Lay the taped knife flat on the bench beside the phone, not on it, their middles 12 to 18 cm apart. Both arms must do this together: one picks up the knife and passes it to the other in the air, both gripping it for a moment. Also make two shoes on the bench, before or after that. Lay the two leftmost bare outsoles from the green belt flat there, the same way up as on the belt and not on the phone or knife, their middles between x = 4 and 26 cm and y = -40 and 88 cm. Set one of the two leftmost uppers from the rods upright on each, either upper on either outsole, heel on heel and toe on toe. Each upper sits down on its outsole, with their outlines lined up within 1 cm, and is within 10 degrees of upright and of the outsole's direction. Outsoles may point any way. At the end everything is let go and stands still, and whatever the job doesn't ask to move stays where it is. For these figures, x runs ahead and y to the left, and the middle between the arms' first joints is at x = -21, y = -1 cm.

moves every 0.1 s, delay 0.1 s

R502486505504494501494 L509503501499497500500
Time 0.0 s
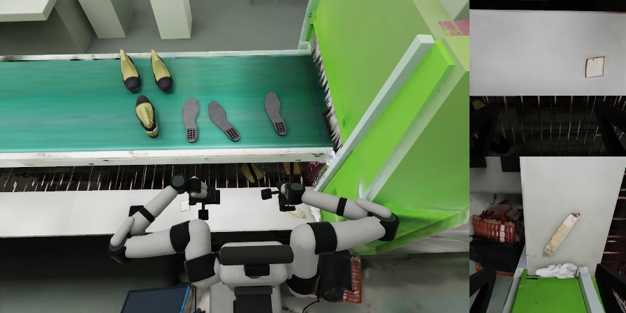C560 R553790348499600498497502600089e611701297 L464790349499600501400499497090e406727289

R504473510508489501494 L517507503499495500500
R509445521515479502479 L537513505498490498500e514527515
R512425528520471504483 L550517509497485497500e521534521
R516433526519477502485e493455450 L558518513497483497493
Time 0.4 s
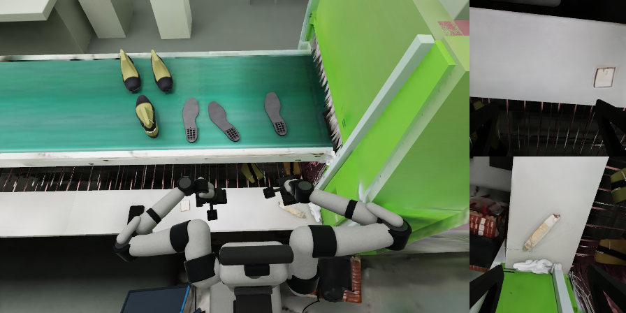C560 R554775354493599511473488595070e612693289 L474795349501600496401500486090e409734292

R514457515512486500494e491473467 L560517515498483498493
R504482506505493501500 L563519511497483497493e538537524
R500491504503498501500 L563520509496483496500e538527525
L561517514498483497495
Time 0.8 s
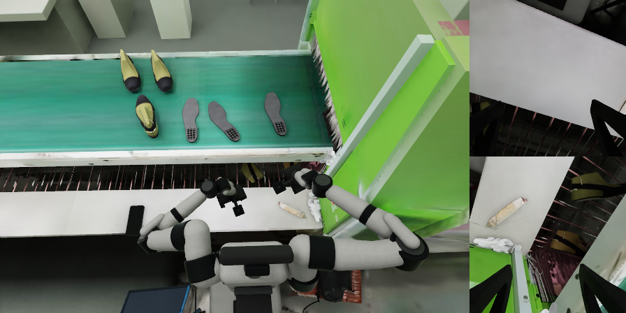C560 R557759360489596525456473585060e610682276 L500806353505599489409500458080e425752302

L563515516499483496500
L565517509497484496495e547519522
L564520506496483497500e548512522
L563518511498484497495
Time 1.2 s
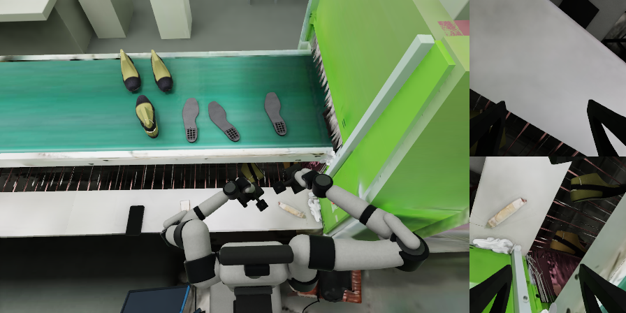C560 R557759360489596525456473585060e610682276 L521813357511598487422501438074e440761309

Re495495500 L565515512499485496500
Re494494500 L566518503498486496495e555506514
R498495504 L566522496497487497500e555502511
R496496502 L562520498498488498495
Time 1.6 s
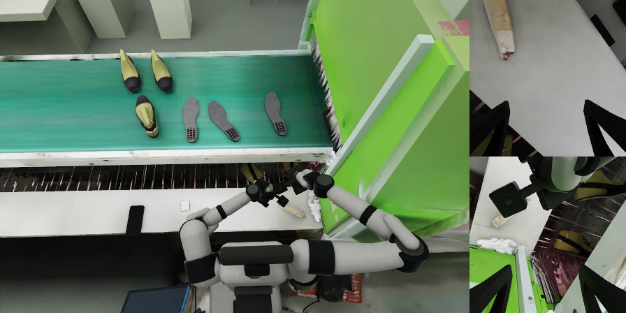C560 R558758361489596526457472586060e609681275 L547825359517597485440499420067e463765314

R498503497 L563516499499489497500
R499503498 L549512495500493497500
L534507496500496498500
R502500501 L515502501e514494503
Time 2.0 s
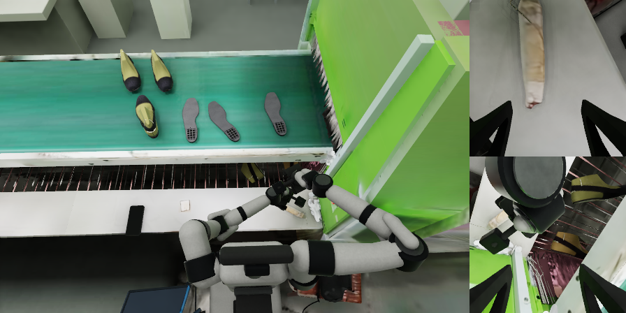C560 R557759360488596525456473585060e609680276 L565831359522596485449499414064e480766315

R503501500 L506499503e505495504
L502498502
hold
hold
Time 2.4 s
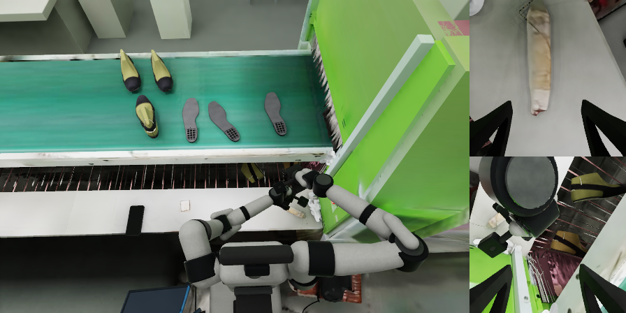C560 R558759360488596525456473586060e609680275 L566830359523596486450499413064e482765315

hold
hold
L502499501
L502499501
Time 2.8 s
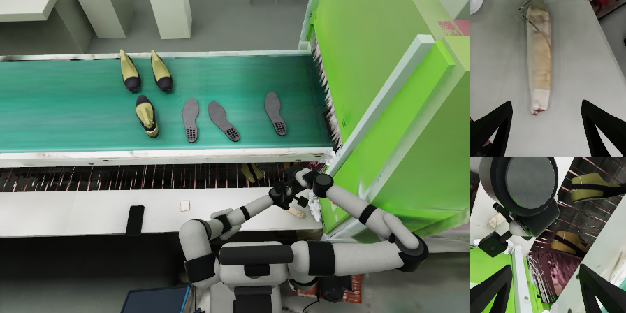C560 R558759360488596525456473586060e609680275 L566831359522596486450499413064e482765315

hold
hold
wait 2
Le503510489
Le508519478
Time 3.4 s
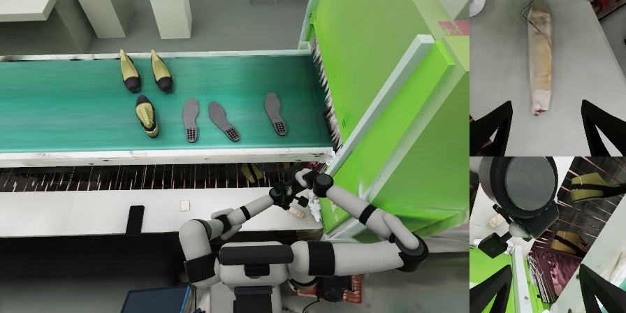C560 R558759360488596525456473586060e609680275 L566831360522597488451500413064e483766314

L500501495e512523472
L502499496e516520470
Le520519468
L497500499
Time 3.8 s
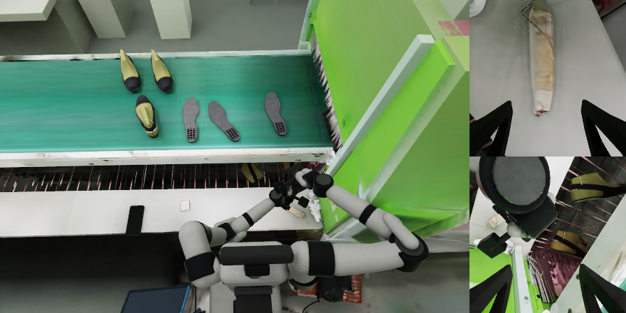C560 R558759360488596525456473586060e609680275 L568830360523597488450501414064e487772307

L495504497
L493504500
L493503501
L496502501
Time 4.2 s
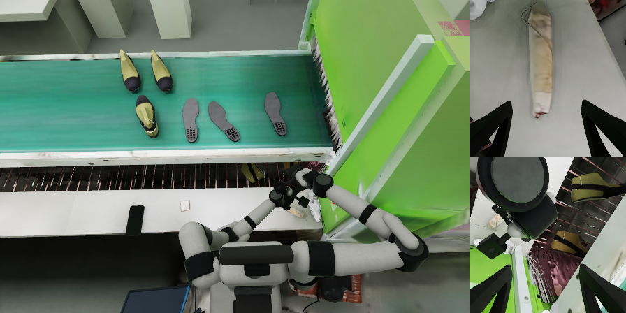C560 R558759360488596525456473586060e609680275 L567831359523596486450500413064e489774303

L498501501
L499500502
hold
hold
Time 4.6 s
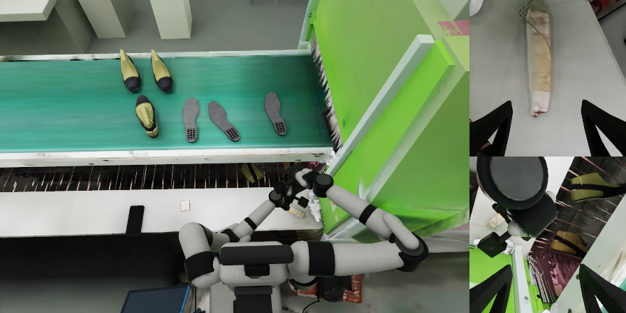C560 R558759360488596525456473586060e609680275 L567831359522597486450499413064e490774302

hold
hold
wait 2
L502505500
L504511500
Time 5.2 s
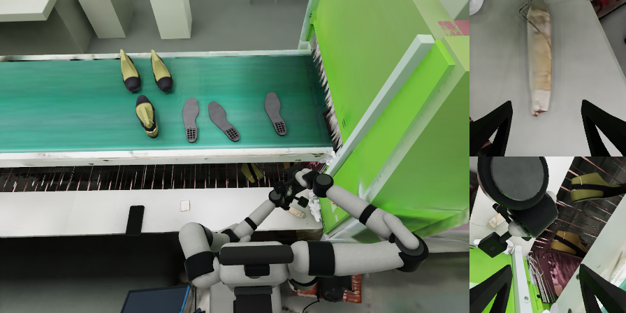C560 R558759360488596525456473586060e609680275 L567831359522597486450499413064e490774302

L511525500
L515537498
L514533496
L512524498
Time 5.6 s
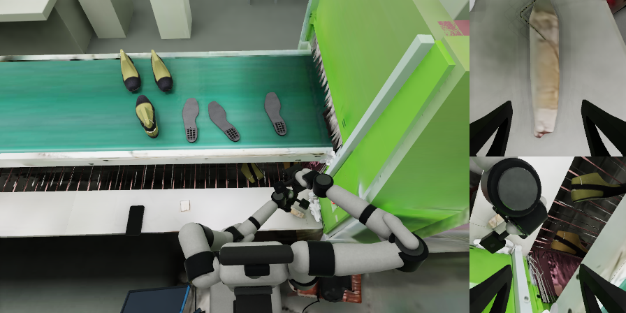C560 R558759360488596525456473586060e609680275 L570841359522597486450498413064e495772304

L509516500
L506514499
L504511500e504492509
L502508500e502493509
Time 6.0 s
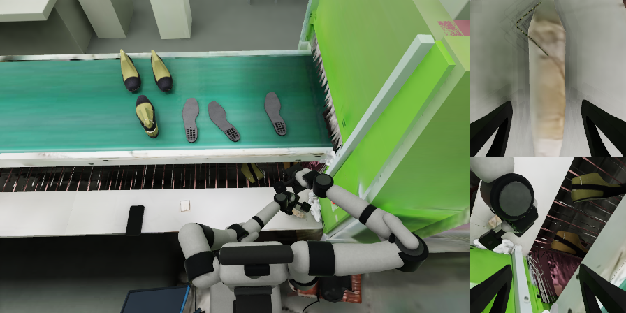C560 R558759360488596525456473586060e609680275 L573849358522597486450499413064e499769306

L501502502501499499460
L500500500500500500460
L500500500500500500460
L501498501501500500468
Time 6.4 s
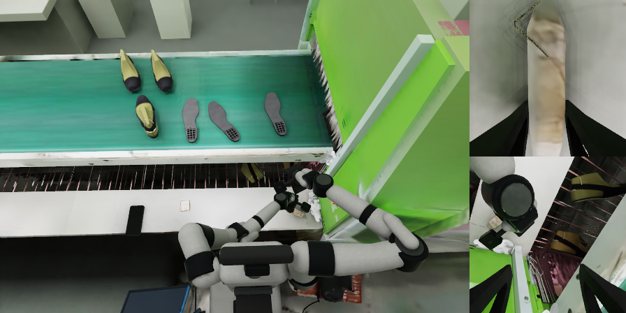C560 R558759360488596525456473586060e609680275 L573849358522596486451499413033e499769307

L501501500501500500469
L500501500500500500469
hold
hold
L498487500
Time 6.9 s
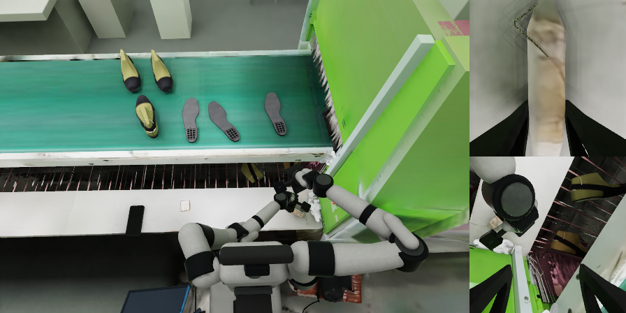C560 R558759360488596525456473586060e609680275 L573848358522596486451499413032e498769306

L494474499
L491469497
L488474495
L490490494
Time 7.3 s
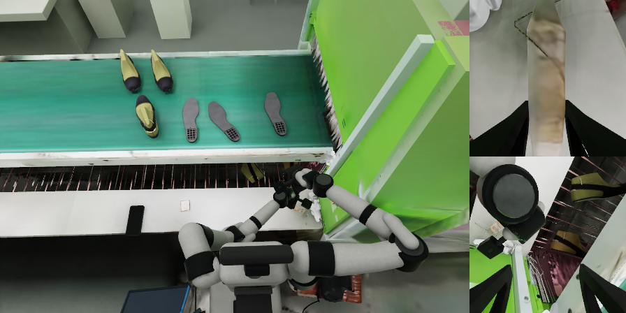C560 R558759360488596525456473586060e609680275 L572836359523596488450501413032e495772304

L495500495
L498504496
L498504495
L499503496
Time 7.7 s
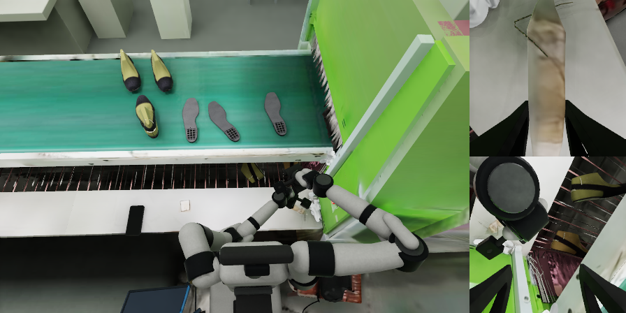C560 R558759360488596525456473586060e609680275 L571834359523596488450501413032e493773303

L499503496
L498502497
L499502498
L499502498
hold
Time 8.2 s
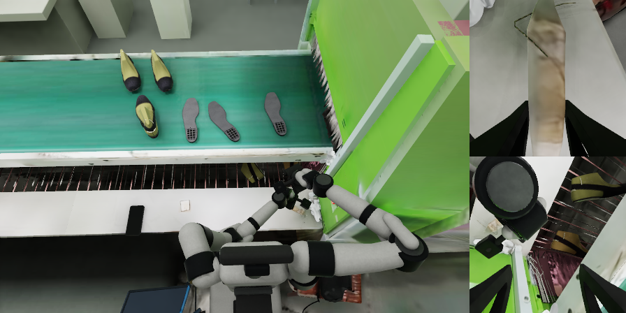C560 R558759360488596525456473586060e609680275 L571835358523596487450500413032e492773303

hold
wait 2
R497504500502496500500 L491497502501499496490
R494509500505493501500 L483495505501499492490
R489520498510485502500 L462492510503498484490
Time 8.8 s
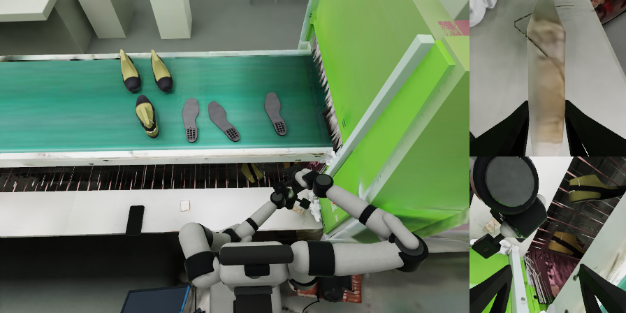C560 R557760361487595527453470583060e609681276 L569834358527596487451502413032e489775301

R484529496514478503500 L446489514504496478490
R483533494515476503493 L435490517505494476490e437518470
R483533496516476503493 L437490513504496476490e444511472
R483533497516475503493 L438486514505496475490
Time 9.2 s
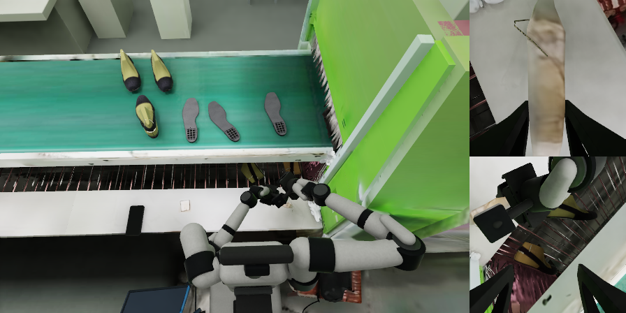C560 R550770360473587541432453557055e610684278 L549827363556582493460520411032e470782290

R480534495516474503500 L438484517505495475490
R480533496516474503495e498517529 L441484514505495475490
R479534495516474503500e497520532 L443483514505495476490
R476533500517474503495 L459489511504497482490
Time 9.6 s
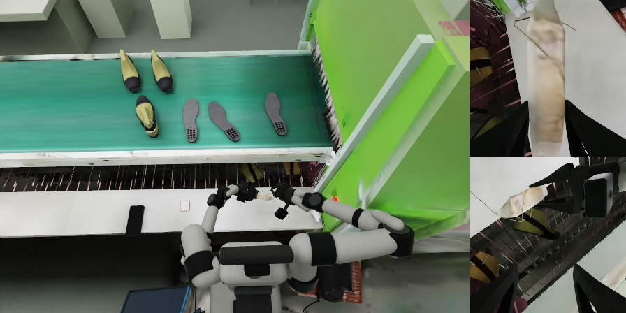C560 R543784358453575546421441516048e610691287 L524819370583556503477539411032e456783282

R472533505517475504500 L472496507502498489490
R469537508509485503500 L489496503502499494490
R466535515504494502500 L494495505
R465529521502498501500 L498497503
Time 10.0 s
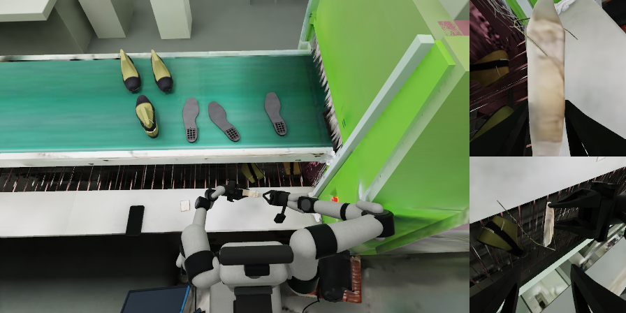C560 R531800361437565543424438482044e606705303 L515817371590544506484543411032e453783282

R469527521 L498497503
R476521515 L498497503
R481515512 L498497503
R489510509 L498498503
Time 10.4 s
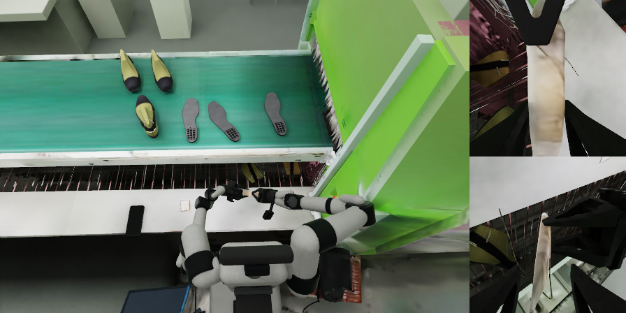C560 R521809367436565542424438481044e602715312 L515817371590544506484543411032e453783282

R493506508 L499498503
R497502505501501500460 L499499502
R499500504501501500460e502505498
R501499504501501500470
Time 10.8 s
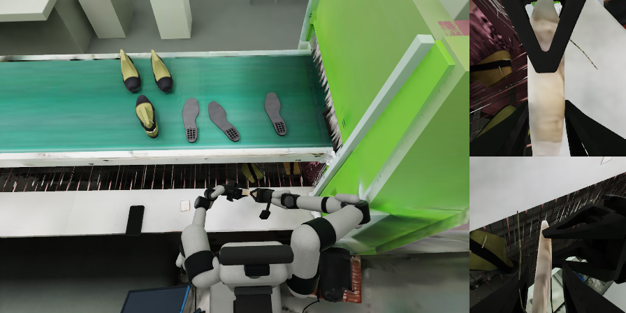C560 R519811368436565542424438481013e600718313 L514817372590544507485545412032e452783282

R501499502501501500488
R501499502500501500488 L501501498
R502499502500501500488 L501501499
R501499502
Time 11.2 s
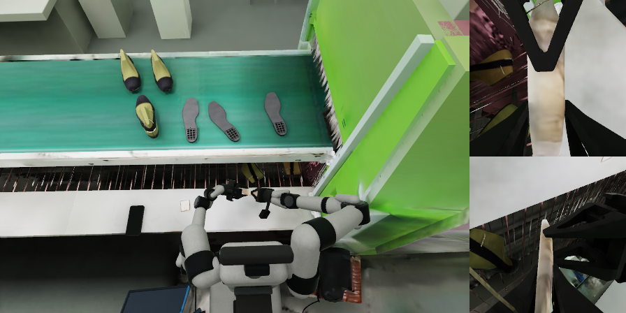C560 R519811369436564542424438481012e600719313 L514816372590544507485545412032e452783282

R501499502
R501500502
R501500501
hold
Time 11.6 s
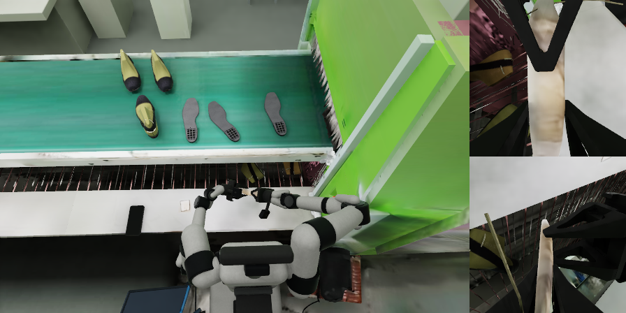C560 R519811369436564543424437481012e600719313 L514817372590544507485545412032e452783282

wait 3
L500500499500500500531
L500500500500500500531
L500500500500500500526
R497500498 L500500500500500500507
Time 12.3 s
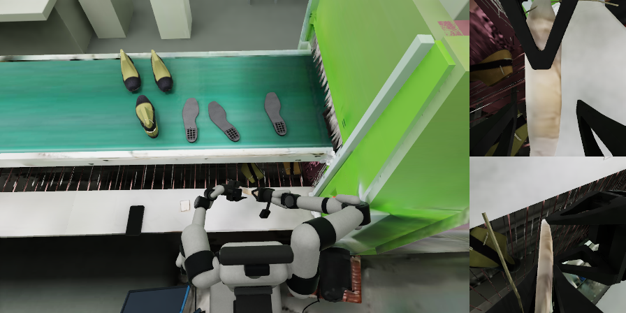C560 R520811369437565543424438482012e601719313 L514817372590544507485544412061e452783282

R497500499
R498500498
hold
L492496499
L484491499
L463484497499500503500
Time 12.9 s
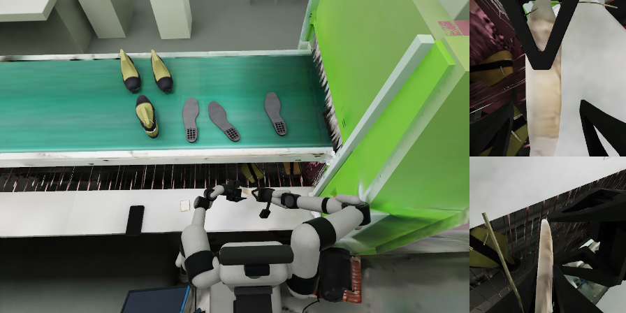C560 R520811369437565543424438482012e601719313 L513816372590543507486544412061e451782281

L449478495499500506500
R501499501499504502490 L441477490498499515500
R503499501498508503490 L443479483497499522500e450477480
R506496502496517506490 L447479480496499527500e445469482
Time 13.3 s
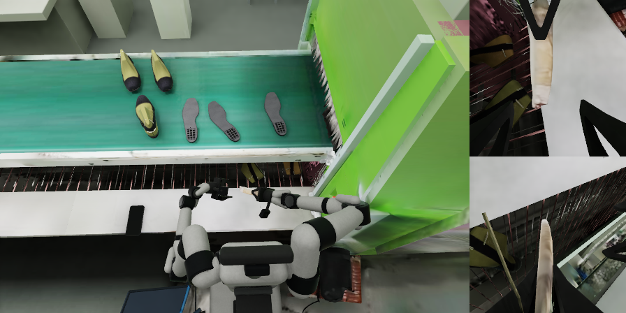C560 R520810370437563545425436486012e601720312 L491805369582557508480540411061e438777275

R510496504494524509490 L445481480496498530500
R512495504493527510490 L446480479496499530500
R513495505493528510490 L448482478495498530500e460461490
R513495504493528510490 L448481478495498530500e462457493
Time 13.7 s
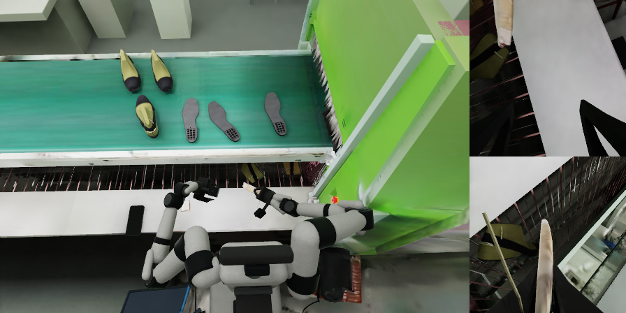C560 R523808371447561559433427514012e604722309 L471797363556583508472528408061e422766270

R513496504493528510490 L448479478495499531500
R513496504493527510490 L450481478494498529500
R512496504493527511490 L451481479494498528500
R513498505493527512490 L463486483495500524500e478442500
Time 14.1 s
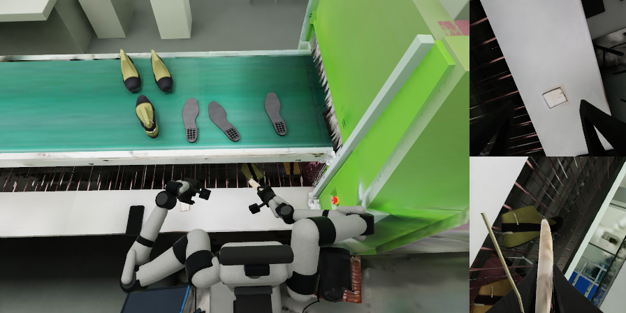C560 R529806374466561572459422548012e605728305 L447785355515599505469509405061e409747267

R512501504492526512490 L478495484495501517500e493475498
R512504505492525513490 L490505486495500507500
R511505506492525515490 L496504494497499502500
R510508507492524516490 L498500499
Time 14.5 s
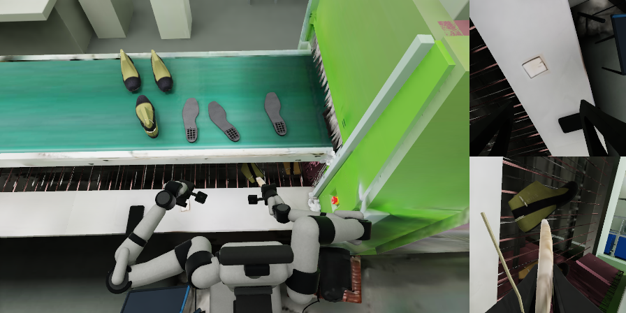C560 R535807377481564574490424564012e605735303 L442785351501600501466501406061e405736266

R510511507491523517490 L498499500
R511514508491523518490 L498499500
R510516509491522518490 L498499500e499492501
R510518508491522518490 L498499499e499492501
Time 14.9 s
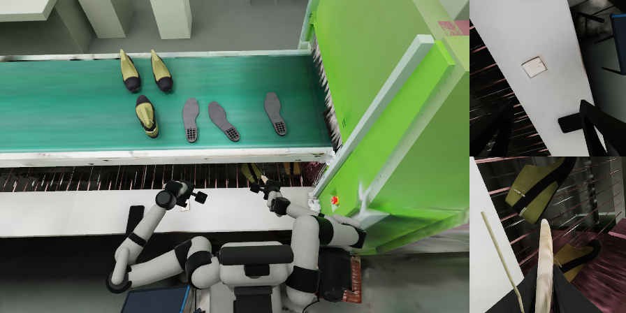C560 R541811382490570570536437569012e603749298 L441784352500600501467501406061e405736266

R511519509491522519490e484542480 L501502498
R514522511491522519490e479544479 L503503498
R512527508490522519490 L501499501
R513538514492516515490 L501499501
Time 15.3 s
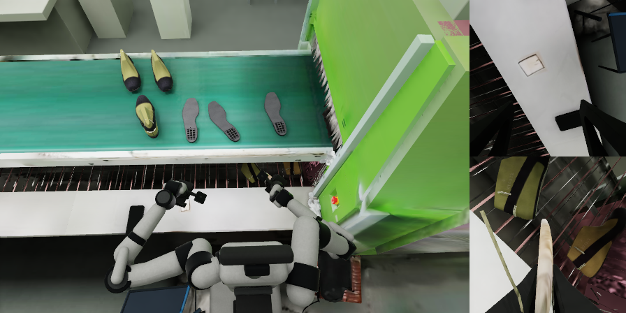C560 R546818388491576565570458558012e597762293 L441785351500600499467499406061e405734266

R521545523496511510490
R518536521499505505490
R511522515501501501490
R500508509e493505501
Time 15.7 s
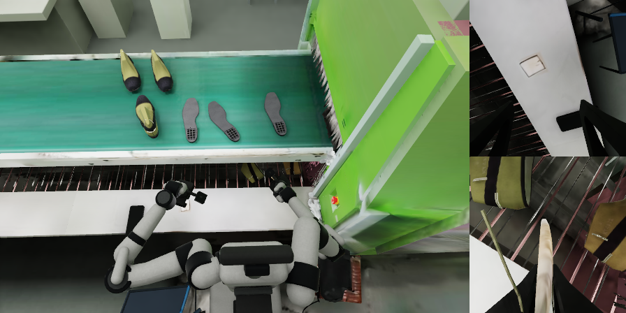C560 R554832394492578562579467552012e591768293 L442784351500600500467500406061e405734266

R499500505e496504499
R498498502
hold
R500498501
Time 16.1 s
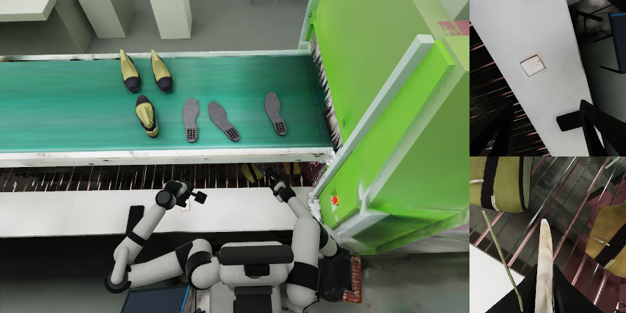C560 R554834396491577563578466552012e590769293 L442784351500600500467500406061e405734266

R500498501
hold
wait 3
R495501508
R490502516
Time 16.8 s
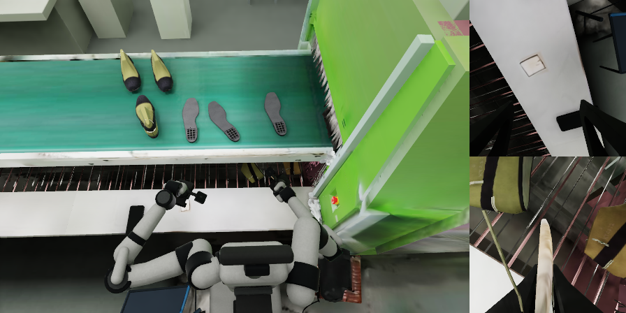C560 R554833397491577563578466552012e589769294 L442784351500600500467500406061e405734266

R482504528500500501490
R475504536501500502490
R471503541
R470502541501500502490
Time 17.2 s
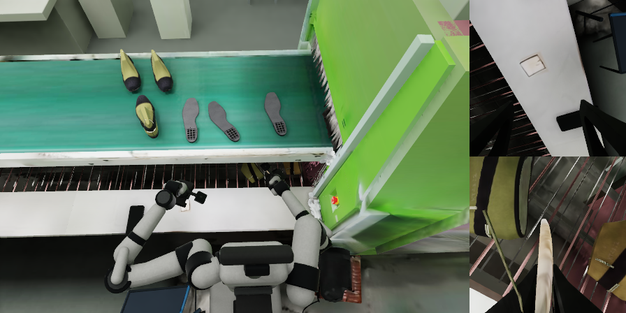C560 R548836407492577563579467551012e580770303 L442784351500600500467500406061e405734266

R471502537
R473501534
R476500527
R476500521
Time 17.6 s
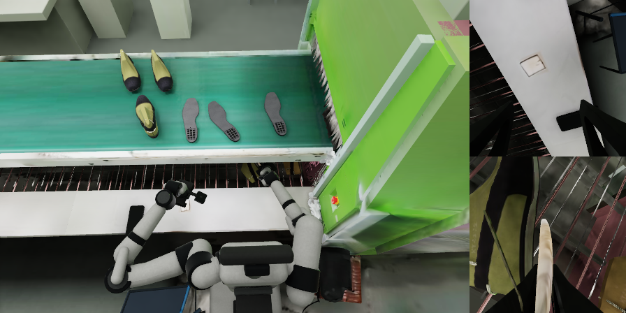C560 R538838420491577563580468551012e566767315 L442784351500600500467500406061e405734266

R475499505500502502490
R477497491500504503490
R476498482499503504490
R473503476498501506490
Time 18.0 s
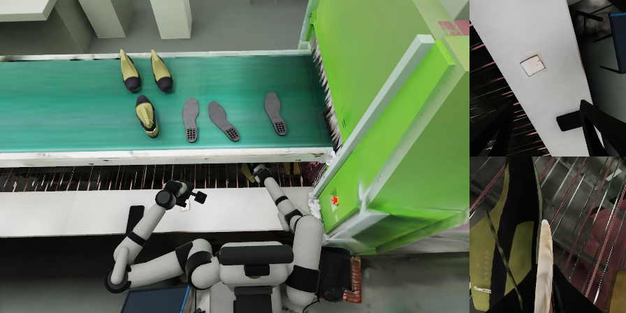C560 R531836423493576565582468547012e560767318 L442784351500600500467500406061e405734266

R471505474497498505490
R472507474497496502490
R476507478497495501490
R479507481497496502490
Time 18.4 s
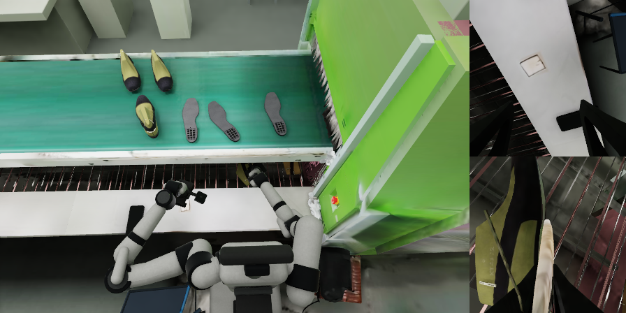C560 R522835416490575565583470548013e560770313 L442784351500600500467500406061e405734266

R485508485497497502490
R489509488497497502490
R490509490497498502490
R491509490497498502490e497504495
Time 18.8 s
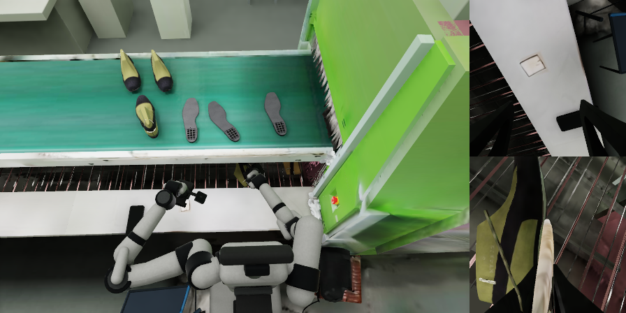C560 R521834415489575565582470548013e560771312 L442784351500600500467500406061e405734266

R490509490497498502490
R490509490497498502490
R491507492497498502490
R491507492497498502490
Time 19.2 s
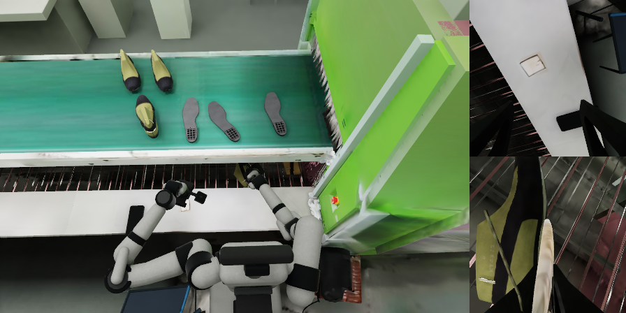C560 R521834414489575566582470549013e560772311 L442784351500600500467500406061e405734266

R491507492497498502490
R491507492497498502490
R491507492497499502490
R491507492497499502490
R492507492497498502490
R493507492497498502490
R493507492497499501490
R493507492497499501490
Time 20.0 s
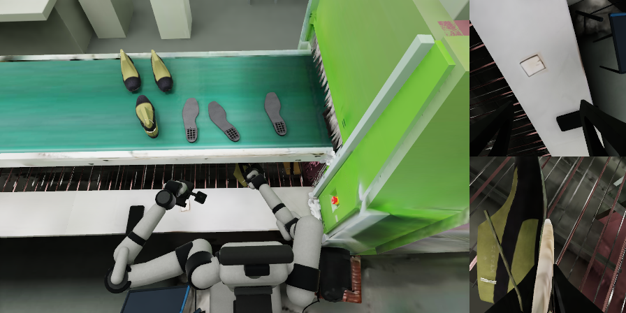C560 R520834414488575565582470549013e560772311 L442784351500600500467500406061e405734266

R493507493497499501490
R493507493498499501490
R494507493498499501490
R494507493498498501490
R494507493498498501490
R494507493498499501490
R494507493498499501490
R494507493498498501490
R494507493498498501490
R494507493498498501490
R494507493498499501490
R502504498501502498490
R511501503504505494490
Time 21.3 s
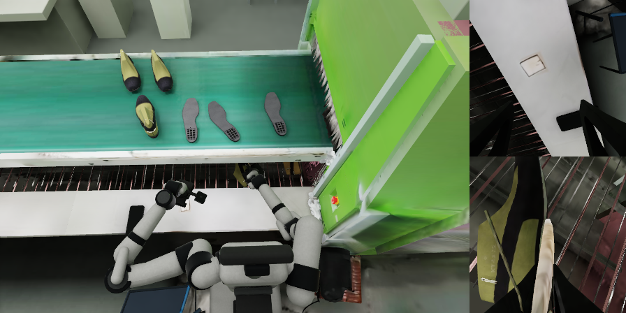C560 R520834414489575565582470548013e559771312 L442784351500600500467500406061e405734266

R516503514498503495490
R520504526492499498490
R511497521494498501490
R500489512499498501490
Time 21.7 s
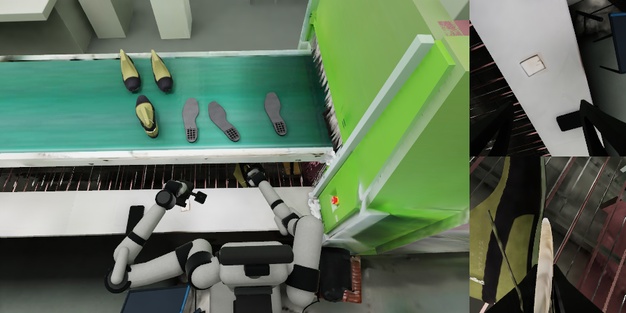C560 R523839416491581558582473551013e557769316 L442784351500600500467500406061e405734266

R491491499501499501490
R488493492500500501490
R483495486500499501490
R483497483501497500490
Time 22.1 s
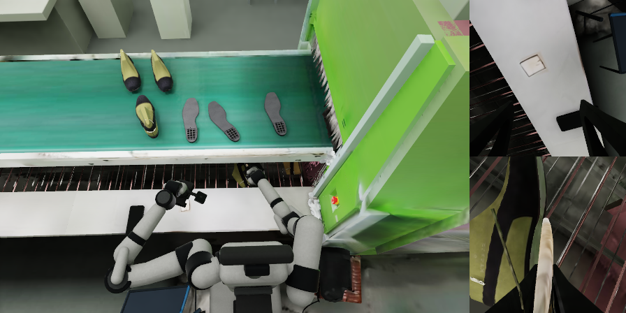C560 R519837415488581557582475552012e557768316 L442784351500600500467500406061e405734266

R483497483501496500490
R483498484500496500490
R482498486500495500490
R478498486500495500490
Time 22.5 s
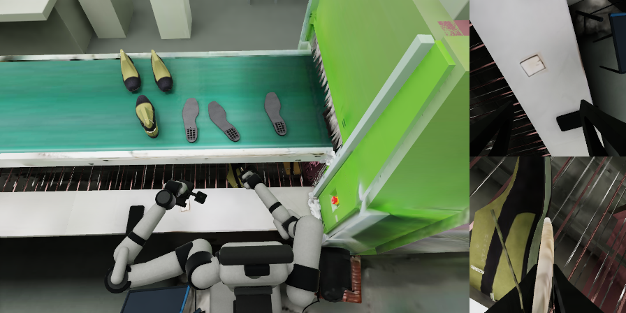C560 R511835408485581557579475557013e557771312 L442784351500600500467500406061e405734266

R480499487500496500490e495505493
R483500489500496500490
R489502492499497501490
R492501495
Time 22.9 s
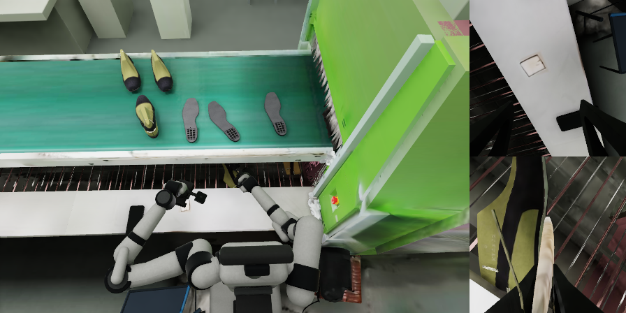C560 R507835406484580557576473559013e557772311 L442784351500600500467500406061e405734266

R495501497
R495501497
R495501497
R495501497
R495501497
R496501497
R496501497
R496501497
R496501498
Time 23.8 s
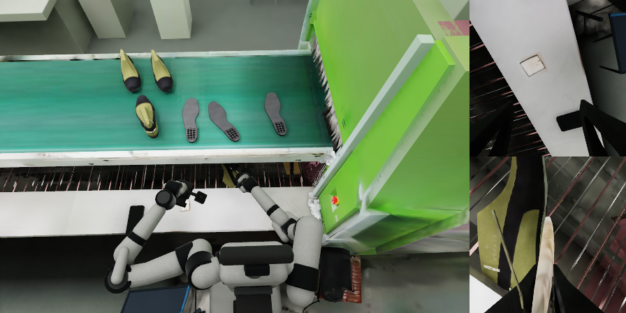C560 R506835405483580557576474560013e557772311 L442784351500600500467500406061e405734266

R497501498
R498501498
R498501498
R498501498
R498501499
R498501498
R498501498
R499501498
R498501498
R498501498
R499501499
R499501499
R501500499
R503500500500500500490
R509499501501501499490
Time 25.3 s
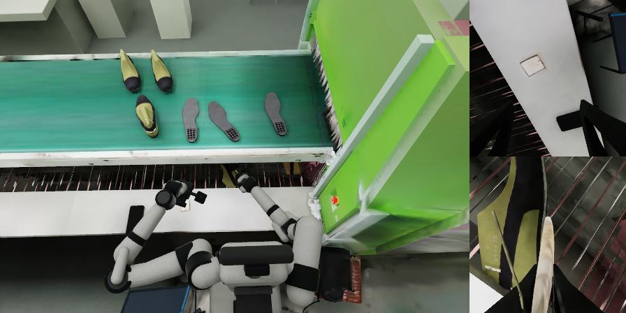C560 R505835405482580557576475560013e557772311 L442784351500600500467500406061e405734266

R516498502502502498490
R522496504502503497490
R526495506503503496490
R529494509504504495490
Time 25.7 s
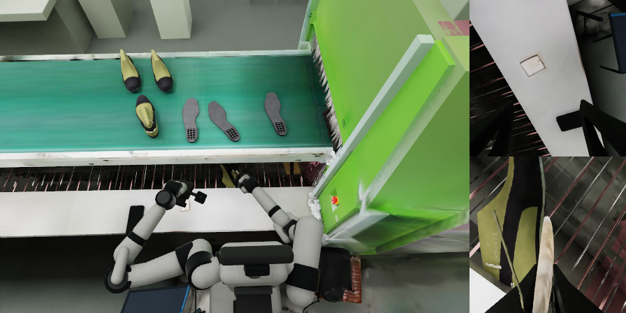C560 R507834404481580557576475560013e559773310 L442784351500600500467500406061e405734266

R532493511504504494490
R529491513505504495490
R526489515505504496490
R522490515505504496490
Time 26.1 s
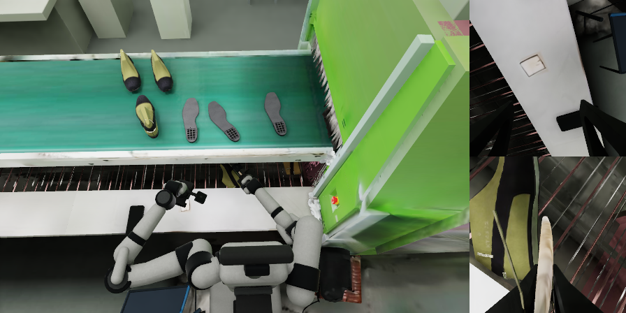C560 R511835403483581557576474560012e561773308 L442784351500600500467500406061e405734266

R520491514505503496490
R519491514505503496490
R519491514505503496490
R518490514505503496490
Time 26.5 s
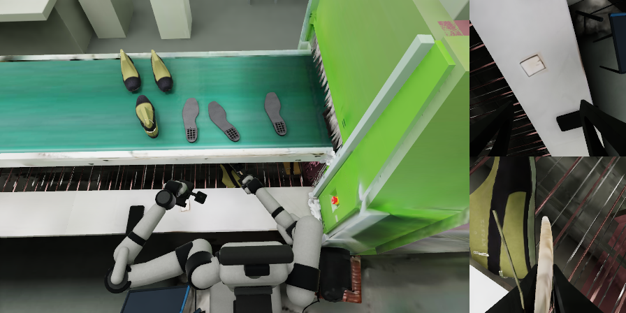C560 R512835403483581557576474560012e562773308 L442784351500600500467500406061e405734266

R518490514505503496490
R514492511504503497490
R507493508503502499490
R503496505
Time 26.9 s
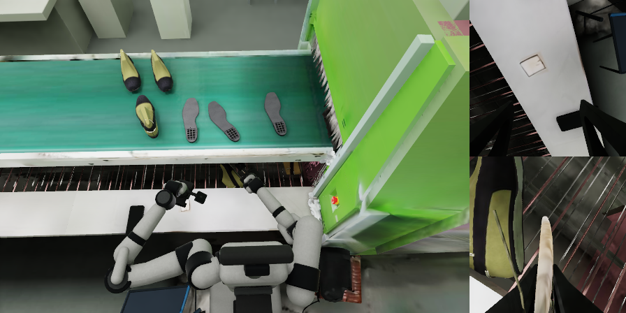C560 R515834405487580559577471557012e562773308 L442784351500600500467500406061e405734266

R501498503
R502499502
hold
hold
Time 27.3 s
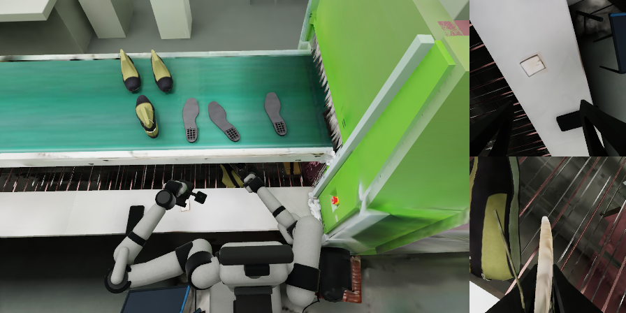C560 R516833406487579560577470556012e562773309 L442784351500600500467500406061e405734266

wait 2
R489503510501498500490
R477505521502496500490
R468505526502495500490
R464501528503495502490
R466501527503495502490
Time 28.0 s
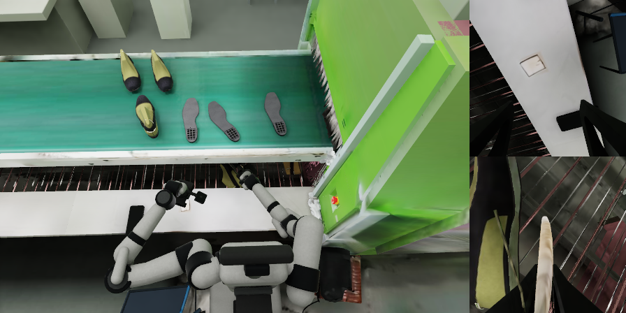C560 R507836416485576563574466559012e553768317 L442784351500600500467500406061e405734266

R467503526503495501490
R473502511499495502490
R476498497496495504490
R478497491498488497490
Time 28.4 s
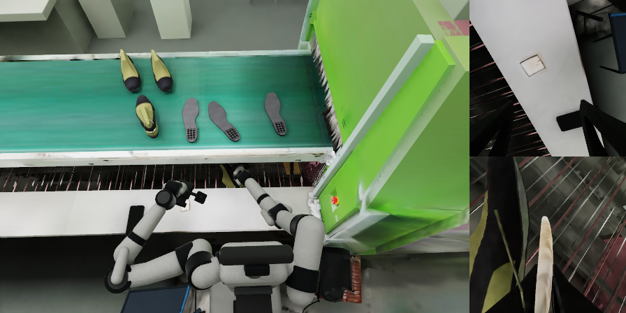C560 R499837422480575563571467562012e543761324 L442784351500600500467500406061e405734266

R477501487499481488490
R477500487501477483490
R479501486502476482490
R483501486501480486490
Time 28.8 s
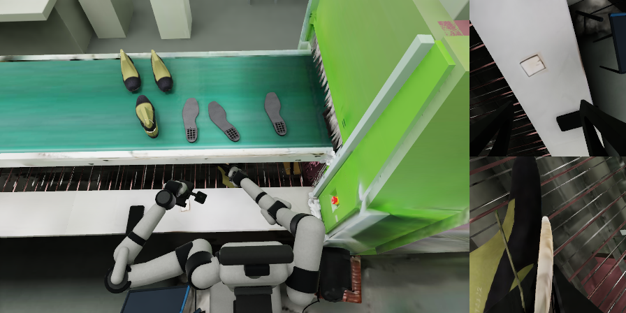C560 R490835418476577559546455577012e543758325 L442784351500600500467500406061e405734266

R489503488500485489490
R498505492499492494490
R501506494498497498490
R501506495
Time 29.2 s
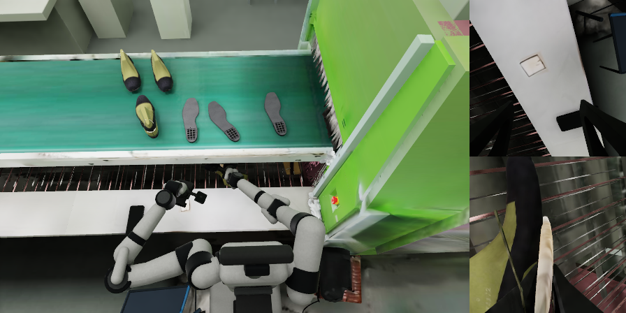C560 R485833416476578557526448582012e542755327 L442784351500600500467500406061e405734266

R501506494
R500505494
R500506494
R500506495
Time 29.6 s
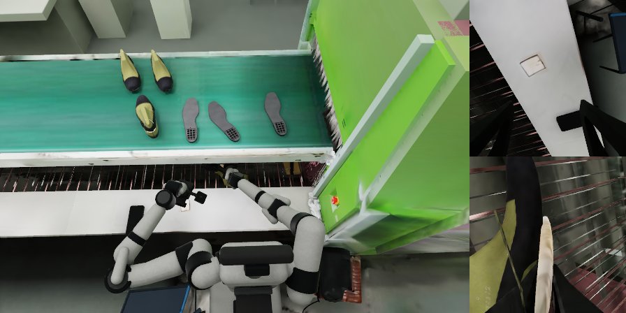C560 R486834416476578557525448582012e543755327 L442784351500600500467500406061e405734266

R500505496
R500505496
R500505496
R500504496
R500504496
R500504497
R500504497
R500504497
R501504497
R501504497
R501504497
R501504497
R501503498
R501503498
R501503497
R501503497
R499503493500495496490
R497502489501490493490
R498501487501488491490
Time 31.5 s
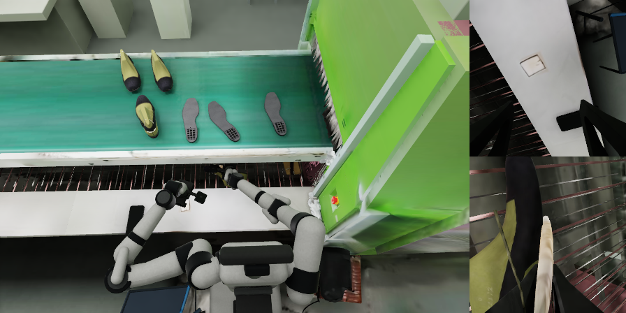C560 R483834413474579555516447583013e544755327 L442784351500600500467500406061e405734266

R502500489501488491490
R504500495501493494490
R506501500
R506501501
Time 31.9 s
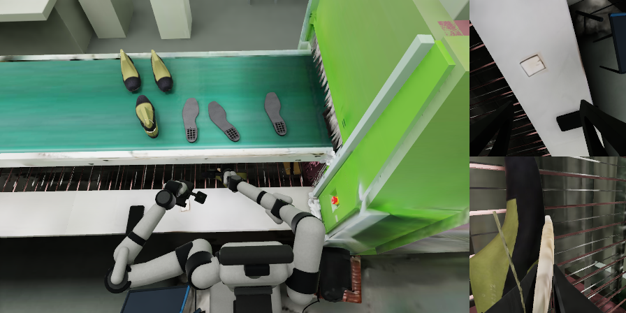C560 R482834410474581553504446584013e546754327 L442784351500600500467500406061e405734266

R506501501
R505501501
R504501501
R504501500
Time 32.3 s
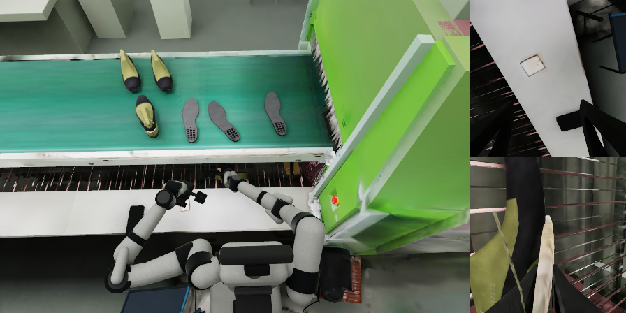C560 R482834410474581553503446584013e546754327 L442784351500600500467500406061e405734266

R503501500
R503501501
R503501501
R503501501
R503501501
R503501501
R503501501
R502501500
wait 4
R502499503501501500490
R502497506503502500490
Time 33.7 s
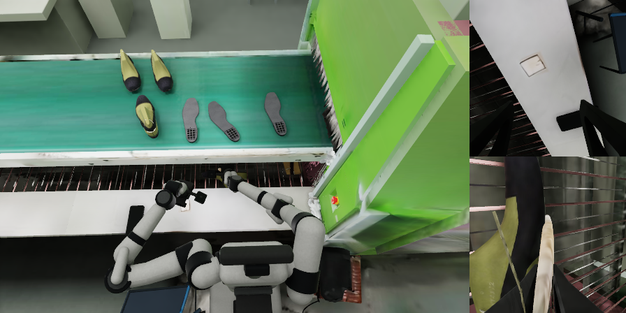C560 R483834410475581554503445584013e547754327 L442784351500600500467500406061e405734266

R503486503509502501490
R501473499515502502490
R499459490517500502490
R499449485517500502490
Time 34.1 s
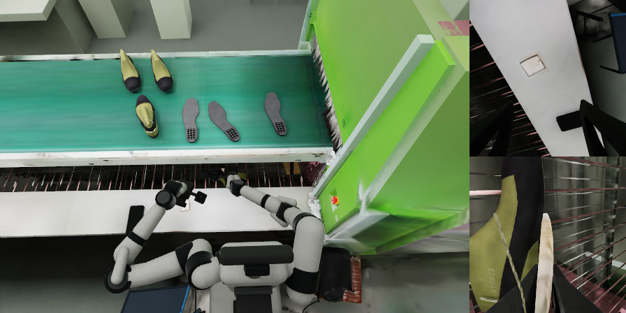C560 R489832407479576562505438578012e553757325 L442784351500600500467500406061e405734266

R502439478506499503490
R505434473495499504490
R526445486497506508490
R544461496503514512490
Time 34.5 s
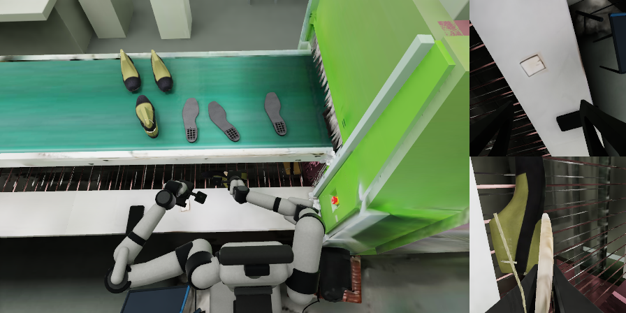C560 R493815395478575562509438578012e570755321 L442784351500600500467500406061e405734266

R563488498504521512490
R564499496504522512490
R559495498506522513490
R557492500507522513490
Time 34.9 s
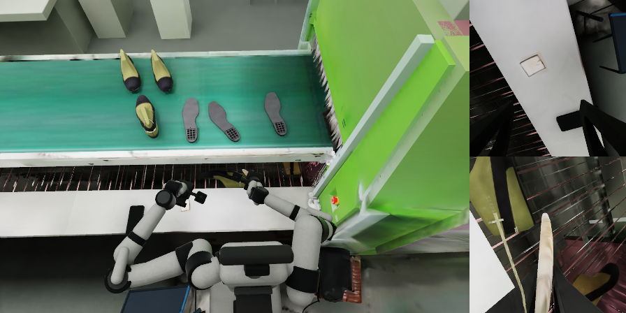C560 R520813393487572568540441570012e585760308 L442784351500600500467500406061e405734266

R558493500507522513490
R557493500507521514490
R557492501508521514490e497526452
R558491501508522513490e487527454
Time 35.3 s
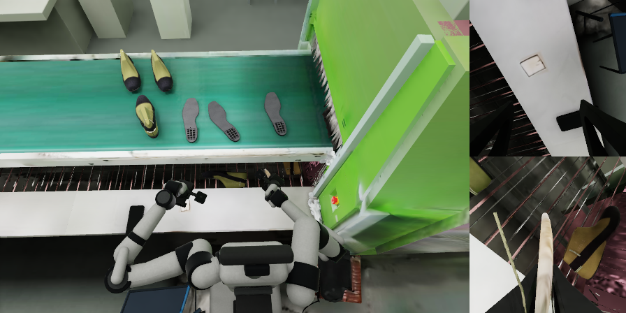C560 R548816391500569573569448550012e591769290 L442784351500600500467500406061e405734266

R556494500507522513490
R553493501508522514490
R556494507509522512490
R557497512509521510490
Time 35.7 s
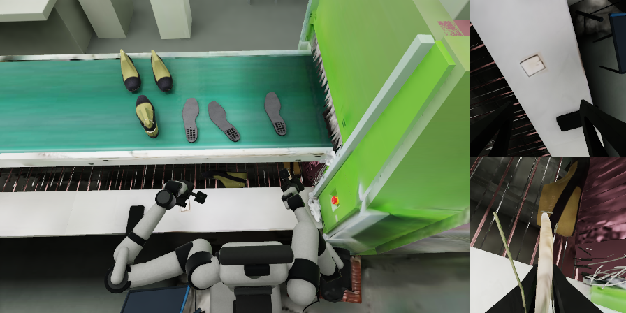C560 R575820389513568573589459522012e587777275 L442784351500600500467500406061e405734266

R544515522508513503490e474513508
R531528530508507496490e476510522
R512523529506502496490
R506504528507501496490
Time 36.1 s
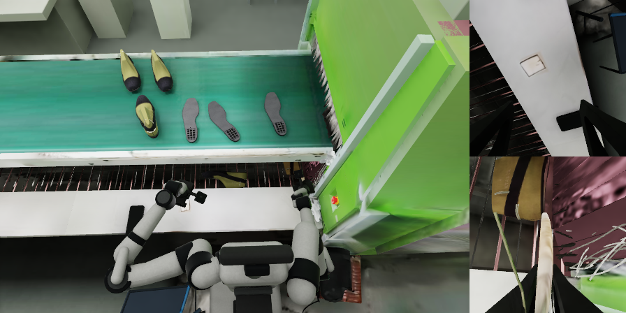C560 R592835392523566571592461507012e579781276 L442784351500600500467500406061e405734266

R503483527509500497490
R499478521508500499490
R496477518507500500490e493502505
R496477518507500500490e493502505
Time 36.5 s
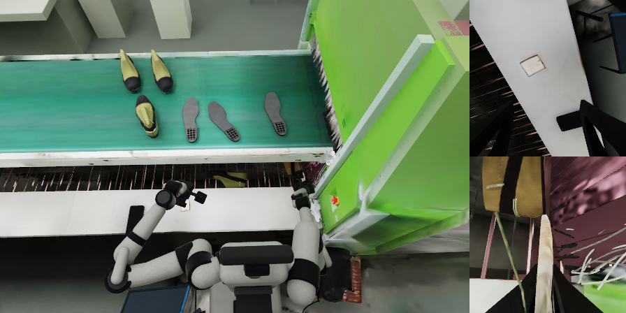C560 R595839394526565572590458506012e578781280 L442784351500600500467500406061e405734266

R494478518507500501490
R495478517507500500490
R496480515506500500490
R498485512505499500490
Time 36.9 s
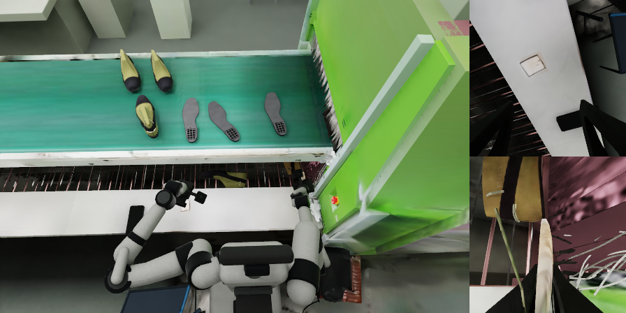C560 R594836396526563573591458505012e577781280 L442784351500600500467500406061e405734266

R500492506
R500498501
hold
hold
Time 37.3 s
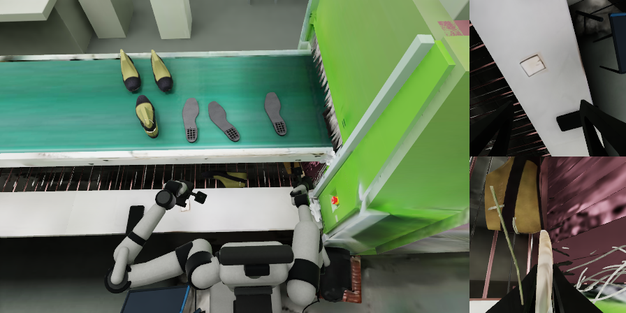C560 R593833399525560576591458504012e576781281 L442784351500600500467500406061e405734266

R501501499
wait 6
R503500509
R505501518498499499490
R507499534
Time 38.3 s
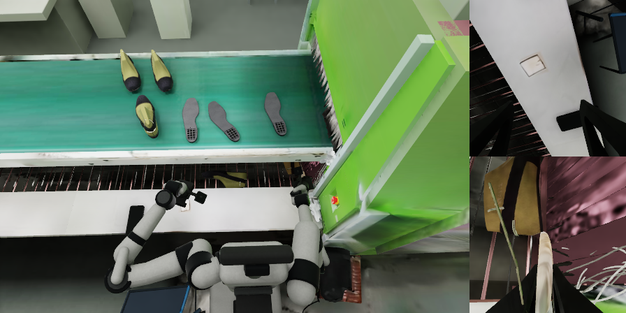C560 R594834400525561575590458504012e576781284 L442784351500600500467500406061e405734266

R506496545499497499490
R500497549498496501490
R496497549498495502490
R490497545499496503490
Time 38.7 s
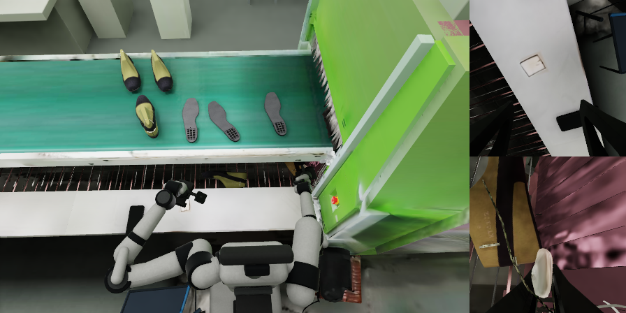C560 R600834416525563574589456507012e576774300 L442784351500600500467500406061e405734266

R486499540500496504490
R481499532500497504490
R483498524499498503490
R477497514498494497490
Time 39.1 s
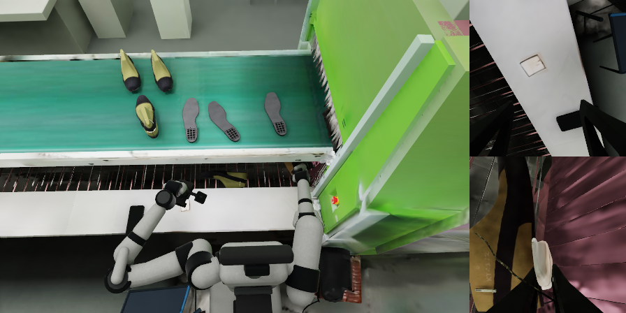C560 R595834430519564574591459511012e571765317 L442784351500600500467500406061e405734266

R472497504497490491490
R470500496496487487490
R474506489495486487490
R475508486495486488490
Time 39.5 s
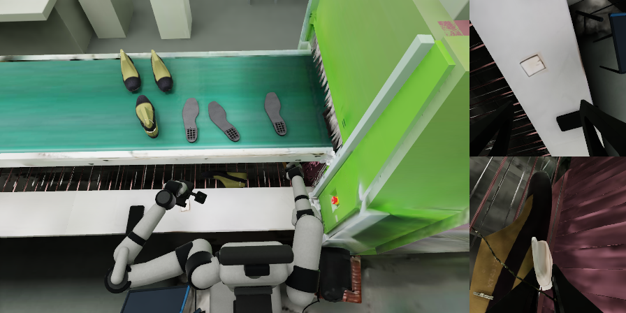C560 R584831432517563576579446527012e571764318 L442784351500600500467500406061e405734266

R474506486495485488490
R477504489496488491490
R484505490497492494490
R493504493498496497490
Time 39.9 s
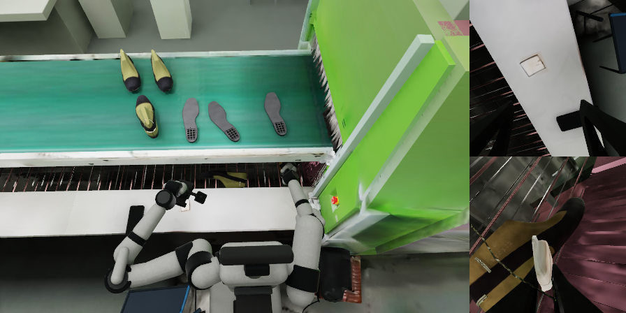C560 R575831429513563577567438540012e574766314 L442784351500600500467500406061e405734266

R499505494
R501505496
R502505496
R502505496
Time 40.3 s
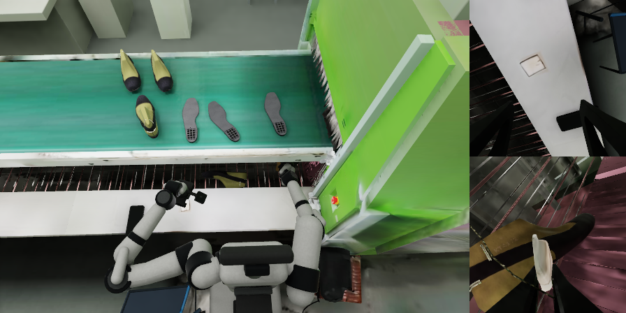C560 R573831429511563577565437542012e575766313 L442784351500600500467500406061e405734266

R502505496
R503504496
R503503497
R502502498
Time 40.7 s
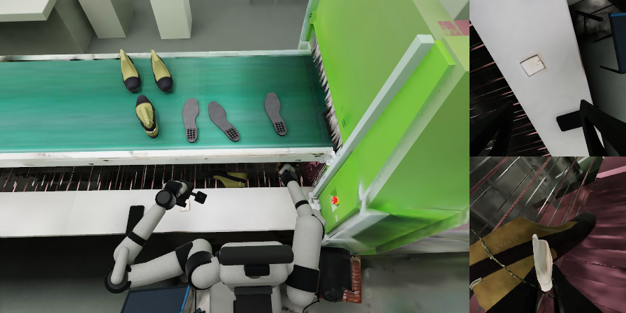C560 R574832428512564576565437543012e575766313 L442784351500600500467500406061e405734266

hold
hold
hold
hold
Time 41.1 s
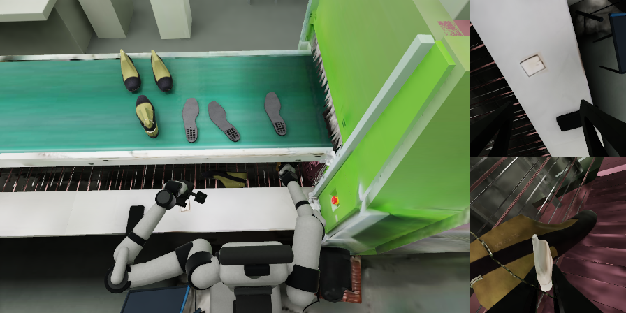C560 R574832428512564576565437543012e575766313 L442784351500600500467500406061e405734266

hold
hold
hold
hold
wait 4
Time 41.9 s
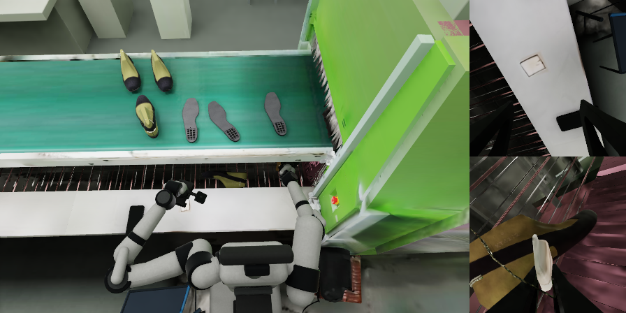C560 R574832428512564576565437543012e575766313 L442784351500600500467500406061e405734266

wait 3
R502499501
R504499502500501499490
R509496505501501499490
R513494507502502499490
R515490511504502498490
R514488513504501498490
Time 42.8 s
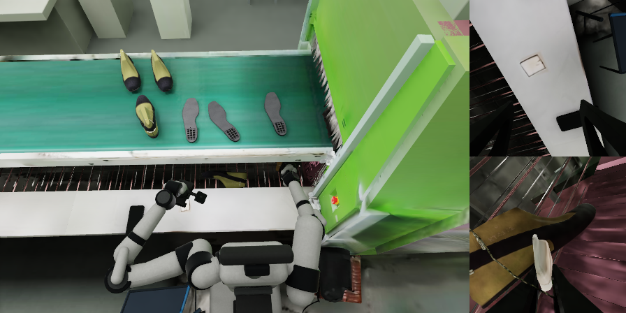C560 R578832428514564575565436542012e575765314 L442784351500600500467500406061e405734266

R512489512504501499490
R512489512504501499490
R509491509503501499490
R505492507
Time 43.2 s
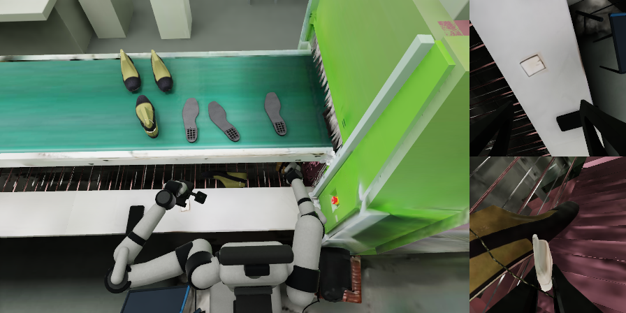C560 R584830432517561577564433539012e575763316 L442784351500600500467500406061e405734266

R501493506
R501495505
R500496504
R499496504
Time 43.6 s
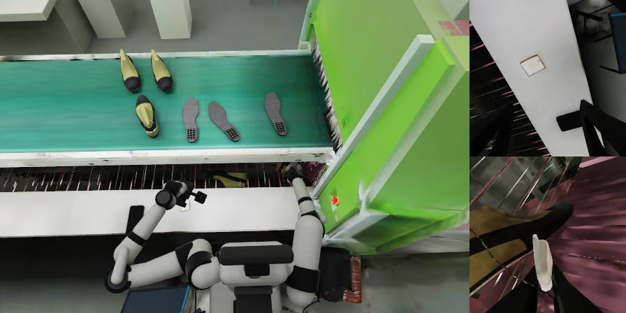C560 R585829432517561577564433538012e575763316 L442784351500600500467500406061e405734266

R499496504
R499496503
R499497503
R499498502
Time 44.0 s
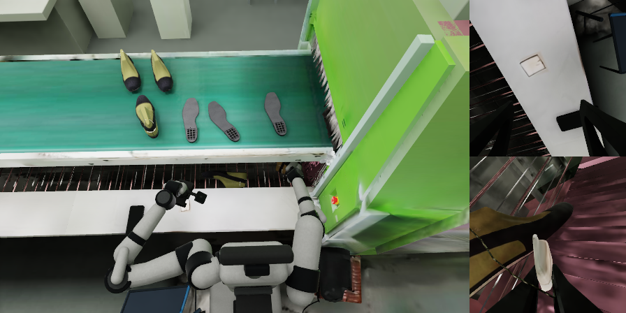C560 R584828433517560578564433538012e575763317 L442784351500600500467500406061e405734266

R499498501
R500500500
hold
R500502493501501502490
R498503487502503505490
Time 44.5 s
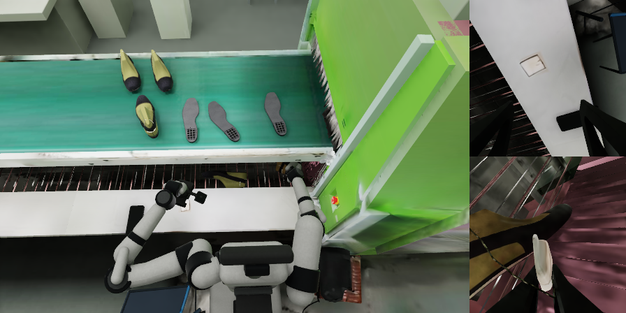C560 R583827433516559579565433537012e576764314 L442784351500600500467500406061e405734266

R499507472502507510490
R501514458502510513490
R497517453502512516490
R492520452502513518490
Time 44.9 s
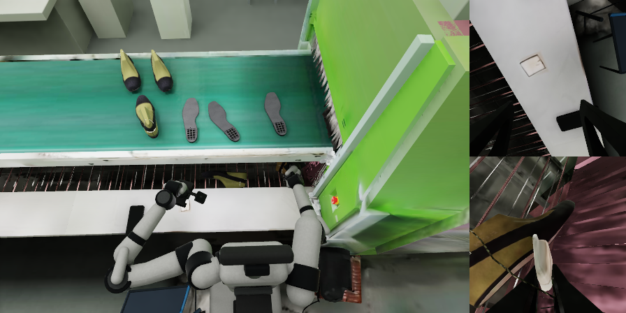C560 R582827424514557581578443527012e578771304 L442784351500600500467500406061e405734266

R481516459503513519490
R476514465503513520490
R478508469502509515490
R486501471501505508490e482515468
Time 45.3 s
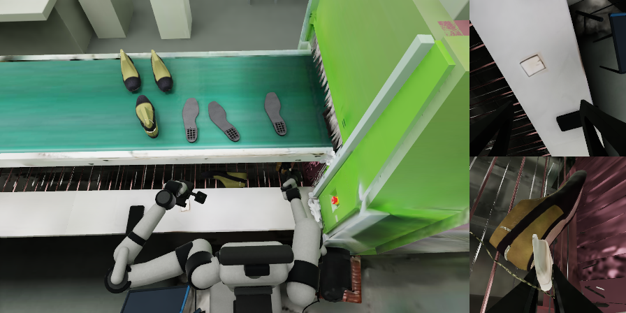C560 R575832409513557581593464510012e574780289 L442784351500600500467500406061e405734266

R496497472499502503490e488511470
R497497474
R497500473
R501501472
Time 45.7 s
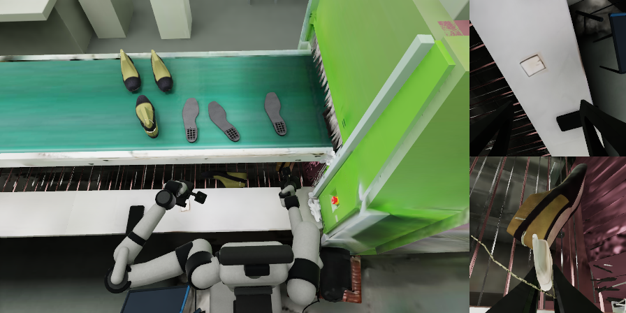C560 R573830399513556582595469507012e570784277 L442784351500600500467500406061e405734266

R503504471e494503472
R501506471e491503472
R502510471
R502514471
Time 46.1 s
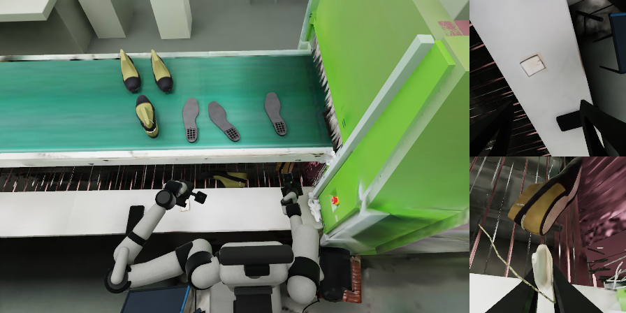C560 R574829390513556582595468507012e569785267 L442784351500600500467500406061e405734266

R503516472
R504519472
R502517478e493500483
R501515484e491501488
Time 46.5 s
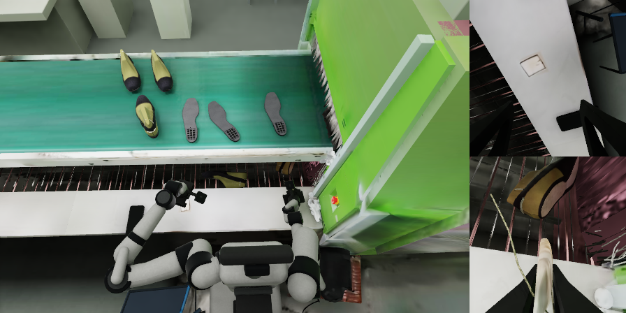C560 R576833381513556582594468507012e569785260 L442784351500600500467500406061e405734266

R499510490
R498508493
R497507494
R497507494
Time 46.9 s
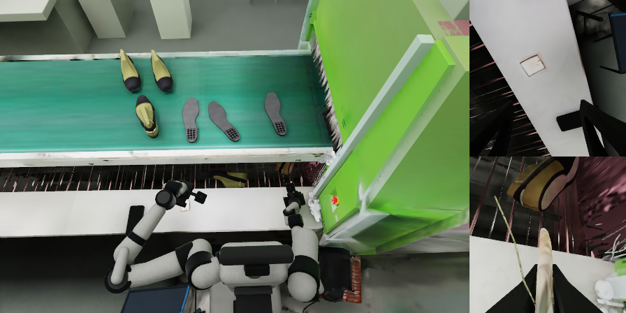C560 R577833380513556582594468507012e567785258 L442784351500600500467500406061e405734266

R497507494
R497507494
R498506495
R499505497
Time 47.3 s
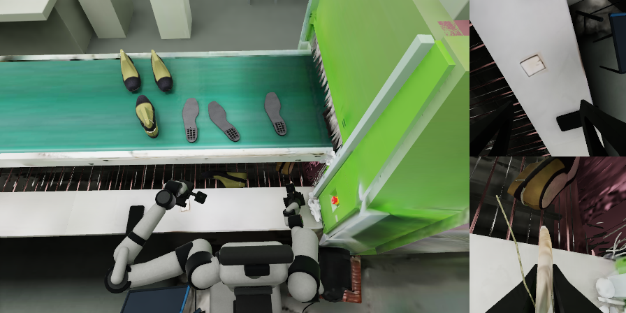C560 R576834379513557581595468507012e567785257 L442784351500600500467500406061e405734266

R499503498
R500502499
R500502499
hold
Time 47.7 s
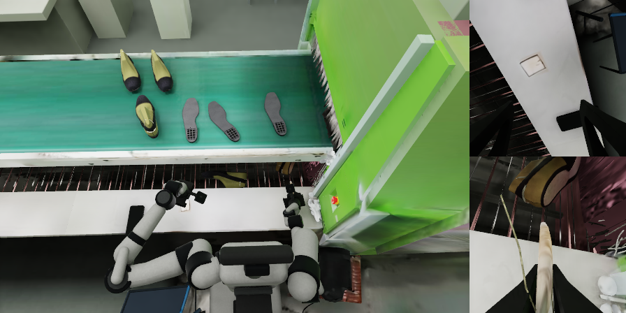C560 R576835379513557581595469507012e567785257 L442784351500600500467500406061e405734266

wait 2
R501498506
R502495512
R514492531498501500490
R525489546497501500490
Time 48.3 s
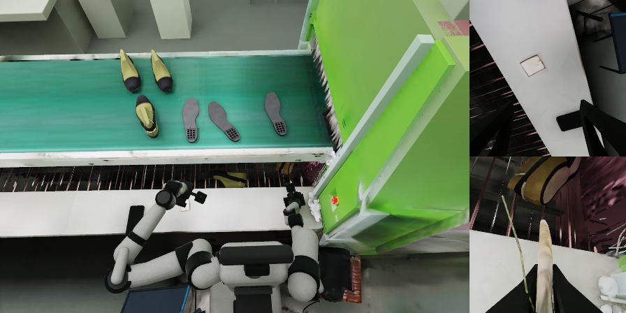C560 R578837381513561578595469508012e568785264 L442784351500600500467500406061e405734266

R536485559497502499490
R542483563498503498490
R534486566497502499490
R526488568497502500490
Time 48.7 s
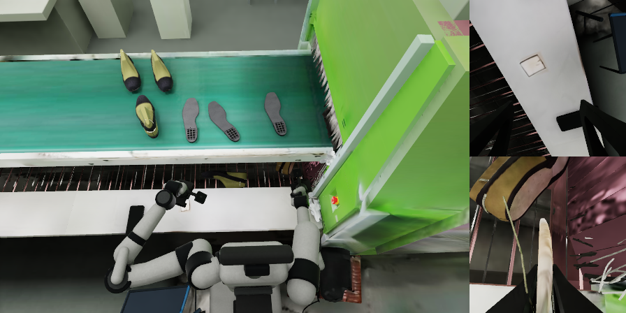C560 R590838399515568572595470508012e571782282 L442784351500600500467500406061e405734266

R516486563
R509482558503500499490
R501482549504500499490
R497484541504500499490
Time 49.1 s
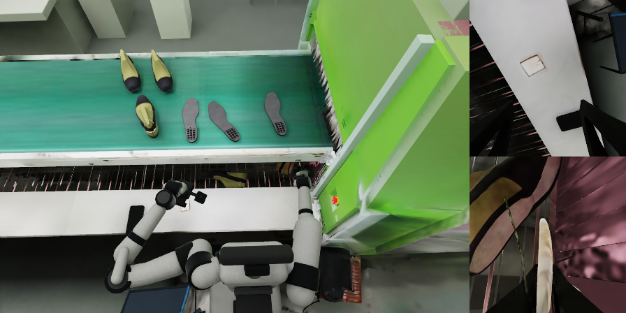C560 R595840418516573567595471508012e571773307 L442784351500600500467500406061e405734266

R487482536506500499490
R482483531506500499490
R475484528507498499490
R470485528507496500490
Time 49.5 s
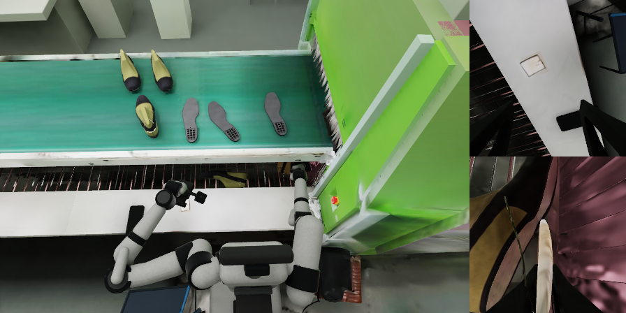C560 R592839426519572567595469506012e567765318 L442784351500600500467500406061e405734266

R467486524505487493490
R467485521502480486490
R473488517501482488490
R483490513501487492490
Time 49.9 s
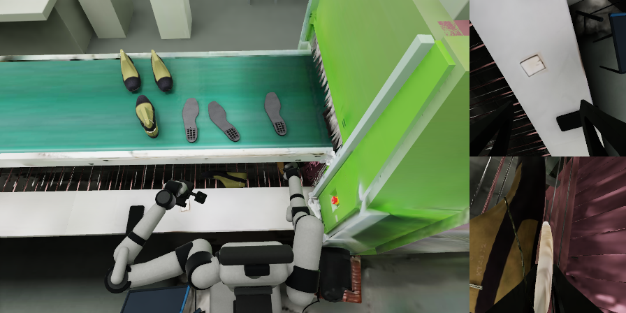C560 R583838431517568571588456521012e564762322 L442784351500600500467500406061e405734266

R488491510501492496490
R489490510503495500490
R490491509503497501490
R491491508503497501490
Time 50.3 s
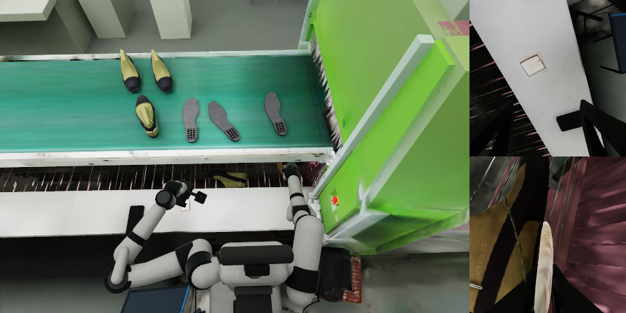C560 R582837432517569571583451528012e565761323 L442784351500600500467500406061e405734266

R491491509503497501490
R491492509503498502490
R491492508502498502490
R494494506
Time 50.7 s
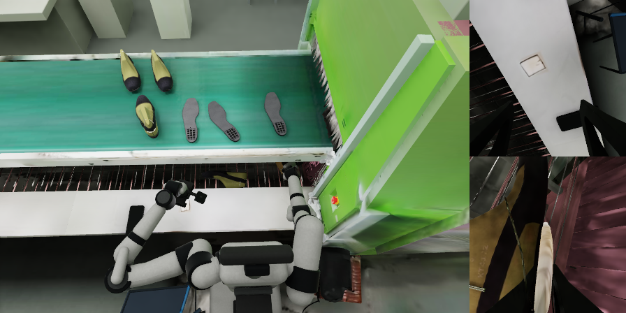C560 R581837433515568572583452528012e565761323 L442784351500600500467500406061e405734266

R496497503
R498498502
hold
hold
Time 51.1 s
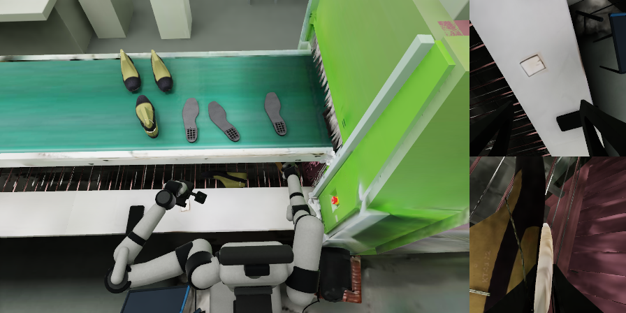C560 R580836433514568572583452529012e564761323 L442784351500600500467500406061e405734266

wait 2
R509494503504503496490
R517489505507507492490
R508490505507503494490
R497493505506497498490
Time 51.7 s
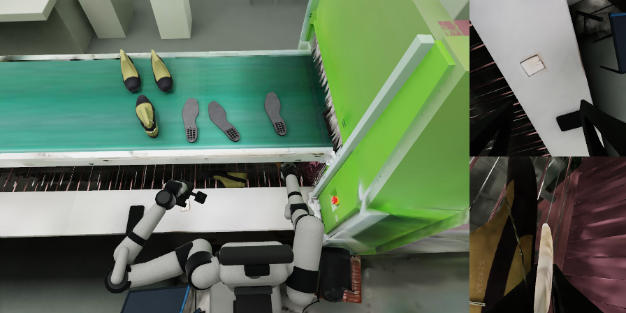C560 R579833436518562576582448524012e563760324 L442784351500600500467500406061e405734266

R494497501503496500490
R500506494498498501490
R498509490495495495490
R493510488493491490490
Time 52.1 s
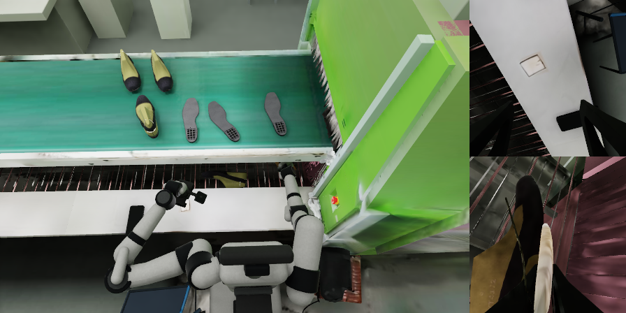C560 R573830438512559580579445528012e564762322 L442784351500600500467500406061e405734266

R487511485494487486490
R485512482494486484490
R488512479492487484490
R492510479491488485490
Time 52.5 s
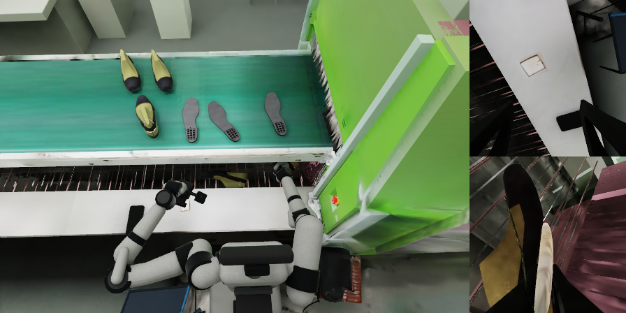C560 R564828436507559580561434543012e567764319 L442784351500600500467500406061e405734266

R499510480492492489490
R504511482493495491490
R509513486495498494490
R512514488496501497490
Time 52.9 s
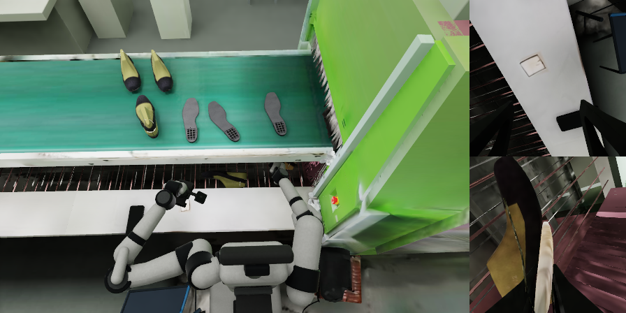C560 R558827433504562578546429554012e572764317 L442784351500600500467500406061e405734266

R513514489496502498490
R513514490496502498490
R513514490496502498490
R513514489496502498490
R512513490496502499490
R509512491497502499490
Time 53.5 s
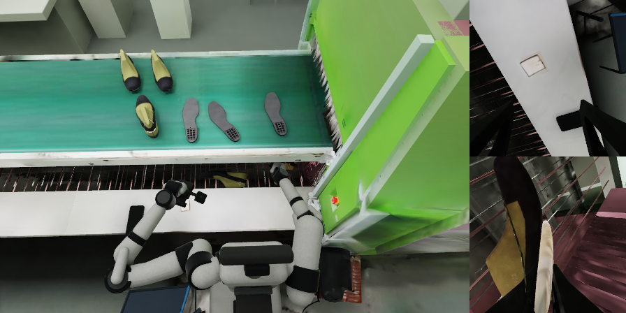C560 R559827432505563578545429554012e572764316 L442784351500600500467500406061e405734266

R505511492497501500490
R504510493497501500490
R504510493497501500490
R503509494
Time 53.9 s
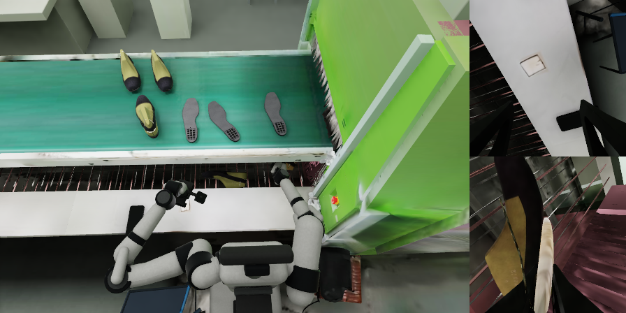C560 R560828432506563577544429555012e572764316 L442784351500600500467500406061e405734266

R503509494
R503509494
R503509494
R503509494
R503509494
R503509494
R503509494
R503509494
R503509494
R503509494e492513491
R503509494e483522484
R499510493e476525482
R495508495e471523484
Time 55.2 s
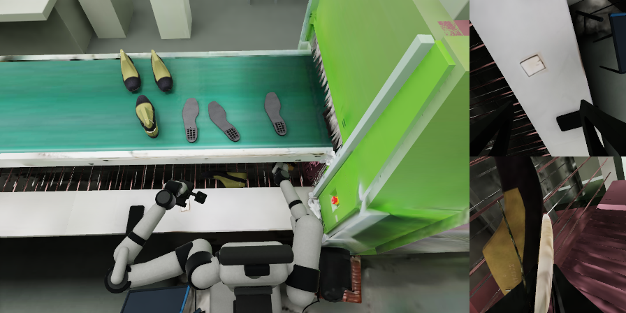C560 R562828431508564576544429555012e568769312 L442784351500600500467500406061e405734266

R495507496e467519487
R495507496e464516490
R495507496e462512492
R496507495e490504497
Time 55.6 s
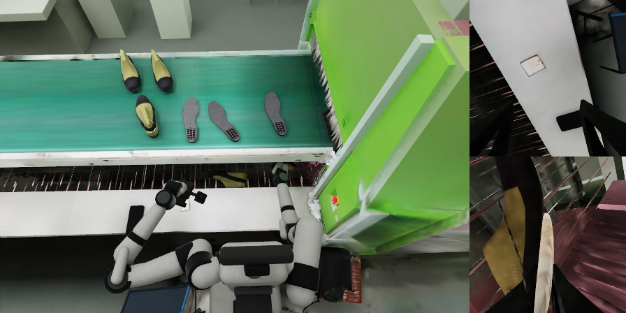C560 R562829431508564577543429555012e559775308 L442784351500600500467500406061e405734266

R498507495e487504496
R502506496e501501498
R501506496e487503497
R502505496e500501498
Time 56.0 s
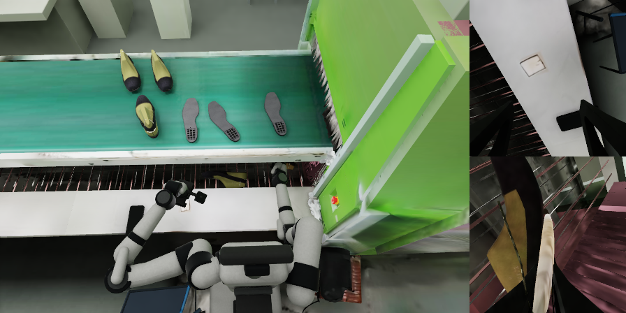C560 R561829431507564577544429555013e556776308 L442784351500600500467500406061e405734266

R501506496e487503497
R502505496e503500499
R501505496e490503498
R502505497e503500499
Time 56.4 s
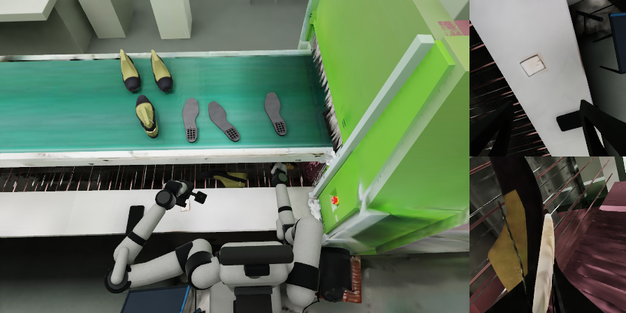C560 R561829431507564576545430555013e556776308 L442784351500600500467500406061e405734266

R501505496e489503498
R502504497e503500499
R501505497e489502498
R502504497e503500499
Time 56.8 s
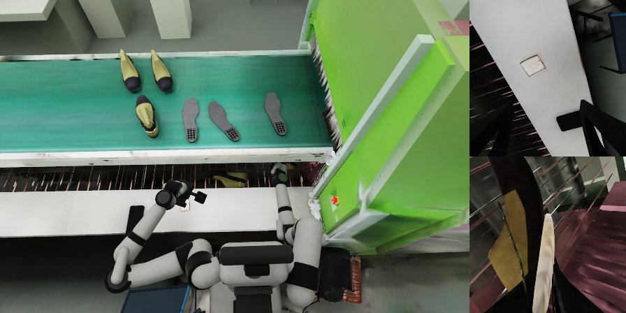C560 R561829431507564576545430555013e556776308 L442784351500600500467500406061e405734266

R501505497e490502498
R502504497e503500499
R502505497e489502498
R502504498e502500500
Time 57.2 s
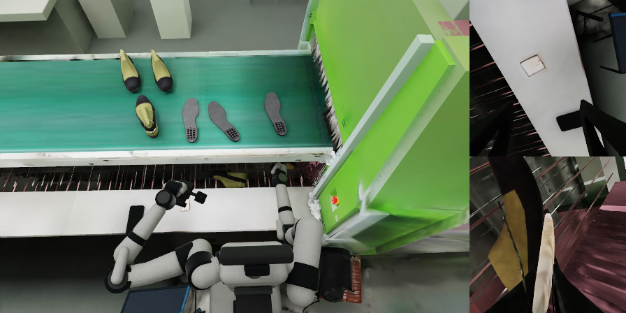C560 R561829431507564576544430556013e556776308 L442784351500600500467500406061e405734266

R501505497e490502498
R502504497e504500499
R502504497e491502498
R502503498e504500500
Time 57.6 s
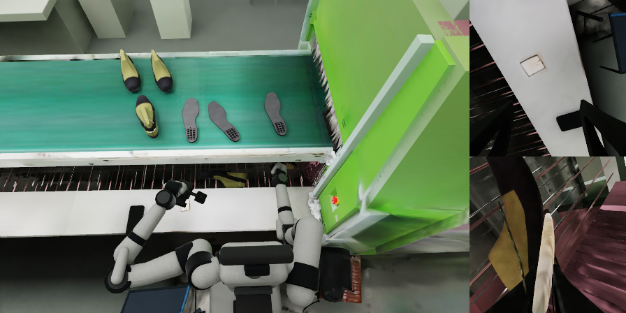C560 R561829431507564576545430555013e555776308 L442784351500600500467500406061e405734266

R501504497e491502498
R502503498e504500499
R501503497e492502498
R502503498e505499500
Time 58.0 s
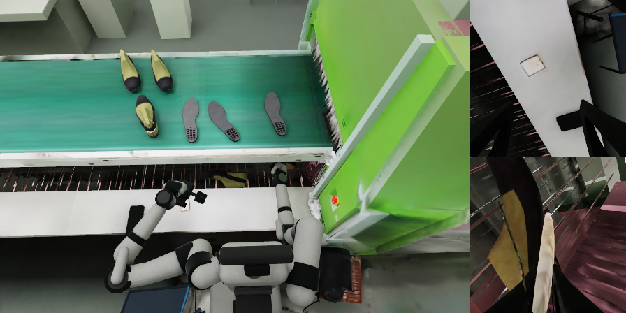C560 R561830431507565576545430556013e555776308 L442784351500600500467500406061e405734266

R501504498e492502499
R502503498e505499500
R500503498e492502499
R502503498e506499500
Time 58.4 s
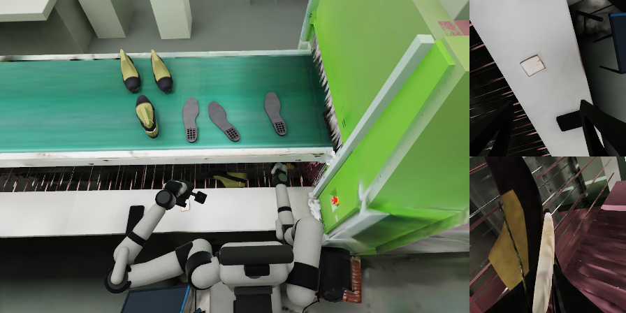C560 R561830431507565576545430556013e555776308 L442784351500600500467500406061e405734266

R501503498e492502499
R502502498e506499500
R501503498e493502499
R502502499e506499500
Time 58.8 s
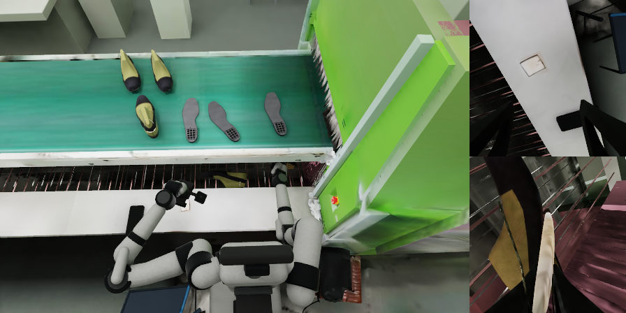C560 R561830430507565576545430556013e555776308 L442784351500600500467500406061e405734266

R501502498e492502499
R501502499e506499500
R500502498e492501499
R502502499e506499500
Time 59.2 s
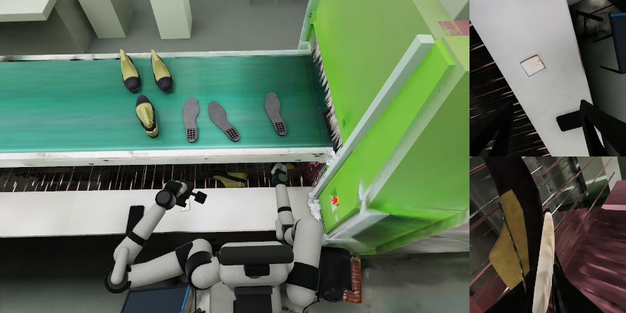C560 R561830430507565576545430556013e555776307 L442784351500600500467500406061e405734266

R501502498e493501499
R501502499e506499500
R500502499e492501499
R501501499e506499500
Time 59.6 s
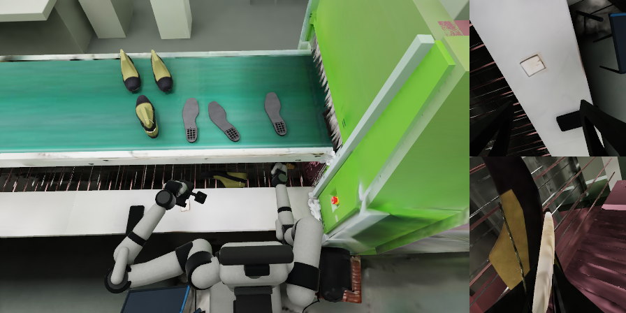C560 R561830430507565576545430556013e555776307 L442784351500600500467500406061e405734266

R501502499e493501499
R502501500e506499500
Re493501499
Re506499500
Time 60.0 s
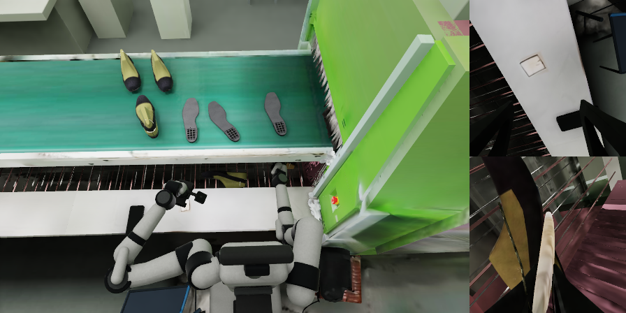C560 R561830430507565576545431556013e555776307 L442784351500600500467500406061e405734266

Re493501499
Re506499500
Re493501499
Re506499500
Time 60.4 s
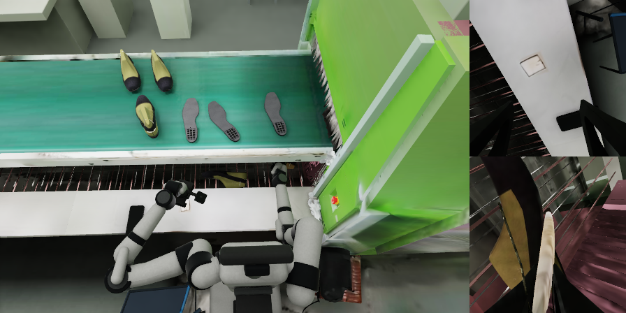C560 R561830430507565576545431556013e555776308 L442784351500600500467500406061e405734266

Re493502499
Re506499500
Re493501499
Re506499500
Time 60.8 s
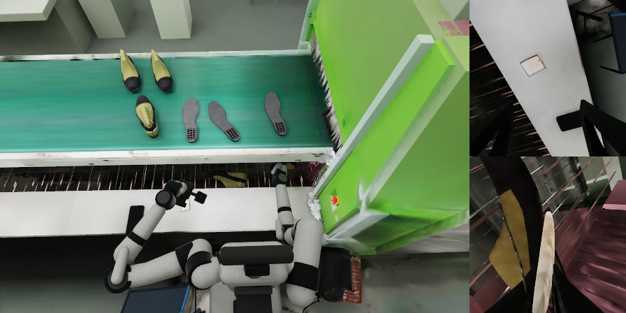C560 R561830430507565576545431556013e555776308 L442784351500600500467500406061e405734266

hold
hold
hold
hold
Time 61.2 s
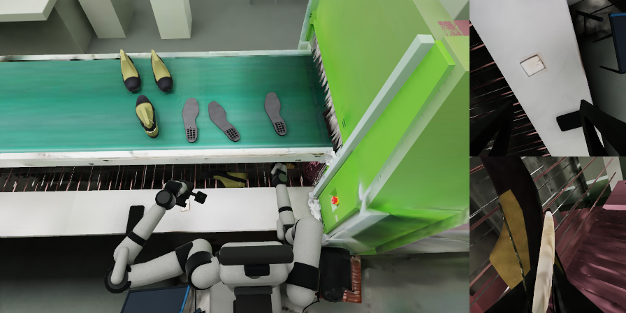C560 R561830430506565576546431556013e556776308 L442784351500600500467500406061e405734266

R506492505506502497490
R510485510511503494490
R510489518508497490490
R508493525503491487490
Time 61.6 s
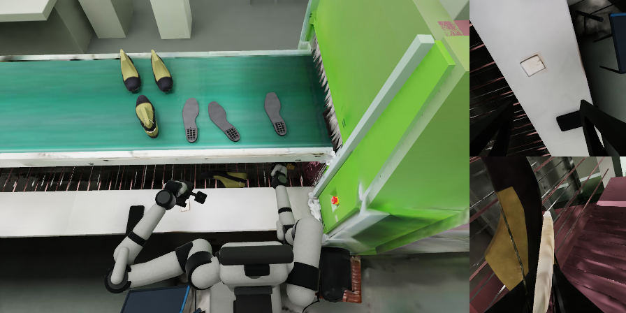C560 R562832431511561579541425552013e556774310 L442784351500600500467500406061e405734266

R507493529501488486490
R508492529502488485490
R504491518500492492490
R497488509499496499490
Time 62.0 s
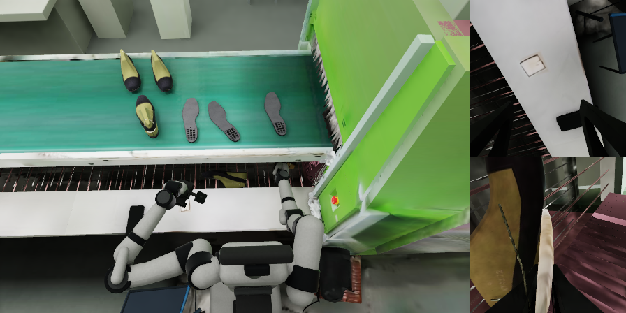C560 R566836437510563577521423560012e559767319 L442784351500600500467500406061e405734266

R494488497499499502490
R497488489499502504490
R500490482498505506490
R504491478497507506490
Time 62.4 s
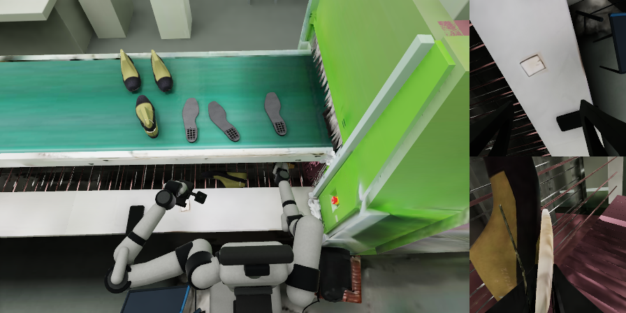C560 R563834433508566574527427563012e560771314 L442784351500600500467500406061e405734266

R501491478496507507490
R498490479496507508490
R497490484497505506490
R497491488499504504490
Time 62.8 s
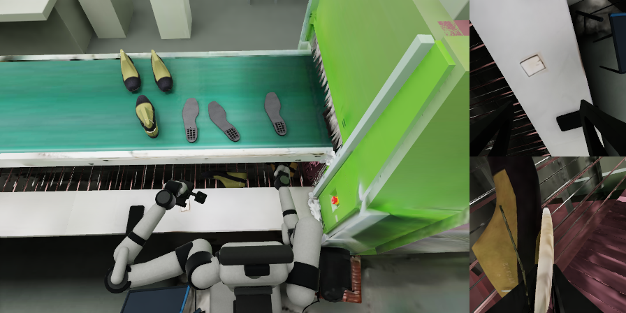C560 R564833423508573568541436564012e561778303 L442784351500600500467500406061e405734266

R498492496
R498493502
R498492504
R499493504
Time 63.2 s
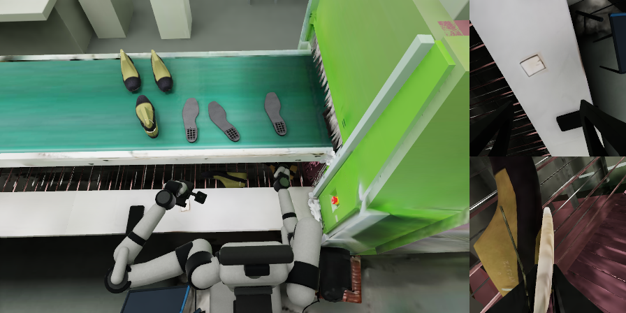C560 R564832420508574566545438564012e561779300 L442784351500600500467500406061e405734266

R499492504
R498492504
R499493504
R499493504
R499494504
R499494504
R500494504
R500495503
R501496503
R500496503
R501496503
R501497502
R501497502
R500497502
R500498502
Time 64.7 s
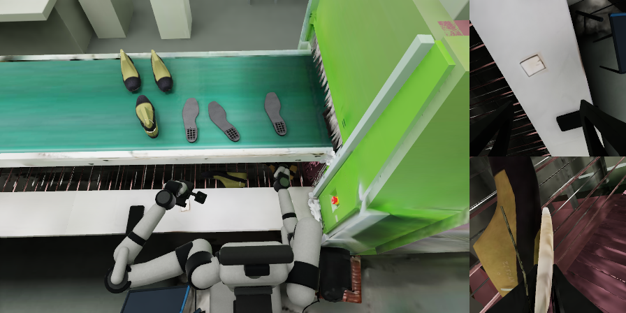C560 R564832420508574566545438564012e561779300 L442784351500600500467500406061e405734266

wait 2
R505494506505501498490
R510487512510503496490
R503498517506496494490
R496514518499490492490
R494518520497487491490
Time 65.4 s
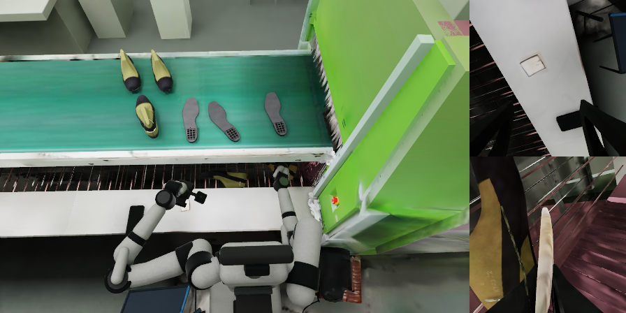C560 R564832425509569572538431561012e561778303 L442784351500600500467500406061e405734266

R492515522498486490490
R493507512497491495490
R494502500496497500490
R496499485493495497490
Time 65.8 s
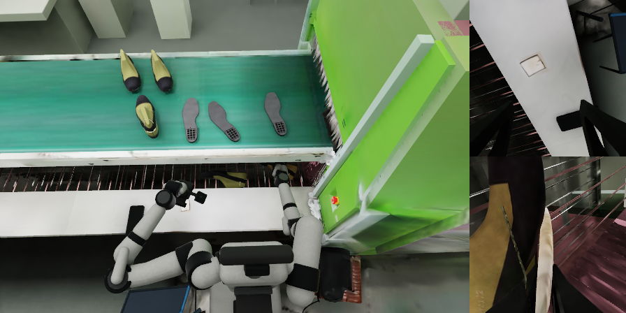C560 R560837430504572569522432570012e563772311 L442784351500600500467500406061e405734266

R499499474491491493490
R508502466490489489490
R513505462490488488490
R515509466490491489490
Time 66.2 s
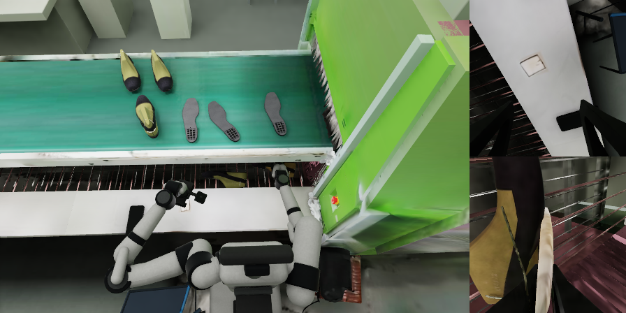C560 R557833423502577564505436577012e569774305 L442784351500600500467500406061e405734266

R515512472491493491490
R513513481493497494490
R512515486495500497490
R510515488496501498490
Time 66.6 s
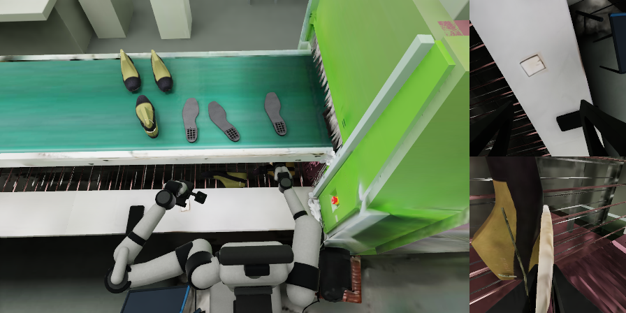C560 R558831417503580561492440579012e576774301 L442784351500600500467500406061e405734266

R511515488496501498490
R510515488496501498490
R510515489496501499490
R509515489496501499490
R509515489496502499490
R509515489496502499490
R509515489496501499490
R509515489496501499490
R509515489496502499490
R509515489496502499490
R509515489496502499490
R509515489496502499490
R509515489496502499490
R500500500500500500490
hold
R501501499
R502502499
R501499503503500500490
R501496507506500500490
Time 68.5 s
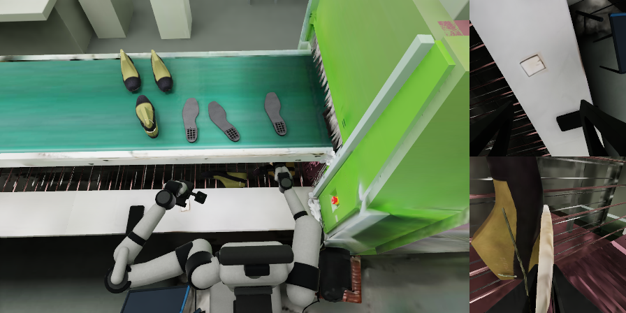C560 R558831417502579561491439579012e576774301 L442784351500600500467500406061e405734266

R507503512504497497490
R513509517501494493490
R516510516499495493490
R513507514499496494490
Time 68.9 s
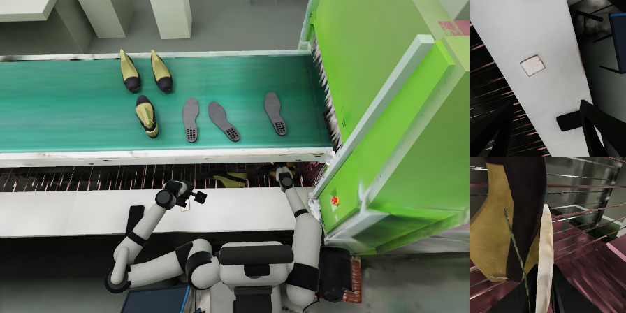C560 R562835420504578563483439577012e576772304 L442784351500600500467500406061e405734266

R505502509500498497490
R502499504
R500498502
R500498502
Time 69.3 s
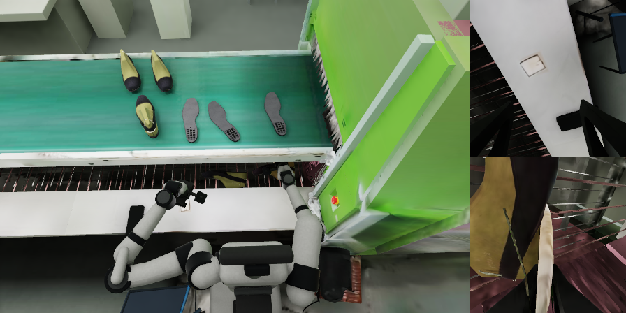C560 R564837423506578562478440577012e576770308 L442784351500600500467500406061e405734266

R500497503
R500498502
R500498502
R500498502
R500498502
R500498502
R499498501
hold
R500498501
hold
R501499498499501501490
R502499494
R503497489498503502490
R506498484497505502490
R508499482496506503490
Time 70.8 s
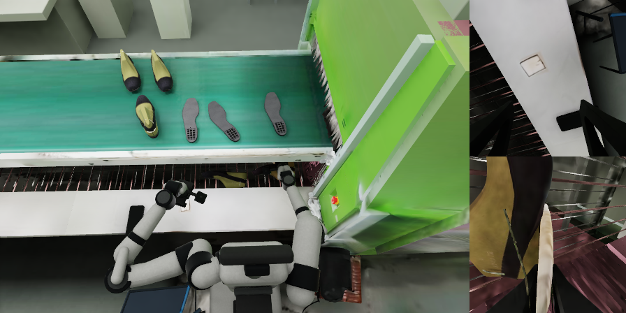C560 R563835421505579561481440578012e576771305 L442784351500600500467500406061e405734266

R510501481495506503490
R510504482495505502490
R508506484495504501490
R506508488496503500490
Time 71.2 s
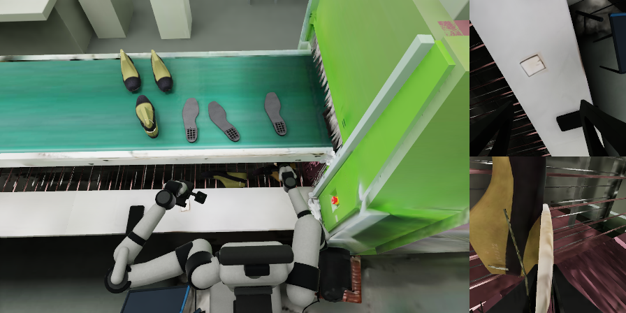C560 R565832417505581559488442580012e579772301 L442784351500600500467500406061e405734266

R504508491497502500490
R504509492
R504509492
R504509492
R504509492
R503508493
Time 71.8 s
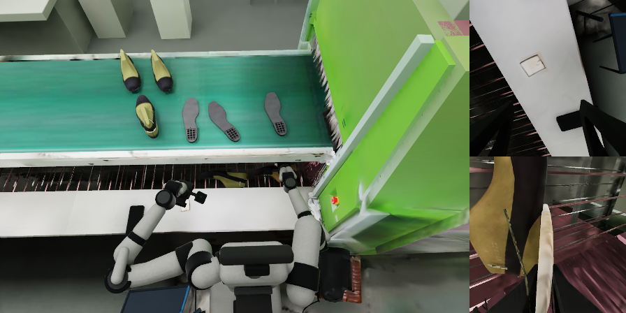C560 R565832416506581558489442581012e579773300 L442784351500600500467500406061e405734266

R503508493
R502508494
R502507495
R501507495
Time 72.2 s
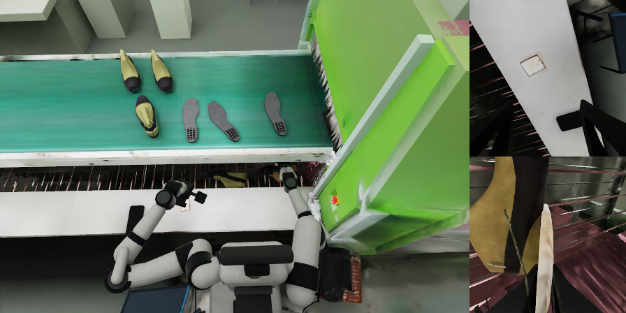C560 R566832416506581558489443581012e580773300 L442784351500600500467500406061e405734266

R501507495
R501507495
R501506495
R501506495
R501506495
R501506495
R501507495
R501506495
R501506495
R501506493
R501506490
R500505488
R500505487
R499505488
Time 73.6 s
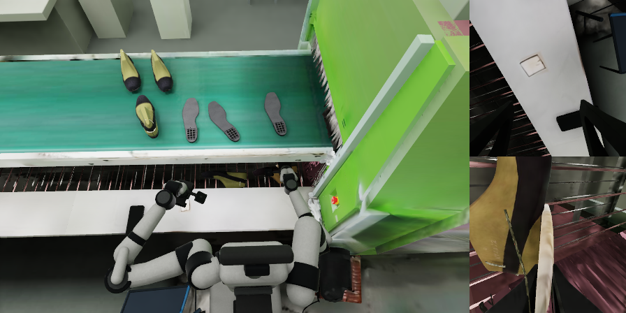C560 R567832414507581558489443581012e581773298 L442784351500600500467500406061e405734266

R499505489
R499505492
R499505495
R499505496
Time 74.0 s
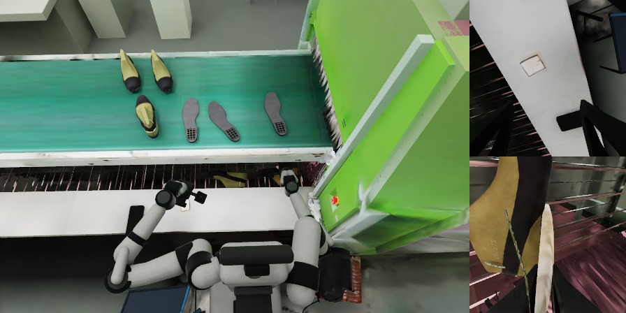C560 R567832411507581558489443581012e582774296 L442784351500600500467500406061e405734266

R499505496
R498505496
R499505496
R499505496
R499505496
R498505496
R498505496
R499505496
R498505496
R498505496
R499505496 L500500501e500500501
R499505496 L499501503500500498500e500500501
R498505496 L498503507501499496500e500502501
R498505496 L497505511502499494500e500503502
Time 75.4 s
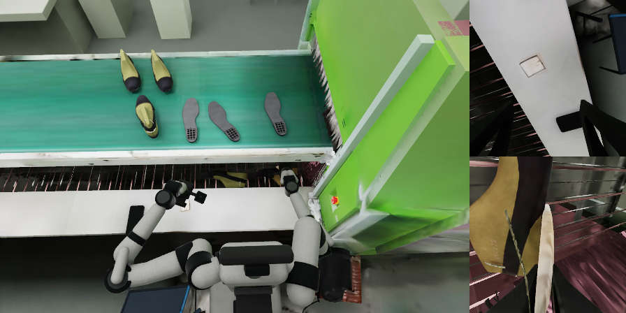C560 R567832411507581558489443581012e582774296 L441785352502600499467500405061e405734267

R499505496 L497505514503499492500e500505502
R498505496 L495505518504498491500e500506502
R498505496 L497507519504498489500e501507503
R499505496 L498508520505499488500e501507504
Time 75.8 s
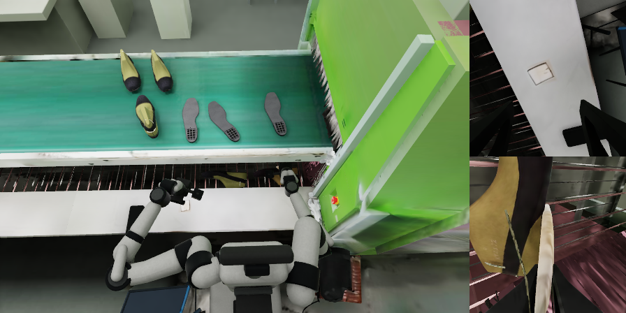C560 R567832411507581558489443581012e582774296 L441789356513599501469505405061e405736268

R498505496 L499509521506499487500e501508505
R499505496 L503511521506499486500e502509506
R499505496 L507512520506499485500e503510508
R498504496 L511511520506499484500e503510509
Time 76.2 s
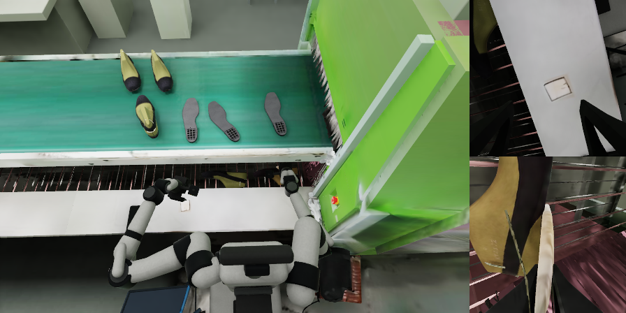C560 R567832411507581558489443581012e582774296 L442795363535593507473518405061e405739271

R498504496 L516511519506499484500e504510511
R499505496 L521511517506500484500e505509512
R498505497 L525510515506501483500e505509513
R498505497 L529509513506502483500e506508514
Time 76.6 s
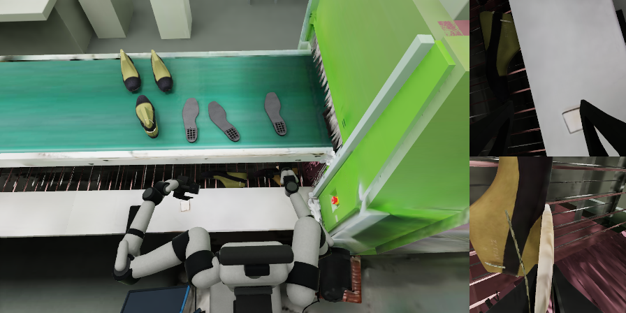C560 R567832411507581558489443581012e582774296 L449801368554584512478527406061e406743274

R499505497 L533508510505502484500e506507515
R498505497 L535506506504503484500e507506515
R498505497 L536504503504503485500e507505515
R498505497 L537503501504503486500e507504515
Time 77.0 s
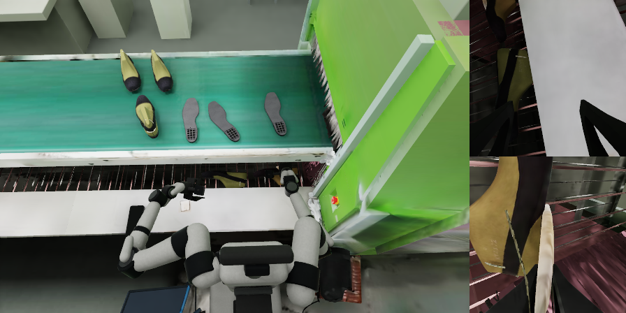C560 R567832411507581558489443581012e582774296 L463806369572568513482536408061e409745280

R499505497 L537501498503504487500e507503515
R499505497 L534501496502504488500e507503514
R498505497 L531499495503504490500e507501513
R498505497 L528498493502503491500e506500511
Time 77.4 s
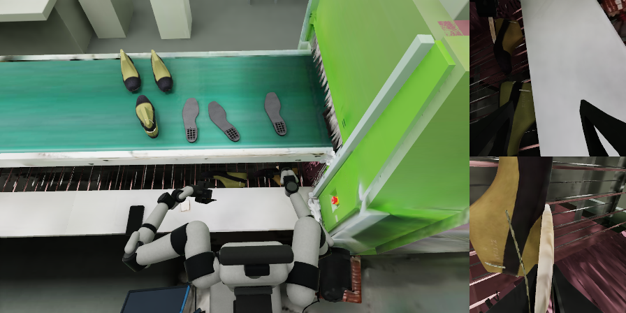C560 R567832411507581558489443581012e582774296 L477808367584554510485540410061e411746285

R498505497 L524498493501503492500e505500510
R498505497 L519498494501503494500e505500509
R499504497 L514497497501502495500e504500507
R499504497 L509497499502501497500e502500504
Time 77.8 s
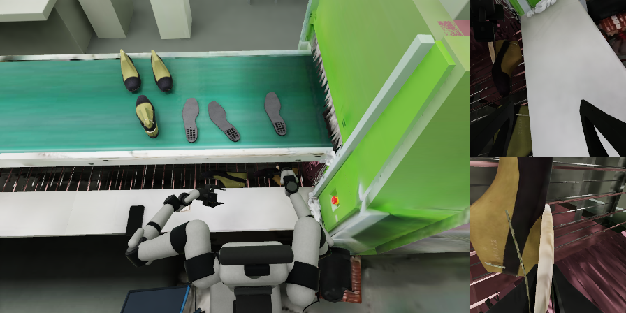C560 R567832411507581558489443581012e582774296 L486808363589546507485542411061e413746289

R498505497 L504498501e501500502
R498505497 L503499500
R498504497 L503499500
R499504497 L503499500
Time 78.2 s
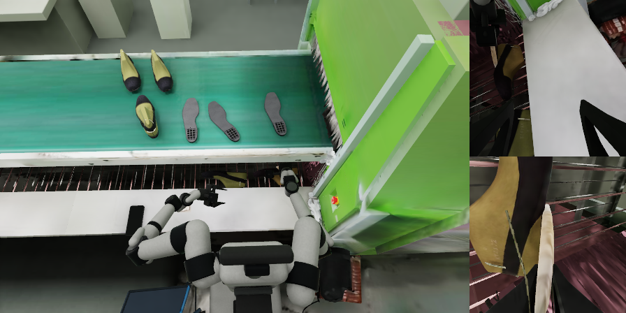C560 R567832411507581558489443581012e582774296 L487808363589544507485543411061e413746289

R499505497 L503499500
R498505497 L503499500
R499505497
R499505497
R498505497
R498504497
R499504497
R499504497
R498504497
R498504497
R498503499500499500490 L501500501
R498501502502499501490 L502500501
R498490501509500502490 L504501503
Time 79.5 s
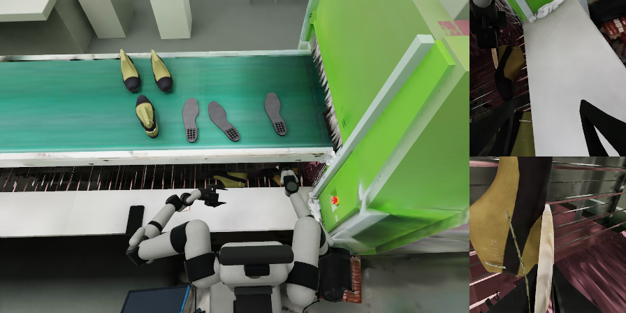C560 R567832411507581558490443581012e582774295 L488808363590544507485544411061e413747290

R496479500514501503490 L506502504
R494465492516501504490 L508503504
R495452488518502505490 L508504504
R497441480507500500490 L508505504
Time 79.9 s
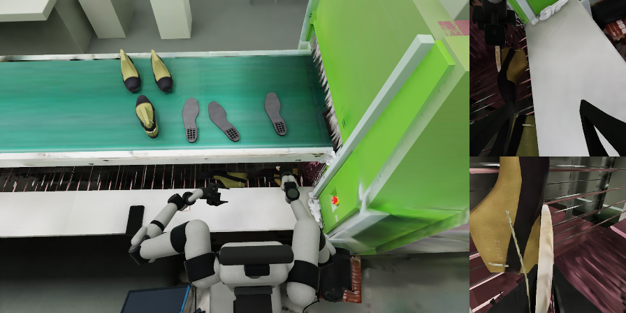C560 R566827406504573568494432574012e584776287 L490808365590543507486545412061e415748291

R495438472493497496490 L507504505
R482445476498486492490 L507504504
R474457482507478491490 L507505504
R465484480509473492490 L507505503
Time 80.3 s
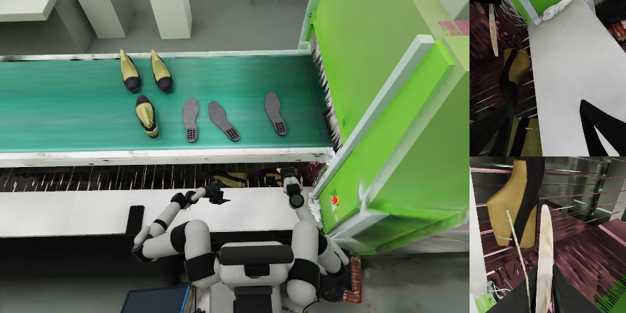C560 R563809393502576565482436575012e594772277 L494808367590542508487545412061e417751292

R461491483512471493490 L508505503
R461489488515471494490 L508505503
R460488488515471494490 L507505503
R458489487515471495490 L507505503
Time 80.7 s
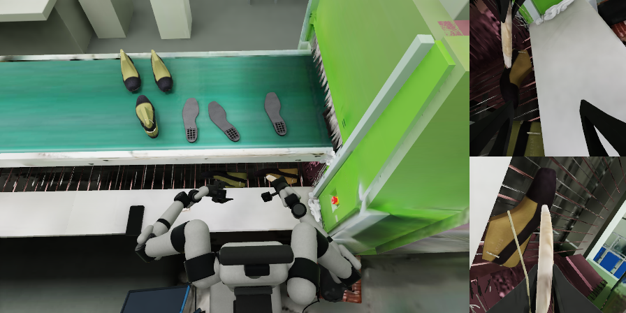C560 R549811384484569570450433555012e601765271 L497809369590542508487545412061e419753293

R458488487515471495490 L507505504
R459488486514471495490e510486512 L508504503
R459490486513471494490e508488515 L507504503
R462489489514471494490 L507505503
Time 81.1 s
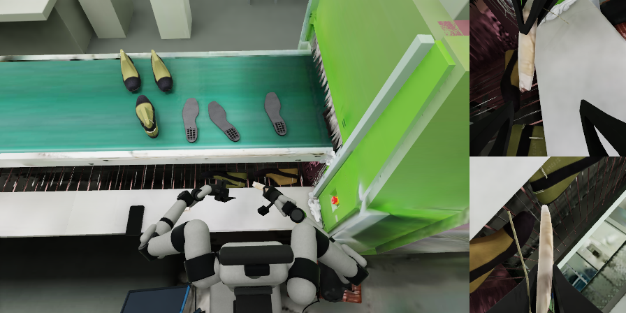C560 R534813374461562568429433521012e605761272 L500810370590542508487545412061e421755295

R463487490514472495490 L506505503
R471488494511479498490 L505504502
R478486499509486500490 L503504501
R486485504506492501490 L501504500
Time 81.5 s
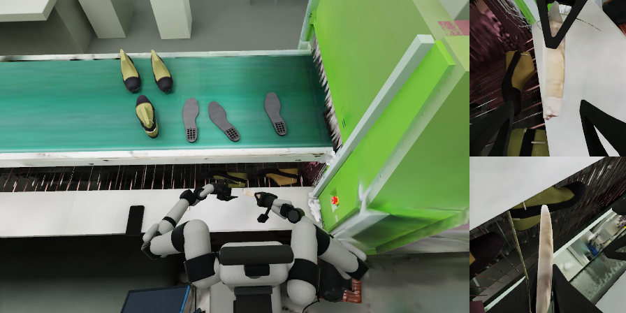C560 R523814368445558560422438489012e606759276 L502810372590542508487546412061e422756296

R489485504504496502490e501496509 L500504499
R492486506504497502490e501496507 L499503499
R494486506504498502490 L499503499
R496487507504498502490 L499502499
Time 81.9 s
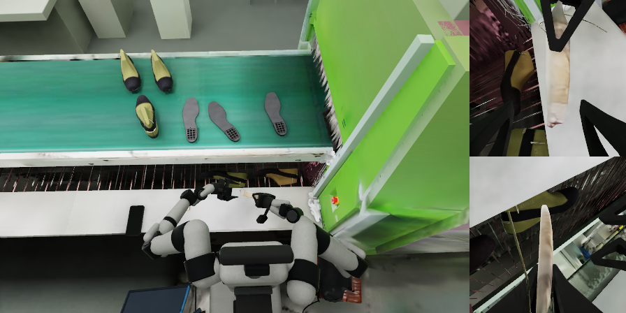C560 R521814367443557559423438485012e606759277 L503811372590543508486545412061e423756296

R495486507504498502490
R497488506503499501490
R498493504
R497495501
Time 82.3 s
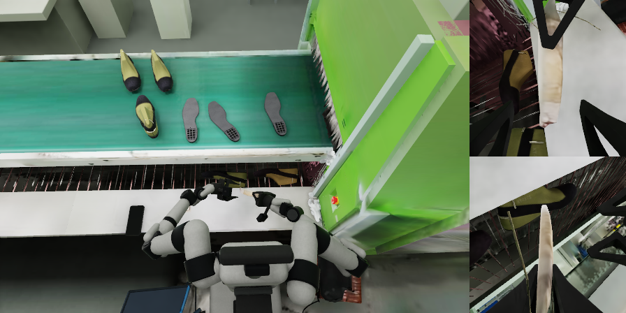C560 R521812369442556560423438483012e606758278 L503811372590543507486544412061e423756296

R498497501
R498497500
R499498500
hold
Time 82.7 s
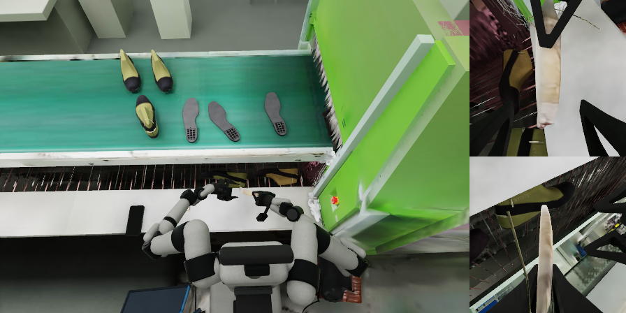C560 R520811369442555560423438483012e606758278 L503811372590543507486544412061e423756296

hold
hold
L508504501
L516507502
L529512502499500500500
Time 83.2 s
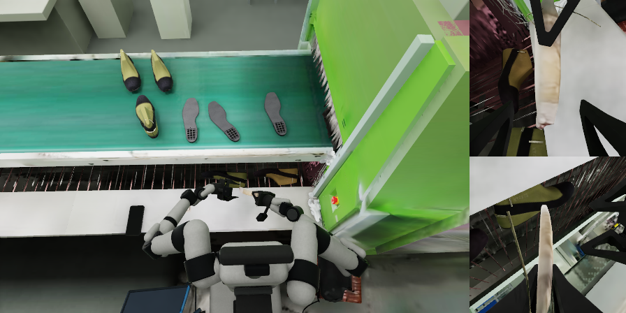C560 R520811369442555560423438483012e606758278 L504813372589544507485544411061e424757296

L538514503
L531510503
L521505502
L508502503501499499460
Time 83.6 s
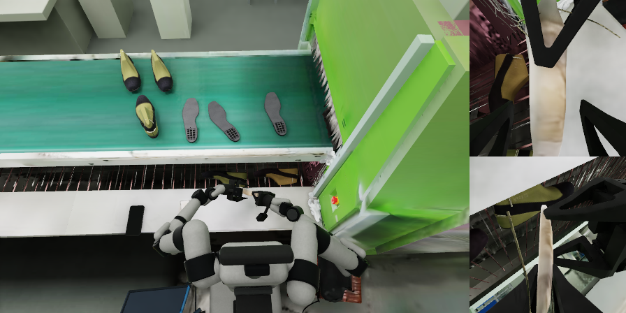C560 R520811369442555560423438483012e606758278 L515817373589545505484543411061e431762299

L502502502501499499460
L502499502501499499460
L502498502501499499468
L501498502501499499468
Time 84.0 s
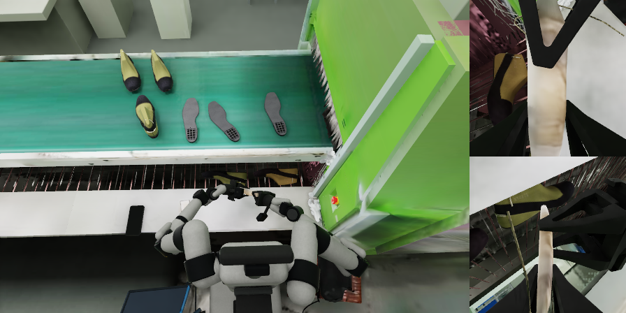C560 R520811369442555560423438483012e606758278 L516819373589545505484543411033e432763299

L501498502501499499468
L502498502
L501498501
L501498501
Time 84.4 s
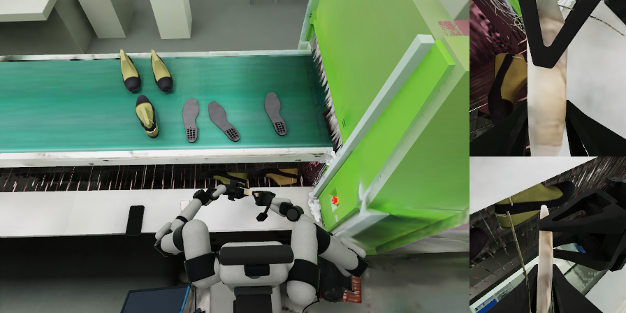C560 R521811369442555560423438482012e606758278 L516818373589545506485543411033e432763299

hold
hold
R499500500500499500533
R499500500500499500533
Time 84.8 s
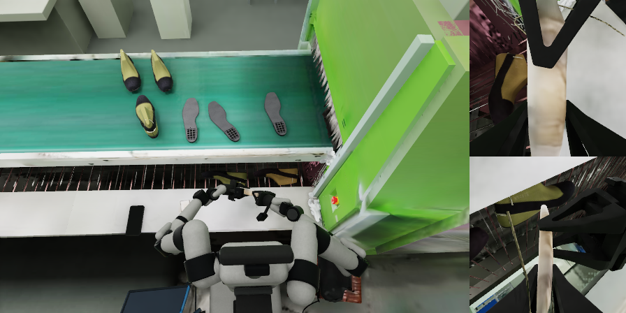C560 R521810369442555560423438482014e606758278 L516818373589544507485543411033e432763299

R500501500500500500526
R500502500499500500507
hold
hold
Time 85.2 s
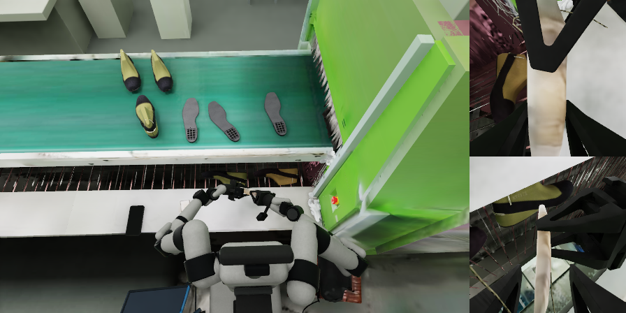C560 R520810369441554560424438482042e606758278 L516818373589544507486544411033e432763299

hold
R506496493
R512490487
R527477476500502499500 L490499500
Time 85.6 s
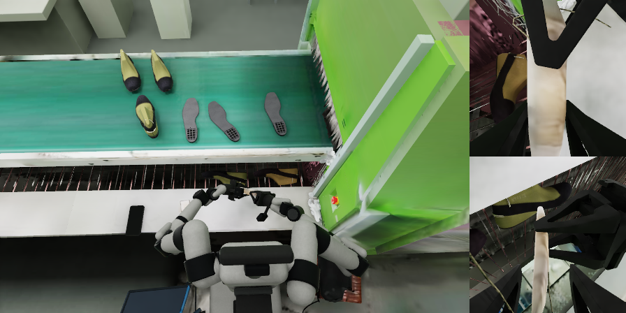C560 R521809367441555559424437482042e608754279 L516818373589544507486544411033e432763299

R538470467 L480497500
R536479474493511501507e526399527 L457494499499499501490
R540486492487522501507e508422521 L439490499498497501490
R534482515489527501510 L430494496494489504490
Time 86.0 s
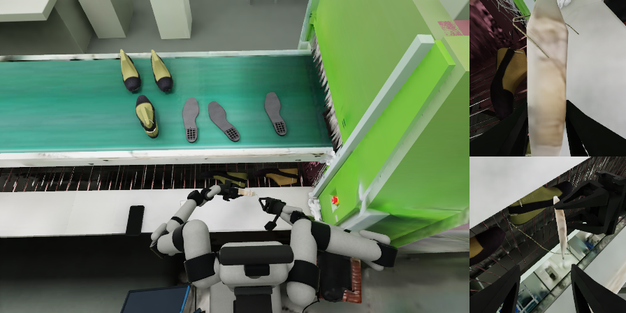C560 R533801356446558561426433498046e618728282 L506817373589545508487542410033e427759297

R526484521490527502507 L430499492490482507490
R521490515488527504510 L434504489486476508490
R519491513487527505507 L436507487485474509490
R518488516488527505510 L440507485485474509490
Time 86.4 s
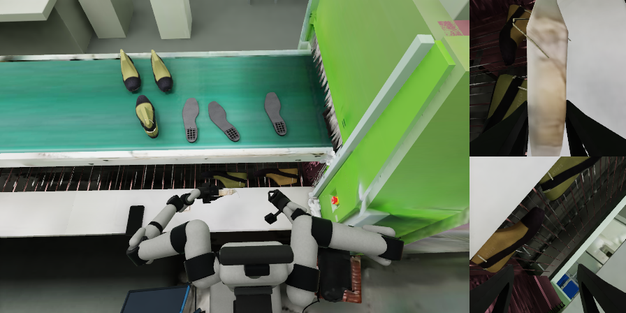C560 R544798361470570565436435540058e617717285 L479816371581554523509528404033e412744289

R518488516488527505507 L440507485485474509490
R517490514488527505510 L439506486485474509490
R517490513487527505507 L439505487485474509490
R516491512487526506510 L440504488486474509490
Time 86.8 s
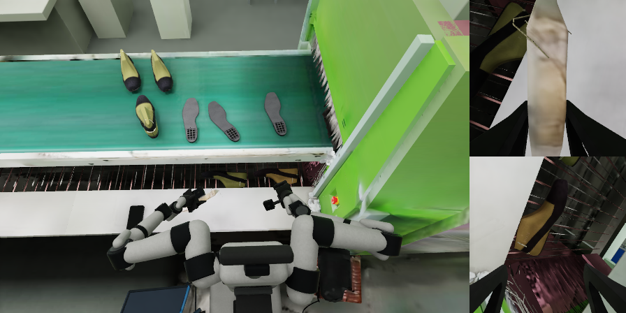C560 R553796366490581558463443573069e616715289 L456819364562569536542510410033e405727284

R517489514488526505507 L441502491487474509490
R517490513488526505510e494500519 L441502490486474509490
R515493510487526506507e492499521 L441503489486474509490
R515493512492519502506 L441502489486474509490
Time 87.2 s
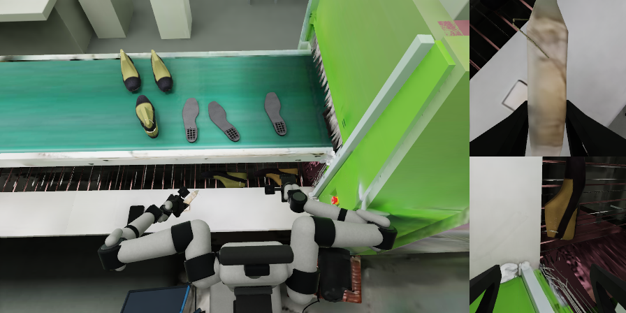C560 R561794369503592539504461592082e614717295 L430822358536585538575498433033e404715282

R509493510495512501500 L440503489486473509490
R504498504497506501500 L438503489486474510490
R503499502 L441503490487475509490
R503499501e498490503 L458500496492481506490
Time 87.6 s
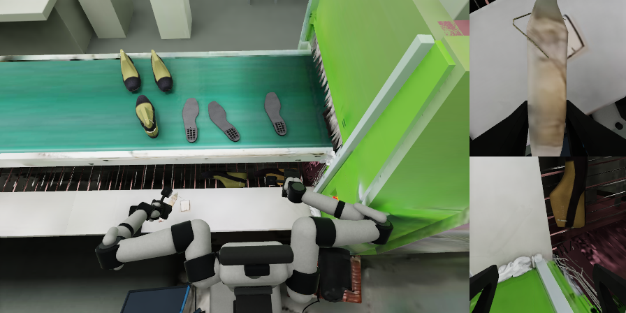C560 R562792371505594534513466593084e613717299 L409824352515595529592497461033e404712283

R503499501e498488503 L474499500495488504490
R503496504 L489499501498494502490
R500495505 L496498503
L499498504
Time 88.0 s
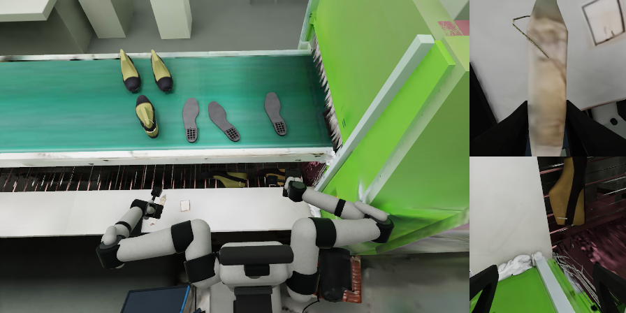C560 R563792372506594534514465593084e612714299 L400824350506597523597500475033e404713283

R499501499 L499498503
L499498503
L499498503
L499499502
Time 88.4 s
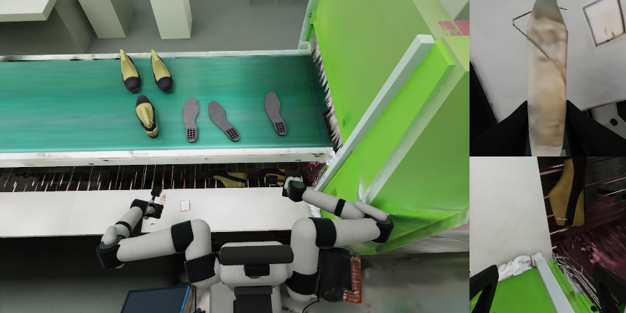C560 R563792372506594534514466593084e612714300 L400824350506597523597500475033e404712283

L499499502
hold
hold
hold
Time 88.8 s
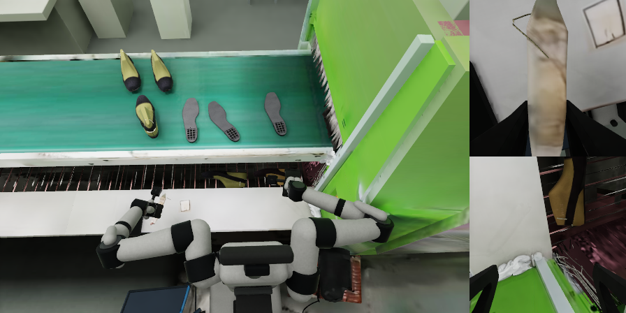C560 R563792372506594534514465593084e612714300 L400824351506597524597500476033e404712283

hold
hold
hold
hold
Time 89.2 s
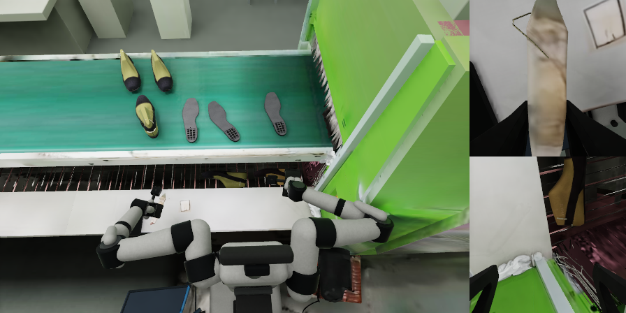C560 R563792372506594534514465593084e612714300 L400824351506597524597500476033e404712283

hold
hold
hold
hold
hold
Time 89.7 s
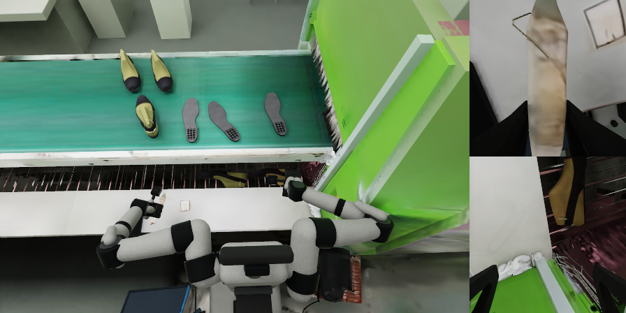C560 R563792372506594534514465593084e612714300 L399824351506597524597500476033e404713284

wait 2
L500511500
L499522501
L500546500
L501565499
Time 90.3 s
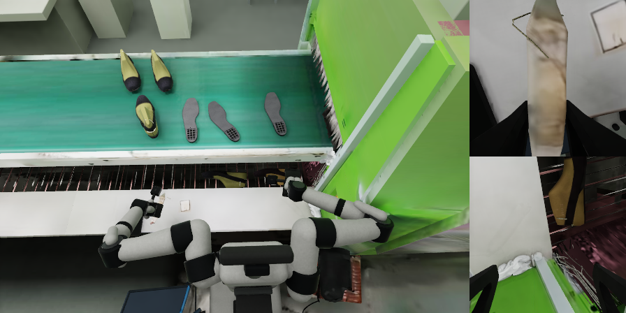C560 R563792372506594534514465593084e612714300 L397829353504597525597502477033e404718284

L507556496499501497490
L513538495499502496490
L507518500
L500508503
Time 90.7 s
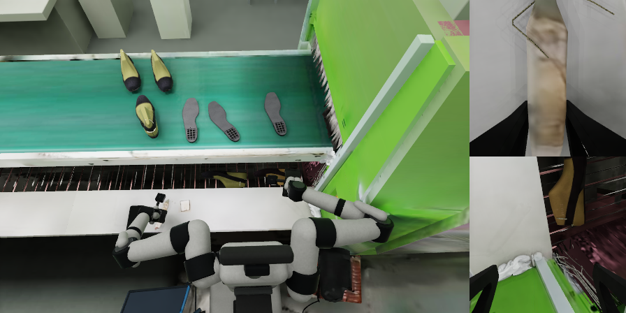C560 R563792372506594534514465593084e612714300 L398847352506597524597500477033e407734286

L502505500500501499519
L504503499500501498519
L503502499500501499517
L502502498
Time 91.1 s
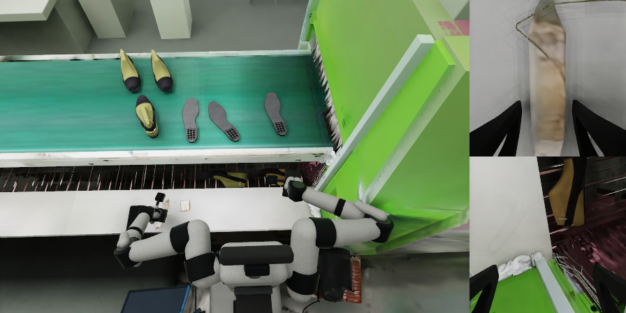C560 R563792372506594534514465593084e612714300 L398848353505597525597500477048e408736286

L502502498
L502502498
L502502498
L502501499
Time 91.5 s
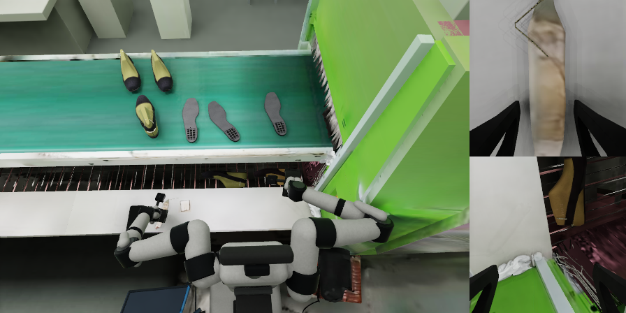C560 R563792372506594534514465593084e612714300 L398849352506597525597500477050e408736286

hold
hold
hold
hold
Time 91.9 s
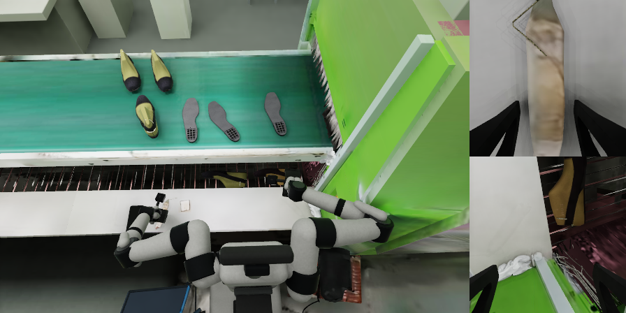C560 R563792372506594534514465593084e612714300 L398849352506597524597500477050e408735286

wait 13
L499481498
L499463497
L494451497
L488449499
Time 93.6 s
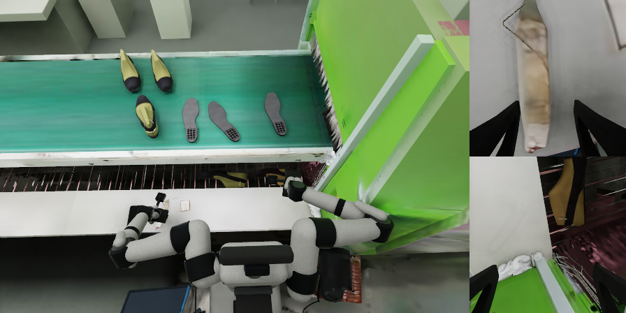C560 R563792372506594534514465593084e612714300 L400841351509597524597498475050e406729285

L492470498
L495490498
L499500497
L500501497
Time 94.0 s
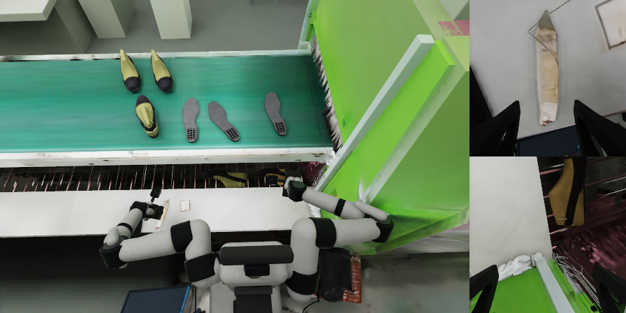C560 R563792372506594534514465593084e612714300 L397830351506597525597500475050e404718284

L500501497
L500501498
L501501498
hold
hold
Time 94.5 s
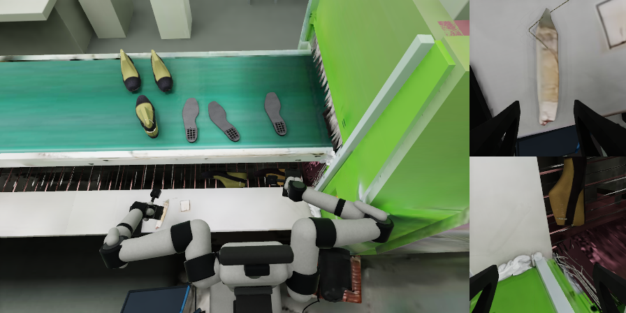C560 R563792372506594534514465593084e612714300 L397830351506597525597500476050e404718284

hold
hold
Le496508493
Le493513488
L498505492e494512488
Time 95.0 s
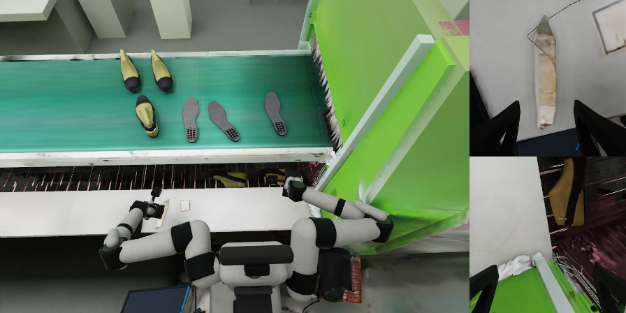C560 R563792372506594534514465593084e612714300 L398828354506596528597500476050e403720283

L499513479494500500500e497506495
L509513479494502499500e499503497
L511502494498502498500
L507495504
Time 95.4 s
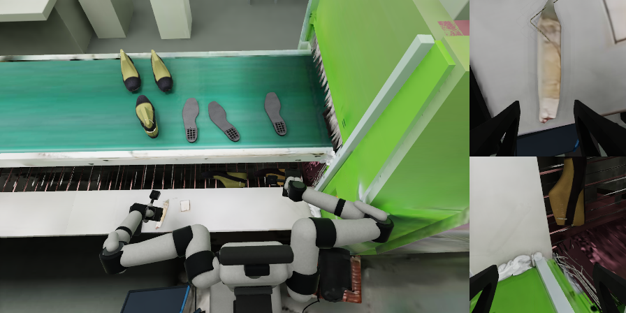C560 R563792372506594534514465593084e612714300 L397832350506597525597500478050e402722280

L504498499
L505501498
L504501499
hold
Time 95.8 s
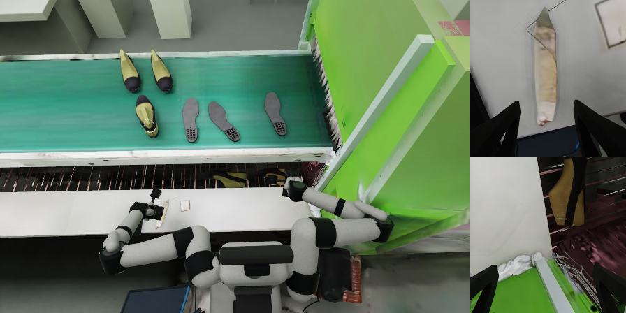C560 R563792372506594534514465593084e612714300 L398831351506597525597500476050e402722280

hold
hold
hold
hold
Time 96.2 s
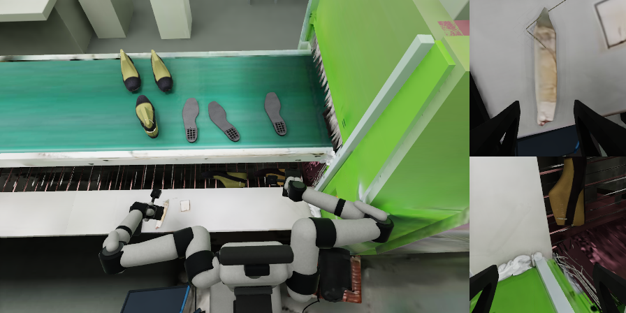C560 R563792372506594534514465593084e612714300 L398831351506597525597500476050e402721281

L500490500
L500480501
L504460515501501501507
L508445528503500502507
L511437536503500502511
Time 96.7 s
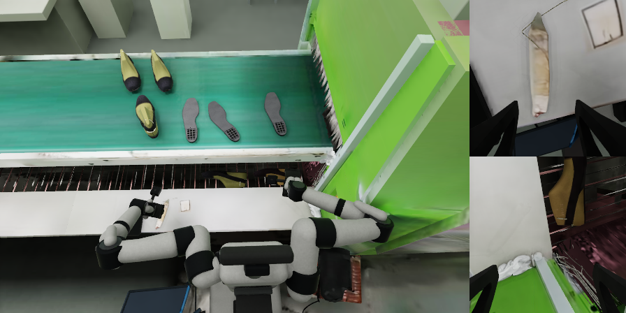C560 R563792372506594534514465593084e612714300 L401821353508597524597497476054e403712283

L510437535503500502508
L513438536503500501511
L514439535503500501508
L516440536504499500511
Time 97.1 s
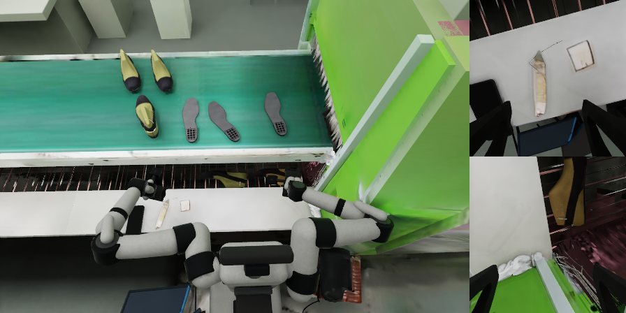C560 R563792372506594534514465593084e612714300 L405795366506596526597500476067e404705285

L520445533503499498508
L524453539507498497509
L531451548512497496506
L534450556518496497506e512508529
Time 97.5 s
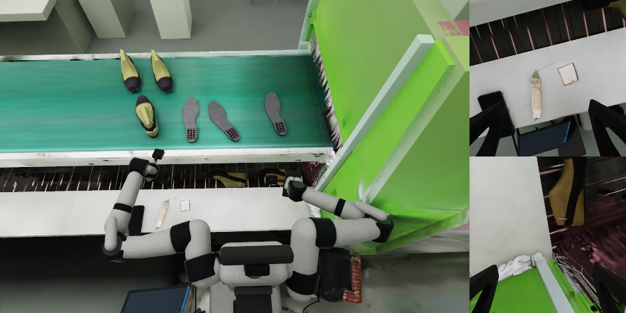C560 R563792372506594534514465593084e612714300 L414772382506594533598501478080e405720290

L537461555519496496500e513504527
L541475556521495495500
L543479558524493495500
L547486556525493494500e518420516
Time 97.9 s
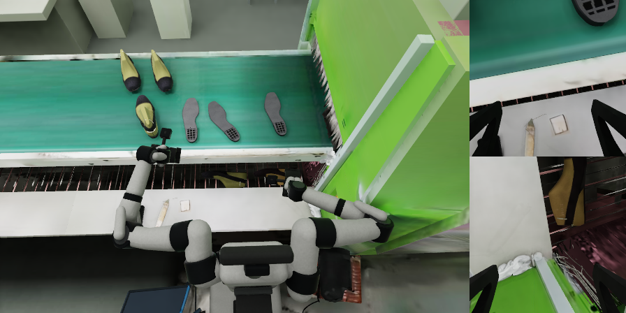C560 R563792372506594534514465593084e612714300 L428761401507583555599502484083e409721299

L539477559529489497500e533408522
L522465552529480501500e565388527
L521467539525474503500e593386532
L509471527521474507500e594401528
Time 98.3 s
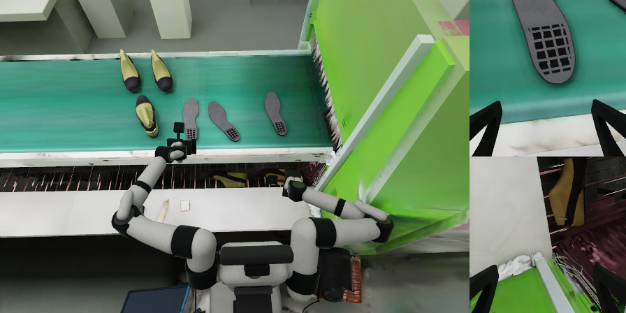C560 R563792372506594534514465593084e612714300 L448764414513573568599489493083e419700307

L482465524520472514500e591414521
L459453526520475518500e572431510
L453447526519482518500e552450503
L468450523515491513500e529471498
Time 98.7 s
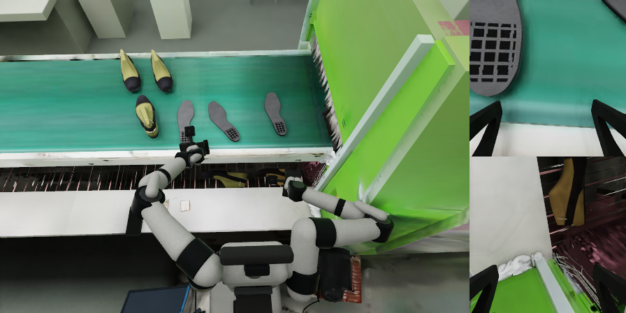C560 R563792372506594534514465593084e612714300 L445764416490566574599498515083e435685314

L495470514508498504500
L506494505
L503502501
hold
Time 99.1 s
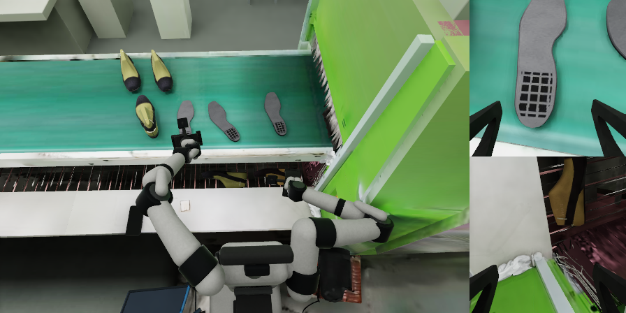C560 R563792372506594534514465593084e612714300 L443755420486560579598500517083e441679313

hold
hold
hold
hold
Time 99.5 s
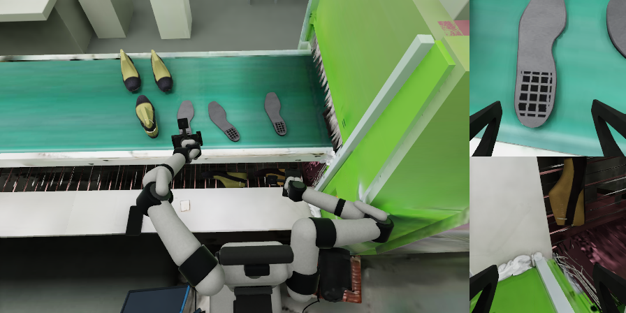C560 R563792372506594534514465593084e612714300 L443756420486560579599500517083e441679313

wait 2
L498503504
L496507509500501500500
L491515519501502500500
L488521526501503500500e494530517
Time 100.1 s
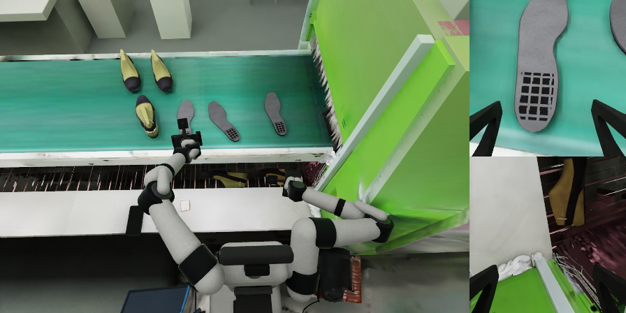C560 R563792372506594534514465593084e612714300 L441758422486560579599500517083e441682315

L491523525500504500500e494532517
L490527517
L490523510
L500515508
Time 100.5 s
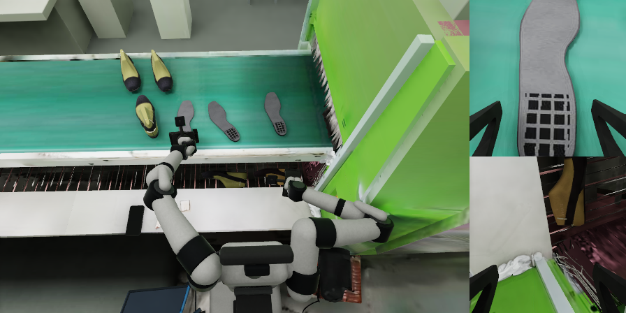C560 R563792372506594534514466593084e612714300 L436766431488559580599500515083e441692321

L508510508
L505509508
L500508504e497510503
L501505503e496508501
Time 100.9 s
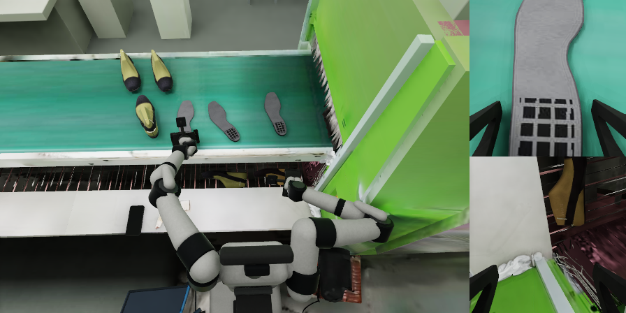C560 R563792372506594534514465593084e612714300 L437771434489559580599500514083e442696324

L498503500499500501460
L494503498499499501460
L497503498499500501460
L497503498499500501460
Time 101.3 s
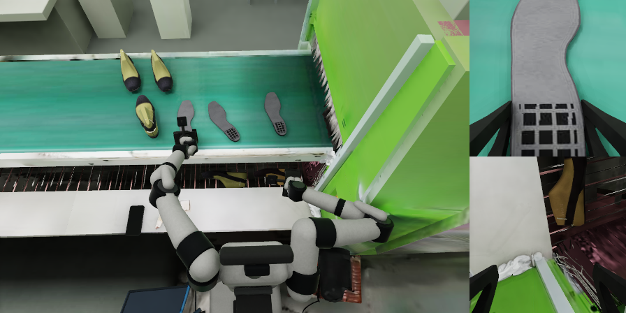C560 R563792372506594534514466593084e612714300 L438771435490558580599499513061e442698324

L498502498499500501460
L498502499499500501460
L497490495
L498479491
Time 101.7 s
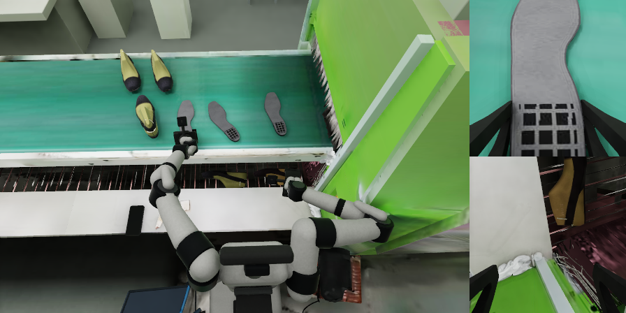C560 R563792372506594534514466593084e612714300 L438771434490559580599500513061e441696323

L497468490
L496460493
L496472497
L496487499
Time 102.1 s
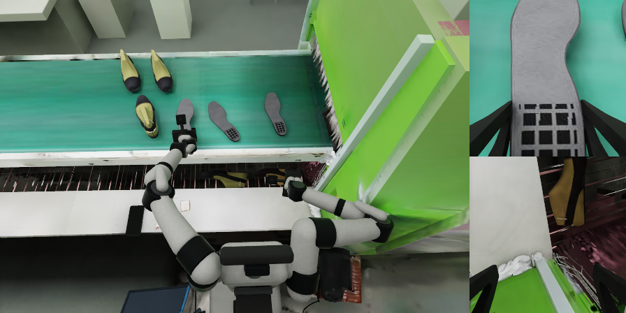C560 R563792372506594534514466593084e612714300 L438762431490560580599501512061e439691320

L497497499
L498498499
L498497500
L498497500
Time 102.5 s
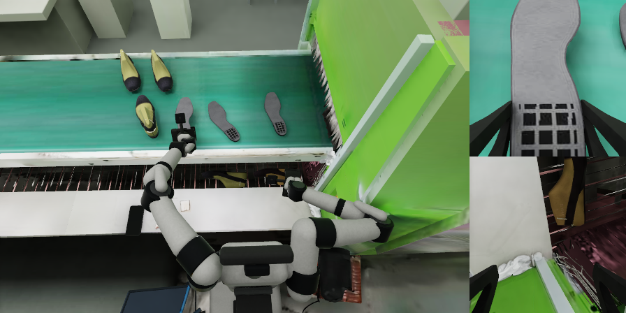C560 R563792372506594534514466593084e612714300 L438760431490559580599501512061e439690319

L498497500
L498497500
L500497501
L500498501
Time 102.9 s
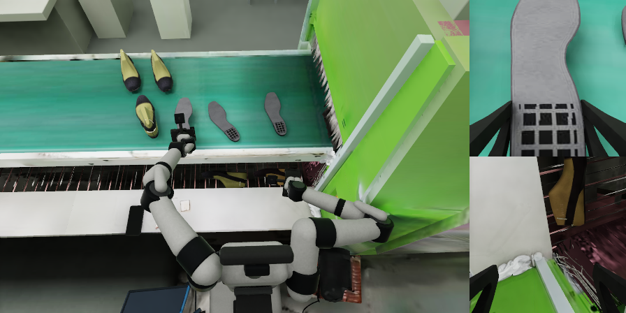C560 R563792372506594534514466593084e612714300 L437760431489559580599501513061e439689319

hold
hold
L501499490500506499490
L502499480501513499490
L500497461501525500490
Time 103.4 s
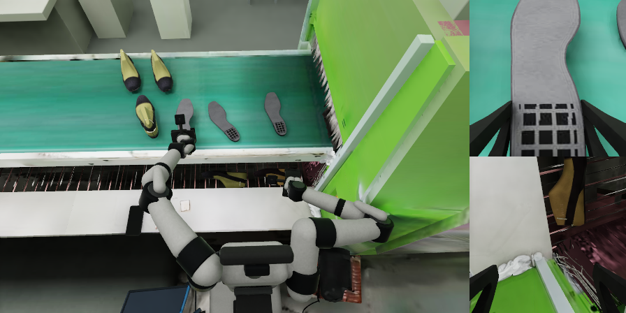C560 R563792372506594534514466593084e612714300 L439761428494560580600500508061e437688316

L498494448502534500490
L495492456502527499490
L495491471502517499490
L503493489502510500490
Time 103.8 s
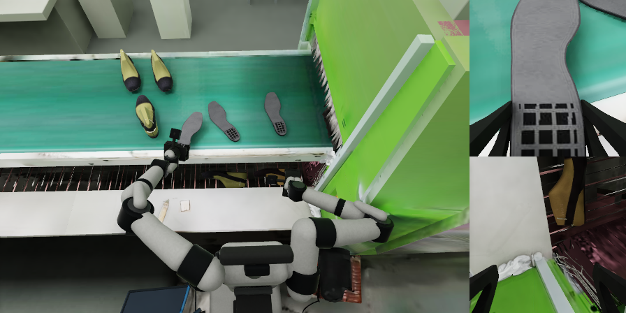C560 R563792372506594534514466593084e612714300 L437761410523560577596499472061e428681303

L508497497501505500490e495502495
L505499500e496503498
L503500500
L498502499
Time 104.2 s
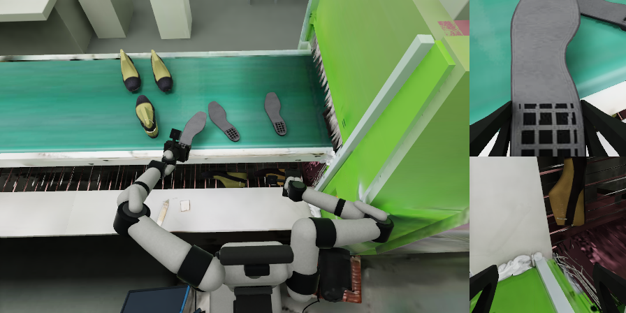C560 R563792372506594534514466593084e612714300 L440758409529558576594500465061e426680300

L498502499
L499503499
hold
hold
hold
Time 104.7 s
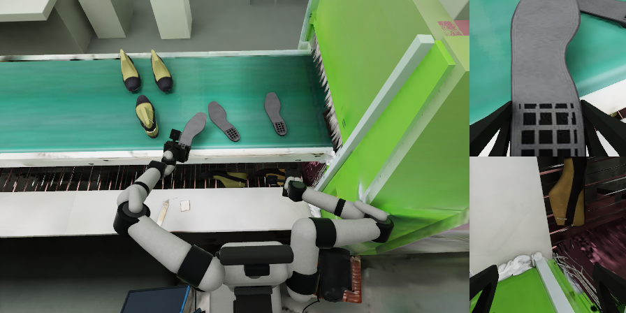C560 R563792372506594534514466593084e612714300 L440759408528559576594500465061e425681299

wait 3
Le488509495
Le477518491
L498502498e474524489
L494507496e473527489
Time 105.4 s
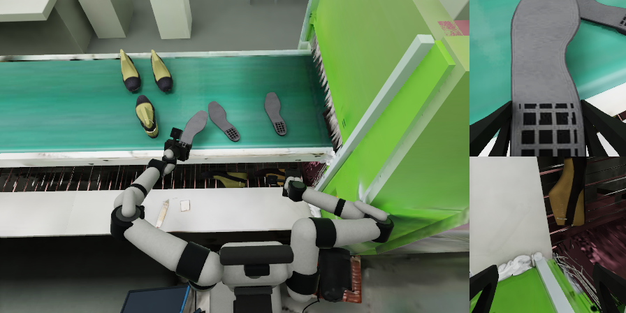C560 R563792372506594534514466593084e612714300 L441757410530557576593499464061e420686298

L492508494e473531488
L487511492498499503490e473534486
L482515490497498505490e473538486
L484512491498499505490e472544486
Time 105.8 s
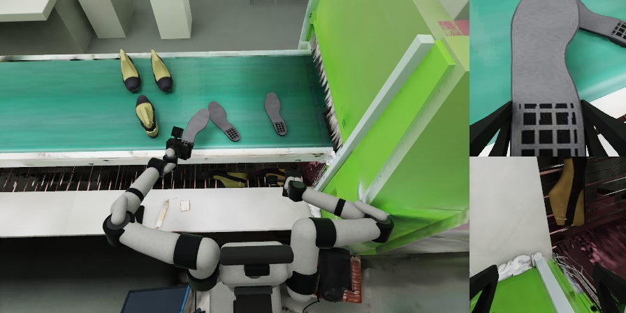C560 R563792372506594534514466593084e612714300 L443758410532556576593496464061e415692296

L490500497500500504490e471552486
L494492502502500503490e470563486
L493494500502500504490e469575485
L489499497501500505490e470575484
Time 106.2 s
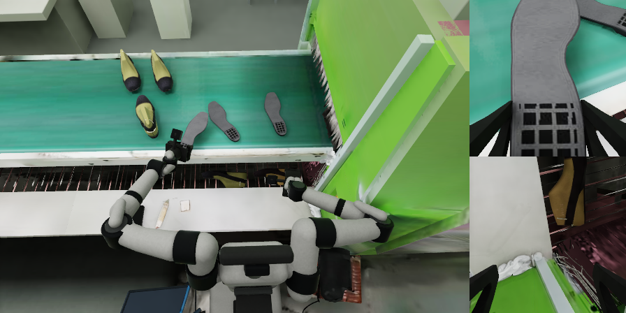C560 R563792372506594534514466593084e612714300 L442759409532557576593495465061e412696295

L486501495501500506490e472570484
L484499495501500507490e474565483
L482498494502500508490e476561483
L481499493502500509490e477556483
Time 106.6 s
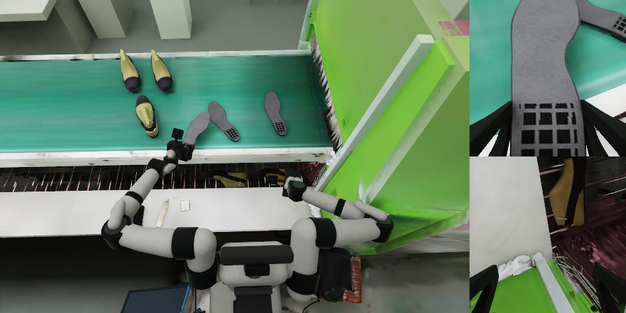C560 R563792372506594534514466593084e612714300 L444760410534557575593491465061e410701295

L480499492502500510490e479552483
L479500492502499511490e480548483
L478501491501499511490e482544483
L478501490501500511490e484540484
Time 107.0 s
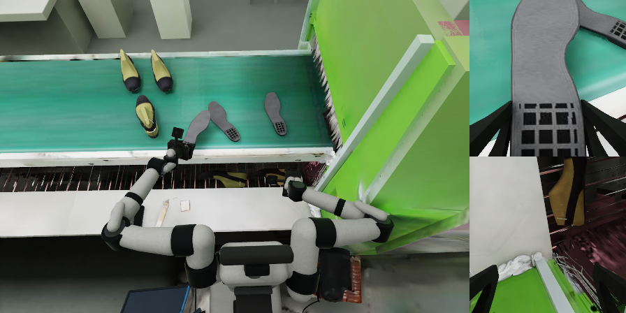C560 R563792372506594534514466593084e612714300 L444759411534556575593491464061e409705295

L481504491501499509490e487534486
L487507490500500507490e491526489
L492510491499500506490
L493506495499500505490
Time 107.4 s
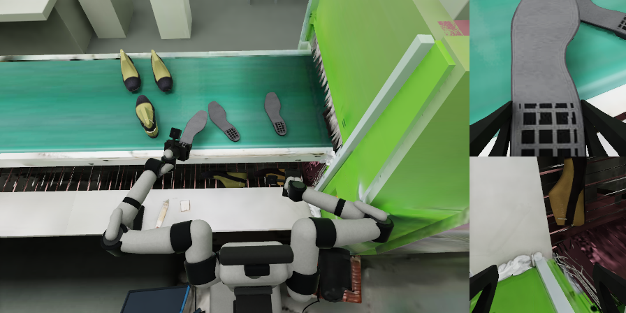C560 R563792372506594534514466593084e612714300 L441760409531558575594496465061e406713292

L495497498501500504490
L496494499502500504490
L496494500502500504490
L496494499502500504490
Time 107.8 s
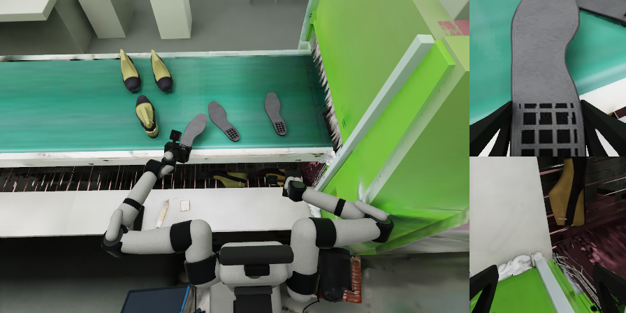C560 R563792372506594534514466593084e612714300 L441761408530559575594497465061e405714292

L495494501502500503490
L496494501
L498494502
L499496501
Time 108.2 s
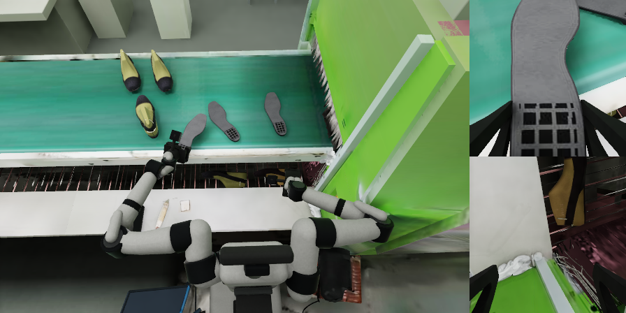C560 R563792372506594534514466593084e612714300 L440760408529559576594499465061e405715291

L499498501
hold
hold
hold
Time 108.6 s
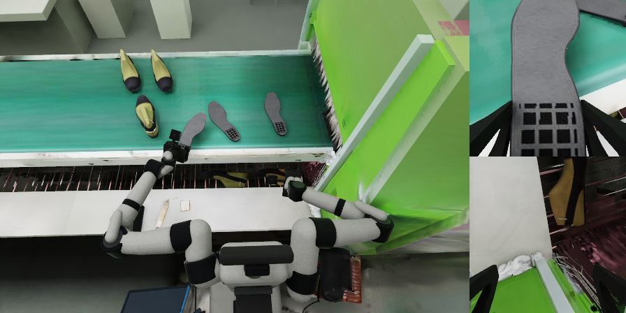C560 R563792372506594534514466593084e612714300 L439759408529558576594500465061e405713290

hold
L501499492500505500490
L502499485500509500490
L501499469500519499490
L501498457500527499490
L497502448499530502490
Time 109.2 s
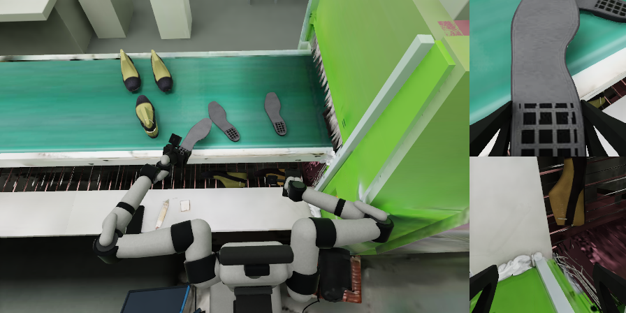C560 R563792372506594534514466593084e612714300 L442758397548557567582499442061e405702285

L496506446500530502490
L499520444499529501490
L498531445498529500490
L497547454498522500490
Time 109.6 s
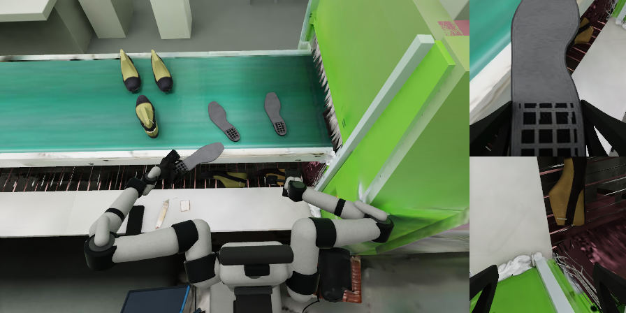C560 R563792372506594534514466593084e612714300 L444762378569557544553501415061e408688280

L497559463499516500490
L501565468499512499490
L504567470498511498490
L504567475498509498490
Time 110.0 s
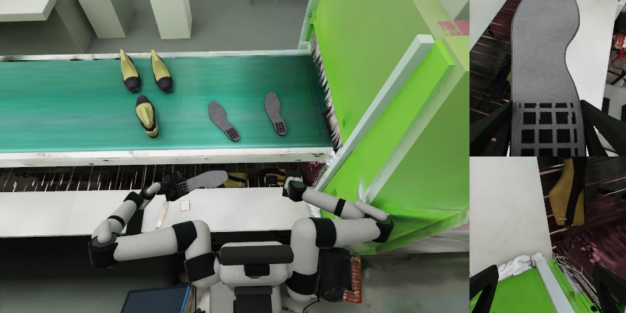C560 R563792372506594534514466593084e612714300 L443785364576559527532501405060e405700282

L503567480499508498490
L504568485499507498490
L505569488499506497490
L507569494499504497490
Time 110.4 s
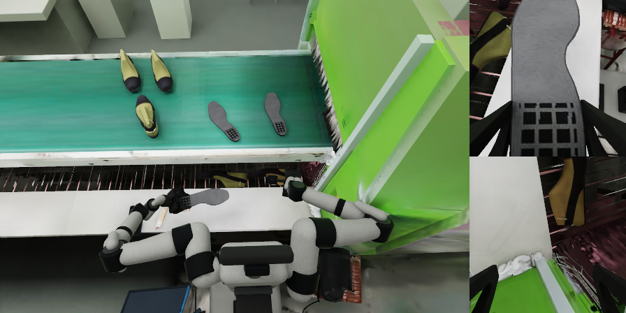C560 R563792372506594534514466593084e612714300 L442812357578561517521501402060e404725281

L507569497499502497490
L509558499500502496490
L510548500500502496490
L509531502
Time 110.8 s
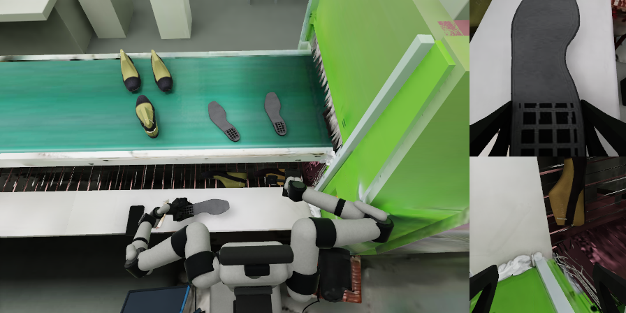C560 R563792372506594534514466593084e612714300 L442839355579560513518499402060e413752280

L507517505
L505507504
L503504503
L503502500501501499519
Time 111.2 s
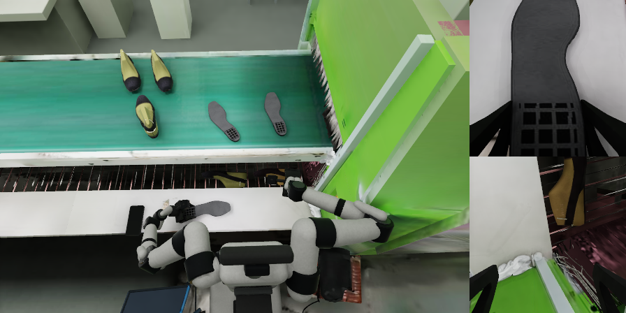C560 R563792372506594534514466593084e612714300 L443846356580559514518499402060e420761284

L502501499500501500519
L502500500500501500517
L501501499
L501500498
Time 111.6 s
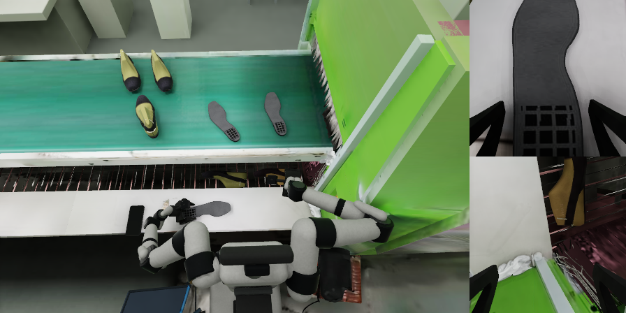C560 R563792372506594534514466593084e612714300 L443847356580559514517500402078e420761284

L501500499
L501501498
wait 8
L497491499
L494482499
L488461502500498500500
L484447503500497501500
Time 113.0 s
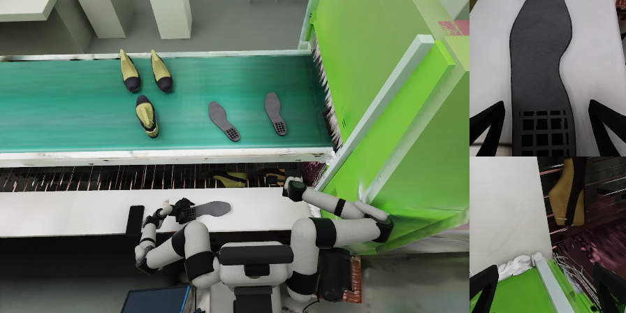C560 R563792372506594534514466593084e612714300 L444841355581558512515499401078e417756283

L495442509499496502500
L506443517498493503500
L518443520499494502505
L518442522500494502505
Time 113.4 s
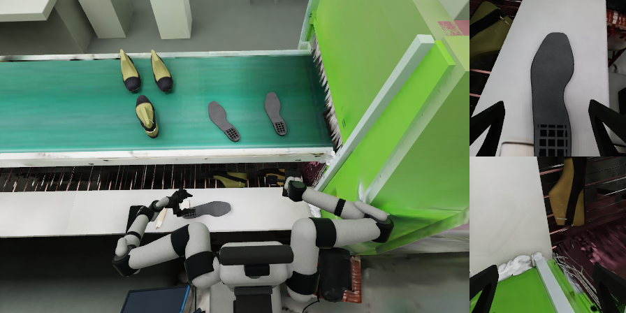C560 R563792372506594534514466593084e612714300 L446818360580558516521498402079e406736281

L516442524500493502505
L518442524499493502500
L519442524499493502500
L520441524500493502500
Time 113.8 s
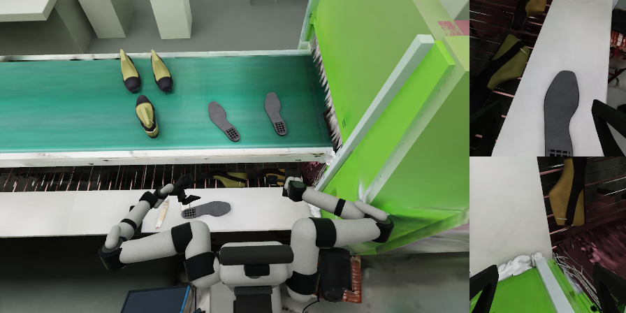C560 R563792372506594534514466593084e612714300 L454794369578559521529496404084e403718283

L521442526500492502505
L523444528500490501505
L527447536501486501500
L532451542502483501500
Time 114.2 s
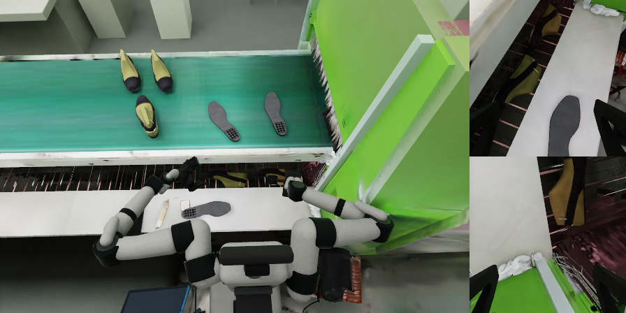C560 R563792372506594534514466593084e612714300 L463773379573562529542494409088e404709286

L539460546502479500500
L541466550503476500500
L544473553503474500500
L543481554502471500500
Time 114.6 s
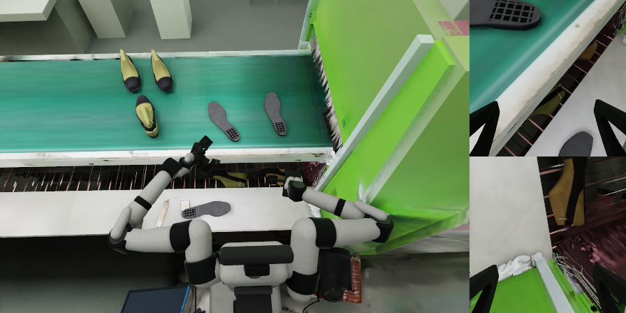C560 R563792372506594534514466593084e612714300 L476759398557563552568498427088e410722298

L543484553502471500500
L545483550502472499500
L533487532502474499500
L519496520500468496500e650588513
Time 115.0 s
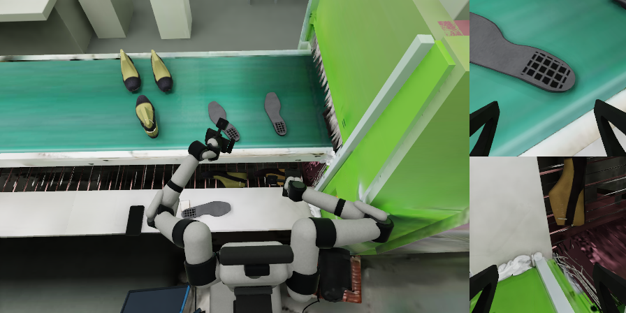C560 R563792372506594534514466593084e612714300 L489753418534561571589504454088e434742318

L511506507498465494500e643562499
L504503501498464493500e628537490
L500501497498472494500e592516488
L503501495499483495500e556504491
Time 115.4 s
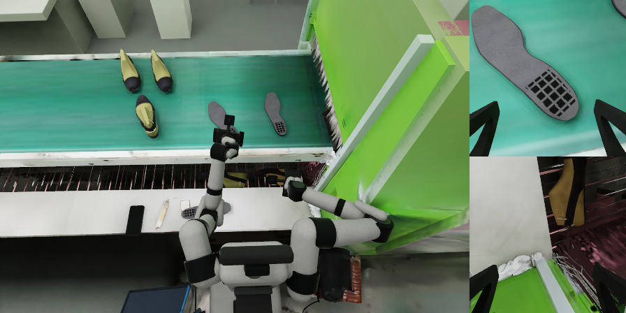C560 R563792372506594534514466593084e612714300 L493754422507559580599503489088e473763321

L502500497499494498500
L498501499
L496501500
L496502499
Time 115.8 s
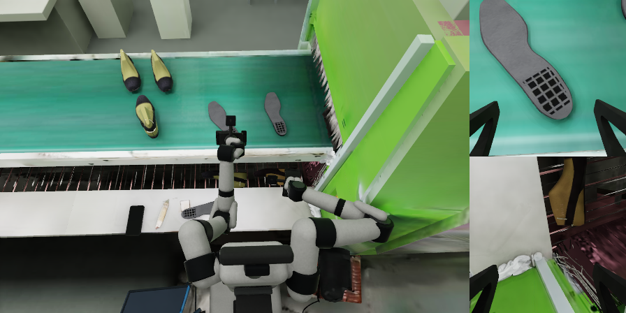C560 R563792372506594534514466593084e612714300 L495753421502560580600500498088e485764319

L495501499
L496502500
L496502500
L497501499
L498501499
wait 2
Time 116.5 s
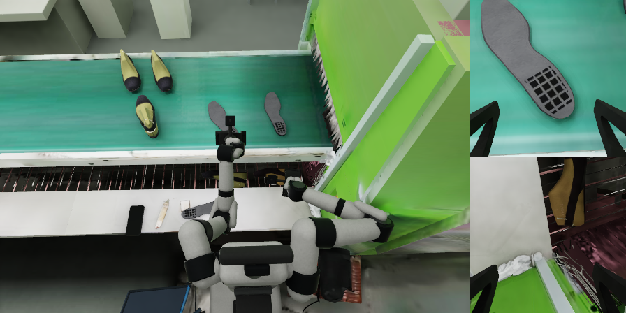C560 R563792372506594534514466593084e612714300 L494754421502560580600500498088e485764319

L500506505499499500500
L501512509497499500500
L503523516495499500500
L505526521494499500500
L505523517496499500500e513491505
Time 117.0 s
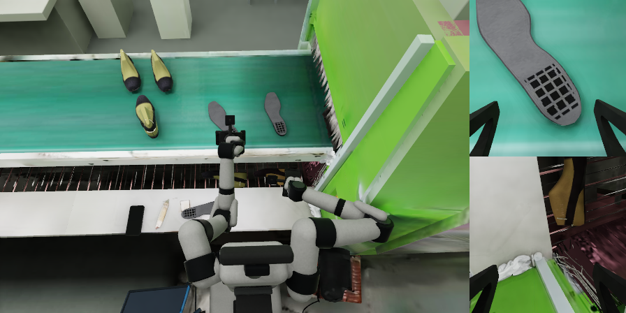C560 R563792372506594534514466593084e612714300 L493761425499565576600500501088e486762321

L505516512499500499500e513495501
L508514508
L506517507
L502515505
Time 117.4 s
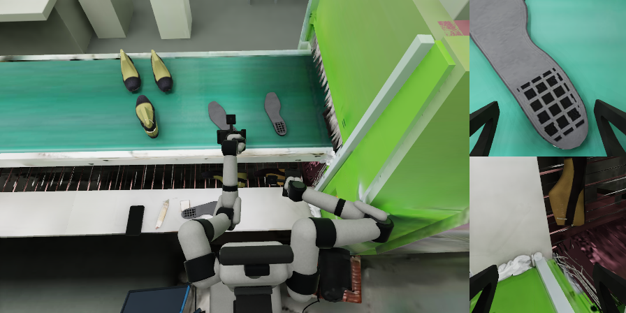C560 R563792372506594534514466593084e612714300 L494767430498567575600500502088e489761322

L502511504
L498505501e505502497
L493504498e503503496
L488503494
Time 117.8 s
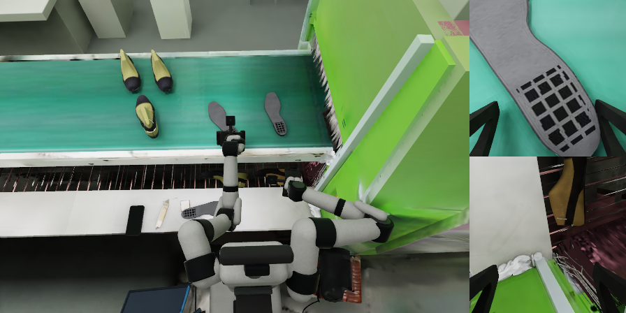C560 R563792372506594534514466593084e612714300 L493771431498567574600501502088e489761321

L481501492
L476503492
L476505491
L477505492
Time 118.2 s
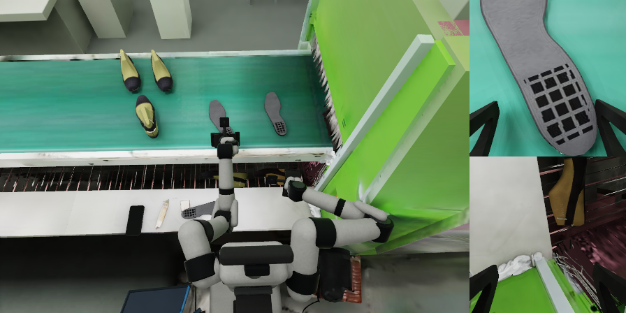C560 R563792372506594534514466593084e612714300 L486769428498566575600500502088e486764319

L477505494
L482505496
L485504497
L492504498
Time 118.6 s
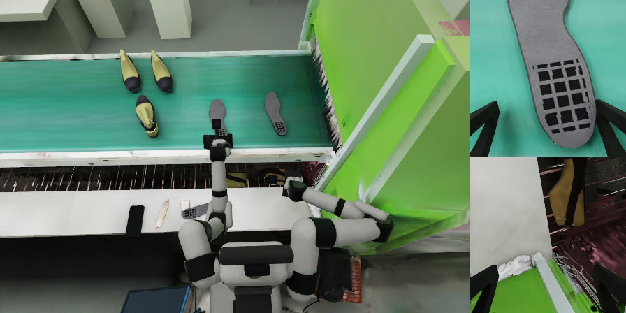C560 R563792372506594534514466593084e612714300 L478770426499566575600500502089e480766318

L496503499
L499503499
L499504499
L499504499
L499503499
L499503499
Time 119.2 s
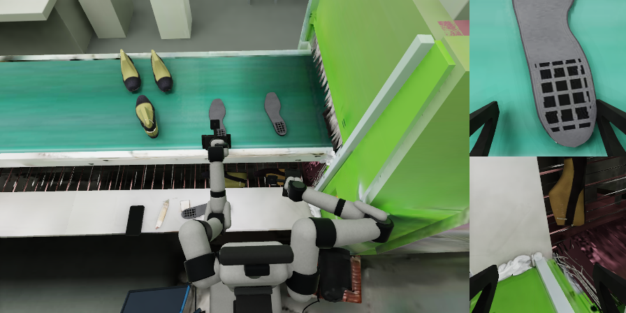C560 R563792372506594534514466593084e612714300 L476770426499566575600500502089e479766318

L499503499
L500503499
L499502499
L499502499
L499502499
L500502499
hold
L502502502499496500500
L505502504499492500500
L510501511500488500500
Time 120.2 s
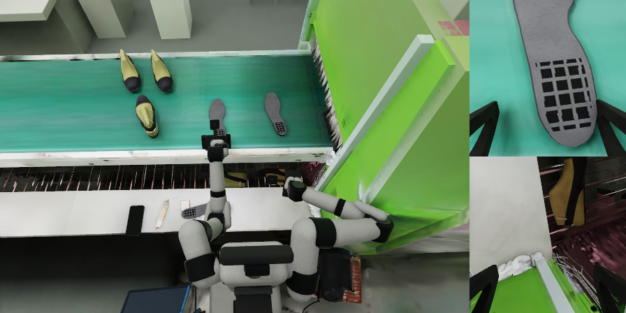C560 R563792372506594534514466593084e612714300 L476770426497567574600499504089e481766319

L514502518501486500500
L511499521501492500500
L509501521
L503500517e508486509
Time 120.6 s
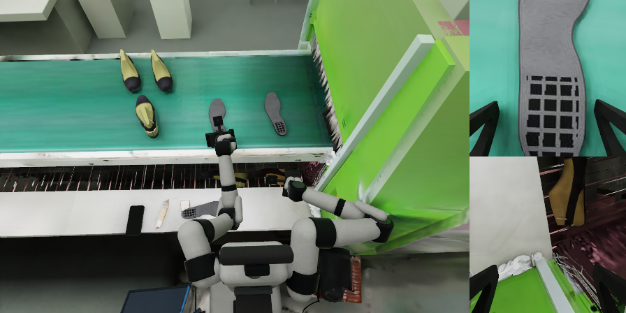C560 R563792372506594534514466593084e612714300 L479771432486567573598500519088e492760322

L504500512e508489505
L505500507501500499460
L505500505501501499460
L503500503501500500460
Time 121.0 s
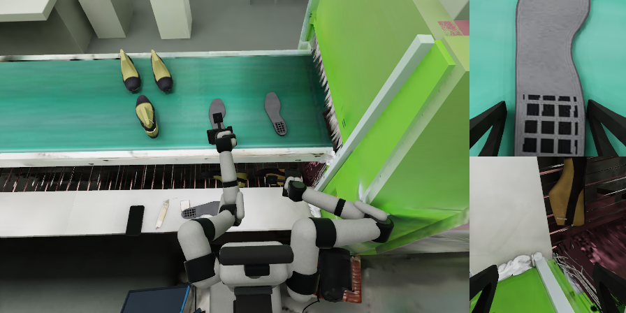C560 R563792372506594534514466593084e612714300 L479771435486567573598500519067e494756324

L503500503501501500460
L504500502501501500460
L504500502501501500460
L504488498
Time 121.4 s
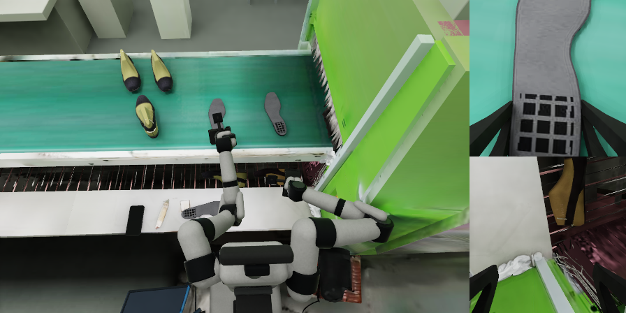C560 R563792372506594534514466593084e612714300 L478771435486567573598500519059e494756324

L504476494
L504467491
L503459494
L503465499504500500490
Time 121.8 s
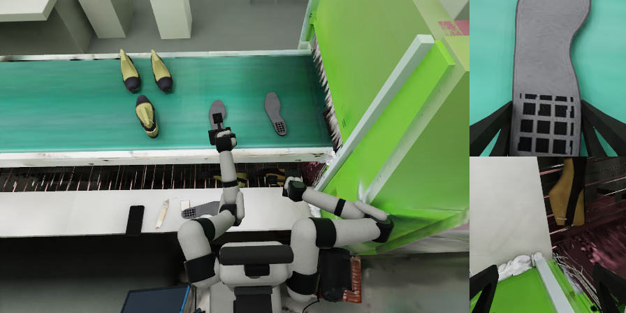C560 R563792372506594534514466593084e612714300 L479766431486570570598500519059e494756324

L504477502504501500490
L503487502
L503488502
L503487502
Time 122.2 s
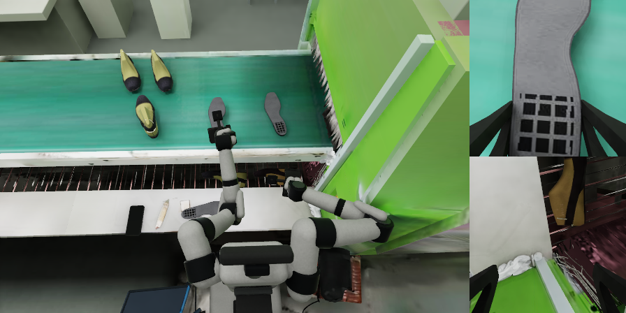C560 R563792372506594534514466593084e612714300 L479763431487569571598500519059e494755325

L503487502
L503490502
L502493502
L501495501
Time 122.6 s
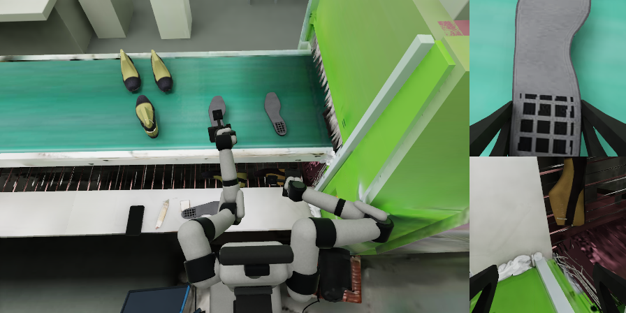C560 R563792372506594534514466593084e612714300 L479761432487568572598500518059e494755325

L500497501
hold
hold
hold
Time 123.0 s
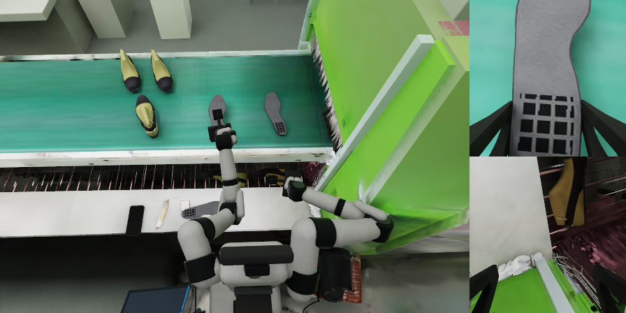C560 R563792372506594534514466593084e612714300 L479761432487568573598500518059e493756324

hold
L503500494502502503490
L506501488504505506490
L512506474508512511490
L512515462510516516490
L514520455511518519490
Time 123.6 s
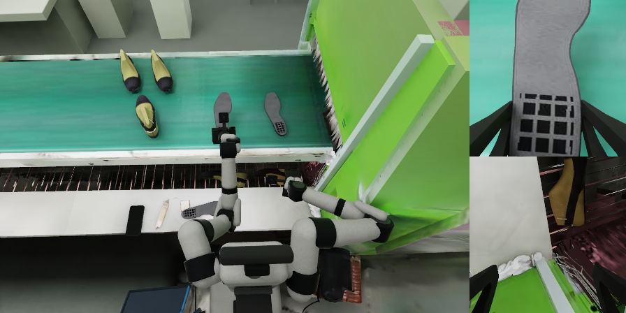C560 R563792372506594534514466593084e612714300 L485756426489556582599510506059e487764318

L513519456512518519490
L515513457514519519490
L516511457514519519490
L516511457514519520490
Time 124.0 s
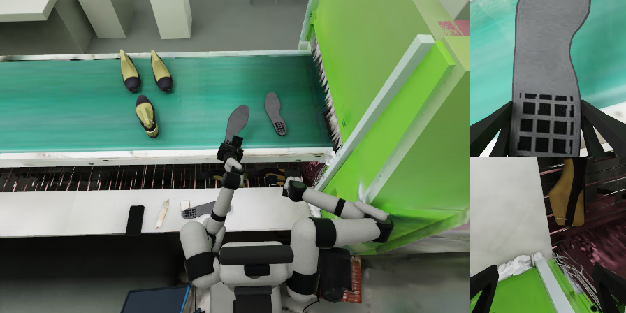C560 R563792372506594534514466593084e612714300 L494760408501538592592536484059e465777300

L517511457514520520490
L513515456512521519490
L510519455510522518490
L500530458503524515490
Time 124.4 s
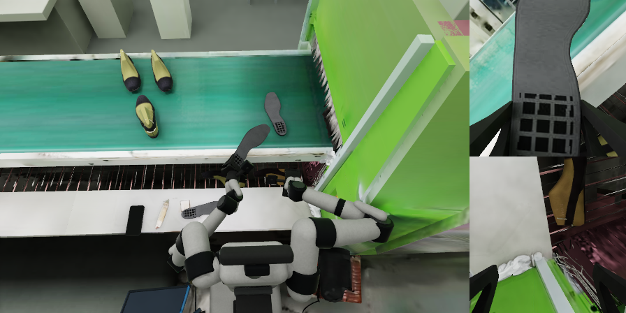C560 R563792372506594534514466593084e612714300 L504765388526523594569564465059e435769286

L488536463497527514490
L471543474490523510490
L473550476481522505490
L468554480478520504490e478446498
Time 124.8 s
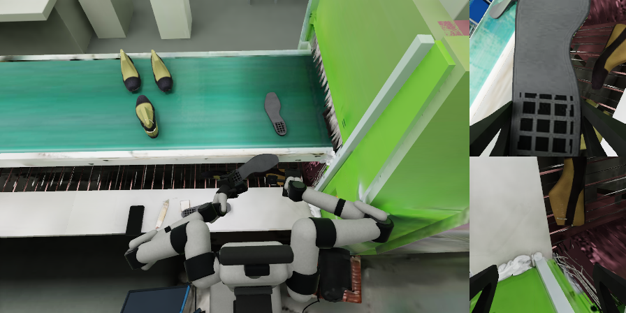C560 R563792372506594534514466593084e612714300 L501778375553535577545565439059e412744286

L465557481477520504490e487457502
L464552484478520504490
L468547485479520502490
L475549485479519501490
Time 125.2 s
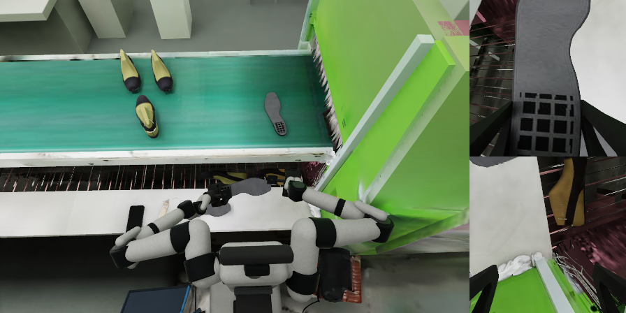C560 R563792372506594534514466593084e612714300 L489800365570558541519541411059e407732286

L480550487479519501490
L509547493481519500490
L532546499484517500490
L556535508491513499490
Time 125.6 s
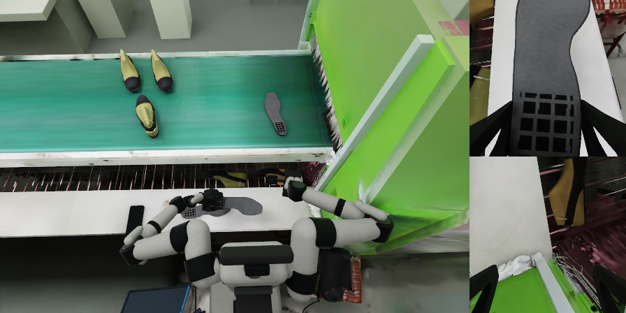C560 R563792372506594534514466593084e612714300 L484823359573568501491511401059e413742290

L566525515495509499490
L569522515496508499490
L568523514496507499490
L556524511497505500490
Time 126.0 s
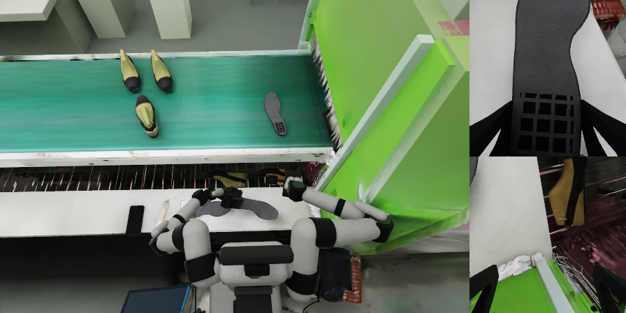C560 R563792372506594534514466593084e612714300 L511837364572568483474502403059e433761302

L547523509497505499490
L526519505498503499490
L511514504
L501509504
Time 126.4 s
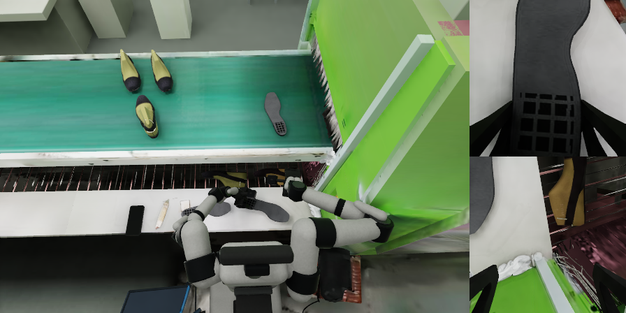C560 R563792372506594534514466593084e612714300 L523845366570567477469499405059e447766309

L499509502
L502503501500499498520
L503500502501498498520
L501500502500498499518
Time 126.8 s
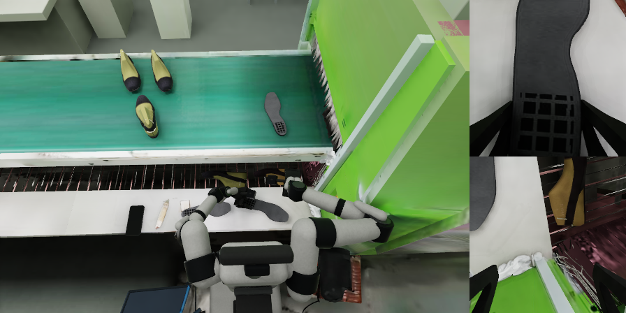C560 R563792372506594534514466593084e612714300 L522847366570568477469499405067e449767310

L499502501
L499502501
L499502501
hold
hold
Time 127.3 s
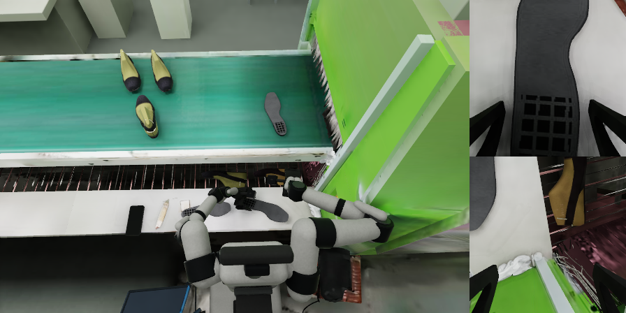C560 R563792372506594534514466593084e612714300 L522847366570567477469499405077e449767309

hold
hold
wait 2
L498491501
L495482502
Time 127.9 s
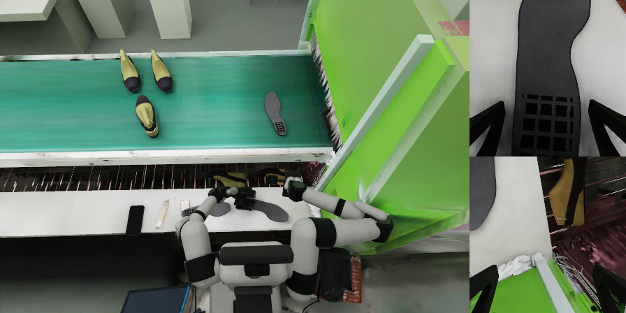C560 R563792372506594534514466593084e612714300 L522847367571567478471499404077e448767309

R496507504 L486461502500500501500
R491515508500498499500 L478447502500499502500
R481532515500496498500e484522524 L467442499500495506500
R473544520499494497500e476531531 L460446493498492510500
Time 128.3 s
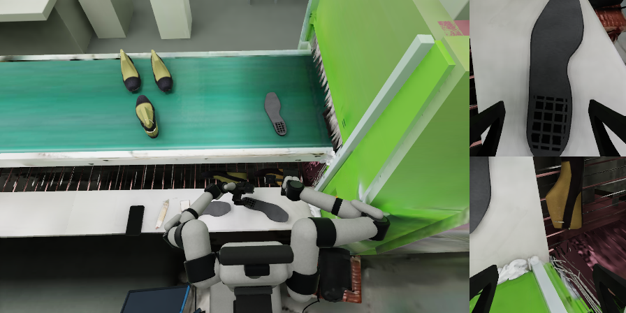C560 R560799375508594534512466593084e608720305 L517826368571568482475500403077e435758306

R466547528501492497500 L458448489498490511505
R462546530501492498500 L458447491498489511505
R466551529499493498500 L459446492498488511506
R469552530498493498500 L460445492498488510500
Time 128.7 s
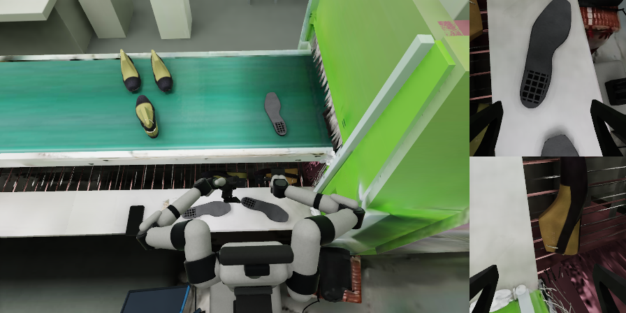C560 R551815386509593536503463593084e598732315 L504807365565575489489494401082e419743302

R478544539500495499500 L459444494499488510500
R485537545500497500500 L459444494499488511500e479432486
R492524536 L461446492499489511505e485431485
R493516523 L462445493499489511505
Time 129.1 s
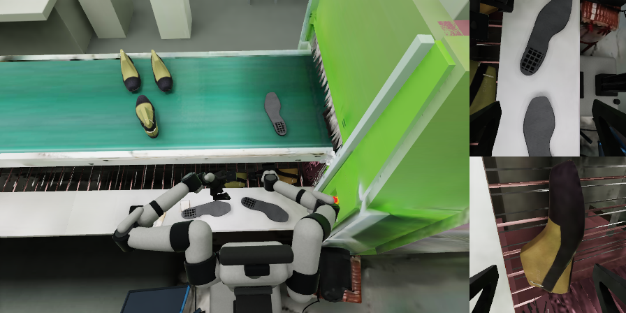C560 R545832402510593536496464593084e583743323 L489784362556583497507491401085e409721297

R493509509 L472459495499491508500
R496505501 L480472497500494506500
R499502498 L490489496499497503500e501480493
R500501499 L496497496e501488496
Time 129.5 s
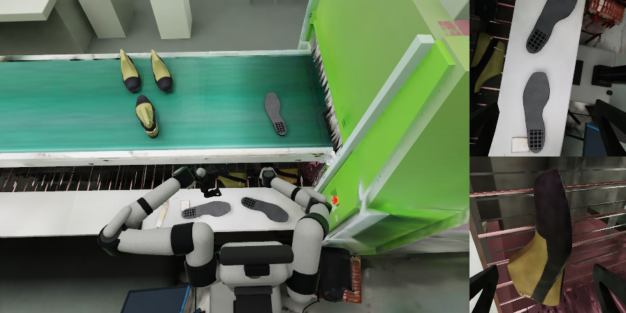C560 R543835407510593536496464593084e578745325 L480769360548588501519491402089e407704291

L499499498
hold
hold
hold
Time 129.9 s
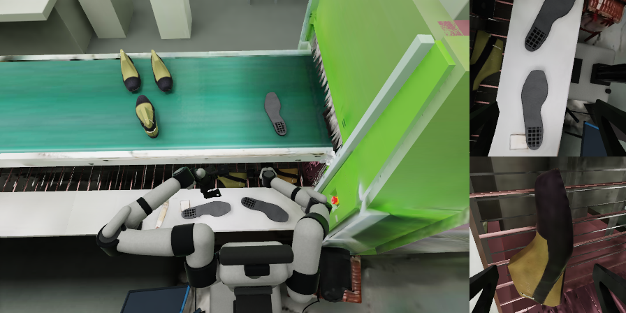C560 R543835406509593536496464593084e578745325 L480769359547588501519491402089e407702291

hold
hold
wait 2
Re503512492
Re505525484
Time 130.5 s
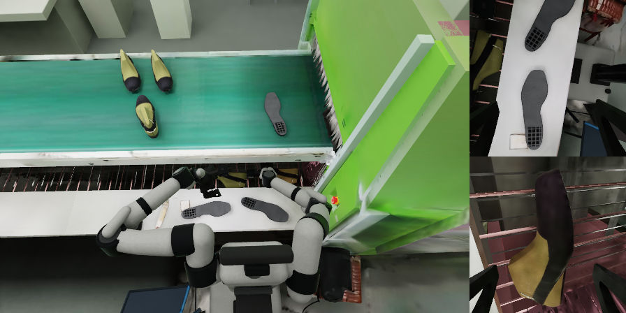C560 R543835407510593536496464593084e578746324 L480769359547588501519491402089e407702291

R499502496e503531480
R500506493e500533477
R502504495e497535475
R502499499e494534476
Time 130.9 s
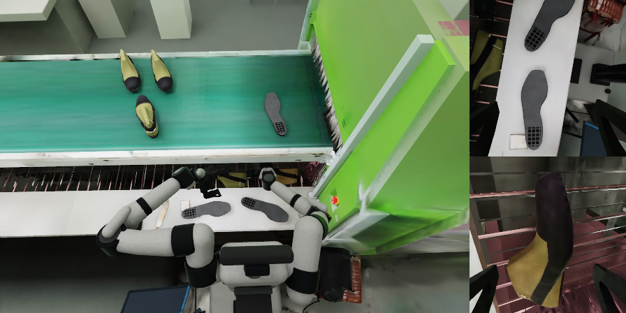C560 R543835406510593536494464593084e579755318 L480769359547588501519491402089e407702291

R501498499
R504500498
R509500499
R508498502
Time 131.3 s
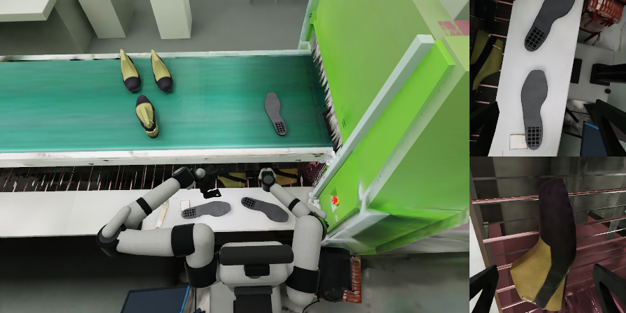C560 R542836406508593536496465593084e578761315 L480769359547588501519491402089e407702291

R505499501
R502499500
R501499501
R501498502
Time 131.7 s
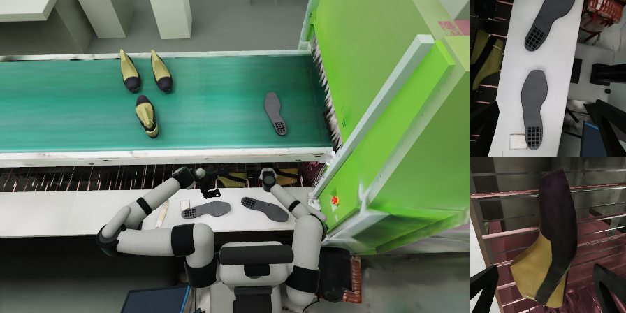C560 R543835406509593536496465593084e577763313 L480769359547588501519491402089e407702291

R502499501
hold
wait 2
R502505502
R502509505
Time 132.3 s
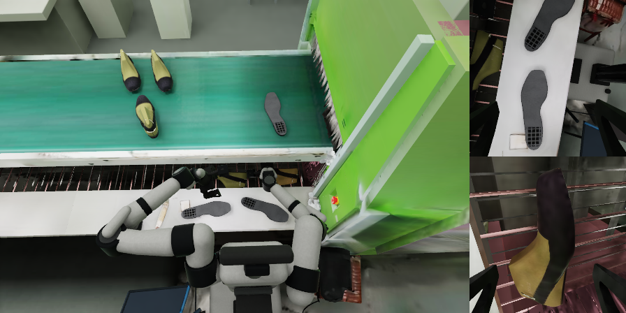C560 R543835406509593536496464593084e577763313 L480769359547588501519491402089e407702291

R504520509
R505527512501500499500
R503518508
R499513506
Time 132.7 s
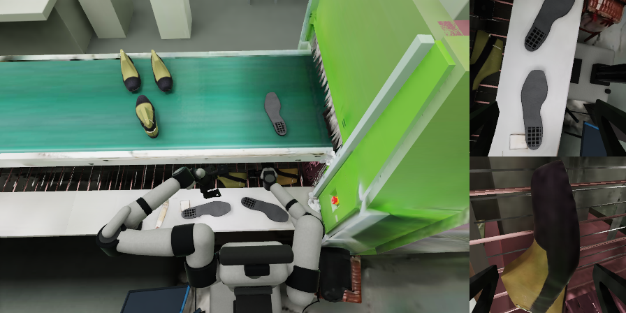C560 R546843409510593536496465593084e572764315 L480769359547588501519491402089e407702291

R499514509
R502517508
R501514506
R498507506
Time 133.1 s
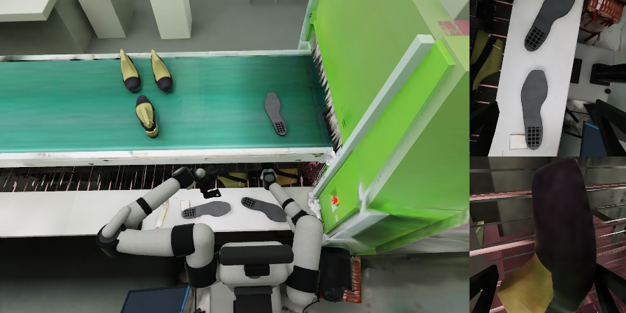C560 R546850411510593535496465594084e567764317 L480769359547588501519491402089e407702291

R499505506
R500505506
R501506504
R500504504
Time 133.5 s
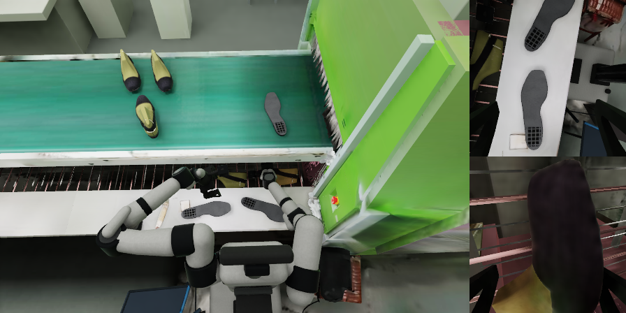C560 R546853413510593536496465593084e563764320 L480769359547588501519491402089e407702291

R500503504
R500501504
R500502503
R500503503
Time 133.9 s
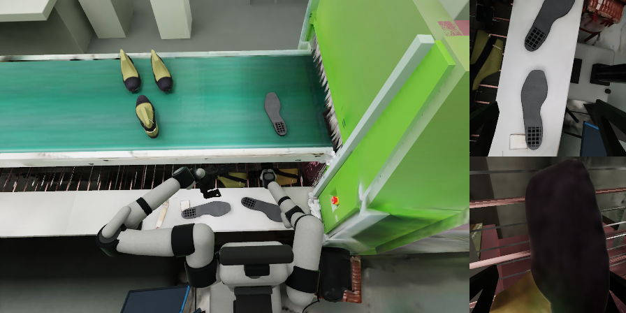C560 R546854413510593536496465593084e560763321 L480769359547588501519491402089e407702291

R501503503
R500501502500500500460
R499499502500500500460
R500499502500500500460
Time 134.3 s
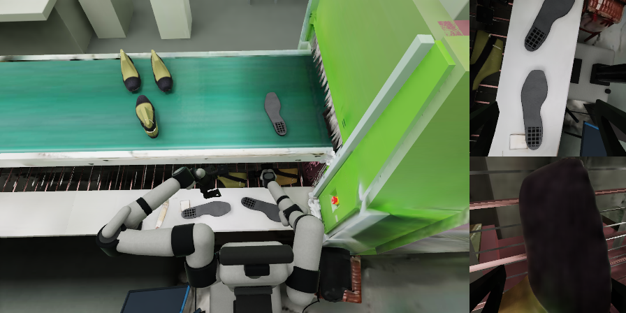C560 R546855415509593536496464593061e558762323 L480769359547588501519491402089e407702291

R501501500500500499460
R501501499500500499460
R502501499500500500460
hold
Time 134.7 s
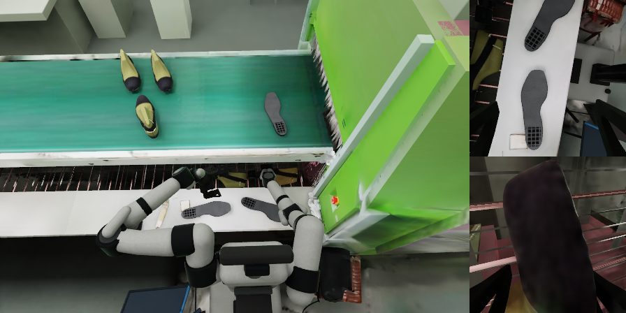C560 R546855415510593536496464593061e558761323 L480769359547588501519491402089e407702291

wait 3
R500498499
R501496499501500499490
R501488499504501499490
R500483498506501500490
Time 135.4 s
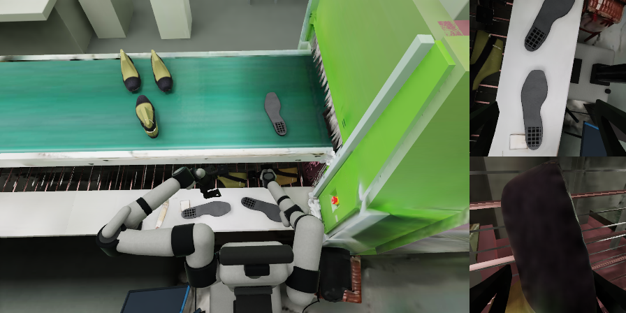C560 R546854414510592537495463593060e561763321 L480769359547588501519491402089e407702291

R501477496508500500490
R502472497509501500490
R501466498512501500490
R501461499515500500490
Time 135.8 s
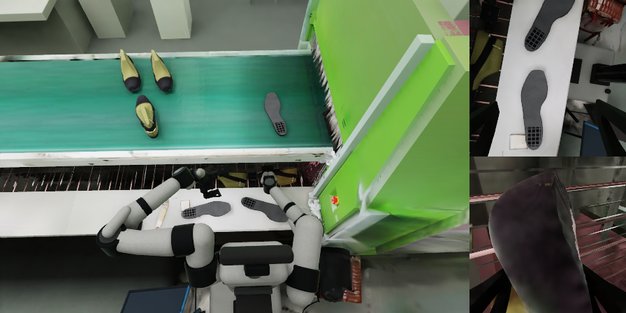C560 R546847410510589545496455589058e571767313 L480769359547588501519491402089e407702291

R501456499518499501490
R502453497518500501490
R506451489516499505490
R510450482515498508490
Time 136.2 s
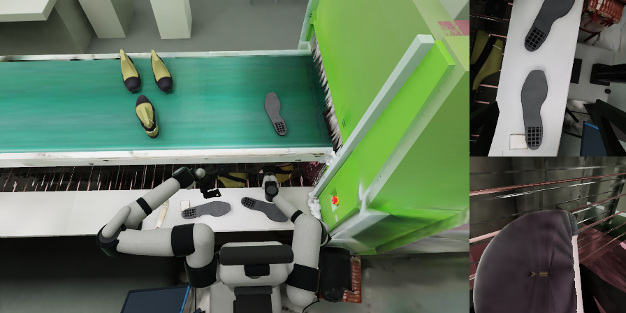C560 R545833406506579562497438579057e582768303 L480769359547588501519491402089e407702291

R516450477514498509490
R519451475513498509490
R513467487509498505490
R505483500505499501490
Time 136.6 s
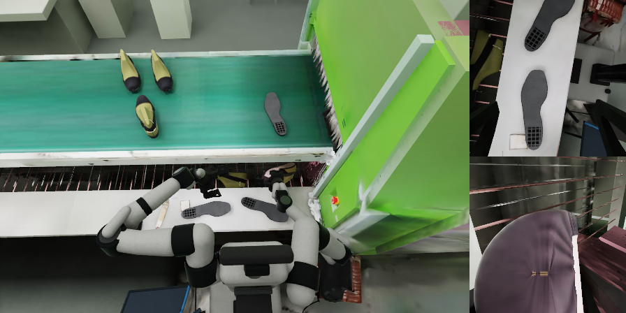C560 R550817394493569572503428569057e597764289 L480769359547588501519491402089e407702291

R499489506504500500490
R499485509505500500490
R499484510505500500490
R499484510505500500490
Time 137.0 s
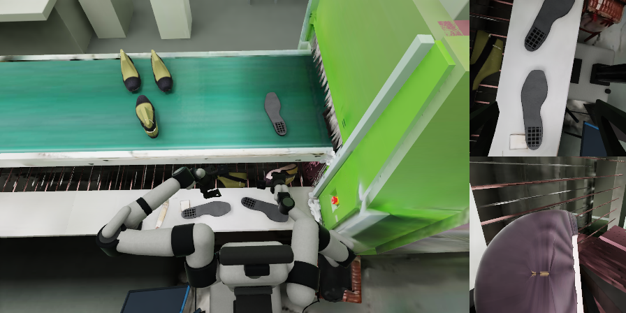C560 R550818393493570571504429570057e599763287 L480769359547588501519491402089e407702291

R499486509504500500490
R500489508503500500490
R500493505
R500497502
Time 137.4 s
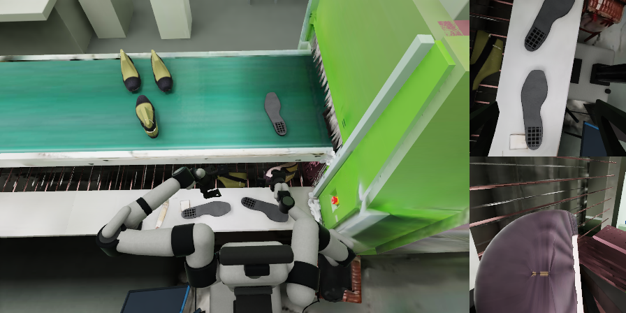C560 R550815395493567574504426568057e598763287 L480769359547588501519491402089e407702291

hold
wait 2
R499497497500501503490
R500493494500502505490
R502489486498504511490
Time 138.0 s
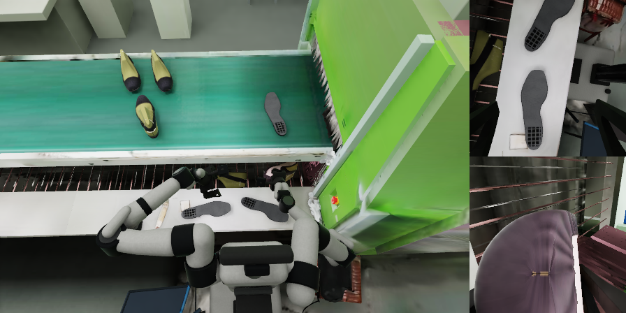C560 R549813395491566575506426567057e599764286 L480769359547588501519491402089e408702291

R505488479496506515490
R507487476496507517490 Le503492500
R504488474496507518490 Le504490499
R502490474495507518490 L501497503
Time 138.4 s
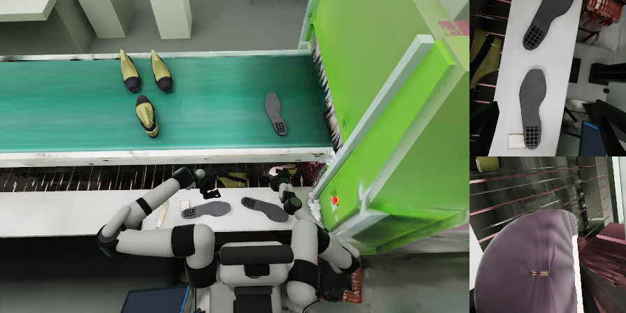C560 R550804390482564575528431566057e603762280 L479770359547588500520490402089e408700290

R501493474494507518490e530463501 L503497502
R499495477494507518490e543437520 L503501498
R503492480494506516490e538433523
R504487488497506515490 L501501498
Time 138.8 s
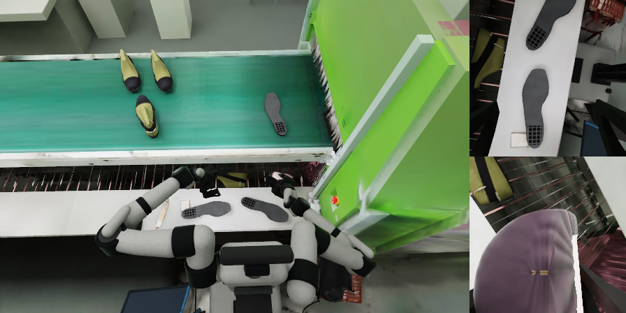C560 R550800381472563572553447566057e611751279 L479769360547588502520491402089e408699290

R498490489497506517490 Le504491499
R494496488495506518490 Le504490499
R494497488494506517490 L499498503
R494499490494507518490 L500498502
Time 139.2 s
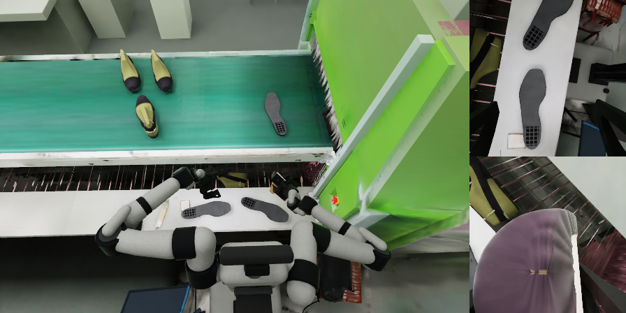C560 R549795378465558573570464562057e617738281 L479769359547588501520491402089e409697290

R492501490494506518490 L500502499
R492503491494507519490 L500502499
R493504492494507518490 L499502499
R494504493494507518490 Le504492499
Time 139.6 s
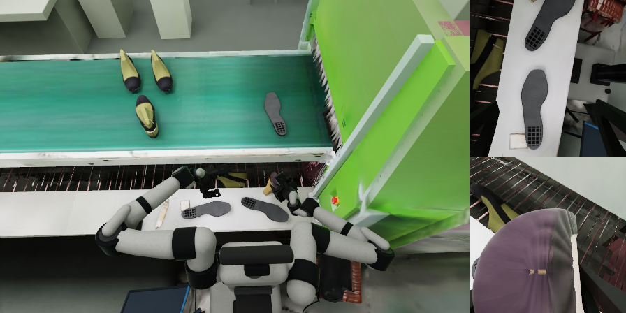C560 R546793375458553574582488556057e618735281 L479769359547588501519491402089e409697290

R494505493494508519490 Le504491499
R495505493494508519490 L500498502
R495505493494508519490e500500498 L501498501
R494505494494507519490e500499499
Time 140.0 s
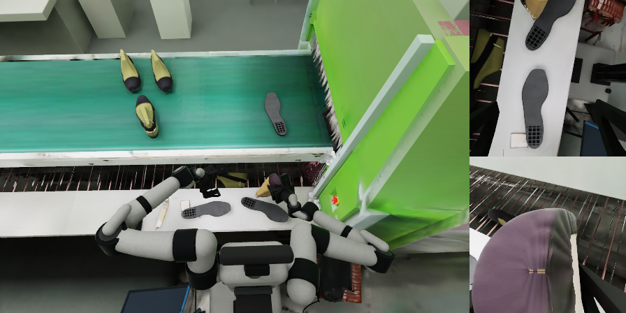C560 R543792373453546575588513546057e618736279 L479769360547588502520491402089e410695290

R494504494494507519490
R495502495495507519490
R492503493494507520490
R490505491493507521490
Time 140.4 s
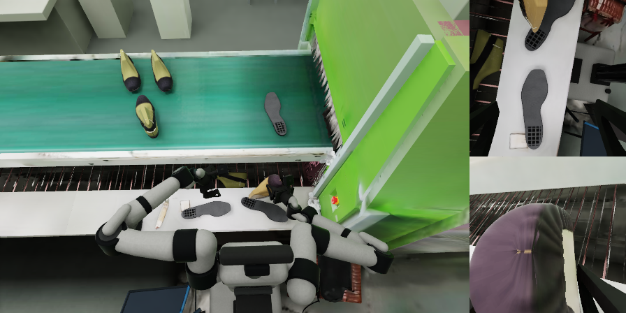C560 R541792371452539578586539533056e617738278 L479769359547588501519491402089e410695290

R489503491494507521490e497506497
R489501492495507521490e497504499 Le503494500
R490500495496506520490 Le504493500
R494498498497507520490 L500497502
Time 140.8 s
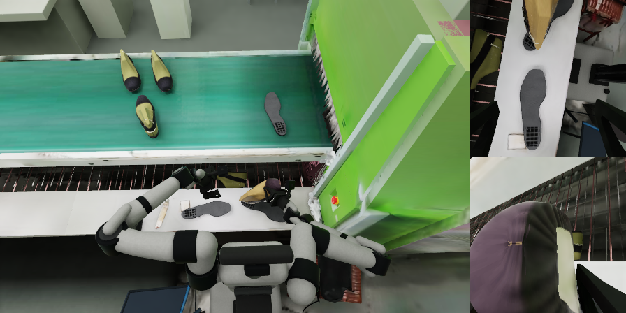C560 R538792368450534580577560522054e616740277 L479770359547588501520490402089e411694290

R491501494496507521490 L501498502
R489503491494507521490e496507497 L500500500
R488501491495507522490e496505500
R491497496497507520490 L510501499
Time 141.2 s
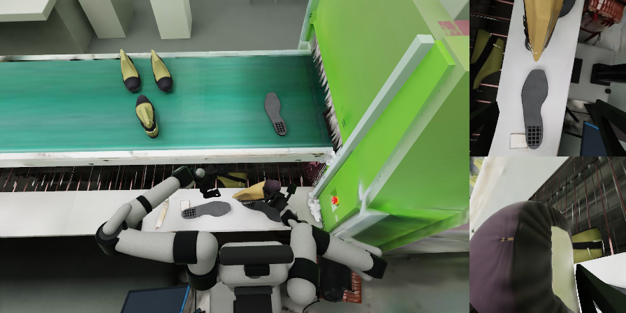C560 R535792366452527583560580509053e615744275 L479769360547588502519491402089e411694291

R494496499498508519490 L520502499
R492499495498505515490 L540501498
R492500493498502512490e498500502 L555500498
R494499496499501508490e501494507 L550499498
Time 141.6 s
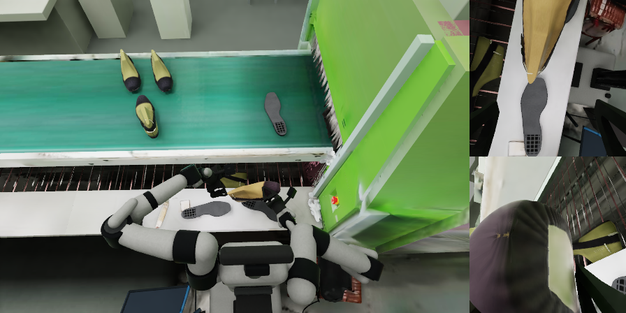C560 R532792365455521587541591499053e613747274 L492770360547588502521491403089e414697298

R498498500 L535498499e515505524
R502499501 L512499501e508498510
R499501498
R499501498 L497501500
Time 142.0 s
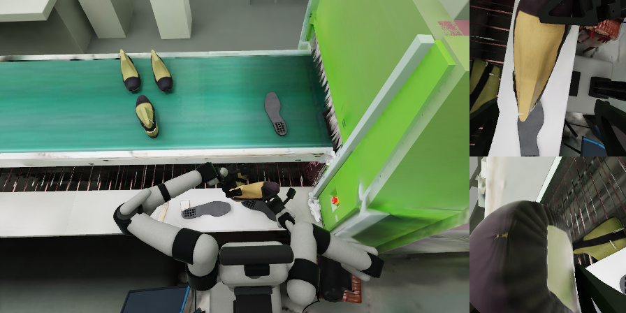C560 R532791366455520587540592499053e613746275 L502768360548588501519491402089e418700306

R498501498 L497502500
R499502498 L497502500
R500502498 L498501500
hold
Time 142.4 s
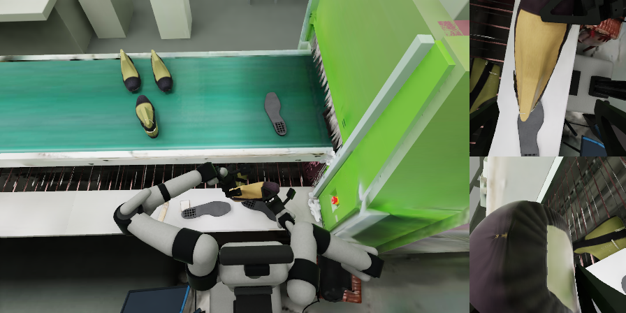C560 R532791365455519587539592500053e613746275 L502768360548588501519491402089e418700306

hold
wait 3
L501506501500503499500
L502511502501505499500
L506522505503510497500
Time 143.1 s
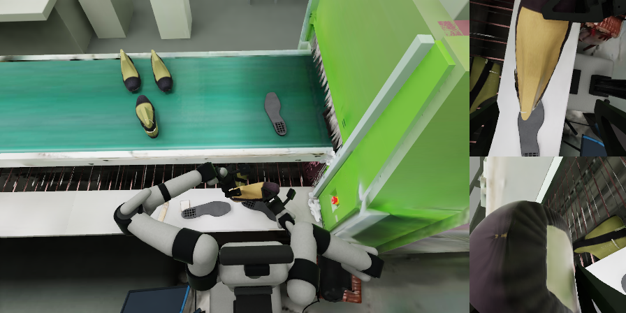C560 R532791365455519587539592500053e613746275 L501770361547588501518492402089e418700307

L509531506504513496500
L509538505504514496500
L510538505504515496500
L513532502503511497500
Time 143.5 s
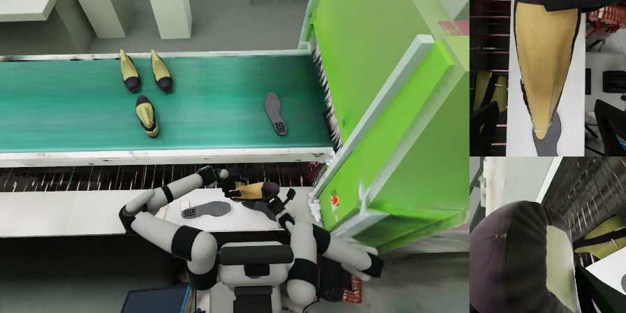C560 R532791365455519587539592500053e613746275 L504782365551586500502499400089e419707309

L514527499501506498500
L517522497500504498500
L516521499
L516520498
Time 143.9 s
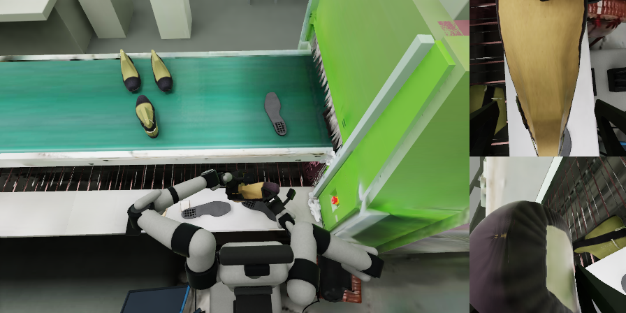C560 R532791365455519587539592500053e613746275 L508793365552585496494499400089e422715313

L515520498
L511515498
L507510499
L503505500501500500460
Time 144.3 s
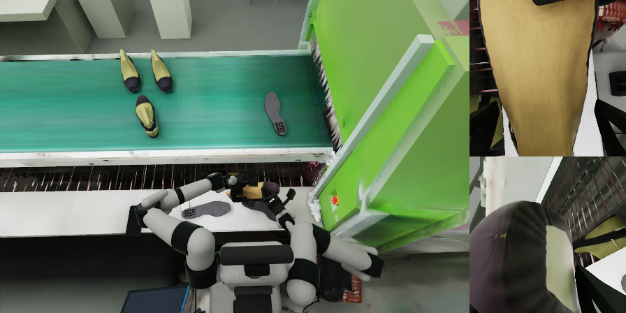C560 R532791365455519587539592500053e613746275 L514800364553585496493499400089e424721316

L501503501501500500460
L501501499500501500460
L501501499500501500460
L501501499500501500460
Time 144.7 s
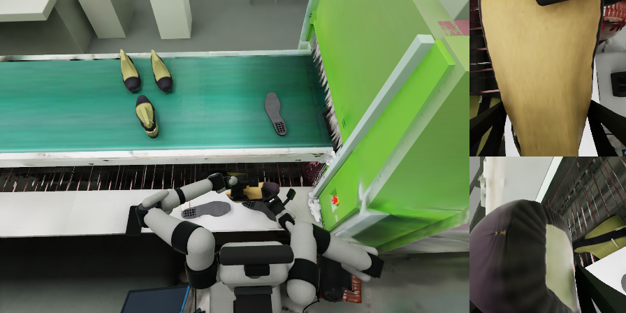C560 R532792365455519587539592500053e613746275 L514800365553585497494500400074e425721316

L500501499501501500460
hold
hold
hold
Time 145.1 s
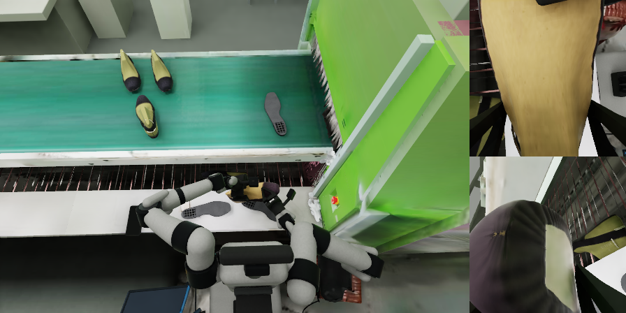C560 R532792365455519587539592500053e613746275 L514800365553585497494500400074e425722316

hold
R499499501500500500536
R499499501500500500536
R500500500500500499530
R502505498499500499510 L503495502
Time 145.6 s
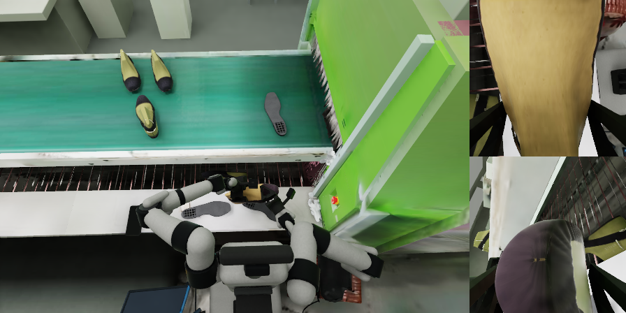C560 R531790366454518587538593501081e613746275 L513803363551586496493500400074e425722316

R502507498 L503492506
R502506498 L503492506
R502505499 L503494504
R504503494 L503497500
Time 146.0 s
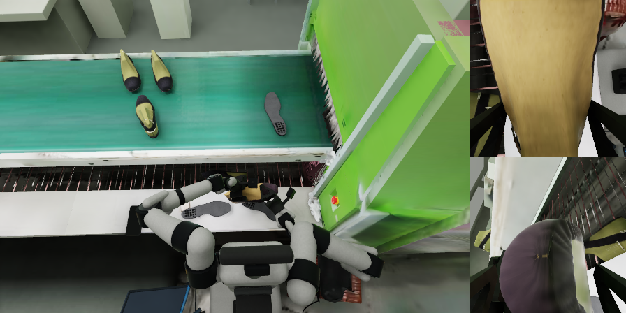C560 R531789366454517587538593502086e614745275 L512802365551586497494501400074e425722316

R506502488 L503499499
R511498480500496495500 L500501504
R515495475500492490500e514439519 L497502509499499500490
R515497489500487481500 L489507522499498500490
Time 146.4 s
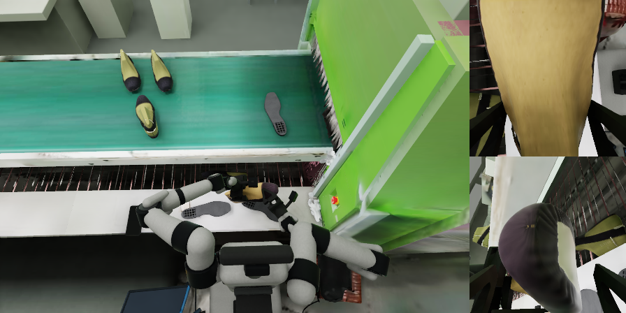C560 R534790359452520586541591502086e616737277 L512802365552586497494500400074e425722316

R513495508502483475500 L484511531499497500490
R510497513502481474500 L469516524499496506490
R510503509501481474500 L458518512500496510490
R511503510501482474500 L449518493499497514490
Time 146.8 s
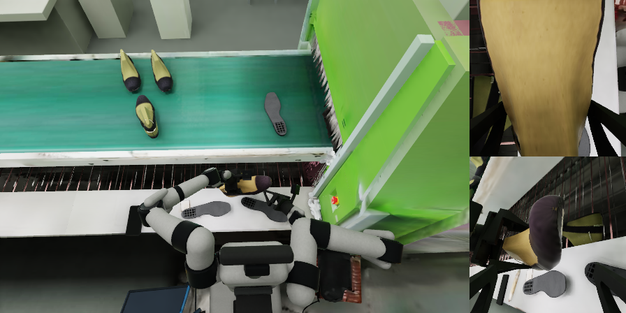C560 R538789361442535574566574516086e618719283 L504805375549587499499499400074e425722317

R511501510501482474500 L440519484499496517490
R511501510501482474500e496481508 L436518481499495519490
R511501510501482474500e495485509 L438515483501495518490
R507496513503481476500 L440513485502495518490
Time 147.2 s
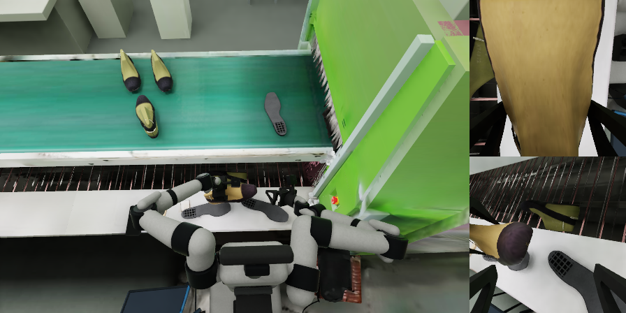C560 R543792363442557558581546536086e618712286 L483813367529596497504496400074e421717312

R504490515506480478500 L440514484501496517490
R505496507506479479500 L440516484501496517490
R504497502506478480500 L440517484501495518490
R501493500508476483500 L455522489501496513490
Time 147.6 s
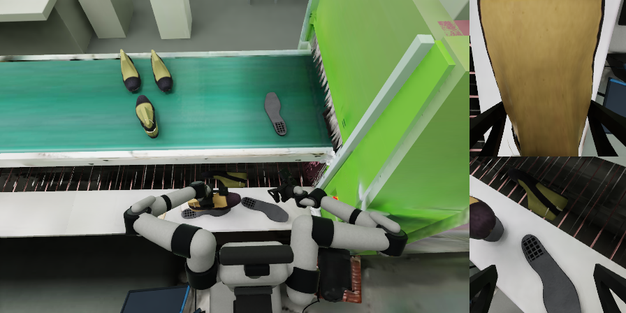C560 R545790367447571547577516562086e617709289 L463819359508600497510497401074e419714308

R498490498510475486500e497484501 L469528494501498509490
R496490493510474488500e496481498 L481531497501499505490
R498488495511474488500 L491532496
R499485497513474489500 L496525498
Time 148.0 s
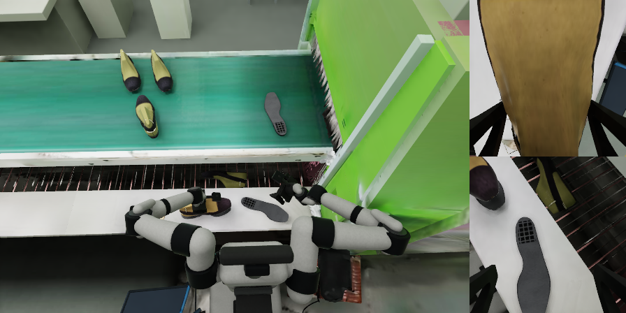C560 R544787365446575538550492586086e616704289 L452828356498600497514498401074e419717308

R498488491511474489500 L498516502
R497489492511474489500 L496506505
R497488493511474490500 L495502505502501502490
R497488492511474490500 L492502504502500502490
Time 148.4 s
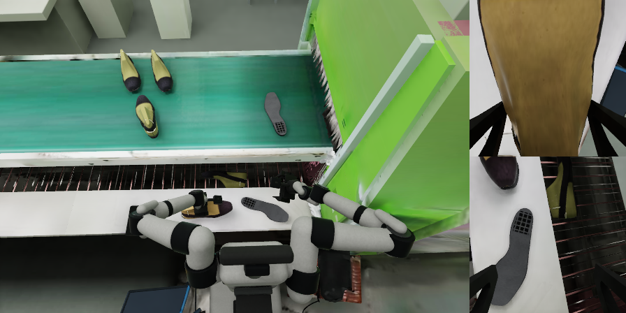C560 R543782363445578530512471595086e616700286 L454833355499600497514497401074e420721309

R498489492511474489500 L492502503
R497488492511473489500 L493502502
R497488492511473489500e495488498 L493502502
R498489492511474489500e494488498 L494501502
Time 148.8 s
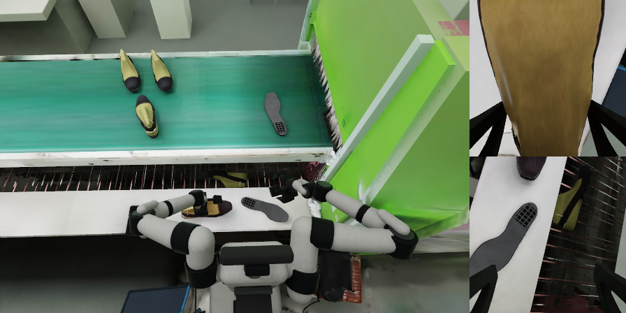C560 R542777359447582521466457583086e616696285 L453834356498600498513498401074e420721309

R499487497513474489500 L496501501
R496484499514473489500 L497500500
R497489494511474489500
R497490493510475490500
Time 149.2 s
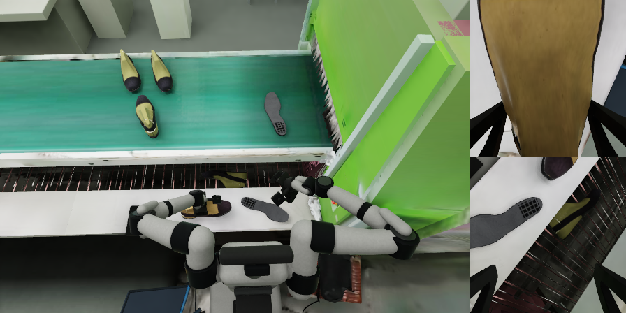C560 R542773357453586517435453560086e614693285 L453834356497600498513498401074e420721309

R497489495511475490500
R497492496508481492500
R497495497505488495500
R498497498503494498500
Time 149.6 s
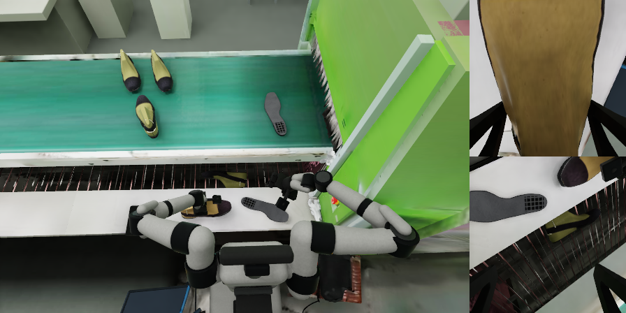C560 R541769355459590515415456530086e614692286 L453834356497600498513499401074e420721309

R498498498e497495500
R498499499e497495500
hold
R500499502
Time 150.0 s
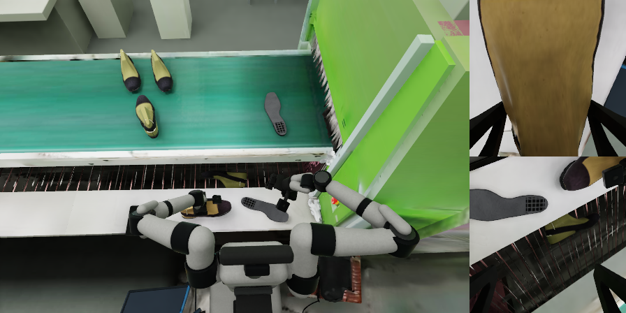C560 R541769354459590515414457528086e613692286 L453834356497600498513499401074e420721309

hold
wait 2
L499503503499501501490
L498506505
L500508504
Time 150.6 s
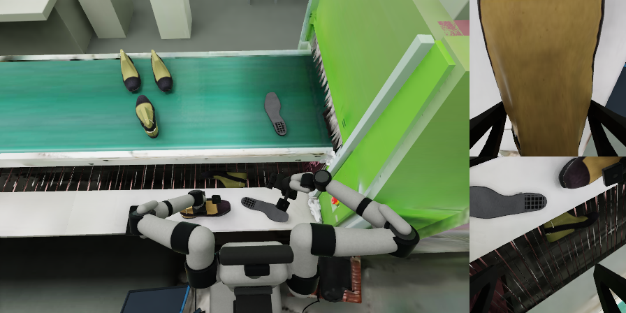C560 R540769355459590515414456527086e613691286 L451834357496600499513500401074e420722309

L506508501498501499490
L508505501
L508501501
L506499501
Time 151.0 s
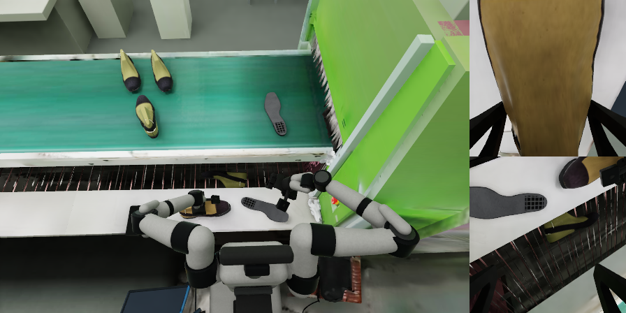C560 R540769355459590515414456527086e613691286 L450837358495600498513499401074e421723310

L504499501
L504500501
L504500500
L504500501
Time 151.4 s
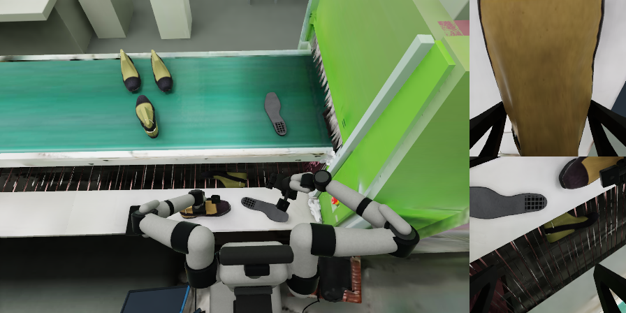C560 R540769355459590515414456527086e613691286 L451837358495600498513499401074e421723310

L503500500
hold
hold
hold
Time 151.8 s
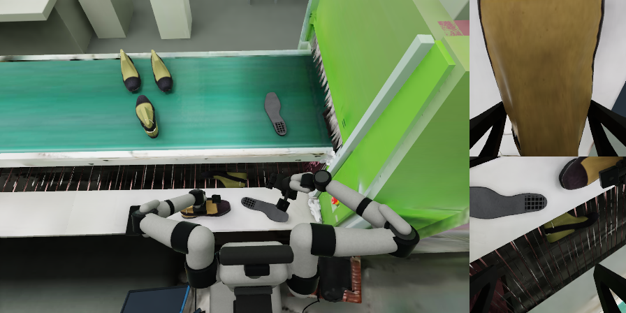C560 R540769355459590515414456527086e613691286 L451837358496600498513498401074e421724310

L501502499
L502504498500499500490
L502503498500499501517
L501501499500499501517
L499500501500499501515
L498502497
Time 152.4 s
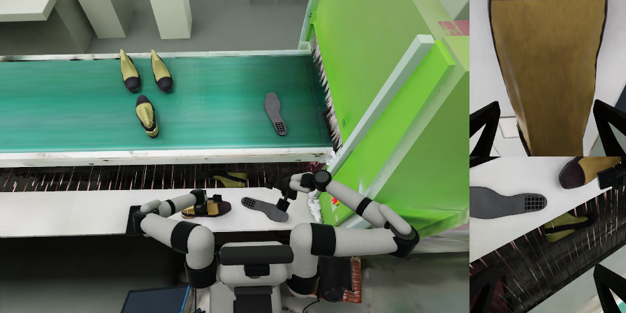C560 R540769355459590515414456527086e613691286 L453837359496600498513498401088e421724311

L497503495
L496503495
L497503494
L497502496
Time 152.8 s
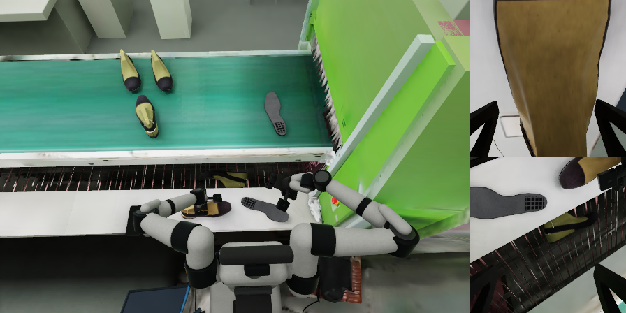C560 R540769355459590515414456527086e613691286 L453837359496600498513499401089e422724311

L498502497
L498501498
L499501498
hold
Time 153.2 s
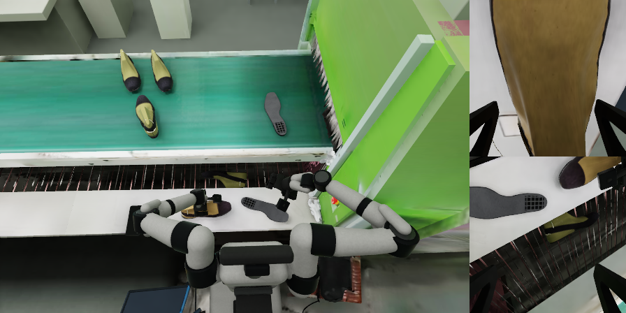C560 R540769355459590515414456527086e613691286 L452837358495600497513498401089e421724311

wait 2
L500494500
L501488500
L501474501
L503463502
L507457506501501499500
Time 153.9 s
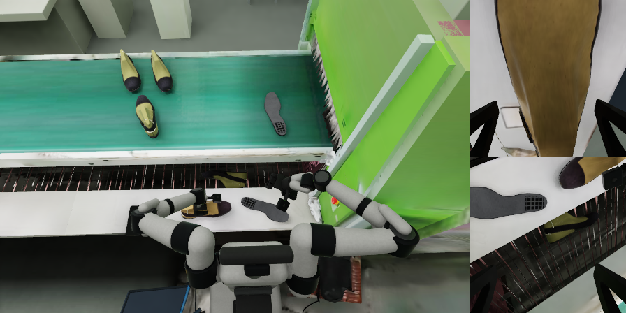C560 R540769355459590515414456527086e613691286 L452831359495600498513499401089e421720310

L510457510503501499500
L527476524508504498500
L541495538513506498500
L553506546516508497500
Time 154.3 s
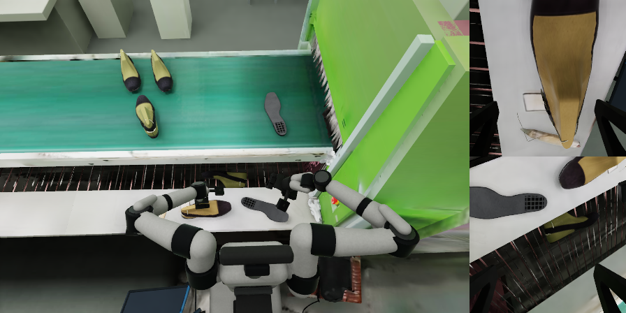C560 R540769355459590515414456527086e613691286 L458819366495600507510507401089e421714311

L554508549516508497500
L535515554514508498500
L522523557512508499500
L503529555508507500500
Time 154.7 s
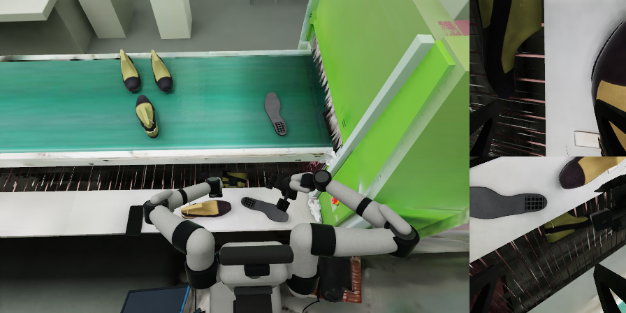C560 R540769355459590515414456527086e613691286 L473824387498596528500528404089e430725319

L492532550505506501500
L493524534502504500500
L500517519500503499500
L506508508499503499500
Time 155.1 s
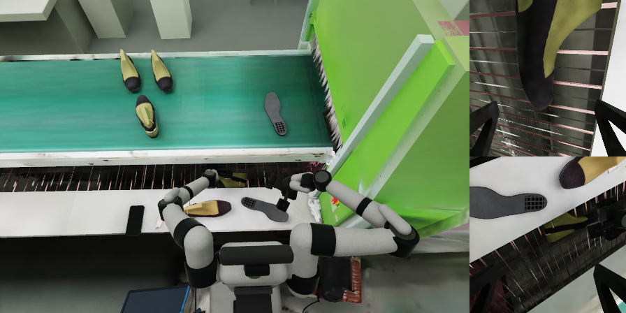C560 R540769355459590515414456527086e613691286 L467835405497593536494535407089e439734324

L508502503
L505499500
L503499501
L503499500
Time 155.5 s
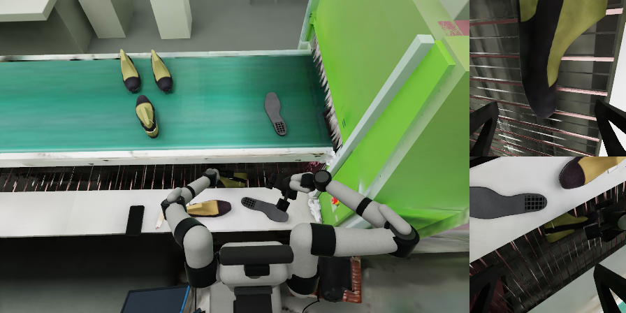C560 R540769355459590515414456527086e613691286 L468836406499593536492535407089e441735325

L503499500
L503499501
L502499501
L502499501
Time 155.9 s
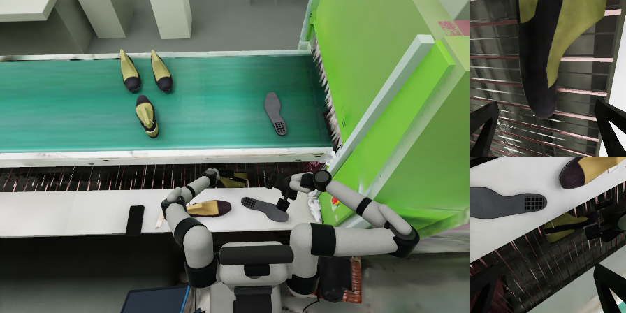C560 R540769355459590515414456527086e613691286 L469836406499594535492535407089e442735325

hold
hold
hold
hold
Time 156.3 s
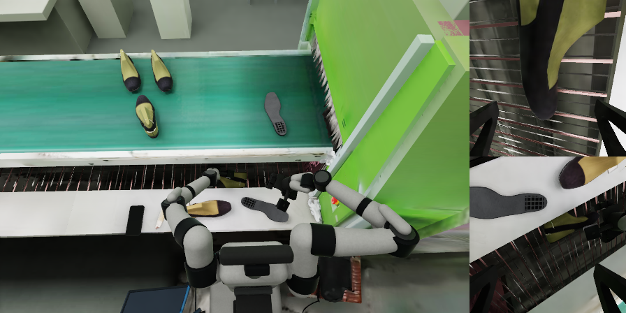C560 R540769355459590515414456527086e613691286 L469836406499594535492535407089e441736325

hold
Le492511493
Le487523486
L500504495e485530481
L494508492e488533478
L492504495e490535476
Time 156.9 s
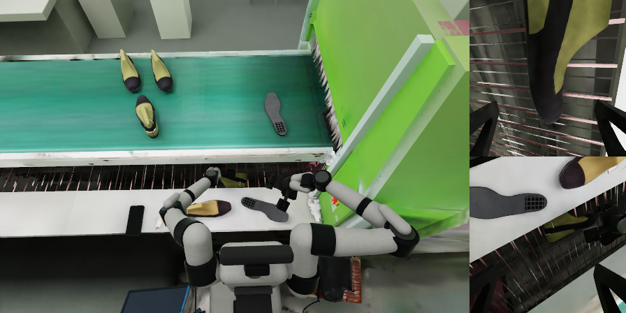C560 R540769355459590515414456527086e613691286 L471836407500594535490535407089e439743321

L496498500e494537475
L496497502e498539473
L492500498e502541471
L492501497e507542470
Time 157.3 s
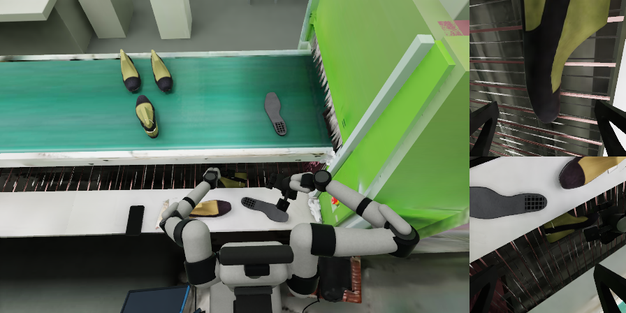C560 R540769355459590515414456527086e613691286 L470836407500594535491535407089e438754314

L493498500e513542471
L492497501e517538473
L489500498
L487502497499498502500
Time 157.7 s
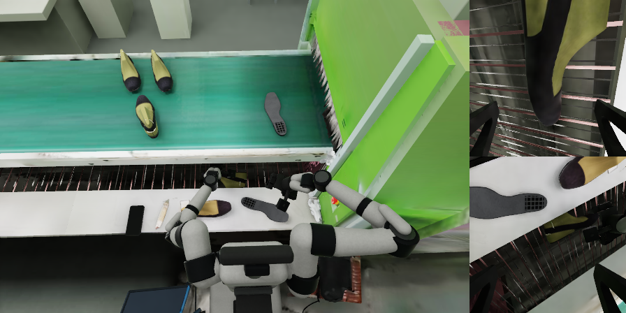C560 R540769355459590515414456527086e613691286 L472836407502594535491535407089e441764308

L486499500500498502500
L489497502
L494499500
L497501499
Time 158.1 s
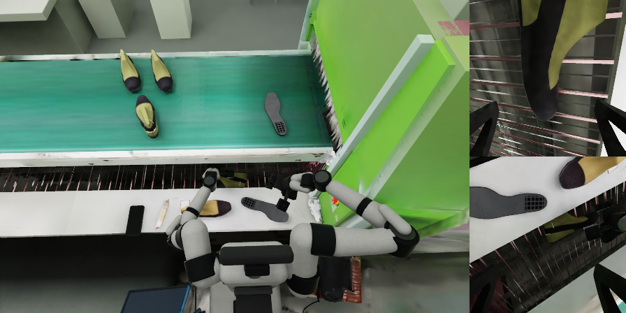C560 R540769355459590515414456527086e613691286 L469836406500594535492535407089e442767306

L498499501
L498498502
L499498501
hold
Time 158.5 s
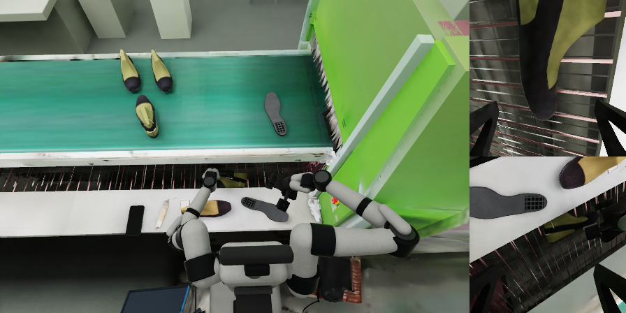C560 R540769355459590515414456527086e613691286 L469836406500594535492535407089e442768305

hold
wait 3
L498505502501501499496
L497510504501501497500
L496520507503502492495
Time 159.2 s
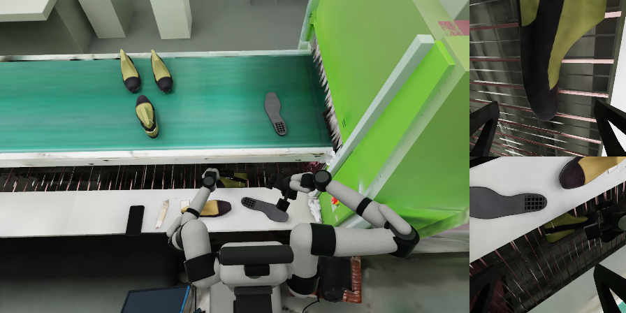C560 R540769355459590515414456527086e613691286 L469836407501593535491535407087e443768305

L496528508503503488500
L498520504502501492500
L503514505501500497500
L508511511502501497500
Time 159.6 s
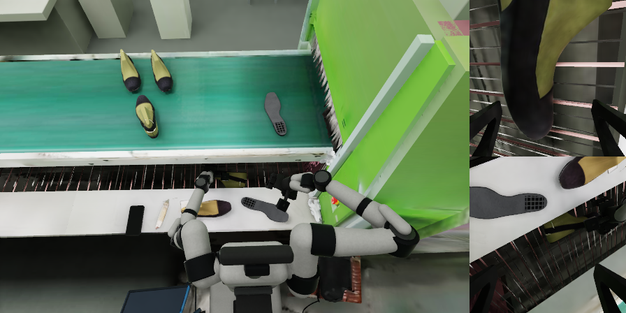C560 R540769355459590515414456527086e613691286 L466846408510592537492538408083e445768306

L506514511
L501512509
L504506508
L505503508
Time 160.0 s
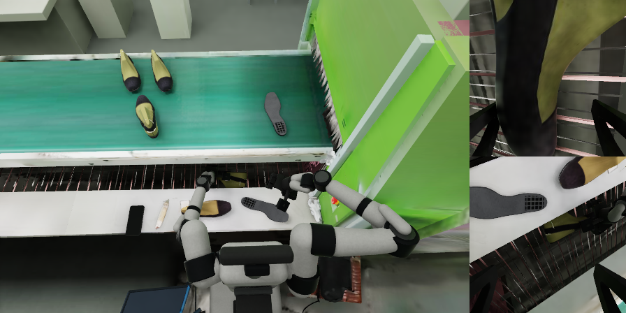C560 R540769355459590515414456527086e613691286 L468852411513592537492538408083e450767312

L503504508
L502505507
L503503506
L503501506
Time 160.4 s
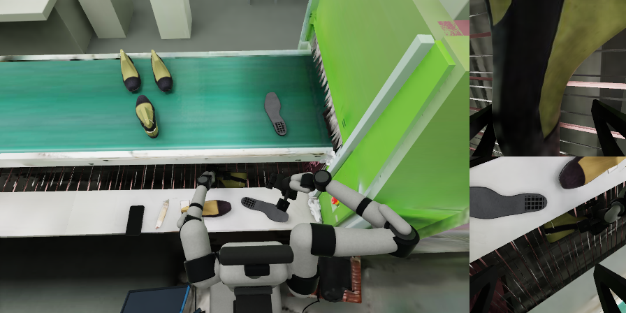C560 R541769355459590515414456527086e613691286 L468854412513592537492538408083e453765315

L502499505
L501501504
L501502505
L502502505
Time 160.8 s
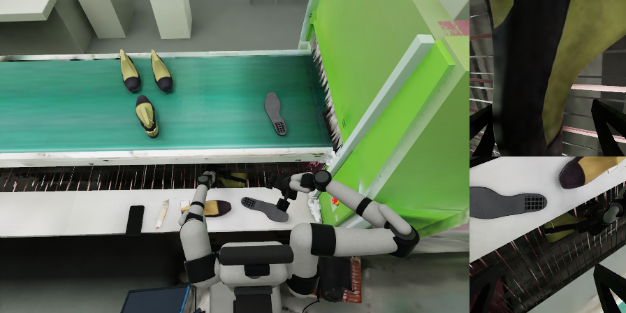C560 R541769355459590515414456527086e613691286 L468855413513592537492538408083e455764317

L503499505502500500460
L503497504502500500460
L502498503502500500460
L501500500501499500460
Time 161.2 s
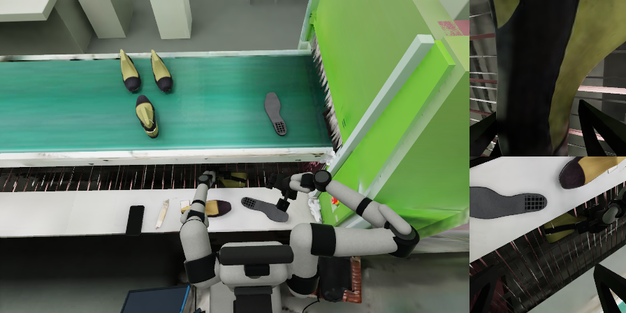C560 R541769355459590515414456527086e613691286 L468856414513592538492539408059e457762319

L501500500500499500460
L501500500500500500460
hold
hold
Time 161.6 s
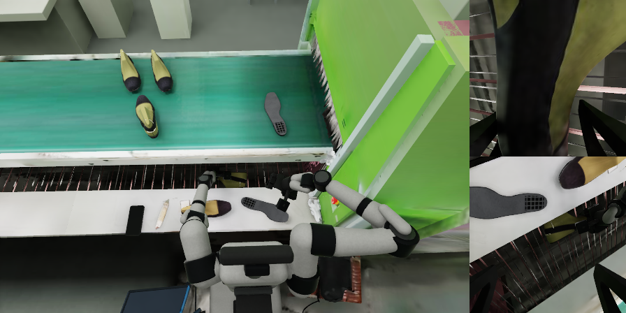C560 R541769355459590515414456527086e613691286 L468855414512591539492540409059e456763318

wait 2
L501498500501497499490
L501496500502495499490
L500490498503491500490
L501484497505489500490
L502477497508494500490
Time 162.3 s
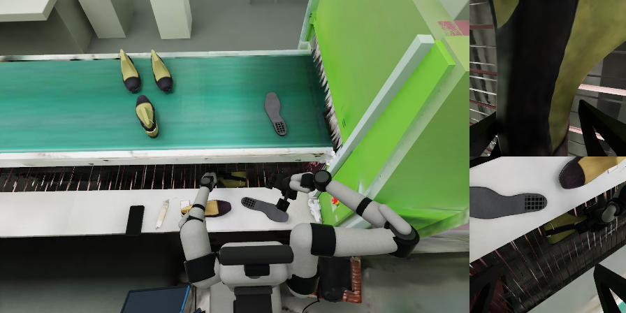C560 R541769355459590515414456527086e613691286 L468854412507590543503542410058e453768311

L499472498510498501490
L497466498512500502490
L495463498513500502490
L495458498515499502490
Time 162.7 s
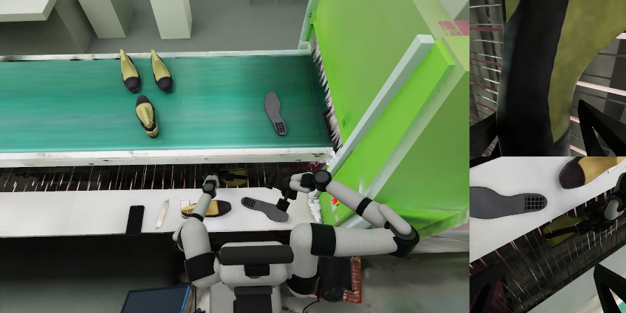C560 R541769355459590515414456527086e613691286 L470845409506585552503552415058e447773301

L496455498517499502490
L504454490515501501490
L510453484511502500490
L516452478508503498490
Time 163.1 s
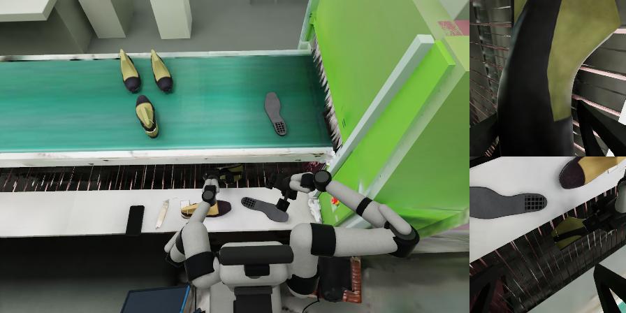C560 R541769355459590515414456527086e613691286 L471831404506576565503565424056e440774290

L518453476506503497490
L508470487504501499490
L499485500503500501490
L494490506503499502490
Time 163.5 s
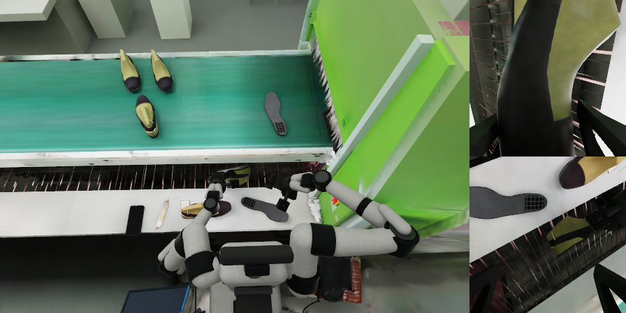C560 R541769355459590515414456527086e613691286 L479820395512573568503568427056e435774282

L495488507503499501490
L496488508503499501490
L496488508504499501490
L497488507504500501490
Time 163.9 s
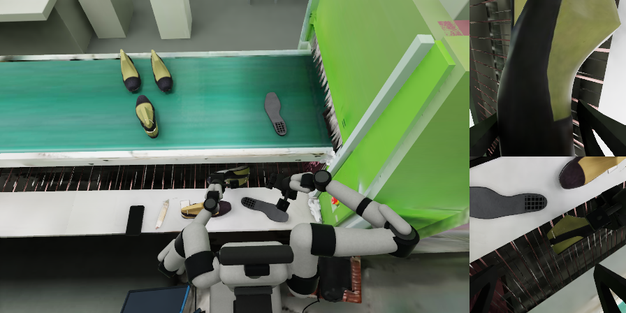C560 R541769355459590515414456527086e613691286 L478820395511573567502568426056e435774282

L498490506
L499493505
L499496503
L500498501
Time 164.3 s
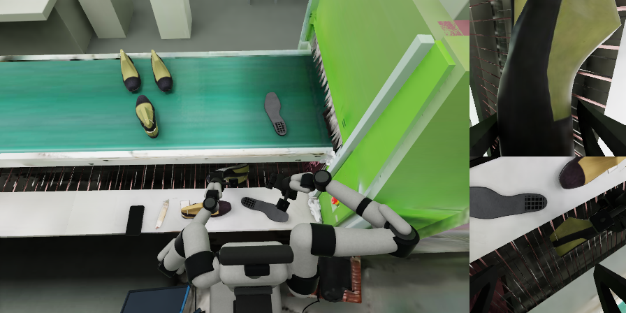C560 R541769355459590515414456527086e613691286 L477818396510572569502569428056e434773282

hold
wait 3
L502498497497500498490
L503498493495501497490
L507496485489502493490
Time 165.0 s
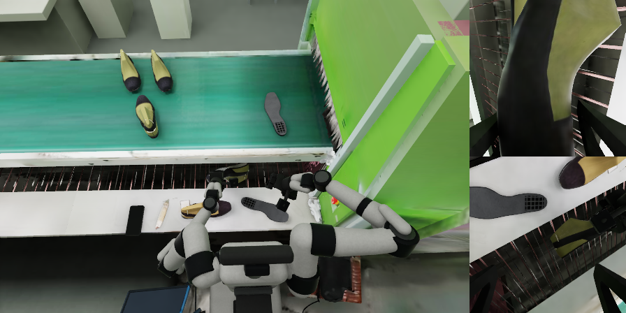C560 R541769355459590515414456527086e613691286 L477816396511571569502570428056e434773282

L509497478484503490490
L511496474482504489490
L511496473482504489490
L511496472481504489490
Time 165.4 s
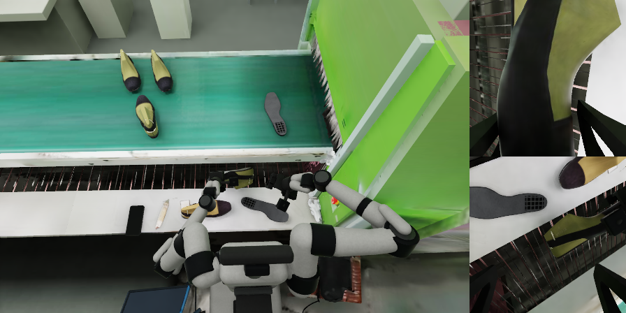C560 R541769355459590515414456527086e613691286 L481812389524580555507555417056e431771281

L512496471481504489490
Re496495501 L512496472481503489490
Re496494501 L512496472481502488490
R500496503 L512497472480500488490
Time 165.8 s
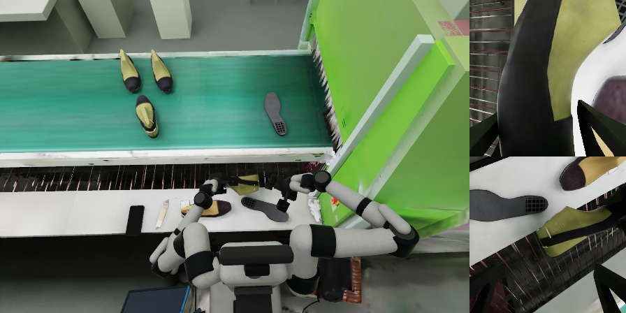C560 R541770354459590514414457528086e613691286 L485809380538586535510533406056e429770281

R499497502 L513497472480499488490e498499501
R500502498 L514498473480498487490e500500501
R500502497 L513495476481497487490
L511496478482495488490
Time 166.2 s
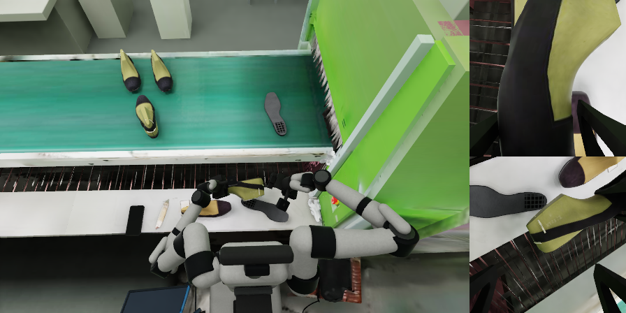C560 R541769355459590515414456527086e612690286 L489807371551584517518509402056e428770281

L514496477482494488490
L516498475481494488490e503502501
L515498477481493488490e501501501
L512497480482492489490
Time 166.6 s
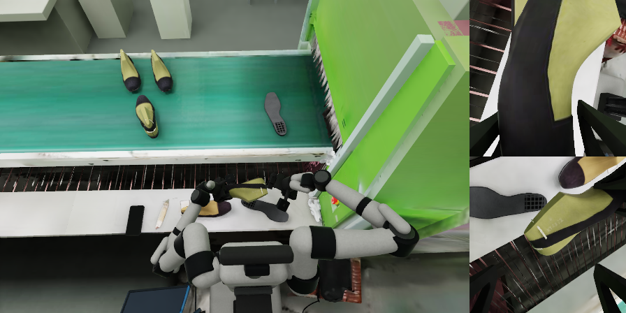C560 R540769355459590515414456527086e612690286 L492805365561579506529484406056e430771281

L511497482483491489490
L514496480483491488490
Re496495501 L517497476481493487490e507506496
Re496495501 L517496476481493486490e506505497
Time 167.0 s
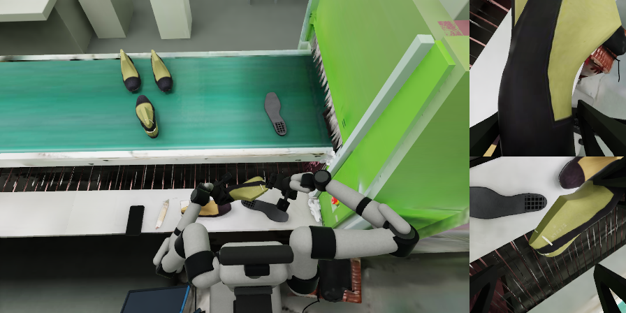C560 R541769354459590515414456528086e612690286 L494804360569573501541463417056e432773281

R500497503 L514496480483492488490
R499497503 L512497482483491489490
R499502497 L516495479482492487490
R499502497 L518494478482492485490
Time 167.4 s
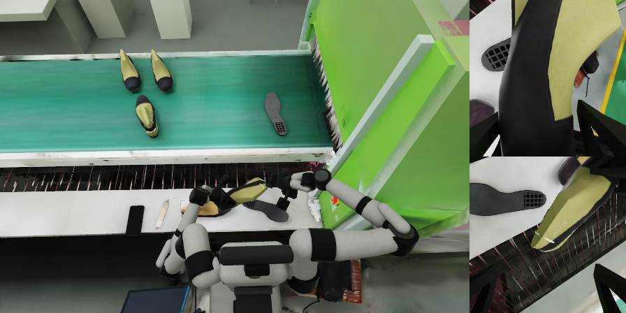C560 R541768355459590516414456527086e611689286 L496804355576565499548442434056e435775279

L518493478483492485490
L518492477483492485490
L516493479482492486490
R493501501 L512495480480490486490
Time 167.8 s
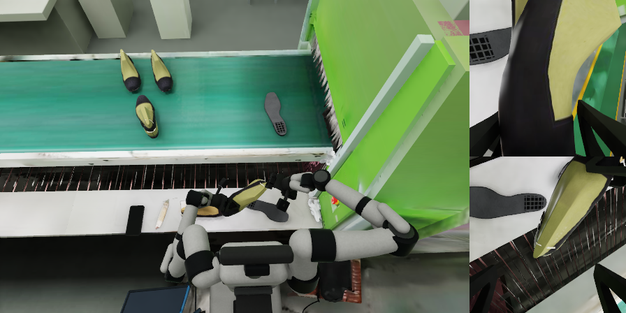C560 R540769355459590515414456527086e611689286 L500803349584554499547426451056e439778276

R486501501 L512494477479489485490
R469500500 L512492479482491486490
R455499498 L512491484486493486490
R458498497 L510493491492497489490e498499494
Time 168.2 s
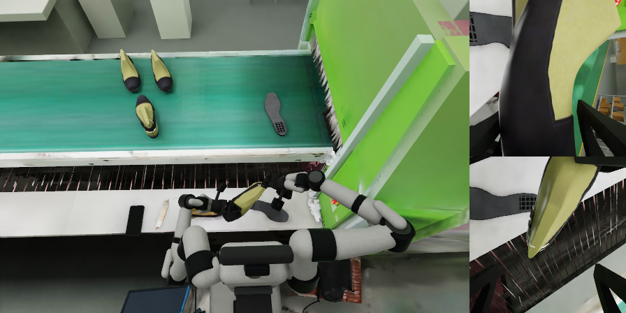C560 R533769356460590516414457528086e611690290 L502803344588547501545415471056e440779273

R471499497e492501517 L508494495496500492490e487493499
R488500499e494496508 L507493496497501493490
R496498502 L507493495497501493490
R501497505 L509493496497501493490
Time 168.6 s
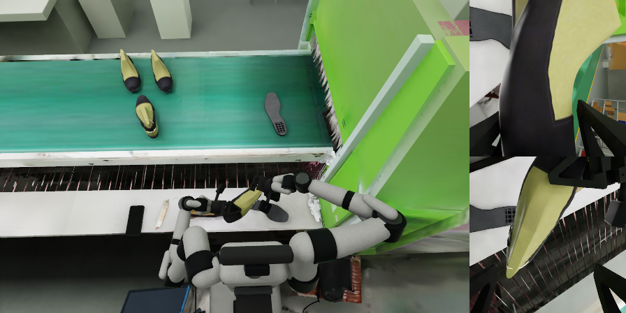C560 R523770353459590514414457527086e609692296 L502803343589545501544414475056e438778272

R501499504 L509493496498501493490
R501499503 L507494497498501495490
R501499503 L503496499499500497490
R500499502 L502499499
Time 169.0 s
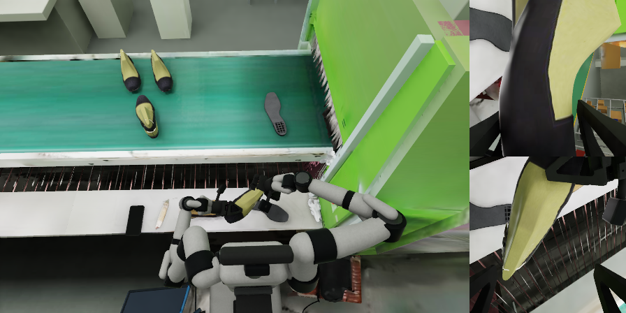C560 R523769354459590515414457527086e608692296 L503801343591541500539411476056e438778272

R500499502
hold
hold
hold
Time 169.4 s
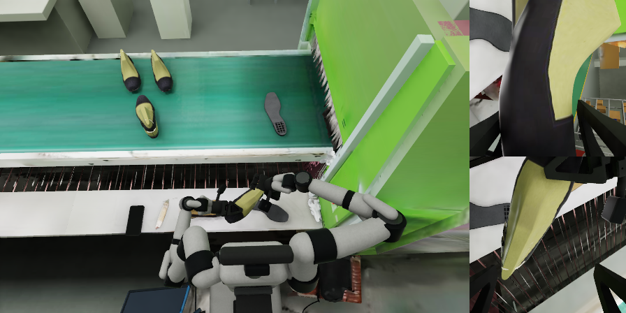C560 R523769354459590515414456527086e608692296 L504801342592540500539411477056e438778272

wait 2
R500505499498504500500
R499511499496508501500
R497524496493516502500
R496535492490522503500
R494538489488523504500
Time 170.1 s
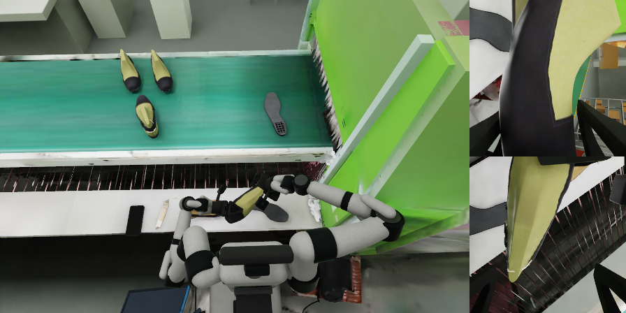C560 R524775357461590519422457545086e608694297 L504801342592540500539411477056e438779271

R492537490489523504500
R490533493493514503500e493517517
R486528493496504502500e492515518
R488522501
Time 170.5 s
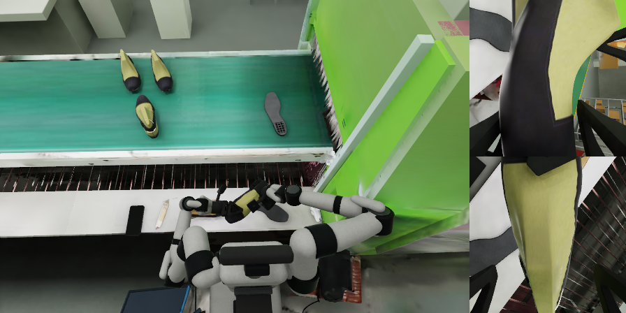C560 R521789354462591518439461569086e607702303 L504801342592540500539411477056e438779271

R489521503
R489523500
R490522501
R492517499
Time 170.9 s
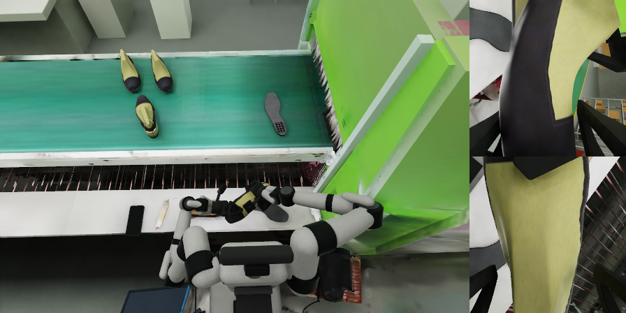C560 R518797357462591518440461569086e604708309 L504801342592540500539411477056e438779271

R494512498
R497506498499499500460
R499503498499500500460
R498500498500499501460
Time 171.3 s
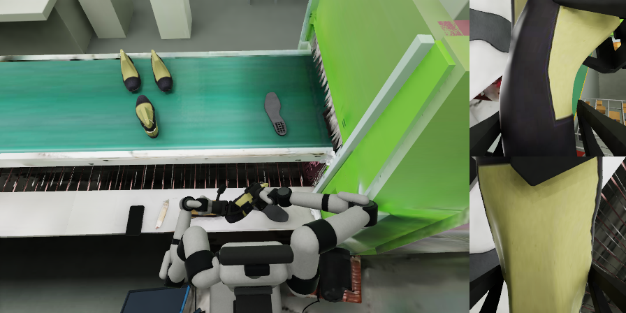C560 R516801357462591518439461570074e603711311 L504801343592540500539411477055e438779271

R498500498500499500460
R498500498500499500460
R498500498
R498500498
R499500498
hold
L500499500500500500534
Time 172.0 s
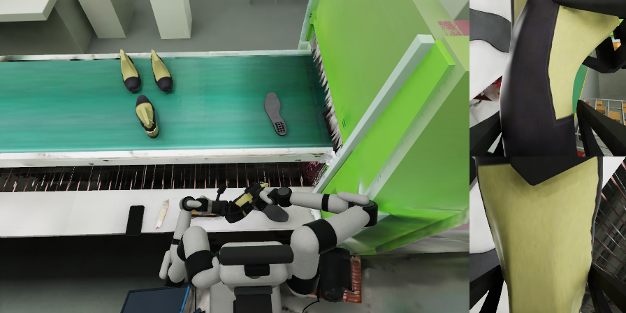C560 R516801357462591518439461570074e603711311 L504801343592540500539411477055e438779271

L500499500500500500534
L500500500500500500529
R499498501 L497506500500500503509
R498496504 L497506499
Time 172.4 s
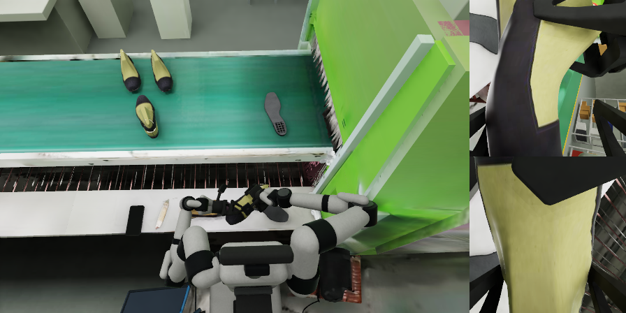C560 R517802355463591516439463570074e603712311 L505799343593537500536410476087e439779272

R498496504 L497506500
R498496504 L497504500
R499497503 L491500500
L485497500
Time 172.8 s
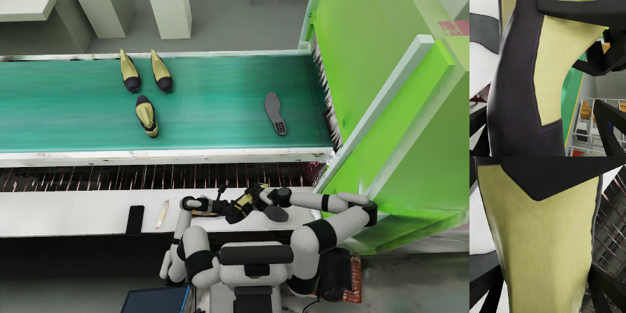C560 R517802356463591517439462570074e603712311 L505799343593538500537410476087e437778272

R505502500 L465486501e465478499
R510504499 L451474501e453467499
R526511500500499500490 L438466505
R540518501501498498490 L438461503
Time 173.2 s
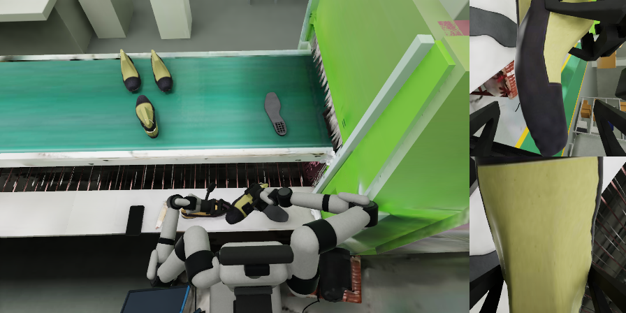C560 R518802356460590516438460567074e604711310 L486791344592539501538411476087e425769271

R538521501502489495490 L454470500e469467499
R525518500503479494490 L469481500e475470498
R509511498503474494490 L486492499
R502506501504473494490 L493499502
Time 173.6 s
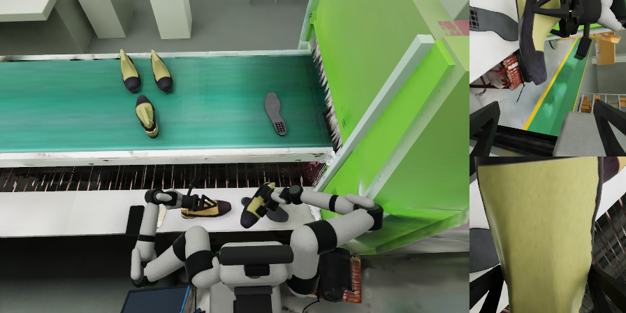C560 R530809356463592512423463552074e605710308 L473781343592539499538411475087e416759271

R501505505505474494490 L499501501e489484497
R503506506505474493490 Le486479497
R503507504504474493490
R502506504505474494490
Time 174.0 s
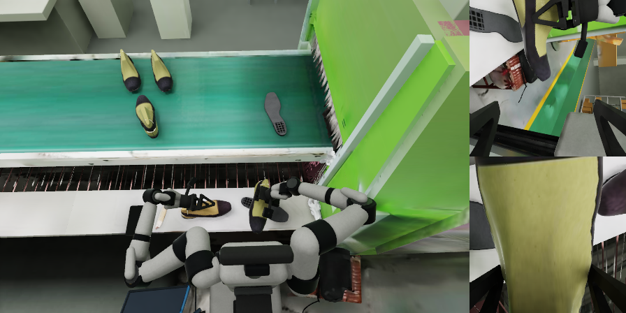C560 R531812357470595503405470510074e600711314 L472782343591540500539411476087e411753271

R500505505505474495490 Le489482499
R501506505504474494490 Le486475499
R501506505505474494490
R501506505505474494490e488508511
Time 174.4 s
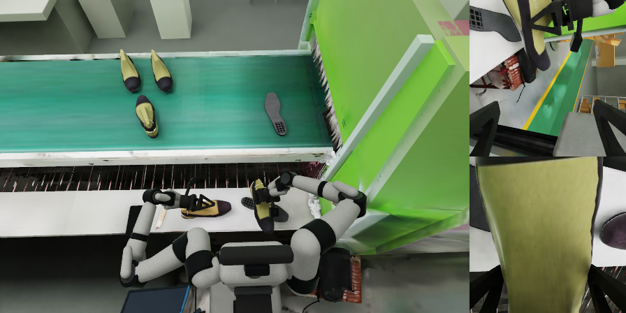C560 R531814358476597499406477476074e595712319 L472782343592540500538411477087e409749270

R501506504504474494490e488508511 Le491480501
R500507503504475495490 Le489477501
R502509500504475494490
R503509501504474493490
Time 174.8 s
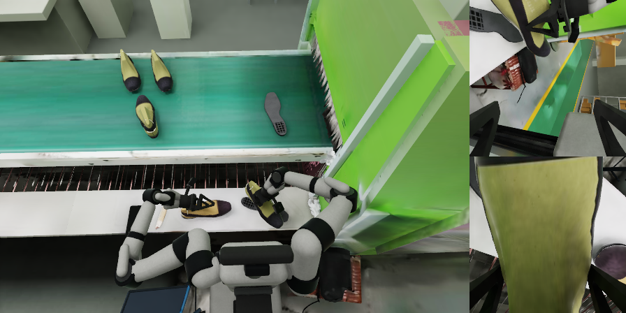C560 R531816360485599499421487440074e590714324 L472782343592540500538411476087e407745271

R503509501504473493490
R503509503504474494490 Le494485501
R503519502503478495490 Le494484502
R504528502503482495490
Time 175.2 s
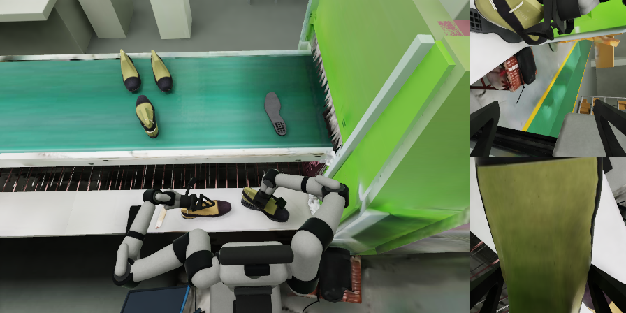C560 R531819360494600500448497415074e584716327 L472781343592539500538411476087e406743271

R503533500502491497490
R500532497
R499525497e485505506
R501518498e485498506
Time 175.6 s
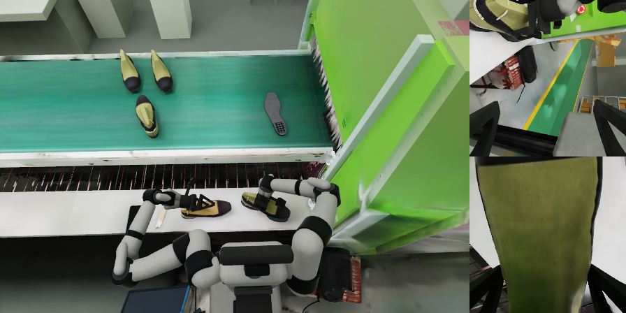C560 R532830361497600502458500409074e579721329 L472782343592539500538411477087e406741271

R501507501 Le497492501
R499500508 Le498493501
R501500505
R502501503
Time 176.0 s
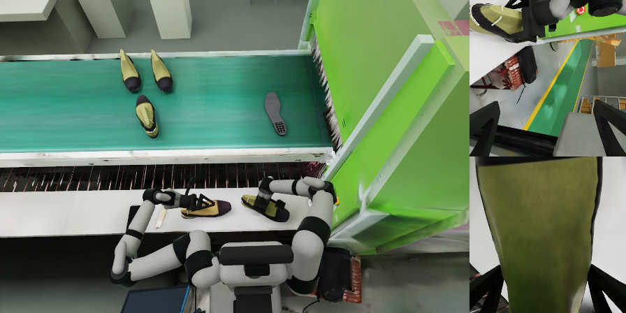C560 R532833360497600501459499409074e576721331 L472781343592539500538411476087e405739271

R502501503
R502501503
R503501502
R503501502
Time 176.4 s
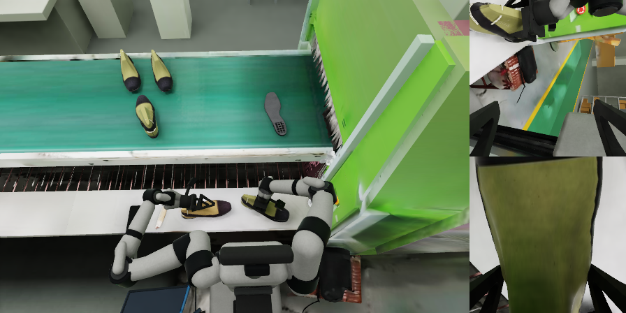C560 R532833360497600501459500409074e576721331 L472782343592539500538411476087e405739271

R502501501
hold
hold
hold
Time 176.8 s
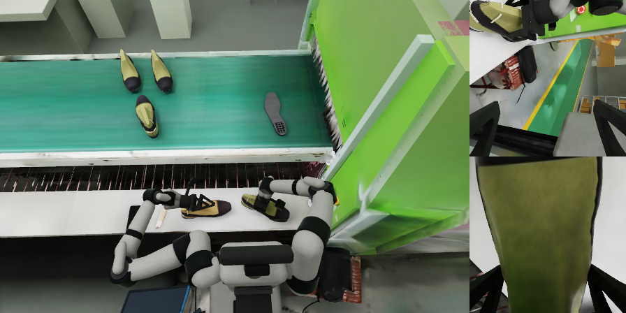C560 R532833361497600502459500409074e576721331 L472782343592539500538411476087e405739271

R502503501500502500490
R504506503500504500490
R503509502500504500490
R499509501
R496505500e493500503
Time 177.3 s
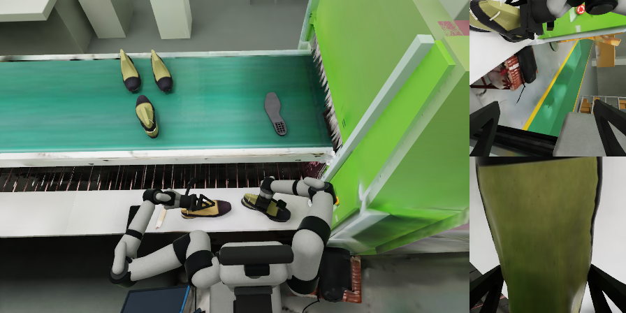C560 R535836361498600502455501411074e576722330 L472782343592539500538411476087e405739271

R495501500e493497503
R496498501
R497499502
R498500501
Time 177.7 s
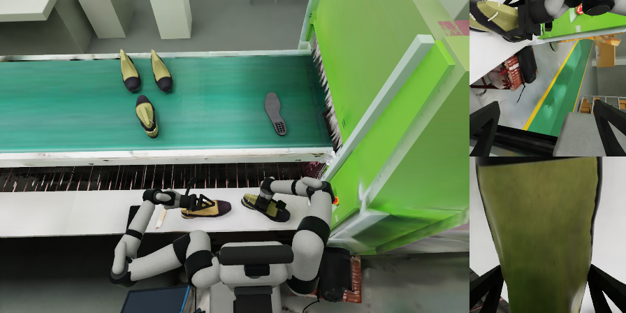C560 R534837362498600502455501411074e575722331 L472782343592539500538411476087e405739271

R498500500
R498500500
hold
hold
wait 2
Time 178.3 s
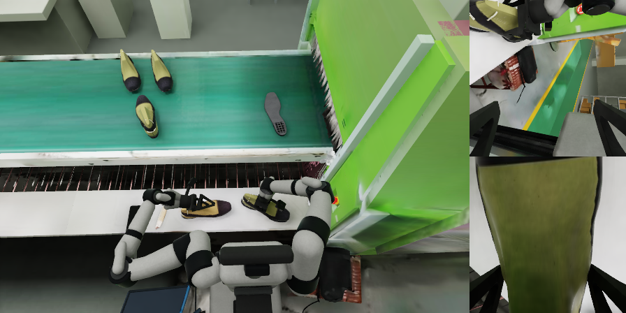C560 R534837362498600502455501411074e574722331 L472782343592539500538411476087e405739271

hold
R499502499500502500490
R498504499
R498503499500502500517
R500501500500501499517
R500500501500500499515
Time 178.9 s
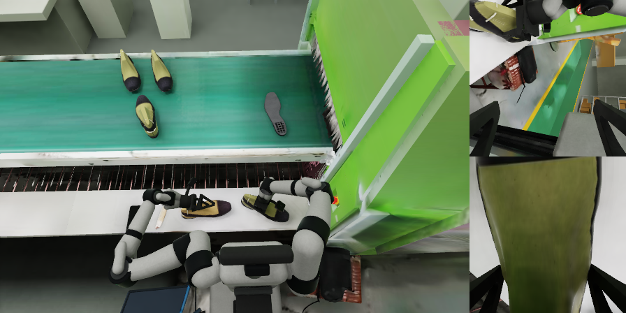C560 R532837362497600503453501412086e574723331 L472782343592539500538411476087e405739271

R502502498
R504502497
R505502497
R504502497
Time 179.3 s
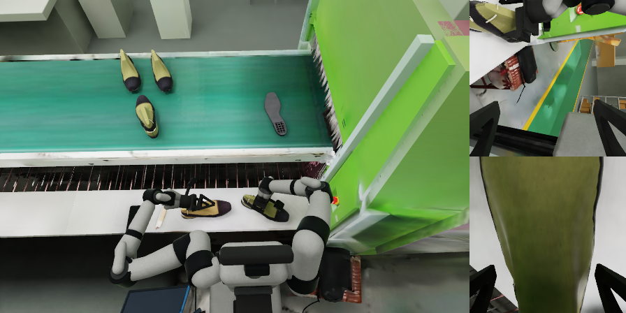C560 R532837362497600503453501412088e574723331 L472782343592539500538411476087e405739271

R503502497
R503501498
R502501499
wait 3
R501494500
R501487500
R500471499
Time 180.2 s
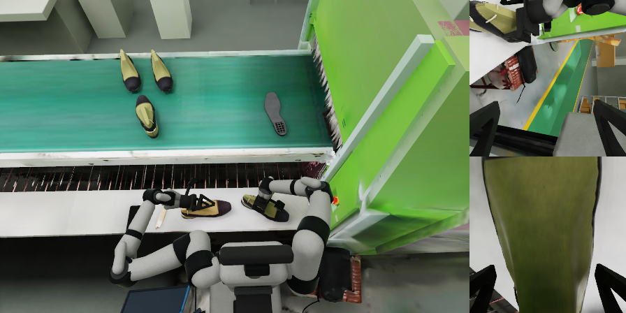C560 R533836362498600502453501412088e574721331 L472782343592539500538411476087e405739271

R499460500
R502450501502500501500
R506446501503501501500
R512438498507501500500
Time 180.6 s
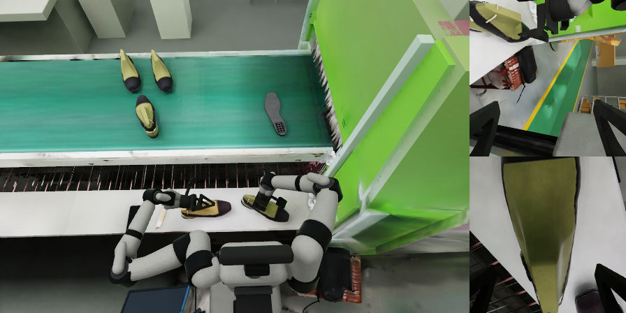C560 R533820361497600503454501411088e579709329 L472782343592539500538411476087e405739271

R517434496511500500500
R515449495509500500500
R512466498507501500500
R504485498503501500500
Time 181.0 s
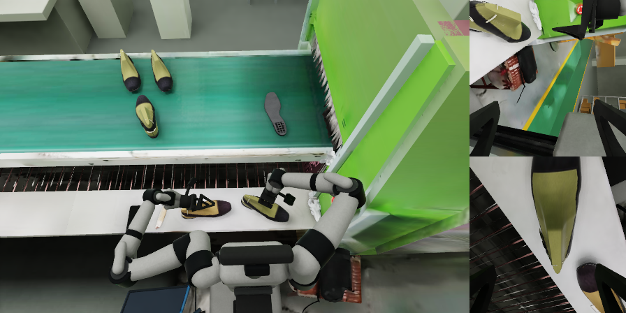C560 R538799360498599515453512412088e587692320 L472782343592539500538411476087e405739271

R499494496
R498498500
R498499500
R497499500
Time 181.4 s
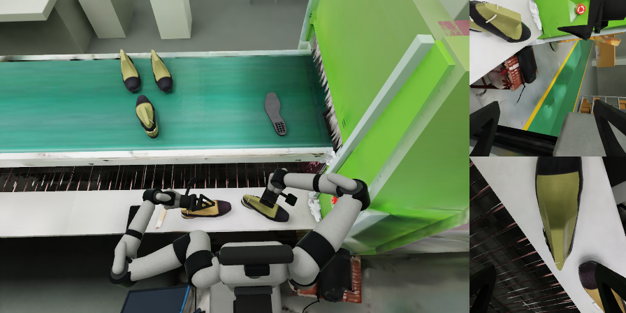C560 R539796359498599516453513413088e589690318 L472782343592539500538411476087e405739271

R497499500
R498499500
hold
hold
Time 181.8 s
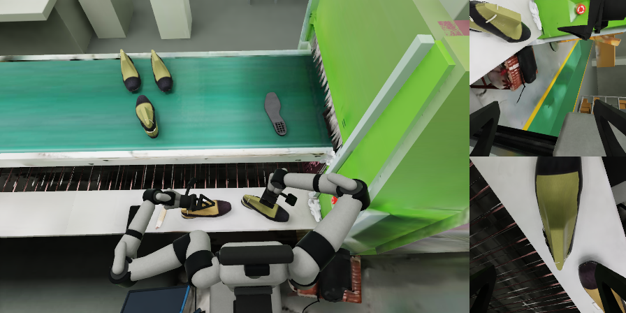C560 R539796359498599516453513413088e589690318 L472782343592539500538411476087e405739271

hold
hold
hold
hold
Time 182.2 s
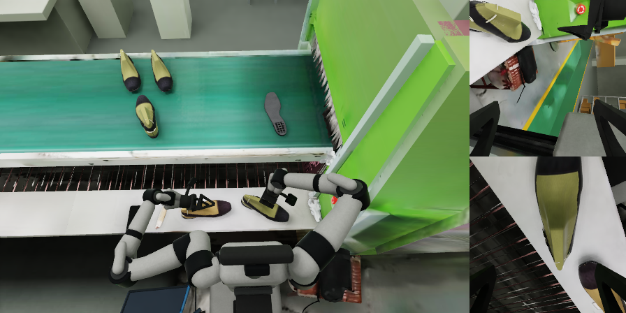C560 R539796359498599516453513413088e589690318 L472782343592539500538411476087e405739271

hold
hold
hold
hold
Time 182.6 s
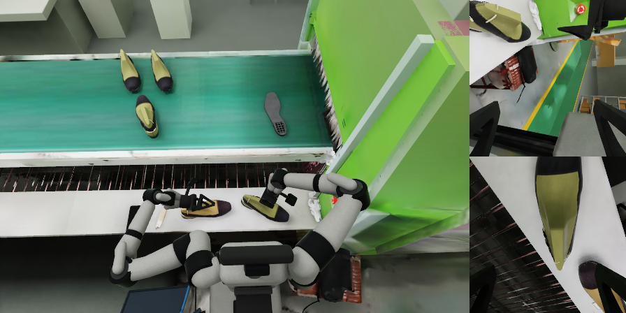C560 R539796359498599516453513413088e589690318 L472782343592539500538411476087e405739271

done
